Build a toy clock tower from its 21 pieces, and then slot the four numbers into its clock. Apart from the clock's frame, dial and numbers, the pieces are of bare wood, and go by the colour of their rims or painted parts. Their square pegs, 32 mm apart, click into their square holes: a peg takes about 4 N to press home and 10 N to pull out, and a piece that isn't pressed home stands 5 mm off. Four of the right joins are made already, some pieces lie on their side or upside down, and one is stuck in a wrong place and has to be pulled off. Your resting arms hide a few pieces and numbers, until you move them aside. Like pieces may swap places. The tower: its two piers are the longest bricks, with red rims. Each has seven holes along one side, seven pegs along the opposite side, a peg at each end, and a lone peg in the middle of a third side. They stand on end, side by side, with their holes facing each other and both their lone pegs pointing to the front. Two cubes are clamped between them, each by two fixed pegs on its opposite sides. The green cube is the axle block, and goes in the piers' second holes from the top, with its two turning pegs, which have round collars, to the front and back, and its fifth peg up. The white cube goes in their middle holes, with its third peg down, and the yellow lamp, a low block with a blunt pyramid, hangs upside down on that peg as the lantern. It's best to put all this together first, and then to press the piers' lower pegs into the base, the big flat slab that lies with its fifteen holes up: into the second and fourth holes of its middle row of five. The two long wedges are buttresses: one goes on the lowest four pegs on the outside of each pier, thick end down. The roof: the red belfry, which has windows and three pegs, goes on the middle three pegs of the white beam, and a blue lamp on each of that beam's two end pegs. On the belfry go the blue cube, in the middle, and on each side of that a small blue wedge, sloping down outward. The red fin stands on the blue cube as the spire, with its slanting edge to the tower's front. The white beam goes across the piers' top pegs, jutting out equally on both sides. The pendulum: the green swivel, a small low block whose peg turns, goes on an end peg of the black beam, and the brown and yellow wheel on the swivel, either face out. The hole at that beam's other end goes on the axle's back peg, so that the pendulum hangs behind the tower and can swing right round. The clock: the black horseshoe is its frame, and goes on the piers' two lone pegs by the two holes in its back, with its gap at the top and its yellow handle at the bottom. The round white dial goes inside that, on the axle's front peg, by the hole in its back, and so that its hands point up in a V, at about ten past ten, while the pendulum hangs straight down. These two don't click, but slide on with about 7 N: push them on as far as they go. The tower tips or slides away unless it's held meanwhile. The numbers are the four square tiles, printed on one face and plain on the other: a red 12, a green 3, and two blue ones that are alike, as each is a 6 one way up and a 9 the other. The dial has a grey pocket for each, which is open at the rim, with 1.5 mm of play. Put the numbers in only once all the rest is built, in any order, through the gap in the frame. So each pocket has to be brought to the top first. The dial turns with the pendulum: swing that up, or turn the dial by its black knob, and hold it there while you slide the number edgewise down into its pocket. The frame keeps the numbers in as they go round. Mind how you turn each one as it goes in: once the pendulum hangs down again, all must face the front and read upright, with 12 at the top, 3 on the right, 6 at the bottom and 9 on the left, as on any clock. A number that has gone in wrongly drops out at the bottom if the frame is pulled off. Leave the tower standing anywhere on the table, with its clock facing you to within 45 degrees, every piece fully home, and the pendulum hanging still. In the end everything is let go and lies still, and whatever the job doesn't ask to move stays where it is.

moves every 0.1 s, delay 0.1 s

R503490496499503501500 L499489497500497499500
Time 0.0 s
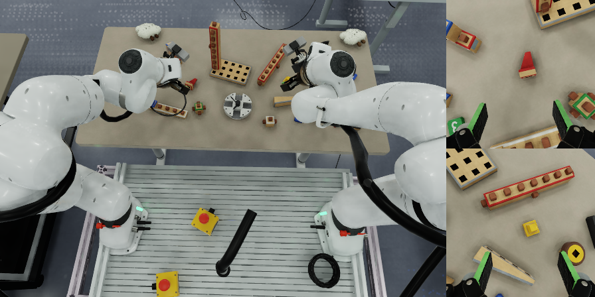C565 R562729430482583553582482555089e606622302 L453735428519587546582512443089e402622308

R506480492498506502500 L497478494499495499500
R510465486497509502500 L495462490498492499500
R512459483496512502500 L493454488498489499500
R513456482496513502500 L493452488498488499500
R513457482496513502500 L493454487498488499500
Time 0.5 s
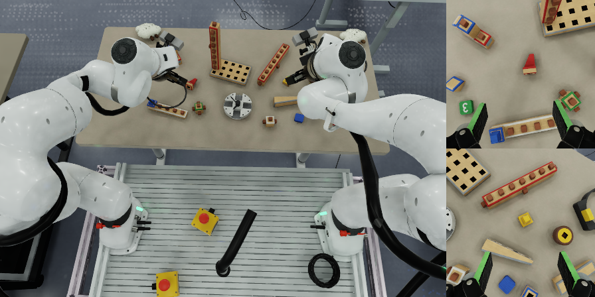C565 R567712423488584552591489540089e609624286 L451716423514587546590508457089e398624292

R513458483496513503500 L493454488499489498500
R513458483497513503500 L494453488499489498500
R512458483497513502500 L494454487498488498500
R512459482497513502500 L494454487498488498500
R512458483497513502500 L494453488499489498500
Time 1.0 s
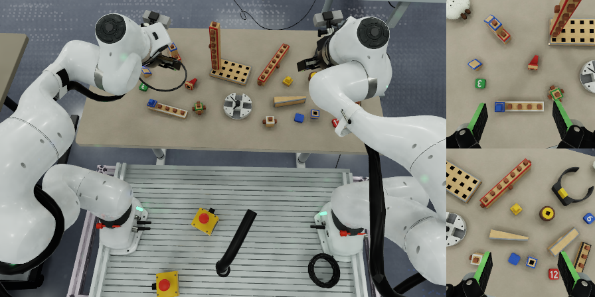C565 R574689414495587550598496517089e608631269 L448691417508588547597503478089e397630277

R513457483497513502500 L493453487499489498500
R513457482497513502500 L494454487499488498500
R513457483498513502500 L495454488499488499500
R508476490499507501500 L497474493499494500500
R502495497 L499493498
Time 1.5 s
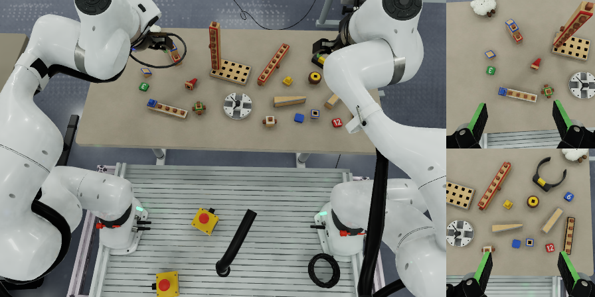C565 R580668406502588547600500496089e606634263 L445668411501588547600500496089e399633271

R499506501 L500505502
R500501501
L500498500
hold
hold
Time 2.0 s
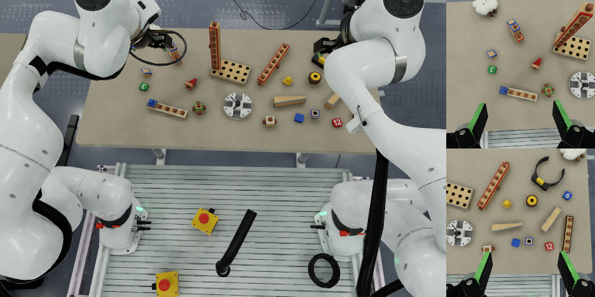C565 R579669406502588547600500496089e605634264 L445670412502589546600500496089e400632272

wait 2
R491507506498503503460 L509496508502501499468
R482514513496505506460 L518493517503503499468
R475519520494506508460 L525492525504504499471
R475518521494507509460 L525493527503503499481
R476517519494507508460 L524491526504503499490
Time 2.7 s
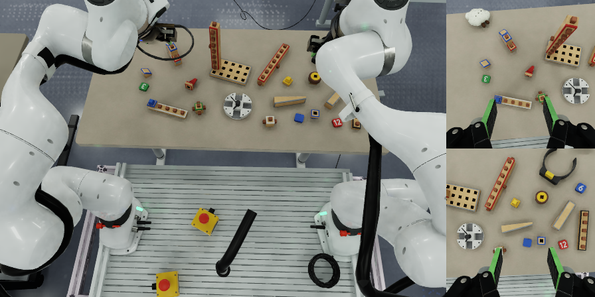C565 R572676411497591541599509488060e604630270 L452667418505586550600499491062e401630277

R484510512497504505460 L515494516
R484511513496504505460 L515502517502502500500
R480514515494506507467 L519507521503503500500
R473520520493507507477 L526510528504504499500
R483512516496504505488 L515507518503502499500
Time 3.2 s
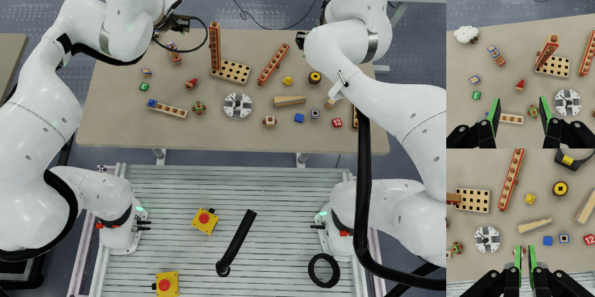C565 R562684419489594533595519477008e603625283 L463667428509584554599498485057e403626286

R485509512496504505500 L511510514503502500500
R480513513494506506500 L514516514504502500500
R474521520492507507500 L520526521504503499500
R483513516495505504500 L512517516503502499500
R485509513496505504500 L509515513503502500500
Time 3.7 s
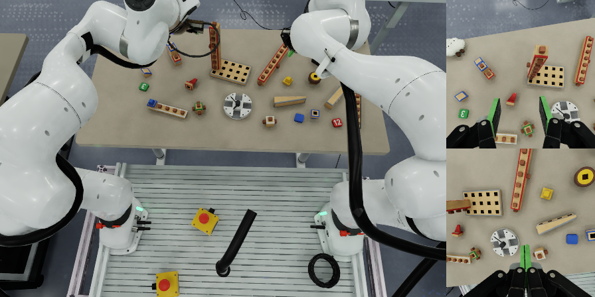C565 R552693428482595524590526464000e601622300 L472677438514580558598497480057e406623295

R479512513494506505500 L512519512504503500500
R473521519492506507500 L516531517505503499500
R484513516495505504500 L509520514503502499500
R485509512495505504500 L508516511503502500500
R479512512493507504500 L511520511504503500500
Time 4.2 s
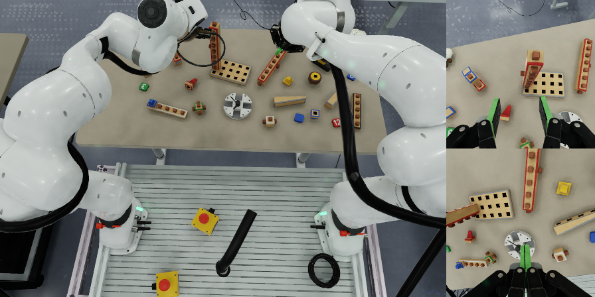C565 R543699434476596517584529453000e600622313 L477686443517577561597498475057e409622303

R473521520491507506499 L516532516505503499500
R483514517495504504500 L509522512503502499500
R484509513495504504500 L508516511503502500500
R479511512493506504499 L511519511504502500500
R473521519491507505500 L516531516505503499500
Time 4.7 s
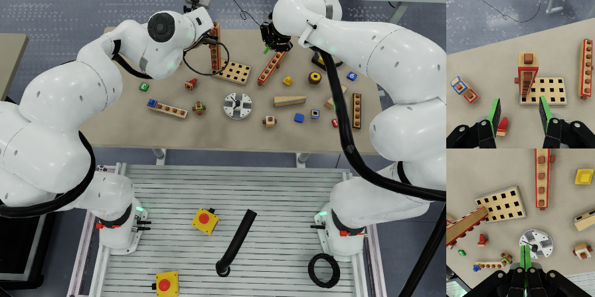C565 R532707441469595507575529440000e599625328 L484699448521573565595500470057e412622312

R484515516494504503500 L510521513503502499500
R485509512495504503500 L503504506
R479511512492506503500 L501494499
R472521518490507504500 L501499498
R483516515494504503500
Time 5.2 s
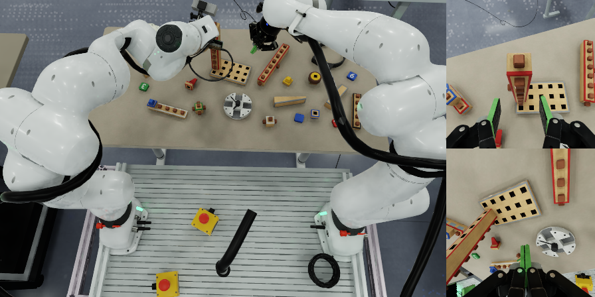C565 R523715448464593498567525430000e597631342 L486704451523571567595500468057e413623318

R486510511494504503500
R480511510492506503499
R473522517490507504499
R483517514494505502499
R486512508494504502500
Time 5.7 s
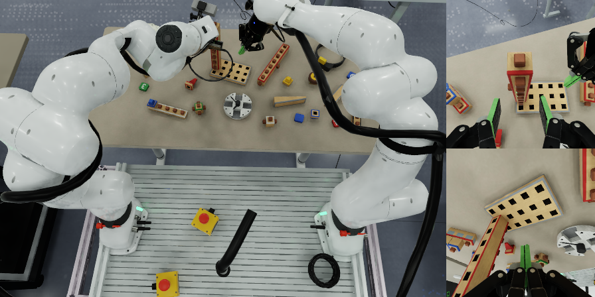C565 R513725456458590490558518421000e594641358 L486704451523571567595500468057e413623318

R481514506491506502500
R475525510490506503499
R484520511494504502499
R490510502495503501499
R491507496494503501499
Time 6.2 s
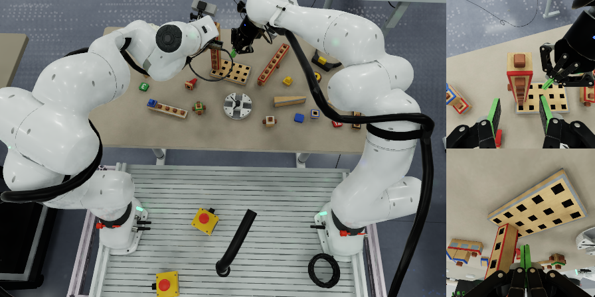C565 R505733459454587482550509414000e590651367 L486704451523571567595500468057e414623319

R490515496495503501499
R492514500496503501500
R494508500497502501499
R494505499497502501499
R495507499497502501499
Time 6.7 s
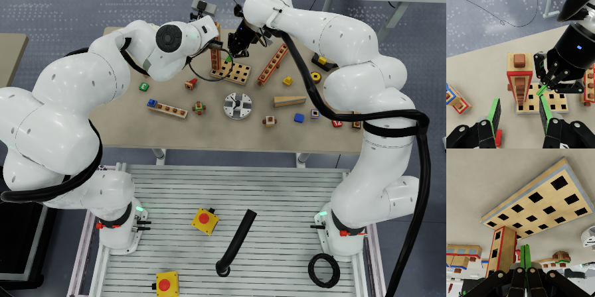C565 R500739457451584477546502411000e589654370 L486704451523571567595500468057e414623319

R496506500
R495506500498502501500
R495506500498502501499
R496504501
R498501502
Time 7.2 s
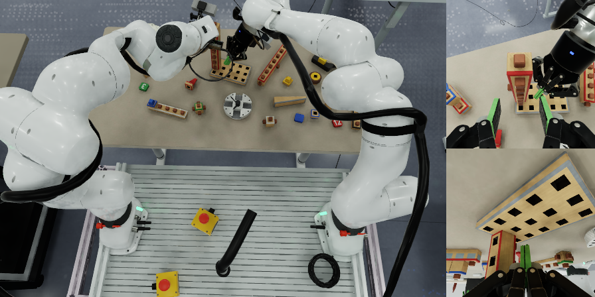C565 R499741456450583475545500411000e588656371 L486704451523571567595500468057e414623319

hold
hold
hold
R499508500 L501505505
R498514499 L503509509
R498516500 L505514515
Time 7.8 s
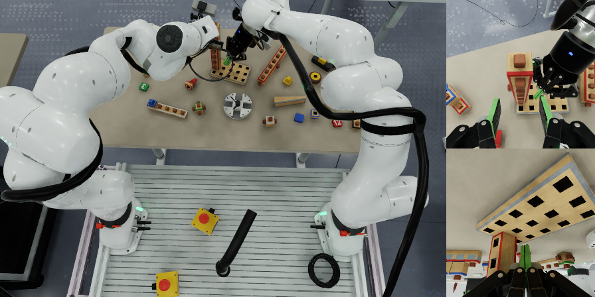C565 R499743456450583475544500410000e588657371 L487706452523571567595500468057e413623320

R499513501 L505515517
R500508501 L504513514
R500507501 L504510511
R500505501 L503506507
R500504501 L502505506
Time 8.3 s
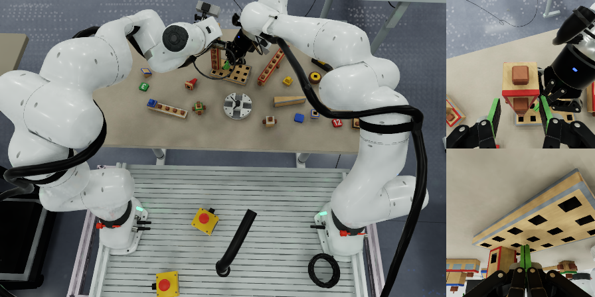C565 R498748456450583475544500410000e588659372 L489713459523571567595499468057e412625333

R500505500 L500505505
R500506500 L500504504
R499506501 L500502502
R499507501
R499510501
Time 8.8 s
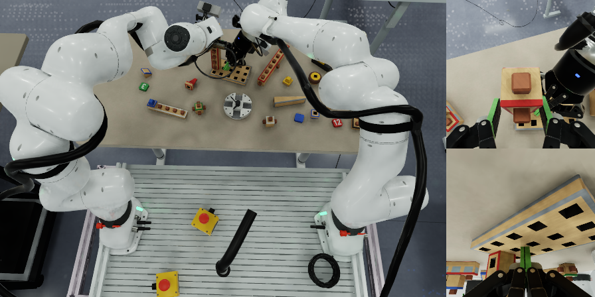C565 R498750456450583475544500410000e588659373 L489714461523571567595499468057e412626336

R499512501
R499512501 L500500500501500501460
R499512501 L500500500501500500460
R499512501 L500500500500500500460
R499512501 L500500500500500500460
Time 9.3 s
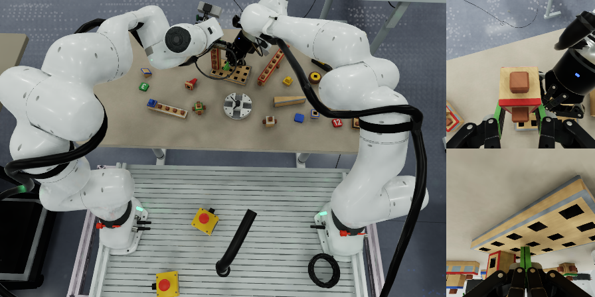C565 R498750456449583475544500410000e588659373 L489714461523570567595500468035e412626336

R499512501 L500498499500500500465
R499512501 L500496499500500500467
R499512501 L500494500500500500467
R499512501 L500491500500500500467
R500512501 L500488500
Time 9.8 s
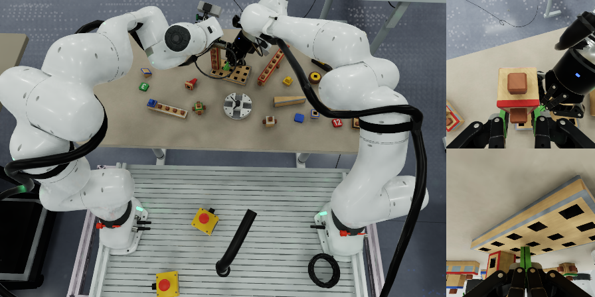C565 R498750456449582475544500410000e588659373 L489714461523571567595500468032e412626335

R500512501 L500486500
R501512502 L502482501
R502513502 L502479501
R502514502 L503476502
R504515501 L502474503503500499490
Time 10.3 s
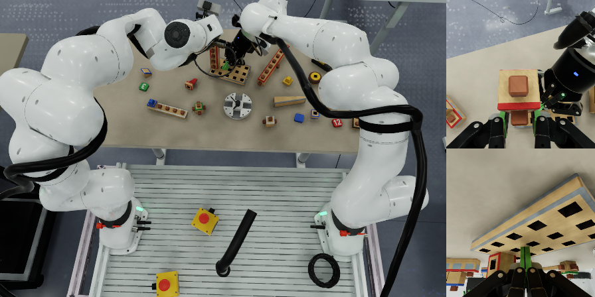C565 R497749456448582475544501410000e588659373 L489712460522573565595500468032e412625334

R505517501 L502474504503500499490
R507518501 L502474505504500498490
R508519502500500497499 L502472505504500498490
R509520502500500497499 L502470506504500498490
R509521502500500497499 L503468506504500498490
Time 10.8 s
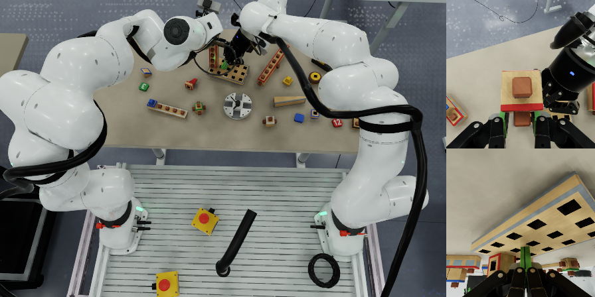C565 R496747456447581474544501410000e587659373 L489710460522574564595500468032e413625331

R509523502501500496499 L503468506505499498490
R510524502501500496499 L503469506505499498490
R510525502501500496499 L504470507505499497490
R511526502501500496499 L504471507505500497490
R511526503501500496499 L505471507506500497490
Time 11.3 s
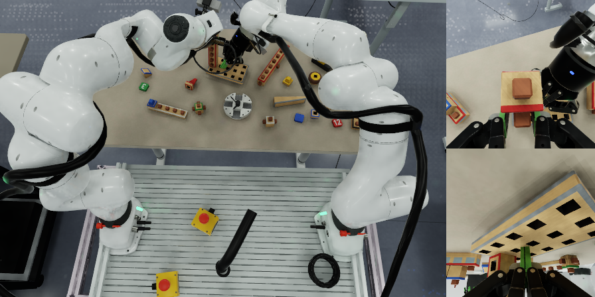C565 R495746456447581474544500410000e587659373 L488709459521574564595500468032e413624330

R511526503501500496499 L505471507506500497490
R511526502501500496499 L504472507505500497490
R511527502501500496499 L504472507505500498490
R511527502501500496499 L504472507505500498490
R511527502502500496499 L504472507506499498490
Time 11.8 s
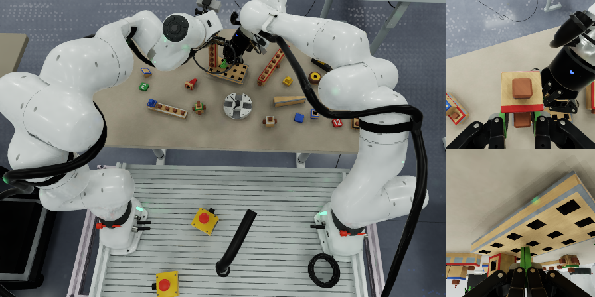C565 R495746456447581474544500410000e587659373 L488709459522574564595500467032e413624330

R511526502502500496499 L504472507505499497490
R511526502501500496499 L504472507505500497490
R511526502501499496499 L504471507505500497490
R511526502501499496499 L504472507506500498490
R500500500500500500499 L500500500500500500490
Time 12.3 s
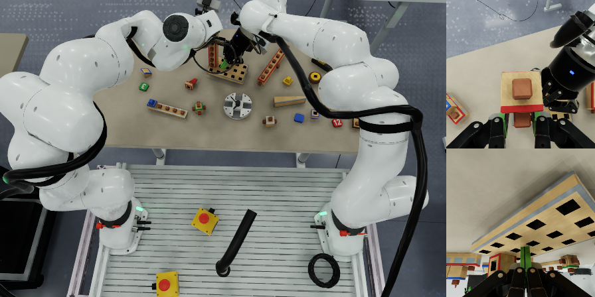C565 R496746456447581474544500410000e587659372 L488709459521574564595500468032e413624330

hold
L500504500
L501503500
hold
L500498501
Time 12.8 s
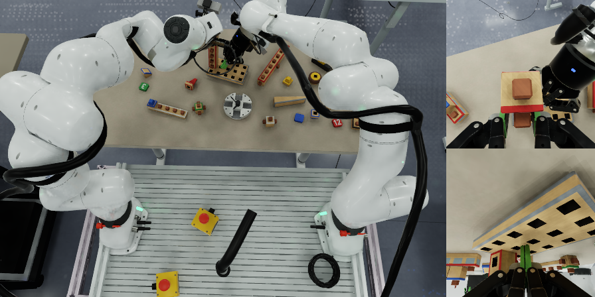C565 R496746456447581474544500410000e587659373 L488711459521575563595500468032e413624331

L500498501
L500498500
L501501500
R501501500 L501504500
L501504501
R502501499501500499499 L500504501
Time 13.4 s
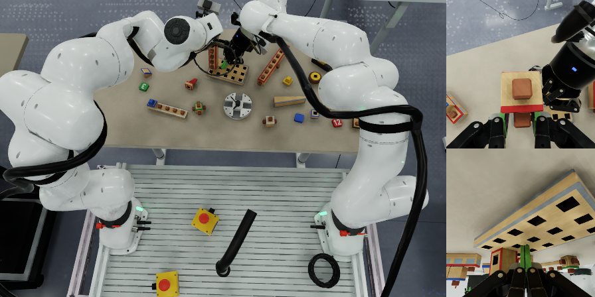C565 R496747456447581474544500410000e587659372 L488713459521575563595500468032e413625332

R503502498501499498499 L500504501
R504503497 L501506500
R504504497501500498499 L501505500
R504502498 L502503499499501500514
R502500499 L502503498499501500513
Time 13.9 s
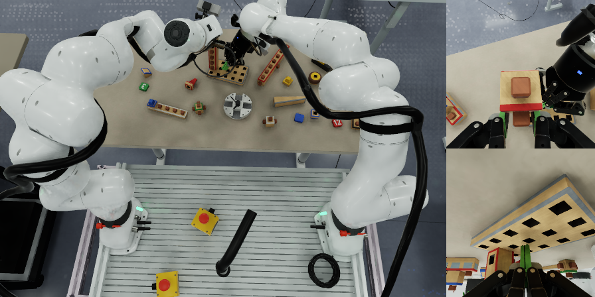C565 R497748455450583476544500410000e587658372 L488714460521574564595500468032e413625333

L502503498499500500513
L501501499500500500508
hold
hold
hold
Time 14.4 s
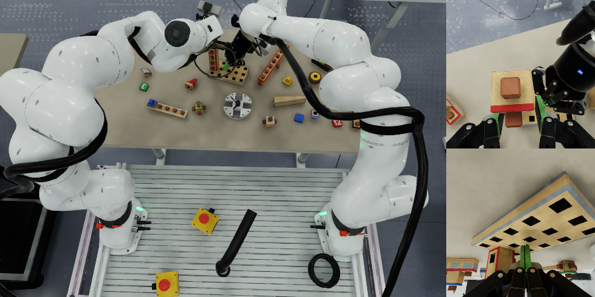C565 R498748455450583476544500410000e587657371 L489714459522574563595500467046e413625334

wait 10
R497500501499498500499 L498500501503498499500
R495501503499496500499 L496500503506496498500
R496503503 L497500502505498498500
R499504502
R502503499 L502500501500500500460
R502504500501500499499 L501501500500500500460
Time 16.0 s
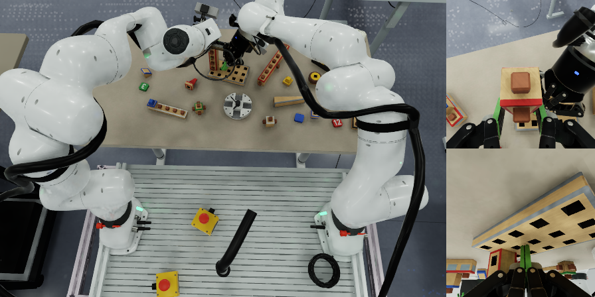C565 R496749456451583473548499412000e586661373 L487714460521570568595500470042e412625334

R502506500 L501501500500500500460
R502507500 L501500501500500500467
R502508500500500498499 L501500501500500500467
R503510499 L501500501500500500467
R503512499
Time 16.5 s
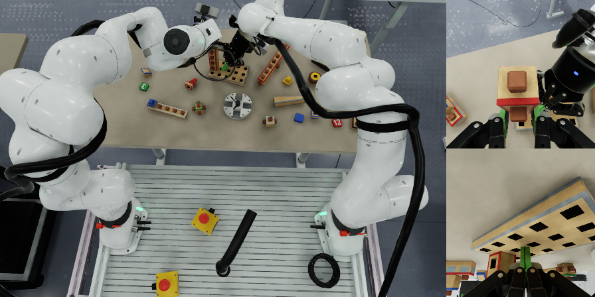C565 R497750456452583473548499412000e586661373 L487714460521570568595500470032e412625334

R504513499
R503513499 L501497502
R503513499 L501494503501500499490
R504515499 L502490504502500499490
R504516499501500498499 L503485505503500498490
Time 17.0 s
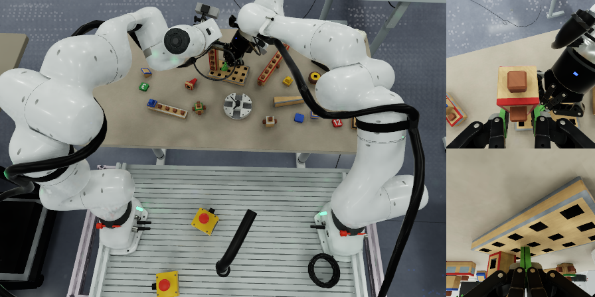C565 R497750456452583473548499412000e586661373 L487714460521570568595500470032e412625334

R506521499501500497499 L503481506504500498490
R507525499501500496499 L504476507505501498490
R507526499501500496499 L503481504504500499490
R507526499501500496499 L501497499
R507525499501500497499 L500498499
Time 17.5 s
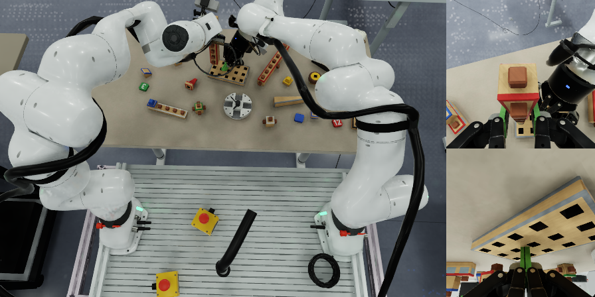C565 R497750456452584473548499412000e586661373 L488708462522567571595500470032e412625332

R506523499 L500494501
R505517499501500498499 L499492497499500500490
R503511499500500499499 L498490495497500501490
R502506500500500500499 L497489493496500502490
R500502500 L497490493496500501490
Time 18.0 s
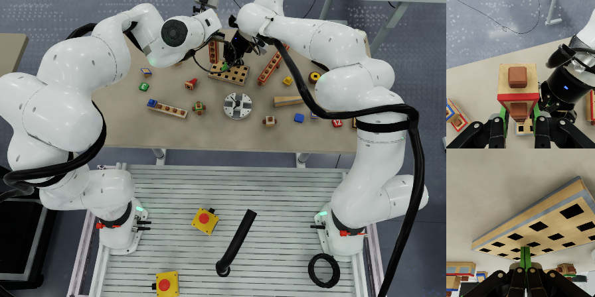C565 R497750456452584473548499412000e586661373 L488704461522569569595500470032e413624330

R500502500 L499495496
R501502500 L499499498
R501502500
R501502500
R501502500
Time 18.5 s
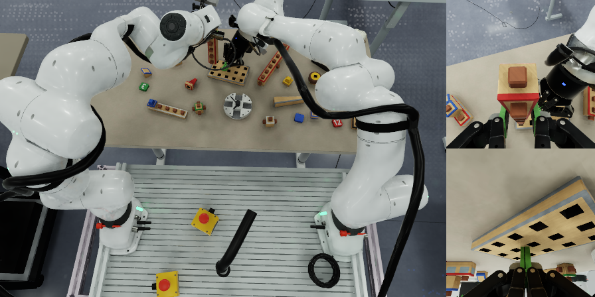C565 R497750456452584473548499412000e586661373 L488702460522571567595499470032e413623325

R500502500
R500502500
R500502500
R500502500
R500502500
R500502500
R500502500
R500502500
R500498500500501501499 L489498496497499500490
R499495500 L478497491493498499490
R499490500 L469495486488497499490
R499485499 L470495484486498498490
R499486499 L476495488487499498490
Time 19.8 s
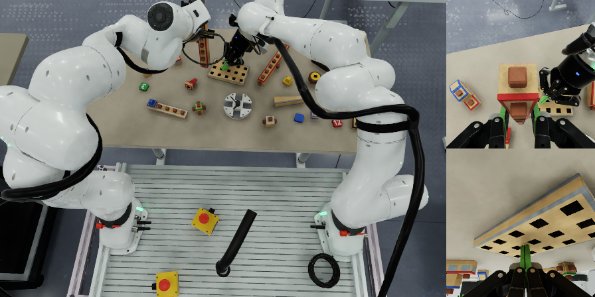C565 R497747456452583474547499412000e586659372 L476701456520579558597494475032e412622319

R508484498502498499499 L476496489488498498490
R516480497504497497499 L473497487486497499490
R518479496504497497499 L475495488488498499490
R523487494505496496540 L476496489489498499490
R531498494506495495540 L476501488488498499490
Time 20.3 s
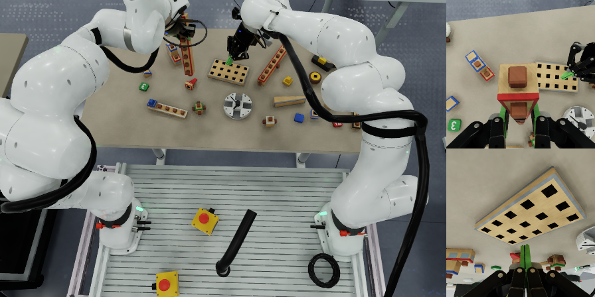C565 R502740455456587476551502414002e588653368 L463699451518589542598488482032e410622314

R533498494507495495540 L474501488487498499490
R532495493507495495540 L474501489488497499490
R533498493506494494534 L475506487487497500490
R532500493506495495524 L476508488488497500490
R532498494506495495514 L476508490488497500490
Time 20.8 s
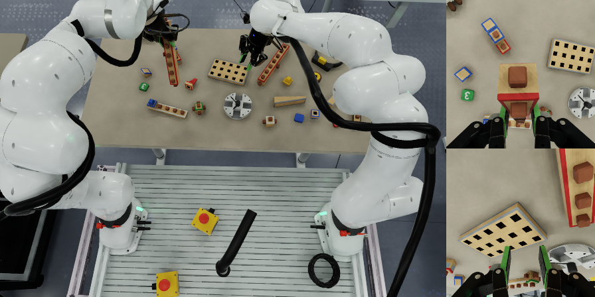C565 R520739452468593482560505420047e592644360 L448701445516596522599486492032e408622315

R533498493506494494505 L477511490487497500490
R531499493506494494500 L478512490488497500490
R532499495506494494500 L478514492488497500490
R534500493506494494500 L478516489487497499490
R532498494505495494500 L479516491488497499490
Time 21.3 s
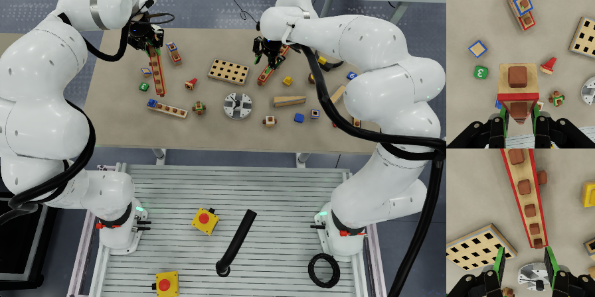C565 R539739448482598490571505429057e595636352 L433709438514599499599486503032e406622322

R532499493505495494500 L480517493489497498490
R533499494505494493500 L481518490488497498490
R532499494505494494500 L481518491488497498490
R532498494505494494500 L482518494488497498490
R533499493505494494500 L483519492487497498490
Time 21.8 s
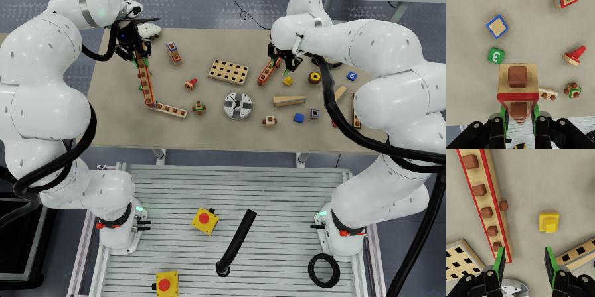C565 R556739445495600496578502438057e598631344 L422719434516597480598486513032e404624333

R532499493504494494500 L483519492488497499490
R517499496502497497500 L481521493488497499490
R503499499 L481521491486497499490
R497500500 L483519493488498499490
L483520495488498500490
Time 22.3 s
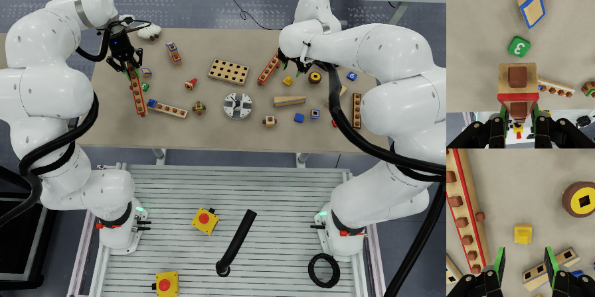C565 R564739443501600500582499442057e599629339 L412730430519590461597490522032e401628344

L483519492487498500490
L483519493488498500490
L485520496490498500490
L490515495490498500490
L492514496491498500490
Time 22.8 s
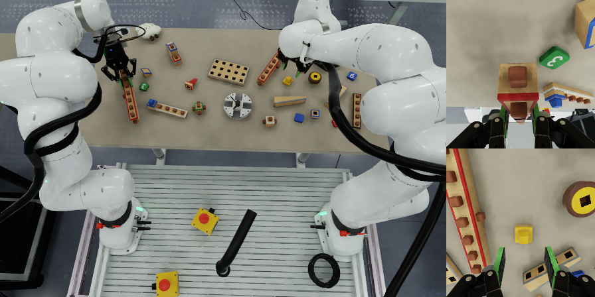C565 R564739444501600500581499442057e599629339 L403741426519581444596497528032e398635357

L495509499495499500490
L499506499497500500490
L500505499497500500490
L500510499497500499490
L500508500
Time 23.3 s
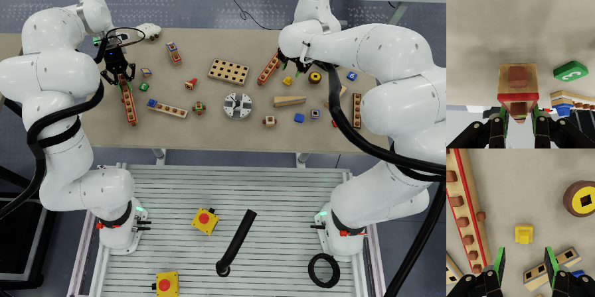C565 R564739444500600500581500442057e599629339 L400746425520576438595500530032e397639363

L501504500
L501503500
L502506500
L502507500
L502507500
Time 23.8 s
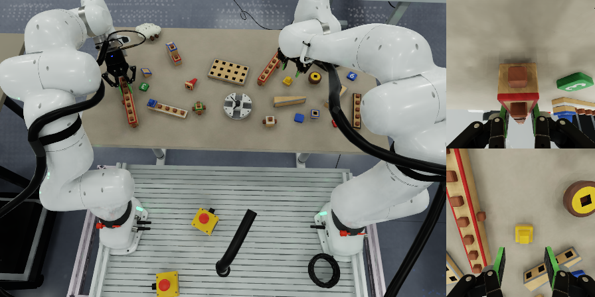C565 R564739444500600500581500442057e599629339 L400749425520576438595500530032e397641364

L502504500
L502503500
L502503500
L502503500
L502503500
L502503500
L502503500
L502503500
L502503500
L502503500
L502503500
L502503500
L502503500
R500507500 L502503500
R500514499 L502503500
R499522500 L502503500
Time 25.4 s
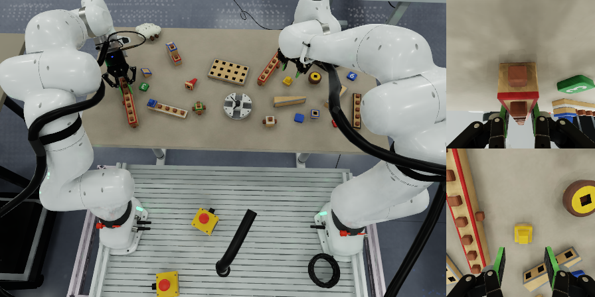C565 R564740443500600499581499442057e599629340 L400750425520576438595500530032e397641365

R499525501 L502503500
R500521502 L502503500
R500517502 L502503500
R500511502 L502503500
R500510501 L502503500
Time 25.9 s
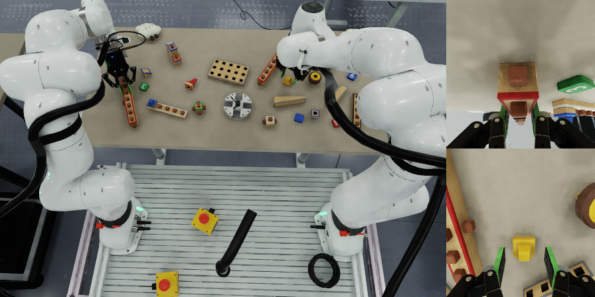C565 R563750443500600499581500442057e599631344 L400750425520576438595500530032e397641365

R501508501 L502503500
R501507502 L502503500
R500504502501500500460 L502503500
R500502502501500500460 L502503500
R500501501500500499460 L502503500
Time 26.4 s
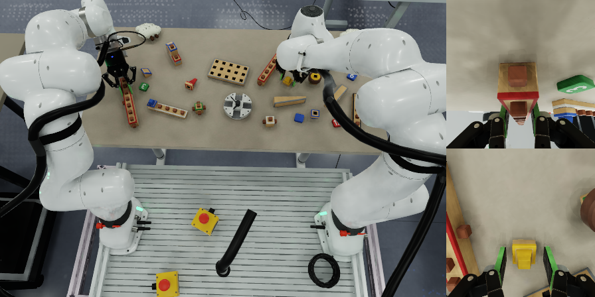C565 R563753443500600500581500442044e598631345 L400750425520576438595500530032e397641365

R500500501500500499460 L502503500
R500499501500500499466 L502503500
R501498501500500500469 L502503500
R501489501500500500469 L502503500
R501481501500500500469 L502503500
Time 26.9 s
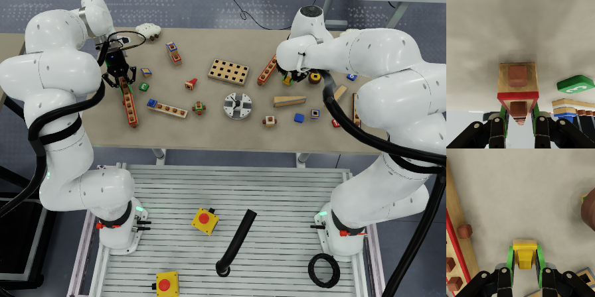C565 R563753443500600500581500442031e598631344 L400750425520576438595500530032e397641365

R500473500 L502503500
R500472500 L502503500
R501484500 L502503500
R501496500 L502503500
R500504501 L502503500
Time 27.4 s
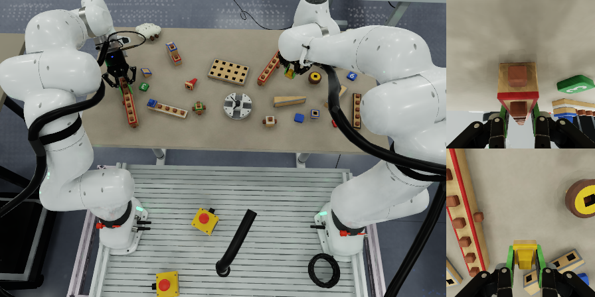C565 R564742443500600500581500442031e599629340 L400750425520576438595500530032e397641365

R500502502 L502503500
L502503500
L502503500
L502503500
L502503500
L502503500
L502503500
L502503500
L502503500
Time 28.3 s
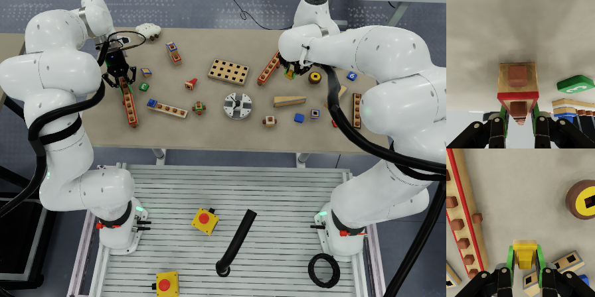C565 R564742443500600500581500442031e599629339 L400750425520576438595500530032e397641365

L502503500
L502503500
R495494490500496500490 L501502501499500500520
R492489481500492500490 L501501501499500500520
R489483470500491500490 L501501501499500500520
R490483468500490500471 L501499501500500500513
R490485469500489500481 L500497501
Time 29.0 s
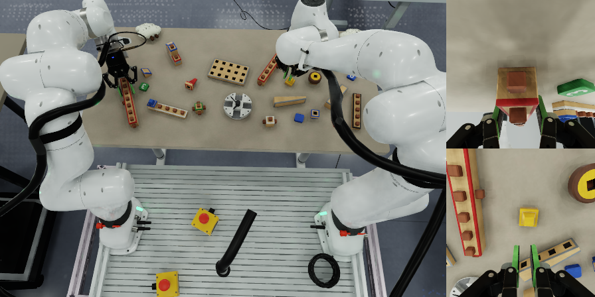C565 R559736434500600500589500454011e599626331 L400751426520575437595500530052e397642366

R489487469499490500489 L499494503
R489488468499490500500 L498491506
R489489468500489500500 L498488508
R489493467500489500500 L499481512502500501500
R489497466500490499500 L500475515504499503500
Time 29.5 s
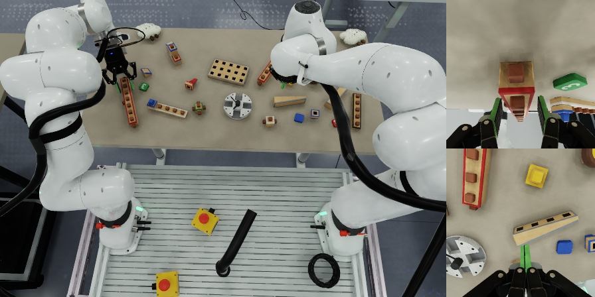C565 R552730418500600500596500473000e599623318 L399747429520576439595500530052e397641365

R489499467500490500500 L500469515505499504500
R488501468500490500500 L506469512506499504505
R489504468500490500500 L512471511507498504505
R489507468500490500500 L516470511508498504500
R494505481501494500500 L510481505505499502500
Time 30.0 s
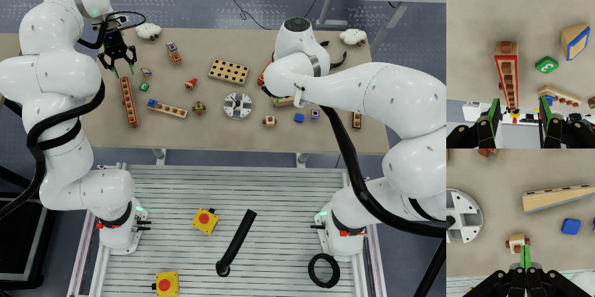C565 R545732401500600499600500493000e600622308 L404731437515585450594503533057e399637360

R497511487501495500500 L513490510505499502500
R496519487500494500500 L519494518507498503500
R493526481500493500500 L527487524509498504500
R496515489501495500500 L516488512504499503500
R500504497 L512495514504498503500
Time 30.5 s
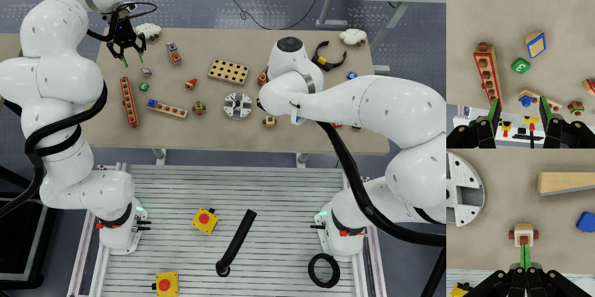C565 R542740394500600500600500503000e600622306 L413725445512591461593503536057e403634356

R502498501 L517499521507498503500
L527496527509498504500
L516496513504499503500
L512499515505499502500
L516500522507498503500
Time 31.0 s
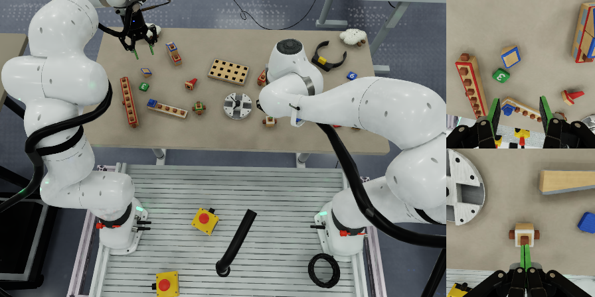C565 R542739394500600500600500503000e600622306 L421725454509595471592503539057e406635357

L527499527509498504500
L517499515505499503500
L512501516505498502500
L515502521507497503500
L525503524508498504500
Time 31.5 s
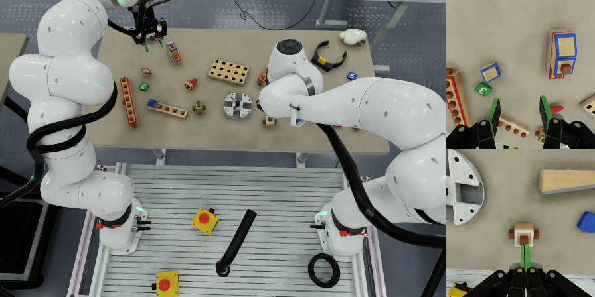C565 R542739394500600500600500503000e600622305 L432726466505599486590501543057e409636358

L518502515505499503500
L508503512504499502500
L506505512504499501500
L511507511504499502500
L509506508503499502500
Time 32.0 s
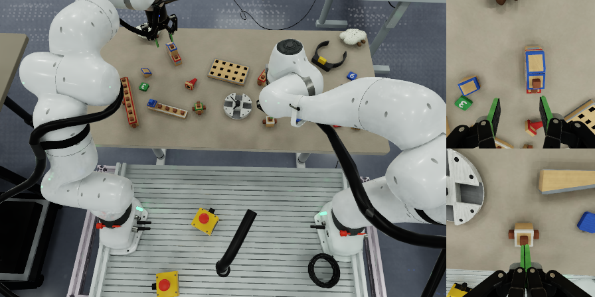C565 R542739394500600500600500503000e600622305 L440729473501600495590501545057e412638360

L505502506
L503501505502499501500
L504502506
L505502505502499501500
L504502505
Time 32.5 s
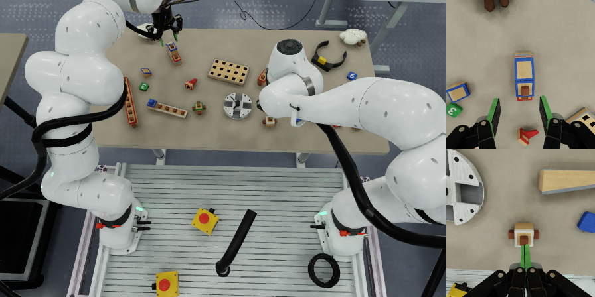C565 R542739394500600500600500503000e600622305 L442731476500600499589500546057e413639362

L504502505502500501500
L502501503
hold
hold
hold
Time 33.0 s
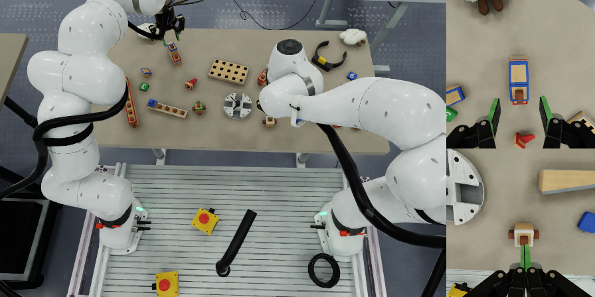C565 R542739394500600500600500503000e600622305 L443732477499600501589500546057e414640362

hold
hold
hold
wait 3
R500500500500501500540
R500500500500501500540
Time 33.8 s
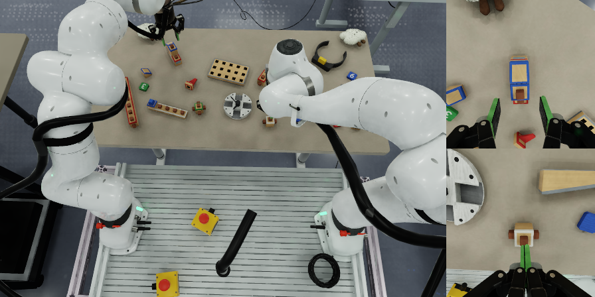C565 R542739394500600500600500503001e600622305 L443731477499600501589500546057e414640362

R500500500500500500540
R499500500500500500540
R500500500500500500540
R500500500500500500538
R500500500500500500528
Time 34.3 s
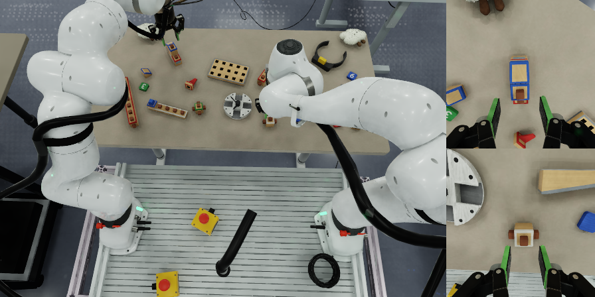C565 R542739394500600500600500503052e600622305 L443731477499600501589500546057e414640362

R500500500500500500518
R500500500500500500508
hold
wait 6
R500493500
R499486500
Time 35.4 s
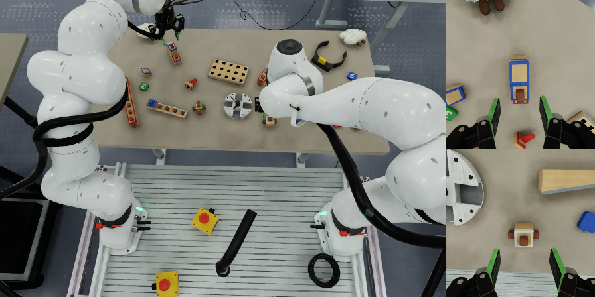C565 R542739394500600501600500503070e600622305 L443731477499600501589500546057e414640362

R503473507499504500500
R507466514499508500500
R512476525499509500487
R513491529499509500487
R513501532499509500490
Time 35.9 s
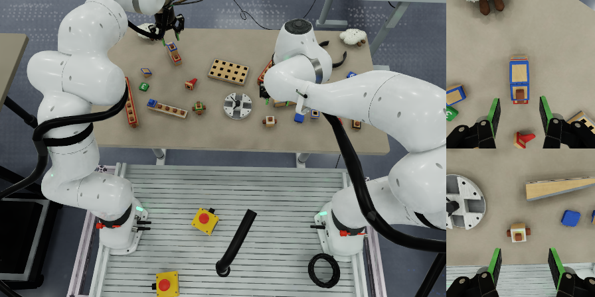C565 R546727401500600501600500492062e602622304 L443731477499600501589500546057e414640362

R513500533500509500500
R512498532500509500500
R513499531499508500500
R513501533499508500500
R514501532499509499500
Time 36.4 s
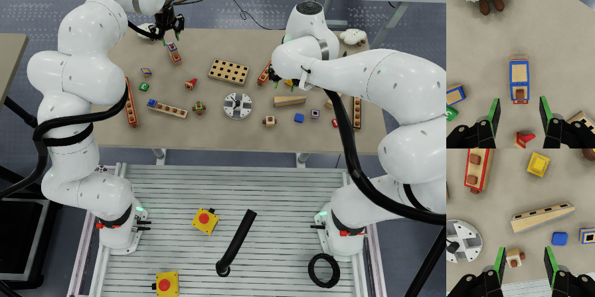C565 R554727418500600500597500475057e600622315 L443731477499600501589500546057e414640362

R512502530500509499500
R513505531500509500500
R513508531500509500500
R512510529499508500500
R506506518499505500500
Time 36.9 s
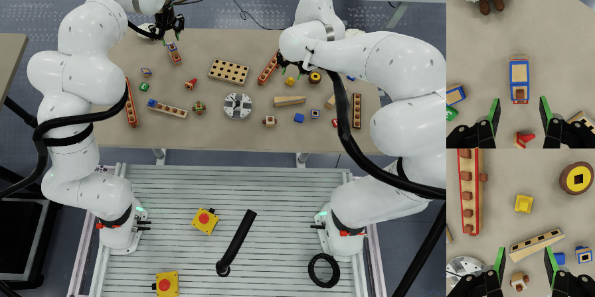C565 R563730435500600500591500458057e600625328 L443731477499600501589500546057e414640362

R503508512500504500500
R503511508500504500500
R504514510500504500500
R504512509500503500500
R502507507500502500500
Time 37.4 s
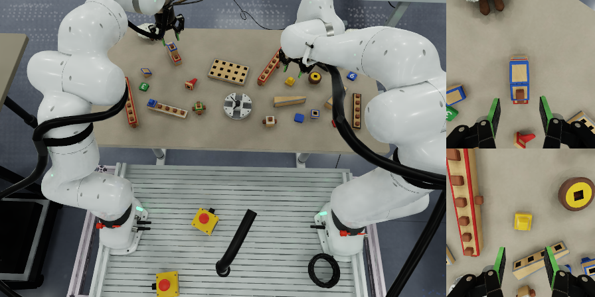C565 R565735440500600500588500452057e600627334 L443731477499600501589500546057e414640362

R501506506500502500500
R502506506
R502506506500502500500
R501506505
R501506505500502500500
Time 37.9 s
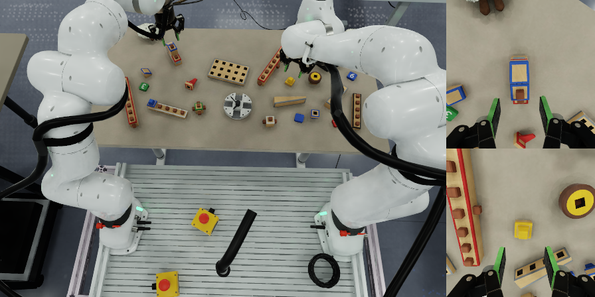C565 R566738442500600500586500449057e600628337 L443731477499600501589500546057e414640362

R501504504
R501501502
hold
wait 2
R500507501
R499514500500501500500
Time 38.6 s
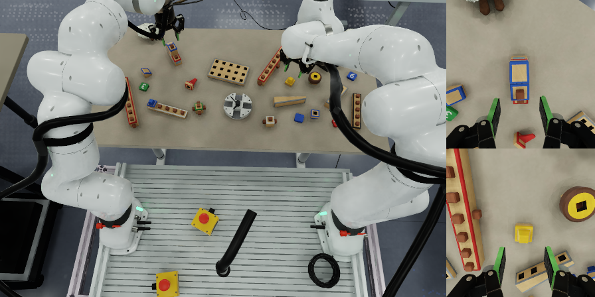C565 R566739443500600500585500448057e599628339 L443731477499600501589500546057e414640362

R499523500500502500500
R499525500500503500500
R500521501
R500516501
R500511501
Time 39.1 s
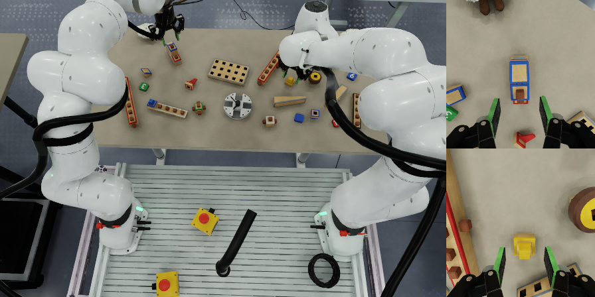C565 R566750443500600500584500445057e599630343 L443731477499600501589500546057e414640362

R499509500
R500507501
R500506501
R500504501500500500460
R500502500500500500460
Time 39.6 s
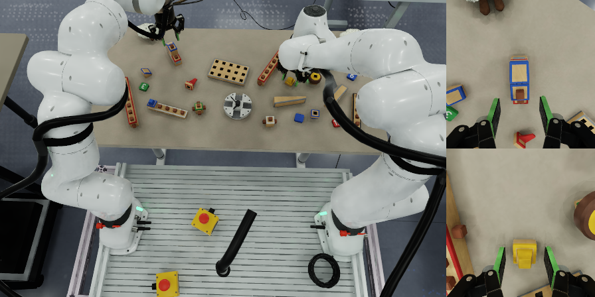C565 R566753443500600500584500445055e599631344 L443731477499600501589500546057e414640362

R500501500500500500460
R500501501500500500460
R500499501500500500467
R500498501500500500469
R500489500500500500469
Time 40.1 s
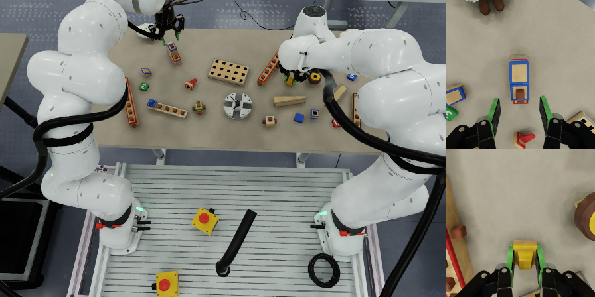C565 R566753443500600500584500445031e599631343 L443731477499600501589500546057e414640362

R500482499500500499469
R500473499
R500472499
R500484500
R500496499
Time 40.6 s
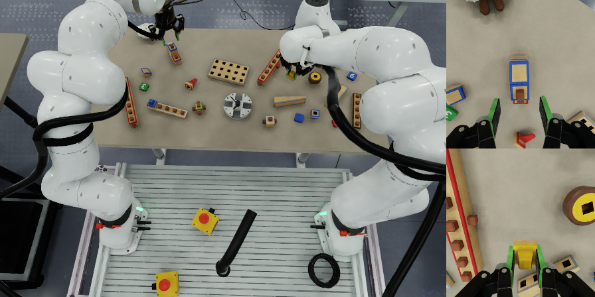C565 R566741443501600500584499445031e599629340 L443731477499600501589500546057e414640362

R499503500
hold
hold
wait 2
R495495490500497501490
R491490480500493501490
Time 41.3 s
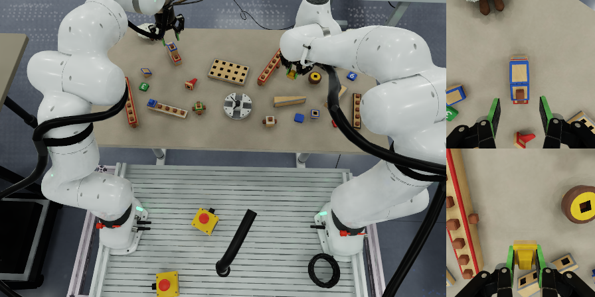C565 R565742442500600500584499446031e599628338 L443731477499600501589500546057e414640362

R488484470500491500490
R488483469500490500490
R488485471500490500490
R488488471500490500490
R487489469500490500490
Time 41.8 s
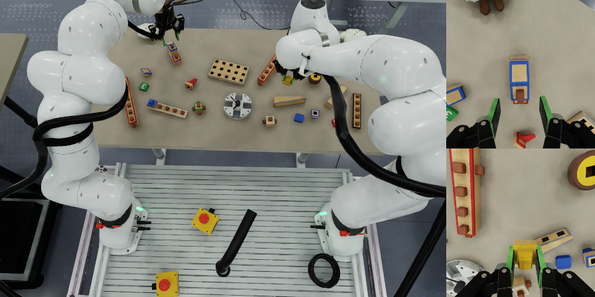C565 R559734429500600500592500462031e599624327 L443731477499600501589500546057e414640362

R487489469500490501490
R487492468500490500490
R487497468500490500490
R486499468500490500490
R487502469500490501490
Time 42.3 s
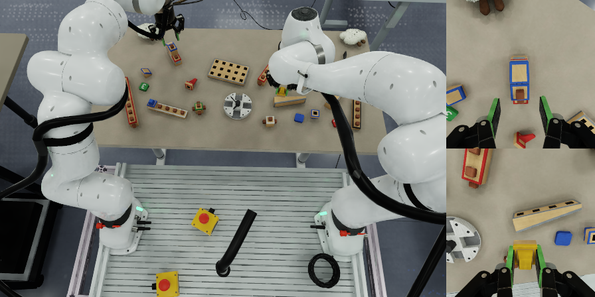C565 R550730411500600500598500482031e600622313 L443731477499600501589500546057e414640362

R488504470500490500490
R488507473500492500490
R492504482501495500490
R496507489500496501490
R497511491500496500490
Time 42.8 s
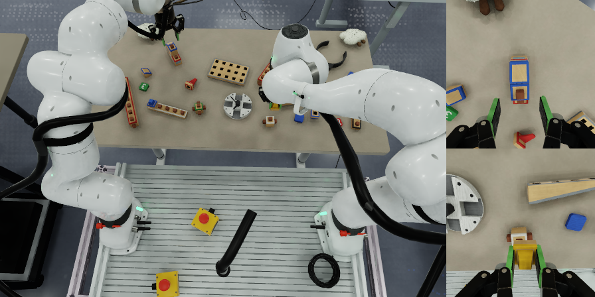C565 R545732399500600500600500495031e601622306 L443731477499600501589500546057e414640362

R496513492500496500490
R496510494501497500490
R498507496
R499506496500498500490
R498506496
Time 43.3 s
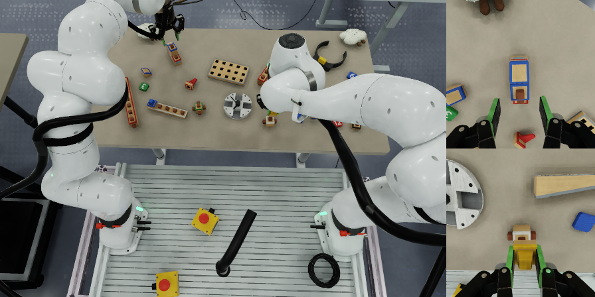C565 R543737396500600500600500500031e601622306 L443731477499600501589500546057e414640362

R498506496500498500490
R498507496
R498505497500498500490
R499502499
hold
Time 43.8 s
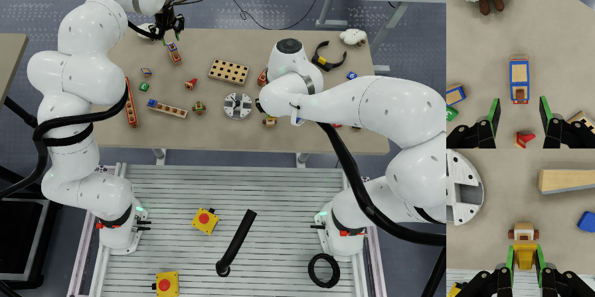C565 R542739394500600499600500503031e600622306 L443731477499600501589500546057e414640362

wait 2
R500503501
R500506501
R500508501
R500507500
R500504500
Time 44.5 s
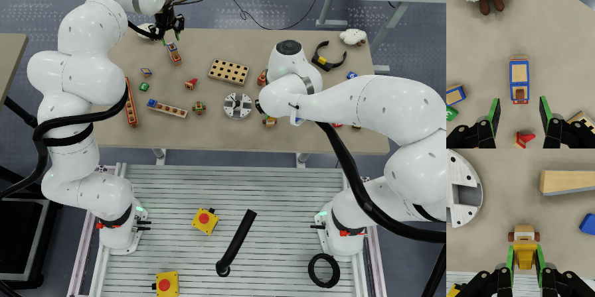C565 R542742394500600499600500503031e600622308 L443731477499600501589500546057e414640362

R500504500
R500504500
R500505500
R501504500
R501504500
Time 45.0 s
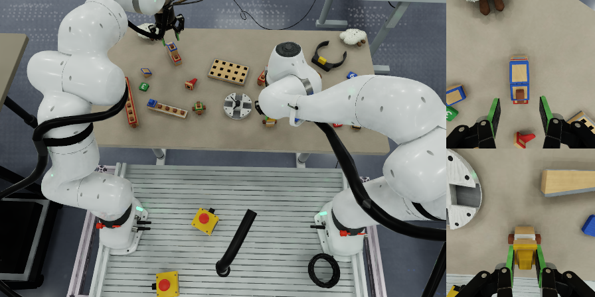C565 R542743394500600499600500503031e600622309 L443731477499600501589500546057e414640362

R501505500
R500507501
R500508501
R500508500
R501506500
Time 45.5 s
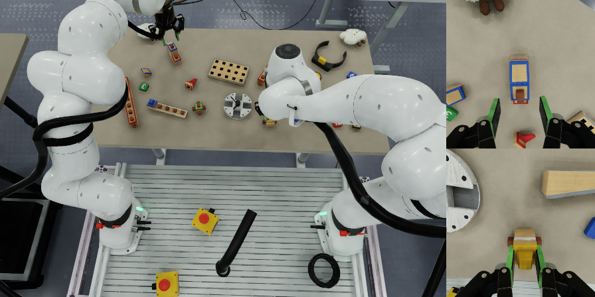C565 R542745395500600499600500503031e599622310 L443731477499600501589500546057e414640362

R501504500
R501504500
R501504500
R501503500
R501501500
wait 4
L501507500
L501514500
L500522500
L500524500
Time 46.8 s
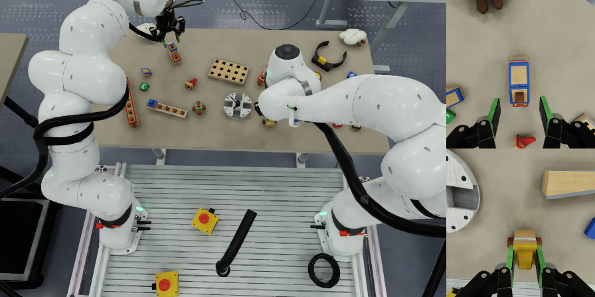C565 R542745394500600499600500503031e599622310 L443736477499600500589500546057e414641363

L500520500
L500515501
L500510500
L499508500
L499507500
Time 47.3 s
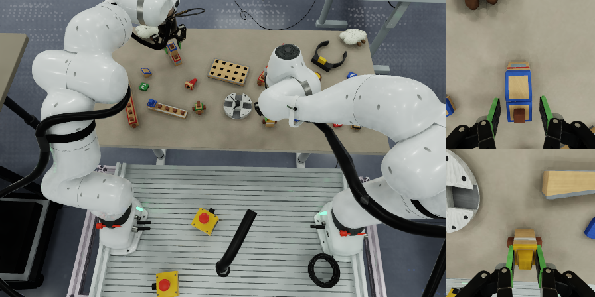C565 R542745394500600499600500503031e599622310 L444744477499600500589500546057e414642365

L500506501
L500503500500500500460
L500501500500500500460
L500500500500500500460
L500500500500500500460
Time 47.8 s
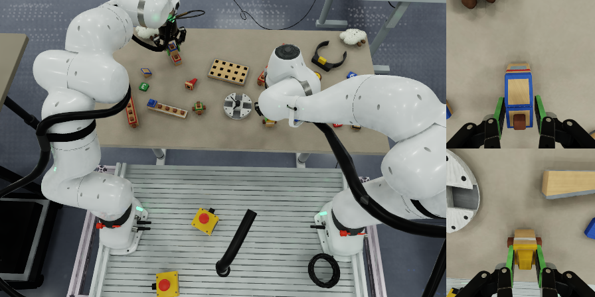C565 R542745394500600499600500503031e599622310 L443746477499600500589500546040e414643366

L500498500500500500464
L500497500500500500468
L500489500500500500468
L500481499500500500468
L500472499
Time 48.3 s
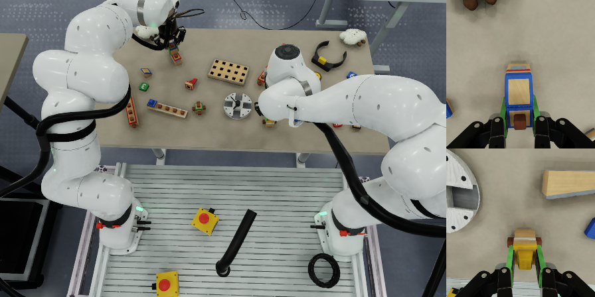C565 R542745394500600499600500503031e599622310 L443743477499600501589500546032e414642365

L500470499
L500483499
L500496499
L500503499
hold
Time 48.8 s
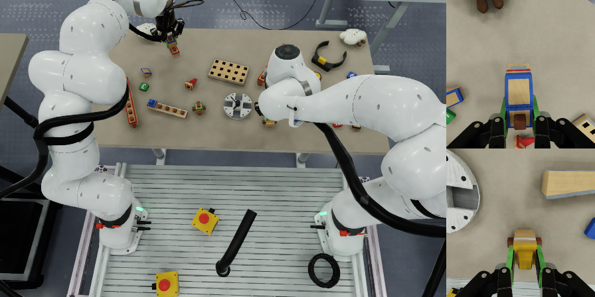C565 R542745394500600499600500503031e599622310 L443735477499600500589501546032e414640363

hold
hold
hold
hold
R501501500500500500520 L500496495500504500490
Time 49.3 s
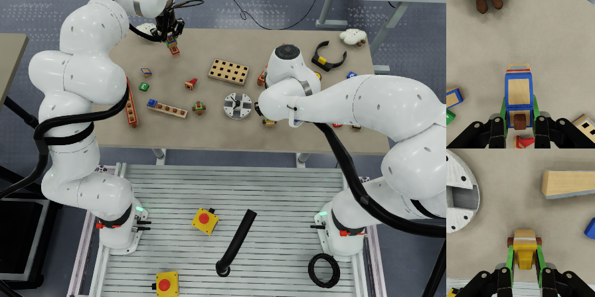C565 R542745394500600499600500503031e599622310 L443734477499600500589500546032e414640362

R501500500500500500520 L500493490500509500490
R501500500500500500520 L500488484500514500490
R499499500501500501513 L500487480500517500490
R497490500 L499487480500518500490
R498483499 L499488481500519501490
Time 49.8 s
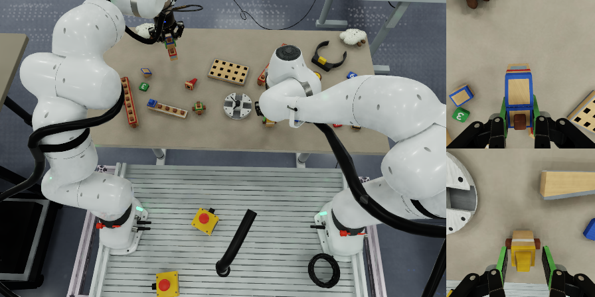C565 R543746395500600500600500503051e599622310 L444729470500600501597500524032e413636357

R505474506498501500500 L499488482500518501490
R511471513496502500500 L499488482500517500490
R510480513496502501500 L498492488500510500490
R511491515497502501526 L499494490499508500490
R515499519497502501526 L501495490499511500490
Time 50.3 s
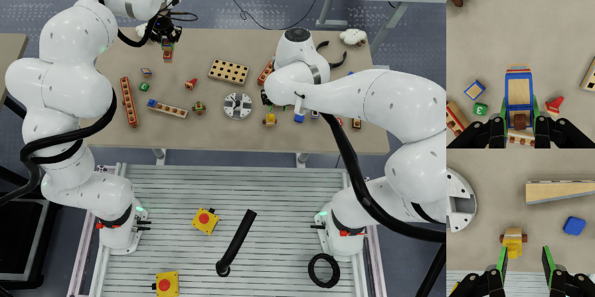C565 R548736400500600497600500499054e601622309 L443724462500600501600500494032e411630348

R523497529496502501523 L500491487500513500490
R522497528495502501513 L499490486500513500490
R519498525496503501500 L499492486500512500490
R520499525496503500500 L500494487500512500490
R522498527496502500500 L500494486500512500490
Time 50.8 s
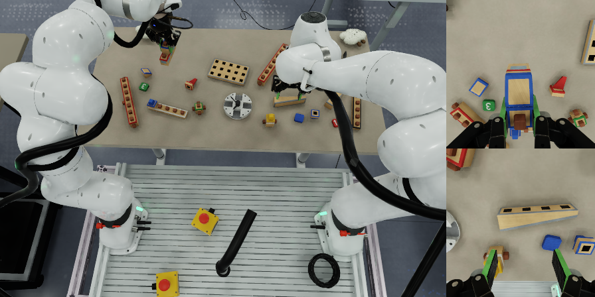C565 R561737413498600491600501493077e601623319 L443719455499600501595501470032e410628342

R520498527495502501500 L500493486500512500490
R520499527496502501500 L500494486500512500490
R520499526496503501500 L499495485499512500490
R520498526496503500500 L500496484499512500490
R521498526495502500500 L500496485500512500490
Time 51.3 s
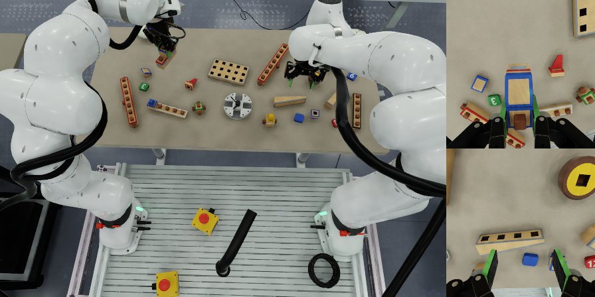C565 R573738427497599484599501487077e601626332 L443716447500600500586500449032e409625335

R521498527496502500500 L500498485500513500490
R521498528496502501500 L500499485500513500490
R520498527496502501500 L500500485500512500490
R520498527496503500500 L500500485501512500490
R520498527496502500500 L500500485501512500490
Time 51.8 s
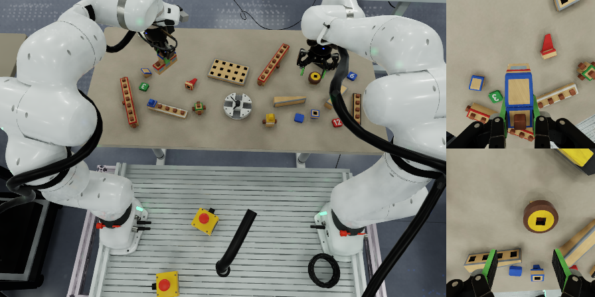C565 R586739441496597478598500481077e603631345 L443716439500600500571501430032e409623328

R521498526496502500500 L501501485500512500490
R511497516497501501500 L501504483500515500490
R501497505 L500506480500518500490
R494496498 L500508478500518500490
R496496498 L500508478500518500490
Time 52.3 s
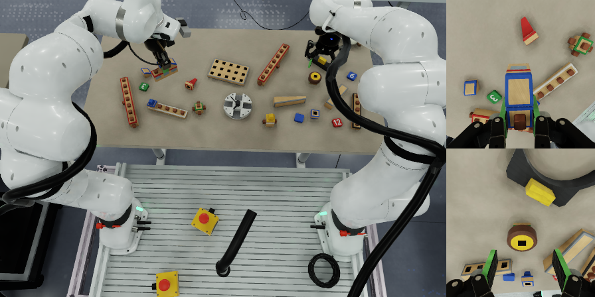C565 R592739448495597475598500480077e604636353 L442718429499600500547500412032e407622320

R499497499 L500510480500519500490
R498497500 L500511480500519500490
R498496500 L500511481501518500490
R498496500 L500511482501518500490
R498496500 L499512481500518500490
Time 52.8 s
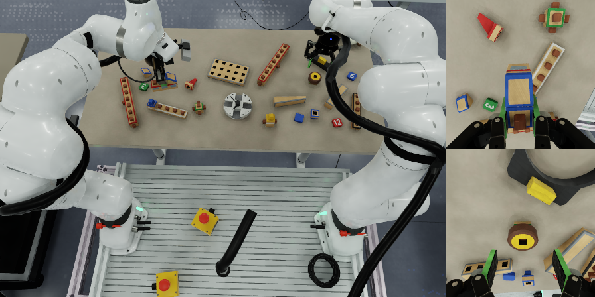C565 R592739447495597475598500480077e604636353 L442723420499600500516501401032e406622313

R498497500 L499512482500518500490
R498497500 L500513483500518500490
R498497499 L500513484500516500490
R498498499 L500509491500510500490
R498498499 L500508496501507500490
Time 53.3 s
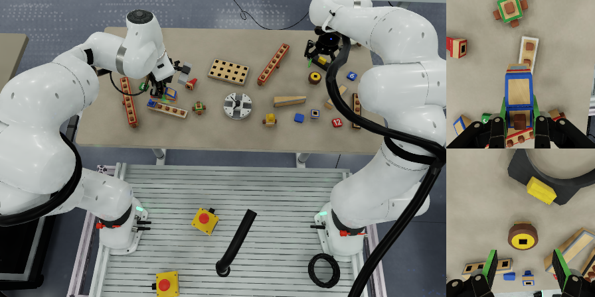C565 R592739448495597475598500480077e604636353 L442730410499600500483500401032e404622307

R498498500 L500508498500506500490
R498498500 L500510497500505500490
R498498500 L500507499500504500490
R498498500 L500507499500504500490
R498498500 L500507499500504500490
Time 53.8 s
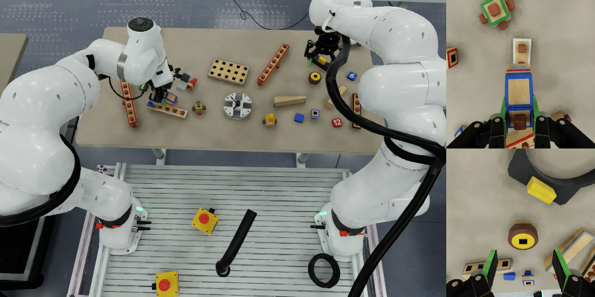C565 R592739448495597475598500480077e604636353 L442734409500600500475500403032e403622307

L500507499501503500490
L501506499501503500490
L500503500
hold
hold
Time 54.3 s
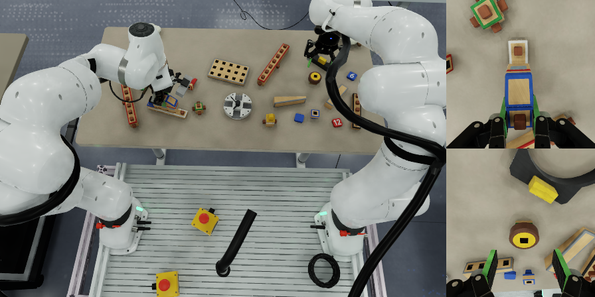C565 R591738448495597475598500480077e604636353 L442736408500600501470501404032e403622307

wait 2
L500502500
L501505499
L501507500
L501506501
L500505501
L500504500
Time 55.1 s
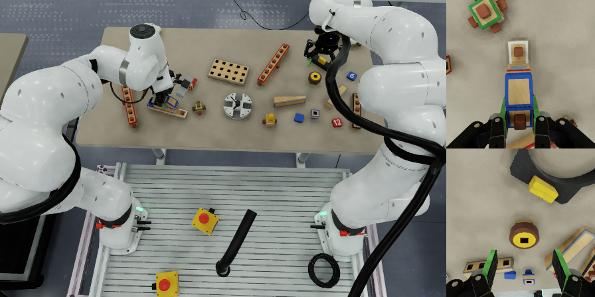C565 R591738448495597475598500480077e604636353 L442738408500600501470501405032e404622308

L500504500
L500504501
L500504501
L500504500
L500503500
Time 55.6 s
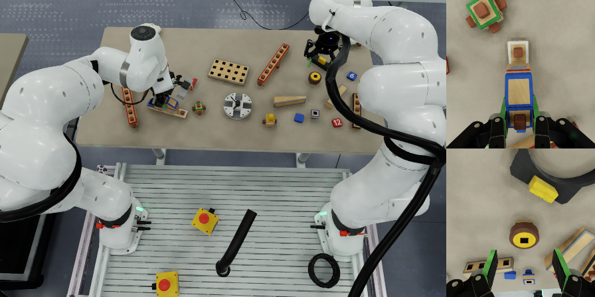C565 R591738448495597475598500480077e604636353 L442740408500600501470501405032e404622309

hold
hold
hold
L500502500
L500503500
L500504500
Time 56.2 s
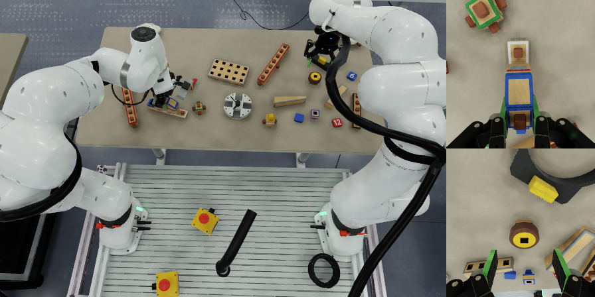C565 R591738448495597475598500480077e604636353 L442741408500600501470501405032e404622309

L500505500
L500507500
L500508500
L500509500
L500509499
L500509499
L499509499
L499509499
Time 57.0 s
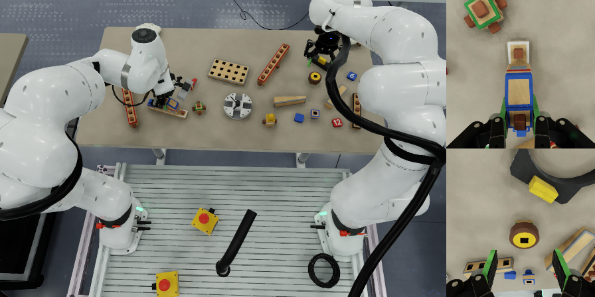C565 R591738448495597475598500480077e604636353 L442742409500600501470501405032e404622310

L499509499
L499509499
L499509499
L499505499
L499501499
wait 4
R500507498
R499513496
R498522495
R498524495
R499520495
R500515496
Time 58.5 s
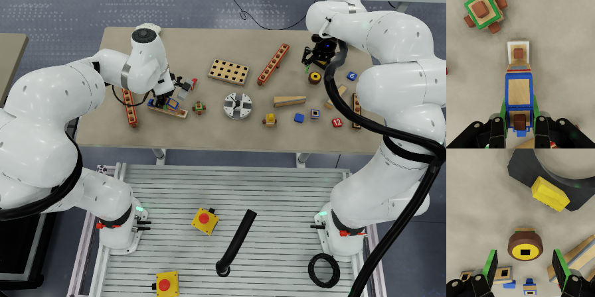C565 R591748445495596474598500480077e603637354 L442742409500600501470501405032e404622310

R499510497
R499509498
R499507499
R500506499
R500503499501500500460
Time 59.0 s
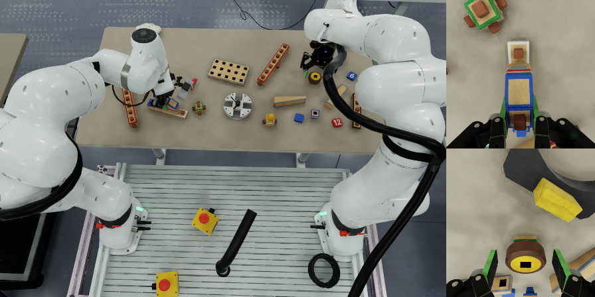C565 R590751444495596474598500480077e603637355 L442742409500600501470501405032e404622310

R500502499501500500460
R500500499500500500460
R500500499500500500460
R500498499500500500460
R500497500500500500460
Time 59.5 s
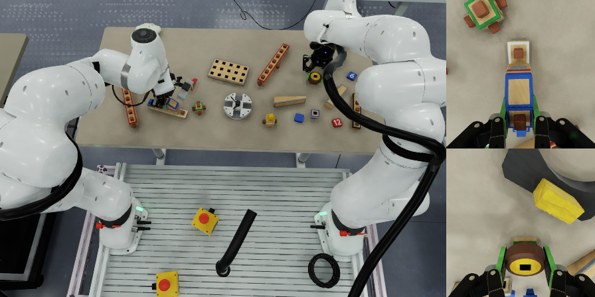C565 R590752444495597474598500480052e603637354 L442742409500600501470501405032e404622310

R500489500500500500460
R500481499
R500473499
R500470499
R500483499
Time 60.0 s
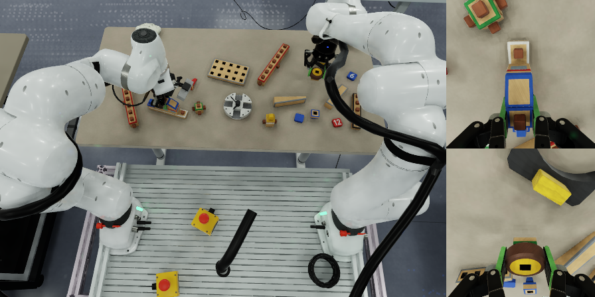C565 R590744444495597474598500480052e603635352 L442742409500600501470501405032e404622310

R501496499
R501504499
hold
hold
hold
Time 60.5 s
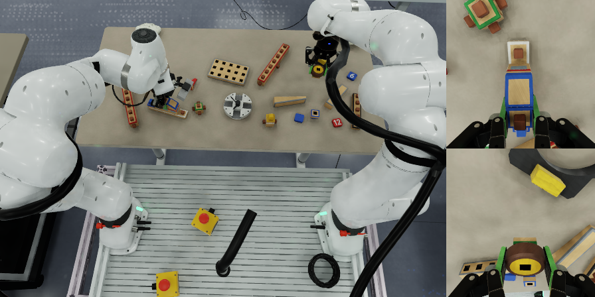C565 R590741444495596474598500480052e604635351 L442742409500600501470501405032e404622310

hold
hold
hold
R511498495 L499500499499500500520
R521497489 L499500499499500500520
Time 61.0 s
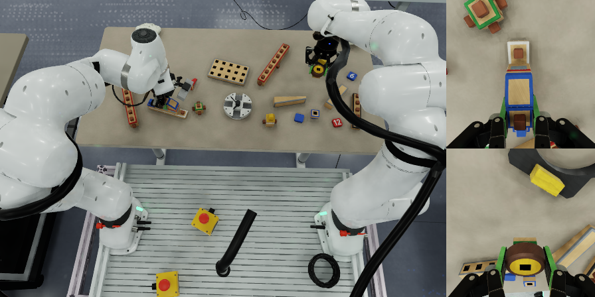C565 R591741443495596474598500480052e604634350 L442742409500600501470501405032e404622310

R531496485 L500500499499500500520
R532496485 L502499502500500500514
R530497485500499500490 L502497503501500500505
R530497485 L502492503
R530496485 L502487502
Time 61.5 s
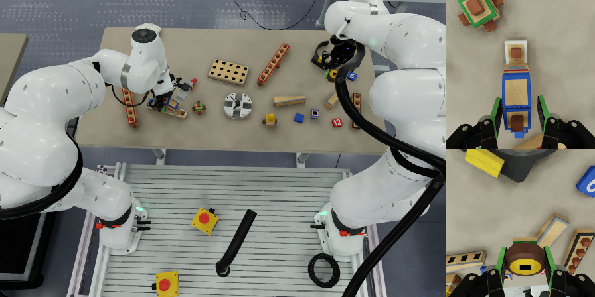C565 R606739436495596474598500480052e607630344 L441743408499600500471499404052e404622310

R531496485501499500490 L502484501
R531497485 L500478505500497500500
R531498484500499500490 L498473509500493500500
R530499485 L496469511500492500500
R526507487 L492471515501490500505
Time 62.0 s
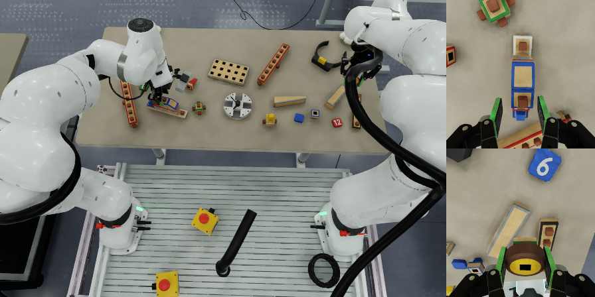C565 R624737427496597474598500481052e610627337 L440732411499600500479499402052e403622308

R522516489500499501490 L489474521501488500505
R519520491 L488477523500489500500
R511510496 L489480524500489500500
R502501500 L488480526501488500500
R498498502 L487482525500489500500
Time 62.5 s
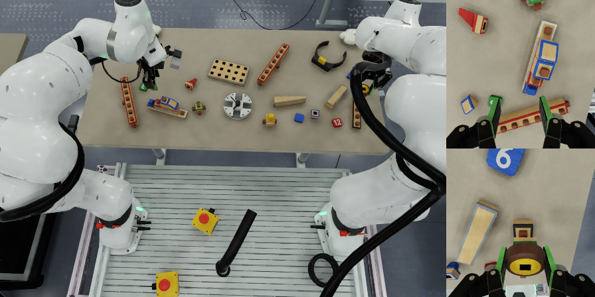C565 R632743423495597475598500482052e612627336 L434722421499600500499500400057e404622311

L486489526500489500500
L486497530500487500500
L486500529501488500500
L487506527501489500500
L488512525501488500500
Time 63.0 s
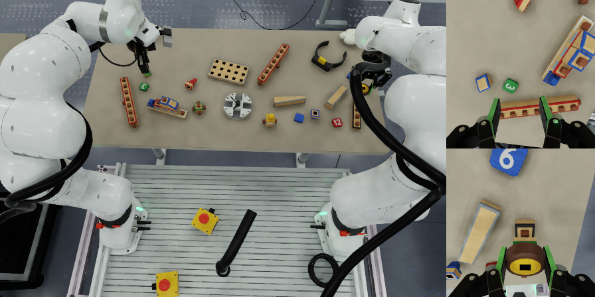C565 R631743423495597475598500482052e612627336 L426720434499600500522500403057e405622322

L488515525501489499500
L489517525501489499500
L491516522501488500500
L492517520501489500500
L496509514501494500500
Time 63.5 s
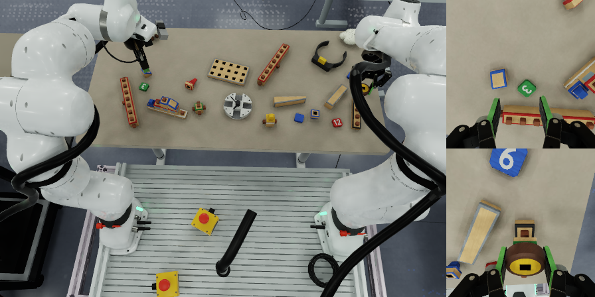C565 R631743423495597474598500482052e612627336 L419731446499600500545500411057e406625334

L497506512501496500500
L497504511501495499500
L495508513501495499500
L497507511501496499500
L500503509501497500500
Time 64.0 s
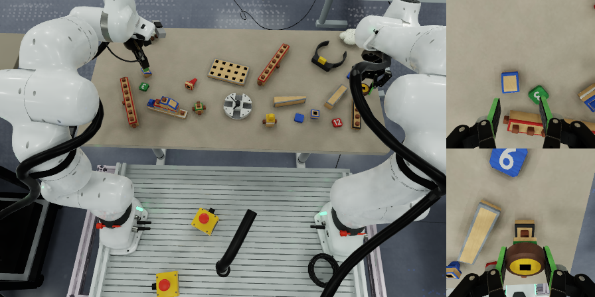C565 R631743423495597474598500482052e612627336 L416736450499600500553500415057e406627340

L500501507501497500500
L499502508
L498502508501498500500
L499502508501497500500
L500501507
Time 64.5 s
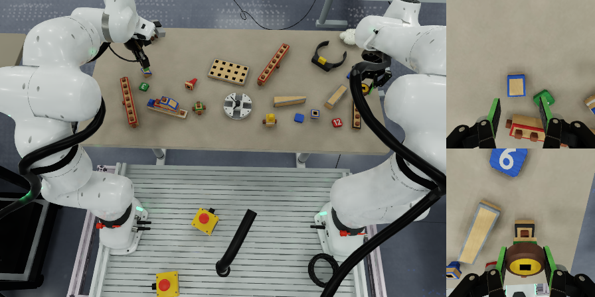C565 R631743423495597474598500482052e612627336 L416739452499600500557500418057e406628343

L501499505
L501497504
L501496503
L501497503
L501498501
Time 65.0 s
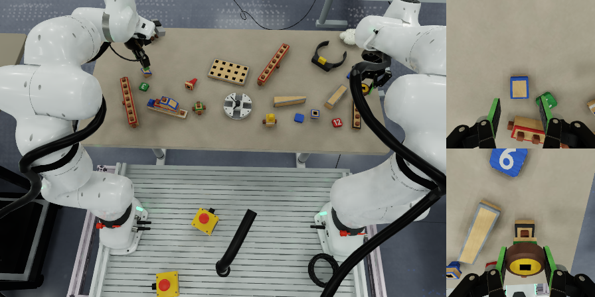C565 R631743423495597474598500482052e612627336 L415739454499600500557501418057e406628344

hold
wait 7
R500502500
R500505500
R500506500
R500506500
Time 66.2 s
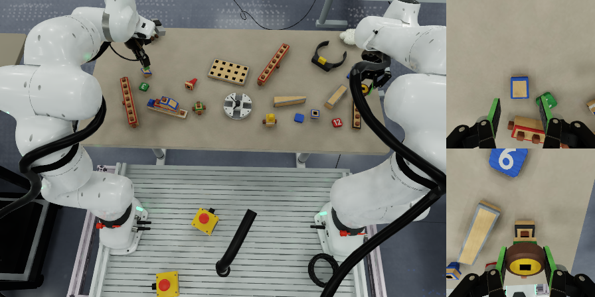C565 R631744423495596474598500482052e612627337 L416739454499600501557501418057e406628344

R500505500
R500504500
R500504500
R500504500
R500505500
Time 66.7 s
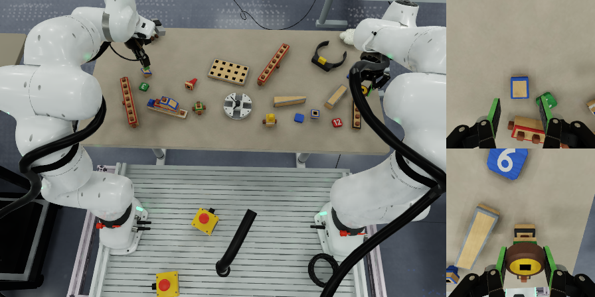C565 R631745423495596474598500482052e612628338 L416739454499600501557501418057e406628344

R500505500
R500506500
R500506500
R500507500
R500509500
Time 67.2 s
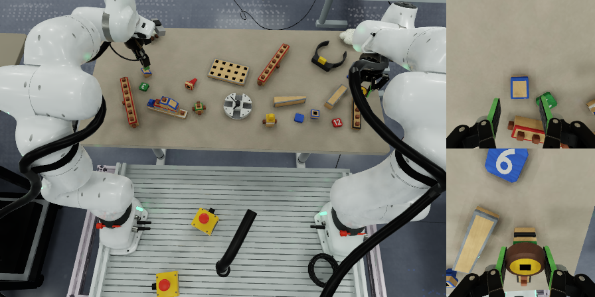C565 R631747423495596474598500482052e612628338 L416739454499600501557501418057e406628344

R500507500
R500504500
R500504500
R500504500
R500503500
R500501500
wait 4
L500507500
L500514500
L500523500
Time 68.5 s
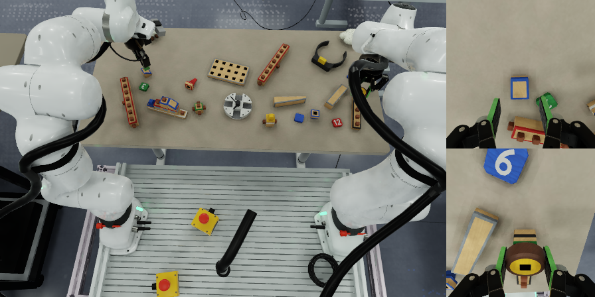C565 R631748423495596474598500482052e612628339 L416740454499600501557501418057e406628345

L500524501
L500520501
L500515500
L500510499
L500508499
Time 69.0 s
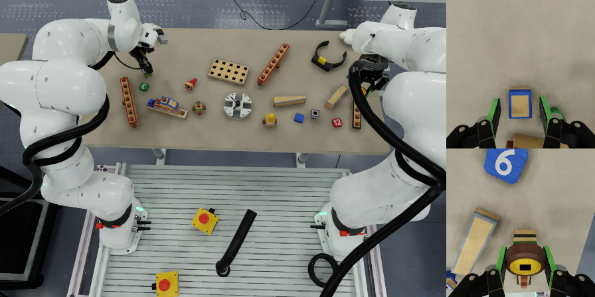C565 R631748423495597474598500482052e612628339 L416750454499600501557501418057e407630349

L500507500
L500506500
L500504500500500500460
L500501500500500500460
L500500500500500500460
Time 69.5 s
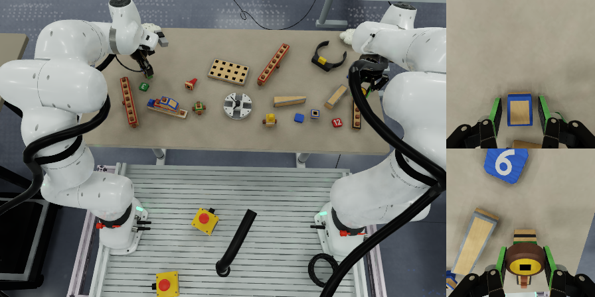C565 R631748423495597474598500482052e612628339 L416753454499600501557501418044e407631350

L500500500500500500460
L500499500500500500465
L500497500500500500468
L500489500500500500468
L500481499499500500468
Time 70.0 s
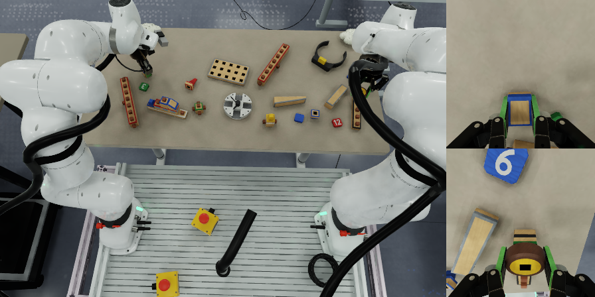C565 R631748423495597474598500482052e612628339 L416752454499600501557501418032e407631350

L500473498
L500470499
L500483499
L500496498
L500504499
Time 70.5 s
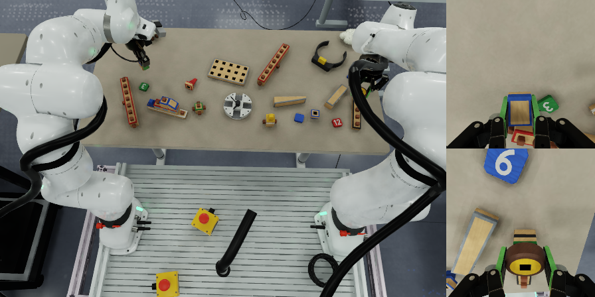C565 R631748423495597474598500482052e612628339 L416741454500600500557500418032e407629345

hold
hold
hold
hold
hold
R500501500500500499520 L501499496500495500490
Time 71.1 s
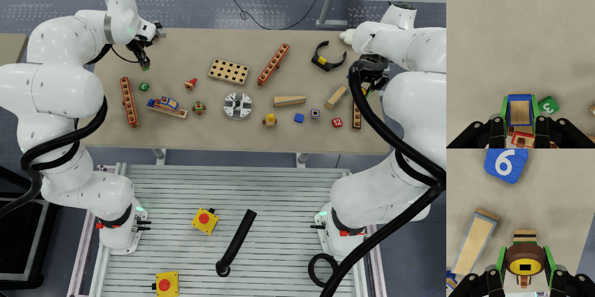C565 R631748423495597474598500482052e612628339 L416742454500600500557500418032e407628345

R500500500500500499520 L502498492500491500490
R500500500500500499520 L505496489501487500490
R500499500500500500513 L506496488501483500490
R501492502 L505497488500482500490
R501485504 L504498488500483500490
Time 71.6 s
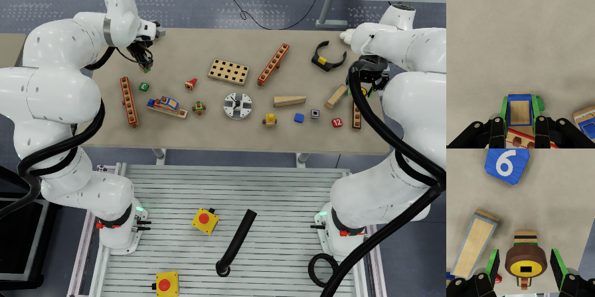C565 R631749423495597475598500482072e612627337 L418740449499600500577500436032e406627340

R499476505502503498500 L505496488500483500490
R496472504505506496500 L506496487501482500490
R488479500508509493485 L506496487500482500490
R482489497510511493485 L505497488500482499490
R479498495511511493488 L505497488500482499490
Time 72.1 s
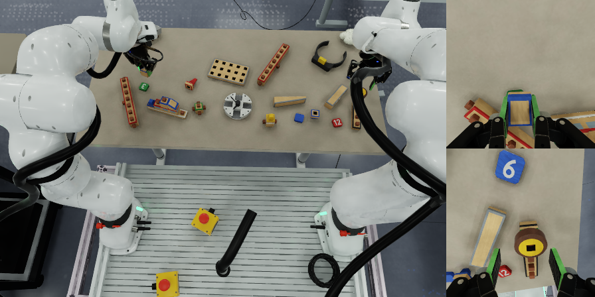C565 R627739426501599486595495469059e610625328 L420738443500600500594500466032e406625334

R481498494511512493500 L505497487500483500490
R482498494511512494500 L506496487500483500490
R480499495512511495500 L506496488500482500490
R481500495512512495500 L505496488500482500490
R481500494512512495500 L505497487500483500490
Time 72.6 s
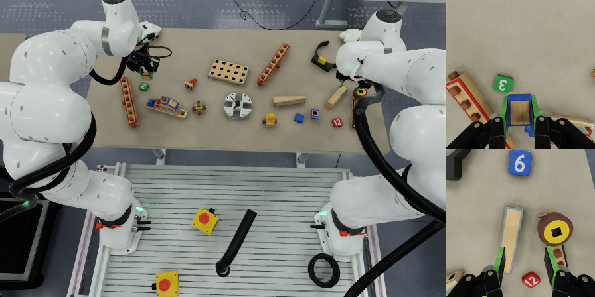C565 R617739424509600505586495450057e608622315 L423736437500600500600500495032e405623328

R481499494512511496500 L506497487500483500490
R480499495513511496500 L506497487500482500490
R489499496507507497500 L506496488500482500490
R498499498502502499500 L506496487500482500490
R505498502 L505496487500482500490
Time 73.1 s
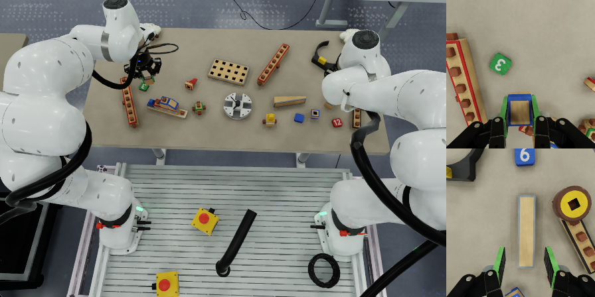C565 R608739422516596521577501436057e606621306 L426734430500600500595500532032e405622321

R502498502 L505497487500483500490
L505497488500483500490
L505497488500482500490
L505496487500482500490
L505496487500483500490
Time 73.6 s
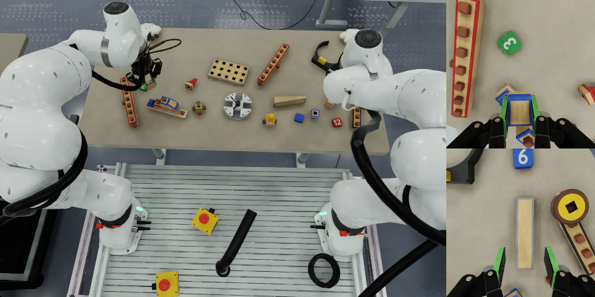C565 R609739422516597521577501436057e606621306 L428732423500600500579500562032e404622314

L506497487500482500490
L506498488500482500490
L505499487500483500490
L505498487500482500490
L505499487500482500490
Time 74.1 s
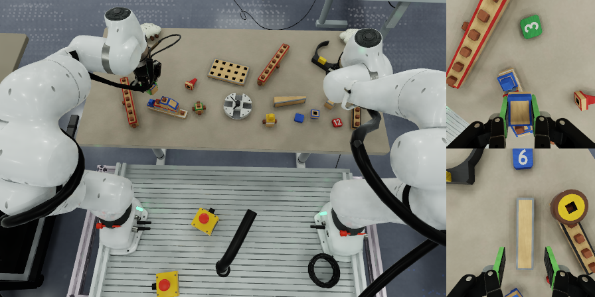C565 R609738422516597520577501436057e606621306 L431731417500600500556500583032e404622307

L505500488500484500490
L503502493500490500490
L501505497500494500490
L501507499501495500490
L501508499501495500490
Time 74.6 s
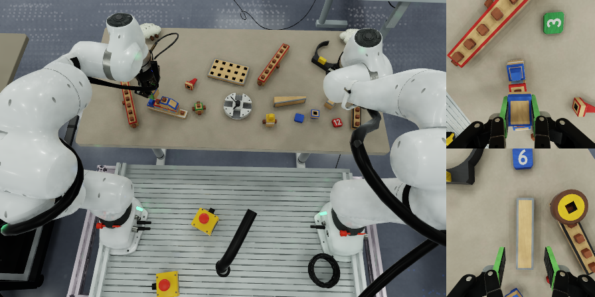C565 R609738422516597520577501436057e606621306 L432732413500600500537500593032e405622303

L501507498500495500490
L501506499500495500490
L501507499500495500490
L501506500
L500502501
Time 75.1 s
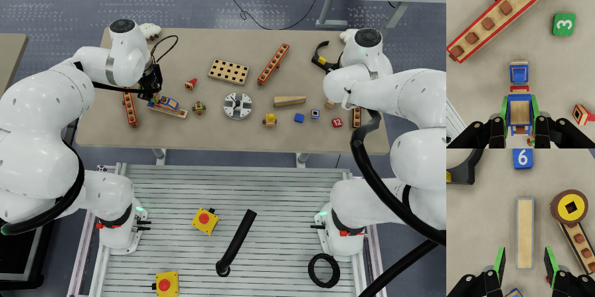C565 R609738422516597520577501436057e606621306 L433736411500600499529501596032e405622303

L501500501
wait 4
L502503500
L504506499
L505507499
L504506500
L503504500
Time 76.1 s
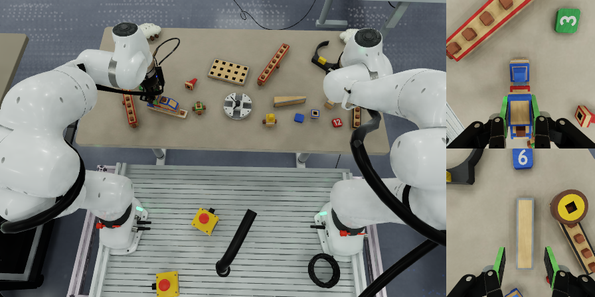C565 R609738422516597520577501436057e606621306 L434737411500600500529500596032e406622304

L502504500
L501503501
L501503501
L501504501
L501504500
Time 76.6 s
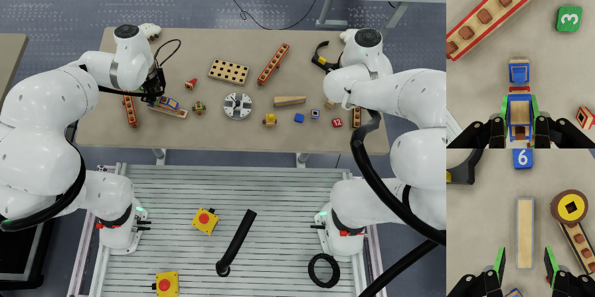C565 R609738422516597520577501436057e606621306 L434739411500600500529500596032e406622305

L501505500
L501506500
L501507500
L501509500
L501506500
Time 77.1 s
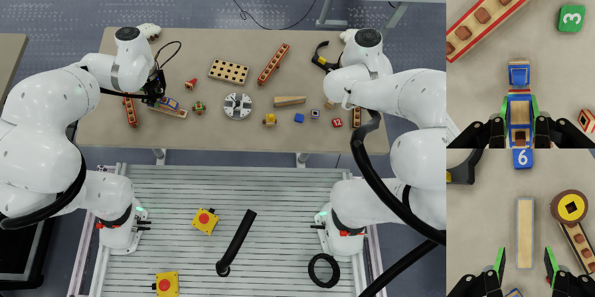C565 R609738422516597520577501436057e606621306 L434741411500600500529500596032e406622306

L500505500
L500505500
L500505500
L500503500
L500501500
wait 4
R502507501
R503514503
R504522505
R504524506
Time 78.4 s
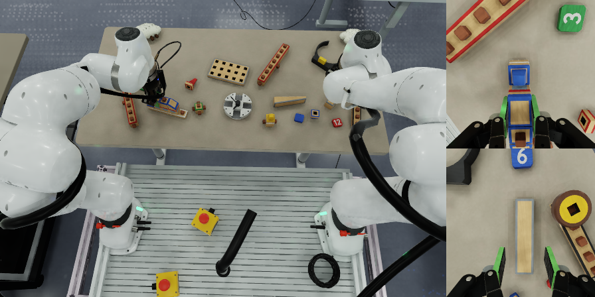C565 R610742423516597520577500436057e606621309 L434741411500600500529500596032e406622306

R503519504
R503515504
R502510502
R502509502
R501506502
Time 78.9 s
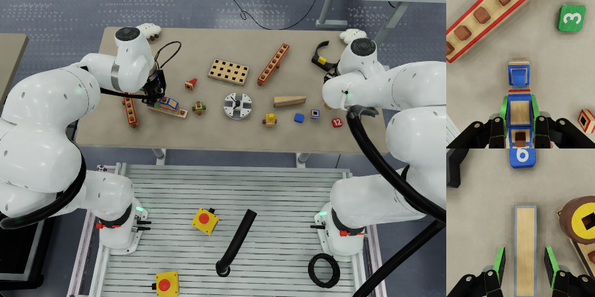C565 R611751425516597520577500436057e606622317 L434741411500600500529500596032e406622306

R501505501
R501503501500500499460
R501501501500500499460
R500500501500500500460
R500500500500500500460
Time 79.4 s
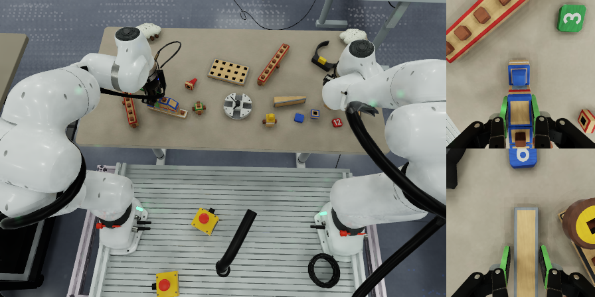C565 R611753425517597520577500436033e607622319 L434741411500600500529500596032e406622306

R500499500500500500466
R500497500500500500468
R500489499500500500468
R500481499500500500468
R500472498
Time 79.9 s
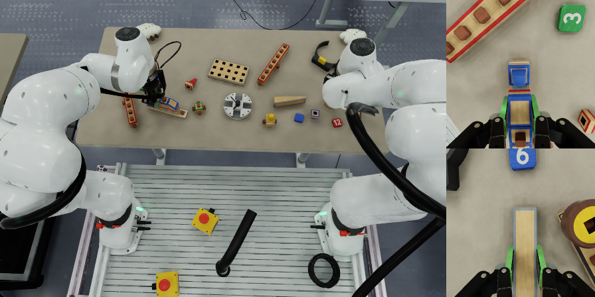C565 R611749426517597520576500435032e606622317 L434741411500600500529500596032e406622306

R500470499
R500482499
R500496499
R500503499
hold
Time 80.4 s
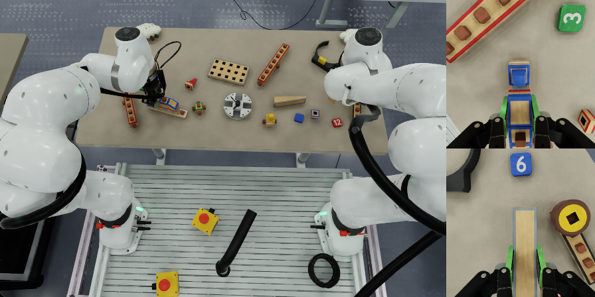C565 R611742425517597519576500435032e606621311 L434741411500600500529500596032e406622306

hold
hold
R492490503501499500490 L500501500500501500520
R485482506 L501500500500500500520
R476478508500498500490 L500500500500500500520
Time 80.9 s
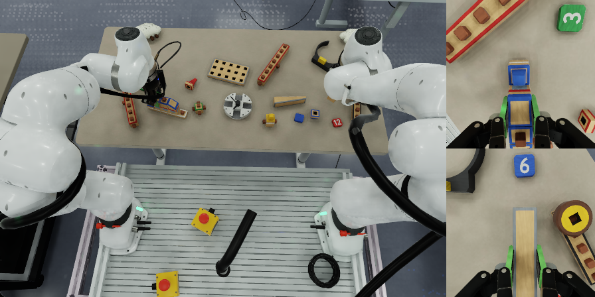C565 R609739426516596521577501436032e606621311 L434741411500600500529500596035e406622306

R473480509 L501499501500500500514
R473483510499499500490 L500497501500500500505
R472489512499499500490 L500492501
R470494514499498500490 L500487501
R468497513 L500484500
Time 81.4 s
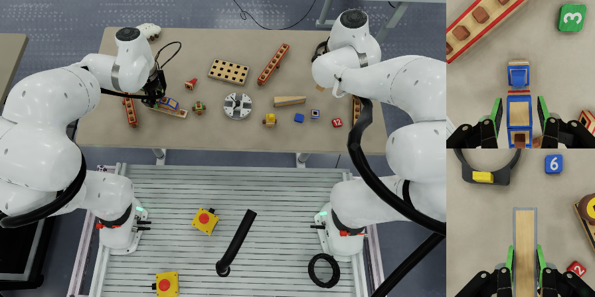C565 R595730432516597521579500439032e604622311 L435741411500600500529500596052e406622307

R468497513 L501480500499504500500
R468497513500499500490 L502478501498508501500
R468499514 L502476503497509501500
R469500514500498499490 L503480504497511501505
R470499514 L505484506496512501505
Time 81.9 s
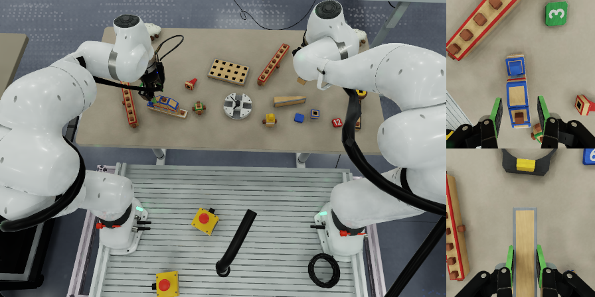C565 R576729440515597521581501442032e601623321 L436731412499600497542504591053e406622306

R469500514 L506486507496511501500
R469500514500499500490 L507485508496511501500
R468501514500498500490 L506485508496512501500
R469501514 L507485508496512501500
R469502514500499499490 L507486509496511501500
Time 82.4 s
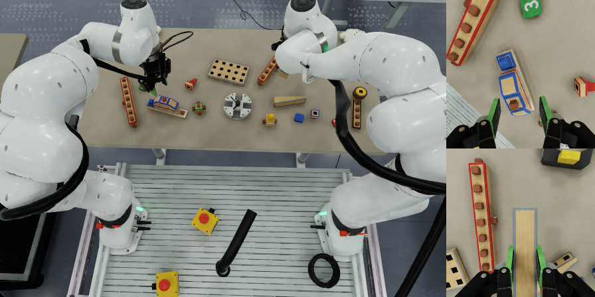C565 R559729447514597522583501444032e598626332 L440726416496599490561510579057e406622313

R468503514 L507486508496511500500
R469504514500499499490 L507486508496512500500
R475515512499498499490 L507486509496512500500
R482525510 L508486510495513500500
R487527507 L508488509496511500500
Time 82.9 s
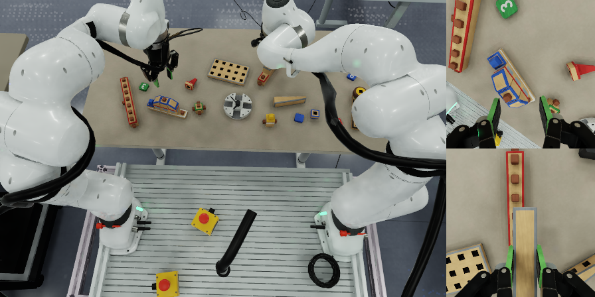C565 R546734453514597521584500446032e594630341 L443721420493599485575515564057e408622321

R493512505 L510489512495512500500
R499500502 L512489514494516499500
R502497501 L514492517493517499500
L514496517493517499500
L514501515493517498500
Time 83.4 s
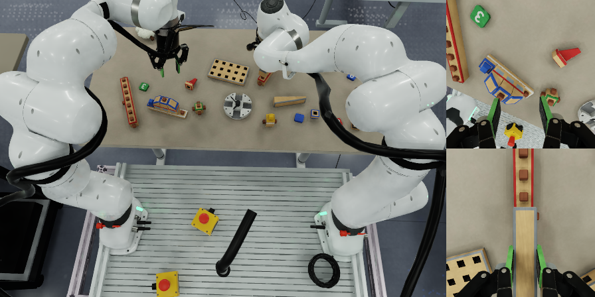C565 R544739454514597521584500446032e593633346 L451719428489596476591519536057e412626336

L514503516493516498500
L511507515493516498500
L511508513493517498500
L510509512492516497500
L510509512492516497500
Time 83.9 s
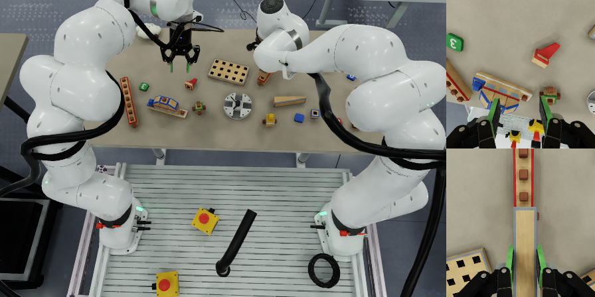C565 R544739454514597521584500446032e593633346 L457725434485594468598518506057e417633351

L509511513492516496500
L510511512493516496500
L508509511493514496500
L506506509494512497500
L505503507495510497500
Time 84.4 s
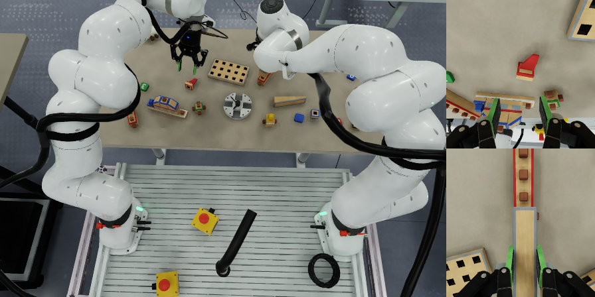C565 R544739454514597521584499446032e593633346 L462734440481589459596508474057e422645366

L505501506496508498500
L503500505497506498500
L502500505497505498500
L502499504498504498500
L503498504498504499500
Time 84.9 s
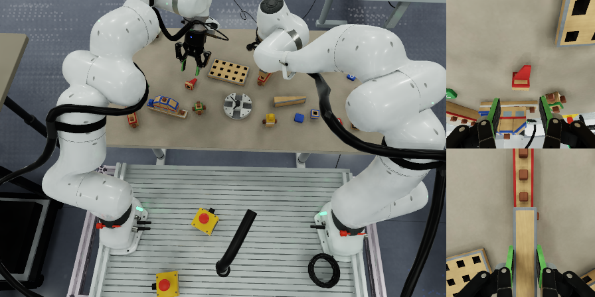C565 R544739454514597521584500446032e593633346 L464738442480588456593503463057e424652372

L503499503498504499500
L502499503498504499500
L500496502
L499494501
L499493500
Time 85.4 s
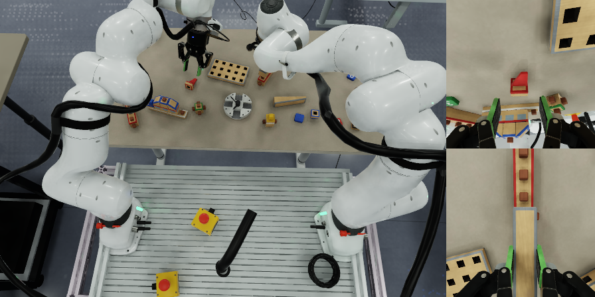C565 R544739454514597521584500446032e593633346 L466739444479587455591501459057e425655374

L499494500
L499494500
L499494500
L499494500
L499494500
L499496500
hold
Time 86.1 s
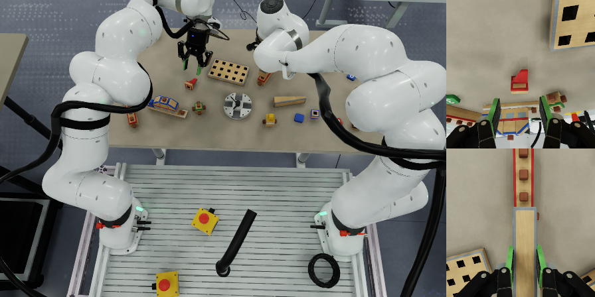C565 R544739454514597521584500446032e593633346 L466738444479587455591501458057e425655374

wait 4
R499502500
R499504499
R500506499
R501505500
R500504501
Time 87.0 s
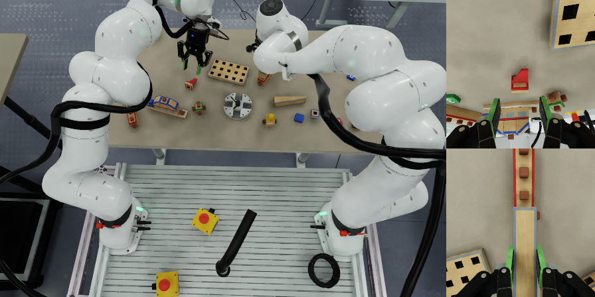C565 R543740454514597521584500446032e592633346 L465738444479587455591501458057e425655374

R499503500
R500503500
R501503500
R501503500
R500503500
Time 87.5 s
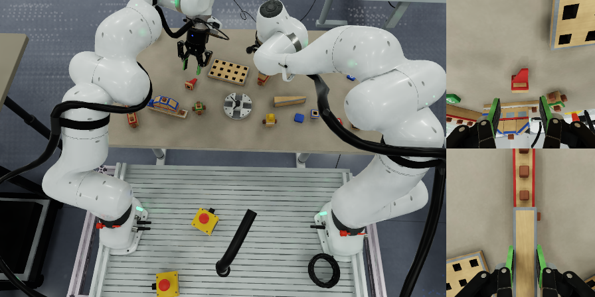C565 R543742454514597521584500446032e592634347 L465738444479587455591501458057e425655374

hold
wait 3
R500501500
R500503500
R500504500
R500504500
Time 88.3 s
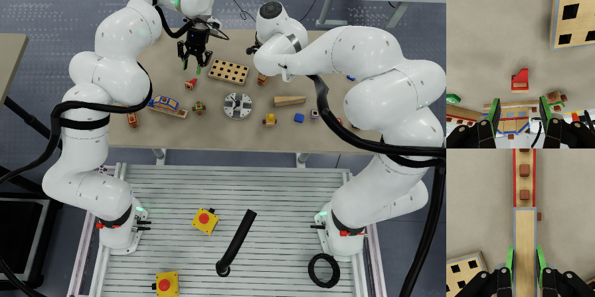C565 R543743454514597521584499446032e592634347 L465738444479587455591501458057e425655374

R500505500
R500507500
R500508500
R500509500
R500510500
R500511500
R500512500
R500513500
R500513500
R500511500
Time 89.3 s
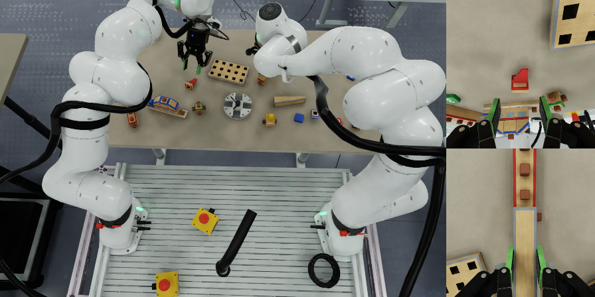C565 R543745454515597522584500446032e592634348 L465738444479587455591501458057e425655374

R500509500
R500509500
R500504500
R500499500
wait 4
L499506496
L497512493
L496518490
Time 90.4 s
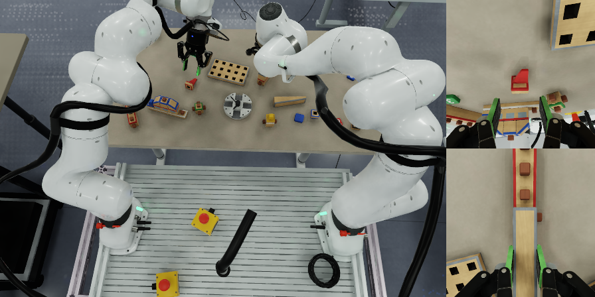C565 R543744454514597521584500446032e592634348 L465740442478587455591501458057e425654373

L496520489
L496517490
L497513492
L498508496
L499507496
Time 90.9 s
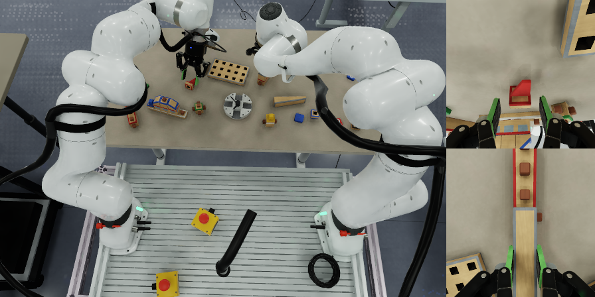C565 R543744454514597521584500446032e592634348 L463748438478587455591501458057e423651371

L499506497
L499505497
L500502499500500500460
L500501500500500500460
L500500500500500500460
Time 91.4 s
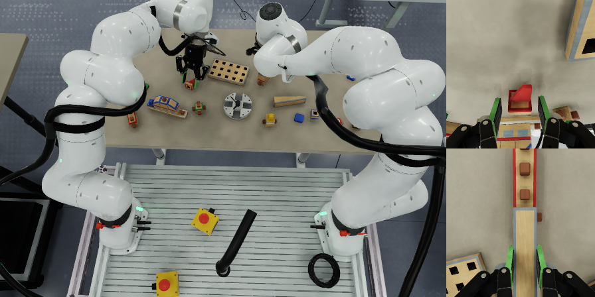C565 R543744454514597521584500446032e592634348 L462750437478587455591501458044e423650371

L500500500500500500460
L500498500500500500465
L500497500500500500468
L500489500499500500468
L500481500499500500468
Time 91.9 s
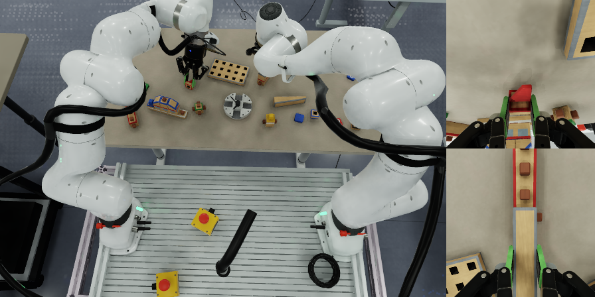C565 R543744454514597521584500446032e592634348 L462749437478587455591501458031e423649370

L501473500
L501470500
L500482499
L500496500
L500504499
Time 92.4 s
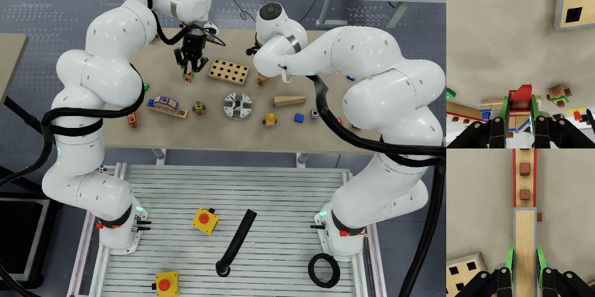C565 R543744454514597521584500446032e592634348 L462738437478587455591501458031e422647368

L501502501
hold
hold
hold
hold
R500500500500499500520 L498498498503497502490
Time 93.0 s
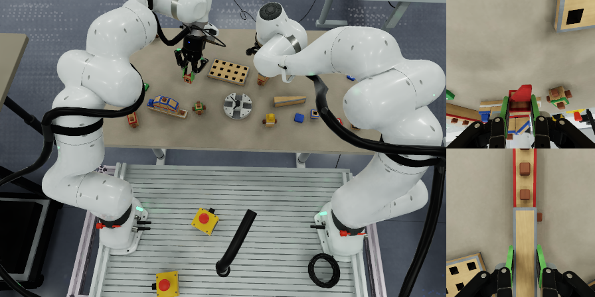C565 R543744454514597521584500446032e592634348 L462739437479587455591501458031e422646367

R500500500500499500520 L497497495506495504490
R500500500500500500520 L495495491510492507490
R500500500500500500513 L494495490512490509490
R499494498 L494496490514490509490
R499488497 L493497491514489508490
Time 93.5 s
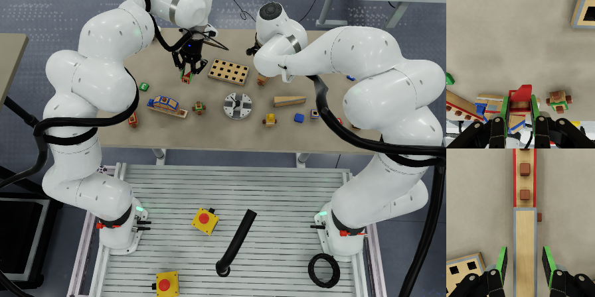C565 R543744454514597521584500446052e592634347 L461736434475590465595516473031e421640360

R498476494498500502500 L493496490514489507490
R497469492495500503500 L493496491513489507490
R498479495496500502500 L496499494508494504490
R499480498494500503500 L497499495507495503490
R498477499492499505500 L495499497510492504490
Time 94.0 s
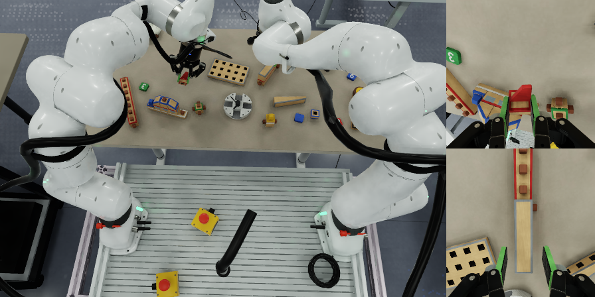C565 R542732451510598516584500446052e594631343 L458734430470593480595530496031e419631346

R500469500492499505500 L495497494510494504490
R499468499492500505500 L497496492510494503490
R498472497491500505500 L495497494511491503490
R500473500491500505500 L494498495509493503490
R500486501495500502500 L495496492509492506490
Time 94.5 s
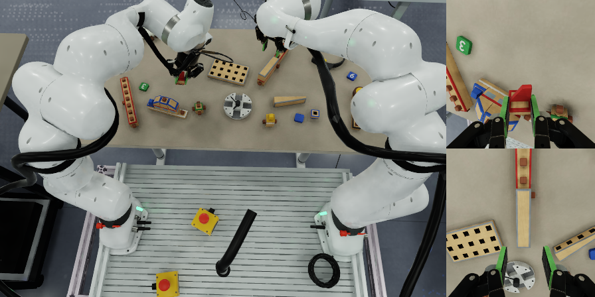C565 R542716451501600503584500446052e595632344 L456732427467594492593534514031e417627338

R498501501 L494496493510488509490
R498505500 L494495491511488511490
L494494490511488510490
L494494491511488510490
L493495490511489509490
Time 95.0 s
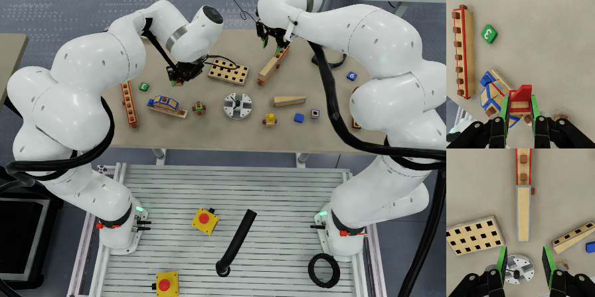C565 R542715451500600500584500446052e595632346 L452729423452587501579543543031e417625332

L494494491512489509490
L493494490513489509490
L493494491514490509490
L494495491514490508490
L493494490514490508490
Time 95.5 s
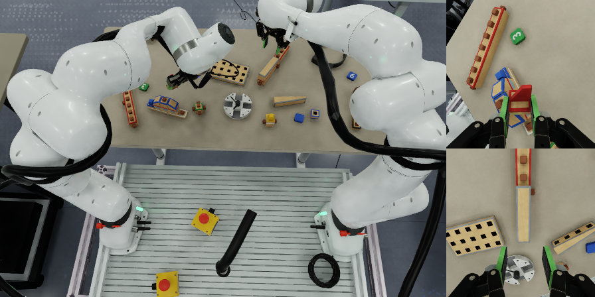C565 R542715451500600500584500446052e595632346 L450727419439579509563541566031e417625329

L493493491514490508490
L494495491515491508490
L494495491515492507490
L494495490516492507490
L493495490516492507490
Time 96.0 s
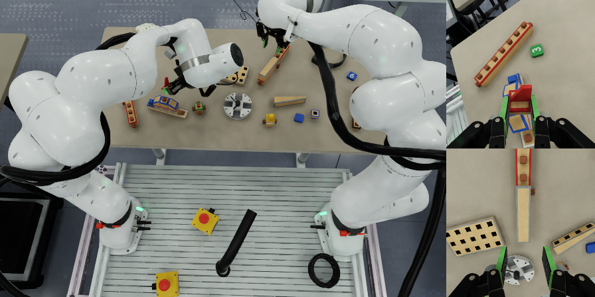C565 R542715451500600500584500446052e595632346 L446724414427566517544527586031e418624327

L494497490516493507490
L494499491516493506490
L496499495510496504490
L498503498505499502490
L498505500505499501490
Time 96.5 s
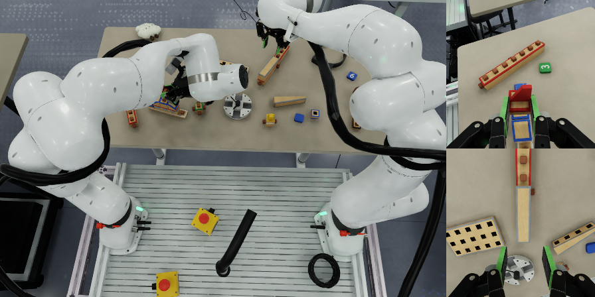C565 R542715451500600500584500446052e595632346 L443722410419555523532508594031e419624326

L498508498505498502490
L500508498505499502490
L500507499505499502490
L499505499505499502490
L499503499
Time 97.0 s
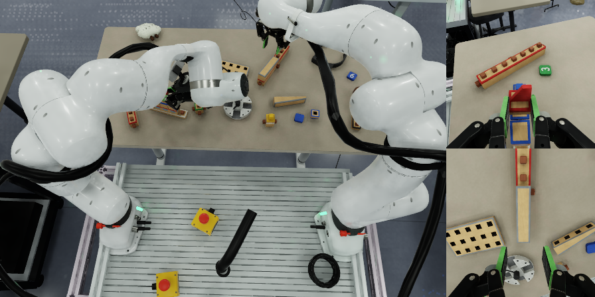C565 R542715451500600500584500446052e595632346 L443726409417550525529500596031e421625327

hold
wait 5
L500503500
L499505500
L500507500
L500507501
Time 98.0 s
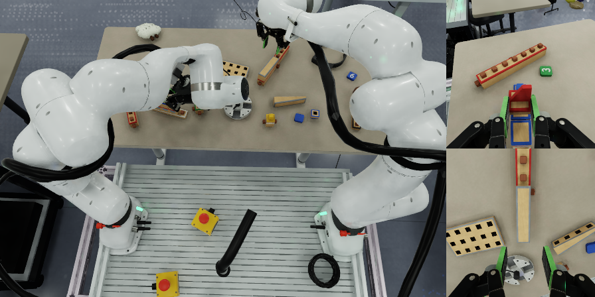C565 R542715451500600500584500446052e595632346 L442727408417549526529499596031e421625328

L500505501
L500505501
L500505501
L500505501
L500505501
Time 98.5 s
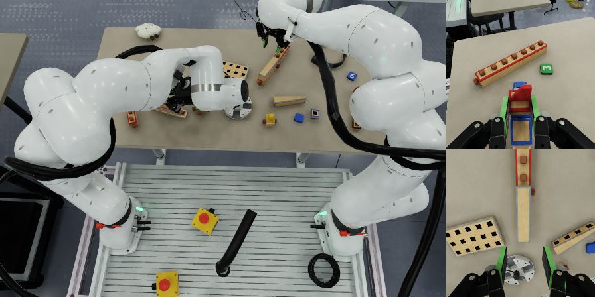C565 R542715451500600500584500446052e595632346 L442729408417549526529499596031e422626329

L500504501
L500506501
L500508501
L500508501
L500508501
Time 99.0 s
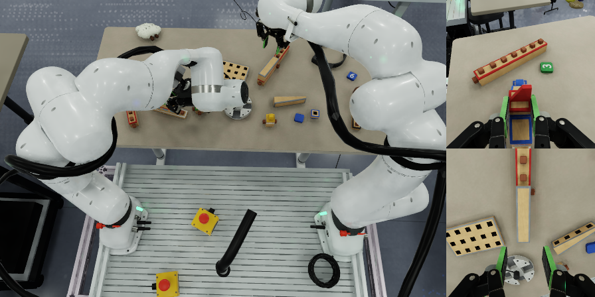C565 R542715451500600500584500446052e595632346 L442731409417549526529499596031e422626330

L501507501
L501506501
L500504501
L500504500
L500502500
L500500500
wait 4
R509497492499497500505 L501500500500500499520
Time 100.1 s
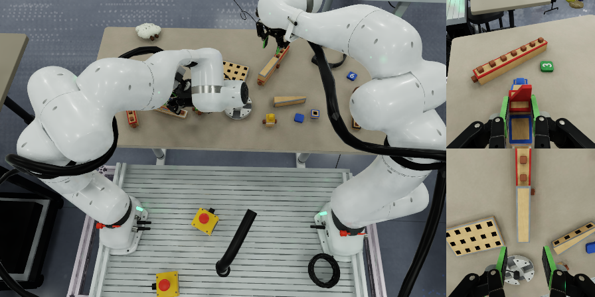C565 R542715451500600500584500446052e595632345 L442732409417549526529499596031e423626330

R517494483498495501505 L501500500500500499520
R524491476497494501500 L500500500500500500520
R525491475496494501500 L500501500500500500514
R524493475496494501500
R524496475496493501500 L504499499
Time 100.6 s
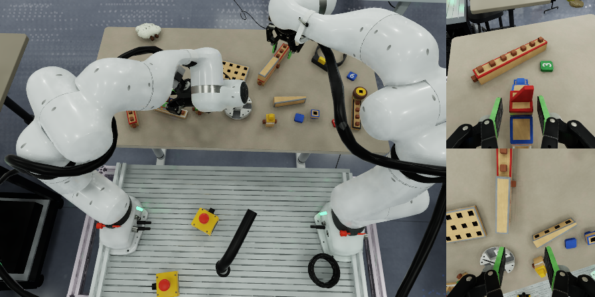C565 R552711442500600496589498454057e598628336 L443732409417550526529499596051e422626330

R525499474496493501500 L508496498
R523501474496494501500 L511494497
R523506476496494502500 L514492496
R523511475496494502500 L517492495
R523515476496494502500 L518490494
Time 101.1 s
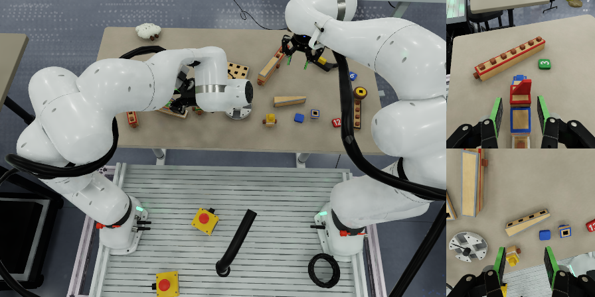C565 R566713427499599487594497466057e601624325 L448729407418550526530498596051e423626330

R521517479497493502500 L511494496
R519519480497493502500 L503499499
R518521481497494502500 L499502501
R518522482497494502500
R518522482497494502500
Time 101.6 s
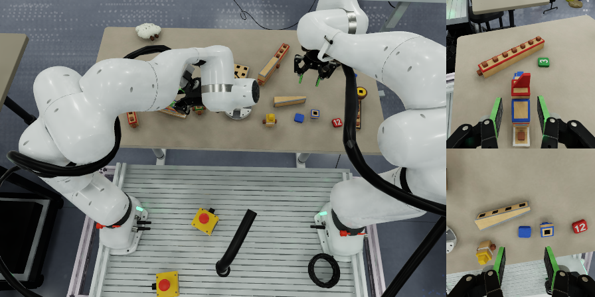C565 R576723416498598481598498478057e602622319 L451727406417550526529499596051e424627330

R516522483497494502500
R509514490498496501500
R507510493499497501500
R507509493499497501500
R509511491499497501500
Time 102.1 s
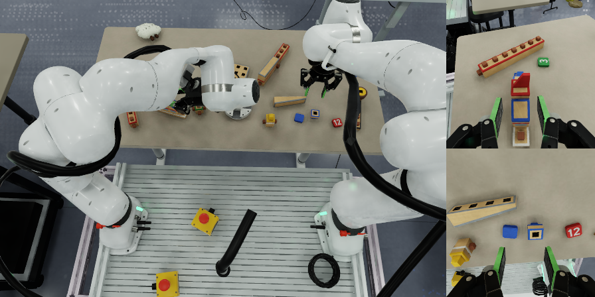C565 R582731410498597477599499485057e603622317 L451727406417550526529499596051e424627330

R507509494499498501500
R504506495499498501500
R504505496
R503505497499499501500
R503504497
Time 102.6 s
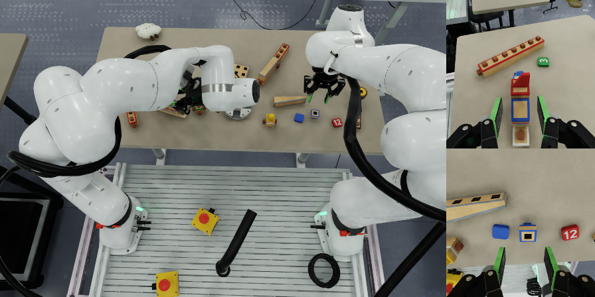C565 R585735407498597476599499488057e603622316 L451727406417550526529499596051e424627330

R503504497499498501500
R503505497
R502503498
hold
hold
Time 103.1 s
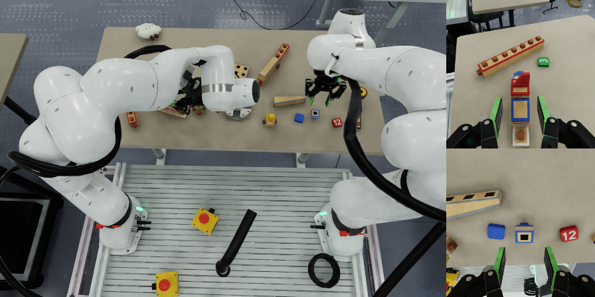C565 R586737405497597475599500490057e604622317 L451727406417550526529499596051e424627330

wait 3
R499507499
R499513497
R499522496
R499524495
R498520496
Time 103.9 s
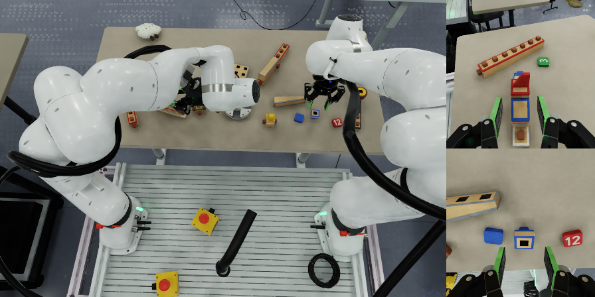C565 R586743403497597474599500490057e604622318 L451727406417550526529499596051e424627330

R498516497
R499511498
R499510498
R499507499
R498506500
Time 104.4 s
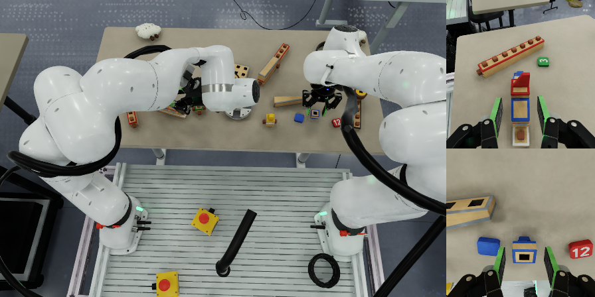C565 R586750402497597474599500490057e603623320 L451727406417550526529499596051e424627330

R499504500500500500460
R499502500500500500460
R499501501500500500460
R499500501500500500460
R499499501500500500467
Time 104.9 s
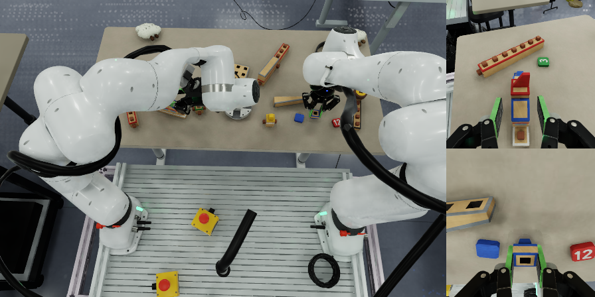C565 R586751401497597474599500490032e603623320 L451727406417550526529499596051e424627330

R499498501500500500468
R499489500500500500468
R499481500500500500468
R500472500
R500471499
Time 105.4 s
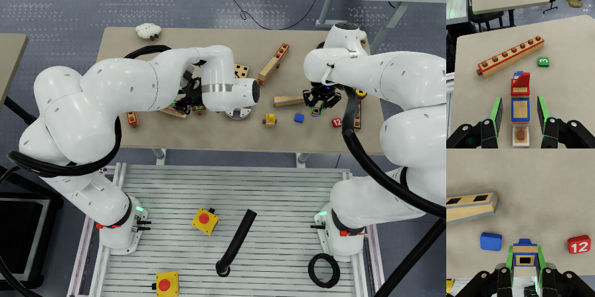C565 R586744402497597475600500490031e603622317 L451727406417550526529499596051e424627330

R500483499
R499495500
R500503500
R500502501
hold
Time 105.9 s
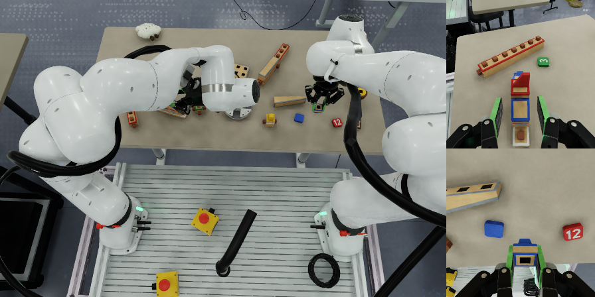C565 R586739401497597474600500490031e604622313 L451727406417550526529499596051e423626329

hold
R495492501502500504490 L500493496498500496493
R491483501503501508490 L500486493497500492493
R485469500505501514490 L500475488495500486495
R482464498506501517490 L498471485494500483500
R480461499507501518490 L499470485494500481500
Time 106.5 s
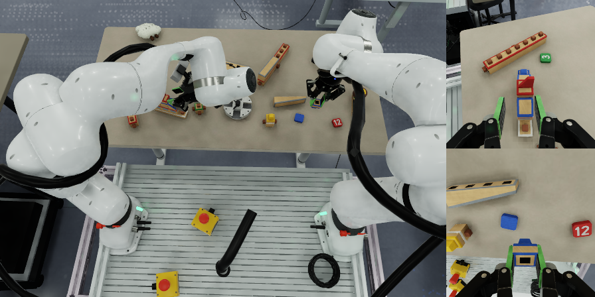C565 R581730403483597481598515489031e604622307 L452720403425562523529500596044e417624321

R481463498506501517490 L499471485494500481500
R480464499505501518490 L500473485494500482500
R480463499504500519490 L500472485494501482500
R481462499503499519490 L500472485495501482500
R480462499502499519490 L500471485495501482500
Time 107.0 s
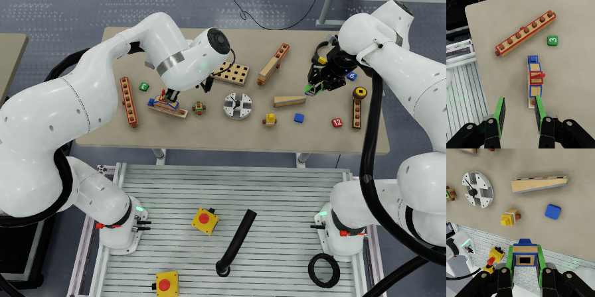C565 R571710403451587492587548491031e607622295 L452703395450585515529501596044e402622301

R480462500501499519490 L502471485494501482500
R481462500501499519490 L503471486494500482500
R481461500502499518490 L504469487494500482500
R480461500502499518490 L506469487494501482500
R477463499502499519490 L510469489494501481500
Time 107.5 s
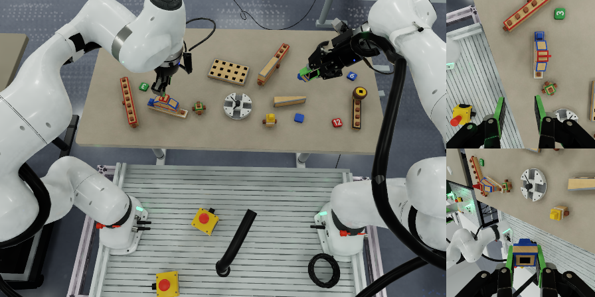C565 R561690403425566494566575495031e611623292 L453687388480598505530501596044e391625291

R476464500502500519490 L513469492495501482500
R474467500503500519490 L518472497495501482500
R471468500503500519490 L522474501494501482500
R469476500502500518490 L525482508494501483500
R469482501502501516490 L526489513495500484500
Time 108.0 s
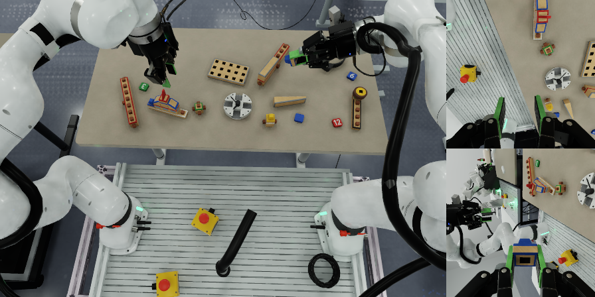C565 R547671404407536497536593499031e613623291 L462672386513599494531501595044e386626290

R477490501502501511490 L521494510497500489500
R475496501502501511490 L519497511498501488500
R469499501503501514490 L523497513497501486500
R472503502502501512490 L519500513497500488500
R474510502502501511490 L519503514497500488500
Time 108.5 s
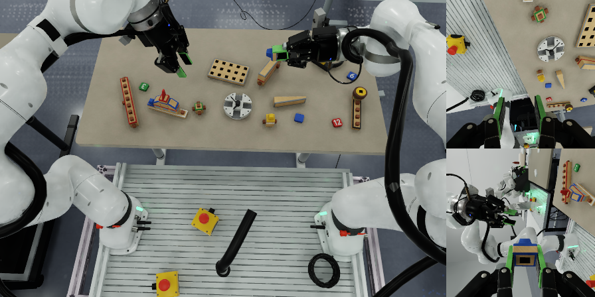C565 R532667404401512500512599503031e614623294 L473670392536593487532501595044e388624297

R473509502503502514490 L523499514497500485500
R475513500502501512490 L518502514497500488500
R475515501502501512490 L519504515497500489500
R475509503503501514490 L523500515497500486500
R476513501502501512490 L517501514497500487500
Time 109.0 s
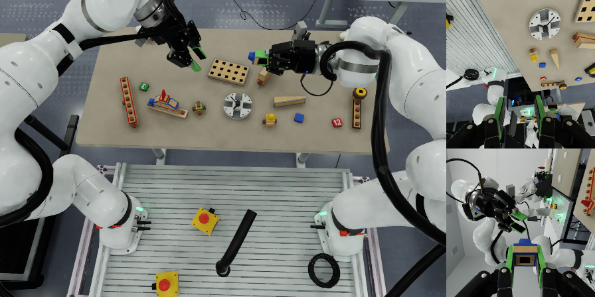C565 R520673405401490502490599508031e611622304 L484670399555582481532500595044e390623304

R477515501501502511490 L516504514498500489500
R480507502502502512490 L518499511498500489500
R479511500502501511490 L516501512498500489500
R485510501501501507490 L510502510498500492500
R495500502501501503490 L509499508499500493500
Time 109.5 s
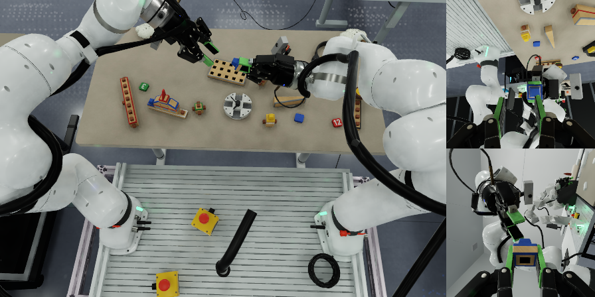C565 R508680406405470504471595511031e604622318 L493672405569569477532500595044e393622310

R499496500 L509498508499500493500
R499498499 L509500508499500494500
L508501507499500495500
L507499506500499495500
L505499506500499495500
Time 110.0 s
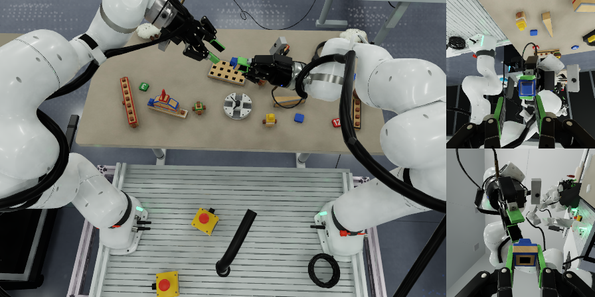C565 R508680406405469505470594512031e603623320 L497672407575561475532499595044e396622314

L505500506499500496500
L505500505499500496500
L504499504
L501499502
L499499501
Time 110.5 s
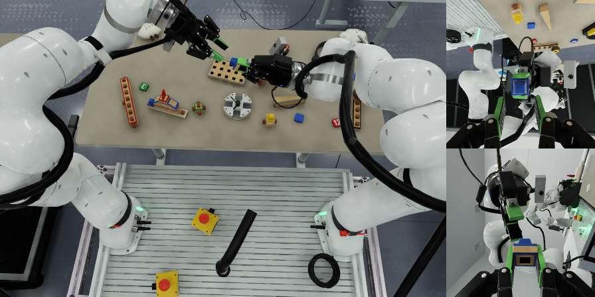C565 R507680406405469504470595512031e603623320 L500673409578557474532499595044e397622316

L499499501
hold
hold
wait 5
L505504499
L511508497
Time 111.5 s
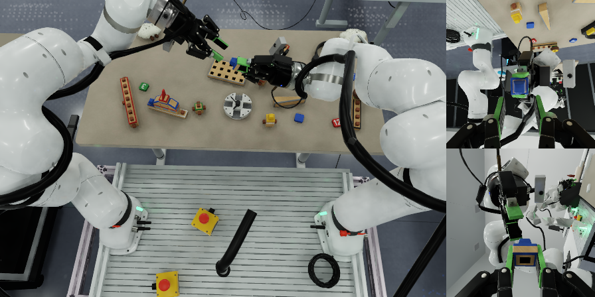C565 R507680406405469504470595512031e603623320 L500673409579556475532498595044e397622316

L516511496
L515510496
L511508497
L509507498
L508506499
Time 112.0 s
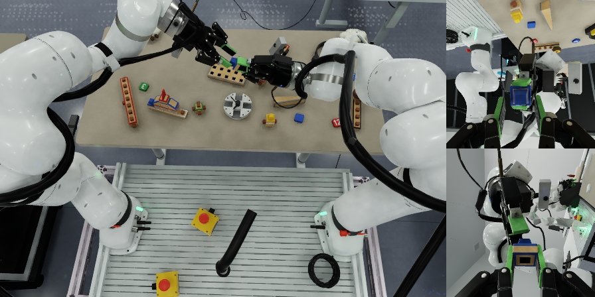C565 R507680406405469504470595512031e603623320 L506677407579556474532498595044e398622317

L508505499
L505503500
L504503500
L505504500
L505503499
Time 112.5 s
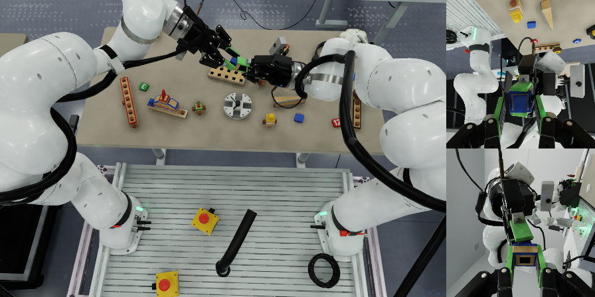C565 R507680406405469504470595512031e603623320 L509679406579556475532498595044e399622318

L504502500
L503502500
L503502500501500500460
L503502500501500500460
L501501500500500500460
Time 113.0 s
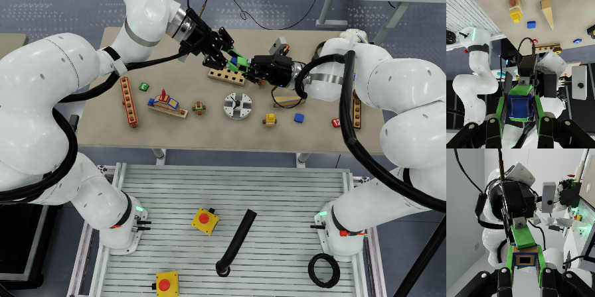C565 R507680406405469504470595512031e603623320 L511680406579556475532498595036e400622318

L500500500500500500468
L500500500500500500468
L500500500500500500468
hold
hold
R501500500500500500520
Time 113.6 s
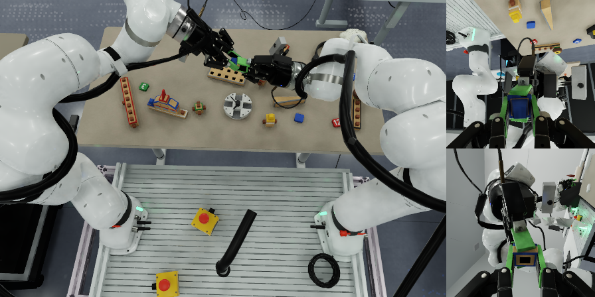C565 R507680406405469504470595512031e603623320 L511680406579556475532497595031e400622318

R501500500500500500520
R501500500500500500520
R501500500500500500513
R508502500
R514505500
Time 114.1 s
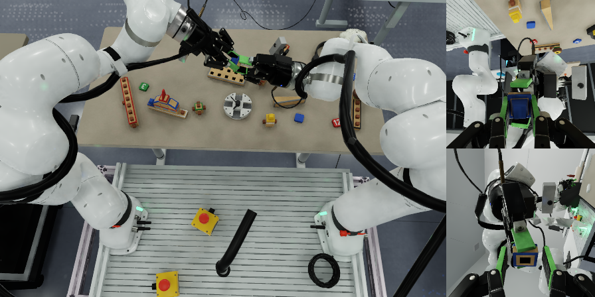C565 R508680406405469505470595512051e603623320 L511680406579556475532497595031e400622318

R524508498
R528509497
R518505498 L490493499501500503490
R506501498 L481485499502500507490
R497499498 L469484497502500511490
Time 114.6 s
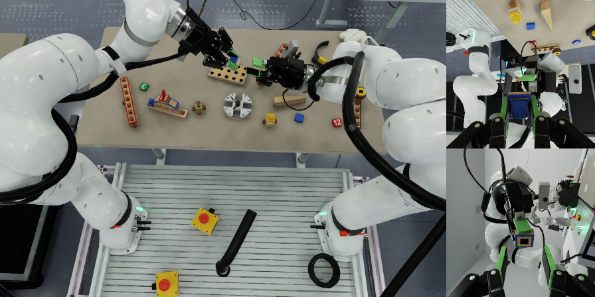C565 R517683406405469504470595512051e605623320 L507678406576560476532497595031e399622316

L465490496502500512490
L466497497503500512490
L466498497503500512490
L465499496503500513490
L464501497503500513490
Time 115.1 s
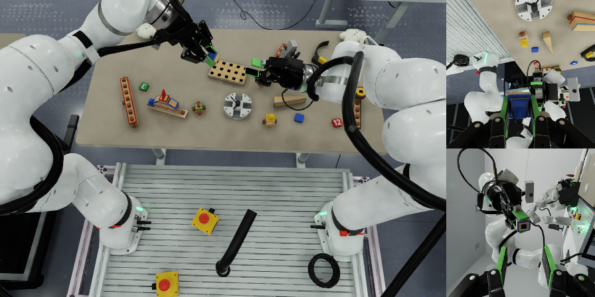C565 R517683406405469504470595512051e605623320 L489675405562576480532498595031e393622309

L467507497503499512490
L468514497503499512490
L470517497503500512490
L475522498503500512490
L479527499503499512490
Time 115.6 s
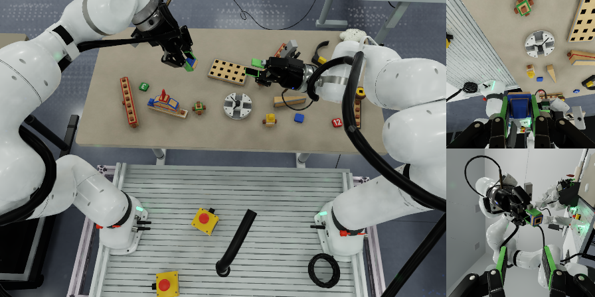C565 R517683406405469504470595512051e605623320 L474681404545588485532499595031e391623304

L482532499504499512490
L486531499504499512490
L489531499504499512490
L491533501504499511490
L492534502504499511490
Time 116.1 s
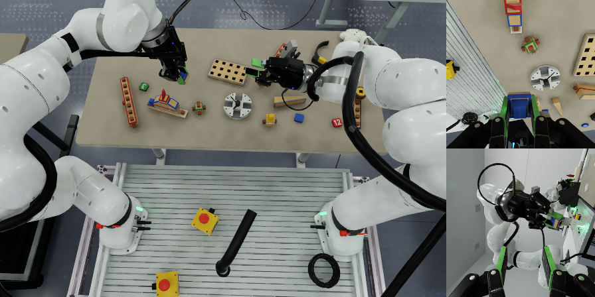C565 R517683406405469504470595512051e605623320 L466697403525596491532500595031e392623302

L492535502504500512490
L494534502504500512490
L495534502504499512490
L495533502504499512490
L495533502504499512490
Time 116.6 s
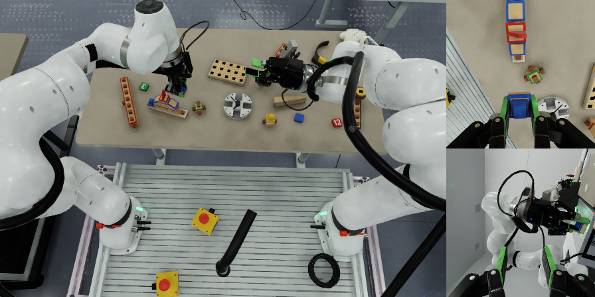C565 R517683406405469504470595512051e605623320 L462717403502600499531501595031e398622304

L495533502504499511490
L495533502505500511490
L496531502505500511490
L498519503503499507490
L499514503502499504490
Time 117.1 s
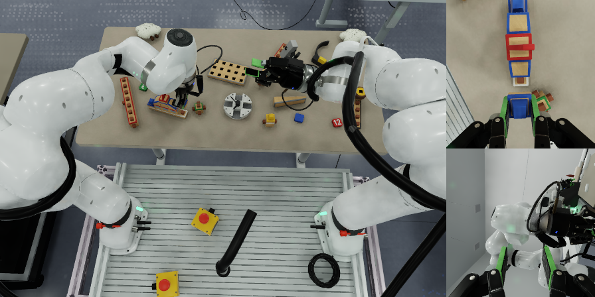C565 R517683406405469504470595512051e605623320 L460734403484599505531500595031e404622309

L498512503502500504490
L499516501502500505490
L500514502501500503490
L499509503501500502490
L499507502502500502490
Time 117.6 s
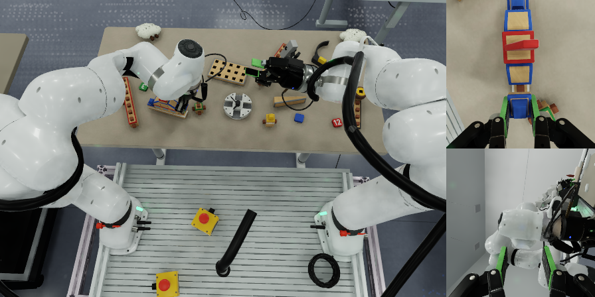C565 R517683406405469504470595512051e605623320 L460740403478597506531501595031e407622313

L500507501
L500507502501500502490
L499507503
L501506502501500502490
L501503502
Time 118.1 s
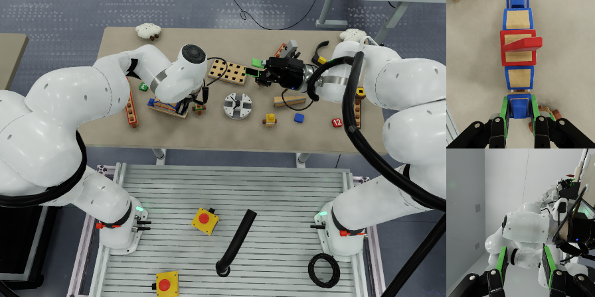C565 R517683406405469504470595512051e605623320 L459743403475597508531500595031e408622315

hold
L500499502
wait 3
L498502501
L495505502
L494507502
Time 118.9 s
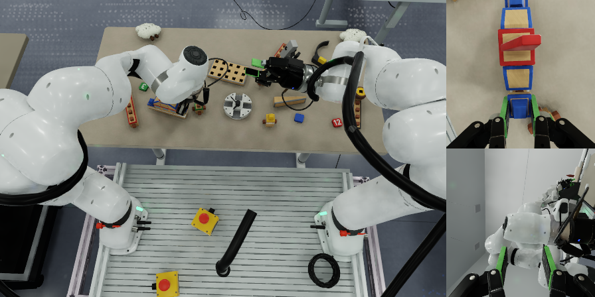C565 R517683406405469504470595512051e605623320 L459744404475596508531500595031e409622315

L495507502
L498505501
L499504501
L499504501
L499504501
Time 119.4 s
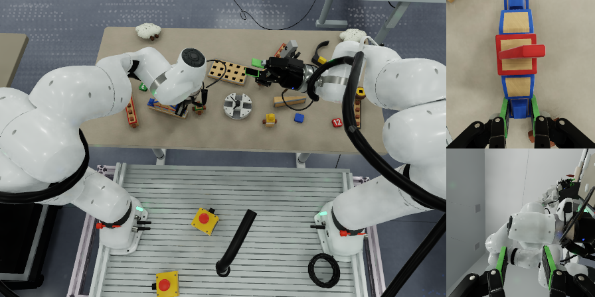C565 R517683406405469504470595512051e605623320 L457747404475596508531500595031e409622316

L499504501
L500504500
L500505500
L500506501
L499507501
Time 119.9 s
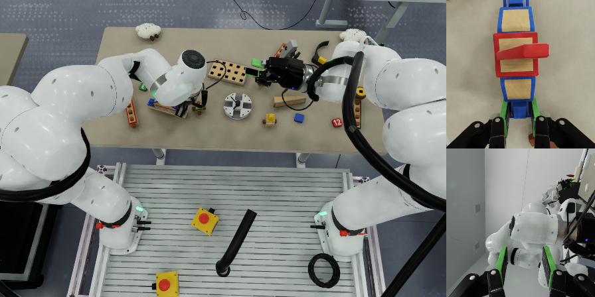C565 R517683406405469504470595512051e605623320 L457749404475596508531500595031e410622318

L499508501
L499506500
L500504500
L500504500
L500504500
L500502500
L500500500
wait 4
R504499501502500497506 L500500500500500499520
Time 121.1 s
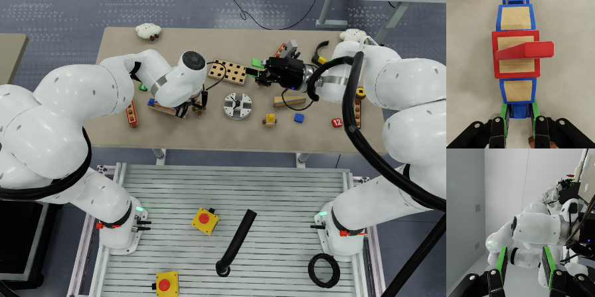C565 R517683406405469504470595512051e606622319 L457750404475596508531500595031e410622318

R508497503505501493506 L500500500500500499520
R514493505508502488505 L500500500500500499520
R517492506510502486500 L499500499500500500514
R518494506511501485500 L501493499
R518495507511500485500 L503486498
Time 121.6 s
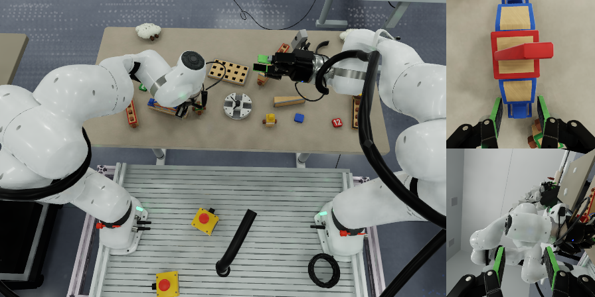C565 R524680408401489505490596528057e609622310 L458749405475597509531499595051e409622317

R517502507510500485500 L505475497
R517506506510500485500 L507471496
R514514504510499486500 L504482497
R512516505511498486500 L501496498
R510518504511497485500 L499504499
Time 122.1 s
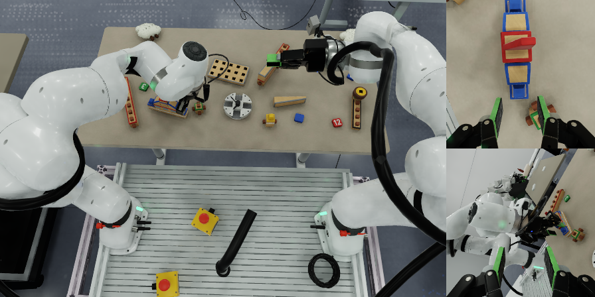C565 R532683411401512505513588545057e611622303 L460739404475596509531499595051e407622313

R510518504510497485500
R509518503510497485500
R509520503510496485500
R508520502510495485500
R508520503510495486500
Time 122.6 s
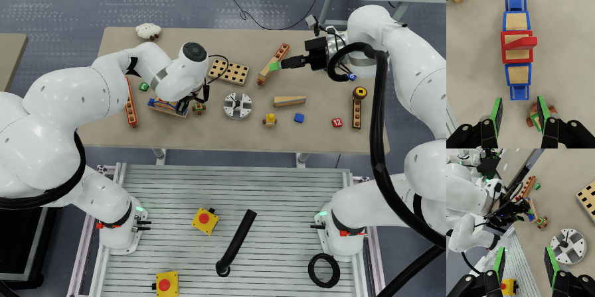C565 R537693413408539504533571562057e611622302 L460740404475596509531499595051e408622313

R507521503509495486500
R507521503509494485500
R506520503509493485500
R506520503509493485500
R507522503508493485500
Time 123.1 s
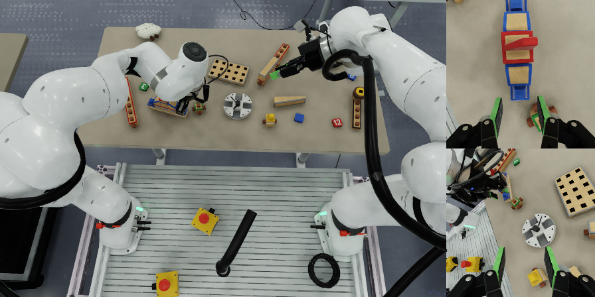C565 R540705414423564503541546578057e609622302 L460740404475597509531499595051e408622313

R507521503507492485500
R507521503507492486500
R506521504507492486500
R506521503506491485500
R506521503505490485500
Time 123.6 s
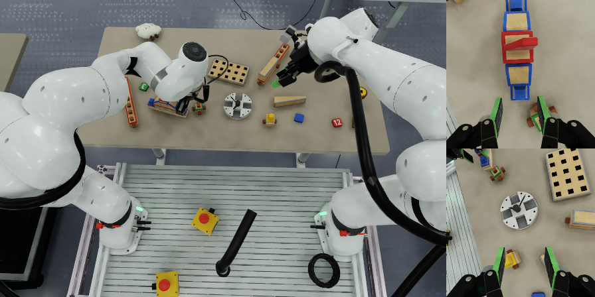C565 R543716414442582503537524590057e606621305 L460740404475597509531499595051e408622313

R507520504505491485500
R507521504505491485500
R507521503504490485500
R507521504504490485500
R507520505503490485500
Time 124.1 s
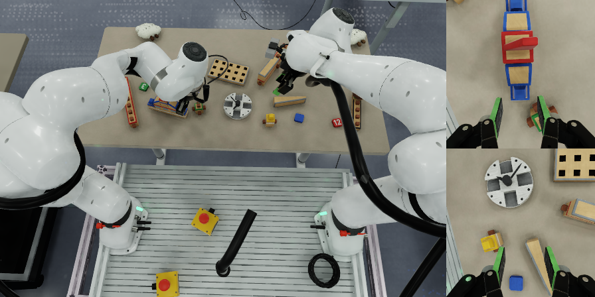C565 R546725415464593501525508596057e604622309 L460740404475597509531499595051e408622313

R506520503503489485500
R506518503502490487500
R506515504501493489500
R505512504500494491500
R503507503500497494500
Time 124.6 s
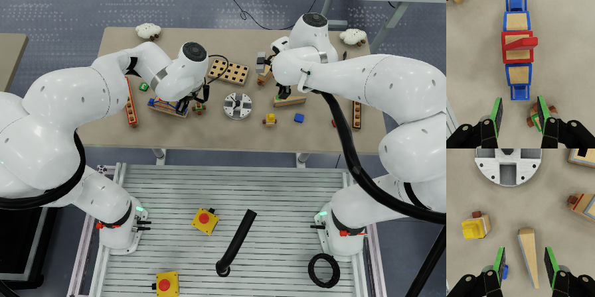C565 R549735416487599501507500600057e600622316 L460740404475597509531499595051e408622313

R503506502500497495500
R504506501500496495500
R503508501499496494500
R503508502500496494500
R503507502500496494500
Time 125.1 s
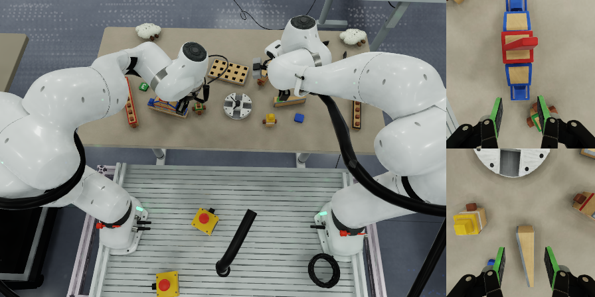C565 R551738417495600500501500600057e599623319 L460740404475597509531499595051e408622313

R502506501500497496500
R502503501
R501501501
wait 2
R501507501
R501514501
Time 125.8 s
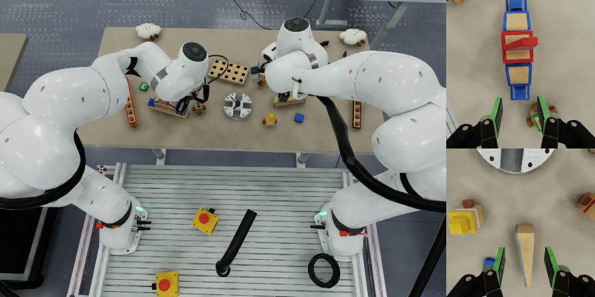C565 R551740417499600500497500600057e598623322 L460740404475597509531499595051e408622313

R501523501
R501526501
R501521501
R500516501
R500511501
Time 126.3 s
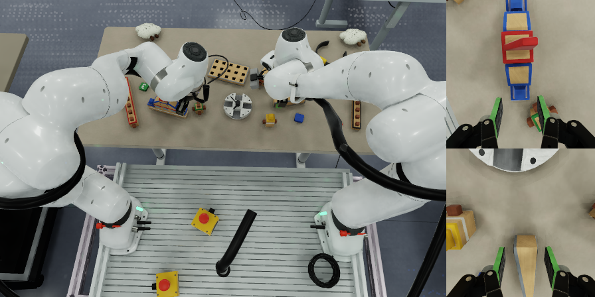C565 R551750417499600500497500600057e597624326 L460740404475597509531499595051e408622313

R500510501
R501508501
R501506501
R501504500500501499460
R501503501500501499460
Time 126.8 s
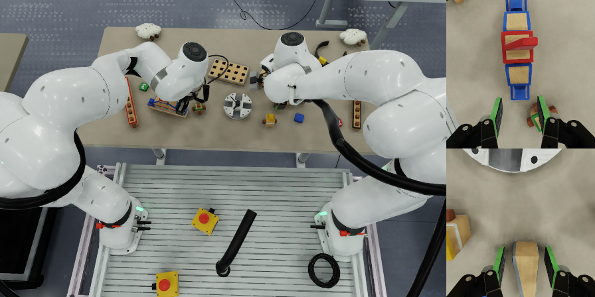C565 R551754417499600500498500600056e596625328 L460740404475597509531499595051e408622313

R500502501500500500460
R500501501500500500460
R501499501500500500466
R501498500500500500468
R501490500500500500468
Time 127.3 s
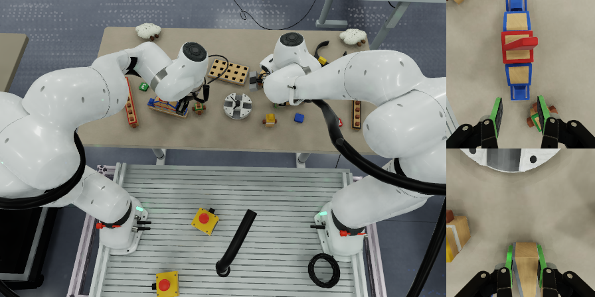C565 R551754417500600500498500600032e596625327 L460740404475597509531499595051e408622313

R501482500500500500468
R501473499
R501471499
R501483499
R501496500
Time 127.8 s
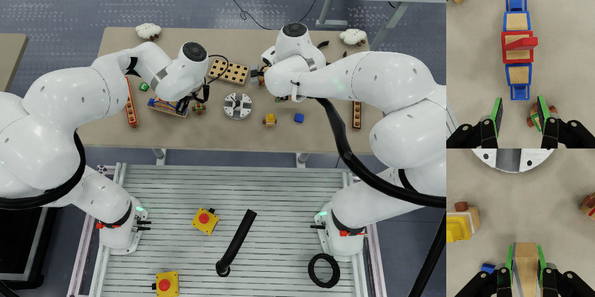C565 R551742417500600501498499600032e598624323 L460740404475597509531499595051e408622313

R501504500
R500502501
hold
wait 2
L497488500499500499500
L494475500499500497500
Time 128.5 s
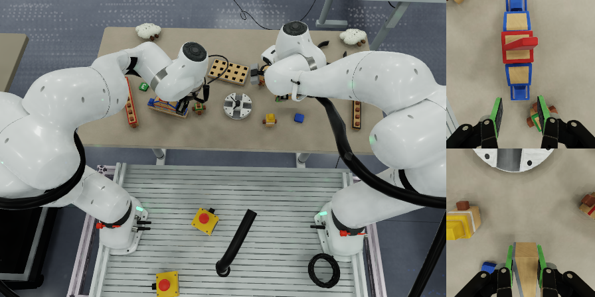C565 R551743417499600500498500600032e598623322 L460739404475597508530500595051e407622312

L489457499499501496500
L486450498498501495500
L479451499498500495500
L472455501498500495500
L468472500498500496500
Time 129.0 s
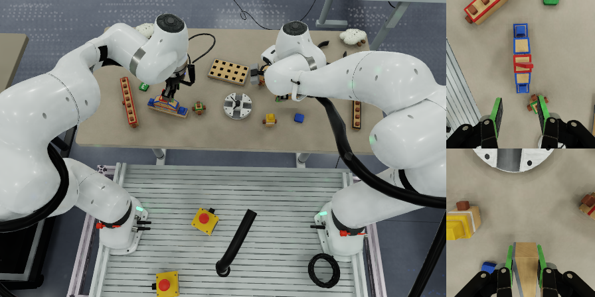C565 R551743417500600500498500600032e598623322 L452717404483598506530499595051e399622301

L468483500498501496500
L468491501499501497500
L481494500
L479497499500500498500
L473501500499500498500
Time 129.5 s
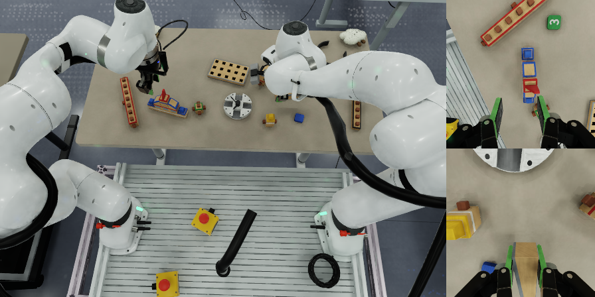C565 R551743417500600500498500600032e598623322 L437708404489599504531500595051e392625292

L461500502499500497500
L476498501
L479501499500501498500
L473505500499501498500
L463504501499500497500
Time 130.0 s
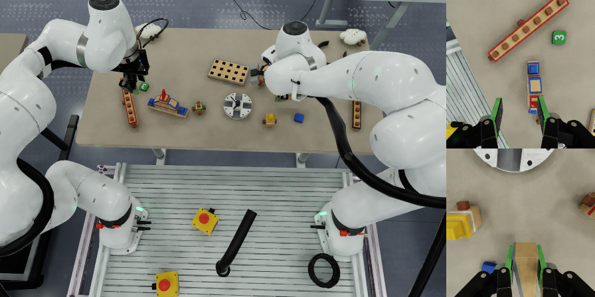C565 R551743417500600500498500600032e598623322 L422709405494600501531500595051e390626289

L476502501
L486505501500500499500
L486508501
L483509502500500498500
L486507502
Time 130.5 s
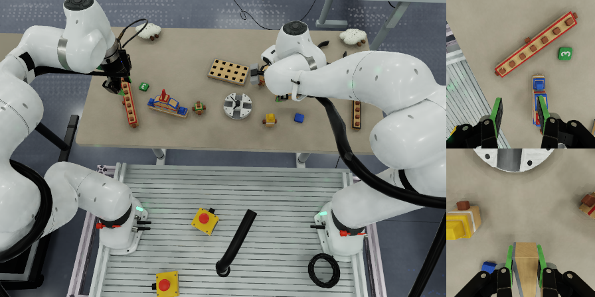C565 R551743417500600500498500600032e598623322 L411711405498600500530500595051e389627287

L491505501
L492504501
L492504501501501499500
L492504501
L492504501
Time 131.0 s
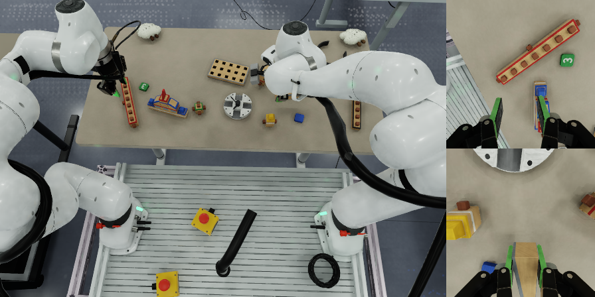C565 R551743417500600500498500600032e598623322 L407713405500600500531500595051e388627287

L493504501
L495503501
L497502501
hold
hold
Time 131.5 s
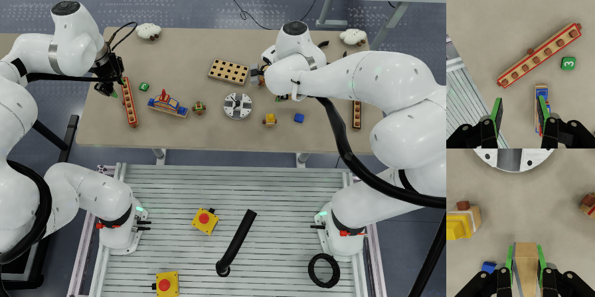C565 R551743417500600500498500600032e598623322 L406714406500600501531499595051e388627286

hold
R495496501502497497490
R490493502504495494490
R482488502508492490490
R479486503510490488490
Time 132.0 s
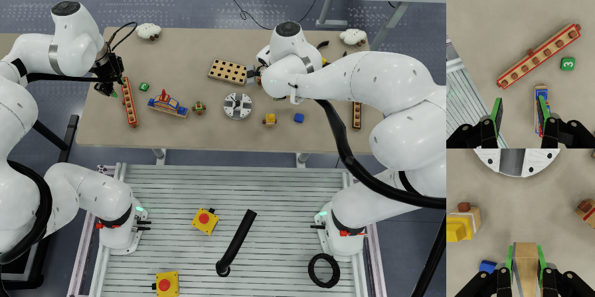C565 R547740418507600506489494599032e597624322 L405714406499600501531499595051e388627286

R478485503510490487490
R478484504509490487490
R478485506509490487490
R477485506509491486490
R478485505508491485490 L508489502501501502493
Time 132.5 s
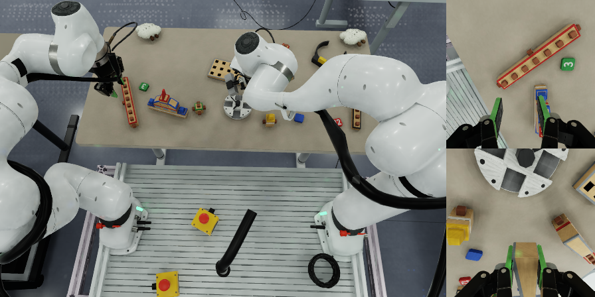C565 R536732419525594524469484594032e593624322 L405714406499600501531499595051e389627286

R477485505507491485490 L515479503504503504493
R480487505506493487490 L520470503505504505495
R483489504505494489490 L519470501505504505500
R485490504505494490490 L518471502505504506500
R490494503503497494490 L513482501503502504500
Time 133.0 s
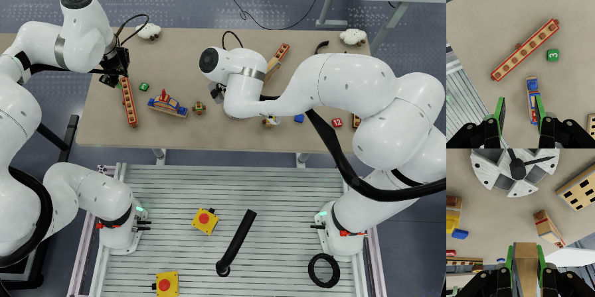C565 R526724421543581540450485585032e586627328 L415701408491599511539493592044e389628283

R490494503503497494490 L513482501502502504500
R488492505503495492490 L514477503503504505500
R482490502504494489490 L521468503505504507500
R488494501503497493490 L513481500503502504500
R490493504503498494490 L511483502502502503500
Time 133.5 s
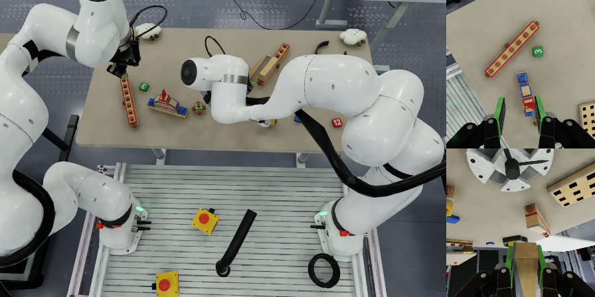C565 R520721421551572547442489581032e580631332 L423690409483597518545491589044e391628283

R488491505503496492490 L515478503503503505500
R482490502503495489490 L522468504505504507500
R487495501502497493490 L514481501503502504500
R490493504502497493490 L512484502502502504500
R488490505503496491490 L517479504503503506500
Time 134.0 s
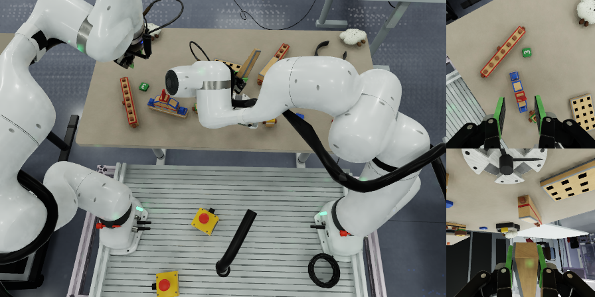C565 R515716423557563553435495576032e573635335 L430680411477594526551489585044e394627284

R482490502504496489490 L526470504505504507500
R487495501502498493490 L514482501502502504500
R490493504502498493490 L513487502502502504500
R488490505502497490490 L521484505503503506500
R482490502503496488490 L532477506505504507500
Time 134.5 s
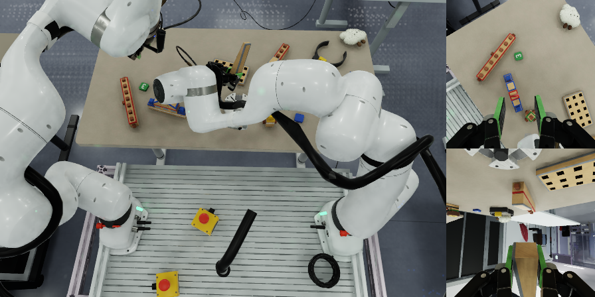C565 R509711424564550559431504572032e567639337 L441669413469589535558489580044e397625288

R487496502502498493490 L518486502502501504500
R490493505502498493490 L517492504502501504500
R488489505502497490490 L525493505503503506500
R482489501503497488490 L537491507505504508500
R488495501502499493490 L520494504502501505500
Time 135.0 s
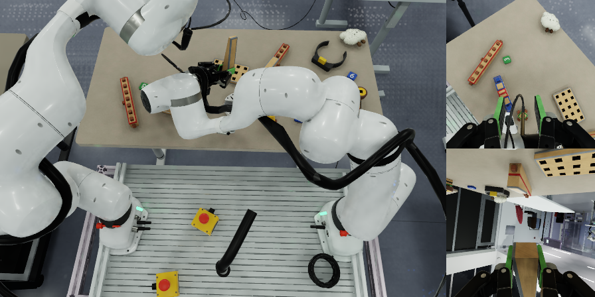C565 R502708424568537563429513569032e559645338 L454665415463583541564490577044e402624293

R490493505502499493490 L517500504502501505500
R487490506501498490490 L524506505503502506500
R481490501503498488490 L536510506505503508500
R488495500502499493490 L520505505503501504500
R490493504501499493490 L516505504502501504500
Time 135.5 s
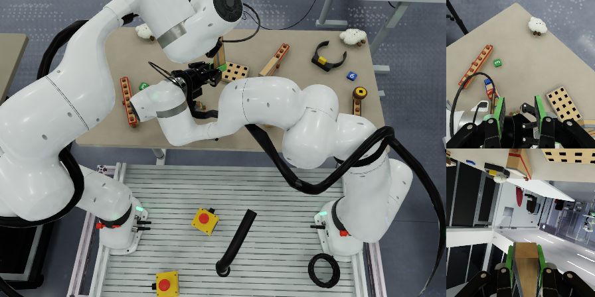C565 R496703424572524566430524568032e551654338 L467668417456576548568493573044e408622302

R488490506501499490490 L521509504503502506500
R483490503503499489490 L531515504504503508500
R487497500502499493490 L520510505502501505500
R492494502501499494490 L512503504502500504500
R493492504501500494490 L512502502502501504500
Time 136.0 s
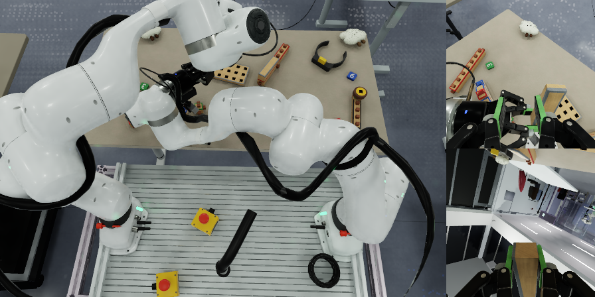C565 R490700425573511567433533567032e545661337 L478673420452570553572497570044e414622311

R491496502502500494490 L516507501502501504500
R492499501501500495490 L511505502502500503500
R495497502500500497490 L508501502
R496496503500500498490 L507501500501500502500
R495498502501499497490 L506501500501500502500
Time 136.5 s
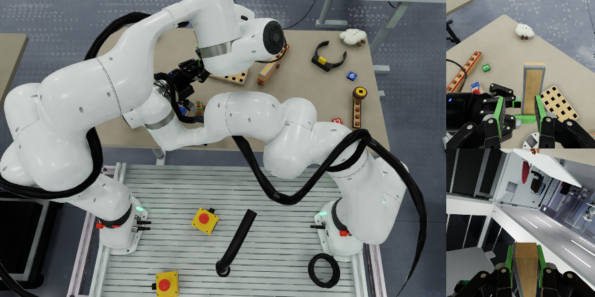C565 R487697426574505567437538567032e542666336 L484676421449565556573499568044e418623317

R495500501501499497490 L506501501501500502500
R496499501501500497490 L506501500501500502500
R496497502 L506501500
R497499502 L504500500
R498501502 L501498500
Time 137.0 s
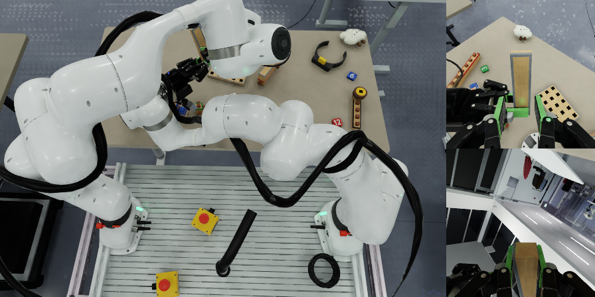C565 R486696426574501567438540567032e540668336 L487678421448563557574500568044e419624319

L499497499
L499498499
L499498499
L500498499
L500498499
L500499499
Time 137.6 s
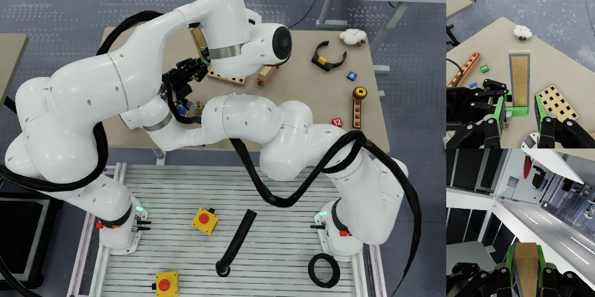C565 R486696426574501567438540567032e540668336 L487677421447563557574500568044e420624320

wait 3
L496503504501500501500
L493507508
L490512512
L490511512
L492508510
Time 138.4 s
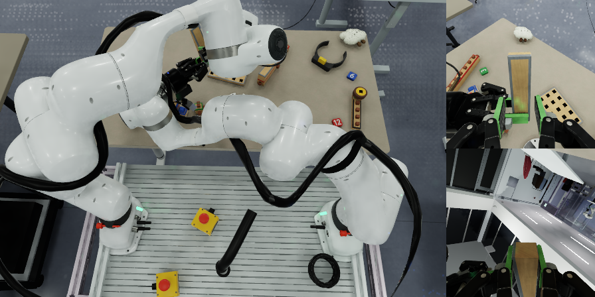C565 R486696427574501568438540567032e540668336 L484681425447562557573501568044e419624320

L494506507500501500500
L495505506
L495505505
L497502503
L497502503
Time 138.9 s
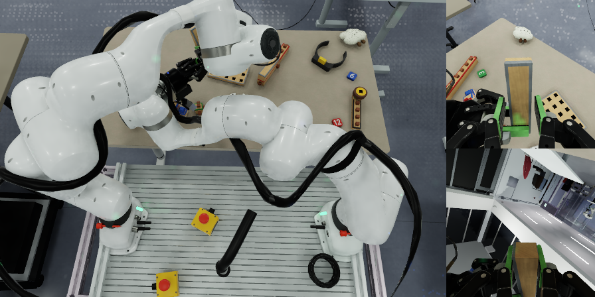C565 R486696427574501568438540567032e540668336 L481684428447562557574501568044e419624321

L496502504
L497503504
L498502503
L498502502
L498502502501501500460
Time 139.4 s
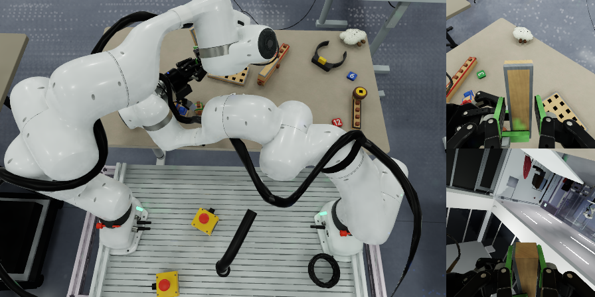C565 R486696427574501568438540567032e540668336 L480686430447562557574501568044e418624321

L499501502501501500460
L500499500500500500460
L500499500500500500468
L500499500500500500468
L500500500500500500468
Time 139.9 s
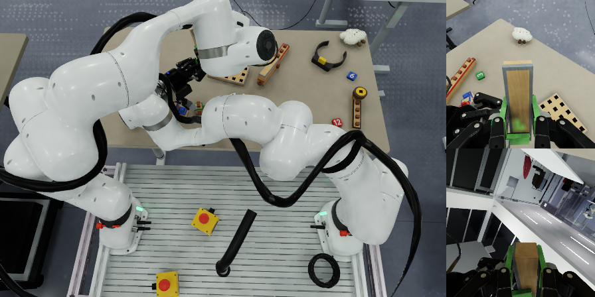C565 R486696427574501568438540567032e540668336 L480686430447562558574501567032e418623320

hold
hold
R500500499500500499520
R500500499500500499520
R500500499500500499520
R500500499500500500513
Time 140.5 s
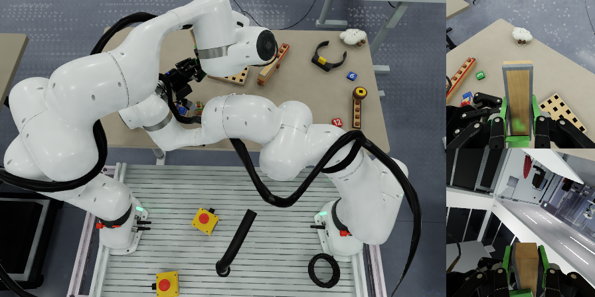C565 R486696426574500568438541567049e539669336 L480686430447562558574501567032e418623320

R495499494
R489499489
R480499480
R476500476
R478499479
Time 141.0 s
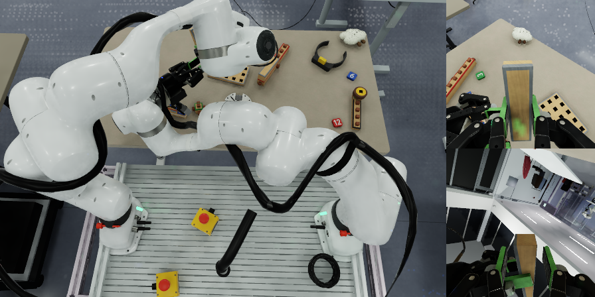C565 R478696419573501568438541567052e536675332 L480686430447562558574501567032e418623320

R481498477
R483498475
R483498472
R501497479
R512497492
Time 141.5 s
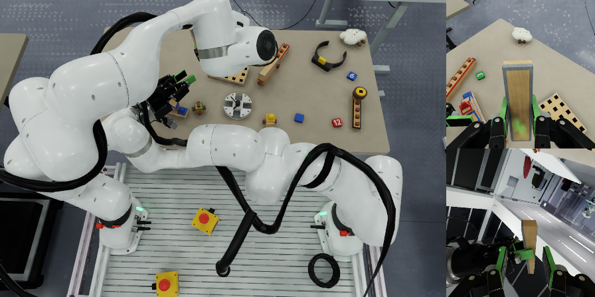C565 R470696407574500568438541567052e531685326 L480686430447562558574501567032e418623320

R526495495
R529497488
R519501488
R522500493 L492498497498500499490
R528500497 L485497495495501498490
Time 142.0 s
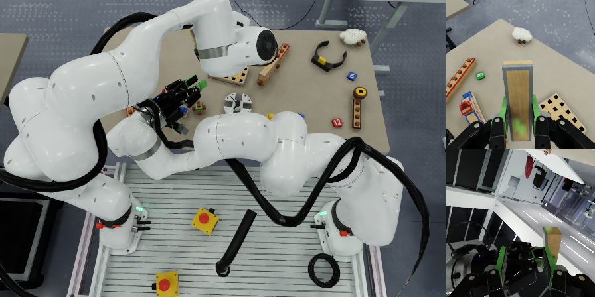C565 R481694402574500567438541567052e538665326 L479686430447562558574501567032e418623320

R538498493 L480496493494501497490
R523497494 L488499496497501498490
R522500495 L484500493494502498490
R528502496 L475498490491502496490
R539499494 L465492488489502494490
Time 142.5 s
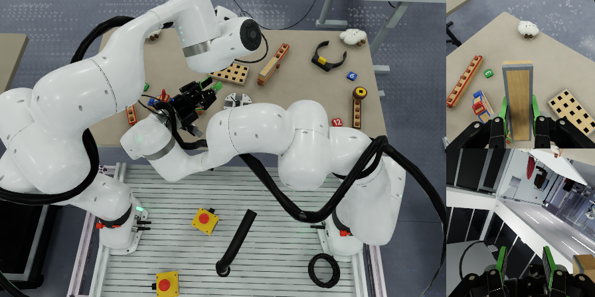C565 R494693399574500567439541568052e547652326 L470685427450569552575505565032e414622312

R524497496 L480495492494502496490
R522500497 L483502492494502497490
R528503497 L477504491491503496490
R539500496 L466499489489503494490
R525499497 L480497492494502496490
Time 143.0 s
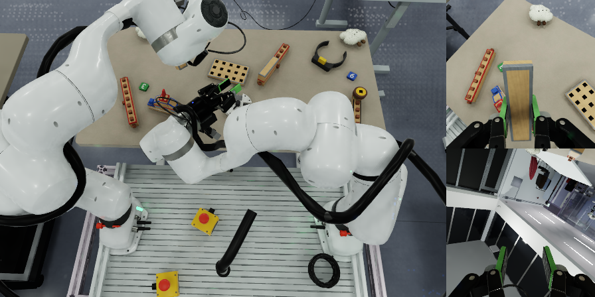C565 R512692397574500567439541568052e556643325 L454682422458581540579510561032e407622301

R495504505 L484508492494502496490
R474510512 L479515491491503495490
R468509516 L466514490489503493490
R484505521 L470515489490504493490
R496502526 L477521488490504494490
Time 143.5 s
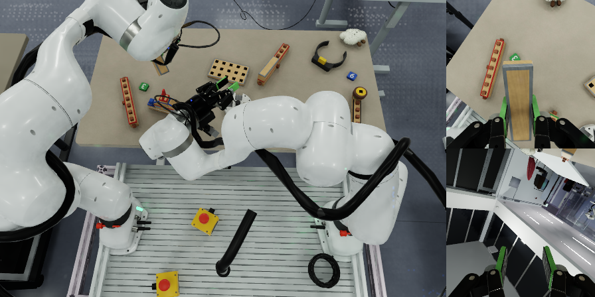C565 R504695402574500568438540567052e555644327 L440687417466590528582513556032e401623295

R503503532 L477524490490504494490
R511503530 L477524492491504493490
R520501525 L479525492491504493490
R526500524 L480527492491504493490
R517500515 L490516495495502495490
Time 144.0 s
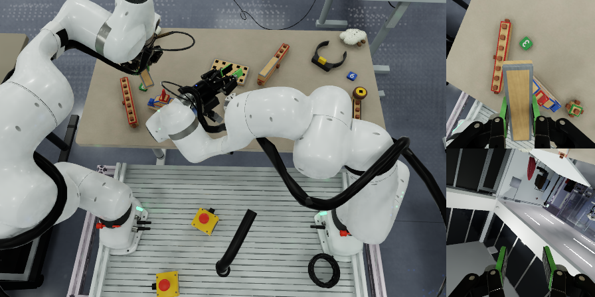C565 R510696416574500567439541568052e556645331 L429699413476596515586514548032e397624293

R505501504 L490516496495502495490
R498500496 L487522493492504494490
R500500498 L480531492490504492490
R502501501 L481530495491503492490
R502501501 L484528494492503493490
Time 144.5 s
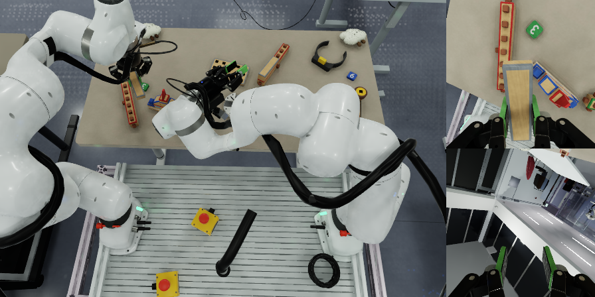C565 R513696418574500568438541567052e558643331 L419712410488599500590511541032e395623296

L483528494492504492490
L482529495492504492490
L483530494492504492490
L485527495492503493490
L491517498495502495490
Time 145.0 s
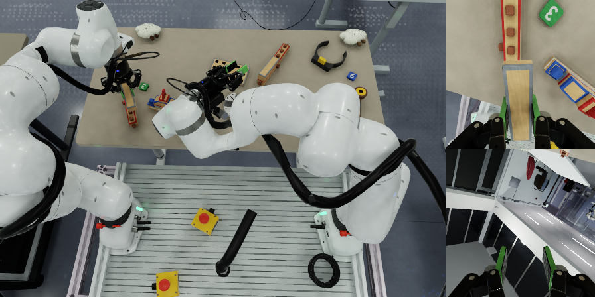C565 R513696418574500568438541567052e558643331 L410727406500599484594506534032e394622303

L495514500497502496490
L499514499498501496490
L497517498497501496490
L497514500498501497490
L499509500
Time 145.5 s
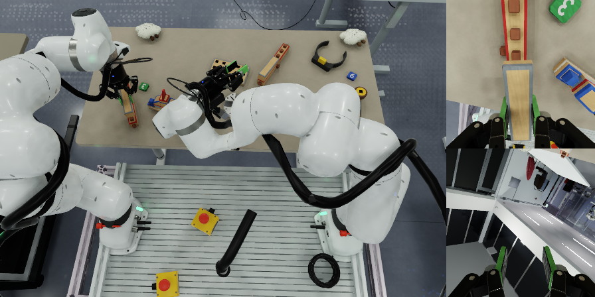C565 R513696418574500568438541567052e558643331 L407734405504598480595502531032e395622309

L499508500499500498490
L499508499498501498490
L498508500
L499507501499500499490
L500506501499500498490
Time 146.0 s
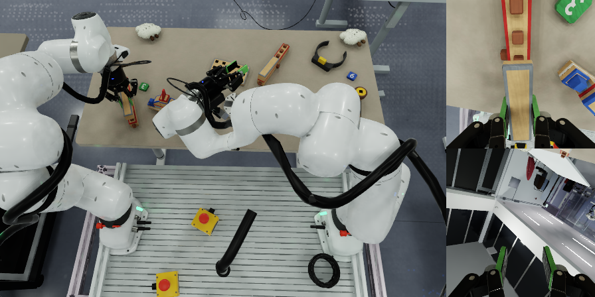C565 R513696418574500568438541567052e558643331 L406738405506597477595501530032e396622312

L500504500
L500502501
hold
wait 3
L501503500
L502505500
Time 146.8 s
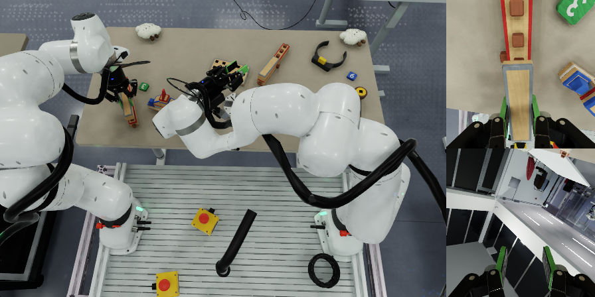C565 R513696418574500568438541567052e558643331 L406739405507597476595500530032e396622314

L501507500
L501506500
L500504500
L500504501
L500504501
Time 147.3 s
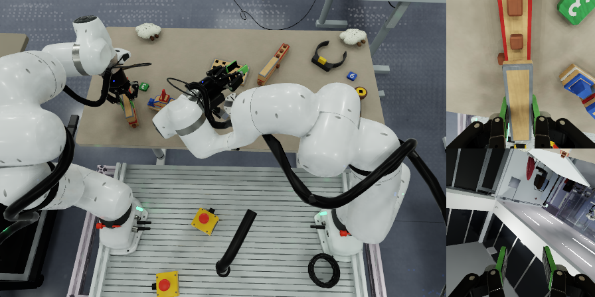C565 R513696418574500568438541567052e558643331 L406742405507597476595500530032e396622315

L500505501
L500504500
L500504500
L500502500
hold
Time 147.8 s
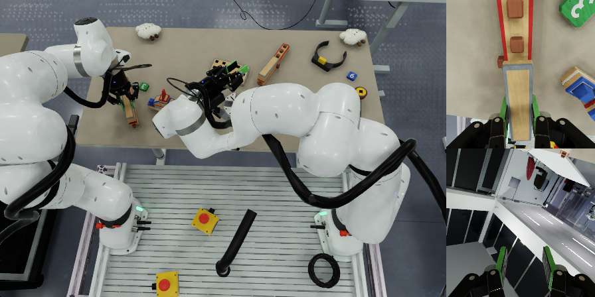C565 R513696418574500568438541567052e558643331 L406743405507597476595500530032e397622316

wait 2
L500502501
L500503501
L500504500
L500505500
L500506500
L500507500
L500509500
L500510500
L500511500
L500511500
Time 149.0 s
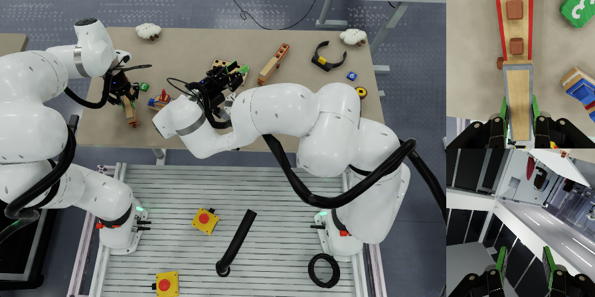C565 R513696418574500568438541567052e558643331 L406744405508597476595500530032e397622316

L500512500
L500512500
L501510500
L501510500
L501510500
L501510500
L501505500
L501500500
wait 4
R502502499502500504508 L500500500500500500520
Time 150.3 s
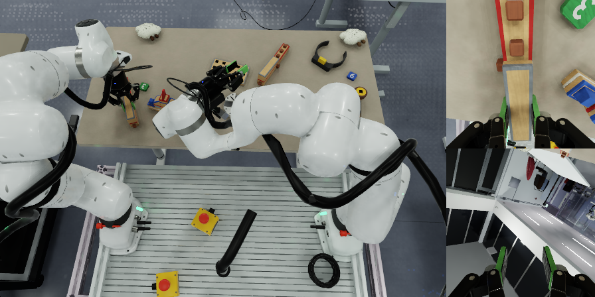C565 R513696418574500568438541567052e559642331 L406745405508597476595500530032e397622317

R505504499503500509508 L500500500500500500520
R510507498504500514506 L500500500500500500520
R513508498505501517500 L500500500500500500514
R513510497506502517500 L499494501500500500505
R512510496506502517500 L498487503
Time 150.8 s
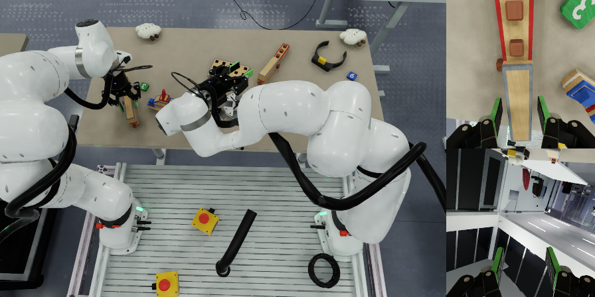C565 R518699417573513567432517571060e564638329 L407745405508597476595500530052e397622316

R512511496505502518500 L498478508501504500500
R513510496505503518500 L498474513503508499500
R513509497505504518500 L502484520505512499507
R512510497506504517500 L505494523506515499507
R512510497505504517500 L507503526506515500505
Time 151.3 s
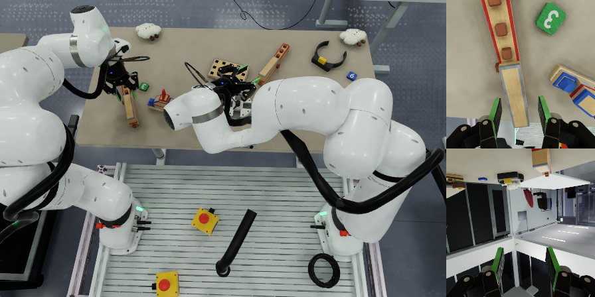C565 R524704415570529565436486576060e571633326 L408736414506598483599496513059e397622316

R512509496505505517500 L506504527506515500500
R512509497505506517500 L505504527506515500500
R512510497505507517500 L506504526506515501500
R512510497505507517500 L507505526506515501500
R512509497504507516500 L507505526506515501500
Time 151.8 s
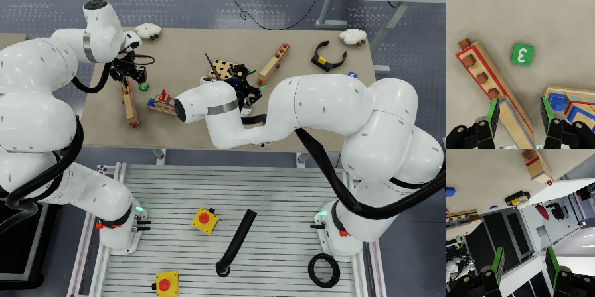C565 R530709413566545560455459579060e579628323 L412738427502600493599497484059e400622324

R513509497504507516500 L505505527506515501500
R513510497504508516500 L506505527506515502500
R512510497504509516500 L504503516503508501500
R511509497504509516500 L500501505
R511509497504509515500 L497499499
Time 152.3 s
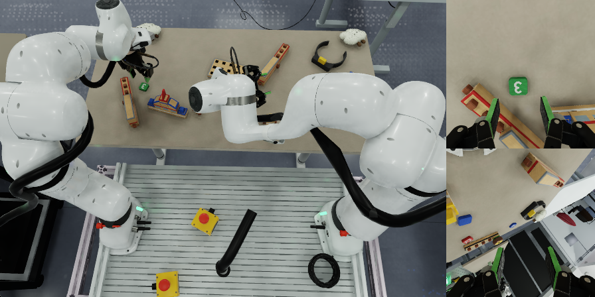C565 R536713412560558555480444580060e587625319 L415740437500600501594501466059e403623330

R513510496503510515500 L498499499
R512510496503510515500
R512509497503510515500
R512509496502511514500
R512509497502512514500
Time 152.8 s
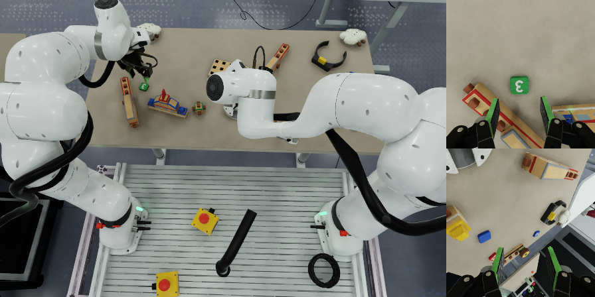C565 R543719409551572547517438576060e595623314 L414740437500600501594500466059e403623329

R511509498502512514500
R512509497502512514500
R512509496501512513500
R511509496501513513500
R511509496501513513500
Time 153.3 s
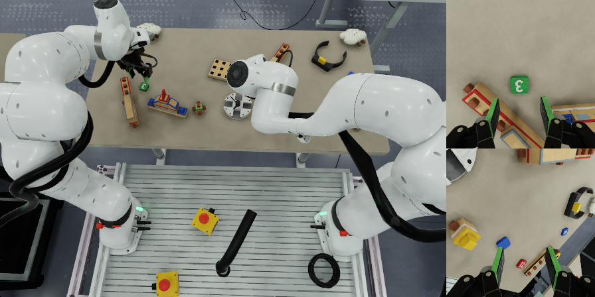C565 R549723408543581540547443567060e601622310 L414740437500600501594500466059e403623329

R512509497500513512500
R512509497500514512500
R511509497499514512500
R511509496499514511500
R512508496499514511500
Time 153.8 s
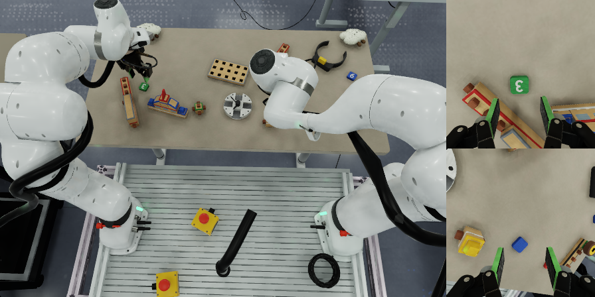C565 R555728406532590530575457550060e606621306 L414740437500600501594500466059e403623329

R511509497499515510500
R512509497498515510500
R511509497498515510500
R511508496498515510500
R512509496497515509500
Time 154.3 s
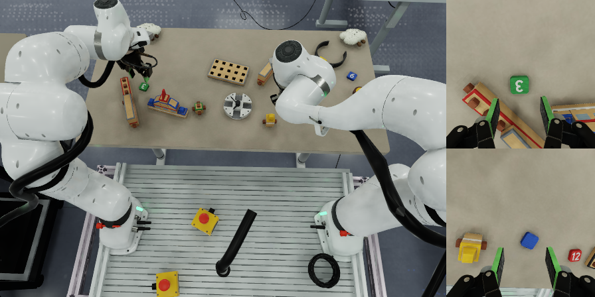C565 R561732404521596519593475525060e610621304 L414740437500600501594500466059e403623329

R511508496497516509500
R511508498496516508500
R511508496496515508500
R506505498498508505500
R506504498498507504500
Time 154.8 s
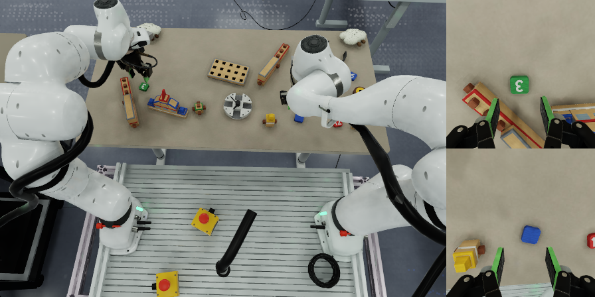C565 R567736402509599509600491498060e612622303 L414740437500600501594500466059e403623329

R506505497497510504500
R509505498496510504500
R504503499498505502500
R502503499498504501500
R504504499498506502500
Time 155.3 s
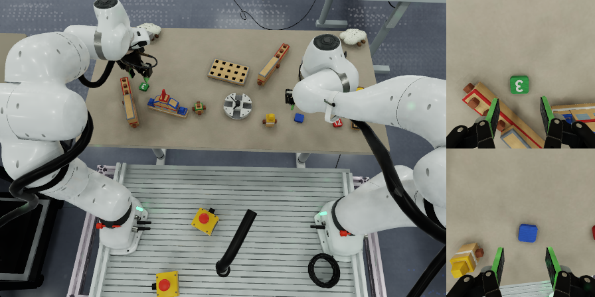C565 R569738401503600504599497483060e614622302 L414740437500600501594500466059e403623329

R506505499497507503500
R506504499497507503500
R503503499498505502500
R501502500
hold
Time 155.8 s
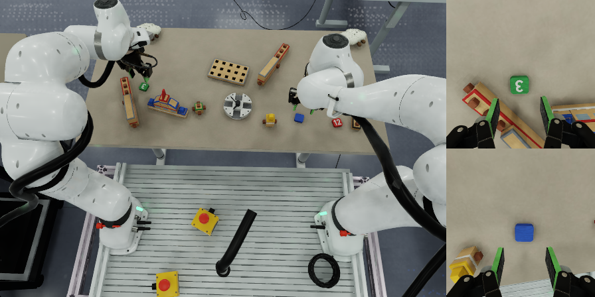C565 R572740400499600500596501473060e614622303 L414740437500600501594500466059e403623330

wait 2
R500508501 L500507500
R500514501 L500514500
R500522500 L500522501
R500524500 L501524501
R500520500 L500520501
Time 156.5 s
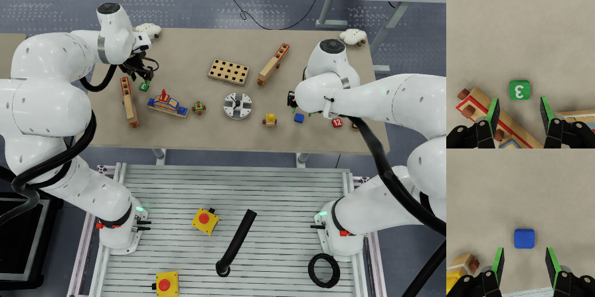C565 R572748400499600500596501473060e611621307 L414747437500600500594500466059e405624333

R500515501 L500515500
R499510500 L500510500
R499509500 L500509500
R500507500 L500507501
R500506500 L500506500
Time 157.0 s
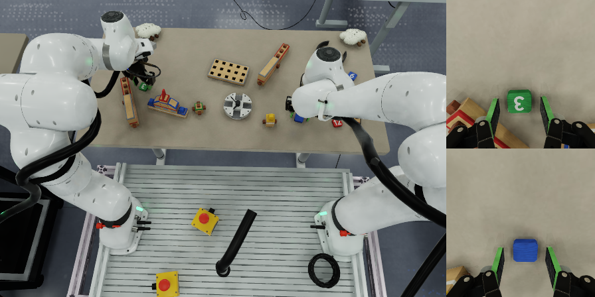C565 R572753400499600500596501473060e609621311 L414753437500600500594500466059e406625336

R500503500500500500460 L501503500500500500460
R500502500500500500460 L500502500500500500460
R500500500500500500460 L500500501500500500460
R500500500500500500460 L500500500501500500460
R500499500500500500464 L500498500501500500462
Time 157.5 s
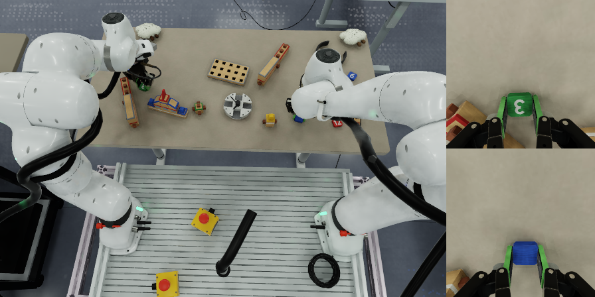C565 R572755400499600500596501473035e608622312 L414754437500600500594500466035e407626337

R500497500500500500466 L500497500500500500466
R500489500500500500466 L500489499500500500466
R501481500500500500466 L500481499500500501466
R501473499 L500473499
R502470499 L499471499
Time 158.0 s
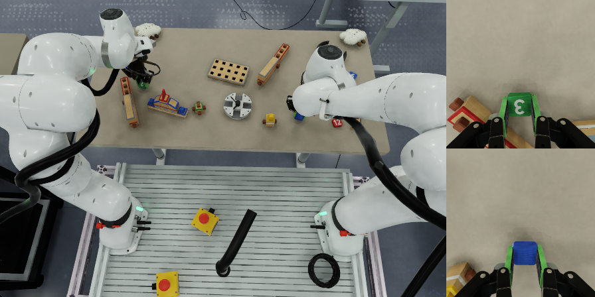C565 R571749401499600501596501473033e610621309 L415749437500600500594500466033e406625335

R501482499 L499483499
R502494499 L499495498
R502503500 L500503499
hold
hold
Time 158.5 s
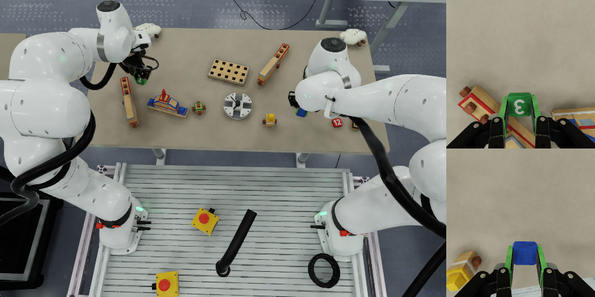C565 R571743400499600500596501472033e612622305 L415743437500600500594500466033e404624331

hold
hold
hold
L511494498500503500490
L522487496500507500490
L530482493500509500490
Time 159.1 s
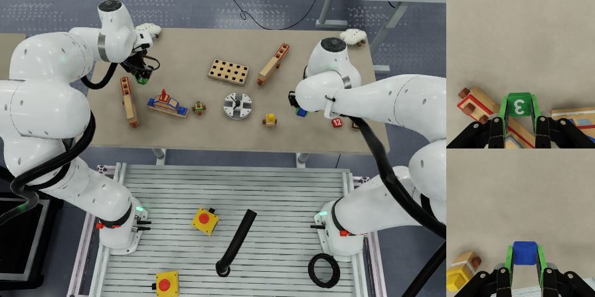C565 R572743400499600500596501473033e612622305 L419741436500600501592501461033e404624330

L528482493500508500490
L528484492499508500490
L517490495499505500490
L518490494500506500490
L522489492500508500490
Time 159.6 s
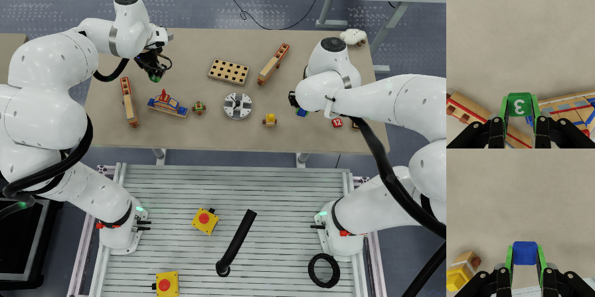C565 R572743400499600500596501473033e612622305 L431734433500600501586501449033e404623326

L533484488500509500490
L519490493499505500490
L516494493499506500490
L523495489500509500490
L536491485500510500490
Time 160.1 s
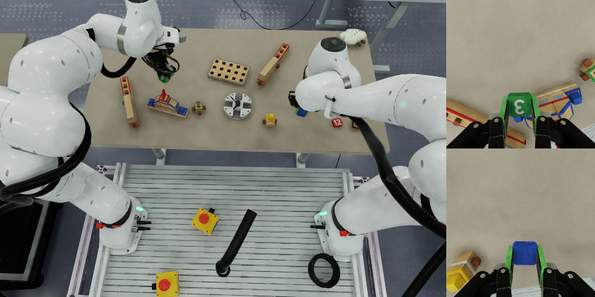C565 R572743400499600500596501473033e612622305 L443729429500600500578501438033e405622324

L521493490500505500490
L515498491499505500490
L522501487499509500490
L534500481500511500490
L521500489500506499490
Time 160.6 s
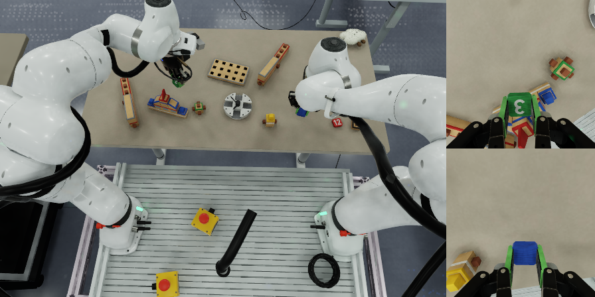C565 R572743400499600500596501473033e612622305 L457727422499600500568501427033e406622322

L515503490500505499490
L520507485500508500490
L532510479500510500490
L519506488500506500490
L513508491500505499490
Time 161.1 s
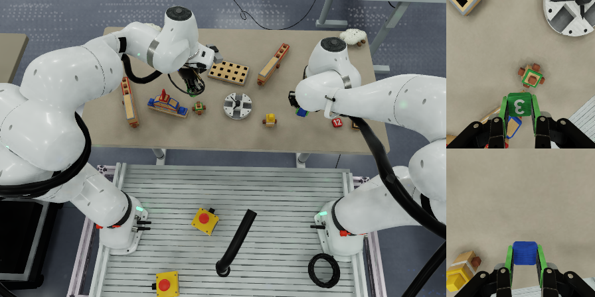C565 R572743400499600500596501473033e612622305 L470730413499600501556501417033e408622321

L518512485500508499490
L528516477500510500490
L517510487500506500490
L512510490500505500490
L515514486500507500490
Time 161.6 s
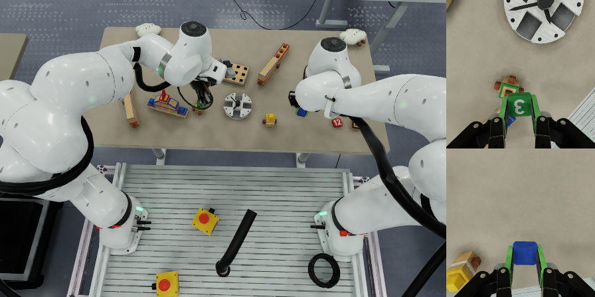C565 R572743400499600500596501473033e612622305 L479735406500600501545501411033e410622321

L524521477500509500490
L516513487500505500490
L510512491500505499490
L510513489500506499490
L514518484499506500490
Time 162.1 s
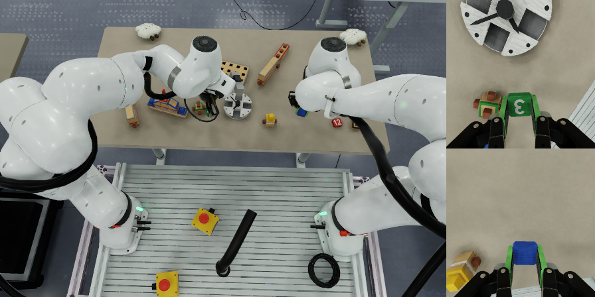C565 R572743400499600500596501473033e612622305 L487744397500600501533501406033e413623323

L508509493499503500490
L502507500
L500509500
L501514497
L502508499
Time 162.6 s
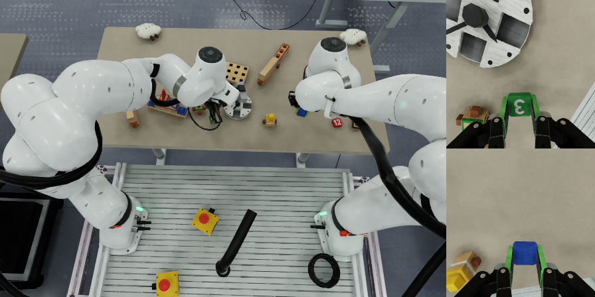C565 R572743400499600500596501473033e612622305 L489750395499600500530500405033e416624324

L501505500
L501505500
L501507500
L500508500
L500507500
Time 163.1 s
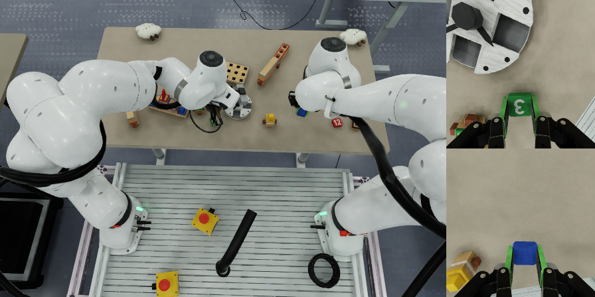C565 R572743400499600500596501473033e612622305 L489752395499600500530500405033e417624326

L500507499
L500504500
hold
hold
hold
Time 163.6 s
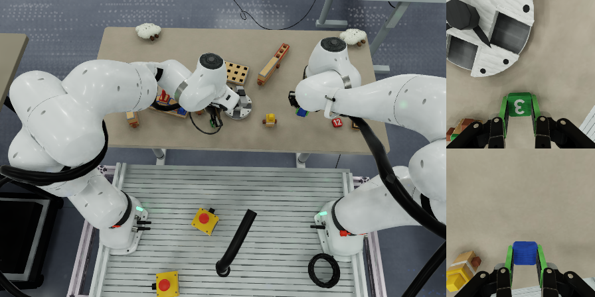C565 R572743400499600500596501473033e612622304 L489754395499600500530500405033e418624327

R494495504501501504490 L500500500500500500520
R488489508503502508490 L500499500500500500520
R480482513505503513490 L500499500500500500520
R477479514506504515490 L500499500500500500514
R483486510504503511490 L500500500500500500505
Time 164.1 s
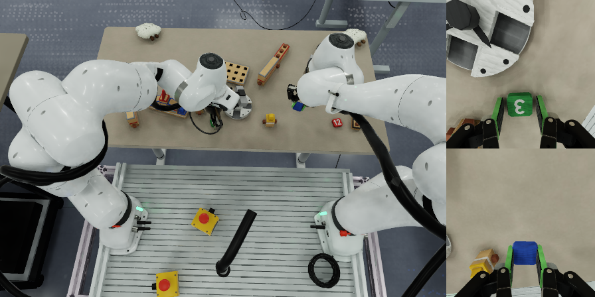C565 R566738405487599506594514469033e614622303 L489754395499600500530500405051e418624327

R484487509503503511490 L500493500
R479482513504504514490 L500486500
R483484511504502512490 L500487499
R483484510504503512490 L500479502498502495500
R477480515505505516490 L502471507495503490500
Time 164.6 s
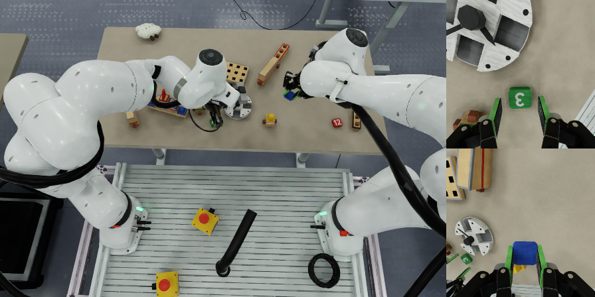C565 R556729412466593516586537464033e618622303 L490749395502600500529499404053e415623325

R472475518506504519490 L501464515493504485493
R474476518504504519490 L501470518493505484493
R474476518504504519490 L504477520493505483500
R474476519505504519490 L504477521493505483500
R474477519505504518490 L505474523494505483500
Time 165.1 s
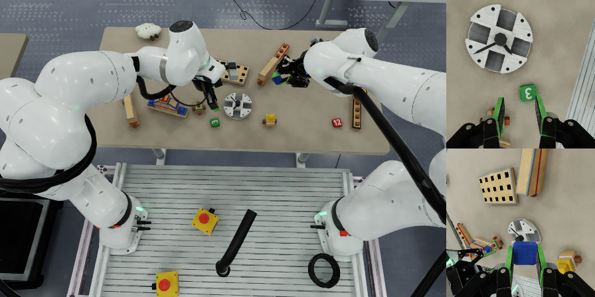C565 R544716421441577527567564463033e621622305 L491734404527595488520482404046e411623324

R474477519504503518490 L504475524494505483500
R474476520504503519490 L505476523494505482500
R476476521504503519490 L505475524495505482500
R476477519503503519490 L504475524495505482500
R475477519503503519490 L505475523495505482500
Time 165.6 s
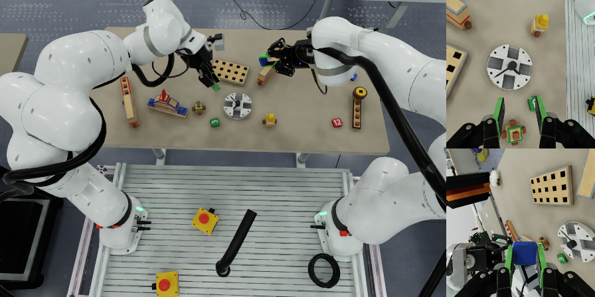C565 R530703431422551536539585465033e620623313 L493720416554580475504468405046e412625332

R475477520503503519490 L504475525495504482500
R475477520503502519490 L504475524496504482500
R476476520503502519490 L504474524496504482500
R477477520503502518490 L504474524496503482500
R476477519503501518490 L504475525497503482500
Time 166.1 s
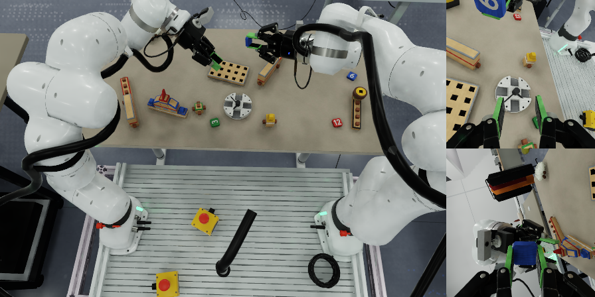C565 R517689441410519540506595469033e611623320 L495707429575556465486462409046e416630344

R475476519503501519490 L504474524497503482500
R487488513502501511490 L503474525497503482500
R498499505 L503474525497502481500
R504499500 L503476523497502483500
R503498499 L503479519498502485500
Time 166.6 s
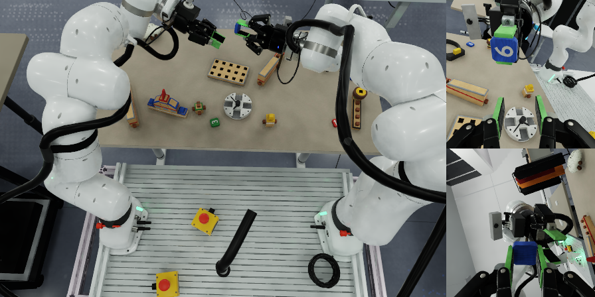C565 R509682447409499541487595473033e600624325 L497692443588523459469464412046e417639360

R501502499 L502483515499501489500
L502487512498500491500
L501489509499501493500
L501490509499501494500
L501492508499500495500
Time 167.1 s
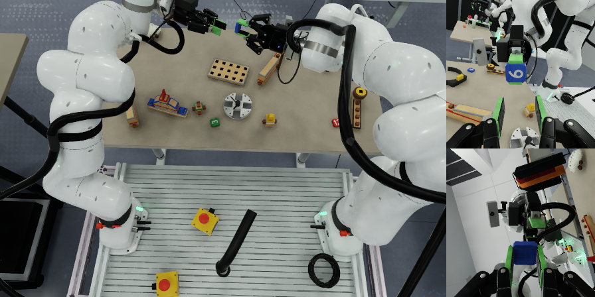C565 R509682447409499541487595473033e601624325 L498686449590508458463467413046e417645367

L500493505499500496500
L500494504500501497500
L500494505500501496500
L501494506499500496500
L500497504499500497500
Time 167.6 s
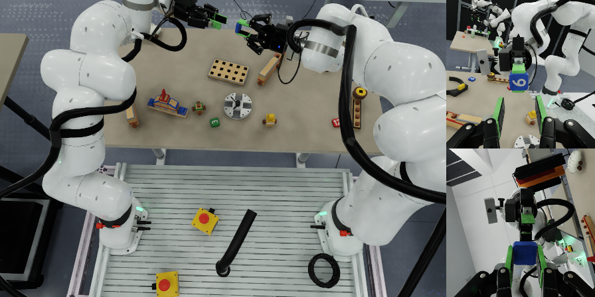C565 R510682447409499541487595472033e601624324 L499683452591501458461469414046e416647370

L500497501
hold
hold
hold
L506499498
L513499495
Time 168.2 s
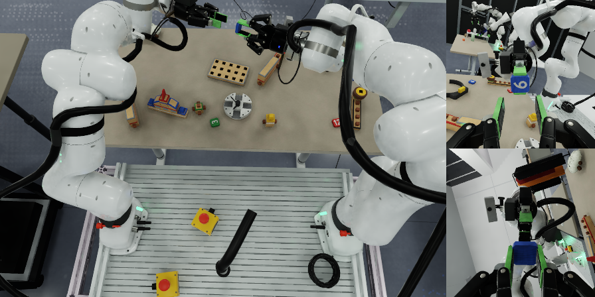C565 R510682447409499541487595472033e601624324 L499682452591500458460469414046e416648371

L519499493
L519500492
L514500494
L510500495
L508500496
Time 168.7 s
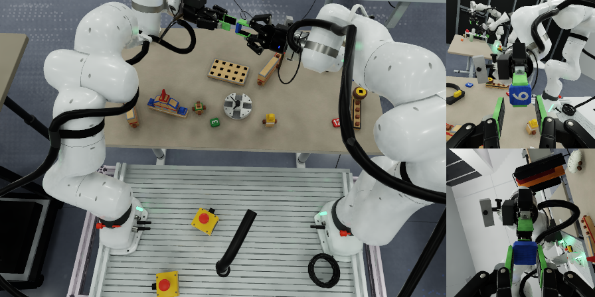C565 R510682447409499541487595472033e601624324 L507682448591500458460469414046e418647369

L508500496
L505500498
L505501498
L506501498
L506500498
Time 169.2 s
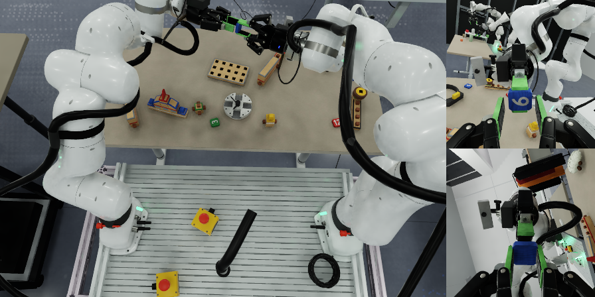C565 R510682447409499541487595472033e601624324 L510682447591500458460469414046e419646368

L505500498
L503500498
L503500498501499500460
L502500499501499500460
L501500499500500500460
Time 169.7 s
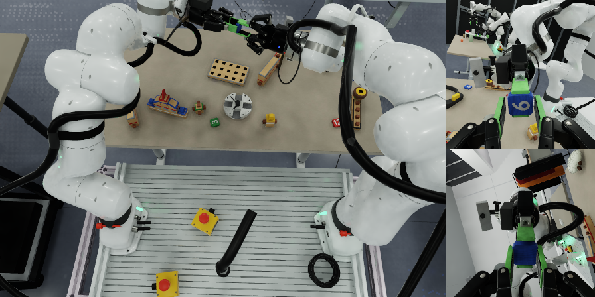C565 R510682447409499542487595472033e601624324 L512682446591500458460469414038e420646367

L501501500500500500466
L501501500500500500467
L500500500500500500467
hold
hold
R500500500500500500520
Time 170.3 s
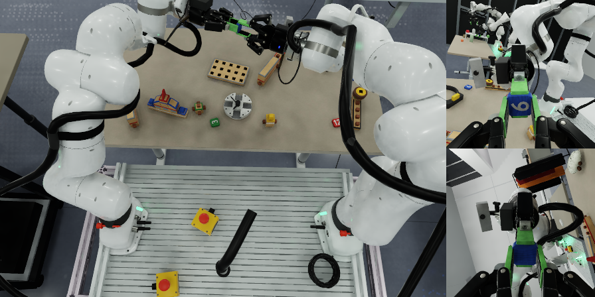C565 R510682447409499542487595472033e601624324 L512682446591500458460469414033e420645367

R500500500500500500520
R500500500500500500520
R501500500499500500513
R507500498
R513500495
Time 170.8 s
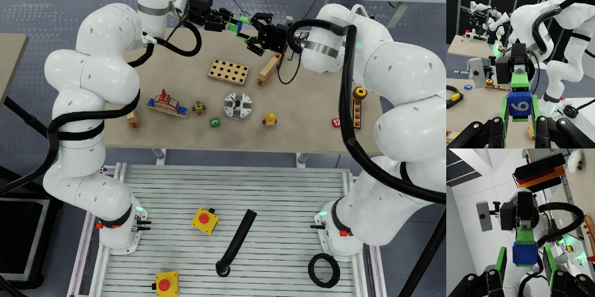C565 R510682446409500542487595472053e602623324 L512682446591500458460469414033e420645367

R524500489
R531501485
R523501488
R521501487 L504498497499500503490
R522502484 L508495494498500507490
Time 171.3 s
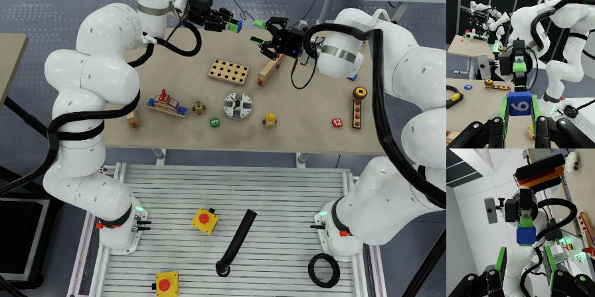C565 R522682441409500542487595472053e615623318 L512682446591501458460468414033e420644366

R528501482 L509494493499500508490
R530499480 L510494491498499510490
R527502480 L511497490497498512490
R524501482 L512496489498499512490
R527500482 L510504490497498513490
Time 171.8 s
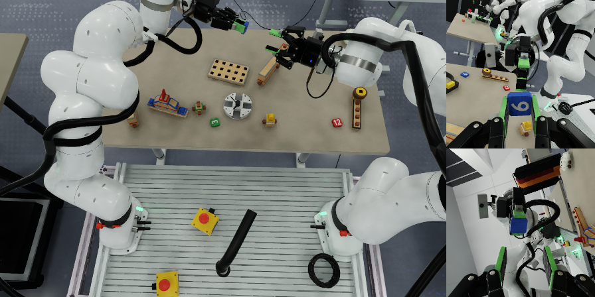C565 R536682431409499542486595472053e630625309 L518678440590516459468458415033e421641361

R527501480 L507516493496498514490
R525501481 L507517494497498512490
R527500481 L507515494498498512490
R527502480 L504518496497497513490
R526501481 L503518495497497512490
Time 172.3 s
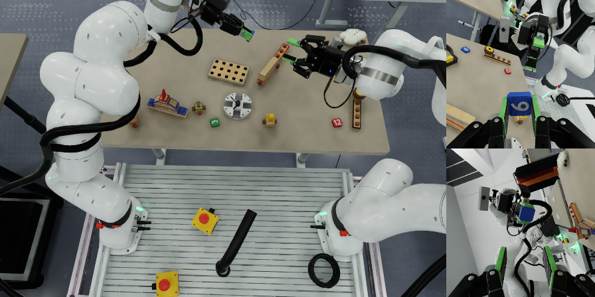C565 R548682422409499542486595472053e641629299 L522686438586533460482447417033e423638357

R514500489 L504520496498496514490
R501501497 L504524495497495517490
R496502501 L505526495497494518490
R500501502 L504528496497494518490
L502528497497493518490
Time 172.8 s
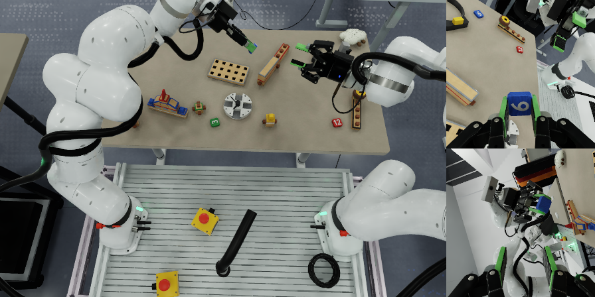C565 R553682418409500541487595472053e645632292 L524698435576554465505440420033e426637353

L502527497498492518490
L503527497499492517490
L503527496499492517490
L502527497499491517490
L501527499499490517490
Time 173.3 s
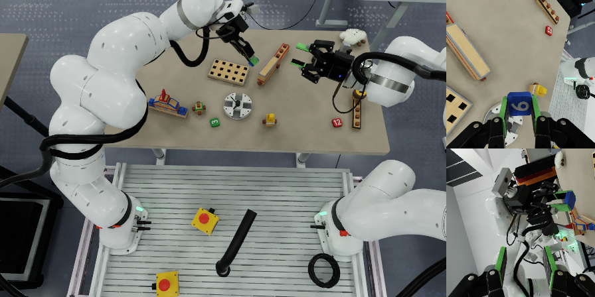C565 R553682419409500542487595472053e644632292 L526714433558577473539445426033e431637350

L502527498500490517490
L502527499501490517490
L503527498501490516490
L502527498501490516490
L501527499502489516490
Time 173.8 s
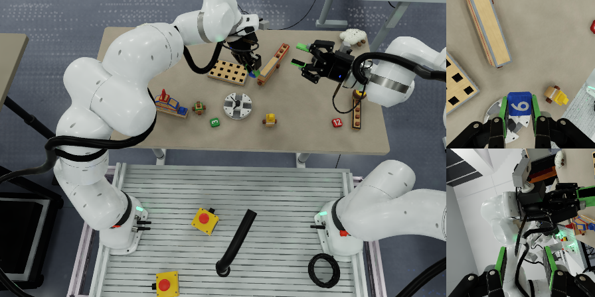C565 R553682419409500542487595472053e644632292 L527727432539590482565459435033e437639348

L502525500503489515490
L503525499504489515490
L501526500504488515490
L502525500505488515490
L502522501505490513490
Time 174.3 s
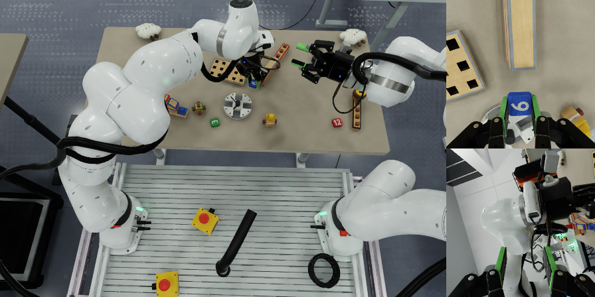C565 R553682418409500542487595472053e644632292 L528741431515599493585484451033e445643347

L501515502503494508490
L500511502502496505490
L498510502502496505490
L500510500503496505490
L502508499502498503490
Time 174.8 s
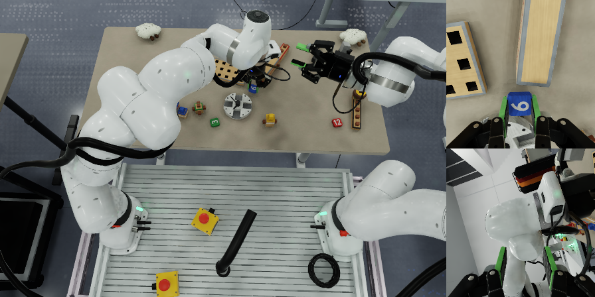C565 R553682418409500542487595472053e644632292 L529750430501600499592499461033e451647346

L499506502
L498505503
L500507501
L501507500
L501507500
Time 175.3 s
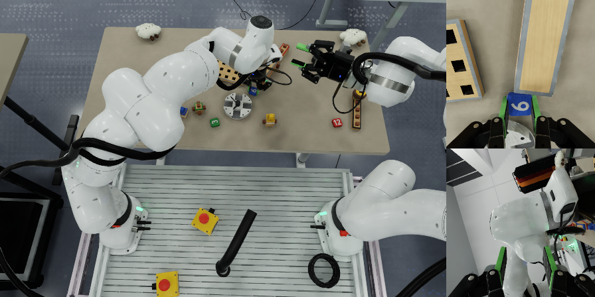C565 R553682418409500542487595472053e644632292 L528753431500600500592500462033e452648346

L500504501
L500502501
hold
hold
hold
R499494507499500496500 L501500500500500500520
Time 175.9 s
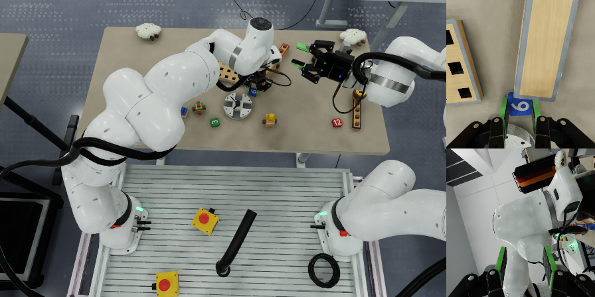C565 R553682418409500542487595472053e643631293 L528754431500600500592500461033e453649346

R498488514497499492500 L500500500500500500520
R497480523495499487500 L500500500500500500520
R496479526494498485500 L500500500500499500514
R497486519496499489500 L500500500500499500505
R498487520495499489500 L501493500
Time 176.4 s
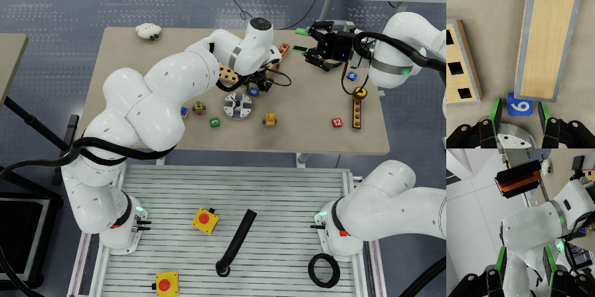C565 R552674427410518539504594465053e638628295 L528754431500600500592500462053e453649346

R499487523494499487500 L501485500
R497484522496498489500 L500486499
R494498523495498489500 L499483496500506499500
R498513528494498486500 L500481493501511496500
R497505523496498489500 L500483494501508496500
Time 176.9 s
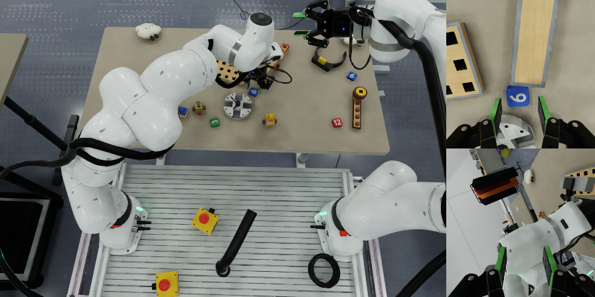C565 R552671438415540535524587458053e628624302 L529748430502600500590498457053e451646345

R495511519496498490500 L499490490501509496500
R500525516495499488500 L502497487501514495500
R498520516495499490500 L503496487501510495500
R494519516495498490500 L500493487501510495500
R498524513495498487500 L502495486502514494500
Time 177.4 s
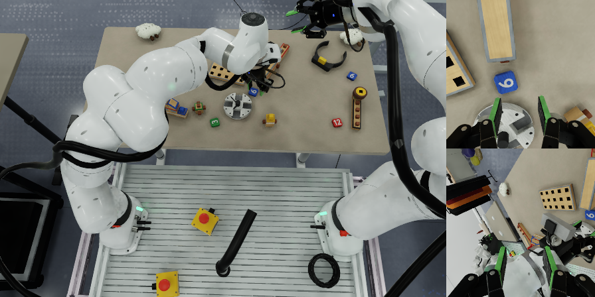C565 R551680448425560528543576451053e615622315 L530743424511599501578492438053e444639341

R499522512496498489500 L503497486501510495500
R496522512496498490500 L501497487502509495500
R499526511494498488500 L502496485503513494500
R498522510495499489500 L502497486502510494500
R495523511496498489500 L500497486502510495500
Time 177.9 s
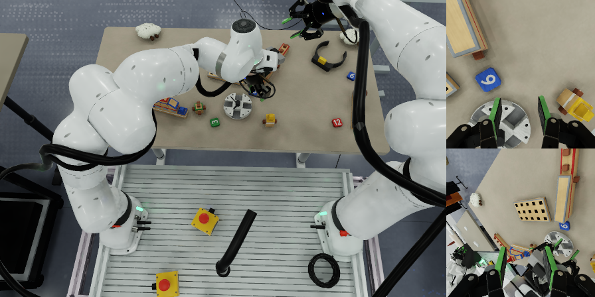C565 R551694454440577519559560446053e605624325 L531741416522598501562487423053e439635338

R498527509495498487500 L502497486504514494500
R499524509495498490500 L503498486503510495500
R495523510496498490500 L501498486503509495500
R498525509494498488500 L502497486504513494500
R498522508495499490500 L502497486503510495500
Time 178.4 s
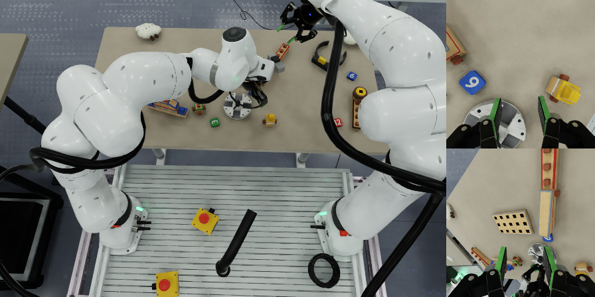C565 R552707458457590510572541443053e595628336 L533740409532595501542487410053e434631335

R495525511494497491500 L501498486504509495500
R499526509491496491500 L503497486505513494500
R498522509492497492500 L503498486504509495500
R495523511493497493500 L501497487504508495500
R497519506492496493500 L502497488505510495500
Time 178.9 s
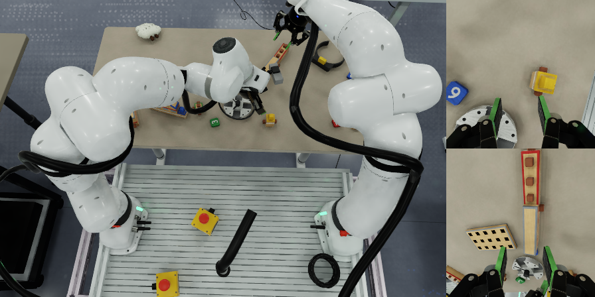C565 R552719462470595497579523443053e586636348 L534739403539592502526491404053e430629332

R498522508491496493500 L502498486504510495500
R495514507496498496500 L500499493502505497500
R496509504497498497500 L501498495502504498500
R498507502496498497500 L501498494503505498500
R497513504495498496500 L502498491503505497500
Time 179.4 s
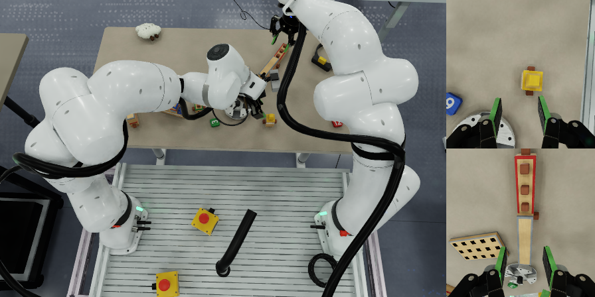C565 R552727464480597485583509445053e581645358 L535739398546589502511496401053e428628330

R496513505497499497500 L501498493502504498500
R497507503497499498500 L500499495501503498500
R498506502497498499500 L501498496501503498500
R497508503497498498500 L501498496502503498500
R496509503498499498500 L500498495502503499500
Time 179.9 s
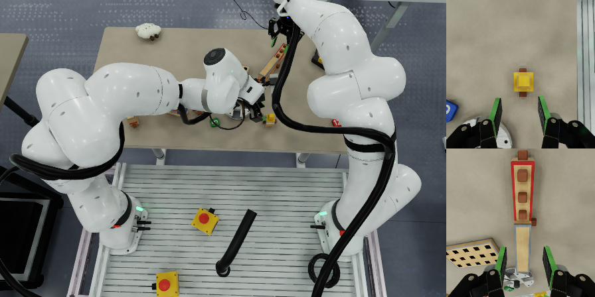C565 R552732466485597479584502446053e580651363 L535738396549587502505499400053e426627329

R496506502498499498500 L500498496
R498503501 L500499498
R498502500
R497502499
R496501499
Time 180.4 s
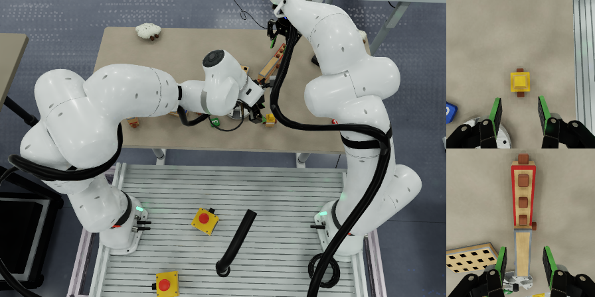C565 R552733467487597478585499447053e579654366 L535738395549587502503500400053e426627328

R496501499
R497501499
R497502499
R497502499
R497502499
R497502499
R497502499
R498501500
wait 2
R498507499 L503506500
R497514498 L507512500
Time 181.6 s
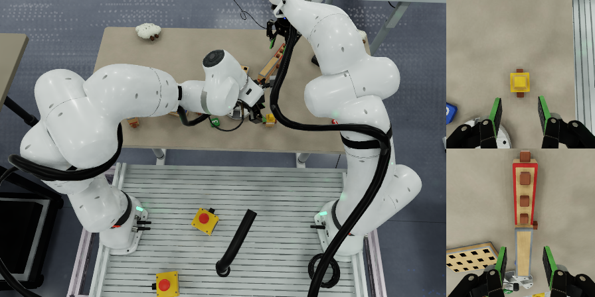C565 R551734466487597478585499447053e579654366 L535738394549587502503500400053e427627328

R497522496 L511519501
R496523496 L513522502
R497519496 L511518502
R497514497 L509513502
R498510498 L507508501
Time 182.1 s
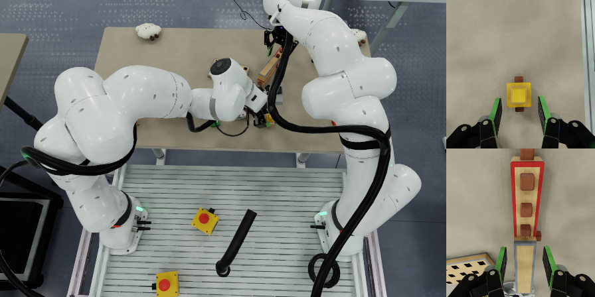C565 R550744464487597477585499447053e577655365 L540748395549587501503500400053e433630332

R498509498 L505507501
R498507498 L504506501
R498506499 L503505501
R498503500501500501460 L502503501501500499460
R499502500501500501460 L501502501501500499460
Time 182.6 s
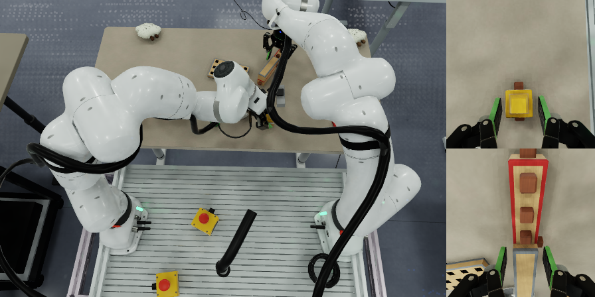C565 R549747464487597478585500447050e577655365 L542750394550587502503500400050e436632333

R500501499500500501460 L500501501500500500460
R499500499500500500460 L500500501500500501460
R499498499500500500468 L500499501500500500468
R499496500500500500468 L500498501500500500468
R500488500500500500468 L499490500500500500468
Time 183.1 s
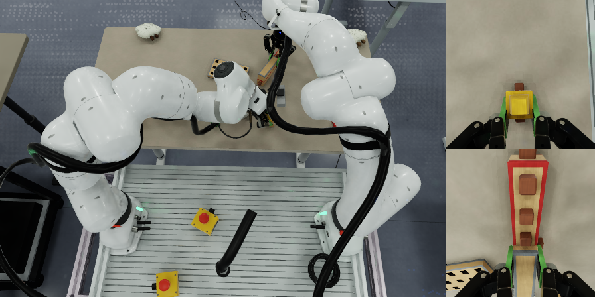C565 R549747464486597478585500447032e577654365 L543750395550587502503500400032e435632333

R500480499 L499481500
R501472499 L499473500
R501470499 L498472500
R501482500 L499484499
R500495499 L499496500
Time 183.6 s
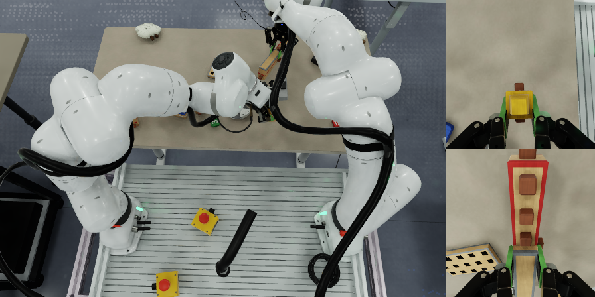C565 R549735464486597478585500447032e578652363 L543738395550586501503500400032e431629331

R500503500 L499504500
L500502501
R499498500
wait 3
L496491501503497503490
L492481501506495505490
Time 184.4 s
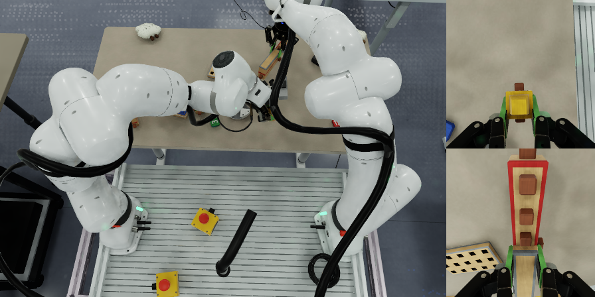C565 R549736464486597478585500447032e579652363 L542739395550587502504501400032e430628330

R497488495499499504490 L487468500510492508490
R494477490498498508490 L483465501512490509490
R490460483497496513490 L482464502513489511490
R489453480497495516490 L483464502513489511490
R487451479495495516490 L484463504515490504490
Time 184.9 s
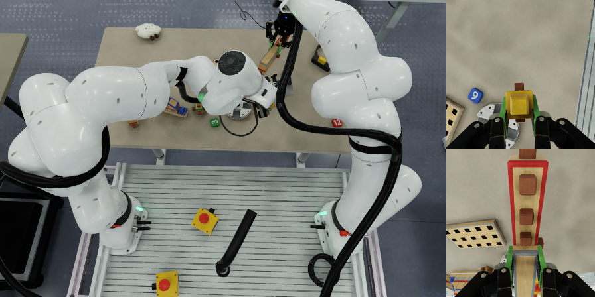C565 R545721457472592474586513451032e583647360 L535720396532590529519524405032e417624322

R488452479494495515490 L486462503516492497490
R487453480494494515490 L483466501516494494490
R487451480494494516490 L482465502517494494490
R487451478494494516490 L483464502518494493490
R486452478494494516490 L481465502518495493490
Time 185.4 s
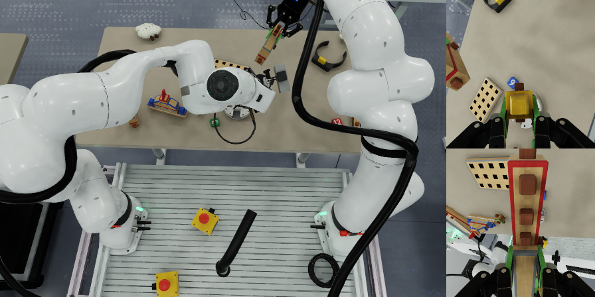C565 R539697447452579462585531457032e590641357 L528701397535575556532546417032e405622313

R483455475495495515490 L477467502517495493490
R482457472495496516490 L476469502517495493490
R483468472496497514490 L476478501515496494490
R485479473496497512490 L477487501512496494490
R484484475497497511490 L476491502511497495490
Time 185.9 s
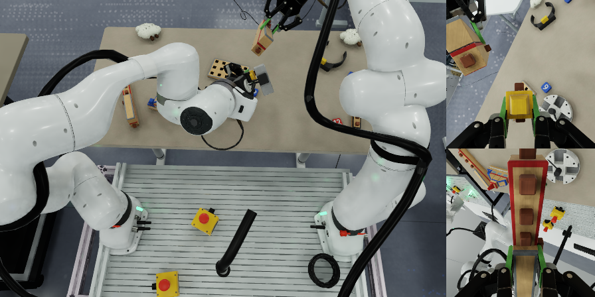C565 R529675432436559451577551461032e594636351 L516685398537550578547563438032e393623298

R490489485498499507490 L486493502507498497490
R490497483498500507490 L485500500507498497490
R485502476498499509490 L480506502509497496490
R481504470497498511490 L474507501511497495490
R488501482499500507490 L484503498507499497490
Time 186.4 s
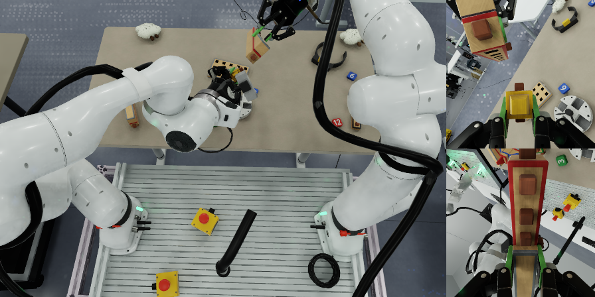C565 R521674419430547446570561462032e596632345 L505685399537533587554568451032e390626289

R492501488499500506490 L493499502505499498490
R492503488499500506490 L496499506505499498490
R490504486499500506490 L497500505505499498490
R492503490500500505490 L498501504503499498490
R495500492500500504490 L498499504503499499490
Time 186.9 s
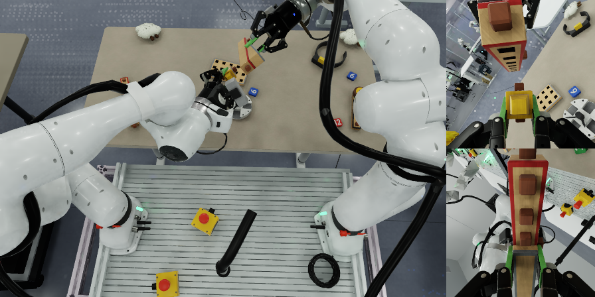C565 R518675413426540445564566462032e597629340 L503685401537526589557569456032e389627286

R495501494 L498500503
R495501495499500502490 L498500502502499499490
R495500495499500503490 L498500502502499499490
R496501495499500503490 L498500502503499499490
R497501495500500503490 L498500502
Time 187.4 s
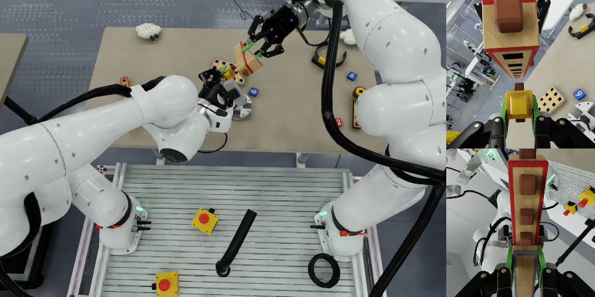C565 R516676409425536444562569461032e597628338 L502684402536522591559570460032e390627286

R497499497 L499500502
R498499500
hold
hold
hold
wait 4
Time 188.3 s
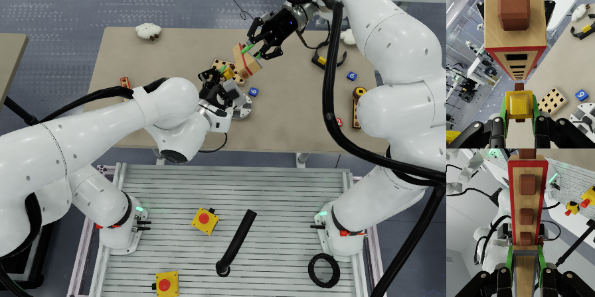C565 R515676408424534444560570462032e597628337 L502684402536521591559570461032e390627286

L502499501501500500490
L504498502
L505498503
L504498502
L502498501
hold
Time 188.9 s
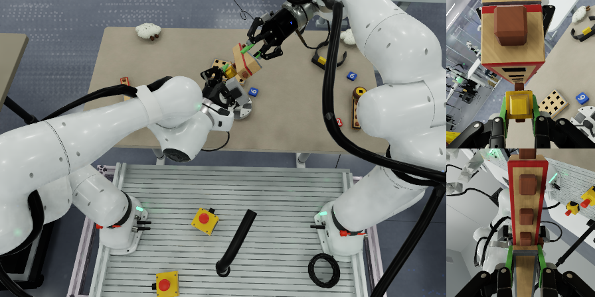C565 R515676408424534444560570462032e597628337 L504683403536520591559570461032e391626287

hold
hold
hold
L500499501
hold
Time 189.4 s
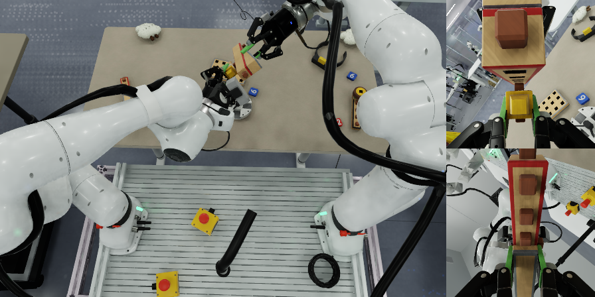C565 R515676408424534444560570462032e597628337 L504683403536520591559570461032e391626287

L502499501
L502499501
L502498502
L502498501
L503498501
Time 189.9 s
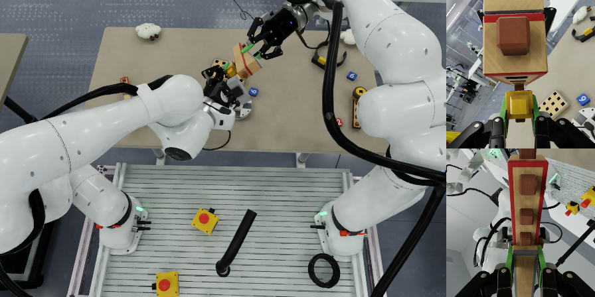C565 R515676408424534444560570462032e597628337 L504682404536520591559571461032e392626288

R499501499 L504498501
L505497501
R498502499 L505496501
R497502498 L505495501501501500490
R497502498 L506494500
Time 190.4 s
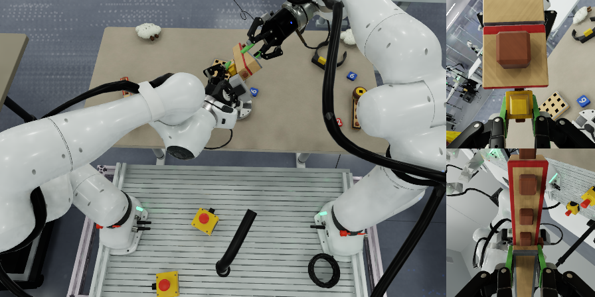C565 R515676408424534444560570462032e597628337 L506682404535520591559571461032e393626288

R496503498 L506493500
R497503498 L506494500
R497503498 L505494500
R496503498 L505494500
R496503498 L505494500
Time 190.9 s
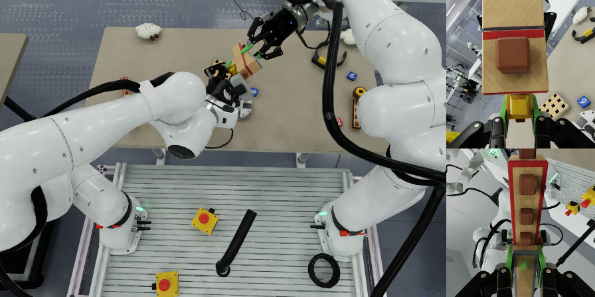C565 R515676409424534444560570461032e597628337 L506682404535520591559571461032e393625289

R498501498 L503496500
R499500499 L501499500
R499500499 L501499500500500499490
hold
hold
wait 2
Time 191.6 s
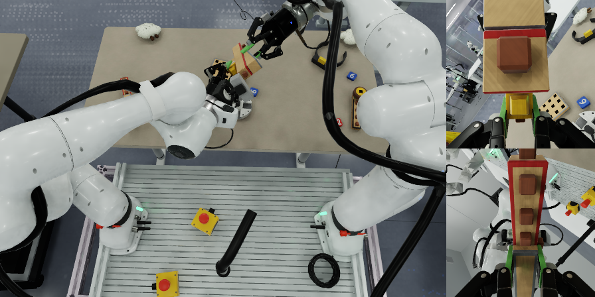C565 R515676409424534444560570461032e597628337 L506682404536520591560570461032e393625289

L501499500500500500520
L500499499501500500520
L500499500501500500520
L500501500500500500514
R504499502 L496501494500500500505
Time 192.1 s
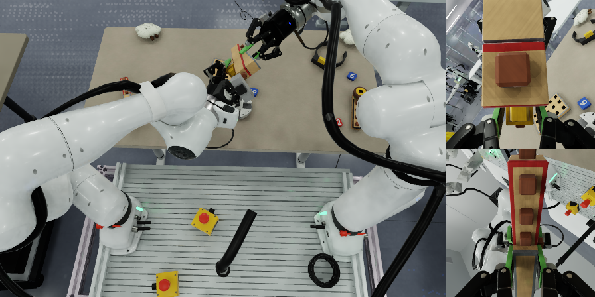C565 R514676408424534444560570462032e597628337 L506681404536519591560571462052e392626287

R502499500 L494499487
L485502479495501503500
L478507476490501505500
L472517489486501506532
L473525499485502507532
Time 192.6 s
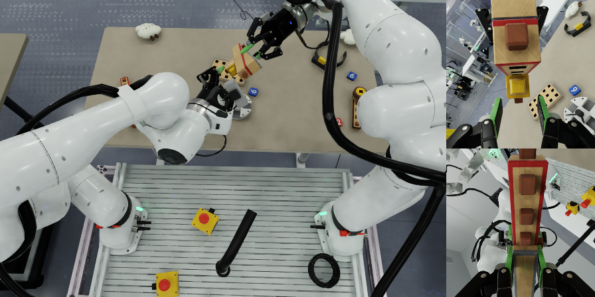C565 R515676408424534444560570462032e597628337 L499683397535531588555569454055e386629283

L485520504489502505529
L486516504489502505520
L483522504487503506511
L484520504489502505500
L486517504490502504500
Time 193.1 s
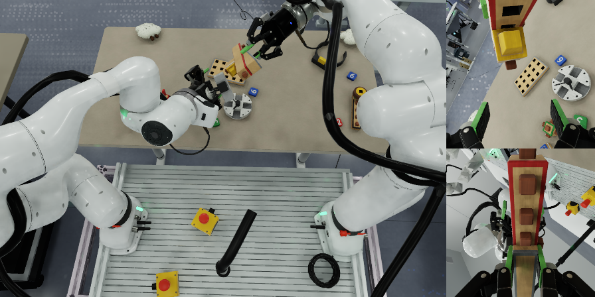C565 R515676408424534444560570462032e597628337 L490693400534551579547564439084e380629286

L484521504488502506500
L484519504489502505500
L485517505489503504500
L484522504487503506500
L486519504489502504500
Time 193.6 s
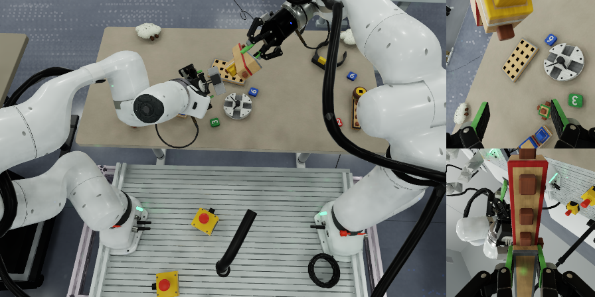C565 R515676408424534444560570462032e597628337 L483703403530568567539555426084e374629293

L488516505490503503500
L484522504488503505500
L486519504489503504500
L490516505490503504500
L487523503487503506500
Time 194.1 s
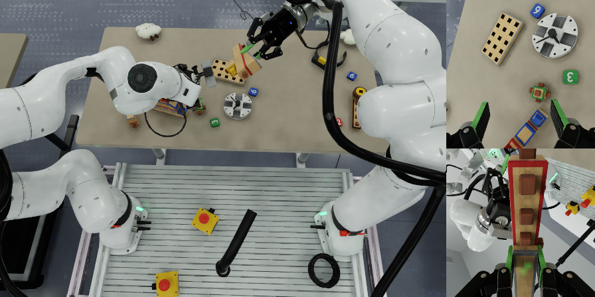C565 R515676408424534444560570462032e597628337 L475712406526582551532543415084e371628303

L489520504489502504500
L492518506490503502500
L489525503487504503500
L491521504489503502500
L498517504491504499500
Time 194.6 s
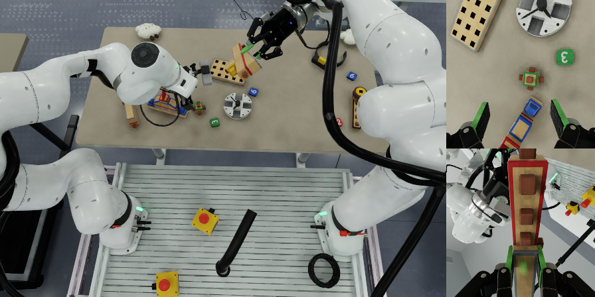C565 R515676408424534444560570462032e597628337 L468725409521593530524525406084e373627314

L502520498490505498500
L498526503489504498500
L502518504492503499500
L506513499493503499500
L504512500494502499500
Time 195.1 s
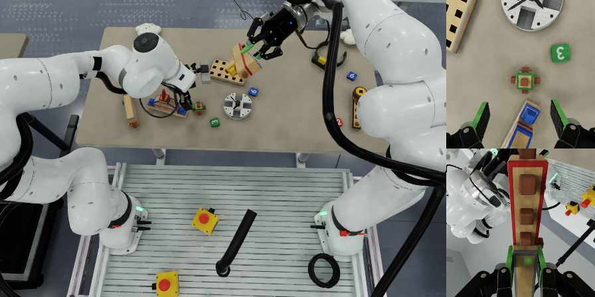C565 R515676408424534444560570462032e597628337 L469733409524596515519510402084e377626322

L502510500496502499500
L501508499497502500500
L502508499497501500500
L502508500496501499500
L502508500496502499500e503501510
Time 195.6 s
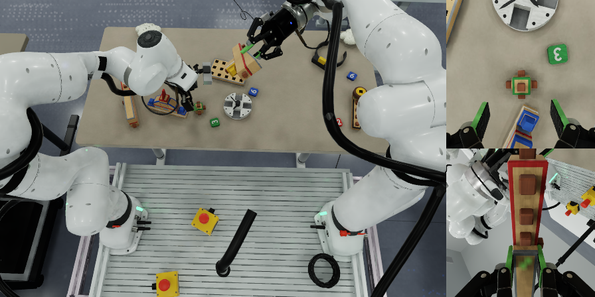C565 R515676408424534444560570462032e597628337 L470738409525597508516504401084e381625326

L501506500497501499500
L500503499
L500502499
L500502499
L500502499
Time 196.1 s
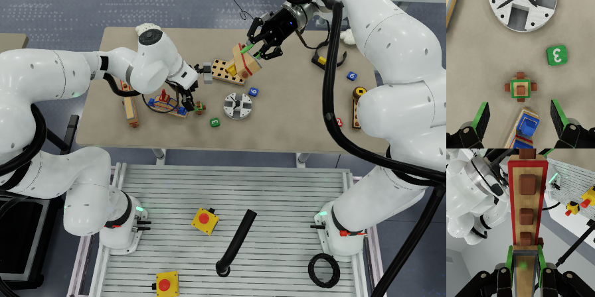C565 R515676408424534444560570462032e597628337 L470739409526597504515500401084e382626329

hold
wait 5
L502507500
L504513500
L506521501
L507523501
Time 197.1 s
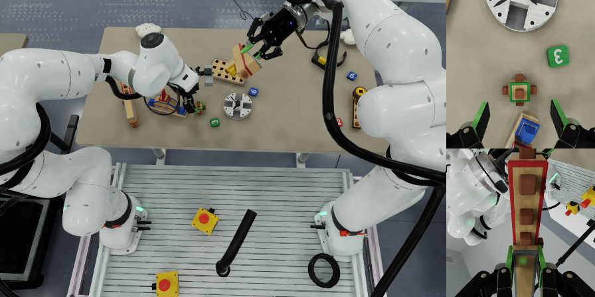C565 R515676408424534444560570462032e597628337 L471743409526597504515500401084e385625330

L505520501
L505515501
L503510501
L502509501
L502506501
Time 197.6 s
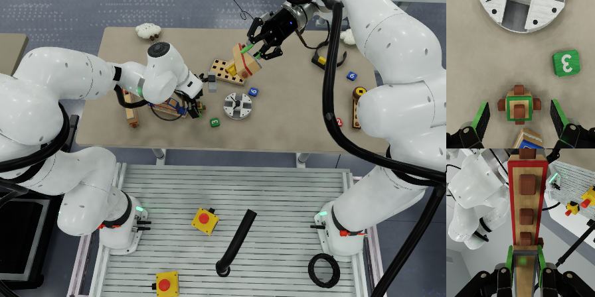C565 R515676408424534444560570462032e597628337 L474752409526597504515500401084e394625333

L502505500
L501503500500501500460
L500502500500501500460
L500500500500500500460
L500500500500500500460
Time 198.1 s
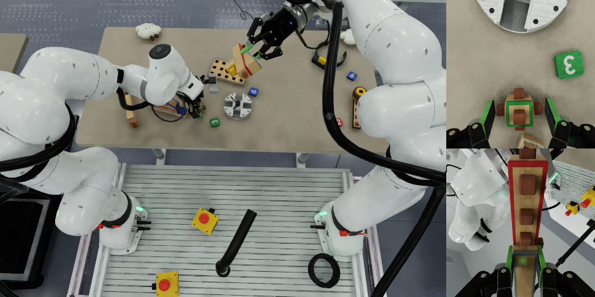C565 R515676408424534444560570462032e597628337 L474754410526597504514500401066e397624333

L500498500500500500460
L500497500500500500460
L500488500500500500460
L500481499500500501460
L499473499
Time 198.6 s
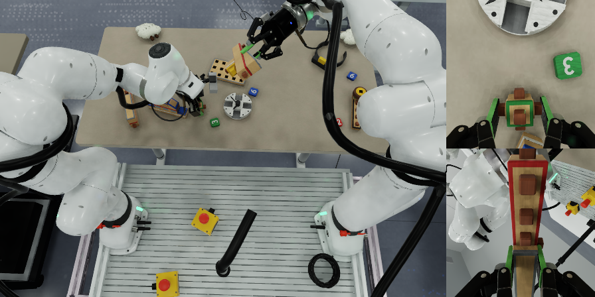C565 R515676408424534444560570462032e597628337 L475750410526596505514501401058e394625333

L498471499
L499482499
L498494499
L499502499
hold
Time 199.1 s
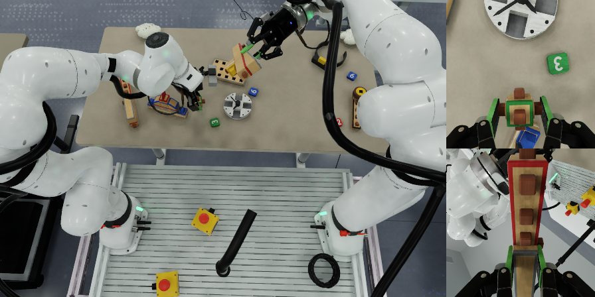C565 R515676408424534444560570462032e597628337 L474742410525597504514501401058e387625331

hold
hold
R501496500504499502490
R502492499507498503490
R503486498512496505490
R504484498516495506490
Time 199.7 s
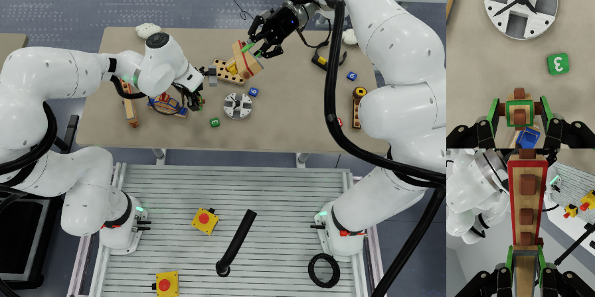C565 R515672408424536445557577472032e598627335 L474742410525597504514501401058e388625330

R504484499517495506490
R504484498517494506490
R504484498516494505490
R504484498516494505490
R507489497516493506490
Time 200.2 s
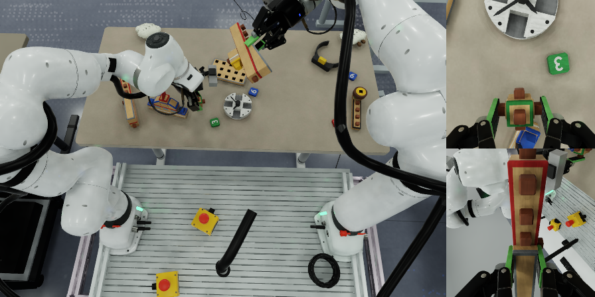C565 R517664407426543449550587501032e600625330 L474742410525597504514501401058e388625330

R509495495516493506490
R508508496516493505490
R506516496517493505490
R504521497516492505490 L505489498498499496490
R503521498516492505490 L511477496496499492490
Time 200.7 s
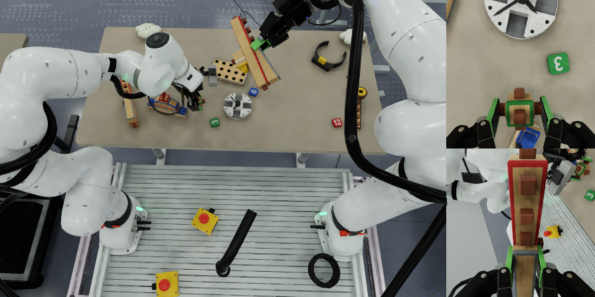C565 R521666404428551453537585537032e603623325 L475741409527596504515500401058e385626331

R503517500514494504490 L514468495494500490490
R502514499511495503490 L514469495494501490490
R502512498510494503490 L516469494494500490490
R501508500506497501490 L510482496496500493490
R501509500507497501490 L509482497496500493490
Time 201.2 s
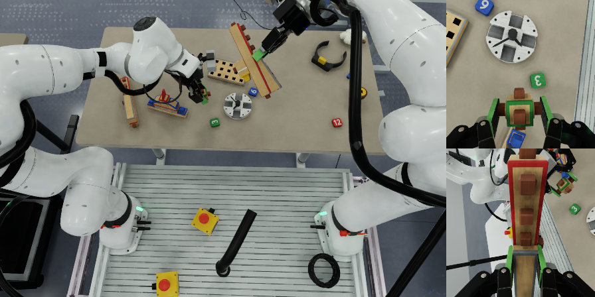C565 R522672404429556456527578556032e603623322 L481726407542591496515489402058e375628331

R501510499510495502490 L513476496494500491490
R501514499511494503490 L517466494493500489490
R501509500506497502490 L508481497496501494490
R502509500506497501490 L510483497496501494490
R502510500509495502490 L515476496494500491490
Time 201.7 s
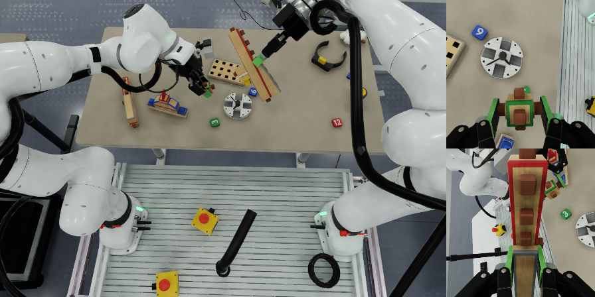C565 R523677404431559459518570569032e604622320 L487714405554583488512478403058e368632333

R502513499511494502490 L517465495493500489490
R501509499506497501490 L508482497496500494490e495503502
R501508500506496501490 L511483497496500494490
R501510500509494502490 L516476496495500491490
R501513500510494502490 L517469497494501490490
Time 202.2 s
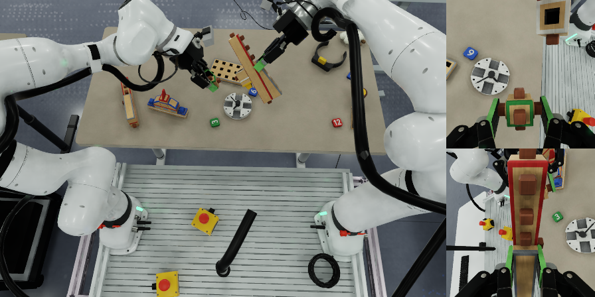C565 R523683403432563461508558581032e605622318 L494699403567572480509467406058e365635336

R501509499506497501490 L509482498495501494490
R502506499505497501490 L511488501497500496490
R502506500506496501490 L513488501497500496490
R501507500505497501490 L513488502497500496490
R500505500504498500490 L510492502498500497490
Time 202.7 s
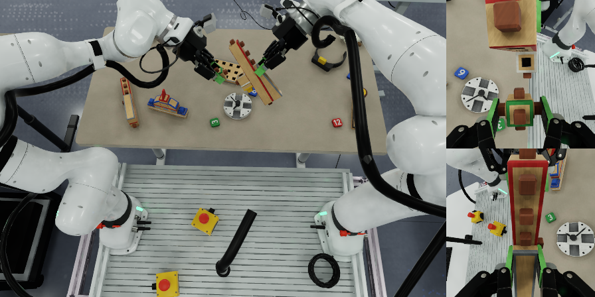C565 R524686403433565463501550587032e605622316 L499691402572565475505460409058e364636339

R500504500503498500490 L508493501498500497490
R501503500503499500490 L508494501
R501503501503499501490 L507495502499500498490
R501503500503499500490 L507496501499500498490
R500503500502498500490 L506496501
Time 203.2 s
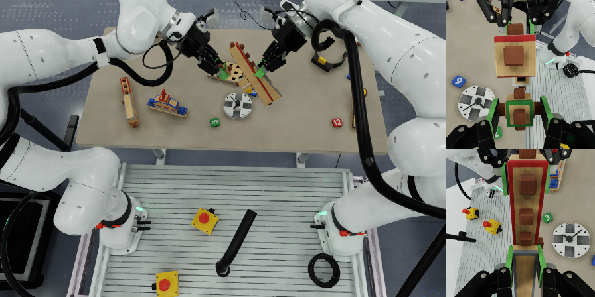C565 R524688403434566465498546589032e605622316 L502687403574562474503458409058e365637342

R500503500503498500490 L506496501499500498490
R500502501 L505497501
R501502501 L503500501
L502501501
L502500501
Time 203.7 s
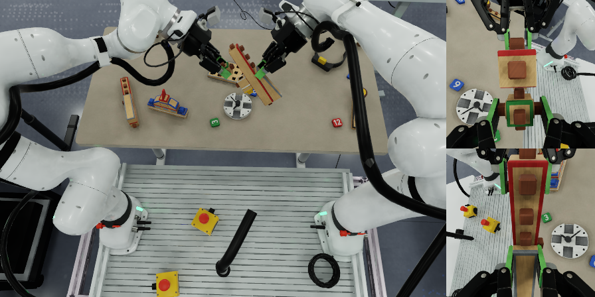C565 R524689402434567465497544590032e605622315 L503686403575561473503457410058e365637342

L502500501
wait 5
L502499500
L504497500
L505496501
L505497502
L503499502
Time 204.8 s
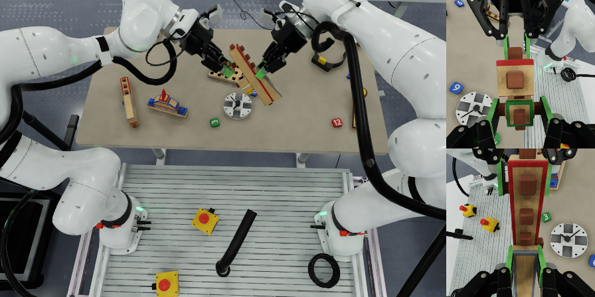C565 R524689403434567465497544590032e605622315 L505685403575560473502457410058e366637343

hold
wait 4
L501501500
L501500501
L502499501
L502499501
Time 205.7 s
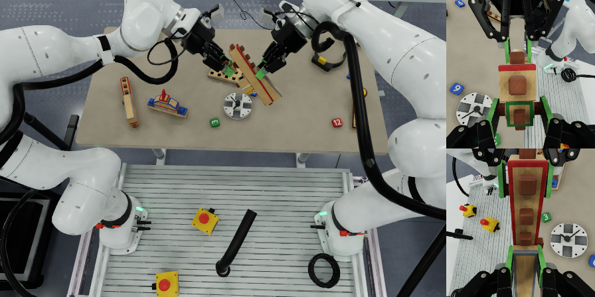C565 R524689403434567465497544590032e605622315 L506685404575560473503457410058e367636344

L503499500
L502499501
L502499501
hold
hold
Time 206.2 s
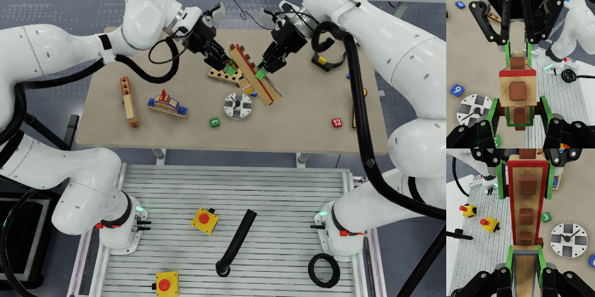C565 R524689403434567465497544590032e605622315 L507684404575560473503457410058e368636344

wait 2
R499500500 L502499501
R498500499 L504497501
R498501499 L505496501500499499490
R497502498 L505495502
R497502498 L506494502
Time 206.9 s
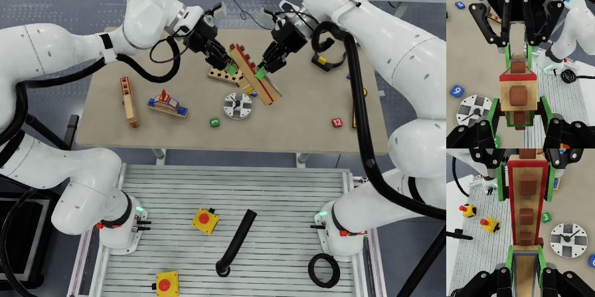C565 R524689403434567465497544590032e606622315 L508684404575560474503457410058e369636344

R496502497 L506494502
R497502498 L505495502
R497502498 L504497501
R496501498 L503497501
R496501499 L503497501
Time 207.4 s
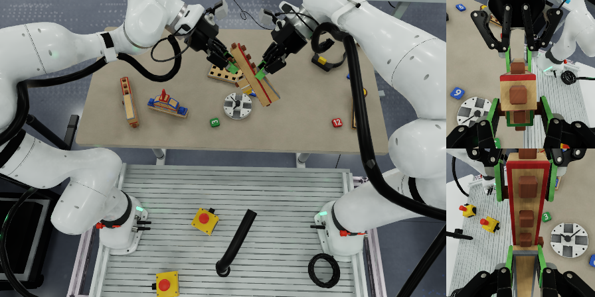C565 R524689402434567465497544590032e606622315 L509683404576560474503457410058e369636345

R498499500 L501500500
R499498501 L499504499500500500490
R499498501 L498504499
R499498501 L498504499
R499497501 L498503499
R499497501 L498503499
R499498501 L498503498
R499498501 L498503499
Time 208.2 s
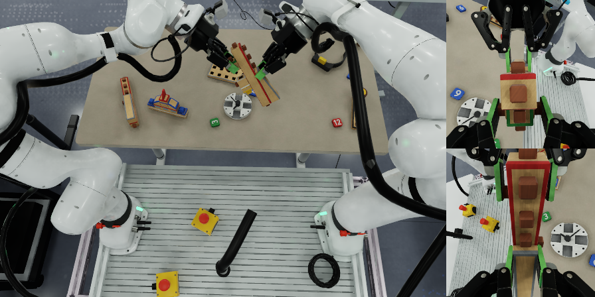C565 R524689402435567465497544590032e606622315 L509683404576560474503457410058e369636345

R499498501 L499502499
R499497501
R499497501
R499498501
hold
hold
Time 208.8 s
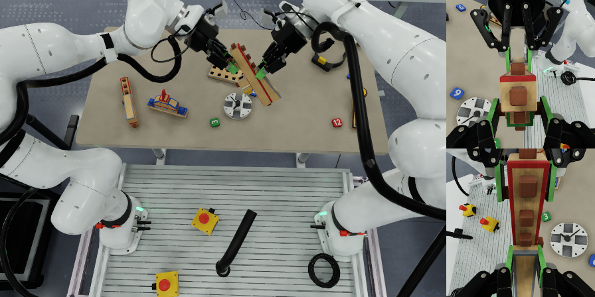C565 R524689402435567465497544590032e606622315 L509683404576560474503457410058e369636345

hold
hold
hold
hold
hold
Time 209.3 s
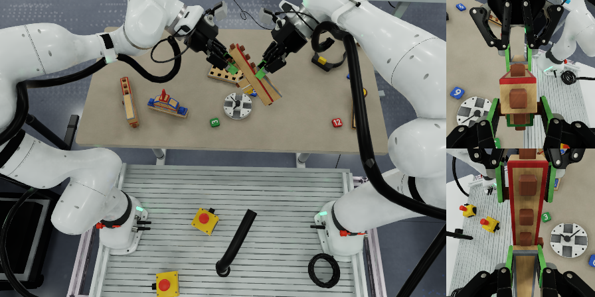C565 R524689403434567465497544590032e605622315 L509683404576560474503457410058e369636345

L500500500500500501520
L500500500500500501520
L500500500500500500520
R502502499 L500498502500500500513
R503504499 L494493505500500500505
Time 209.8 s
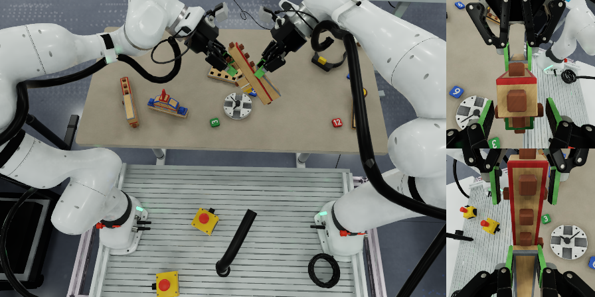C565 R524688403434567465497544590032e605622315 L509684404575561473503457410076e369636344

R502502499 L488488506
L475488509496497503500
L467490509493495506500
L474493507495497505500
L477501506495495506479
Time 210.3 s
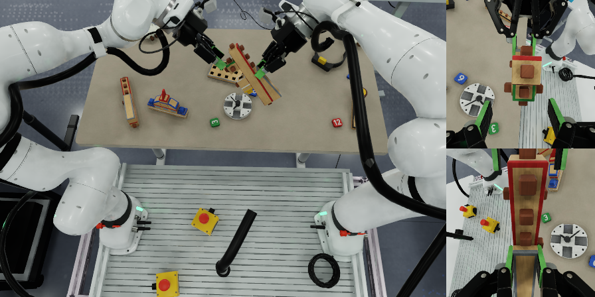C565 R524689403434567465497544590032e605622316 L498680407573563473509452413078e366636341

L475511506492492509479
L475510506494494508482
L475509506493495507492
L475513506492492509500
L477512507494494507500
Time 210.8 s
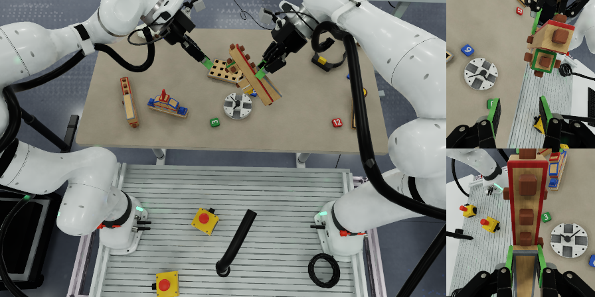C565 R524689403434567465497544590032e605622315 L485687410566570472529443423057e366634336

L476510505494494507500
L474514505492492509500
L477512506495493508500
L478510506495493507500
L474514506493491509500
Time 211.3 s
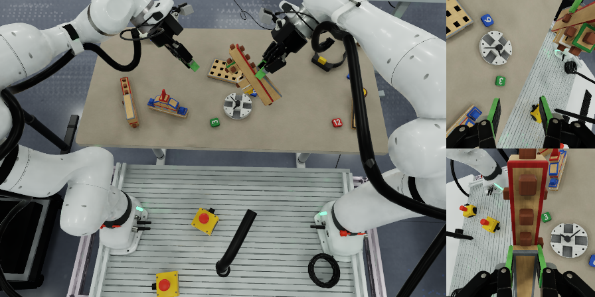C565 R524689403434567465497544590032e605622315 L473694412559576472546441434057e368632332

L476512506495493508500
L477510506495493507500
L475513506494491509500
L476512506495493507500
L477510505496493507500
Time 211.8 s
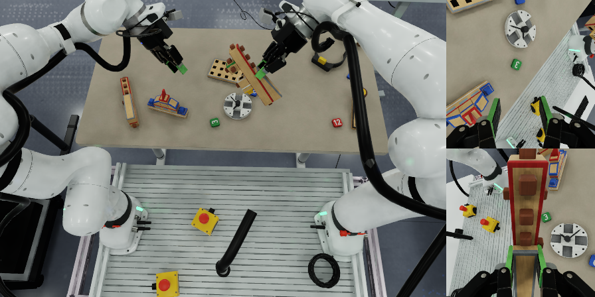C565 R524689403434567465497544590032e605622315 L461702415551581472562443447057e371630330

L474514506494490509500
L477512506496492508500
L478511506496493507500
L474513506495490509500
L476512506496492507500
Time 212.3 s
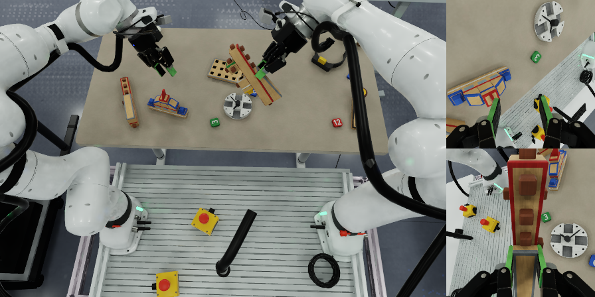C565 R524689403434567465497544590032e605622315 L449709417543586473578449462057e375628328

L477510505497492507500e514495497
L474513506496490509500e517494499
L477512506497492508500
L479510505497492507500
L474513506496489509500
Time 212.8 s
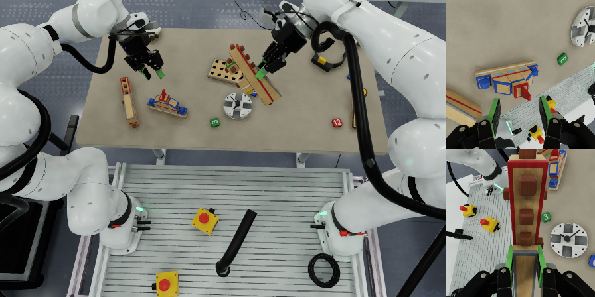C565 R524689403434567465497544590032e605622315 L436717420533590473590461481057e382626327

L475512506497492507500
L479511506498492507500
L475513507498489509500
L476512506499492507500
L478512506499492506500
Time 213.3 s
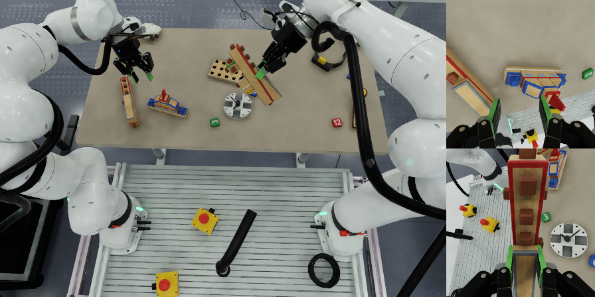C565 R524689403434567465497544590032e605622315 L422725422524593474597474498057e388624329

L474513507498489509500
L476512507498491508500
L480511507499491507500
L479511508500490507500
L477511506500491507500
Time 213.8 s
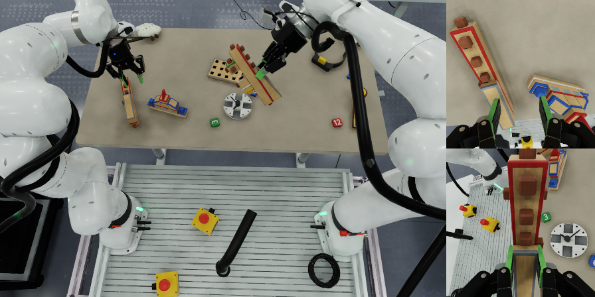C565 R524689403434567465497544590032e605622315 L412732425516595474598488514057e395624331

L482509505500493505500
L487506506500495504500e519501507
L489505505500496503500
L492504504500496502500
L493501505500497502500
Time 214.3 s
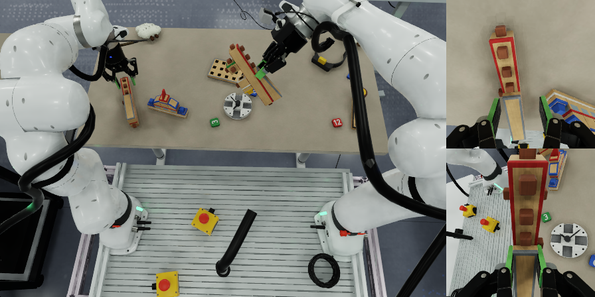C565 R524689403434567465497544590032e605622315 L403737426510596475597497525057e403624334

L493501504500497502500
L494502504501498502500
L495501504501497501500
L493502503500497501500e510502504
L496500503e511502504
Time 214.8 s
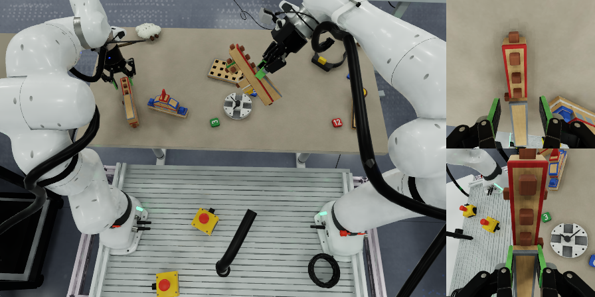C565 R524689403434567465497544590032e605622315 L400739427508597475595500530057e405625335

L500499504
L502496503
L499496502
L499497502
L500497502
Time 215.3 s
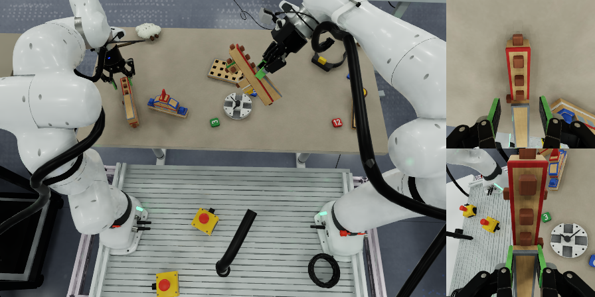C565 R524689403434567465497544590032e605622315 L399739428508597475595500530057e408625336

L500497502
L500497502
L500497502
L500497502
L500498501
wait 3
L501506499
L501513497
L501521496
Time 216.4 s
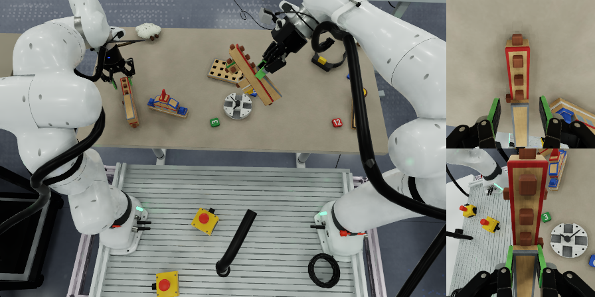C565 R524689403434567465497544590032e605622315 L400741427508596475595500530057e409626336

L502524496
L502521497
L501516498
L500511499
L500509499
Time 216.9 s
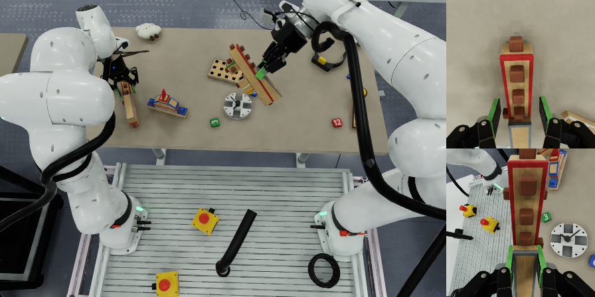C565 R524689403434567465497544590032e605622315 L400750425508597475595500530057e414627339

L500508499
L500506500
L500504501501500500460
L500502501501500500460
L500501500500500500460
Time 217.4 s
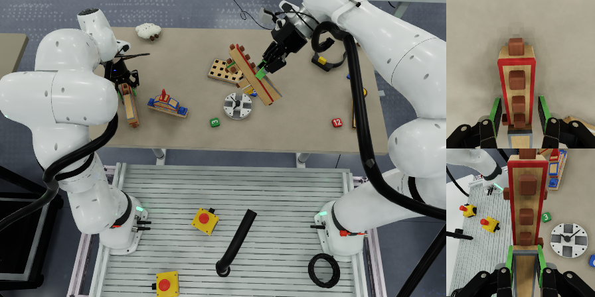C565 R524689403434567465497544590032e605622315 L400752424508597475595500530049e415627339

L500500500500500500460
L500499500500500500465
L500497501500500500467
L500489500500500500467
L500481500500500500467
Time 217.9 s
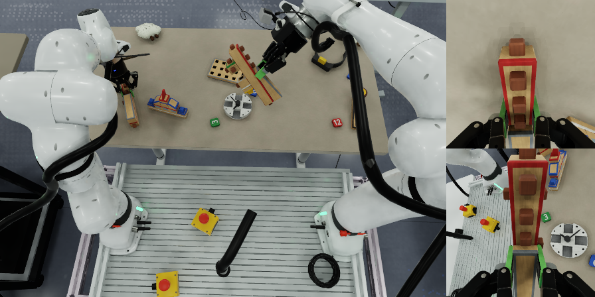C565 R524689403434567465497544590032e605622315 L401752424508597476595500530032e414627339

L500472500
L499470499
L499481499
L500494499
L499503500
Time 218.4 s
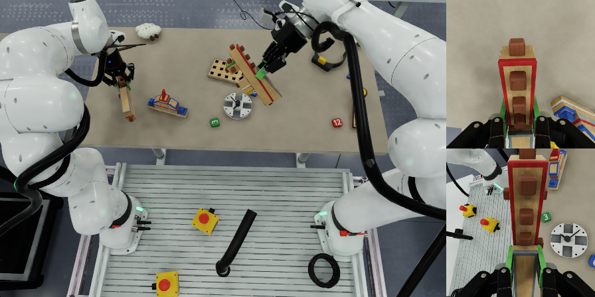C565 R524689403434567465497544590032e605622315 L400741424509597476595499531032e400624333

L501502502
L500499502
hold
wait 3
R494500505498501504490 L506493501501502497490
R487501511496502507490 L514487501502505494490
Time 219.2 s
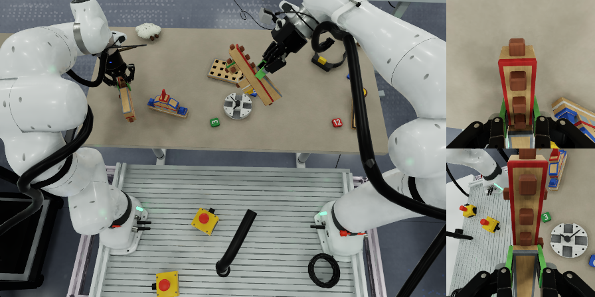C565 R524688403433566465497544590032e604622318 L401741425509597476596498529032e399624332

R479503519494502512490 L522479501503508489490
R475503524493502515490 L524476501504510487490
R474501525492502516490 L526476502504511486490
R475501524493503516490 L526476502505510486490e479503492
R474500523493502516490 L527476503505510486490
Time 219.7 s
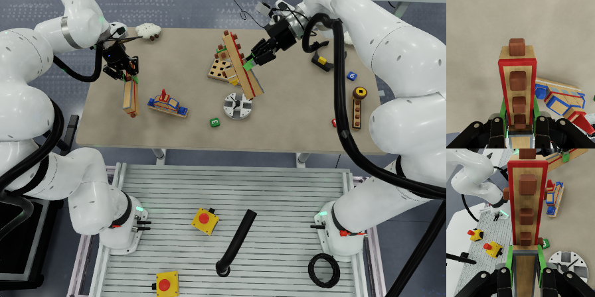C565 R513690413419545463490552585032e599625329 L413730425526594479596476513032e385625327

R474501523493502516490 L526476502506510486490
R475501525492502516490 L526476502507510486490
R475501525492503516490 L527476502508509486490
R475500523493502516490 L527476503508509487490
R474501524493502516490 L527477503508509487490
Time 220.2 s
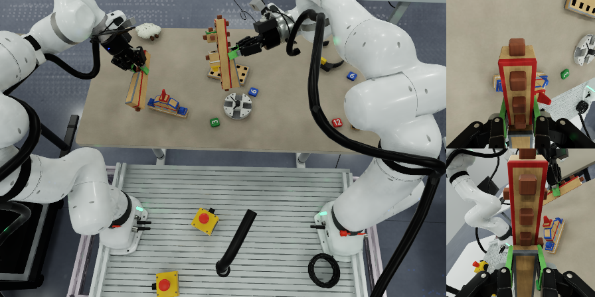C565 R500691425408514464478558578032e593632345 L426716426546587484587452491032e374627324

R485500515495501510490 L528477503509508487490
R496499505499500503490 L527476503510508487490
R503494499 L527476502510508487490
R501496499 L528477503510507487490
R500503500 L528477503511507487490
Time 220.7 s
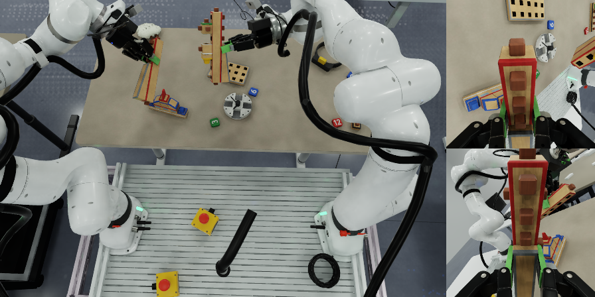C565 R495691430407503465473559576032e590637352 L440703427564576489570436468032e363632322

R500502500 L527477502512507487490
R500498501 L527476503512506487490
R500498501 L528476503512505488490
L528477503513505488490
L528476503513505488490
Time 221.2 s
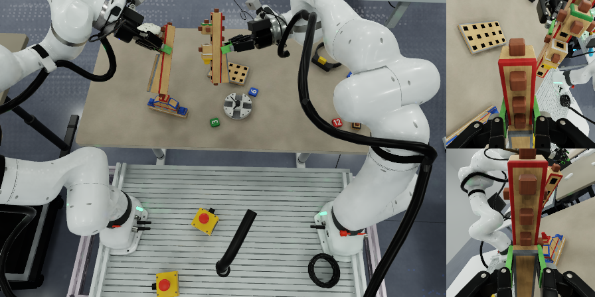C565 R495691430406502465473559576032e590638352 L455689428580559496547433443032e353639324

L527479503512504489490
L524483503511503491490
L519488502508502493490
L516493502506502495490
L515496503504501496490
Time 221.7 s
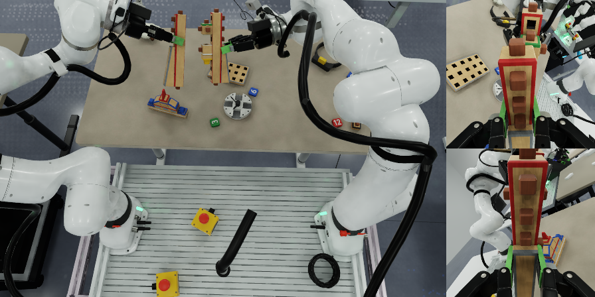C565 R495691430407502465473559576032e590638352 L466681429588547500533438429032e348644328

L515498503503500497490
L512499502503500497490
L508498502503500497490
L508498502502501497490
L509499502502501498490
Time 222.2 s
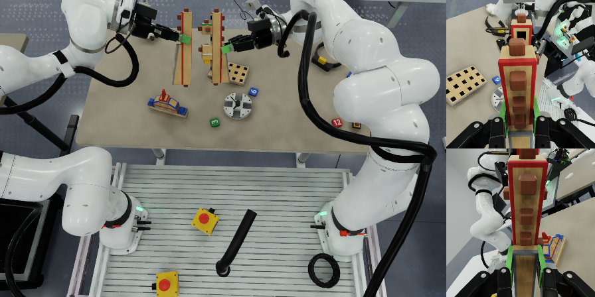C565 R495691430407502465473559576032e590638352 L471680430590543501530440426032e347646331

L509499502
L508498502502500498490
L504499501
L502500501
hold
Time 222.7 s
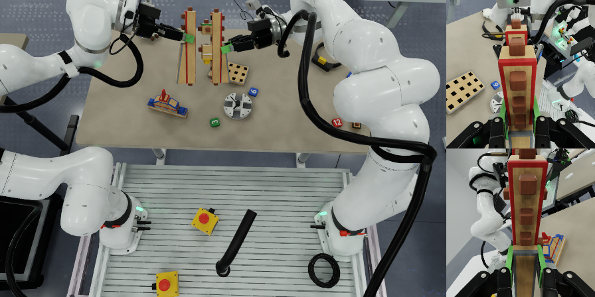C565 R495691430407502465473559576032e590638352 L473680431591541501527442424032e347647333

hold
hold
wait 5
L502502500500499499490
L504504500501498498490
L505504500
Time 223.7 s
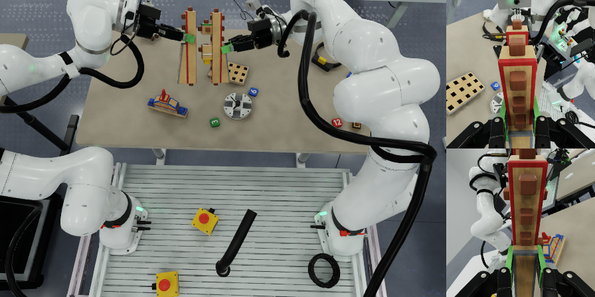C565 R495691430407502465473559576032e590638352 L475680431592540503528442424032e347647333

L505501500
L503499501
L503500502
L503501502
L504500502
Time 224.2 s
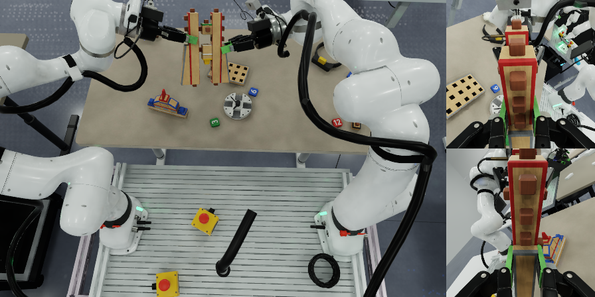C565 R495691430407502465473559576032e590638352 L476681431592539503527442424032e347647334

L504500501
L504500501
L502500501
hold
hold
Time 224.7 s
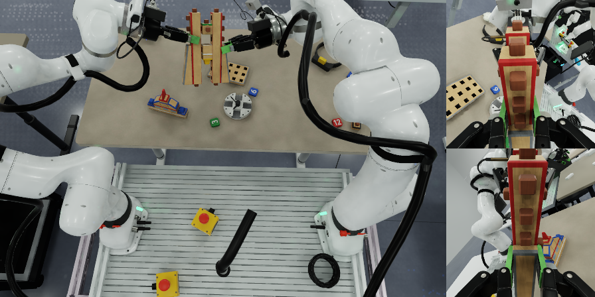C565 R495691430407502464472559576032e590638352 L478681431592539503528442424032e347647335

hold
R499500499 L501500500
R498500499 L503500500
R498499498 L504500500
R497499498 L505500500
R496499497 L506500500
R495499497500499500490 L506501500
R495498497 L507501499
R494498497 L507501499
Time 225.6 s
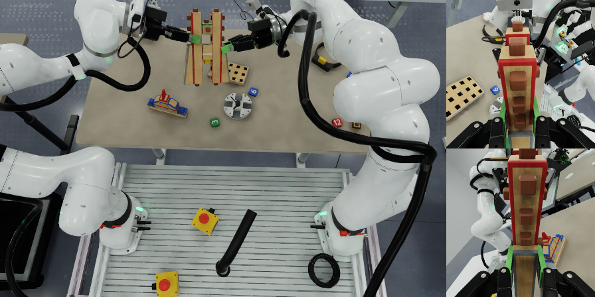C565 R495691430407502464472559576032e590638352 L479681431592539503528442424032e348647336

R495498497 L506501500
R494498497 L507501500
R494498497 L507501500
R494498496 L507501499
R493498496 L507501499
R493498496 L507501499
R496499498 L505501499
R498499499 L503501500
R500500500 L501500500
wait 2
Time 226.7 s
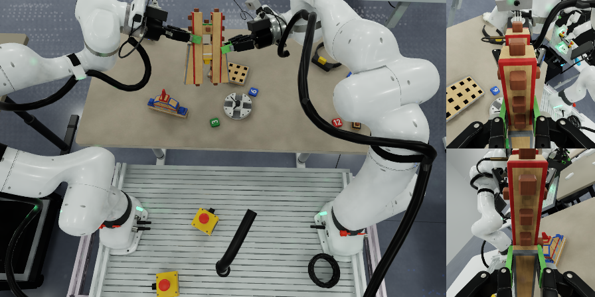C565 R495691430407502464472559576032e590638353 L479681432592539503528442424032e348647336

hold
hold
L501500499500500500520
L501500499500500500520
L500500499500500500520
L499501500500500500514
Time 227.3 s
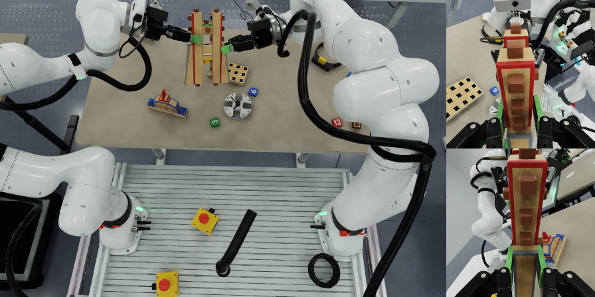C565 R495692430407502464472559576032e590638353 L480681431592539503527442424043e348647336

R502499501 L491499500500500500505
L484496500
L476486499496497502500
L473478498492494503500
L482485498494495503500
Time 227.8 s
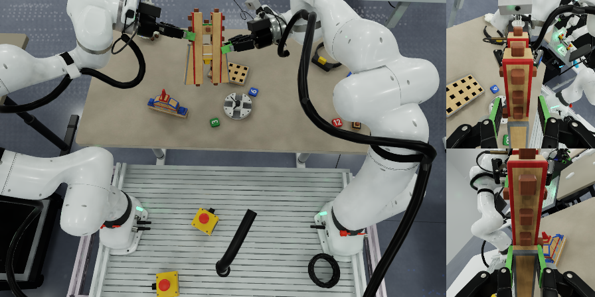C565 R495692430407502464472559576032e590638353 L473676432592539504530439427053e348646332

R504496505502503500490 L494483500493494503500
R509492510505506500490 L502475502489491503500
R508492508505506500490 L500476502492493504500
R511492511507508499490 L499501502491492504500
R514493520511511498490 L500521504488489502500
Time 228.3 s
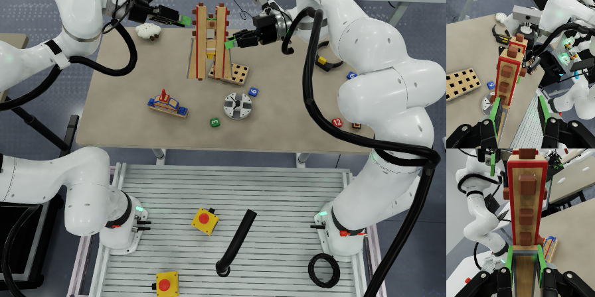C565 R499689434404506472479553582032e592635349 L471666433588546510543429444053e354639324

R519500524513513497490 L501531503488488503500
R517509519512512497490 L500534502489488503500
R509516511507508498490 L497525502493492502500
R506517509508508498490 L497526500493491501500
R508518511512509497490 L498530501490489501500
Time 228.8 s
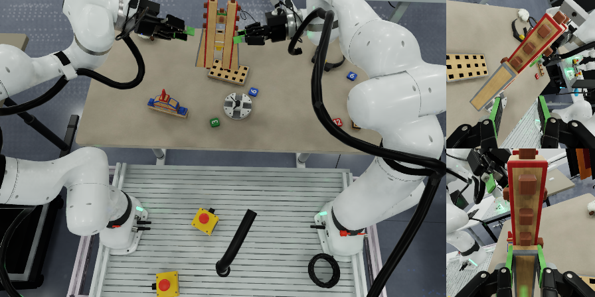C565 R506692444401514492497536593032e595631343 L472679434584551516554422467053e358635322

R508517509508508497490 L498529501493491502500
R506517505508507498490 L499526501493492502500
R507522511511510496490 L497528502491489501500
R506519507508508496490 L497528500493491502500
R504518504508507496490 L498527500494491501500
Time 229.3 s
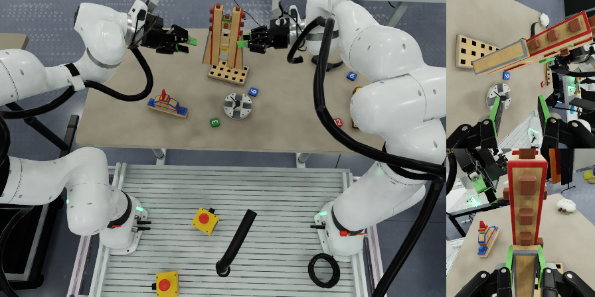C565 R511704448403521510515520597032e595630340 L472695434579557523560421489053e363632322

R506520510511509495490 L497529502491488501500
R506521506508508496490 L497528501493491501500
R501521500507505497490 L499525501494492501500
R502521505508505496490 L497522503494491500500
R503526505507506496490 L497529501494490501500
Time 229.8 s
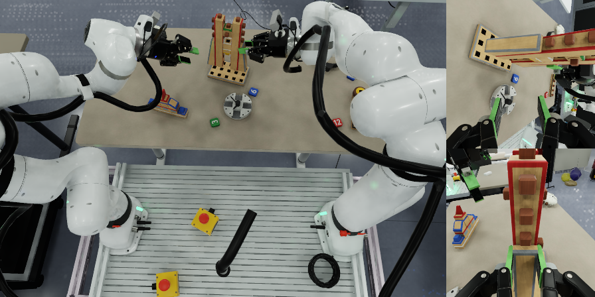C565 R513713452406525524526505596032e594629339 L472706435575560527561421508053e366631324

R499514501503503498490 L500515500497495500500
R500501501 L498511502498496500500
R500496501 L496512502497495500500
R500499500 L498516500497495500500
L500513500497496500500
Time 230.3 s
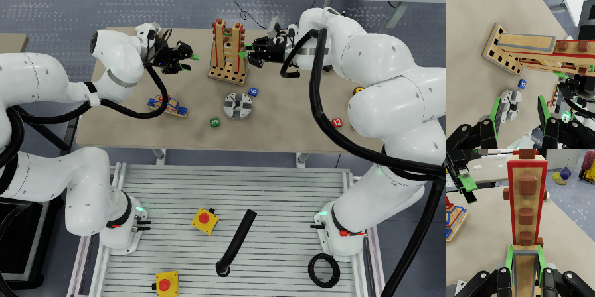C565 R513717452408527529530501595032e593630340 L472714435572562531559422520053e369630326

L497510501498497500500e505498503
L497509501498497501500
L498509501498497501500
L498508501498497500500
L498507501
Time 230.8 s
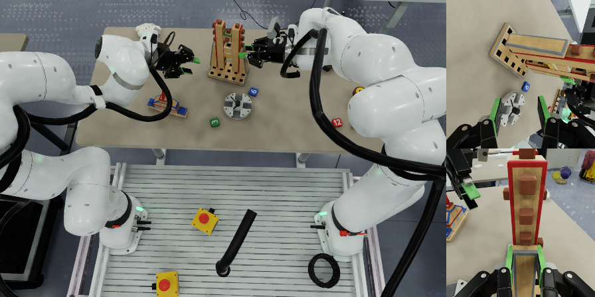C565 R513718452408527529530501595032e593630340 L472719435570564532558423527053e372629328

L498505500
L498503500
L497502500
L498501500
L498501499
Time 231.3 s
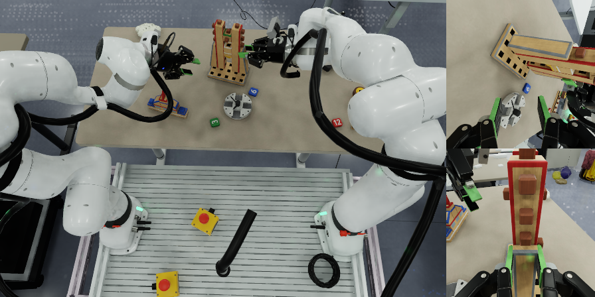C565 R513718452408527529530501595032e593630340 L472720435570564533558423528053e372629329

L498501499
L498501499
L498501499
L498501500
L498501500
L498501500
L498501500
L498501500
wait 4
R500503500501500502490
R501505500
R501507500
R500506500
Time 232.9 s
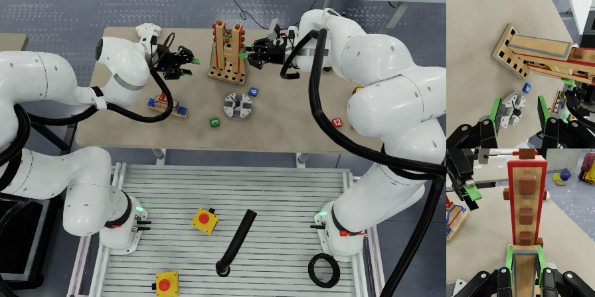C565 R514720452408526529530500595032e593630340 L471720435570564533558423528053e372629329

R498503500
R499503500
R500504501
R500504501
R500505501
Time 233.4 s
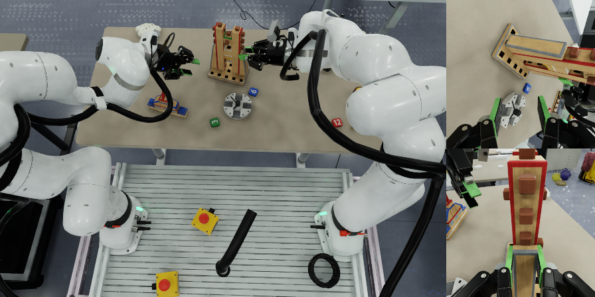C565 R513721452408525529530500595032e593631341 L471720435570564533558423528053e372629329

R500506500
R500505500
R500503501
hold
hold
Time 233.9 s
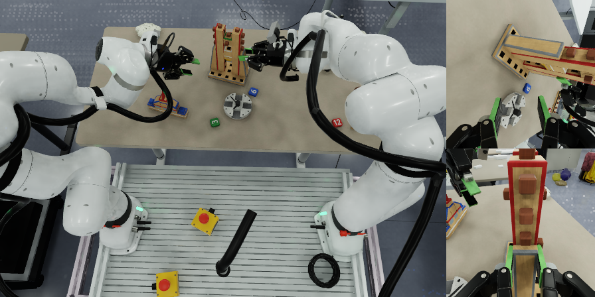C565 R513722452408525529530500595032e592631342 L471720435570564533558423528053e372629329

hold
R500502500
R500503500
R500504500
R500505500
R500506500
R500507500
R500509500
R500510500
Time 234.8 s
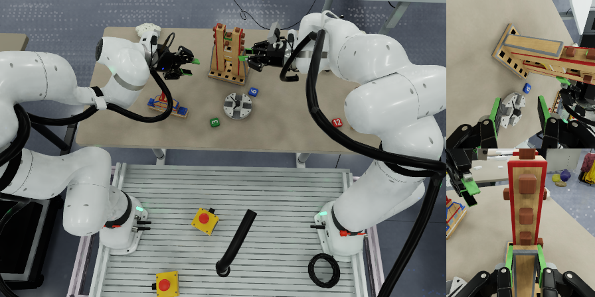C565 R513722452407525529530500595032e592631342 L471720435570564533558423528053e372629329

R500511500
R499512499
R500513499
R500513499
R500511499
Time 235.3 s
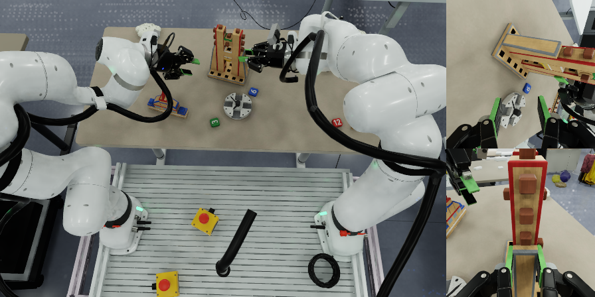C565 R513724452407524529530500595032e592632343 L471720435570564533558423528053e372629329

R500511499
R500511499
R500511499
R500505499
R500499499
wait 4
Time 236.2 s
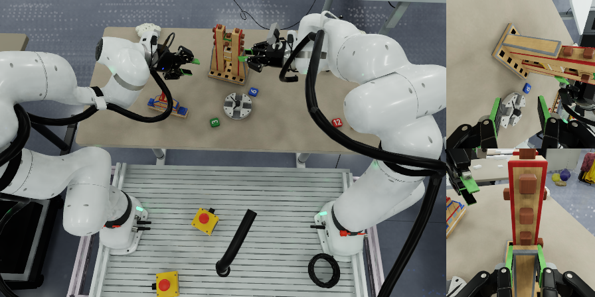C565 R513723452408525529530500595032e592631343 L471720435570564533558423528053e372629329

hold
R501501499500499501520 L502494502496498501504
R501501499500499501520 L503487504492496502500
R500501500500500500520 L506478507488495505500
R500501500500500499513 L507474508485494505500
R506500498 L507472509484493505500
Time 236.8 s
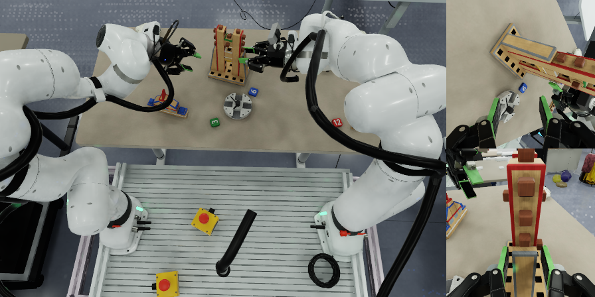C565 R513723452407524528529500596052e593631342 L474712438564572527558432544057e382625324

R513498496 L506472509485492506500
R523496493 L508473509485492507500
R527494491 L509473509485492507500
R517497494 L508473510486491506500
R504500497 L508473510486491507500
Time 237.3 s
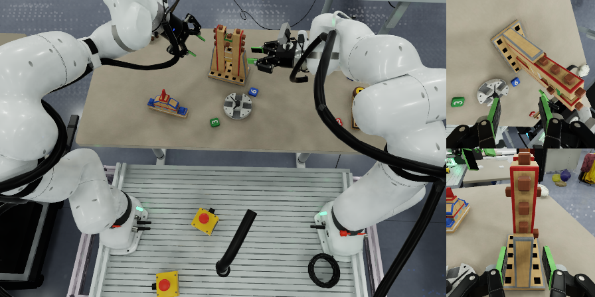C565 R523720450407525529530500596052e596629339 L477699442553583517555451567057e394623324

R496504499 L510474511487491507500
R498503501 L511475514487491508500
R501501502 L515479516487490508500
L516482519487490508500
L518493520489491507500
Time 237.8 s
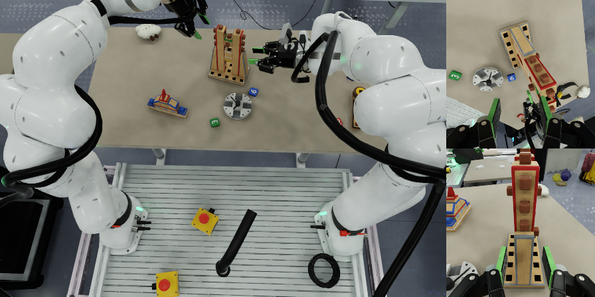C565 R523721449407525528529500596052e596629339 L482687448539592505545476586057e411625332

L516501517491493506500
L513505514493495505500
L507500507496498502500
L506500505497498502500
L506502504496497502500
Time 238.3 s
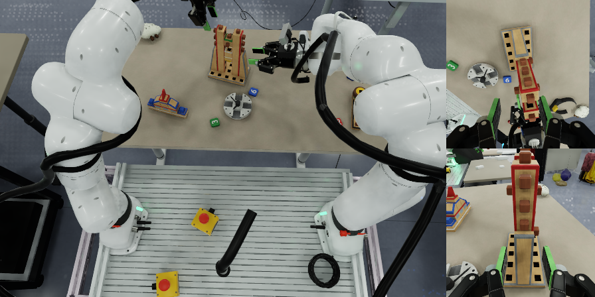C565 R523721449407525528529501596052e596629339 L488687455530595497536491593057e428633344

L509505507496497503500
L510505507497498502500
L507502504497498501500
L505501503497498501500
L507503504497498502500
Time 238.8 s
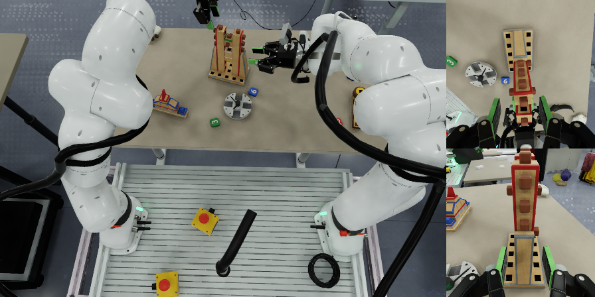C565 R523721449407525528529500596052e596629339 L490689458526596494531497595057e433637348

L508503504
L506501501
L502499499
L502500498
L503501498
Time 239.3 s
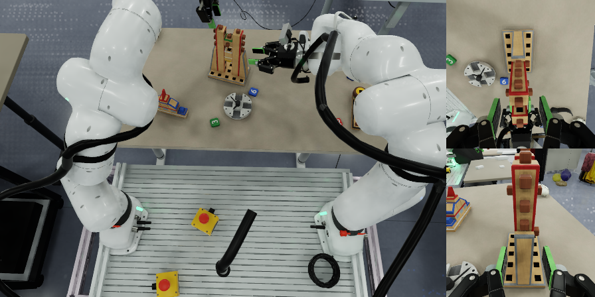C565 R523721449407525528529500596052e596629339 L491689460524597493530500596057e435639351

L503501499
L503501499
L503501499
L503501499
L503501499
L503501499
L502501499
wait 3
L503506499
L505513498
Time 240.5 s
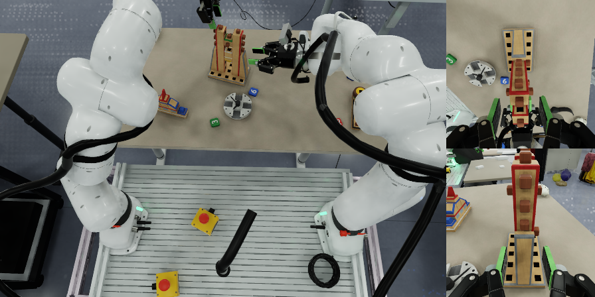C565 R523721449407525528529500596052e596629339 L492690459524597492530500595057e435639351

L507521498
L507523498
L505519498
L504514499
L503510499
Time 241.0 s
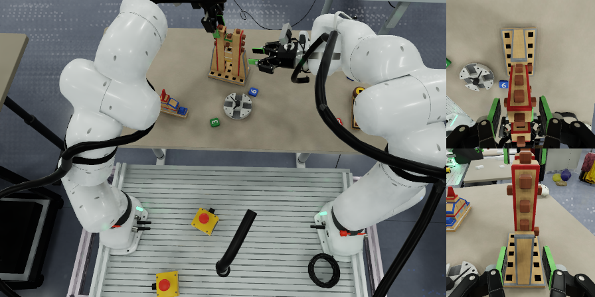C565 R523721449407525528529500596052e596629339 L495700458524597492530500595057e436639350

L503508499
L502507499
L502505499
L501503500500499500460
L501501500500499500460
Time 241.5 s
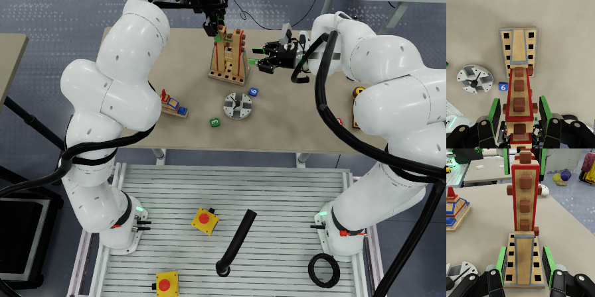C565 R523721449407525528529500596052e596629339 L496703458524597492530500595055e437639349

L500500500500500500460
L500500500501500500460
L500499500501500500465
L501497500500500500467
L501489500500500500467
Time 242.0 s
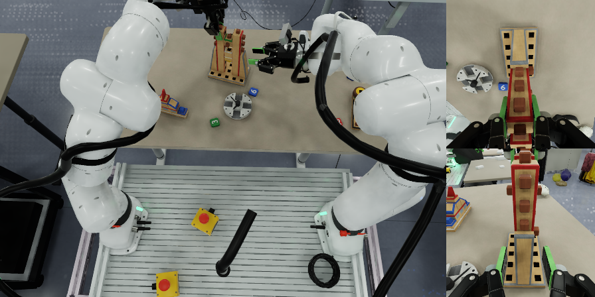C565 R523721449407525528529500596052e596629339 L496703458524597492530500595032e437639349

L501480500500500500467
L500470501
L499468500
L500480500
L501493500
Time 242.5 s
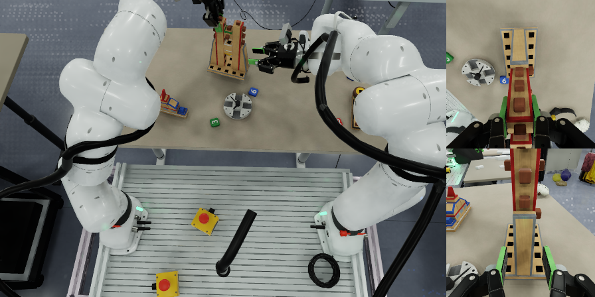C565 R523721449407525528529500596052e596629339 L496693458524597492530500595032e436639350

hold
hold
L501496501
L501497500
hold
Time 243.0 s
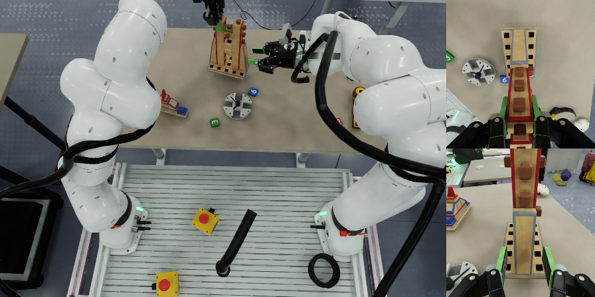C565 R523721449407525528529500596052e596629339 L496693458524597492530501595032e436640351

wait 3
L499499499502504500490
L497500497502508501490
L494500496503513502490
L494500495504517503490
L494500495504518503490
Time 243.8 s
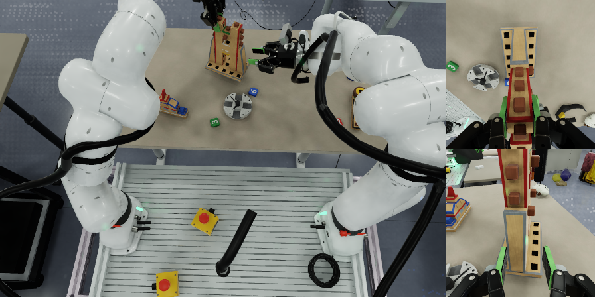C565 R523721449407525528529500596052e596629339 L495692457522597493544497590032e436639350

L494501494503518503490
L493501495503518502490
L493501495503518503490
L493500494503518503490
L494501494503518503490
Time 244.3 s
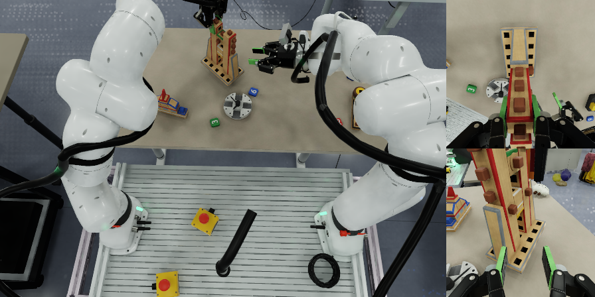C565 R523721449407525528529500596052e596629339 L492693454514599493575494566032e435638348

L494501494502518502490
L493500495502518503490
L493500495502518503490
L493500495501518503490
L493500495501518503490
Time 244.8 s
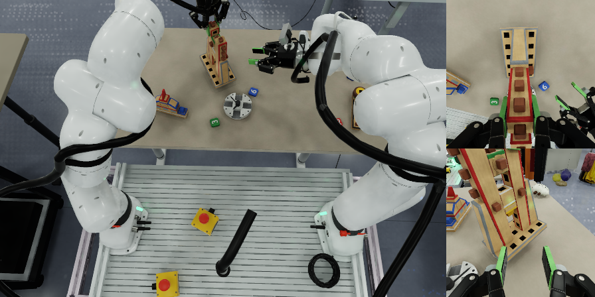C565 R523721449407525528529500596052e596629339 L489693451508599493593496537032e435637347

L493501495501518503490
L494500495501518503490
L493500494500519503490
L492500495500519503490
L493500495500518503490e494497500
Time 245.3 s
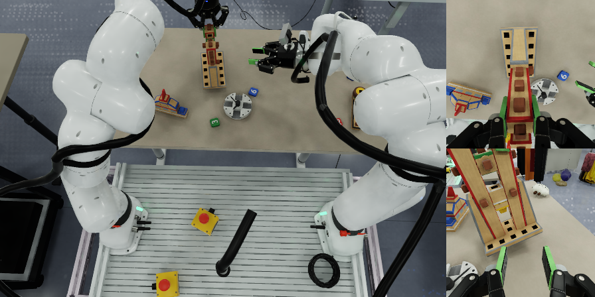C565 R523721449407525528529500596052e596629339 L486694449501600493600499506032e434636347

L493500495500518503490e494497499
L493500495500518502490
L493501495499518502490
L493502495499518503490
L493501495499518504490
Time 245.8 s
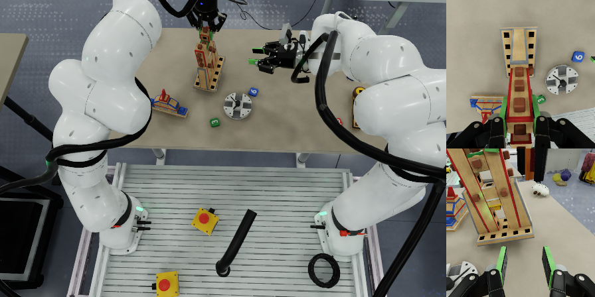C565 R523721449407525528529500596052e596629339 L483694446495600493596503471032e432635346

L493501495499518503490
L493500494498518503490
L492501495498518503490
L493501495498518503490
L493502495498518503490
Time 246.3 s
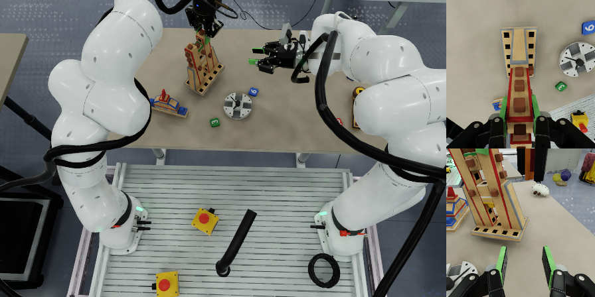C565 R523721449407525528529500596052e596629339 L480695444487599493578506438032e432635345

L493502495498518503490
L493502496497518503490
L494503496497518503490
L493503496497518504490
L493504496497518504490
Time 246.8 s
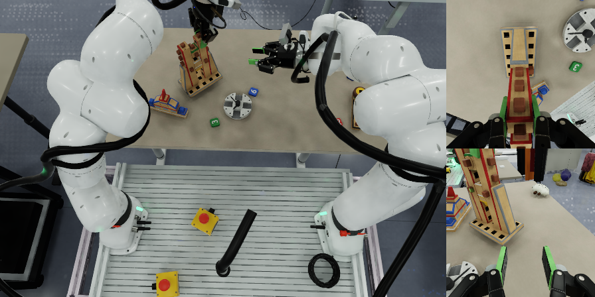C565 R523721449407525528529500596052e596629339 L478696442481598493555505417032e432634344

L494504496496518503490
L495507498496517503490
L496508499497515503490
L497506500498509502490
L498505501
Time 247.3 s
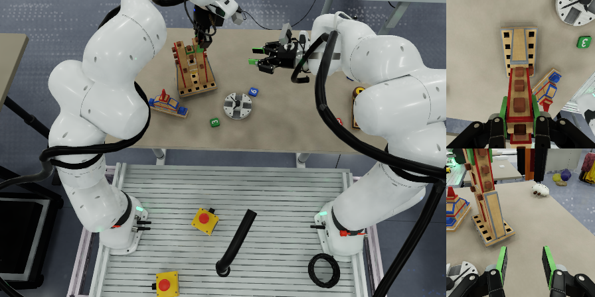C565 R523721449407525528529500596052e596629339 L476700440475597494528501404032e432634344

L498505501
L499507501
L500507501
L499506501
L499504501
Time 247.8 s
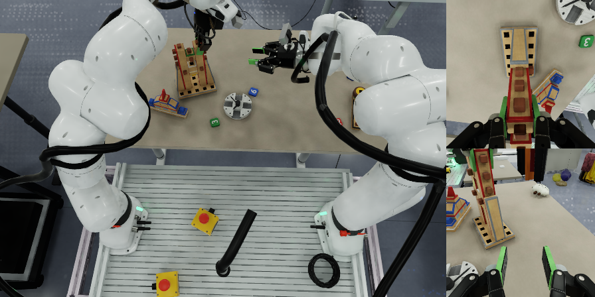C565 R523721449407525528529500596052e596629339 L476703440475597494527501404032e432634344

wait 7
L499501500
L498501500
L498501500
L498501500
L498501500
R508495502498501497488 L498501501500500500520
R516491504495501493488 L499501500500500500520
R525484506493501489490 L499501500500500500520
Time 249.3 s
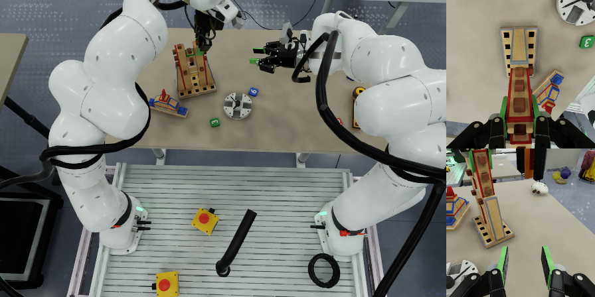C565 R526720450409530529531502595039e597628337 L475704440474596494527501404039e432634344

R528483507492501487500 L501499500500500500513
R521490505494501491500 L502497499
R520490505494501491500 L504491499
R525489506492502488500 L505486499
R522486507494502490500 L505486500
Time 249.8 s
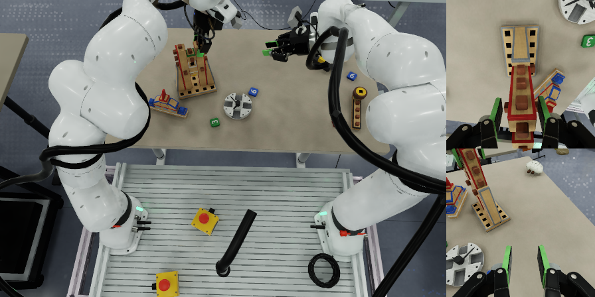C565 R539713453418551526534509594039e601625331 L475702441474596494527501404052e433635344

R521487505495501491500 L509480501499500501500
R526495505493502488500 L514472503499500502500
R524491508494502490500 L515472502499500502500
R523490507494502490500 L518496502498500504505
R530499506492502488500 L522518505497500505505
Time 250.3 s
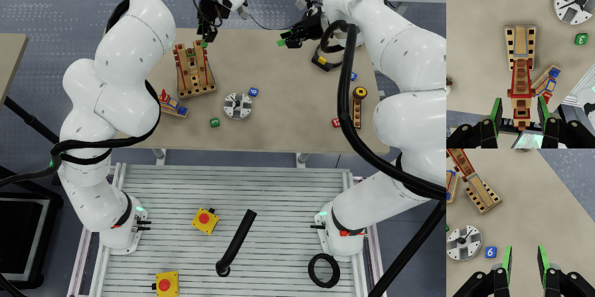C565 R550707455427565523539511591039e603625329 L480692442471595494527502404053e438639348

R525497507494502490500 L521518505498500504500
R521498506495502492500 L514517502498500504500
R523506507495503490500 L506519499498500503500
R526506508495503489500 L508530500498500504500
R525506508495502490500 L510534501499500505500
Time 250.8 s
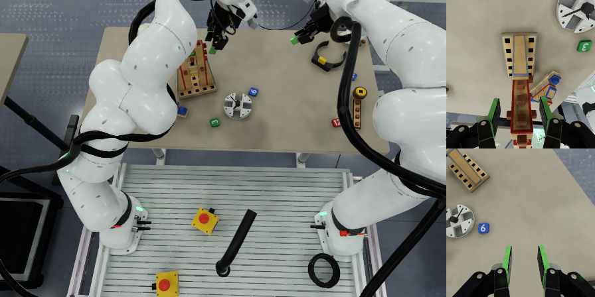C565 R565708458443580518546513588039e603625331 L486708444462592490527500404057e447650355

R526511507494503489500 L509530500499500505500
R524512507494503489500 L508527501499500504500
R522513507495503489500 L509530502499500504500
R523514506495503489500 L509531501499501505500
R523515507495503490500 L509529501499501504500
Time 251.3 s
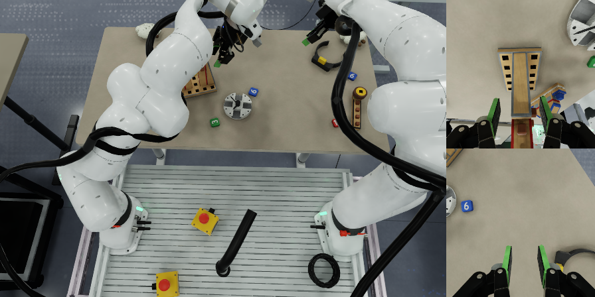C565 R577714460460591512553512584039e602627337 L489725444453587488526500404057e452659359

R524518508495504488500 L506514500
R526521508495504486500 L504499500
R518516505496503490500 L503492498
R517514506497503491500 L503497497
R520513506497504490500 L503501498
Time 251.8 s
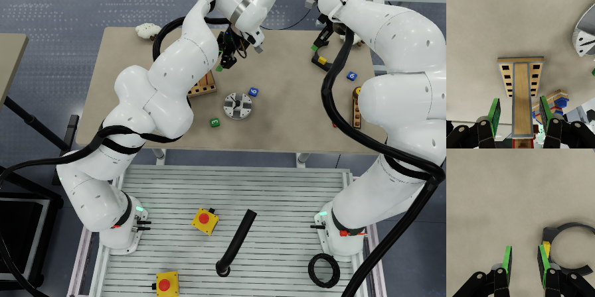C565 R588723463477597507560509580039e600630343 L490729445452587488526501403057e454663360

R520516506496503489500 L503499498
R509510504498501494500 L503498499
R509505503498502495500 L503498499
R510505503499502495500 L503498498
R510508504498502495500 L503498498
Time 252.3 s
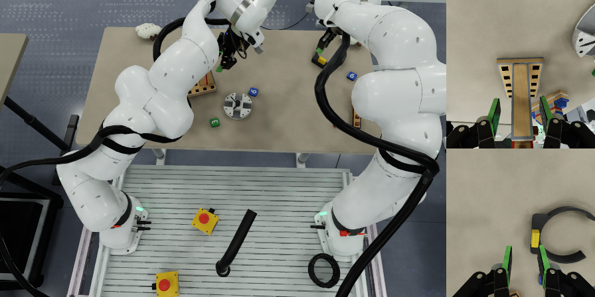C565 R595728464490599503564504577039e599633347 L490729445451586488526501403057e454663360

R507508504499502496500 L503498498
R507505503499501496500 L503498498
R506504502499501496500 L503498498
R506504503499501496500 L503499499
R506505503499501497500
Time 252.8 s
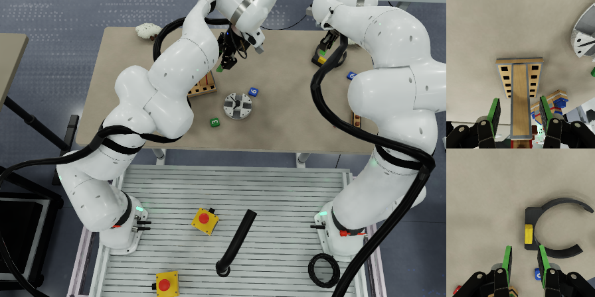C565 R599732465497600500566501575039e598634350 L491729444452587488526501403057e455663360

R505504503499501497500
R503502502
hold
hold
hold
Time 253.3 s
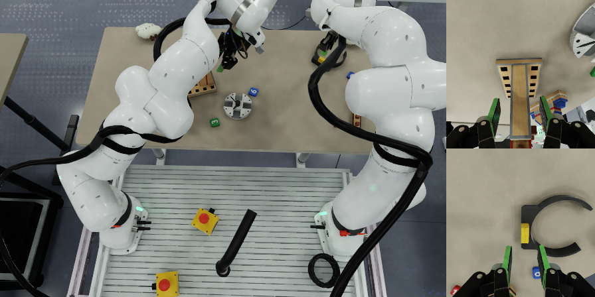C565 R600733465500600500567501575039e597635351 L491729444452587488526501403057e455663360

hold
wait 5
R500507500 L496506499
R500514500 L493512498
R500522501 L489519497
R499524501 L488520496500500501500
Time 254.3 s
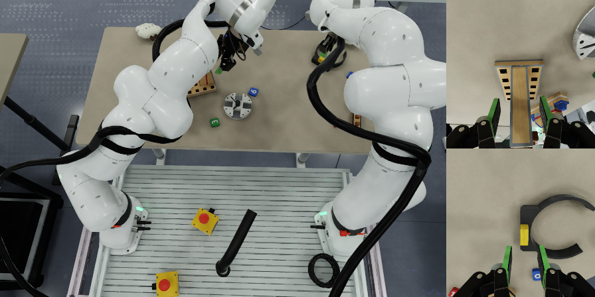C565 R601738466501600499567500574039e596637353 L489733444452587487526500404057e454661359

R498520501 L490517497
R499516501 L493513498
R499511500 L495508498
R499509500 L495506498
R499507500 L496506499
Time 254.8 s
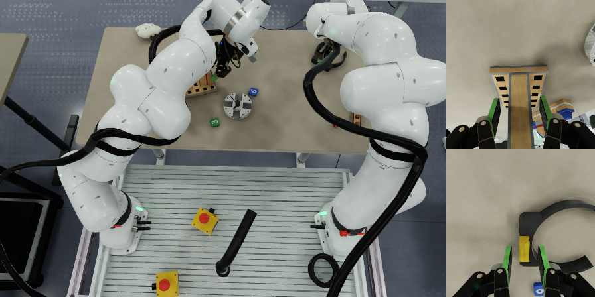C565 R600745466501600499567500574039e596638355 L485739443451586486527500404057e453658357

R499506501 L497505499
R499504500501500501461 L498502499501500500460
R499502500501500501461 L499500499501500500460
R499500500501500501464 L499500500501500500460
R499500500500500501474 L499501500500500500460
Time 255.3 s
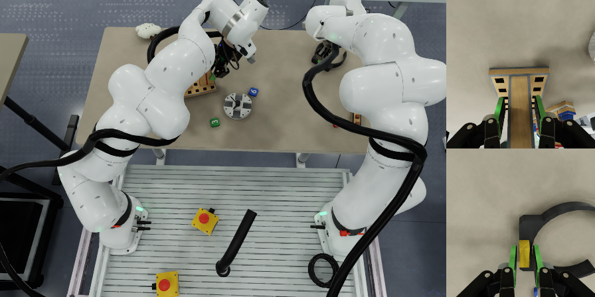C565 R600747466501600500567500574020e595639356 L484741443452586487527500404040e453657357

R499498500500500501485 L500500500500501500464
R499497499500500501485 L500500499500501500468
R499489500500500501485 L499500499500500500468
R499484499 L499500500500500500468
R500486499 L500500499
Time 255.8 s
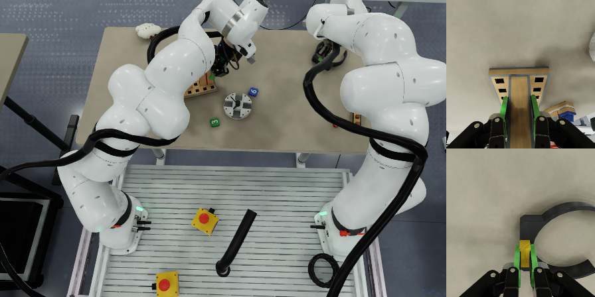C565 R600745466500600500567500574014e596638355 L484741443452587487527500404032e453657357

R501490499 L500500499
R500492500 L500500499
R500489500 L499500499
R500490499 L499500499
R501493499 L499500499
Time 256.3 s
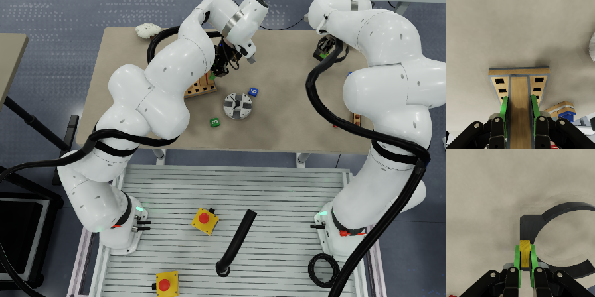C565 R600739466500600500567501574014e597637353 L484741443452587487527500404032e453657357

R500493499 L500500500
R500492499
R500493499 L499500500
R500497500 L499500500
L499500500
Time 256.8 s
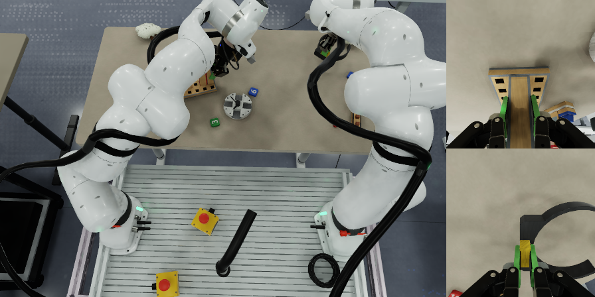C565 R600736466500600500567501574014e597635351 L484741443452587487527500404032e453657357

L499500500
hold
R494494491501496500490 L500500500
R488489481501493500490 L500500500
R482484472501491500490
R483484472500491500490
R484486474500491500490
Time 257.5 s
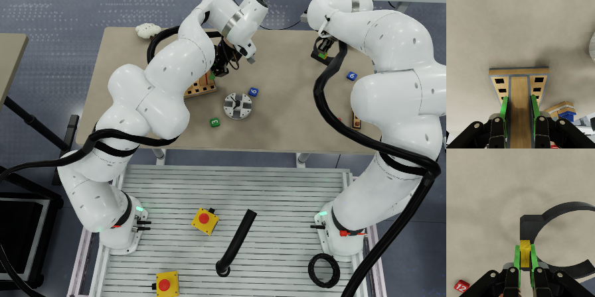C565 R594730457500600500558500582014e598631343 L484741443452587487527500404032e453657357

R484485473500491500490
R483484472500491500490
R483484471500491501490
R484485473500491501490
R484485472501490500490
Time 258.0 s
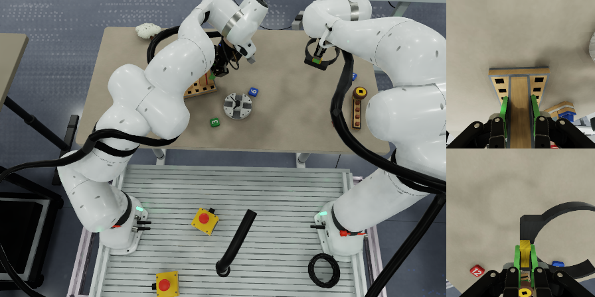C565 R584722443499600500543501590014e602625330 L484741443452587487527500404032e453657357

R483485472501490500490
R482485472500491500490
R484485473500491500490
R484485473500491500490
R483485472500491500490
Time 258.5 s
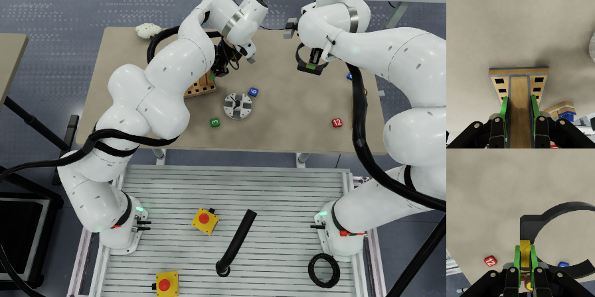C565 R576714431500600500528500596014e605622319 L484741443452587487527500404032e453657357

R484485472500490500490
R483485473500490500490
R484485472500491500490
R484484473500491500490
R484485473501491500490
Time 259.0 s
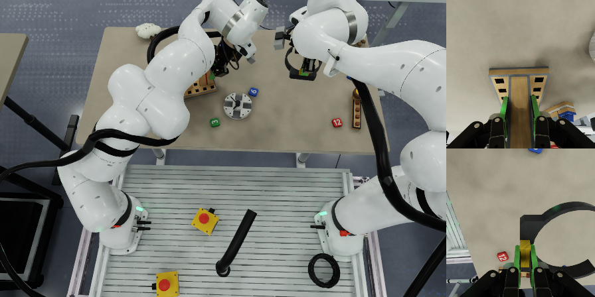C565 R565705416500600500509500600014e610621307 L484741443452587487527500404032e453657357

R483485473501491500490
R483485472500490500490
R484485473500490500490
R484485474500491501490
R483485473500491501490
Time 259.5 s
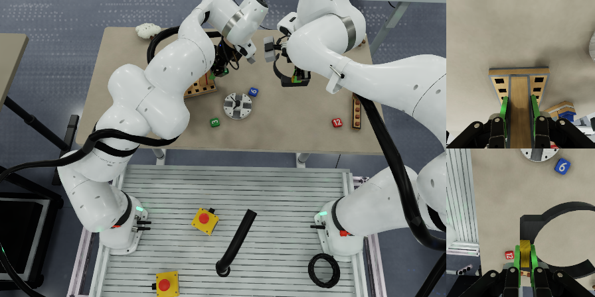C565 R556696403500600501491499600014e615622299 L484741443452587487527500404032e453657357

R483485472499491501490
R482485472500491500490
R483484473500490500490
R483484473500490500490
R482495487503495502490
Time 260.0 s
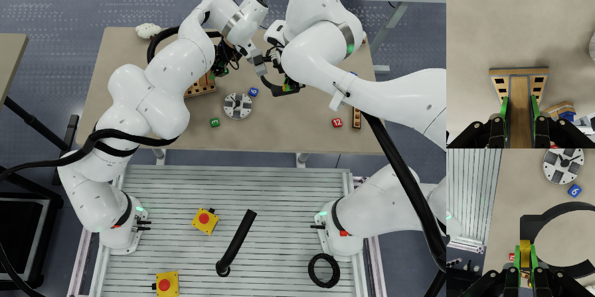C565 R546688389500600500474500597014e618623294 L484741443452587487527500404032e453657357

R481507501508499503490
R476518510514500504490
R472519510517500505490
R482511504511500504490
R484512505510500504490
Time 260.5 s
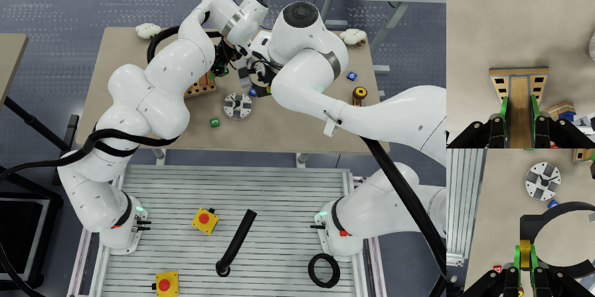C565 R535693391494598519474480594014e619624291 L484741443452587487527500404032e453657357

R477512510515500505490
R481512506512500503490
R483514504511500503490
R478509512514500505490
R480512506511500503490
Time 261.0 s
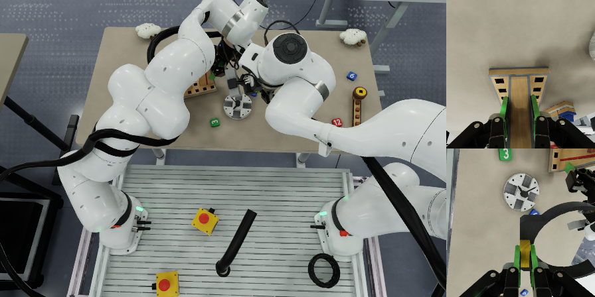C565 R524697397487589543476455586014e616624288 L484741443452587487527500404032e453657357

R482516505511500503490
R477508512515500505490
R481512506512500504490
R481516505511501503490
R477508512515500504490
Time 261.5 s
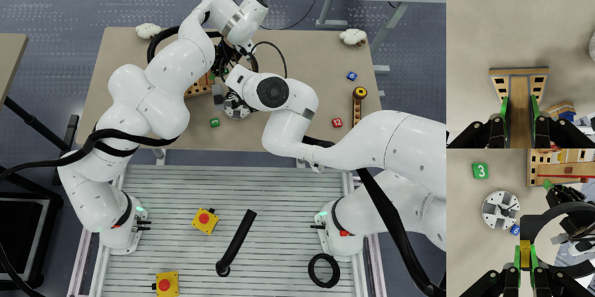C565 R515704399483580558479439577014e609624288 L484741443452587487527500404032e453657357

R479512506511499503490
R482515507510500504490
R477507511516501505490
R479512504512500503490
R481513506510500503490
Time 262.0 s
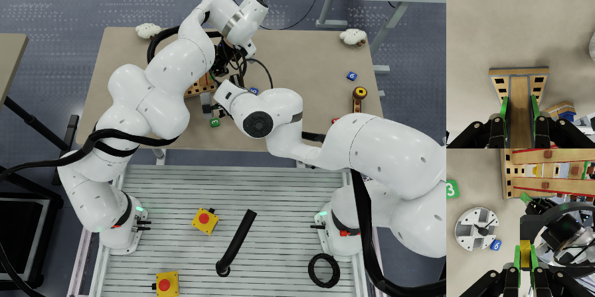C565 R503711403479562576483421559014e595624289 L484741443452587487527500404032e453657357

R486503507508500503490
R481512506511499503490
R487508504507499502490
R491504502504500502490
R487508504507500502490
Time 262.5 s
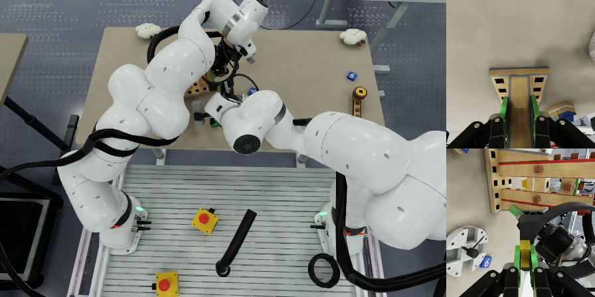C565 R496713407476550584487413548014e586625295 L484741443452587487527500404032e453657357

R475515508515500504490
R478512506511499504490
R487508507506500503490
R489508505507500502490
R476510505513500505490e519519618
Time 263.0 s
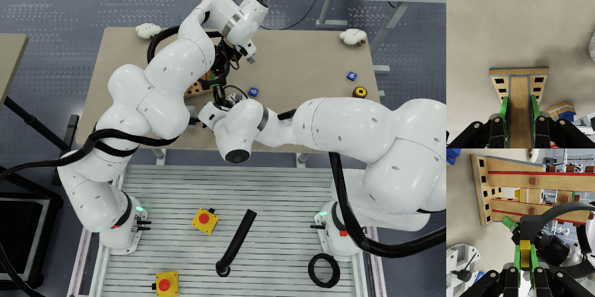C565 R489716410475534591491406533014e585625308 L484741443452587487527500404032e453657357

R482515503510499501490e516520604
R475518506513500504490e520529639
R470511513517499506490e520536656
R468516512517499507490e515543658
R468520512516499507490e514547658
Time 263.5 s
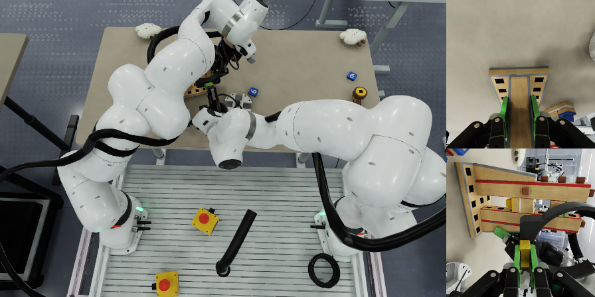C565 R484718413475521594493402520014e577628312 L484741443452587487527500404032e453657357

R470519513513499506490e519548659
R477516514509499505490e530545658
R486512511505499503490e542540652
R494506505503500501490e553533643
R497503503e558531642
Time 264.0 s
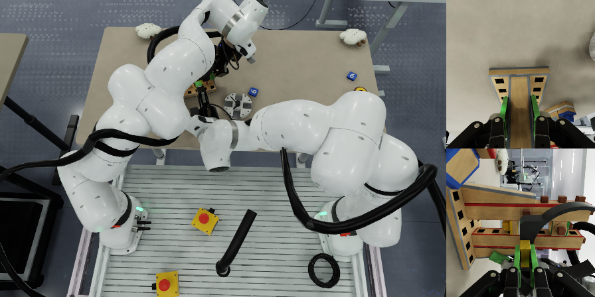C565 R474723419473503596500400503014e563636319 L484741443452587487527500404032e453657357

R497506504502500500490e557533644
R497507505502500500490e557534646
R497506505502500500490e559534646
R499506503e562531646
R500504501e565529645
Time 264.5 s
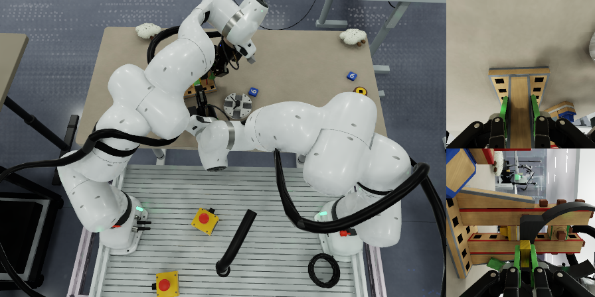C565 R472723421473499596501400499014e561638320 L484741443452587487527500404032e453657357

R502504499e567528644
R501504499e567528644
R501504499e567528644
R501504499e566528644
R502505499e567528644
R502505499e567528644
R501503499e567528644
R500503499e567528644
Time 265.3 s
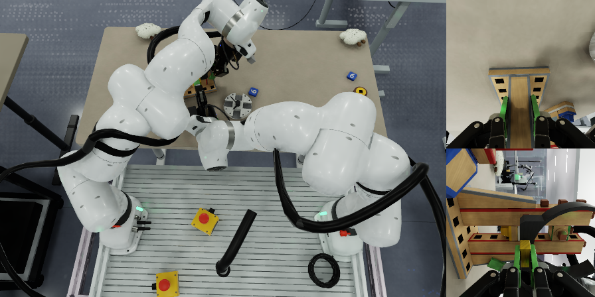C565 R472724421473499596501400499014e560638320 L484741443452587487527500404032e453657357

R500503499e567528644
R501503500e567528644
R501503500e567528644
R501503500e567528644
R501503500e567528644
R501503500e567528644
R501503500e567528644
Re567528644
Re567528644
Re567527644
Re567527644
R500500502
R499501504
R498501505
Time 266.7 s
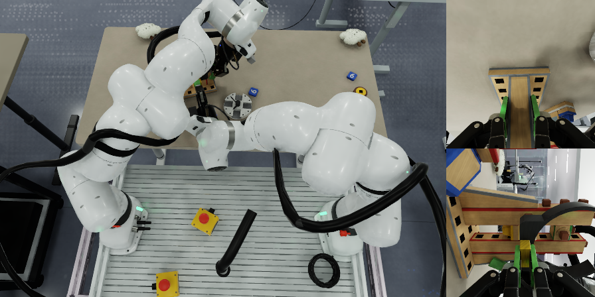C565 R473725422473500596500400500014e560638320 L484741443452587487527500404032e453657357

R497500505e493504490
R498500504e492504486
R498499502
R499500502
R500500505
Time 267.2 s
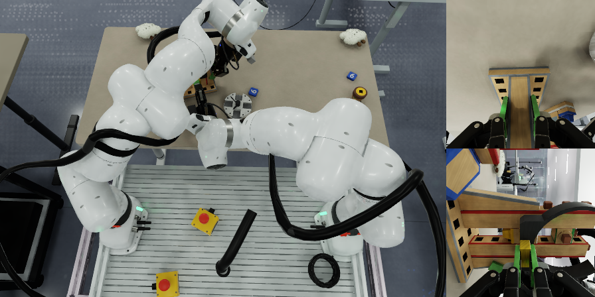C565 R472725424473500596500400500014e557640317 L484741443452587487527500404032e453657357

R498500505e493505489
R497500505e490506486
R498500504
R499500502
hold
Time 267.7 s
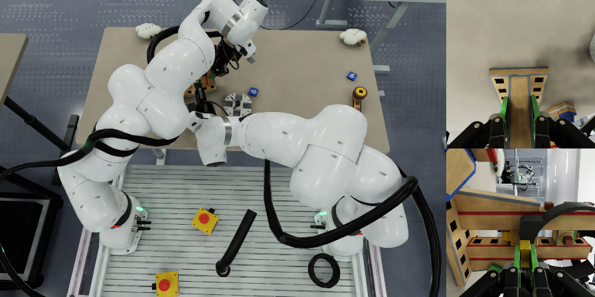C565 R471725425473499596500400499014e555641314 L484741443452587487527500404032e453657357

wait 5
R500499503 L500500498
R500499505 L500500497
R499499507 L501500495
R499499508e494505495 L501500495
R499499509e493506493 L501500495
R499498510 L502500494
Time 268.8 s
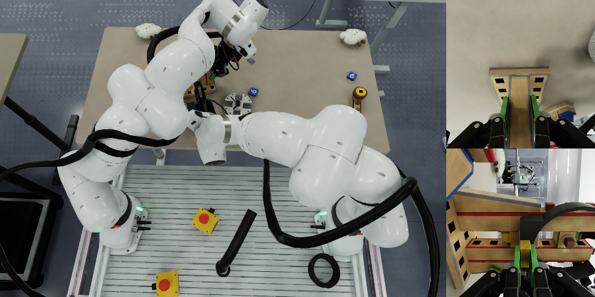C565 R471725427473500596500400500014e554642314 L484741442451587487527501404032e453656356

R499498512 L503500492
R500499513 L504501491
R501499511 L504501491
R503500510 L503501490
R504500509 L503501490
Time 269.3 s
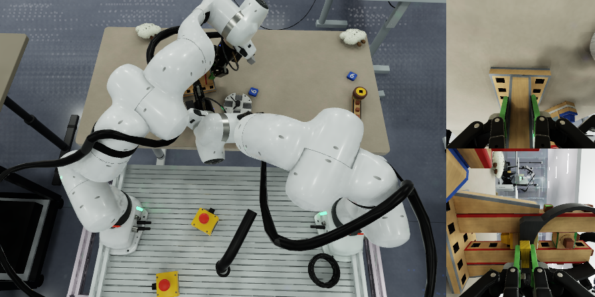C565 R469724428473500596500400500014e553643313 L484741443451587488526501403032e453656356

R504500509 L503501490
R504501507 L503501493
R505501504 L502501495
R505501501 L501501497
R506502498 L501501500
R506502498
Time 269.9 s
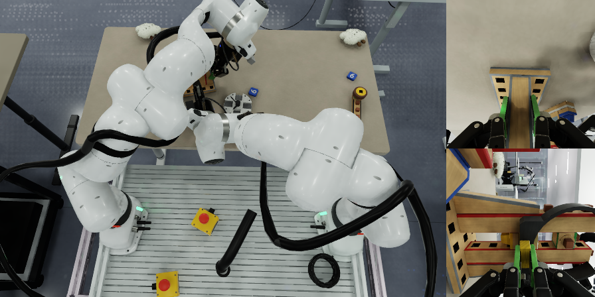C565 R470725427473500596500400500014e553643313 L484741442451586487527501404032e453656356

R505502499
R504501499
R504501499
R504501499
R504501499
R504501499
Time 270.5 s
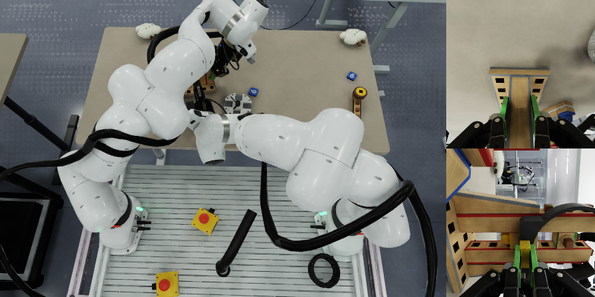C565 R470725427473500596500400500014e553643312 L484741442452586486527500404032e453657357

R504501500
R503501500 L499501502
R503501501 L499500502
R502501501 L499500502
R502501501 L498501502
R502501501 L498501502
R502501501 L498501502
R502501501 L498500502
R502501501 L498501502
R502501501 L498501502
R502501501 L498500502
R502501500500500500520 L498500502
R502501500500500500520 L498500502
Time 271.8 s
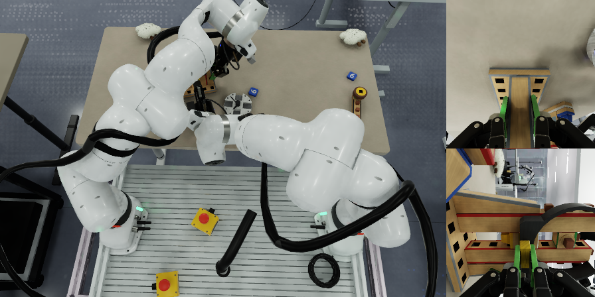C565 R470725427473500596500400500014e553642312 L484741442452587486527500404032e453657357

R502501500500500500520 L498500502
R497498499501499500511 L499501502
R497497492
R502499486
R506498479498498494500
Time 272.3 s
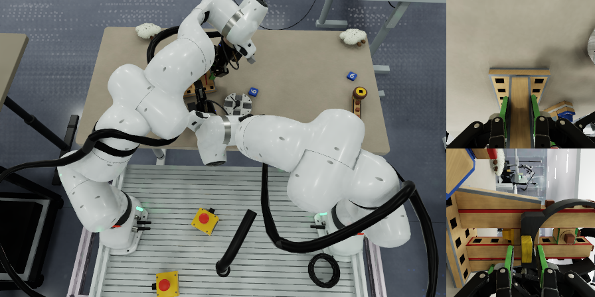C565 R472725424473499596500400499034e556641312 L484741442452587486527500404032e453657357

R508496476496498488500
R511491484494498485509
R510489492494498483509
R509489497494497483507e526484502
R509489497494496483500e526486503
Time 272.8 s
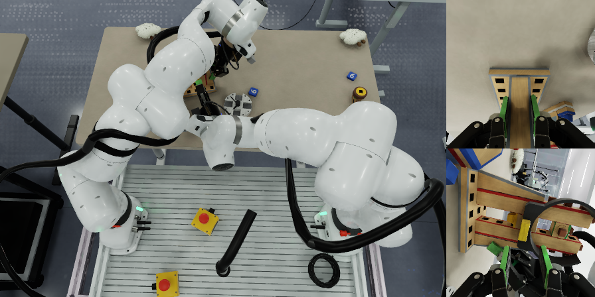C565 R477722417472517594473404509044e568632312 L484741442452587486527500404032e453657357

R509488496495495483500
R510487498495495483500
R510487499494495484500
R510488499494494484500
R510487499495493484500
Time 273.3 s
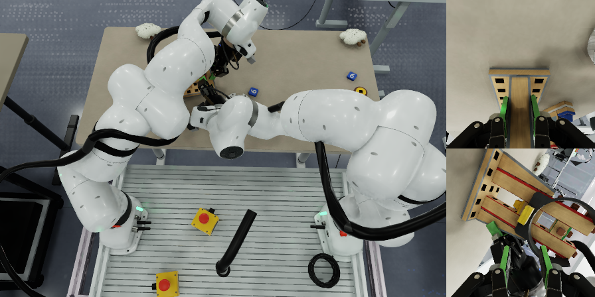C565 R482716416471533590447416514044e581626315 L484741442452587486527500404032e453657357

R511488499494493484500
R511489499494492484500
R511489499494492485500
R514492500495491485500
R514494499495491485500
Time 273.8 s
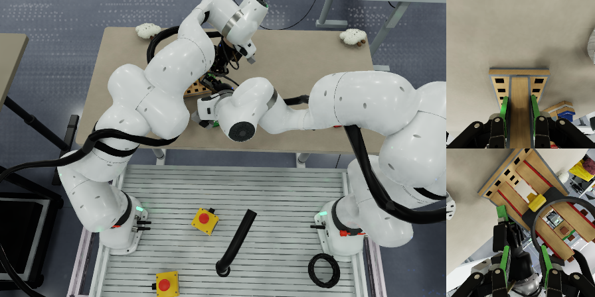C565 R489711415471551581423437513044e596623319 L484741442452587486527500404032e453657357

R515498498494490486500
R515500498494490486500
R515503499494489486500
R514505498494489486500e520502511
R511507498494488487500e518503512
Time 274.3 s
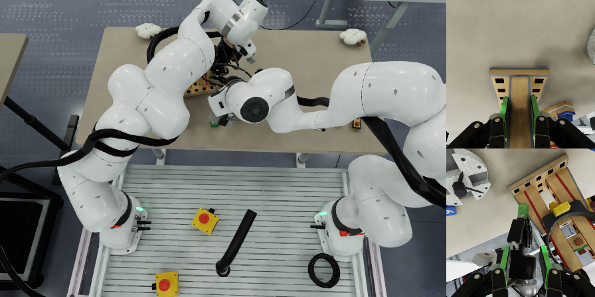C565 R497712414473567569408461503044e607623322 L484741442452587486527500404032e453657357

R511508498494488488500
R510509499494488489500
R509510498494487489500
R509511498493486489500
R509510499493486489500
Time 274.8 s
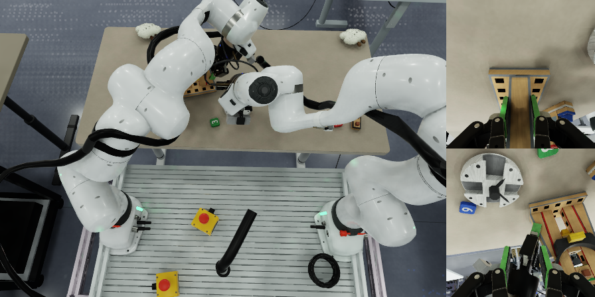C565 R504718412476580555403481484044e615624327 L484741442452587486527500404032e453657357

R509510499494486490500
R508510499494487491500
R508511500493486491500
R508510500493485491500
R507508501494486493500
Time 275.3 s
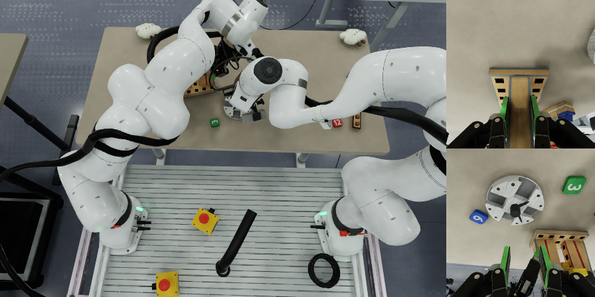C565 R509726411480591537408496461044e620627334 L484741442452587486527500404032e453657357

R506506501495488494500
R504504501496491496500
R503503502497493497500
R503503502498494498500
R503502503498494498500
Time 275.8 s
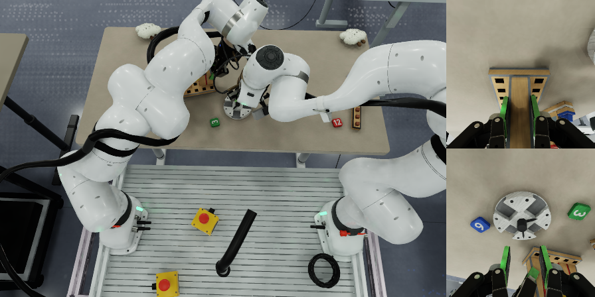C565 R513731409483595525417499444044e624631341 L484741442452587486527500404032e453657357

R503501502498494498500
R503502502498494497500
R501501503499496498500
R499498504
R498496503
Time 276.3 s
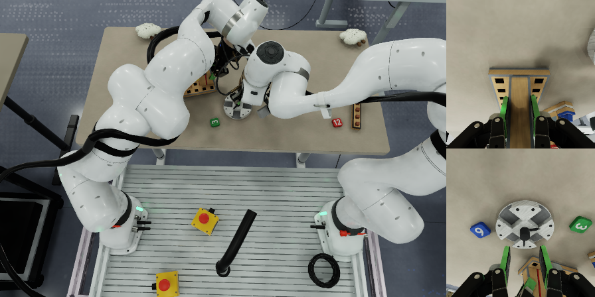C565 R514733409484597520421500438044e626632344 L484741442452587486527500404032e453657357

R499496503
R499496503
R499496503
R499496503
R499496503
R500498502
hold
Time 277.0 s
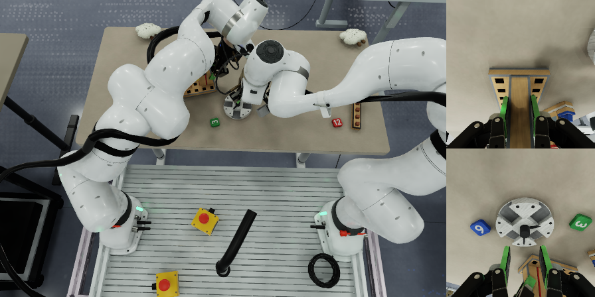C565 R514732410484597520422500438044e625632344 L484741442452587486527500404032e453657357

hold
R499506502
R498513503
R495521505
R494523506
R494520506
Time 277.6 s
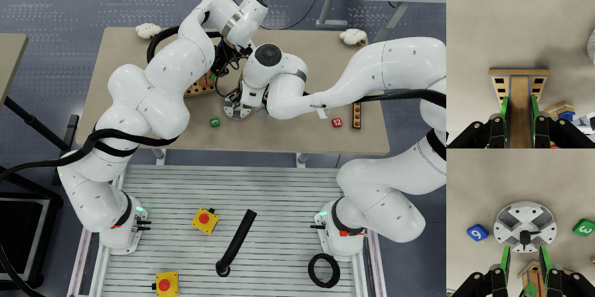C565 R513738410484597520422500438044e623633346 L484741442452587486527500404032e453657357

R496515506
R497510505
R497508504
R497506504
R498505504
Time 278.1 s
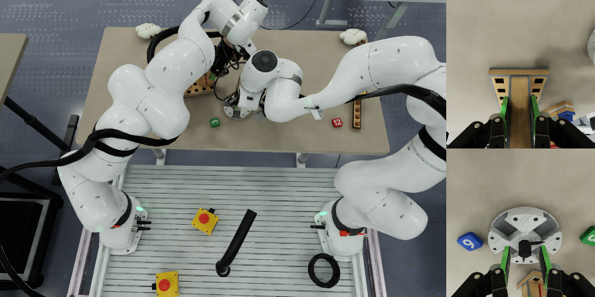C565 R512745412484597520422500438044e619634349 L484741442452587486527500404032e453657357

R499502503501500501460
R499500502500500501460
R499500501500500501460
R500500500500500500470
R500499501501500500480
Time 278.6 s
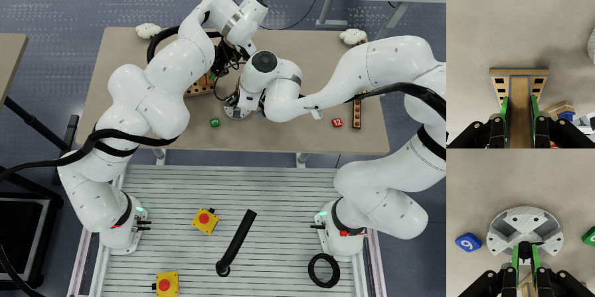C565 R511746413484597520422499438019e618634349 L484741442452587486527500404032e453657357

R500497501501500500481
R500489501501500500481
R500481501
R501473501
R500470500
R500481500
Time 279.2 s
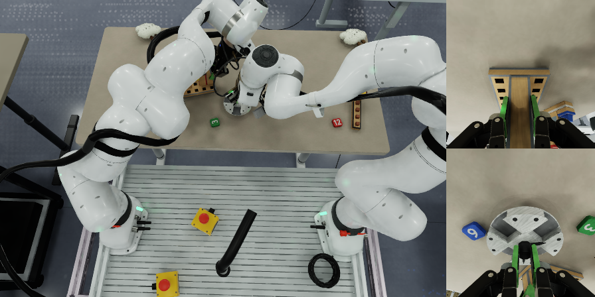C565 R511736413484596521422500438019e621633347 L484741442452587486527500404032e453657357

R500495500
R500502500
hold
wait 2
R495496499503504502490
R492493497505507502490
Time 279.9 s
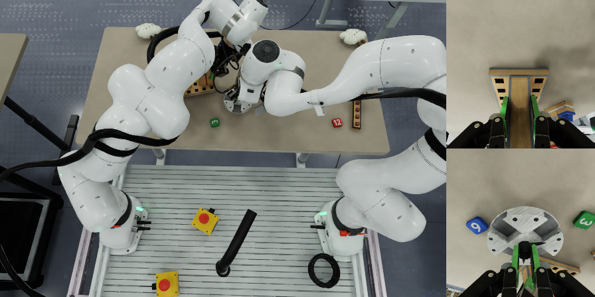C565 R511734413484596521421500439019e621632345 L484741442452587486527500404032e453657357

R489491494510511503490
R487490493512513504490
R486490493513514505490
R487490493512514506490
R487488495512513507490
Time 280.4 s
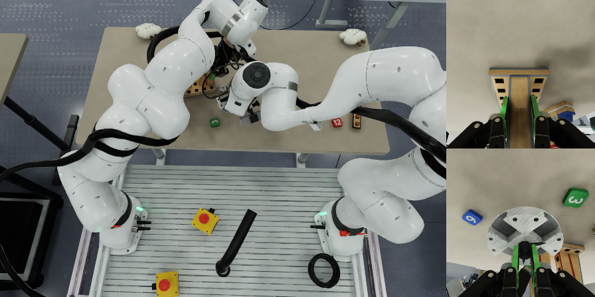C565 R503728409484589544409503460019e611626332 L484741442452587486527500404032e453657357

R488490494512513507490
R488490494512513507490
R487489493513513508490
R486488494513512509490
R486488495513511509490
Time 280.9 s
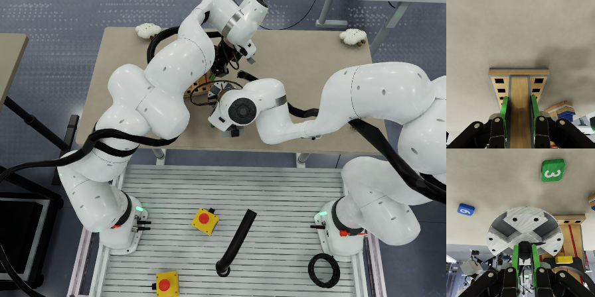C565 R497723406484576563402497480019e603623324 L484741442452587486527500404032e453657357

R486489495513511509490
R486489495513511510490
R486489494513510511490
R486489495512509511490
R485488495512509511490
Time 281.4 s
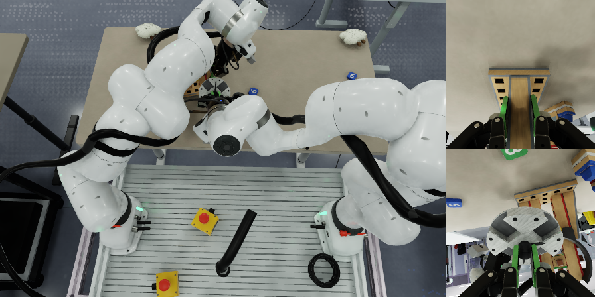C565 R490717403486557581402481497019e595623318 L484741442452587486527500404032e453657357

R485488495513509511490
R484489495513508512490
R484490496513507512490
R484489500513506513490
R484488500513506513490
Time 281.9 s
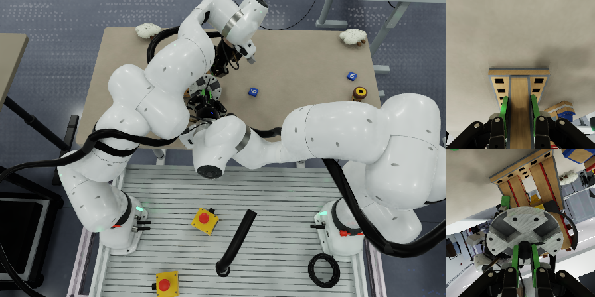C565 R482711401490534594409459505019e582626310 L484741442452587486527500404032e453657357

R485491504513505513490
R486492509513505513490
R489496516513504513490
R492498518513503513490e465522477
R494500520513502513490e466525478
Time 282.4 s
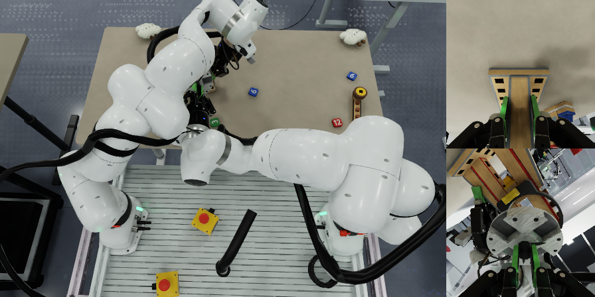C565 R475706405494508599422438500019e567633301 L484741442452587486527500404032e453657357

R494500517513502512490
R496500511508501507490
R497500509505500505490
R497499509503500504490
R497499511504500503490
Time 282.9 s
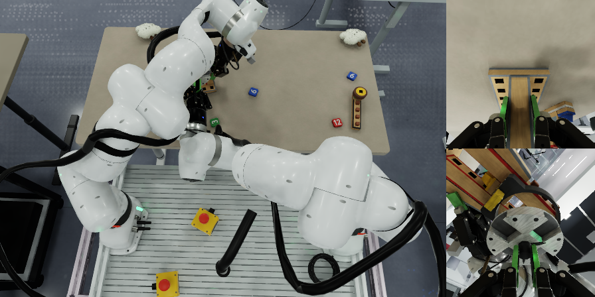C565 R474706412496491600432427491019e555642295 L484741442452587486527500404032e453657357

R497501508503500503490
R497501506503500503490
R497500507503500503490
R497501508503500502490
R498501505502500502490
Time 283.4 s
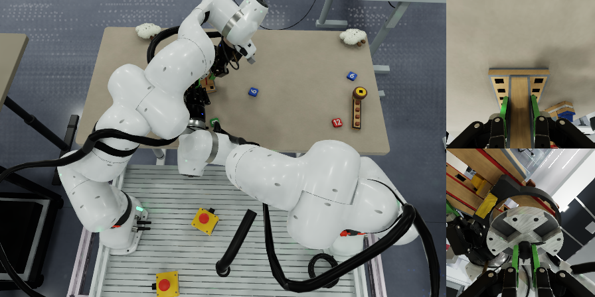C565 R472706416497485599436424487019e551646295 L484741442452587486527500404032e453657357

R499500503
hold
hold
hold
R499501506
R498501511
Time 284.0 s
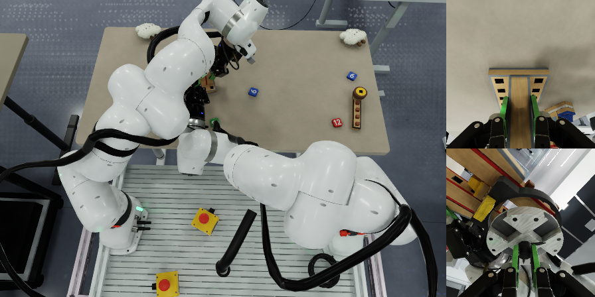C565 R472706417497485599437423486019e549647295 L484741442452587486527500404032e453657357

R497501511
R497501508
R497500506
R498501505
R498501505
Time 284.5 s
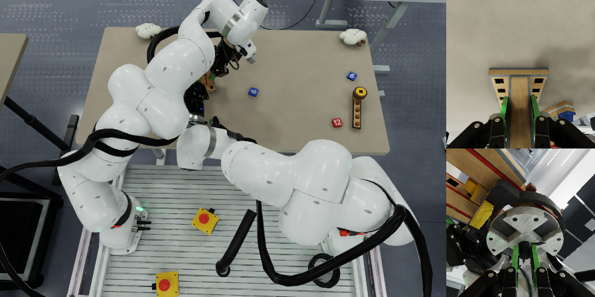C565 R471706422497484599437423486019e548649297 L484741443452587487527500404032e453657357

R499501505
R498501506
R498501506
R498501507 L501500498
R498501508 L501500498
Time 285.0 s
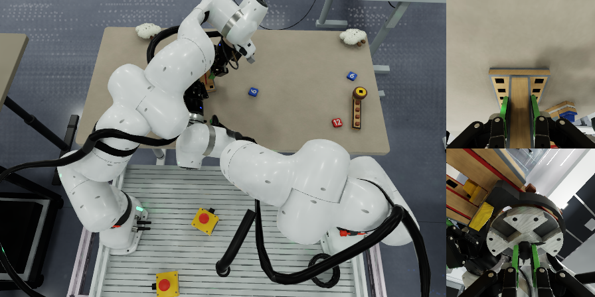C565 R471706423497484599437423486019e547650297 L484741443452587487527500404032e453657357

R499501507 L501500498
R500500506 L501500498
R501500504 L501500498
R501500504 L501500498
R501500504 L501500498
R501500503 L501500497
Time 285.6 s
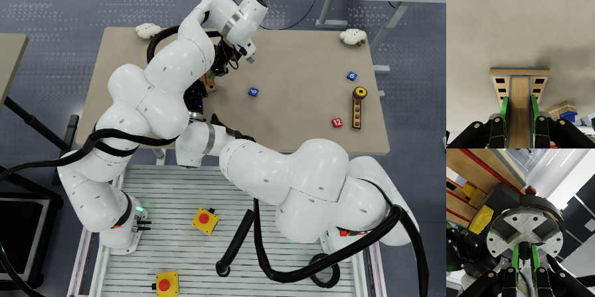C565 R470706424497484599437423486019e547650298 L484741443452587487527500404032e453657357

R501500502 L501500497
R501500502 L501500497
R501500502 L501500497
R501500502 L501500497
R501500502 L501500498
R501500502 L501500497
R501500502 L501500497
R501500502 L501500497
R501500502 L501500497
R501500500 L501500497
R501500498 L501500497
R501500497 L501500497
R501500495 L501500497
R501500496497496499490 L501500498
R501500497494493499490 L501500498
R501499499495494499490 L501500498
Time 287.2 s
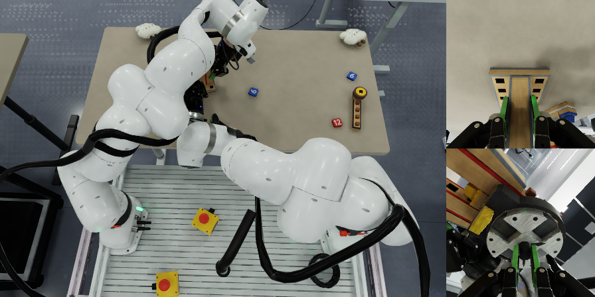C565 R470707424494487599437423486019e548649298 L484741443451586487527501404032e453657357

R500498500
hold
hold
hold
hold
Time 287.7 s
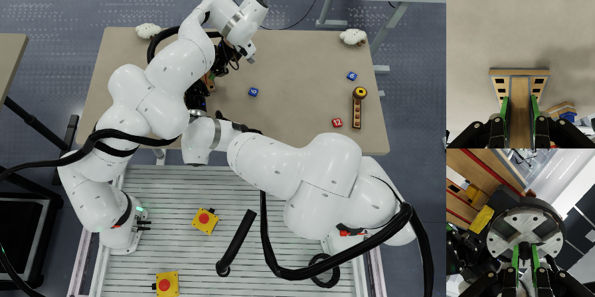C565 R471707424490490599437423486019e551645299 L484741443451586487527501404032e453657357

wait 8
R500501501
R499501502
R499500503
R499500503
R498500505
R498500507
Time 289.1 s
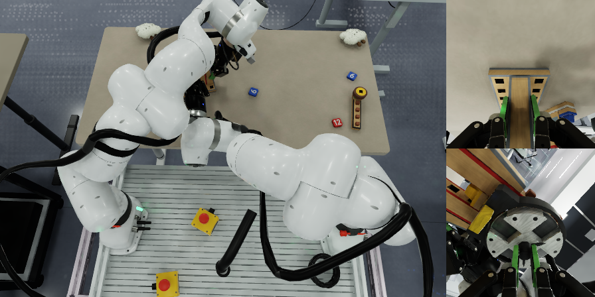C565 R470707424490490599437424486019e550646299 L484741443452587487527500404032e453657357

R498500507
R499499505
R500499502
hold
hold
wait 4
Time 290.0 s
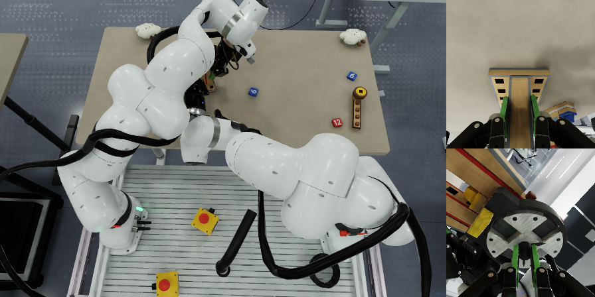C565 R470707426490490599437423486019e550646299 L484741443452587487527500404032e453657357

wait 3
R500500503 L500500498
R499499505 L501500496
R499499508 L501500495
R499499509 L501500493
R499500510 L502500491
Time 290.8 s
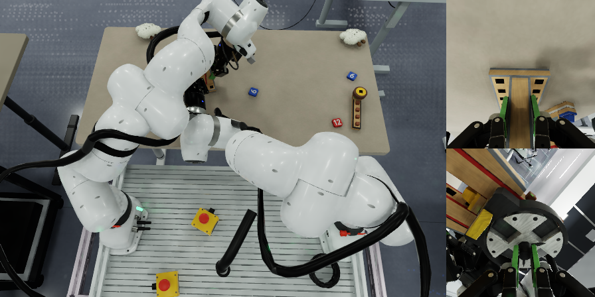C565 R470706427490490599437423486019e549646300 L484741443452587487526500403032e453657356

R498501510 L502500489
R499501509 L502500489
R500501508 L503500490
R501501508 L503501490
R501501508 L503501490
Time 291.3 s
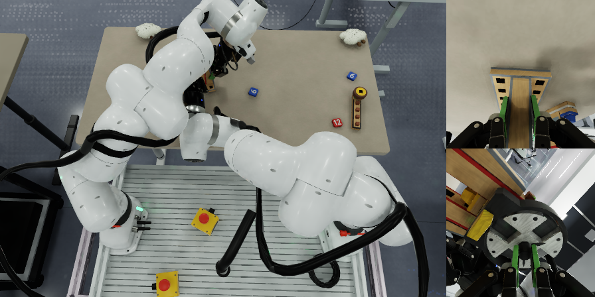C565 R469706428490490599437423486019e549647300 L484741443452587488525501403032e452656356

R502501505 L502500493
R502501502 L502500495
R503501499 L501500497
R503502496 L501500500
R502502496 L500500500
R502501498
hold
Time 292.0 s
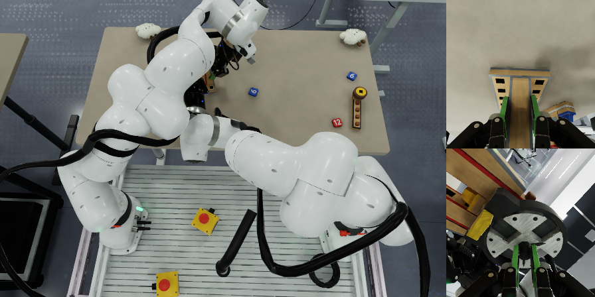C565 R470707427490490599437423486019e549647300 L484741442452587487527500404032e453657356

hold
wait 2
R501501499500500500520 L499500501500500500520
R501501499500500500520 L499500501500500500520
R501501499500500500520 L499500501500500500520
R499502498500500500512 L499498503501501501514
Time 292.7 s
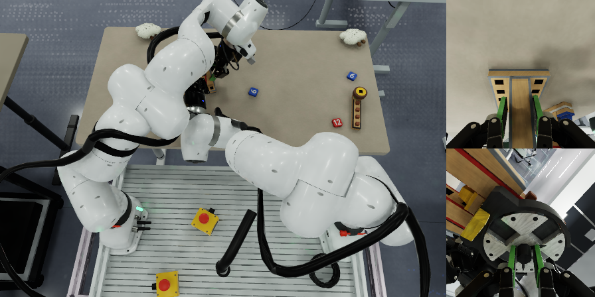C565 R470706427490489599437423486032e550646300 L484742442452587486527499404042e453657357

R499504485 L503490504501501500505
R501505474 L506484505
R503506463500500500518 L508475506502500499500
R504506462499500500518 L508472506502500497500
R504506464499500500516 L508470505502500496500
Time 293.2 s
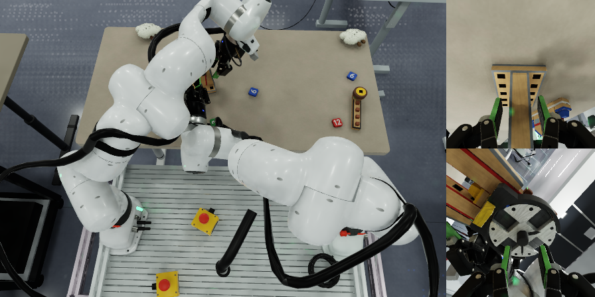C565 R471707416490489599438423485046e552644296 L487735443454588487527500404052e453657357

R502504478500500500505e505498488 L503481503
R501503493e500503492 L501479503502501496500
R499503502 L501472503503501493500
R497503500 L501460503503500491500
R496502498 L498460501503500492500
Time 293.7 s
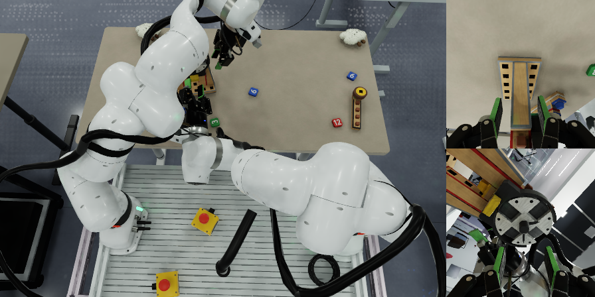C565 R472708410491489599438423486057e554643292 L490719444465593490527500404052e448651355

R497502498 L499468502503501493500
R497503498 L499468501503501493500
R497503498 L498464501503500492500
R497503498 L498464502503500492500
R497503498 L498465502503501492500
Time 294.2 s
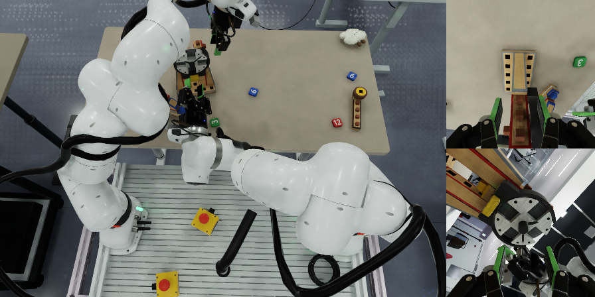C565 R472708409491489599438423486057e554643292 L490703444477597493527500404052e441643351

R497503498 L499465502503501493500
R498501499 L498465502503500493500
L498468502503500493500
L498479501502500496500
L498483502502500497500
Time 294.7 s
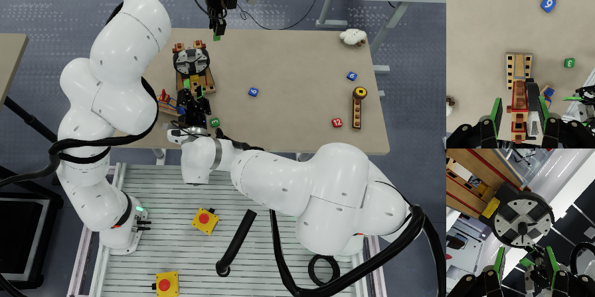C565 R472708409490489599438423485057e554643292 L490685443491600497527500404052e435638348

L499485502502500497500
L498481503502500496500
L497484502502500497500
L498489502
L499491501501501499500
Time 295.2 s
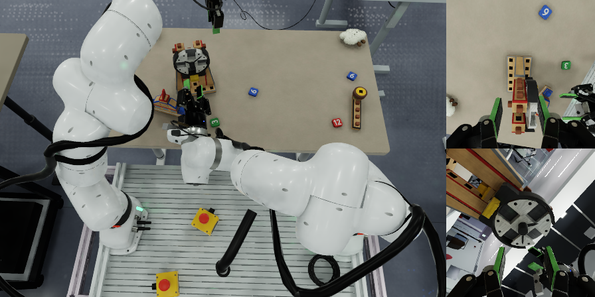C565 R471708409490489599438423486057e554643292 L491680444497600499527500404052e433636347

L498490501
L497490502501500498500
L497490502
L498491502
L498494502
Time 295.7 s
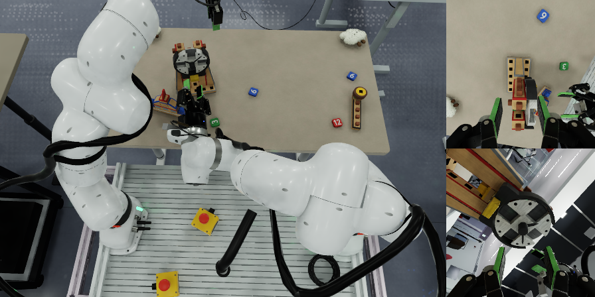C565 R471708409490489599438423486057e554643292 L491675443500600499527499404052e432636347

L498497502e497499500
L497498503e496498499
L497497503
L498497502
L498498501
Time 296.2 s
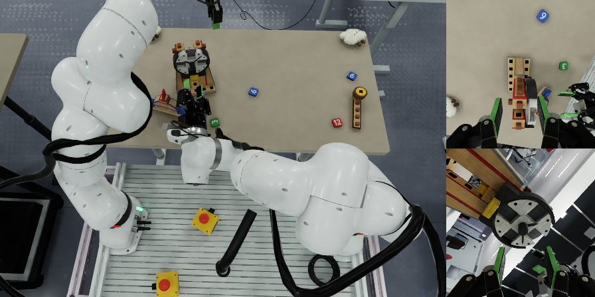C565 R471708409490489599438423486057e554643292 L491675444500600499527499404052e432636348

L497498502
L497498502
L497498502
L497498502
L497498502
L497498502
L498498501
hold
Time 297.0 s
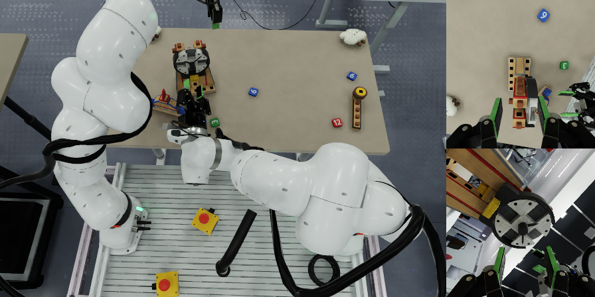C565 R471708409490489599438423486057e554643292 L490675444499600500527500404052e432636348

hold
R502499502e501499501
R508496506499502501500e502498501
R517492512499505502500e504496501
R525487517499507503500e506495500
R532485521498509504500e507494499
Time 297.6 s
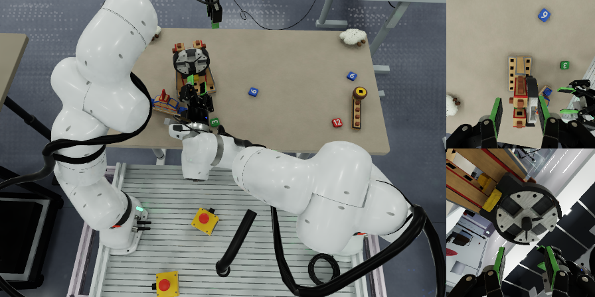C565 R478705414497490599439421490057e556642293 L490675444499600500527500404052e432636348

R540482524498511506500e509493499
R547480527497513507500e511492500
R554480528496515508500e512491501
R560480527495516510500e514490501
R565481526495517512500e516489501
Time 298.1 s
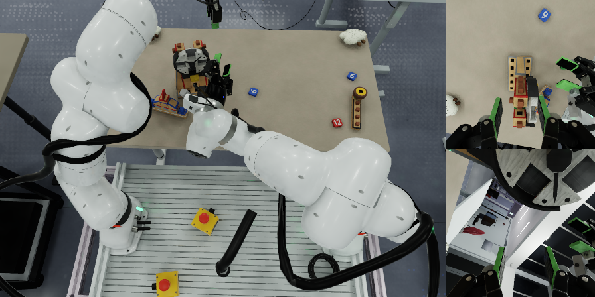C565 R505695428525497597452413510057e561638294 L490675444499600500527500404052e432636348

R571484523494518513500e517488501
R574488521493518514500e518488502
R577492517493518516500e520488502
R579498513492519517500e521488503
R578503508491520518500e522488504
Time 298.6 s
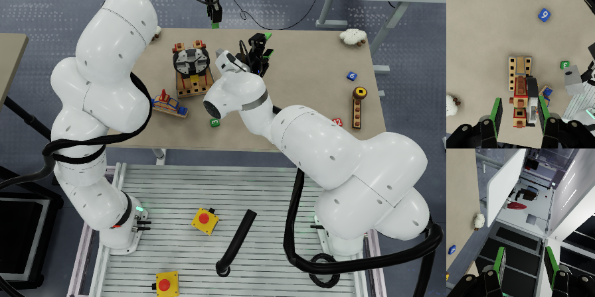C565 R541689438552517583482406530057e569632296 L490675444499600500527500404052e432636348

R575508503491519520500e523489504
R574514499491519521500e524489504
R571520495491519522500e524490505
R566524492491519523500e524491506
R559527489492518523500e525491506
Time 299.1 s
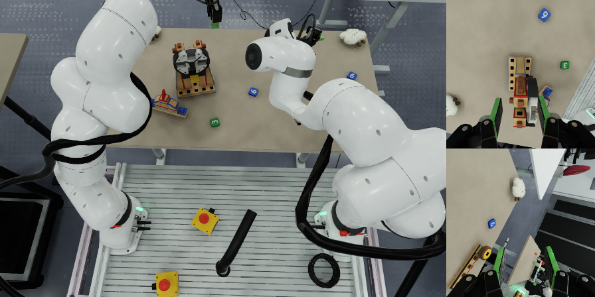C565 R585698437565556551538417541057e582626299 L490675444499600500527500404052e432636348

R554530486492518523500e525492506
R548532483492518523500e524493507
R543532482493518523500e523495507
R538533481494517522500e522495506
R532533481495517521500e521496507
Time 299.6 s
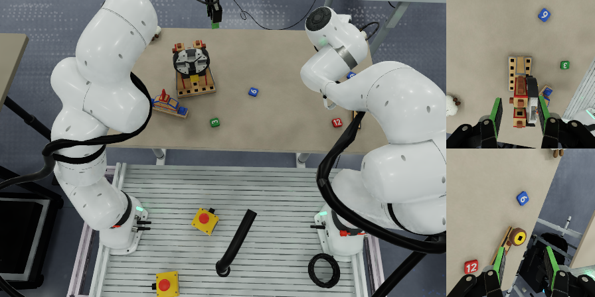C565 R611715428548585522580448528057e594623303 L490675444499600500527500404052e432636348

R528531482495517520500e520497507
R523529483496515519500e519498507
R520527483497515518500e517498506
R517525483497514516500e516499504
R514522485497513514500e514499505
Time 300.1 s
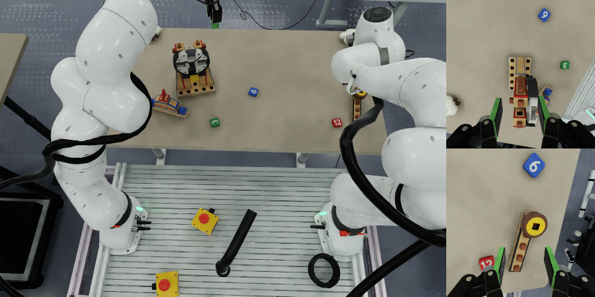C565 R624730418520598505598480503057e603622306 L490675444499600500527500404052e432636348

R511519488498512512500e512500505
R510517489499510511500e510500503
R508514491499508509500e509500502
R506511493499507507500e507500503
R503508496500505504500e505500502
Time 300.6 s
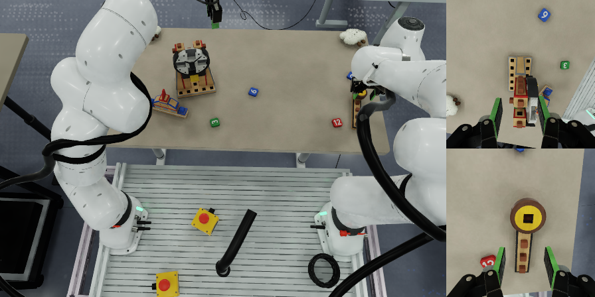C565 R629738413503600500599497486057e608621308 L490675444499600500527500404052e432636348

R501504497500503502500e503500500
R500502498e501500499
hold
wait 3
R499507499
R499514499
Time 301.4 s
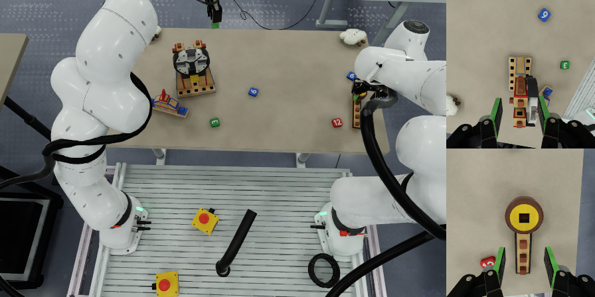C565 R630740412500600500598500482057e609621310 L490675444499600500527500404052e432636348

R499523501
R499525502
R499521501
R499516501
R500511501
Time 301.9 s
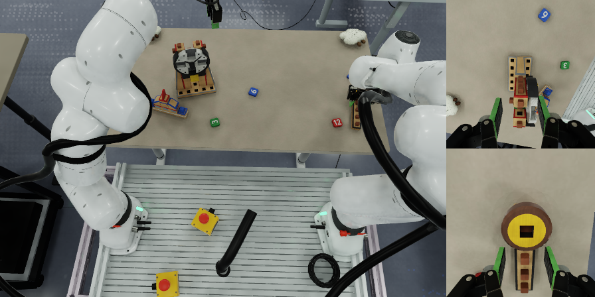C565 R629750412500600500598500482057e610622315 L490675444499600500527500404052e432636348

R500510501
R500507500
R500506500
R500504501501500501460
R500503501501500501460
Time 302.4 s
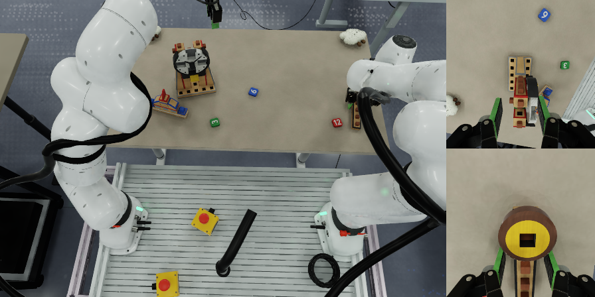C565 R629754412500600500598500482054e610622317 L490675444499600500527500404052e432636348

R500501500500500500460
R500500500500500500460
R500499500500500500467
R500497500500500500468
R500489500500500500468
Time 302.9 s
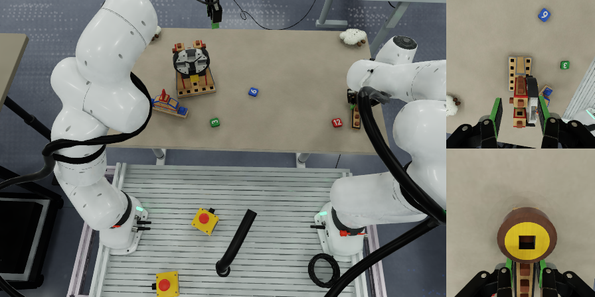C565 R629754412499600500598501482032e610622317 L490675444499600500527500404052e432636348

R501481500500500500468
R501473500
R501471499
R501483499
R501495499
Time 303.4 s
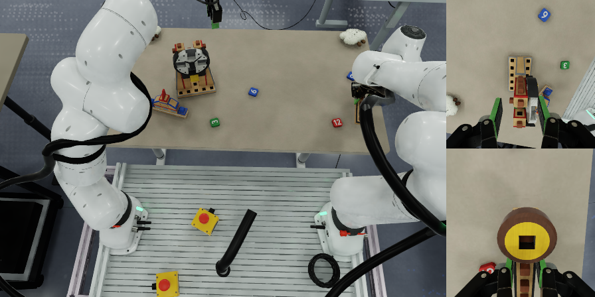C565 R629742412499600500598501482032e610621311 L490675444499600500527500404052e432636348

R501503500
R501501501
hold
hold
hold
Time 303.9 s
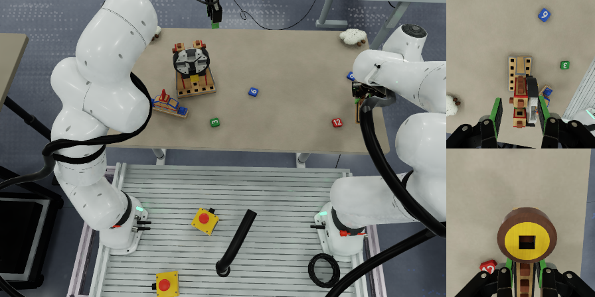C565 R629743412499600500598501482031e609621310 L490675444499600500527500404052e432636348

hold
R490494501498501501490
R479488502495502503490
R469482502493503504490
R469481503493503504490
R470483503493503504490
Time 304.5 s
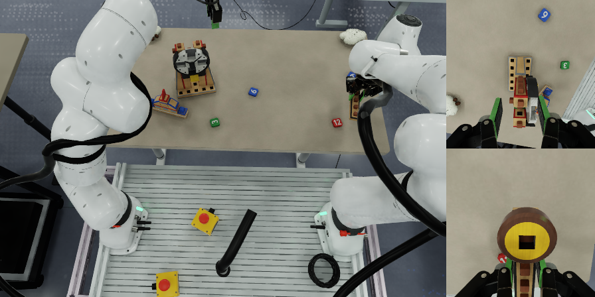C565 R619736413495600493598503478031e609622312 L490675444499600500527500404052e432636348

R469483503492504504490
R469483503492504504490
R469483504492503504490
R469482504493503504490
R469482503492504504490
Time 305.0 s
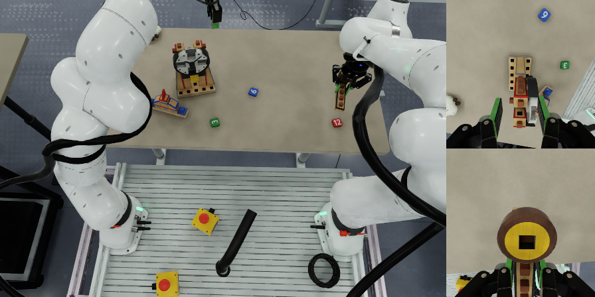C565 R603727415487597480595506471031e607622317 L490675444499600500527500404052e432636348

R469482502492504504490
R469482503492503504490
R469482504492503503490
R469482503492503503490
R469482504492503503490 L506497497501497499492
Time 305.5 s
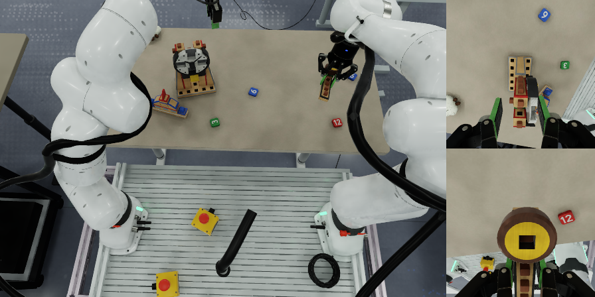C565 R588719416481593469593507464031e606623323 L490675444499600500527500404052e432636348

R469482503492503504490 L512493493502494498492
R469481504492503504490 L515491490502494498494
R469482504492503503490 L518489489502491499500
R469481503492503503490 L521488488502489499500
R468482503492503503490 L525486486503489498500
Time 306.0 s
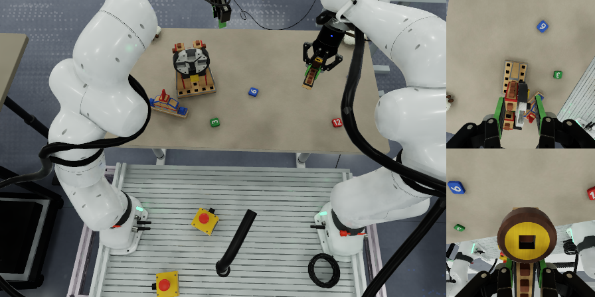C565 R572709417474587458590507458031e604625332 L497670440502600503539502408044e432635345

R469481503492503503490 L524487485503488498500
R469481504492503503490 L524489486502488498500
R469481504492503503490 L525491485502489498500
R469481504491502503490 L526494486502489497500
R469481503491502502490 L526497485503488497500
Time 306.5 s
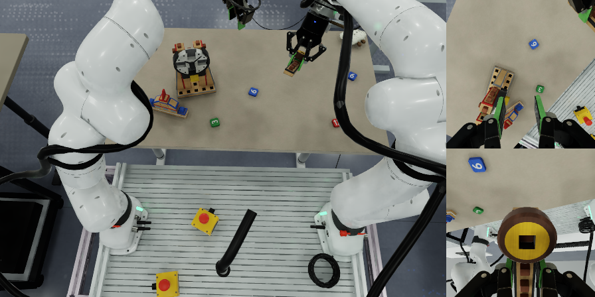C565 R554699419466578447587505451031e602630342 L512664431506599509560504420044e434634341

R469481504492503502490 L526499484502488497500
R469481504492503503490 L526503484502489497500
R470481503492502503490 L525506486502489497500
R473484504492501502490 L521507488502490498500
R481488503495501501490 L515504491501493499500
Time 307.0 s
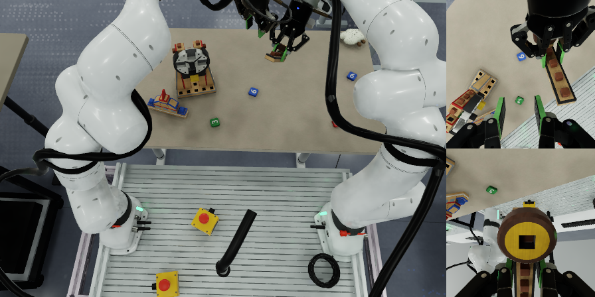C565 R540690421461569439585501447031e600635351 L524665423508599514574503433044e435633337

R493494501 L512503493501494498500
R500498500 L512504494501494498500
L512505492501495498500
L510503494501496499500
L506502496501497499500
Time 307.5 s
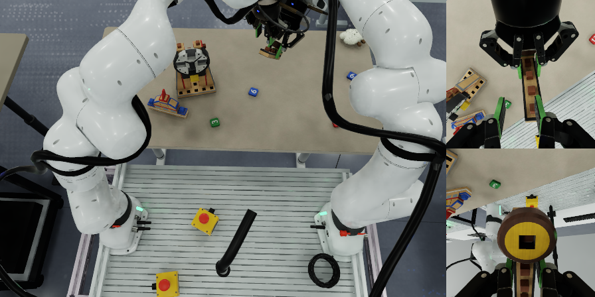C565 R537688422461568438584500446031e599637354 L531667419510598516581502441044e436632334

L506502496501497499500
L506502496500497499500
L506502497500497499500
L506502497500497499500
L506502497
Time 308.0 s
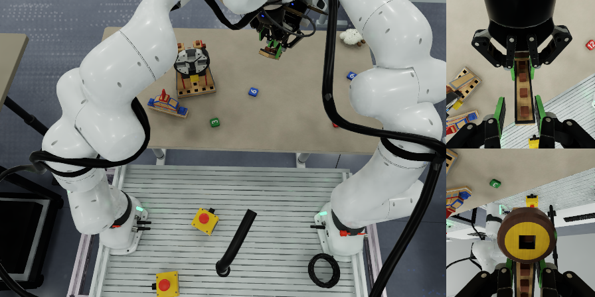C565 R537688421460567437584500447031e599637354 L534668417511598517584500446044e436632333

L502501499
hold
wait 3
L501507501
L502514502
L503521504
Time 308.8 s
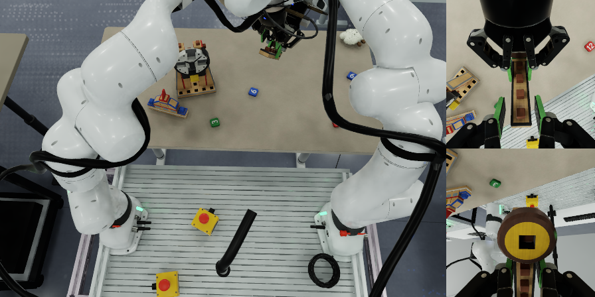C565 R537688421460567437585500447031e599637354 L535670417511598518584500446044e436632333

L502519503
L501514502
L501511501
L501509501
L501509501
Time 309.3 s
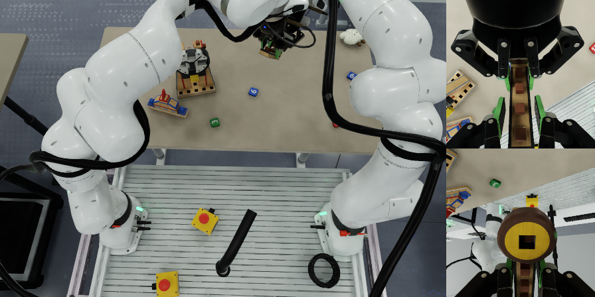C565 R537688421460567437585500447031e599637354 L536678418511598518584500446044e436632333

L500505501
L500505501
L501506501
L501506501
L501505501
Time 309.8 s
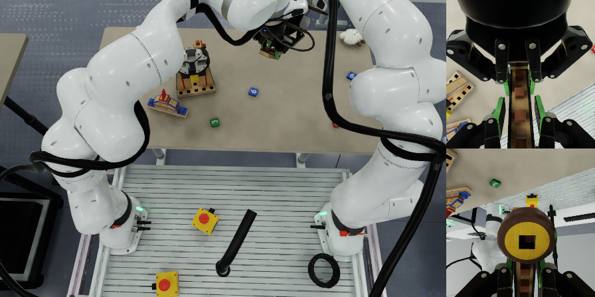C565 R537688421460567437585500447031e599637354 L536682419511598518584500446044e436632333

L500504500
L500504500501500500460
L500502500501500500460
L500500499500499500460
L500500499500500500468
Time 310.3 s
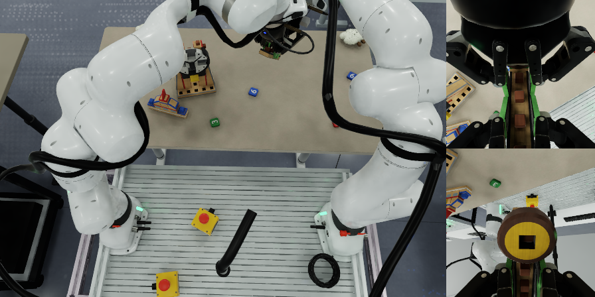C565 R537688421460567437585500447031e599637354 L536683419511598519584501446031e436632333

L500500499500500500468
L500500499500500500468
hold
hold
R500500500500500500514
R500499501500500500508
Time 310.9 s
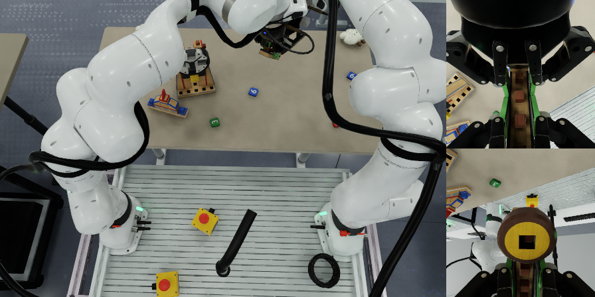C565 R537688421460567437585500447031e599637354 L536683419511598519584501446031e436631333

R500499501500500500508
hold
R502496504
R505491508
R510484515
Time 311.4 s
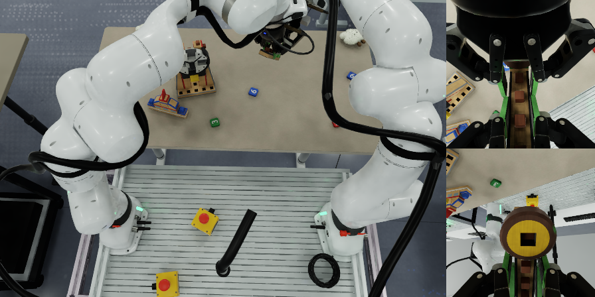C565 R538686423460567438584500447039e599638356 L536683419511598518584501446031e435631333

R512480518
R506487512 L490494505498498500490
R501496503 L481489510496496499490
R497502498 L472487513493494499490
L471490513492494499490
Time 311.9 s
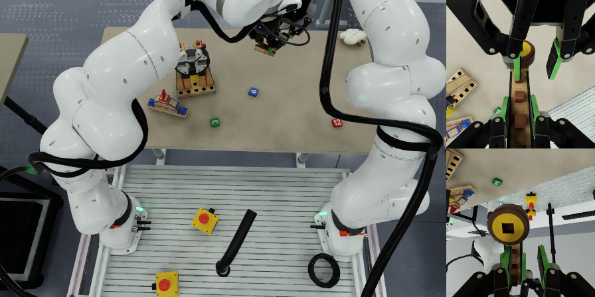C565 R541681428460567437585500447039e599643361 L530680422511598515587498450031e434631334

L473493512492494500490
L473495514493494500490
L472497514493494500490
L472498514493495500490
L471498514493495500490
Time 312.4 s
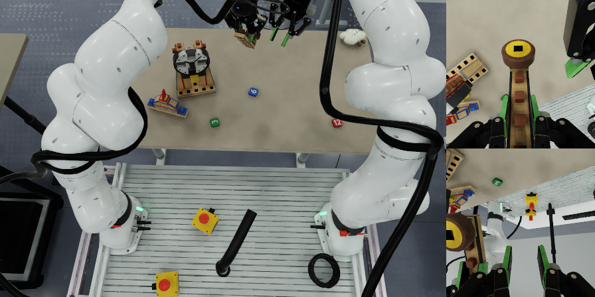C565 R541681428460567437585500447039e599642361 L515677430509600504592493462031e432632338

L472499514493494501490
L472499514493494500490
L472500514493494500490
L471500514492494501490
L472501514492494501490
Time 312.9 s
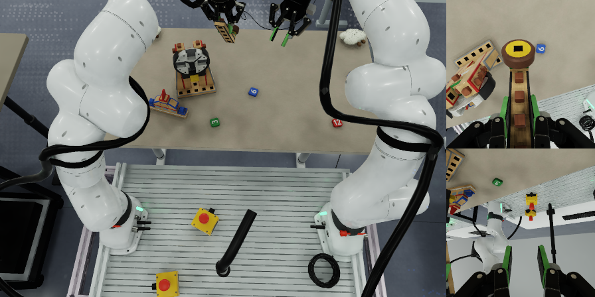C565 R541681428460567437585500447039e599642361 L498677438508599492596490475031e431635345

L474504515493494501490
L473507514493494501490
L473507513493494502490
L475511514493494502490
L477516514493494502490
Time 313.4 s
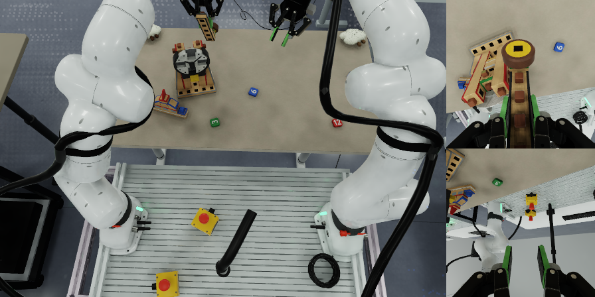C565 R541681428460567437585500447039e599642361 L483680446506598480599491488031e431641356

L478517513493494501490
L480521512494494501490
L483524510494494502490
L486526509493495503490
L489529508493495503490
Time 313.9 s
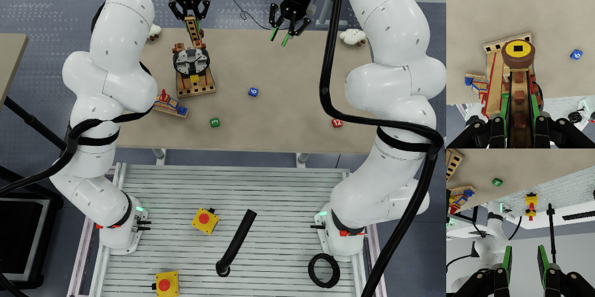C565 R541681428460567437585500447039e599642361 L471693452504595468600496501031e430649367

L490530508493494502490e496519519
L493530505494494502490
L492530505494494503490
L493529505494495503490
L496526504494495502490
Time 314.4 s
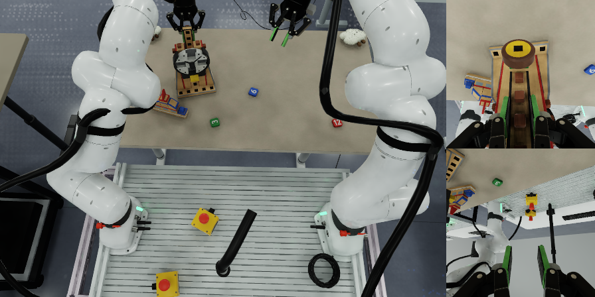C565 R541681428460567437585500447039e599642361 L466710456503591458599503512031e430658374

L496518504496496501490
L498511497497498501490
L501508492497498502490
L501509491498498502490
L500509494499498501490
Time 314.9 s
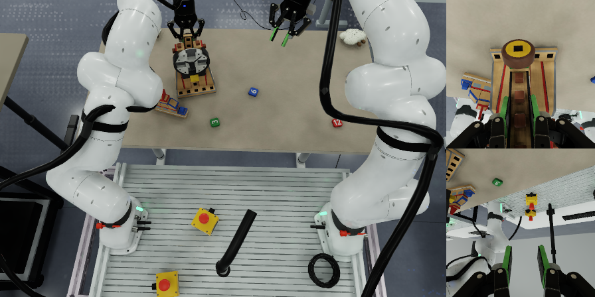C565 R541681428460567437585500447039e599642361 L465717455502588453598507517031e430662377

L499507494
L499506495498499500490
L500507496
L500506496498499501490
L500505496
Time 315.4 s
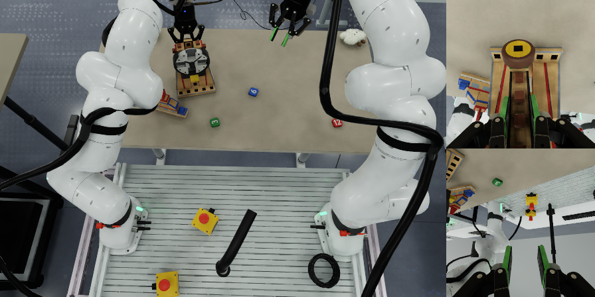C565 R541681428460567437585500447039e599642361 L464721452502587450598508519031e431659375

L500502498
hold
hold
hold
R492507503500504500518
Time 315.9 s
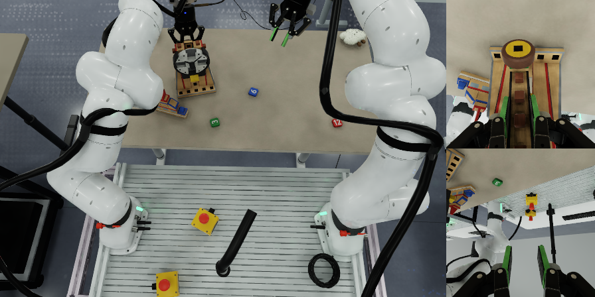C565 R541681428460567437585500447039e599642360 L464721452502587450598509519031e431659374

R483514505501508499518
R474520505501511499515
R472521505502511498505
R475518505501511499500
R476519506501511499500
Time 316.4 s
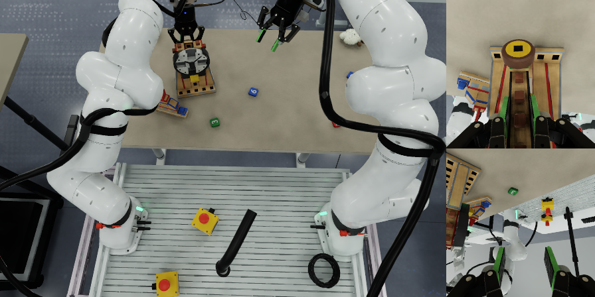C565 R530690431453570446575499434057e598639356 L464721452502587450598509519031e431659374

R475520507501512499500
R475519506501511499500
R474518505500511500500
R474519506500512500500
R475519506500511500500
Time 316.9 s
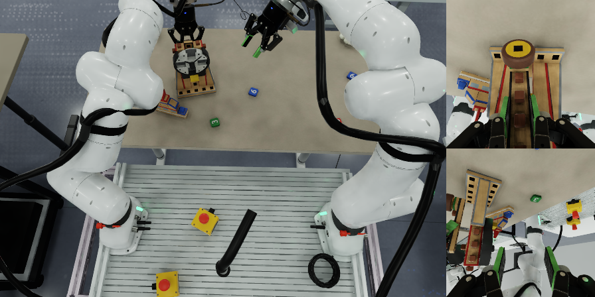C565 R518700435445572458560499420057e595637353 L464721452502587450598509519031e431659374

R474519505501511500500
R474518507500512500500
R476518505500511500500
R474519506500511501500
R474518507500511501500
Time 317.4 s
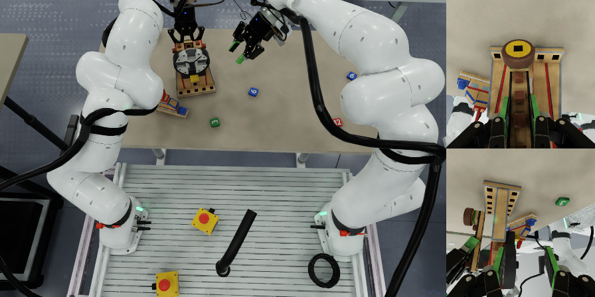C565 R504712439437572472541500409057e592636351 L464721452502587450598509519031e431659374

R476518506500510501500
R484510504499506501500
R488507504499505501500
R489507504499506501500
R486510503500506501500
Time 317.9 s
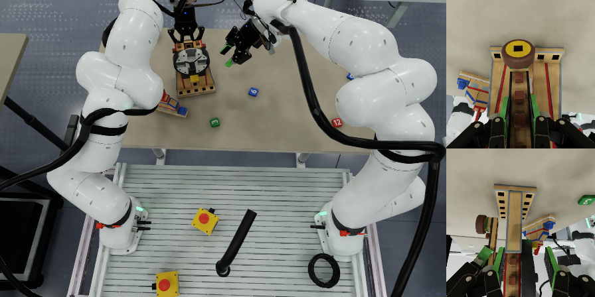C565 R496718442433572480528500404057e589637351 L464721452502587450598509519031e431659374

R487508501500504501500
R491504503499503501500
R493503503499503501500
R492504503499503501500
R491504502499503501500
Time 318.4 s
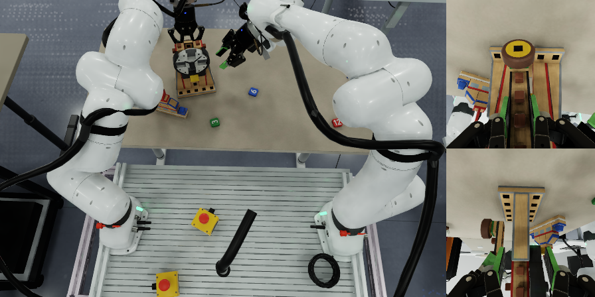C565 R492722443432571484523500403057e587637351 L464721452502587450598509519031e431659374

R492504502499503501500
R494503502
R496501500
R497500500
R498499501
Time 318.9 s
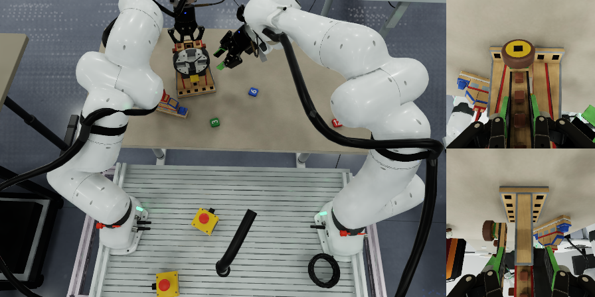C565 R490723443431571486520500402057e586638352 L464721452502587450598509519031e431659374

R498499501
R498499500
R498499500
R498499500
R498499500
R498499500
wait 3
R494505500
R490510498
R486514497
R487513497
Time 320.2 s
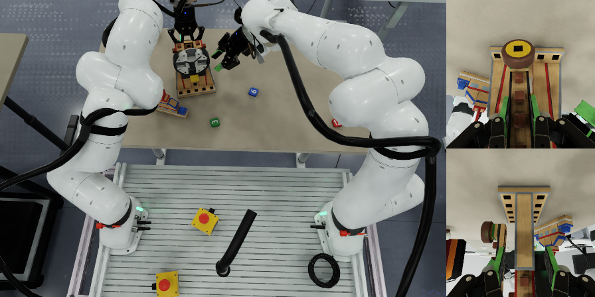C565 R486727442431571485520499402057e585639353 L464721452502587450598509519031e431659374

R490510499
R492508500
R493506499
R493505499
R496504499
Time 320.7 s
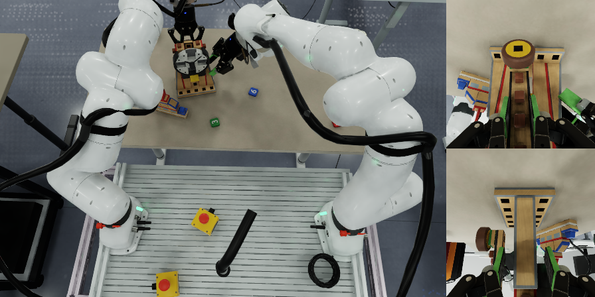C565 R482731441431571485520499402057e583642355 L464721452502587450598509519031e431659374

R497504500
R496504499
R496504499
R496503500
R497503500
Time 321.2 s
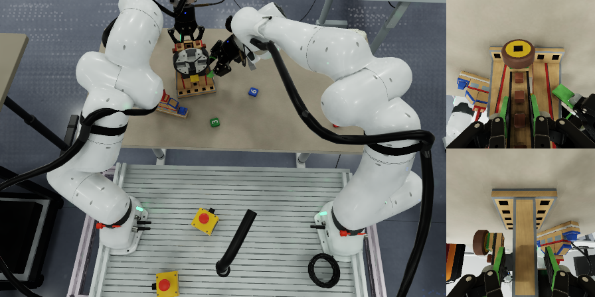C565 R480733441431571485520499402057e582642355 L464721452502587450598509519031e431659374

R498502500501500500460
R499502500501500500460
R500500500500500500460
R500500499500500500460
R500500500500500500466
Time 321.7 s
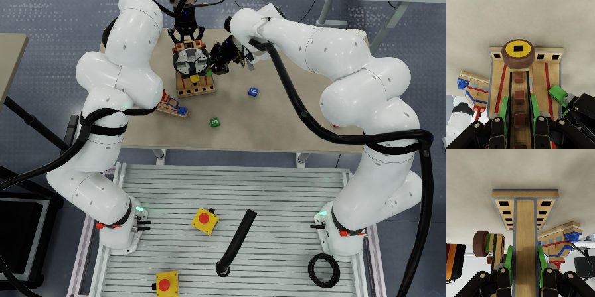C565 R480733441431571486520500402032e582643356 L464721452502587450598509519031e431659374

R500500500500500500468
R500500500500500500468
R500500500500500500468
L501500497
L501499495501499500490
L501499494
L500499493
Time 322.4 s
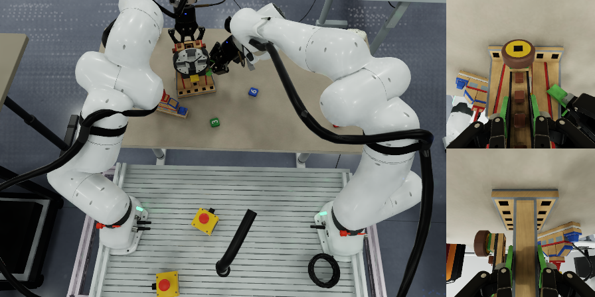C565 R480733441431571486520500402032e582643356 L465721450503587451598508520031e432657373

L500501495
L500502496
L500500496
L500499496
L500500496
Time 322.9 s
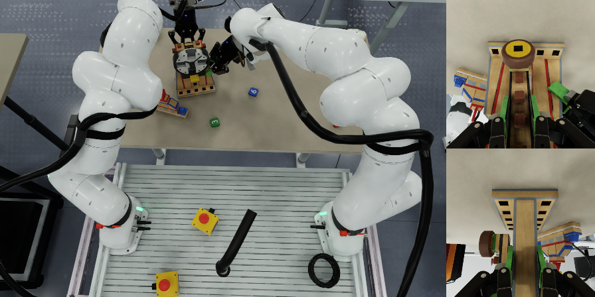C565 R480733441431571486520500402032e582643355 L465721449503587451598508520031e432654370

L500501495
L501501496
hold
hold
hold
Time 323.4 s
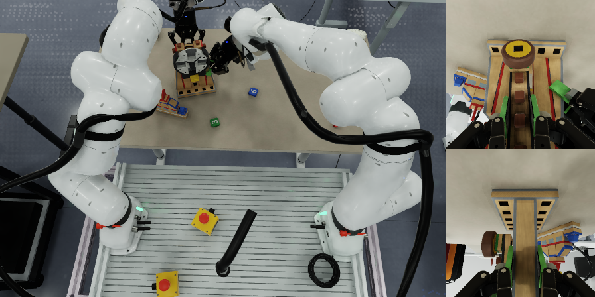C565 R480733441431571486520500402032e582643355 L465721447503587451598509520031e432653369

L501500498
R500500501 L501500496499500500490
L502500495
R500500502 L502499494
R500500502 L502499493
R500500503 L502499493
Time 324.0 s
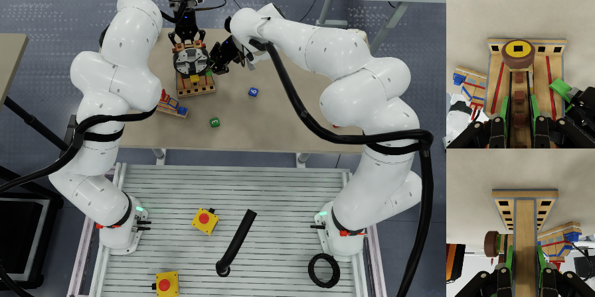C565 R480733441431571486520500402032e582643355 L465721446503587450598509520031e432652369

R500500503 L502499495
R500500503 L502499496
R500500503 L502499496
R500500503 L502499496
R500500501 L501500498
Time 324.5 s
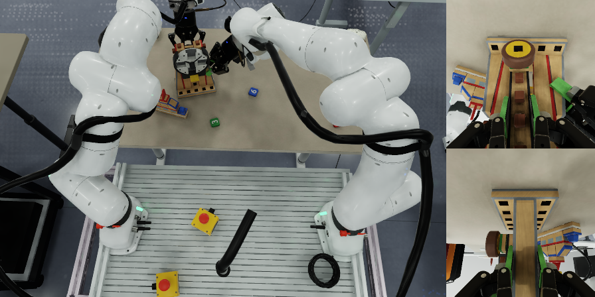C565 R480733441431571485521500402032e582643356 L465721446503587451598509520031e432651368

R500500500 L501500500
hold
hold
hold
hold
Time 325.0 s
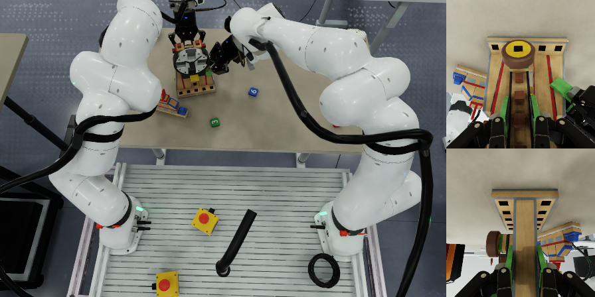C565 R480733441431571485520500402032e582643356 L465721446502587450598509520031e432652368

hold
hold
hold
hold
R501500499500500500520 L500500500501500500520
R501500499500500500520 L500500500501500500520
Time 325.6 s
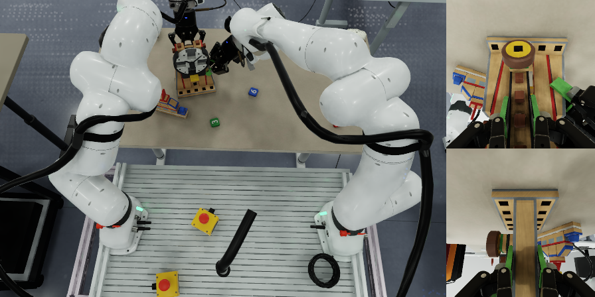C565 R480733441431571486520500402032e582643356 L465721446503587450598509520031e432652368

R501500499500500500520 L500500500500500500520
R500500498500499501513 L498500500500500501513
R505495499 L497493504500500500505
R511490500 L497486508
R518482501 L485479514502495501500
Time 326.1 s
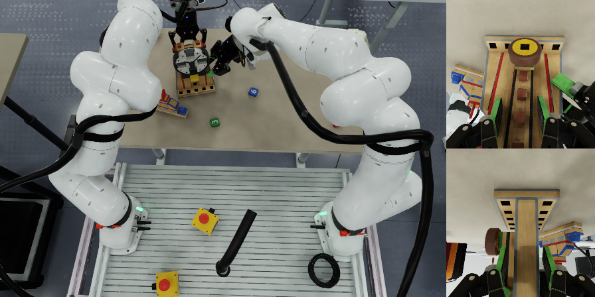C565 R481731442430570487519501402052e583642355 L466718447503587450598508520051e431651368

R522479501 L474478518503489501500
R514488500 L465486512503487500506
R505498497 L463495505503487500506
R498504496 L469503501503489500500
R500501498 L468503501503489500500
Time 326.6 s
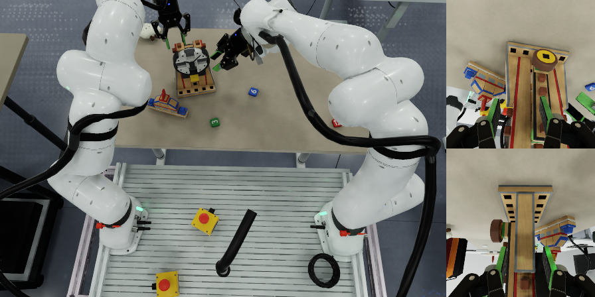C565 R487726443430570486520501402052e586639353 L453712453512589456591507540058e425648368

R502499499 L465503501502487500500
R501499499 L466504500502488500500
R501500498 L468507494502488499500
R501500498 L469509489503488500500
R501500498 L470510487502488499500
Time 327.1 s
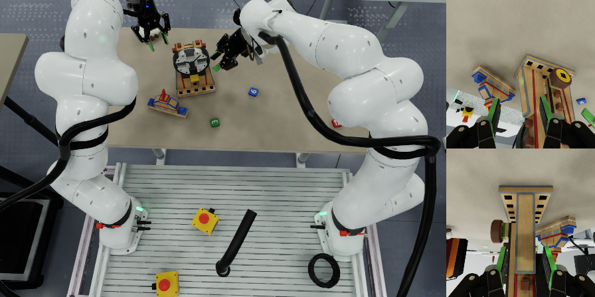C565 R487726443430570487519501402052e585639353 L435715452523590463578505562058e418639359

R501500498 L477512480502488499500
R501500498 L483515474502488499500
L487516472502489499500
L490514471501489499500
L495515470501488499500
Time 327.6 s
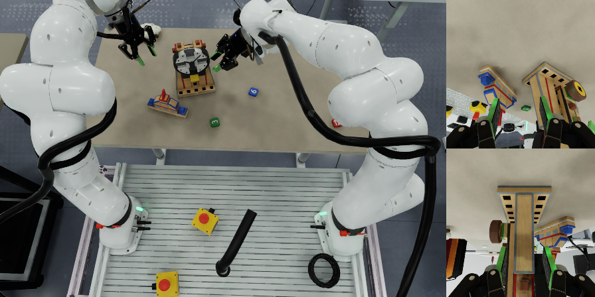C565 R487726442430570486520500402052e585639353 L426721441534590471562502578058e410629344

L499516469501488499500
L499515468501488499500
L499515469500488499500
L501515471500490498500
L500510482501494499500
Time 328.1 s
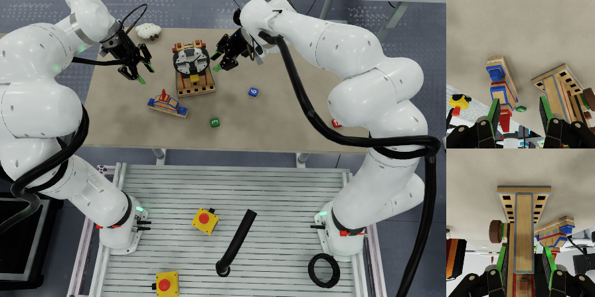C565 R487726442430570486520500402052e585639353 L427727426542588478545501590058e400623329

L499508487501496500500
L499508487500495500500
L499509484500495499500
L498506486501496499500
L499505490500497500500
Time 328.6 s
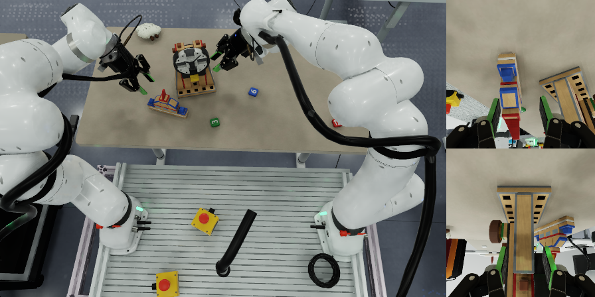C565 R487726442430570486520500402052e585639353 L428731419546587483535500594058e393622321

L499506492500498500500e499500492
L498505492500498500500
L499504492
L499504492501498499500
L499504493
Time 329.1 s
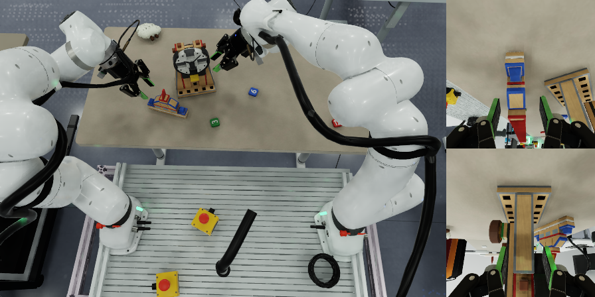C565 R487726442430570486520500402052e585639353 L428732415547587484531500595058e392622317

L498503495
L499502498
L498502500
L498502499
L498502499
L498502499
L498502499
L498502499
L498501499
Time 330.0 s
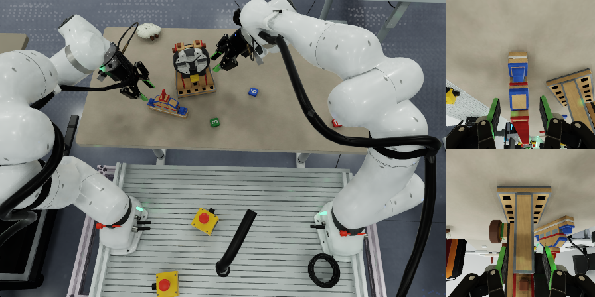C565 R487726442430570486520500402052e585639353 L428733414548587485530500595058e391622315

hold
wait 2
L503506499
L506512498
L511520497
L513522498
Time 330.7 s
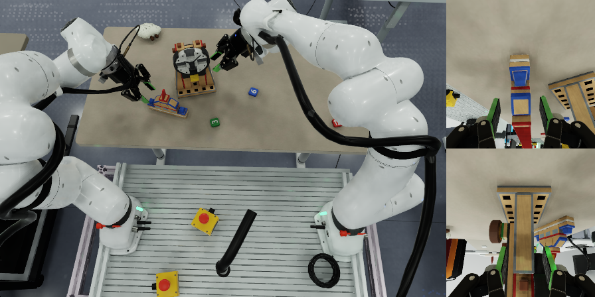C565 R487726442430570486520500402052e585639353 L429737413547587485530500595058e391622316

L511518499
L509514499
L506509499
L505508499
L504506501
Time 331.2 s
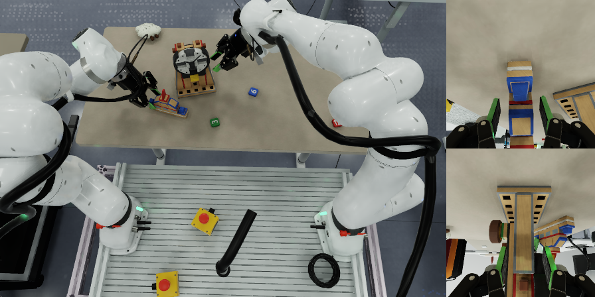C565 R487726442430570486520500402052e585639353 L433745412547587485530500595058e394622320

L504505501
L503504500500499500460
L502502500500499500460
L501501500500500500460
L501499500500500500460
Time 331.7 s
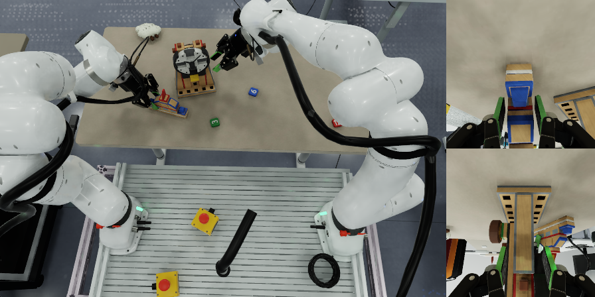C565 R487726442430570486520500402052e585639353 L434746412547587485530500596035e395622321

L501498501500500500464
L501497500500500500468
L501488500500500500468
L501480500500500500468
L500472500
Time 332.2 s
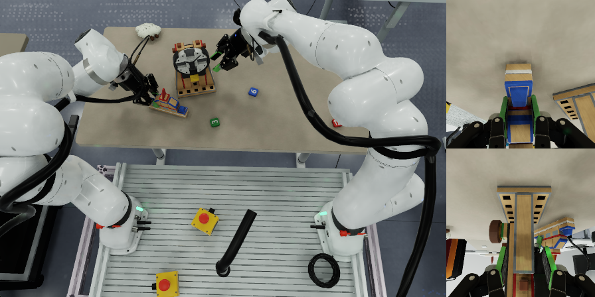C565 R487726442430570486520500402052e585639353 L435742412547587486530499595032e393622319

L499470499
L500482499
L500494499
L500503499
hold
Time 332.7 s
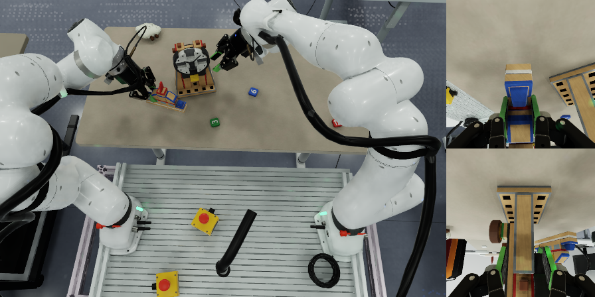C565 R487726442430570486520500402052e585639353 L434735412547587485530500595032e390622313

hold
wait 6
L501488501500498500490
L502475502500497500490
L502458501500494500490
L501451501499492501490
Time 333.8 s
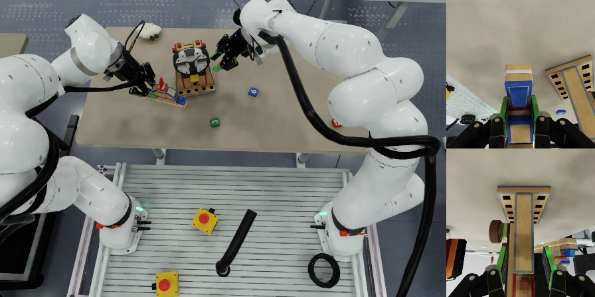C565 R487726442430570486520500402052e585639353 L435727413548587488526499597032e389623310

L501448501500492501490
L502449502499493502490
L502451503499492501490
L503450503499492501490
L504450505500492501490
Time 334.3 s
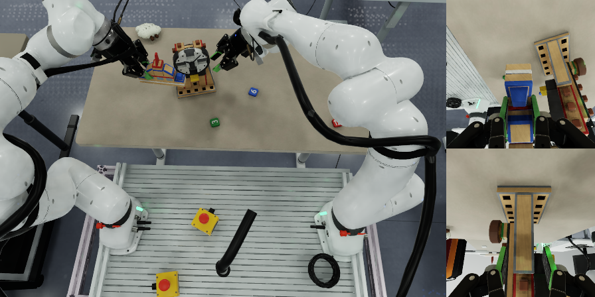C565 R487726442430570486520500402052e585639353 L437700414549587495511500599032e385624299

L505450506500492501490
L510452511500492501490
L513455514499492500490
L518469520499493500490
L521484524499494500490
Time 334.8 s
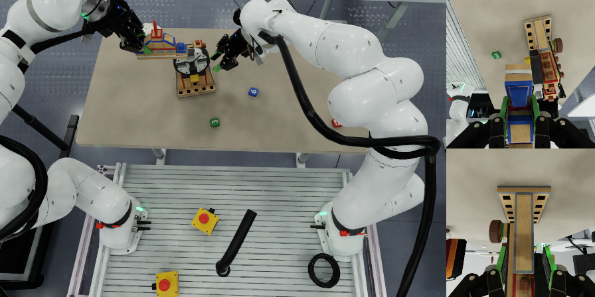C565 R487726442430570486520500402052e585639353 L442674419549587503496499600032e386624298

L522492524499495500490
L523495525500495500490
L522499525500494500490
L521503524500495500490
L515502517500497500490
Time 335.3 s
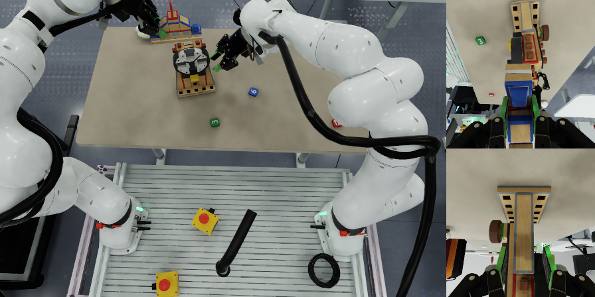C565 R487726442430570486520500402052e585639353 L454671431549587507487500599032e392622308

L507506510500497499490
L504512506500497499490
L504516505
L505512505501498500490
L504508505
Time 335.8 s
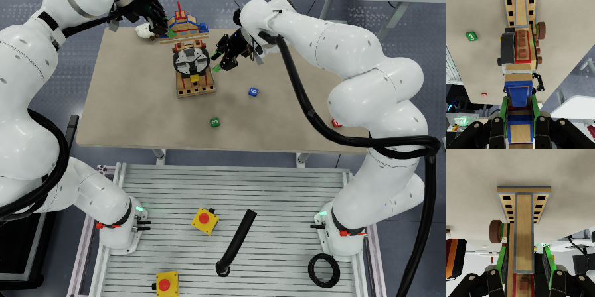C565 R487726442430570486520500402052e585639353 L458676435549587509482500598032e395622311

L502507503
L502507503
L502507504500499500490
L503508504
L503505503
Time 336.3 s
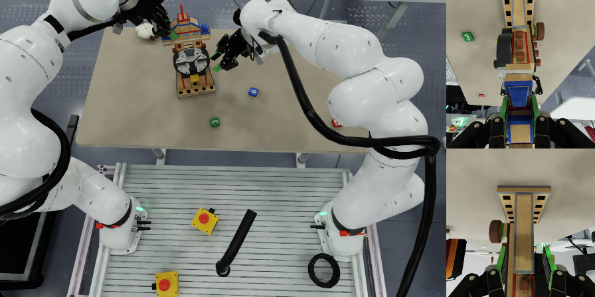C565 R487726442430570486520500402052e585639353 L459680437549587510481500598032e396622312

L502502502
L500501502
L500501502
L500501502
hold
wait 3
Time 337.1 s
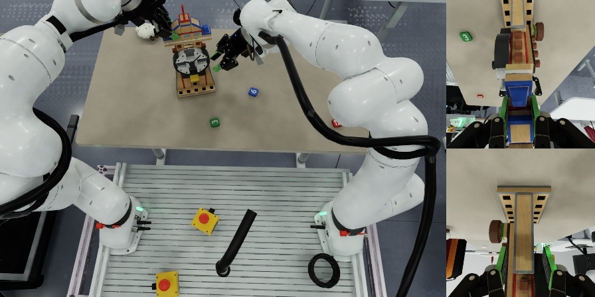C565 R487726442430570486520500402052e585639353 L460680437549587510481500598032e396622313

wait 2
L500503500500499499490
L500505500
L500507500
L500505499
L500504499
L500504499
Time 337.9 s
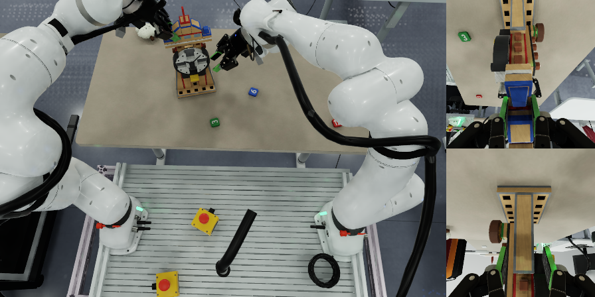C565 R487726442430570486520500402052e585639353 L460683437549586510480500598032e396622313

L500503500
L500503500
L500504499
L500505499
L500505499
L500505499
L500505499
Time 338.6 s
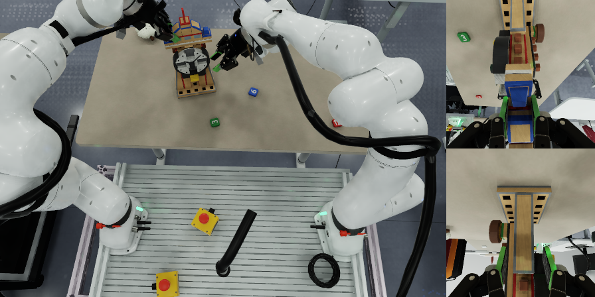C565 R487726442430570486520500402052e585639353 L460684437550586510480500598032e396622312

L500505499
L500504500
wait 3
L500501500
L500503500
L500505500
L500506500
L500507500
L500508500
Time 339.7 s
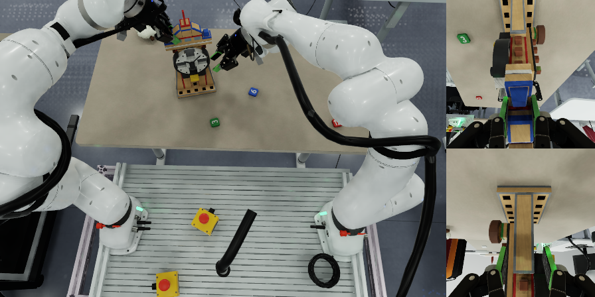C565 R487726442430570486520500402052e585639353 L460686437550586510480500598032e396622312

L500508500
L500507501
L500507500
L500507500
L500507500
L500507500
L500504500
L500500500
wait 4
R510501496503497498508 L500500500500500500520
R521503493506495497508 L500500500500500500520
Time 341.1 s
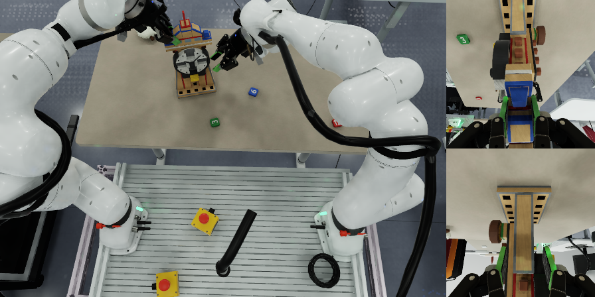C565 R488726442431571486522502402054e586638351 L460686437550586510480500598032e396622313

R532503489508493496506 L500500500500500500520
R534504488509491496500 L499499500500500500514
R530504489508492496500 L499498500
R530504489507491496500 L496494499
R532504489508490495500 L493490498
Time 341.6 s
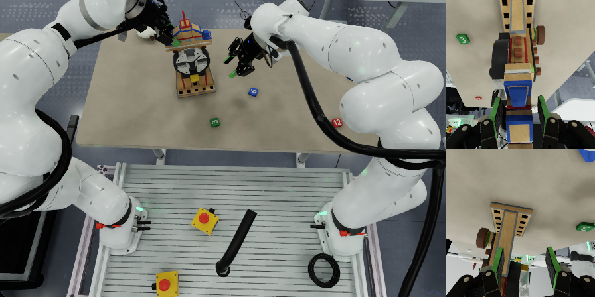C565 R503728436438578488537515408060e591633344 L460686438550586510480500598052e396622313

R531504490507492496500 L492488497
R530503489507492496500 L491484497501505500500
R532505488508490495500 L490480499502509499500
R530504490507491495500 L489478500501509499500
R530503490507491496500 L496485508501511498515
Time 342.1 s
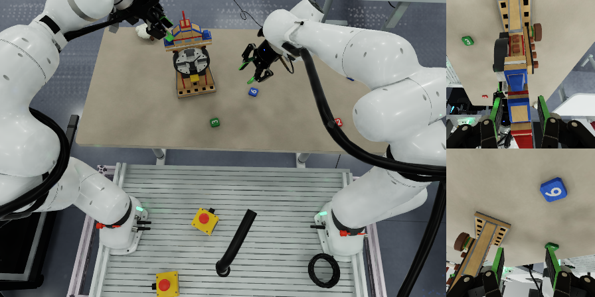C565 R518730431446584489552522417060e595628337 L456678437551586508488498599052e395622313

R532504489507490496500 L503491515502513498515
R531504489506491496500 L504493519502512498512
R531503489506490495500 L501494518502512497500
R532504489506489495500 L499494518503513497500
R531504489506491495500 L499498519502511497500
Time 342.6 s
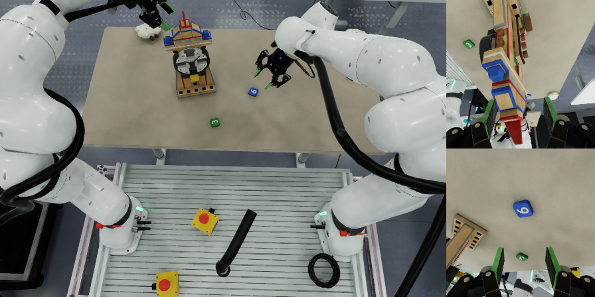C565 R534732425455589491568527431060e598625329 L456674445554584500510493599067e401623324

R531503489506491496500 L501502518502511497500
R531504489506489495500 L500506516503513496500
R530504490505490495500 L497508515503512497500
R531504490505490495500 L499511512503512496500
R532503489505489495500 L500513508503512496500
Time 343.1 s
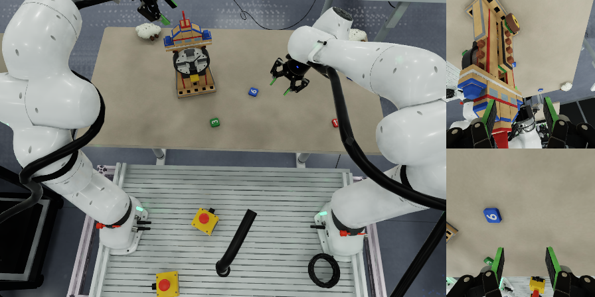C565 R551734419465593493582527450060e602623320 L457678454558581491533487593067e408626339

R531503490504490495500 L498515507502511496500
R531503490504490495500 L498515506503511496500
R532504489504489495500 L499515505504512495500
R531503490504490495500 L498516504503511495500
R531503490504490495500 L499517504503511495500
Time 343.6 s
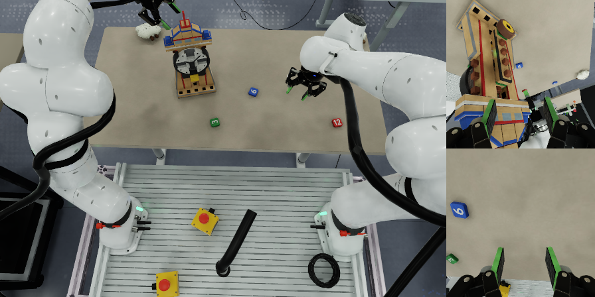C565 R566735413474596495592523468060e605622313 L456687457560578484549480585067e411630348

R532504490504488494500 L501517504504512495500
R532504490504489495500 L500516503503510495500
R531503491503490495500 L499516503503510495500
R532503490503489494500 L499516502504512494500
R531503490503490494500 L499516502504511494500
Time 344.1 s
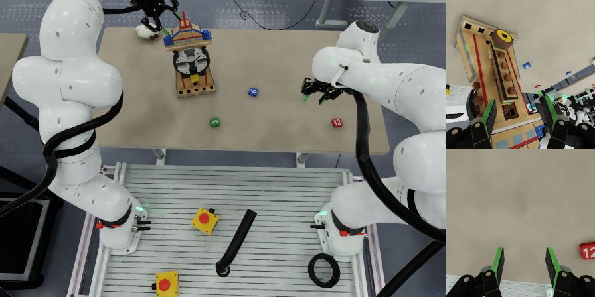C565 R582737408484599496598516489060e607621305 L457697458562574476564470571067e413635356

R531503490503489495500 L499517502504510494500
R532504489503488494500 L499516501504511493500
R531504491502490494500 L499515501503510494500
R531503491502490494500 L499517503504510494500
R533503490502488494500 L500517502505511493500
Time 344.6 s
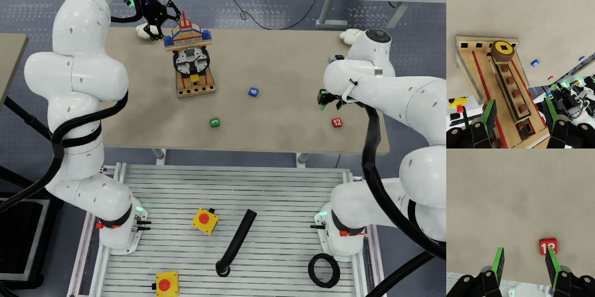C565 R598739402494600499599506510060e608622298 L457708459564569468572459555067e414641364

R532503490502489495500 L500515501504509493500
R517501495501495497500 L498520502504511492500
R504499500 L499523502506514490500
L500525503505513490500
L499521503504510491500
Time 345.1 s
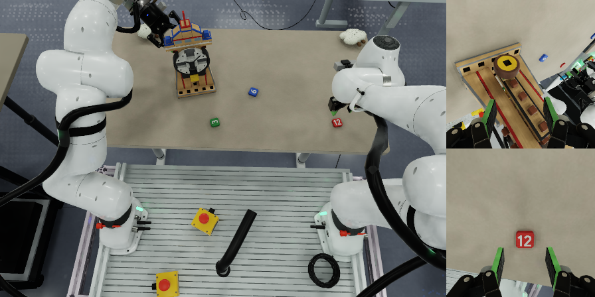C565 R607740399499600500598501521060e609623293 L457720459566563459575444534067e413649372

L499512501504509493500
L499508502504507494500
L499509502503505495500
L499508501502504496500
L499505501501503497500
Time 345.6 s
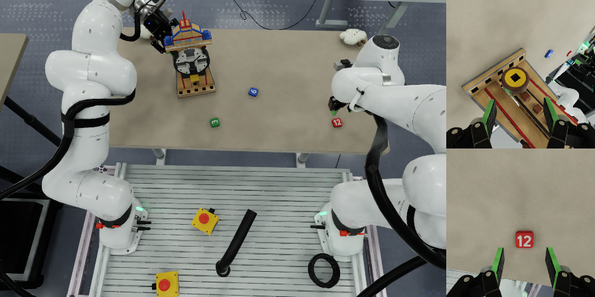C565 R607740399500600500598500521060e609622293 L457729460566558453572434520067e412657379

L500503501501503497500
L499504501502503496500
L498505501502503496500
L499503501501502497500
hold
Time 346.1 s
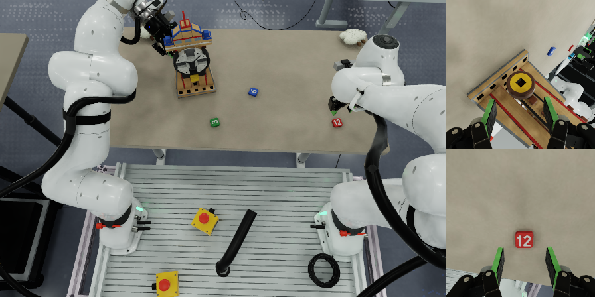C565 R607740399500600500598500521060e609622293 L457732460567556451570430515067e412660381

L500498501
L499497500
L499498500
L499498500
L499498500
L499498500
L499498500
L499498500
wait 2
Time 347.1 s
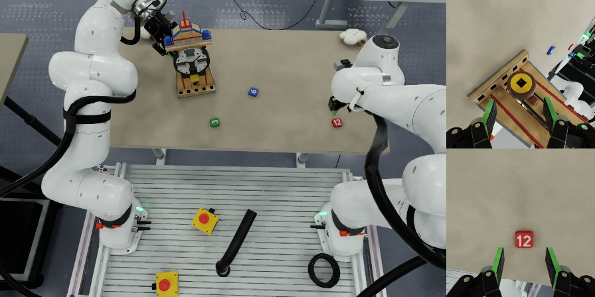C565 R607740399500600500598500521060e609622294 L456732460567556451569430515067e411661382

R500507500
R500514500
R500523501
R500526501
R499522501
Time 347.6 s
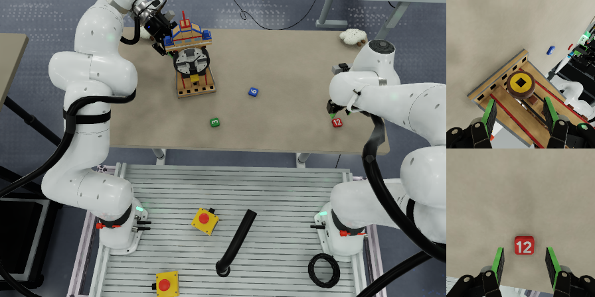C565 R608746399500600499598500521060e609622298 L456731460567556451569429515067e411661382

R499516501
R499510501
R499509500
R499507500
R499506500
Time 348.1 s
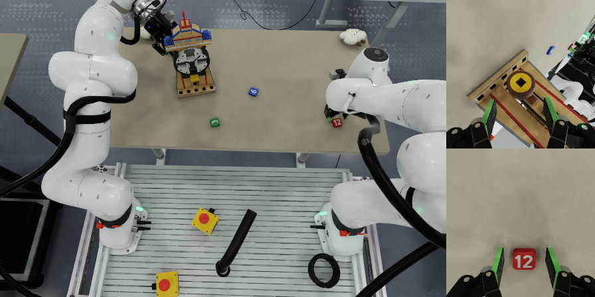C565 R608754399501600499598500521060e608621304 L456731460567556451569429515067e411661382

R499503500501500501460
R499502500501500501460
R499501500501499501460
R499501500500499501460
R499499500500500501464
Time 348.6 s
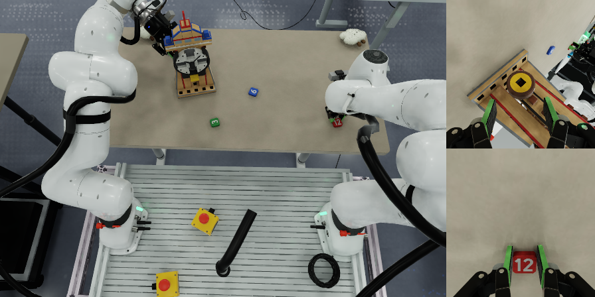C565 R608755399500600500598500521035e608621304 L456731460567556451569429515067e411661382

R499498500500500501466
R499489500500500501466
R499481499500500500466
R499472498
R500471498
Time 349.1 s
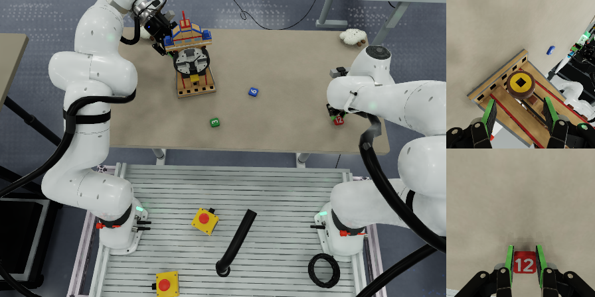C565 R607749399500600500598500521033e609622301 L456731460567556451569429515067e411661382

R500483499
R500495499
R500503499
hold
hold
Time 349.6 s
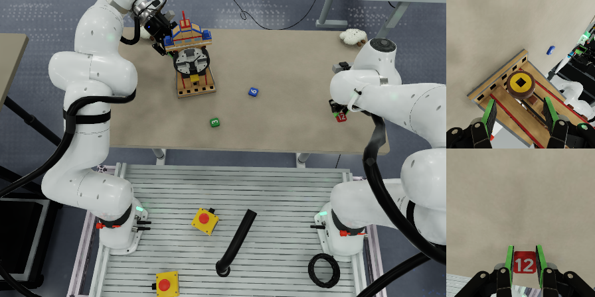C565 R607743399500600499598500521033e609622296 L456731460567556451569429515067e411661382

hold
R499490503501500496490
R499479506501500492490
R496462511501499486490
R496454515501499483490
R493450519504500481490
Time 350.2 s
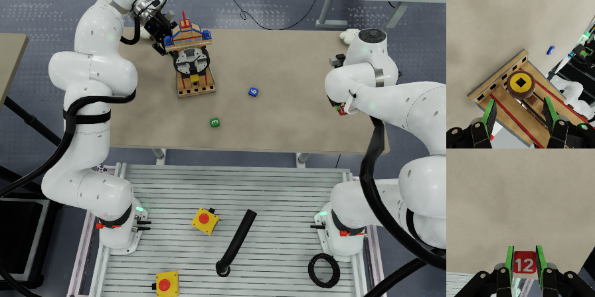C565 R607733403515599502596485522033e607622293 L456731460567556451569429515067e411661382

R492452519505500482490
R488454521508499484490
R485455523509498485490
R480459525511498486490
R477461525512498487490
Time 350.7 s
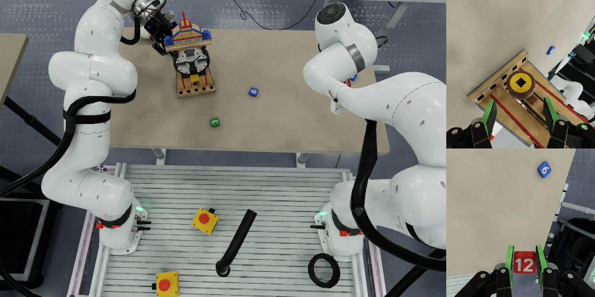C565 R599705416546587518585451519033e602623293 L456731460567556451569429515067e411661382

R473464526513497490490
R471466525514496491490
R471474521513496494490
R473481517512497496490
R476484516511497497490
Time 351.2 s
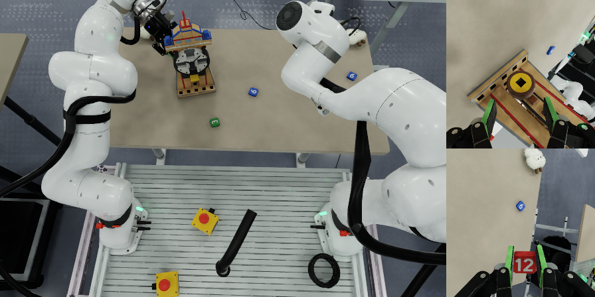C565 R584689428556572542576435511033e598623296 L456731460567556451569429515067e411661382

R473485516511496498490
R470487515511496499490
R471488514511496499490
R470490513511496500490
R468492512511496501490
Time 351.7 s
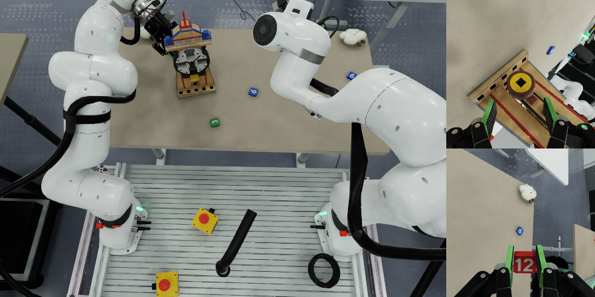C565 R568682436553560560573432502033e596623298 L456731460567556451569429515067e411661382

R468491511511495502490
R467493509511495503490
R467494508511495503490
R466496508510495503490
R481497506506497502490
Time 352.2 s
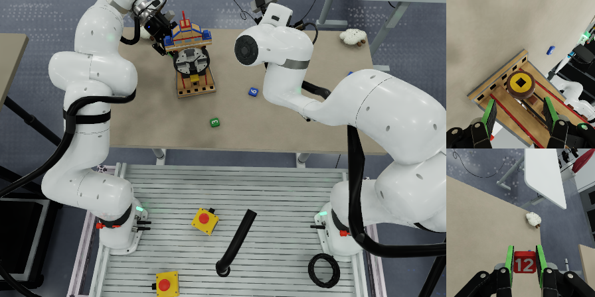C565 R550679440544548576577436496033e595623301 L456731460567556451569429515067e411661382

R482498505506497503490
R472497504508496504490
R462498503510494505490
R480499503505498503490
R482499503505497503490
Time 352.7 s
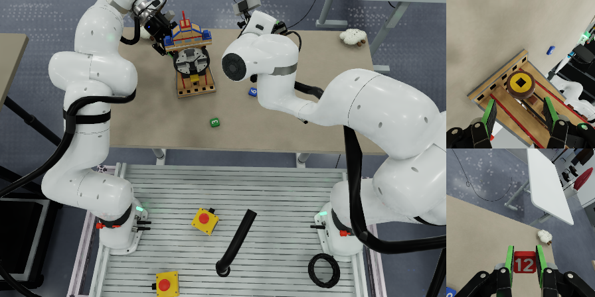C565 R538678442536541584581441494033e593623304 L456731460567556451569429515067e411661382

R472498501507495505490
R462499499509494506490
R466500499508495507490
R466499500508494507490
R466500498508494507490
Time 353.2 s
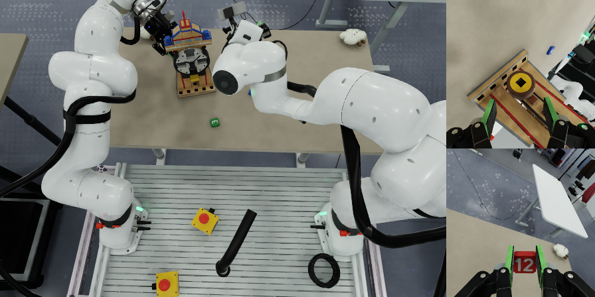C565 R522677442524532592587451495033e592623308 L456731460567556451569429515067e411661382

R466500496508494508490
R466500496507494508490
R468499495507494508490
R467500494507494508490
R467500493507494509490
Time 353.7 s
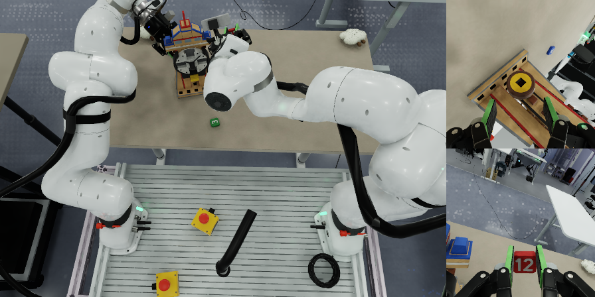C565 R503678439508522597593464500033e591624314 L456731460567556451569429515067e411661382

R469500493506495509490
R470499492506494509490
R468499490506494509490
R471499490505494508490
R472499490504494509490
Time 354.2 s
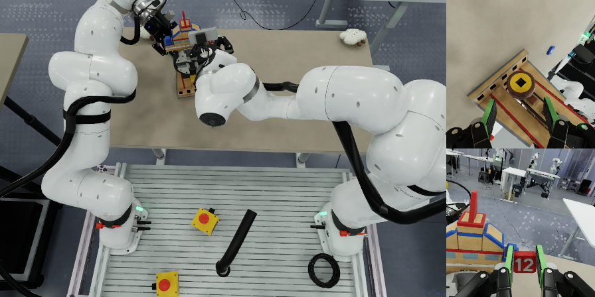C565 R484678434493510599598481509033e589625321 L456731460567556451569429515067e411661382

R475498490504494509490
R478499491504495507490
R483499493503497505490
R487502499502498504490
R490504503501499503490
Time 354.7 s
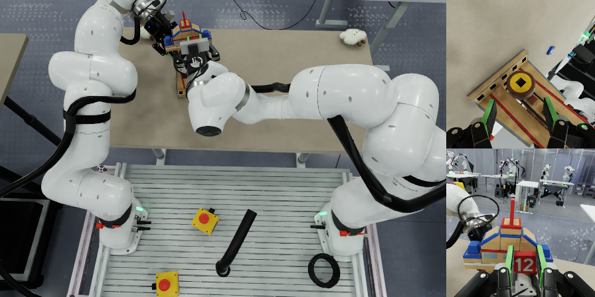C565 R474678429483503599598492517033e587626326 L456731460567556451569429515067e411661382

R492506504501499503490
R493504503501499502490
R494503502501499502490
R494503503501499502490
R494503504
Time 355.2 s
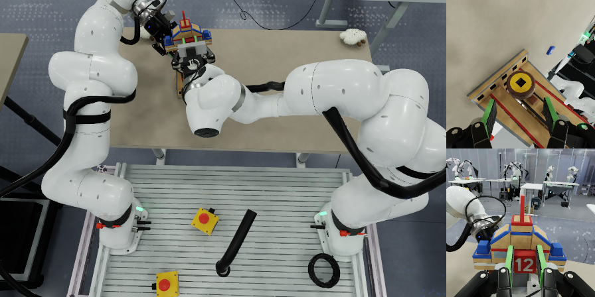C565 R470680431480501598598497520033e585628331 L456731460567556451569429515067e411661382

R495503503501499502490
R497501502
hold
hold
hold
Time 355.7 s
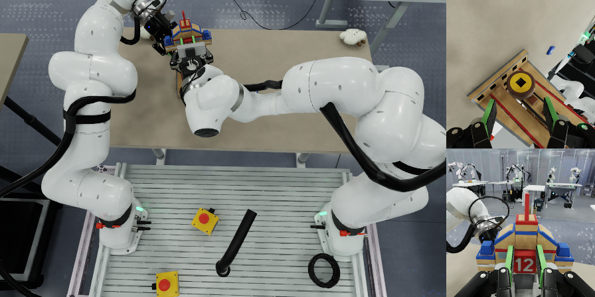C565 R468681431479500598598498521033e585629333 L456731460567556451569429515067e411661382

hold
R500503501
R500507500
R500508501
R500506501
R500504501
R500504501
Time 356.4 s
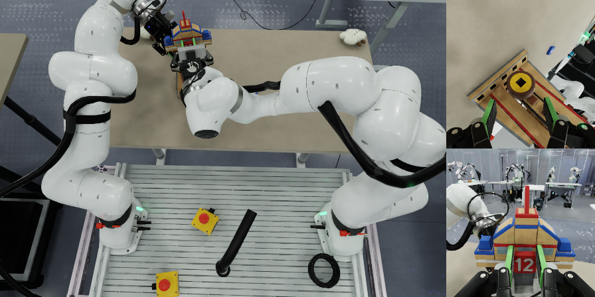C565 R468684432479500598598498521033e584630334 L456731460567556451569429515067e411661382

R500504501
R500504500
R500505500
R501506501
R501503501
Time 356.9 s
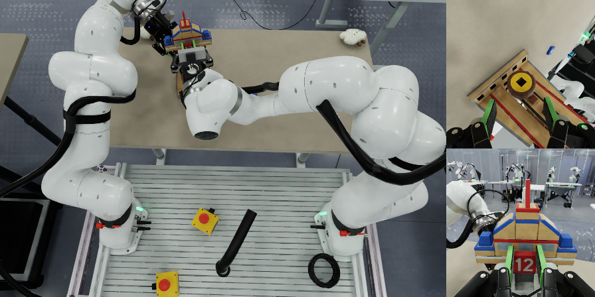C565 R468687432479500598598498521033e584631335 L456731460567556451569429515067e411661382

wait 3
R500502500 L501499500
R500504500 L503499501
R500506500 L502499501
R500506501
R500505501
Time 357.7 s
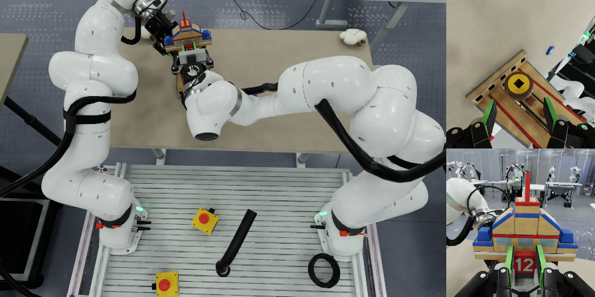C565 R468689432479500598598498521033e583631336 L457731460567556451569429514067e412661382

R500505501
R500504501
R500502501
R500501500500500499520
R501501500500500499520
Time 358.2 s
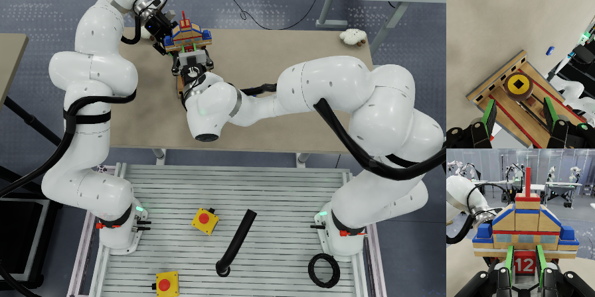C565 R468690432479500598598498521033e583631337 L457731460567556451569429515067e411661382

R501501500500500499520
R500500500500500500513
R501500492
R503500486
R509498474495500498500
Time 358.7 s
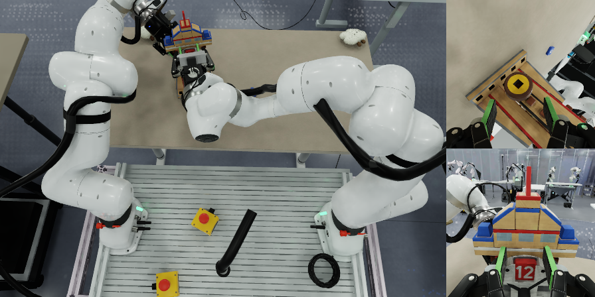C565 R468690430479500598598498521053e583631335 L457731460567556451569429515067e411661382

R512496467490500497500
R509495477492500498500
R512493482490500497507
R516496482484500495507
R519496475482499495505
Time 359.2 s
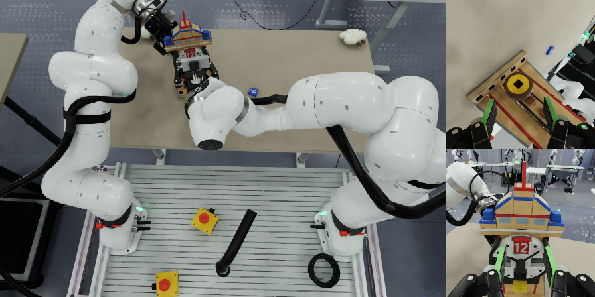C565 R474688418479521596598497522060e587625320 L457731460567556451569429515067e411661382

R520508472483499495500
R518531482481500494500
R512529487481499495500
R508530487482499495500
R508533486482499495500
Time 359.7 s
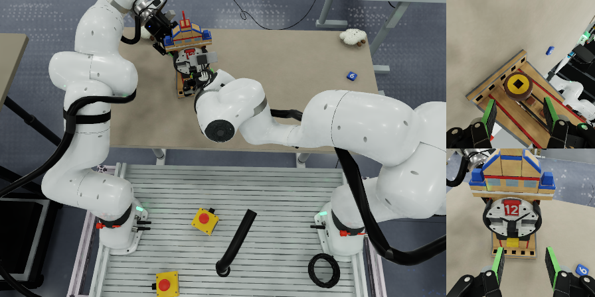C565 R481697408481549585597497524060e591623306 L457731460567556451569429515067e411661382

R508533489483499495500
R506534490482498495500
R506534490482498495500
R505532490482498496500
R504532489482498496500
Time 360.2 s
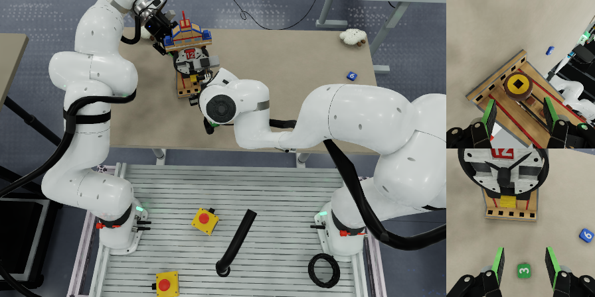C565 R485716402485577562596497527060e591624312 L457731460567556451569429515067e411661382

R505533489482498495500
R504530491483499495500
R503524493486499497500
R502518494489499498500
R502515495492499498500
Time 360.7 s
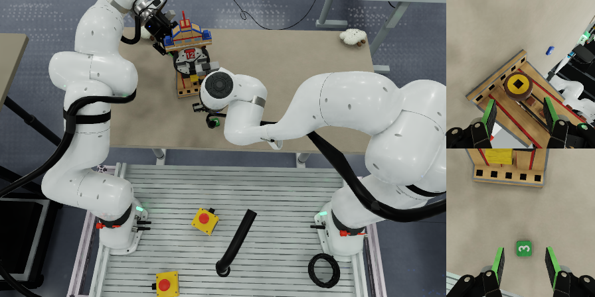C565 R487731398489591540596499529060e589625321 L457731460567556451569429515067e411661382

R501512495493499498500
R500510496494499499500
R500508497495499499500
R500506498496499499500
R500506498496500499500
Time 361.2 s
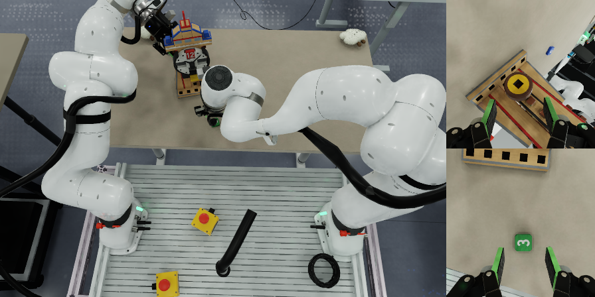C565 R488737396491595529595499530060e588626326 L457731460567556451569429515067e411661382

R500506498496500500500
R500506497496499500500
R500504498
hold
hold
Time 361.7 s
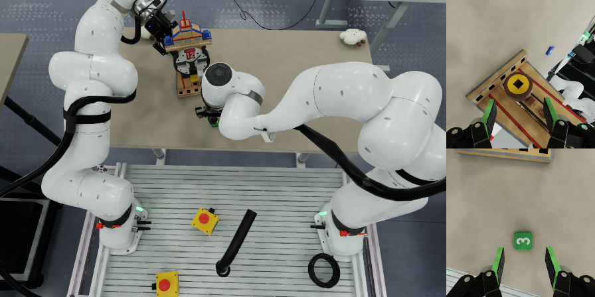C565 R489740395492597525595500530060e587627328 L457731460567556451569429515067e411661382

hold
hold
R499506501 L505504496
R498513503 L510508493
R497521506 L515513490
R497524508 L517514488
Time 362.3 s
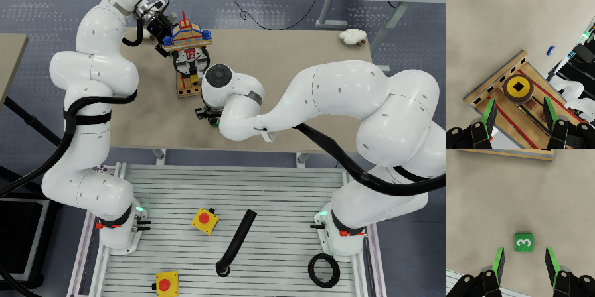C565 R489744396491597524595501531060e587628331 L460734458567555451569429515067e413660381

R497519506 L514512489
R497515505 L510509492
R498509504 L507506495
R498509503 L506505496
R498507502 L505504496
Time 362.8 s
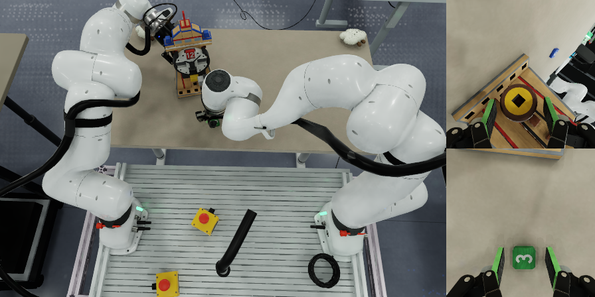C565 R488752398491597524595501531060e585631338 L466739454567556451570430515067e416658379

R498505502 L504503497
R499503502501501500460 L502501499501500500460
R500501501501501500460 L502501500501500500460
R499501500500500500460 L501500500501500500460
R499501500500500500460 L500500500501500500460
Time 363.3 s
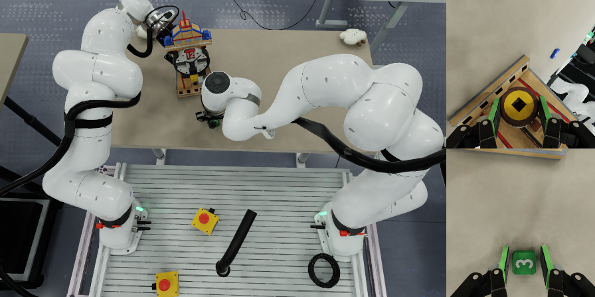C565 R488753398492597525595501530041e584632339 L467739453567556451570430514053e416657378

R500499501500500500464 L500500499500500500460
R500498500500500500467 L500500499500500500460
R500489500500500500467 L500500499500500500460
R501483500500500499467
R501485500
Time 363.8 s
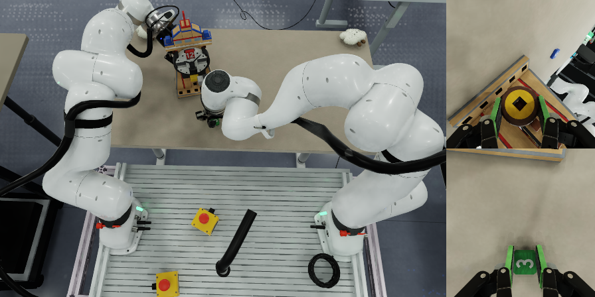C565 R487751399491596525595501530033e584631338 L467739453567556451570430514051e417657378

R501491499
R501493499
R501491500
R501491499
R500493499
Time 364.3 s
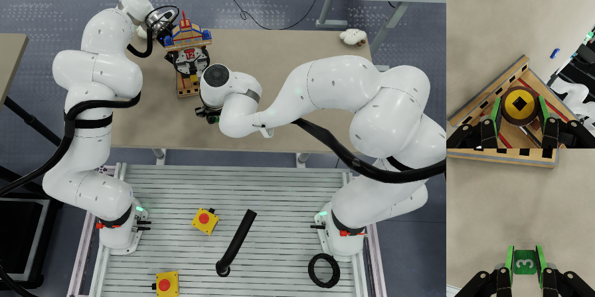C565 R487745399492597525595500530033e586630335 L467739453567556451569429514051e417657378

R501492500
R501492499
R501494499
R500498499
hold
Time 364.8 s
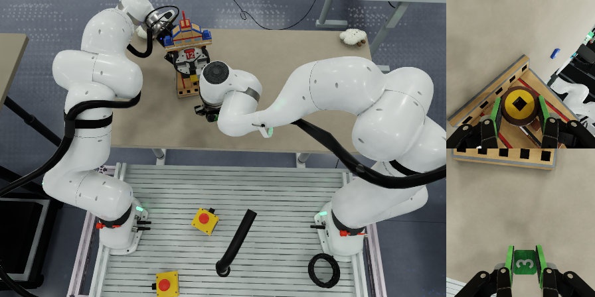C565 R487742398492597525595500530033e586629333 L467739453567556451570430514051e417657378

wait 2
R498493503504500501490 L506500502
R496486506508501502490 L512499503
R495478509515502503490 L522497506
R495476510518502503490 L527495507
R494475512519501504490 L528492508
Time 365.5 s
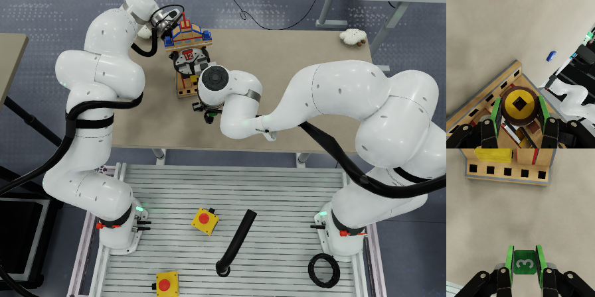C565 R485734402490590542596498528033e587627328 L475738454567556451570429514051e419658378

R494476513518501505490 L527490508
R493476513518501506490 L525486508
R493475511518501505490 L523484507
R493474510518501505490 L521481506
R493474511518501505490 L519479506
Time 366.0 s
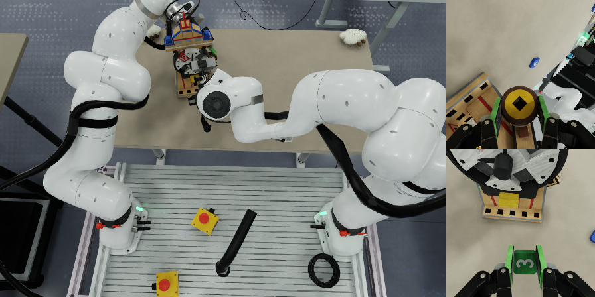C565 R481720408484571569597496526033e588625321 L488731457567556451570429513051e422660379

R493475512518501505490 L517477506
R493474512518501506490 L515476505
R492473511519501506490 L512475505
R493474510519501505490 L510473504
R492474510518501505490 L507472503
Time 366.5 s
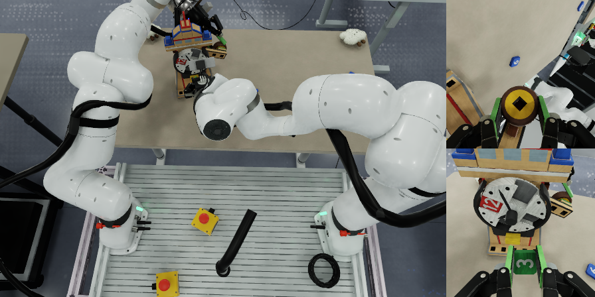C565 R478707414481545587597496523033e588625319 L496719458567556451570429513051e423661379

R491475510517500506490 L505472503
R491475511517500506490 L501478502
R492476510518500506490 L500483502
R491475510518500505490 L499493501
R491476510518500505490 L499497501
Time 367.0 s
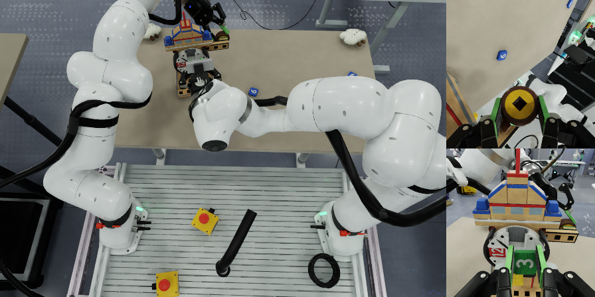C565 R475692420480512597598498521033e586626321 L498708459566556451570429513051e423661379

R494486507510500504490 L499501502
R494489505508499503490 L499500502
R495485506510499503490 L499500502
R494485508511499503490 L499499501
R495496505506500502490 L499500501
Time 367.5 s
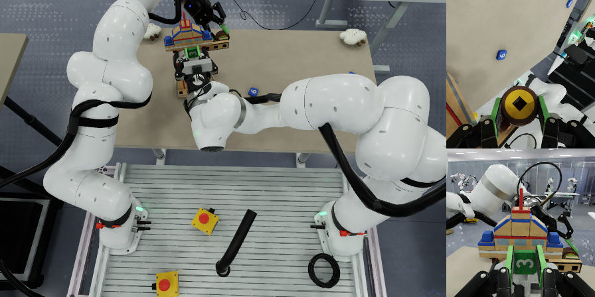C565 R472683424479490597598499521033e583627324 L498707459566556451570430514051e423661379

R496497506505500502490
R496497506505499502490
R496501508505499501490
R496500507504500501490
R495499505505500502490
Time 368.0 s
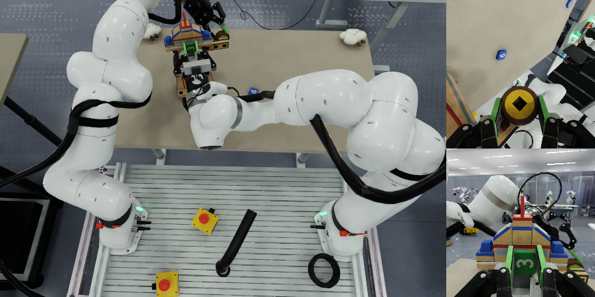C565 R471682428480480596598499520033e580630329 L498707459567556451570429514051e423661379

R495499505505499502490
R497501507504499501490
R498500504
R498499500
R498500498
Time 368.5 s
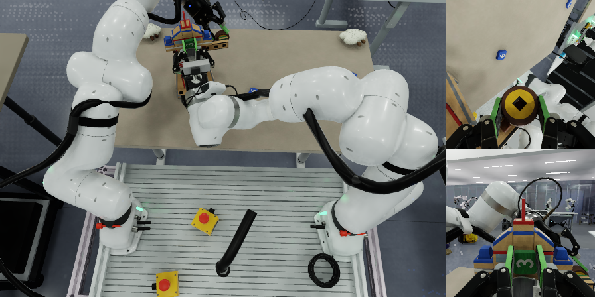C565 R470681430480474595598500520033e578632333 L498707459567556451569429514051e423662379

hold
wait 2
R500504500
R500508501
R500508501
R499506501
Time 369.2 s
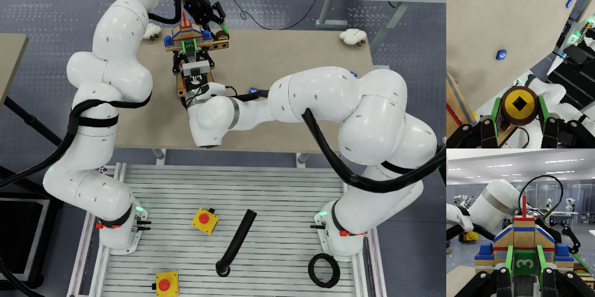C565 R469683430480475595598500521033e577632333 L498707459567556451569429514051e423662379

R499504500
R499504501
R499504500
R499504500
R499505500
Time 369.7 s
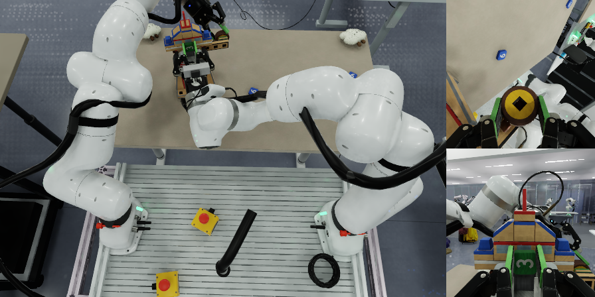C565 R469686430480474595598500521033e576633334 L498707459567556451570430514051e422662379

R500505500
R500504501
hold
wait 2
R500503500
R500505500
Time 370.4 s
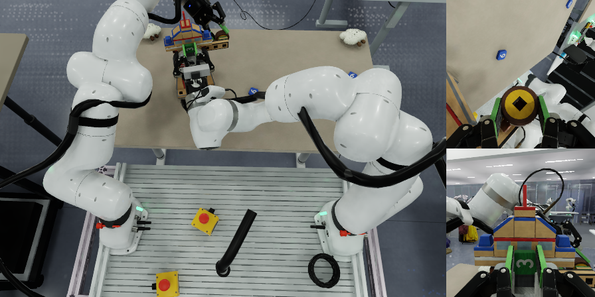C565 R469687431480474595598500521033e576633335 L498707459567556451570430514051e422662379

R500506500
R500505500
R500505500
R500506500
R500504500
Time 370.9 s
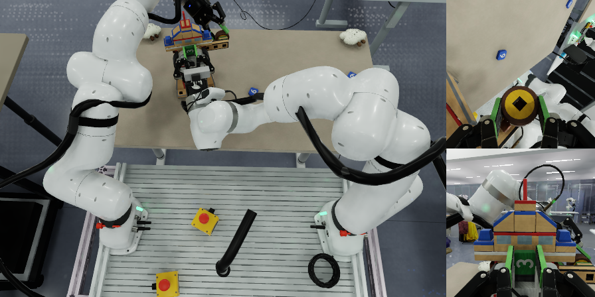C565 R469690430480474595598500521033e575634336 L498707459567556451570430514051e422662379

hold
R500500500500501500520
R500499500500501500520
R500499500500501500520
R500500500499500500513
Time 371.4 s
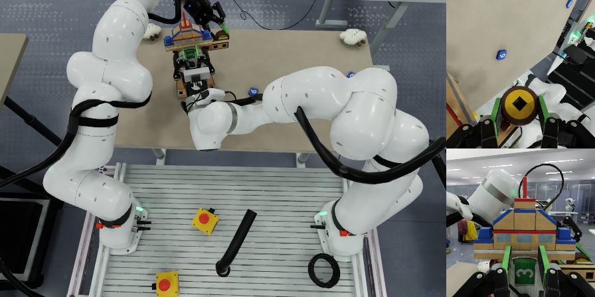C565 R469690431481474595598500520049e575634336 L498707459567556451570430514051e422662379

R500493500
R500485500
R511476497497501493500
R522474495494502488500
R532482491492502487507
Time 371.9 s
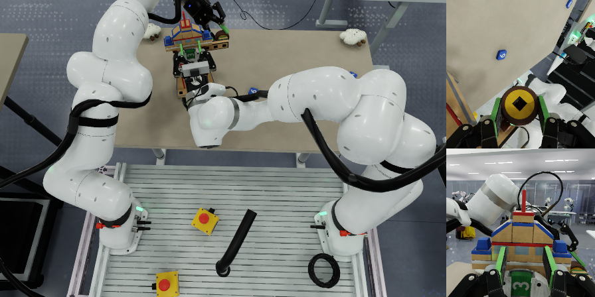C565 R473681430480479596598493519053e580630330 L498707459567556451570430514051e422662379

R534495490492502486507
R526505493494502489507
R526501493495501489500
R530502492494500487500
R529502492494500490500
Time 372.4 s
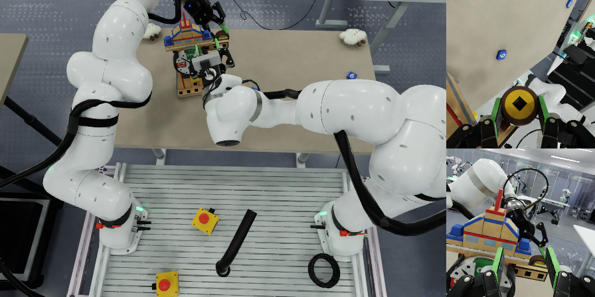C565 R488681426479496598594472519060e591624313 L498707459567556451570429514051e422662379

R528501492494500490500
R528504492493500486500
R527502493494500489500
R527499491495499490500
R530505491494499487500
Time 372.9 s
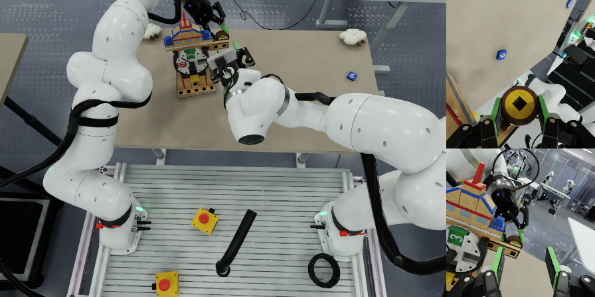C565 R502681422479509597587456523060e600622298 L498707459567556451570429514051e422662379

R528503493494499489500
R527500492494498490500
R529504491493498487500
R528503493494499489500
R527500491495498490500
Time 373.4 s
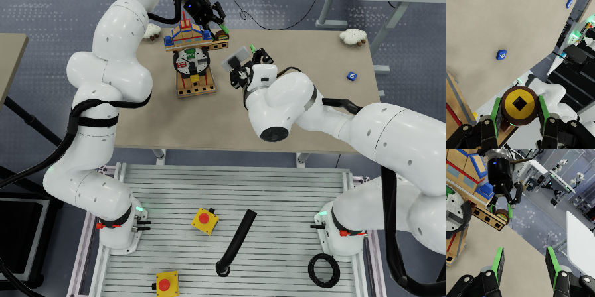C565 R516682419480523595576443530060e606624288 L498707459567556451570429514051e422662379

R529506492494497487500
R528503494494497490500
R527502494494496491500
R529507495493495488500
R527506496494497490500
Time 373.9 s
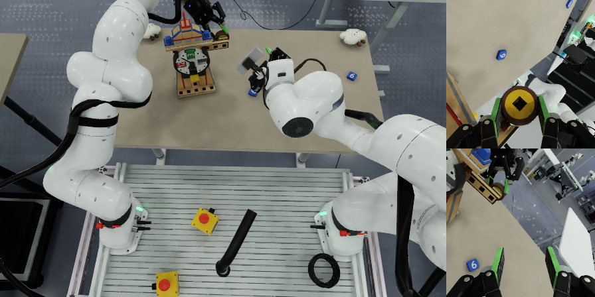C565 R530684416481537591562432540060e613627279 L498707459567556451570429514051e422662379

R526504495494496490500
R529508496493495488500
R528507498493496491500
R526507497495495491500
R527510499494493488500
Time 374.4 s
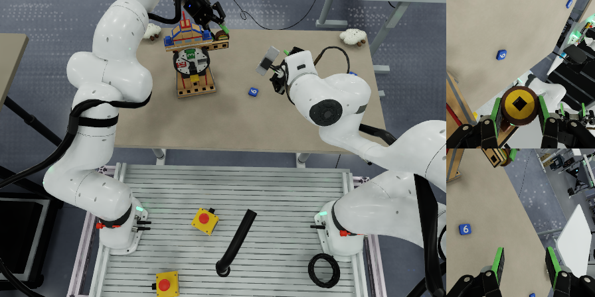C565 R545687414483550585545427552060e624630276 L498707459567556451570429514051e422662379

R526509501494495491500
R524508501494494492500
R527511502493493489500
R525510503493494492500
R523509503494494492500
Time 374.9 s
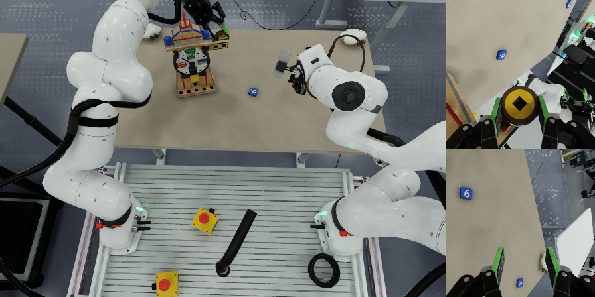C565 R561693416484564575524428566060e636632278 L498708459567556451570429514051e422662379

R525514506493492490500
R523512506494493492500
R520510507494493493500
R523514508493492490500
R521512508494493493500
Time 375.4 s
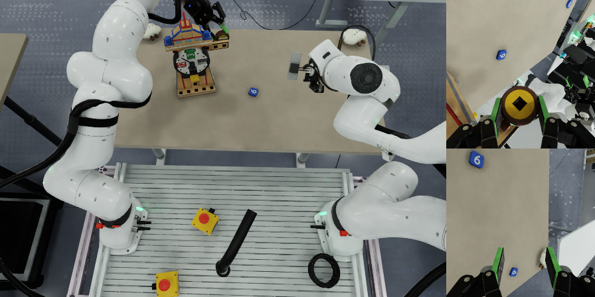C565 R572699419487573567505433574060e643634281 L498708459567556451570429514051e422662379

R519511510494492494500e512502514
R521516511493490491500e510500517
R519513512493493493500
R517512512494493494500
R520516512493490492500
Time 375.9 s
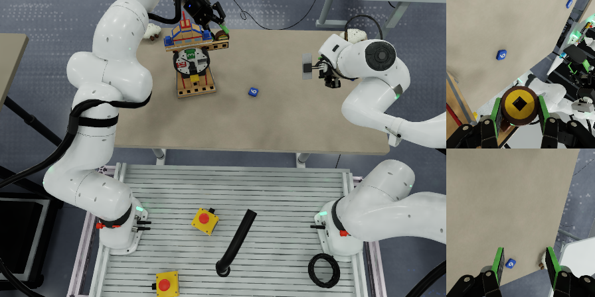C565 R584707424490583554483445581060e648634289 L498708459567556451570430514051e422662379

R520514512494492495500
R518512513494492495500
R520515512492489493500
R518513512493491495500
R517511513494491496500
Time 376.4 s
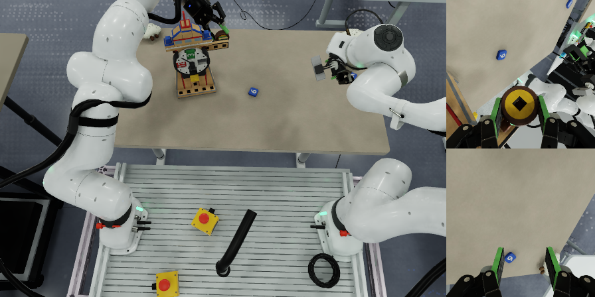C565 R595715430491590543465457583060e649633297 L498708459567556451570430514051e422662379

R520516511493489494500
R519514512493492495500
R517512514493492496500
R519515513492489495500
R520514513494491496500
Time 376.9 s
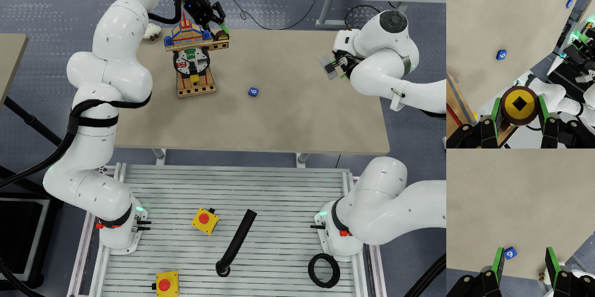C565 R607724436495596527446474580060e648632308 L498708459567556451570430514051e422662379

R518513513494491497500
R520516512492489496500
R519513513493491497500e490498523
R517511514493491498500e491499524
R517514512492490497500
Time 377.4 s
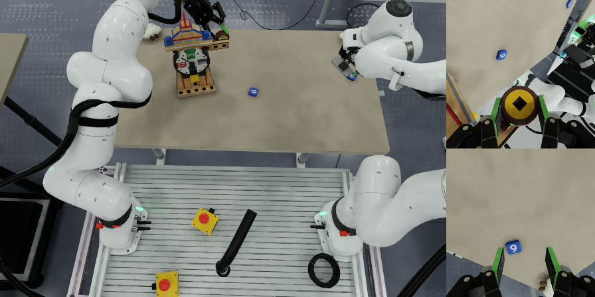C565 R617731441497599515431487571060e646632320 L498708459567556451570430514051e422662379

R519514513492491498500
R514510511495493499500
R511508507496494500500
R509507506497495499500
R506506506497496499500
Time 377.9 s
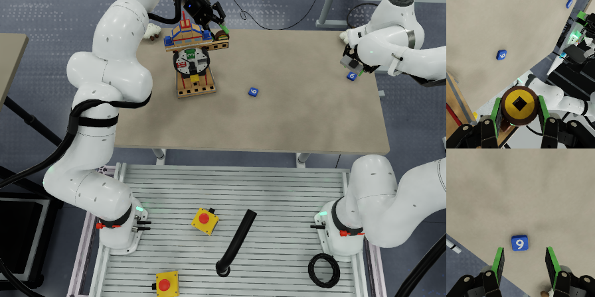C565 R625737445499600505423496564060e646634328 L498708459567556451570430514051e422662379

R504504505498497500500
R505504504498498500500
R506503504499498500500
R504503504498497500500
R503503504498497500500
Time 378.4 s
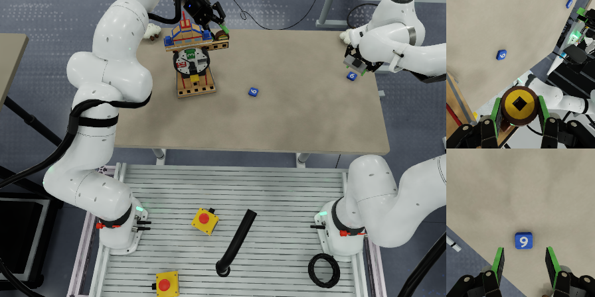C565 R628739447500600501420499560060e648636332 L498707459567556451570429514051e422662379

R503503503
R500501502
hold
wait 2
R498506500
R498514500
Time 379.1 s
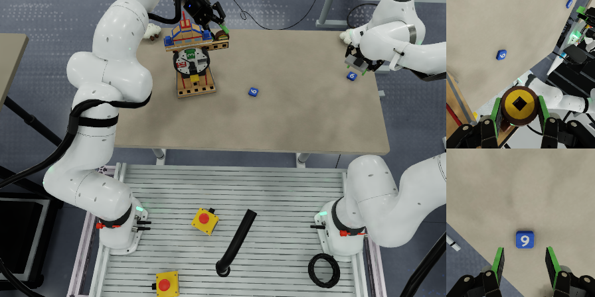C565 R629741448500600500419500558060e649638334 L498707459567556451570429514051e422662379

R499523501
R499526501
R499521501
R499516501
R500511501
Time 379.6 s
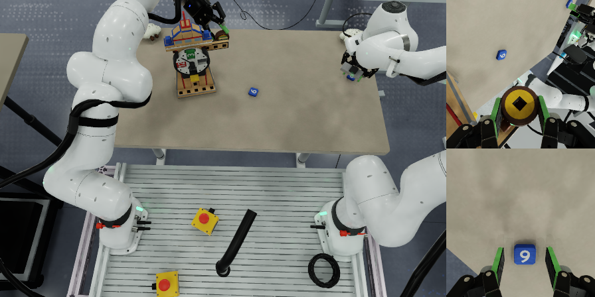C565 R629751448500600500419500558060e651641337 L498707459567556451570429514051e422662379

R499510501
R499508501
R499506501
R500504501500500501460
R500502500500500501460
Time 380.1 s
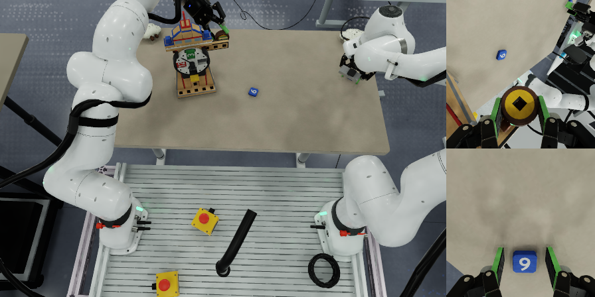C565 R629754448500600500419500558058e652642339 L498707459567556451570429514051e422662379

R500501501500500500460
R500500501501500500460
R500498500501500500464
R500497500500500500466
R500489499500500500466
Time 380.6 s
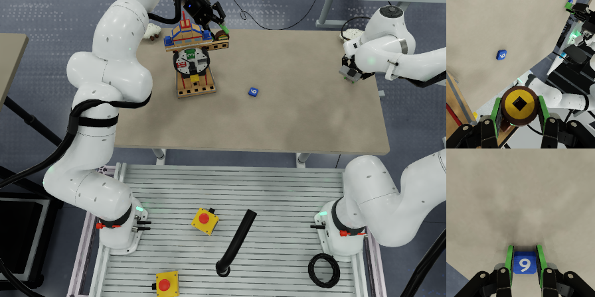C565 R629754448499600500419499558033e652642338 L498707459567556451570429514051e422662379

R499482499500500500466
R500473499
R500471498
R500482498
R500495498
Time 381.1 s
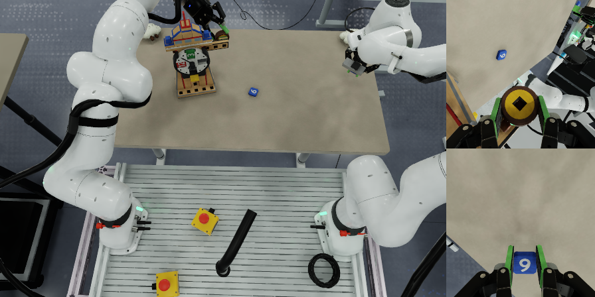C565 R629744448500600500419500559033e650639335 L498707459567556451570429514051e422662379

R499503499e505503501
Re505503501
hold
hold
hold
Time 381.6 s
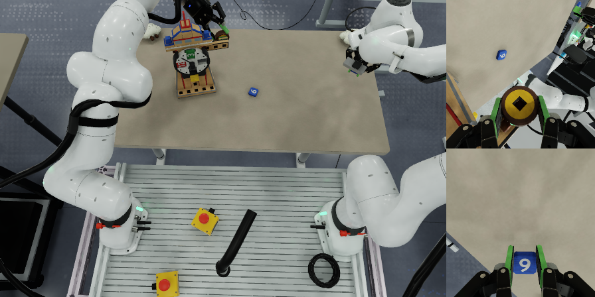C565 R629744448499600500419499558033e650639334 L498707459567556451570429514051e422662379

hold
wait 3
R491492499502503501490 L499493500
R482484497504507501490 L499487500
R471476495508512502490 L497477499
R468473493510515503490 L495472499
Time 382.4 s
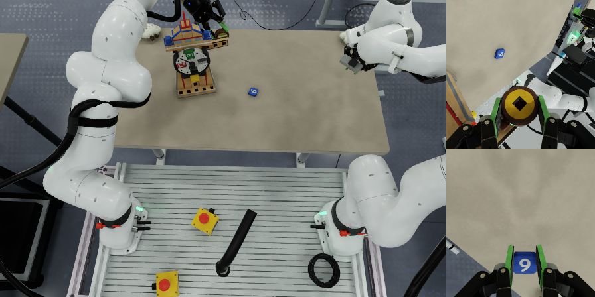C565 R622737448498600506426494567033e648636330 L497703459567556451570429514051e422661379

R467472493510515504490 L491471498
R469472492509515505490 L489472498
R467472494510515506490 L486474497
R467473493510515506490 L484475496
R471477494509514505490 L483479496
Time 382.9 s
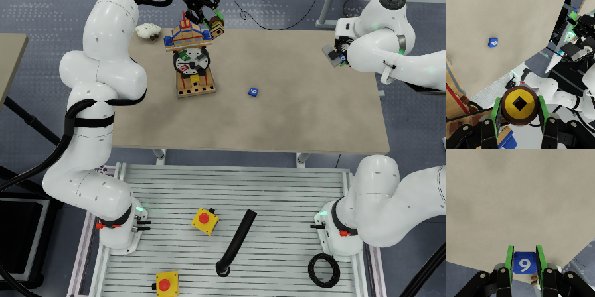C565 R604722446493596526449474582033e641630318 L491688458567556451569429514051e419659378

R473478495507512505490 L484482496
R480484496506509505490 L487488497
R480483496506509505490 L486489496
R478482496507511506490 L483488496
R478483496506509505490 L483489496
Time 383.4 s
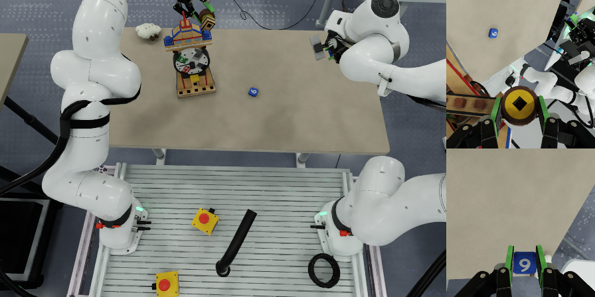C565 R593711445491592539467461586033e640628311 L484681457567556451569429514051e415656377

R479484496505509505490 L482491496
R478482496506510507490 L482493496
R479483496506508506490 L483494496
R479485495505509506490 L480495495
R477482497506510508490 L480496495
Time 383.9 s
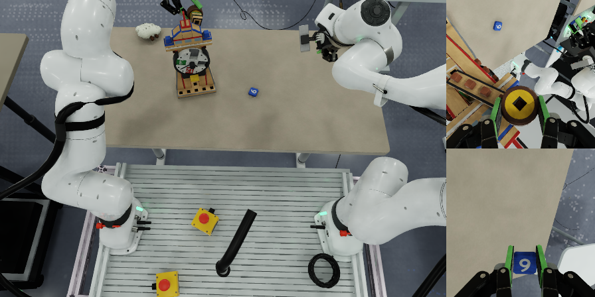C565 R580700443489585551490448585033e638627306 L474676455567556451569429514051e412652375

R477483496506508506490 L481497495
R479486496505508507490 L485499497
R476484496506510509490 L490500497
R477485497505508507490e487496492 L492500498
R477489496505507507490 L494500499
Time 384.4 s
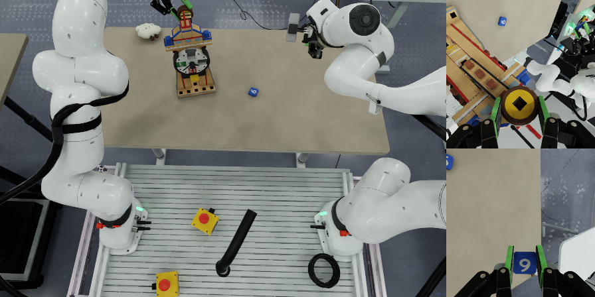C565 R567690441487577562511439578033e635626302 L467675453567556451569429514051e409650373

R474487498506509509490
R475489496505507508490
R475491496505507508490
R473489498506508510490
R474492498505507508490
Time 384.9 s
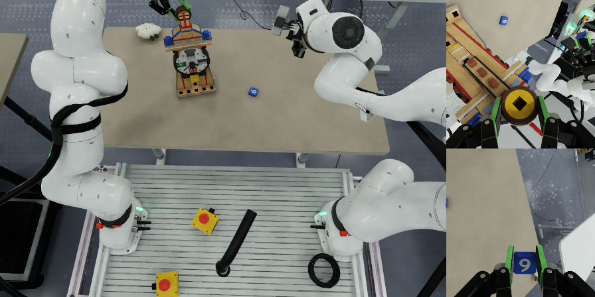C565 R555683439484569571530435570033e629625300 L466675453567556451569429514051e409649373

R473494497504507508490
R472490498506508510490
R473493497505506509490
R473496497505506509490
R471494498506507511490
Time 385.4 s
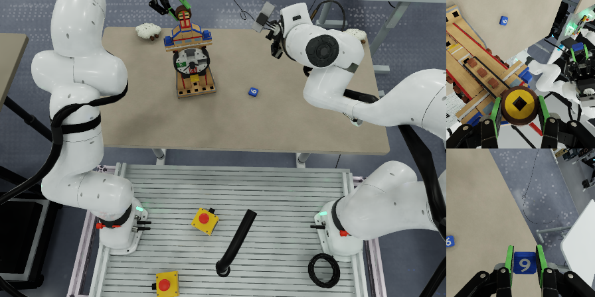C565 R539677437483558580551436557033e620623299 L466675453567556451569429514051e409649373

R471497497505505509490
R471500497504505510490
R470497498505506512490
R471499497505505510490
R471502497505505510490
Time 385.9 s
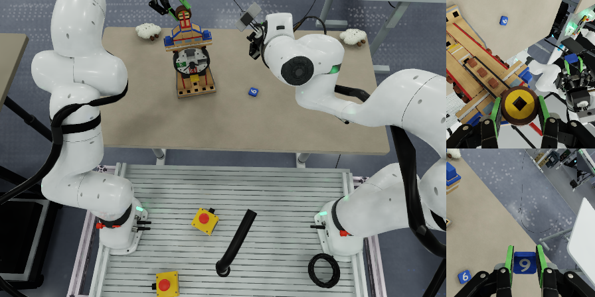C565 R525675435482547587567442546033e613622300 L466675453567556451570429514051e409650373

R470501497505505512490
R471503496505504510490
R471503498504504510490e482500508
R469503497505504512490
R471504497504503510490
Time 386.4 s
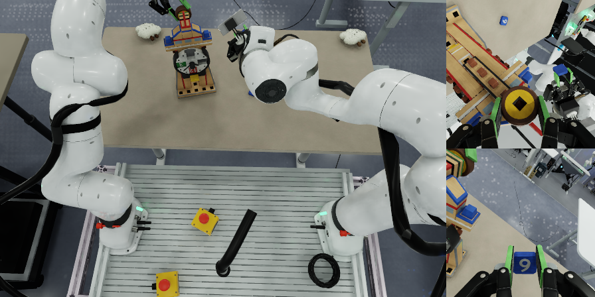C565 R510674433481534592581453535033e606622304 L466675453567556451570429514051e409650373

R472505497505503511490
R469504497505503513490
R470505496504503510490
R470506496504503510490
R470503496505502513490
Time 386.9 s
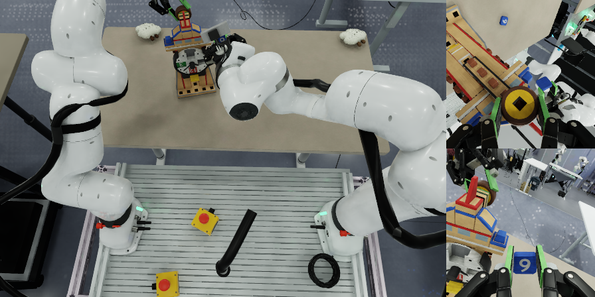C565 R494675430481522596591468526033e598622310 L466675453567556451570429514051e409650373

R471506496504501511490
R471507497504502511490
R472504499504502511490
R472507497504501510490
R484507499501500505490
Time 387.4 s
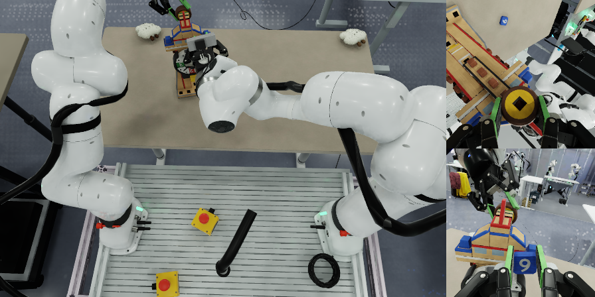C565 R479676428480508598597487521033e590624316 L466675453567556451570429514051e409650373

R490506504501500504490
R490509505501500505490
R487512505502500504490
R489511504501500503490
R493506503500500503490
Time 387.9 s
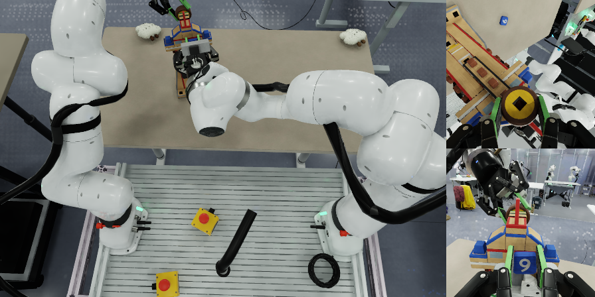C565 R472678430480502598598496520033e584626322 L466675453567556451570429514051e409650373

R494507503500500502490
R494509503501501502490
R493509503
R493508503500500502490
R496506502
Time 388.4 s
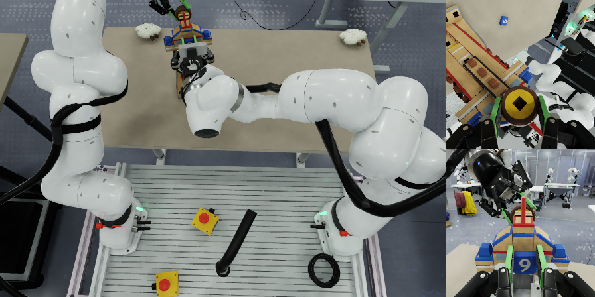C565 R469680431480500598598499520033e581628324 L466675453567556451570429514051e409650373

R499505502
R500505501
R500505501
R500505501
R500505501
R500504501
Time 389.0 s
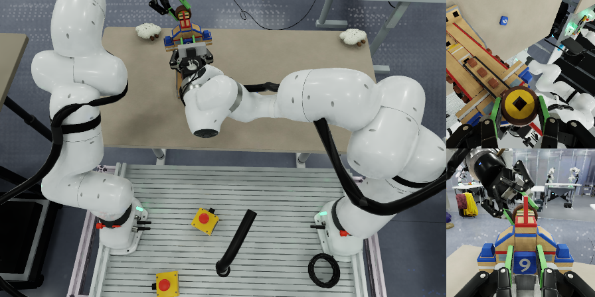C565 R469681431480499598598500520033e581628325 L466675453567556451570429514051e409650373

R500502500
hold
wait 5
R500504501
R501508502
R501506502
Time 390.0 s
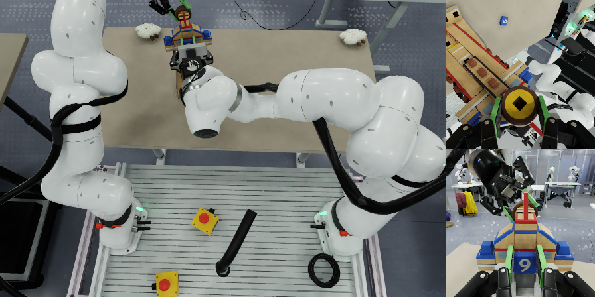C565 R469682431480500598598500520033e580628325 L466675453567556451570429514051e409650373

R500503501
R500502500
R500504500
R500504501
R500503500
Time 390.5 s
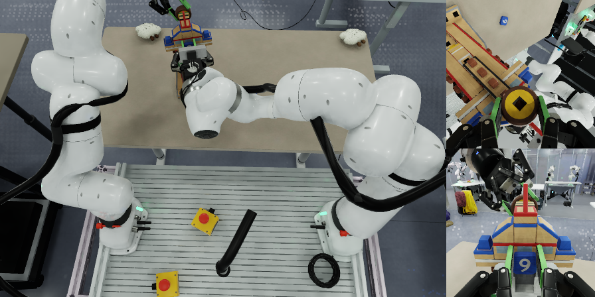C565 R469685432480500598598500520033e579629326 L466675453567556451570429514051e409650373

R500503500
R500504500
R500505500
R500503500
hold
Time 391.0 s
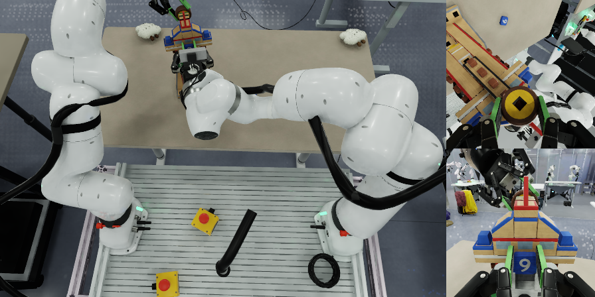C565 R469687432480500598598500520033e579629327 L466675453567556451570429514051e409650373

hold
hold
hold
hold
R501501500
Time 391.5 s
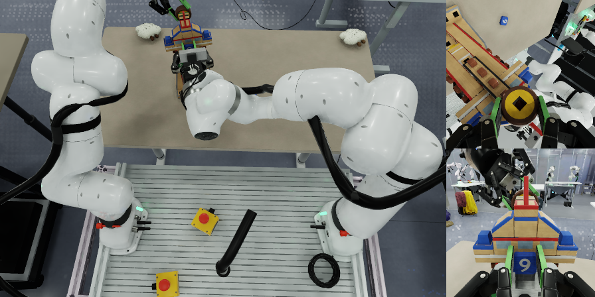C565 R469687432480500598598500520033e578630327 L466675453567556451570429514051e409650373

R501503500
R500505500
R500505500
R499505500
R499504500
R499502500
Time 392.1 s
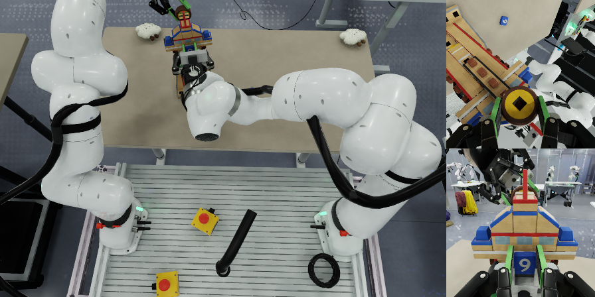C565 R469689432480500598598500520033e578630327 L466675453567556451570429514051e409650373

hold
R500500500500500500520
R500500500500500500520
R500500500500500500520
R500500500500500500513
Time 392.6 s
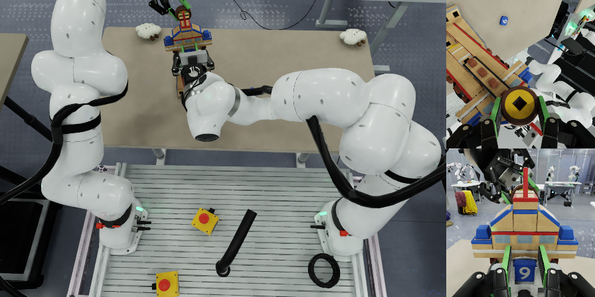C565 R469690432480500598598500520050e578630327 L466675453567556451570429514051e409650373

R501500492
R503500485
R514499478494501501500
R524497477487501502500
R532493490483500502506
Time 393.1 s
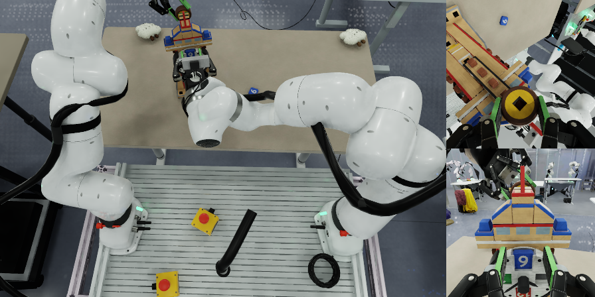C565 R473689424481508598598504519053e582627323 L466675453567556451570429514051e409650373

R535492503481501502506
R521499507488501500505
R517498505488500500500
R524500505484502502500
R522495507488501501500
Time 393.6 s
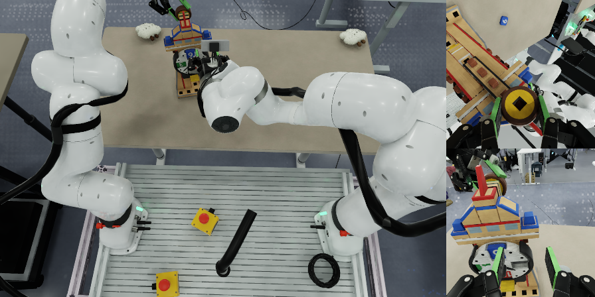C565 R487687426482534593598513514060e593623314 L466675453567556451570429514051e409650373

R521500506489500501500
R522516503484502501500
R519507506488501501500
R518507505489501501500
R519522501484503501500
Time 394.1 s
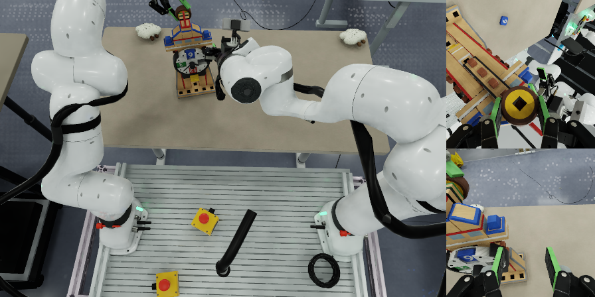C565 R498690429483551585598518508060e598622312 L466675453567556451570429514051e409650373

R516514504488501500500
R513511504489501501500
R516523501485503501500
R514518502488502500500
R510515504489502501500
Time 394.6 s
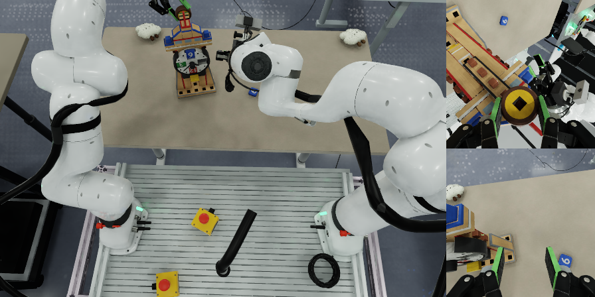C565 R508700432486570570598520498060e599622313 L466675453567556451570429514051e409650373

R512523500485503501500
R510518502488502500500
R509517504489502500500
R511524501485504500500
R509519503488502500500
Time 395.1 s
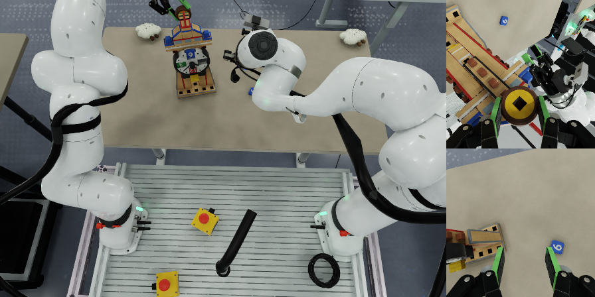C565 R515712432491585552597519486060e597623317 L466675453567556451570429514051e409650373

R507516505490502500500
R510523499485505500500
R508519502489503500500
R506517506490502500500
R511523500485505499500
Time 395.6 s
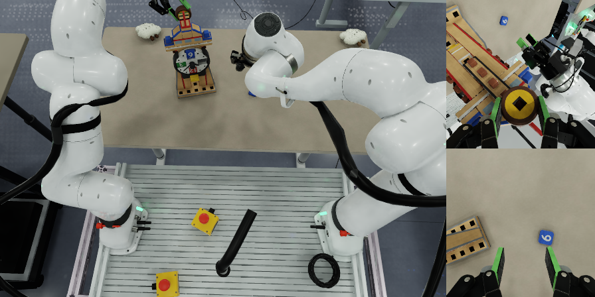C565 R520722433493593535596516477060e594625324 L466675453567556451570429514051e409650373

R508518503488503499500
R506514508491502499500
R506516498490504499500
R509519502489504499500
R506515506492502500500
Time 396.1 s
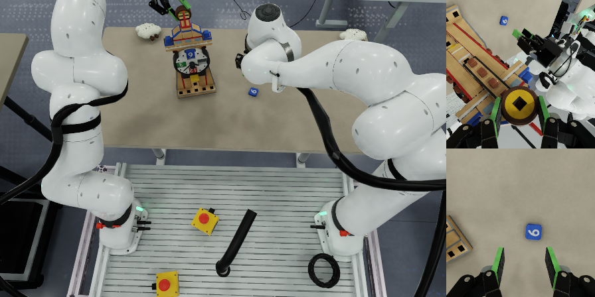C565 R526733434498599514594507466060e590627331 L466675453567556451570429514051e409650373

R504511502493502499500
R503508501494502499500
R502507502496501500500
R502506502497501500500
R502505501497501500500
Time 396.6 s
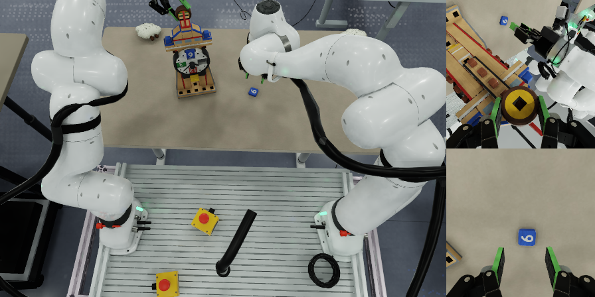C565 R528738434500600505593502463060e588630337 L466675453567556451570429514051e409650373

R501505501496501500500
R501506502496501500500
R501505502
R500501502
hold
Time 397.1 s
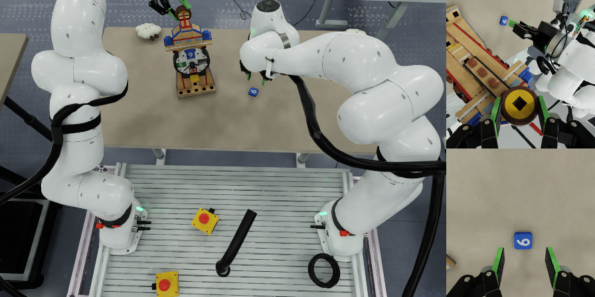C565 R529741434501600500592500461060e586631339 L466675453567556451570429514051e409650373

hold
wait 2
R499506500
R499514500
R499522501
R498525501
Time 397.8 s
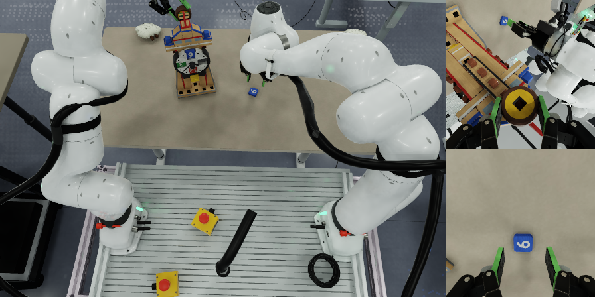C565 R529744434500600500592500462060e586632340 L466675453567556451570429514051e409650373

R498520500
R499516500
R499511501
R499509501
R499507500
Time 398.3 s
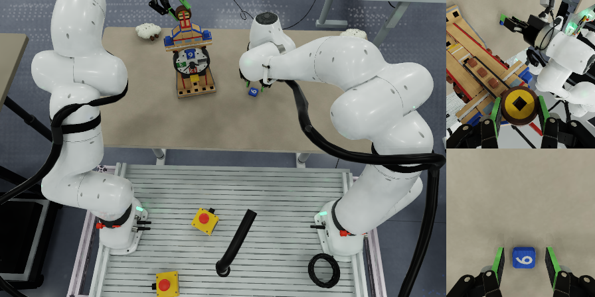C565 R529752434500600500592500462060e584634343 L466675453567556451570429514051e409650373

R499506500
R499504500500500501460
R499503501500500501460
R499501500500500500460
R499501500500500500460
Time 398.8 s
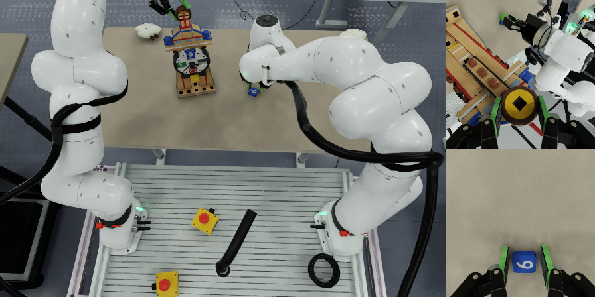C565 R529754434500600500592500461036e584634344 L466675453567556451570429514051e409650373

R499499500500500500464
R500498500500500500467
R500490500500500500467
R500482500500500500467
R500473500
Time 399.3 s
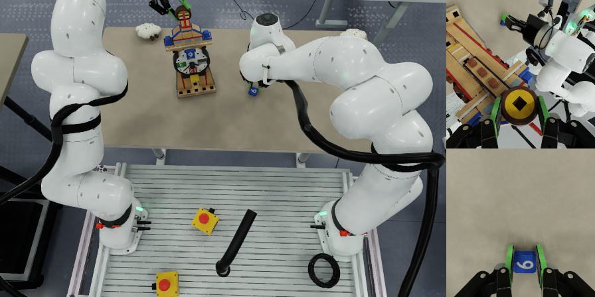C565 R529752434499600500592501462033e584634343 L466675453567556451570429514051e409650373

R500471499
R500483499
R500496500
R500505501
R500502501
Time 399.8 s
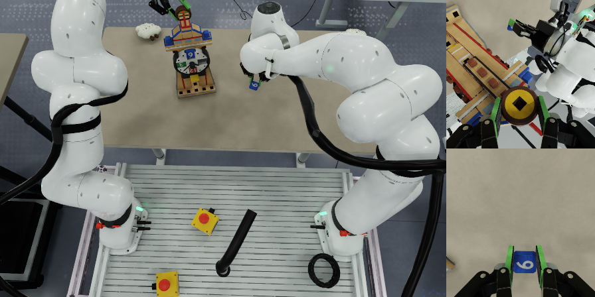C565 R529743434499600500592500462033e586632340 L466675453567556451570429514051e409650373

hold
hold
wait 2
R496491500504499501490 L494501498
R492482500508497501490 L488501497
R488472497512496502490 L478503495
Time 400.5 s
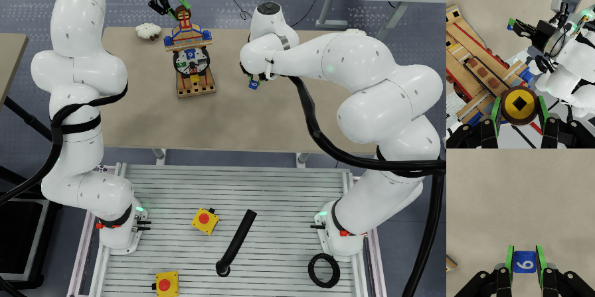C565 R528741435499600504593503463033e587631339 L465675453567556451569429514051e409649373

R487470496514495503490 L473505493
R492481498510496502490 L482504495
R493482498510497501490 L483506495
R489476502513495501490 L481509495
R490478498511497502490 L481508495
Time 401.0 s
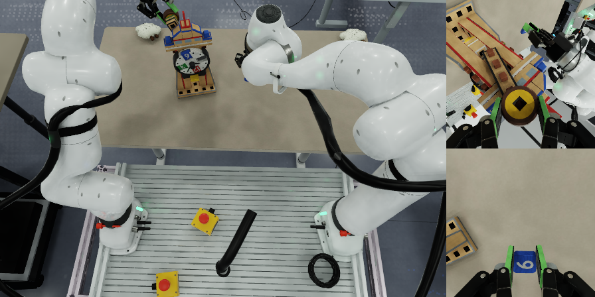C565 R521725435494596528596514475033e592626328 L454678451567556451569429514051e406646371

R493479496510497501490 L483510496
R490476502514495501490 L483512495
R490480499511497501490 L484512496
R492480495510497500490 L485514496
R490474502513496500490 L485516496
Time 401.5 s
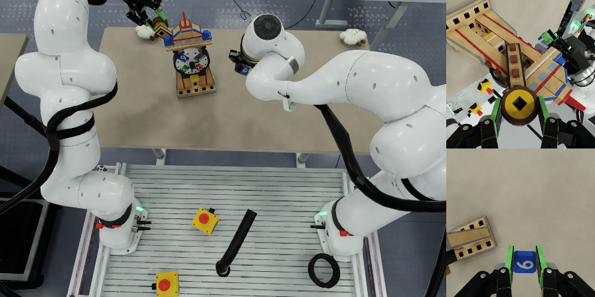C565 R517715433491589544597518483033e596623320 L446683449567555451569429514051e404645369

R490478500511497501490 L487514496
R492480497510497500490 L489516497
R488475501514496500490 L488519497
R490479499511498501490 L490517497
R492480497510498500490 L492518498
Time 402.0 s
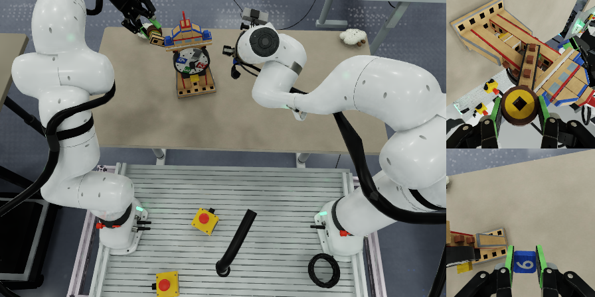C565 R510702434487577562598521495033e599622315 L439691448567556451569429514051e403644368

R488474501513496499490 L492521498
R489478500511498500490 L493519498
R489481498511498500490 L495520499
R485476500514497499490 L496521499
R487479499511498500490 L497520499
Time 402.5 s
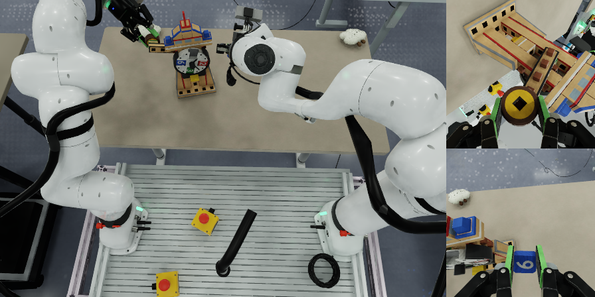C565 R503688433483560578598519506033e600622311 L435702447567556451569429514051e403644368

R486482498511499499490 L499515500
R482478499514497499490 L500510500
R483481498512499500490 L500509500
R482486498511499499490 L500506500
R475484498514498498490
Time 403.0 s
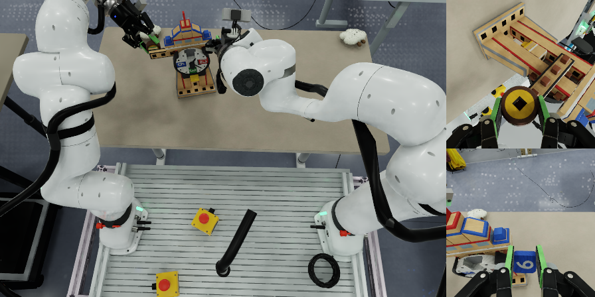C565 R496679431482544588598514513033e598622311 L435707447567556451569429514051e403645369

R479487498511499500490
R478496498511500499490
R472498497514498498490
R475499496511499500490
R479503497509500500490
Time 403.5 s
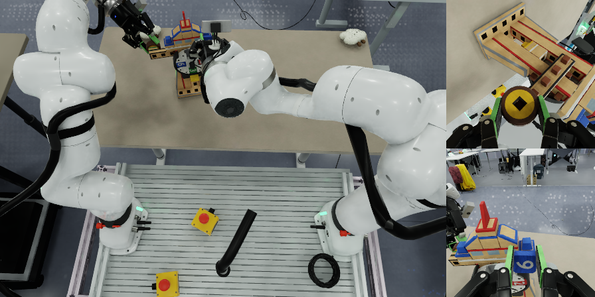C565 R482676429480524595598508519033e593623314 L435707447567556451569429514051e403645369

R481501499511500499490
R474505497512499499490
R485504499506500499490
R492502504504500500490
R493503505505500500490
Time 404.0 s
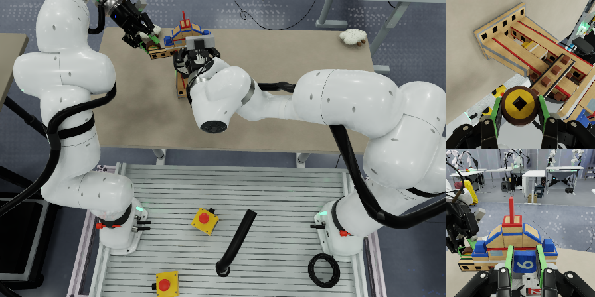C565 R474677428480511597598503520033e587625319 L435707447567556451569429514051e403645369

R489508504505500499490
R491507504504500499490
R493502504503500500490
R494503503503500500490
R493505503503500500490
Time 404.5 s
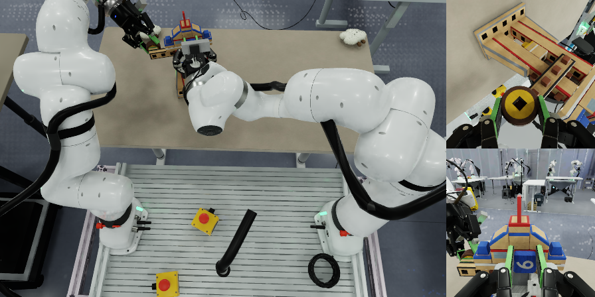C565 R471680430479504598598500521033e583627323 L435707447567556451570429514051e403645369

R493504503503500500490
R496503502
R497501501
hold
hold
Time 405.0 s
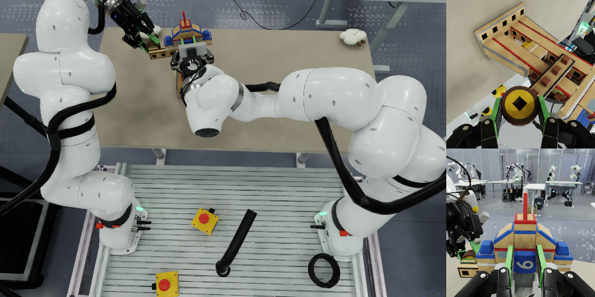C565 R469681431479501598598500521033e581628325 L435707447567556451570429514051e403645369

hold
hold
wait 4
R500504501501500500490
R500507501501501499490
R500508501
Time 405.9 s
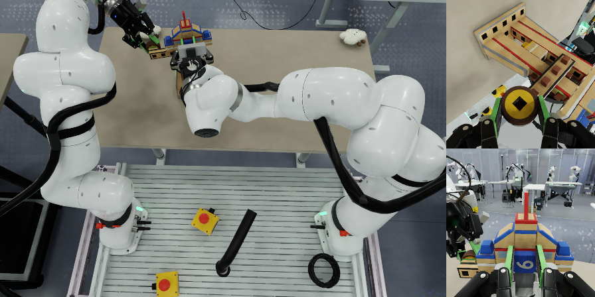C565 R469682431480500598598499520033e581628326 L435707447567556451570429514051e403645369

R500505500
R500503501
R500504501
R500505501
R500504500
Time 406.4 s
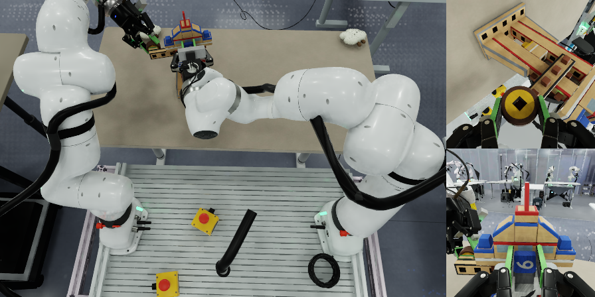C565 R469685432480500598598498520033e579629327 L435707447567556451570429514051e403645369

R500505500
R501506500
R501504500
hold
hold
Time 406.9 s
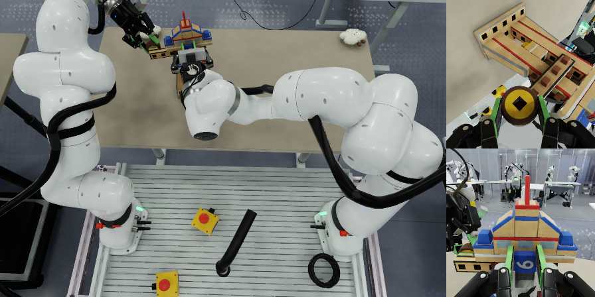C565 R469687432480500598598498520033e579630327 L435707447567556451570429514051e403645369

hold
R501502500
R501504500
R500505500
R499505500
R500505500
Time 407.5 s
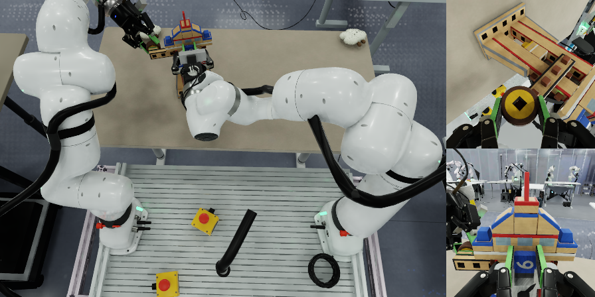C565 R469689432480500598598499520033e578630328 L435707447567556451570429514051e403645369

R500504500
R500502500
hold
R500500500500500500520
R500500500500500500520
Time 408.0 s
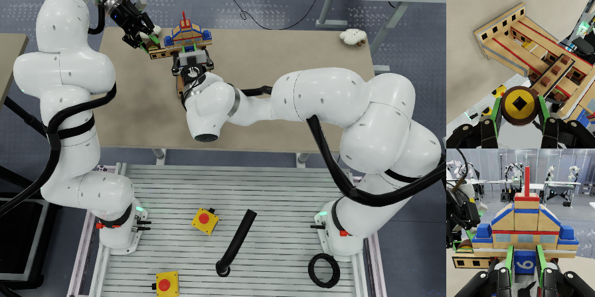C565 R469690432480500598598499520033e578630328 L435707447567556451570429514051e403645369

R500500500500500500520
R500500500500500500513
R501500493
R503500486
R507497474
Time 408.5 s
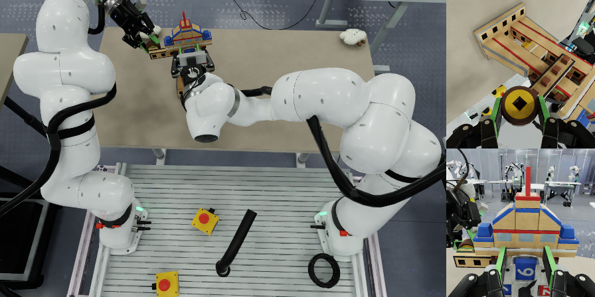C565 R469690430480500598598498520053e579630327 L435707447567556451570429514051e403645369

R510493467
R508494473
R509498474500500500536
R508503475499500500536
R508501475500500500533
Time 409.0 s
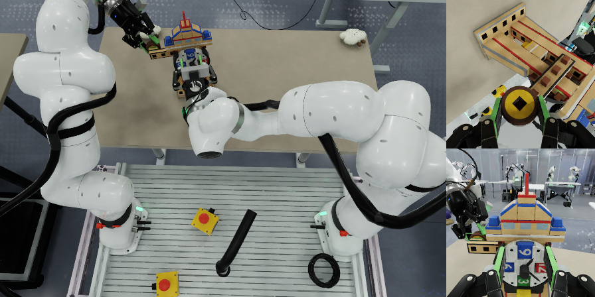C565 R472688415479500598598499521066e583626319 L435707447567556451570429514051e403645369

R506506483500501500523
R504514492500501500513
R502516493
R501511492
R501508494
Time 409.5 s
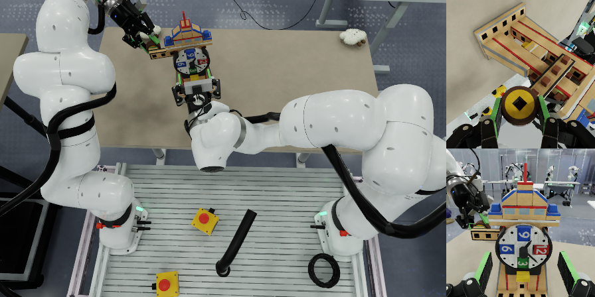C565 R473693408480500598598499520088e583626317 L435707447567556451570429514051e403645369

R502507496
R501506496
R501506496
R501507496
R501506497
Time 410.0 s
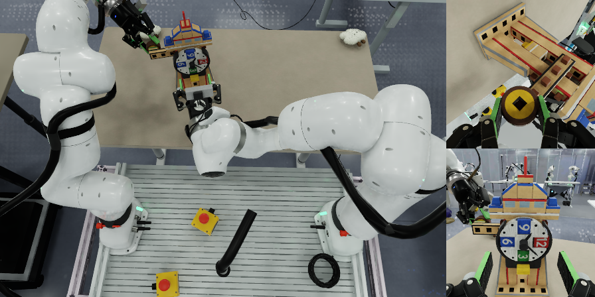C565 R474696406480500598598499520088e583626317 L435707447567556451570429514051e403645369

R501503498
hold
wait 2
L501506500
L501513500
L503523501
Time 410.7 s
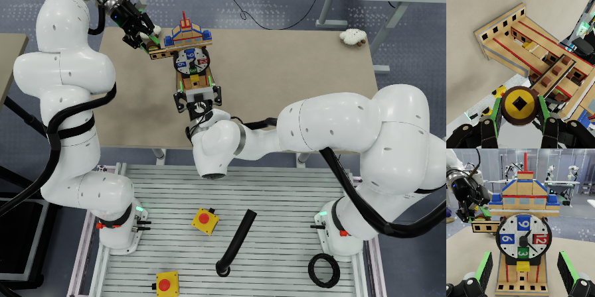C565 R474697406480500598598499520088e582626317 L435708447567556451569429514051e403645369

L505529502
L508530502
L510528502
L513524503
L515524504
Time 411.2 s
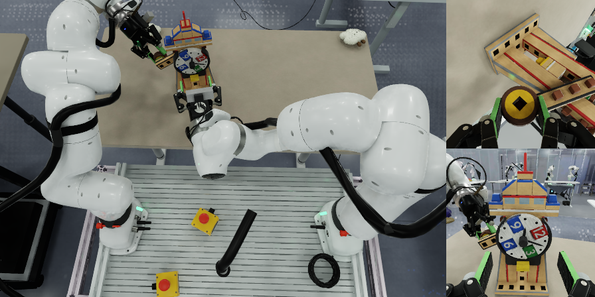C565 R474697406480500598598499520088e582626317 L440724448567556451570430514051e406648372

L518522505
L520521505
L521517506
L522516506
L524513506
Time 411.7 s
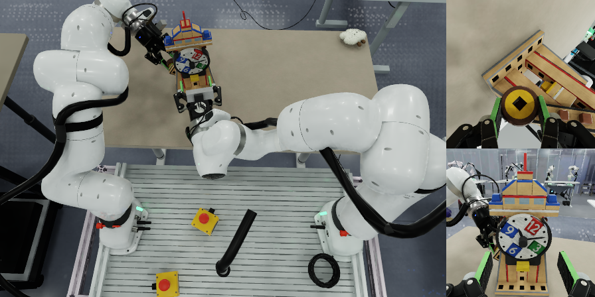C565 R474697406480500598598499520088e582626317 L450734450567556451570430514051e409652375

L523510506
L514505504
L510503504
L509502504
L513502504
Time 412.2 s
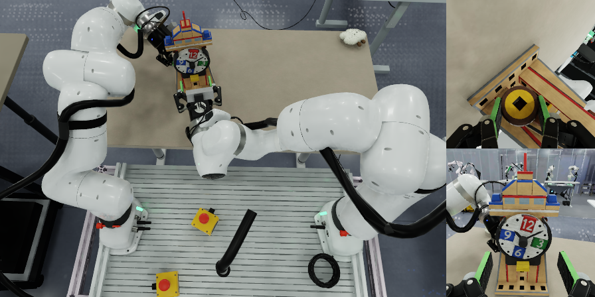C565 R474697406480500598598499520088e582626317 L459738451567556451570429514051e413654377

L511502503
L506501503
L504500502
L505500502
L506500502
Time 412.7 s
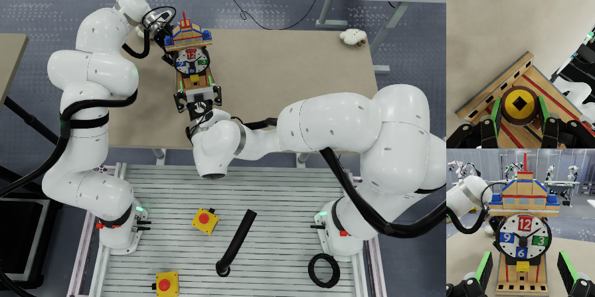C565 R474697406480500598598499520088e582626317 L465739452567556451570429514051e414656378

L506500502
L503500502
hold
L498500501
L498500500
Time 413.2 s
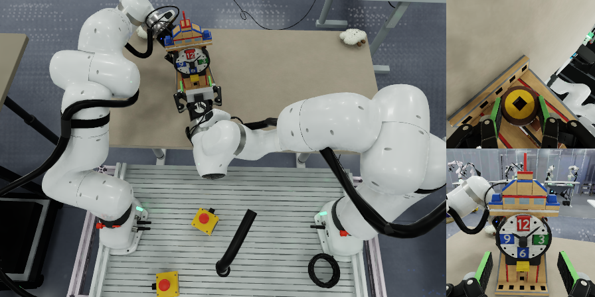C565 R474697406480500598598499520088e582626317 L467739453567556451569429514051e415656378

L498500500
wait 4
L499500501500500500520
L499500501500500500520
L499500501500500500520
L500500500500500500513
L497498503500500500505
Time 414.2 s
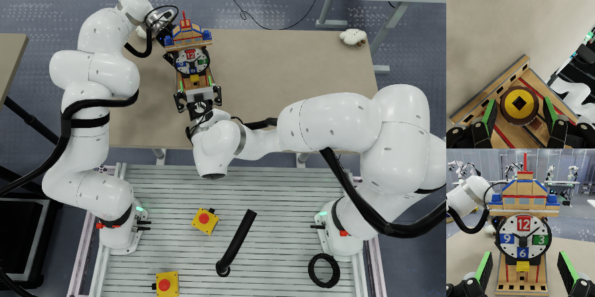C565 R474697406480500598598499520088e582626317 L466739453567556451569429514071e414657378

L492494506
L483487511
L478482514
L476476517500500501517
L476472518500500501517
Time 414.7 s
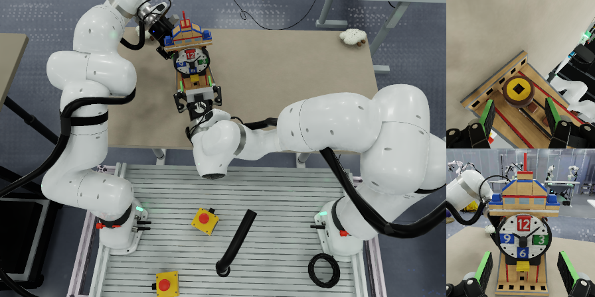C565 R474697406480500598598499520088e582626317 L458731459567556451569429514074e410660381

L476470517500500500514
L476470517500500500506
L487483510
L499495504
L506503500
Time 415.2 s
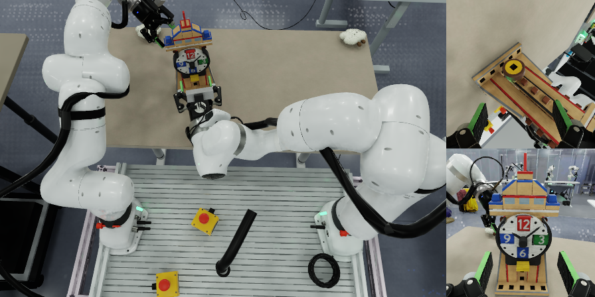C565 R474697406480500598598499520088e582626317 L449720465567556451569429514089e404665384

L503502501
hold
hold
hold
hold
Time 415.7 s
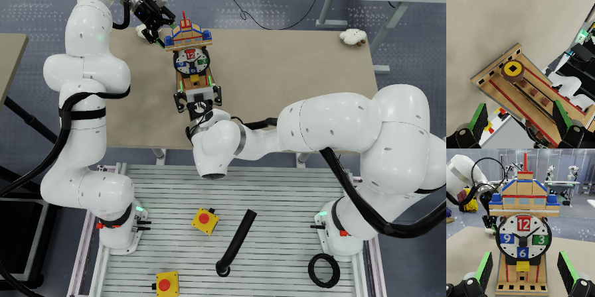C565 R474697406480500598598499520088e582626317 L449720465567556451569429514089e405665384

hold
hold
hold
hold
hold
hold
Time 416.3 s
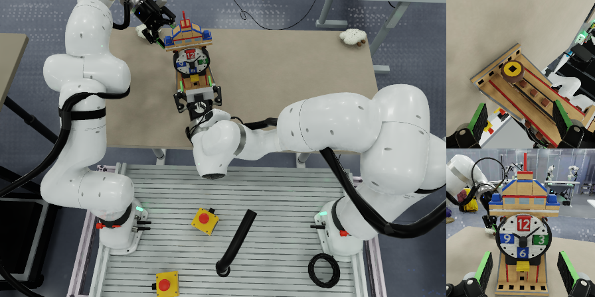C565 R474697406480500598598499520088e582626317 L450720465567556451569429514089e405665384

hold
hold
hold
hold
hold
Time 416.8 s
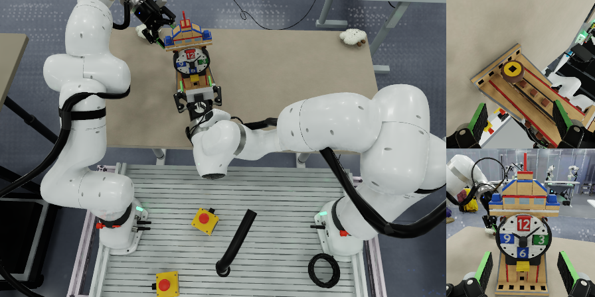C565 R474697406480500598598499520088e582626317 L450720465567556451569429514089e405665384

done
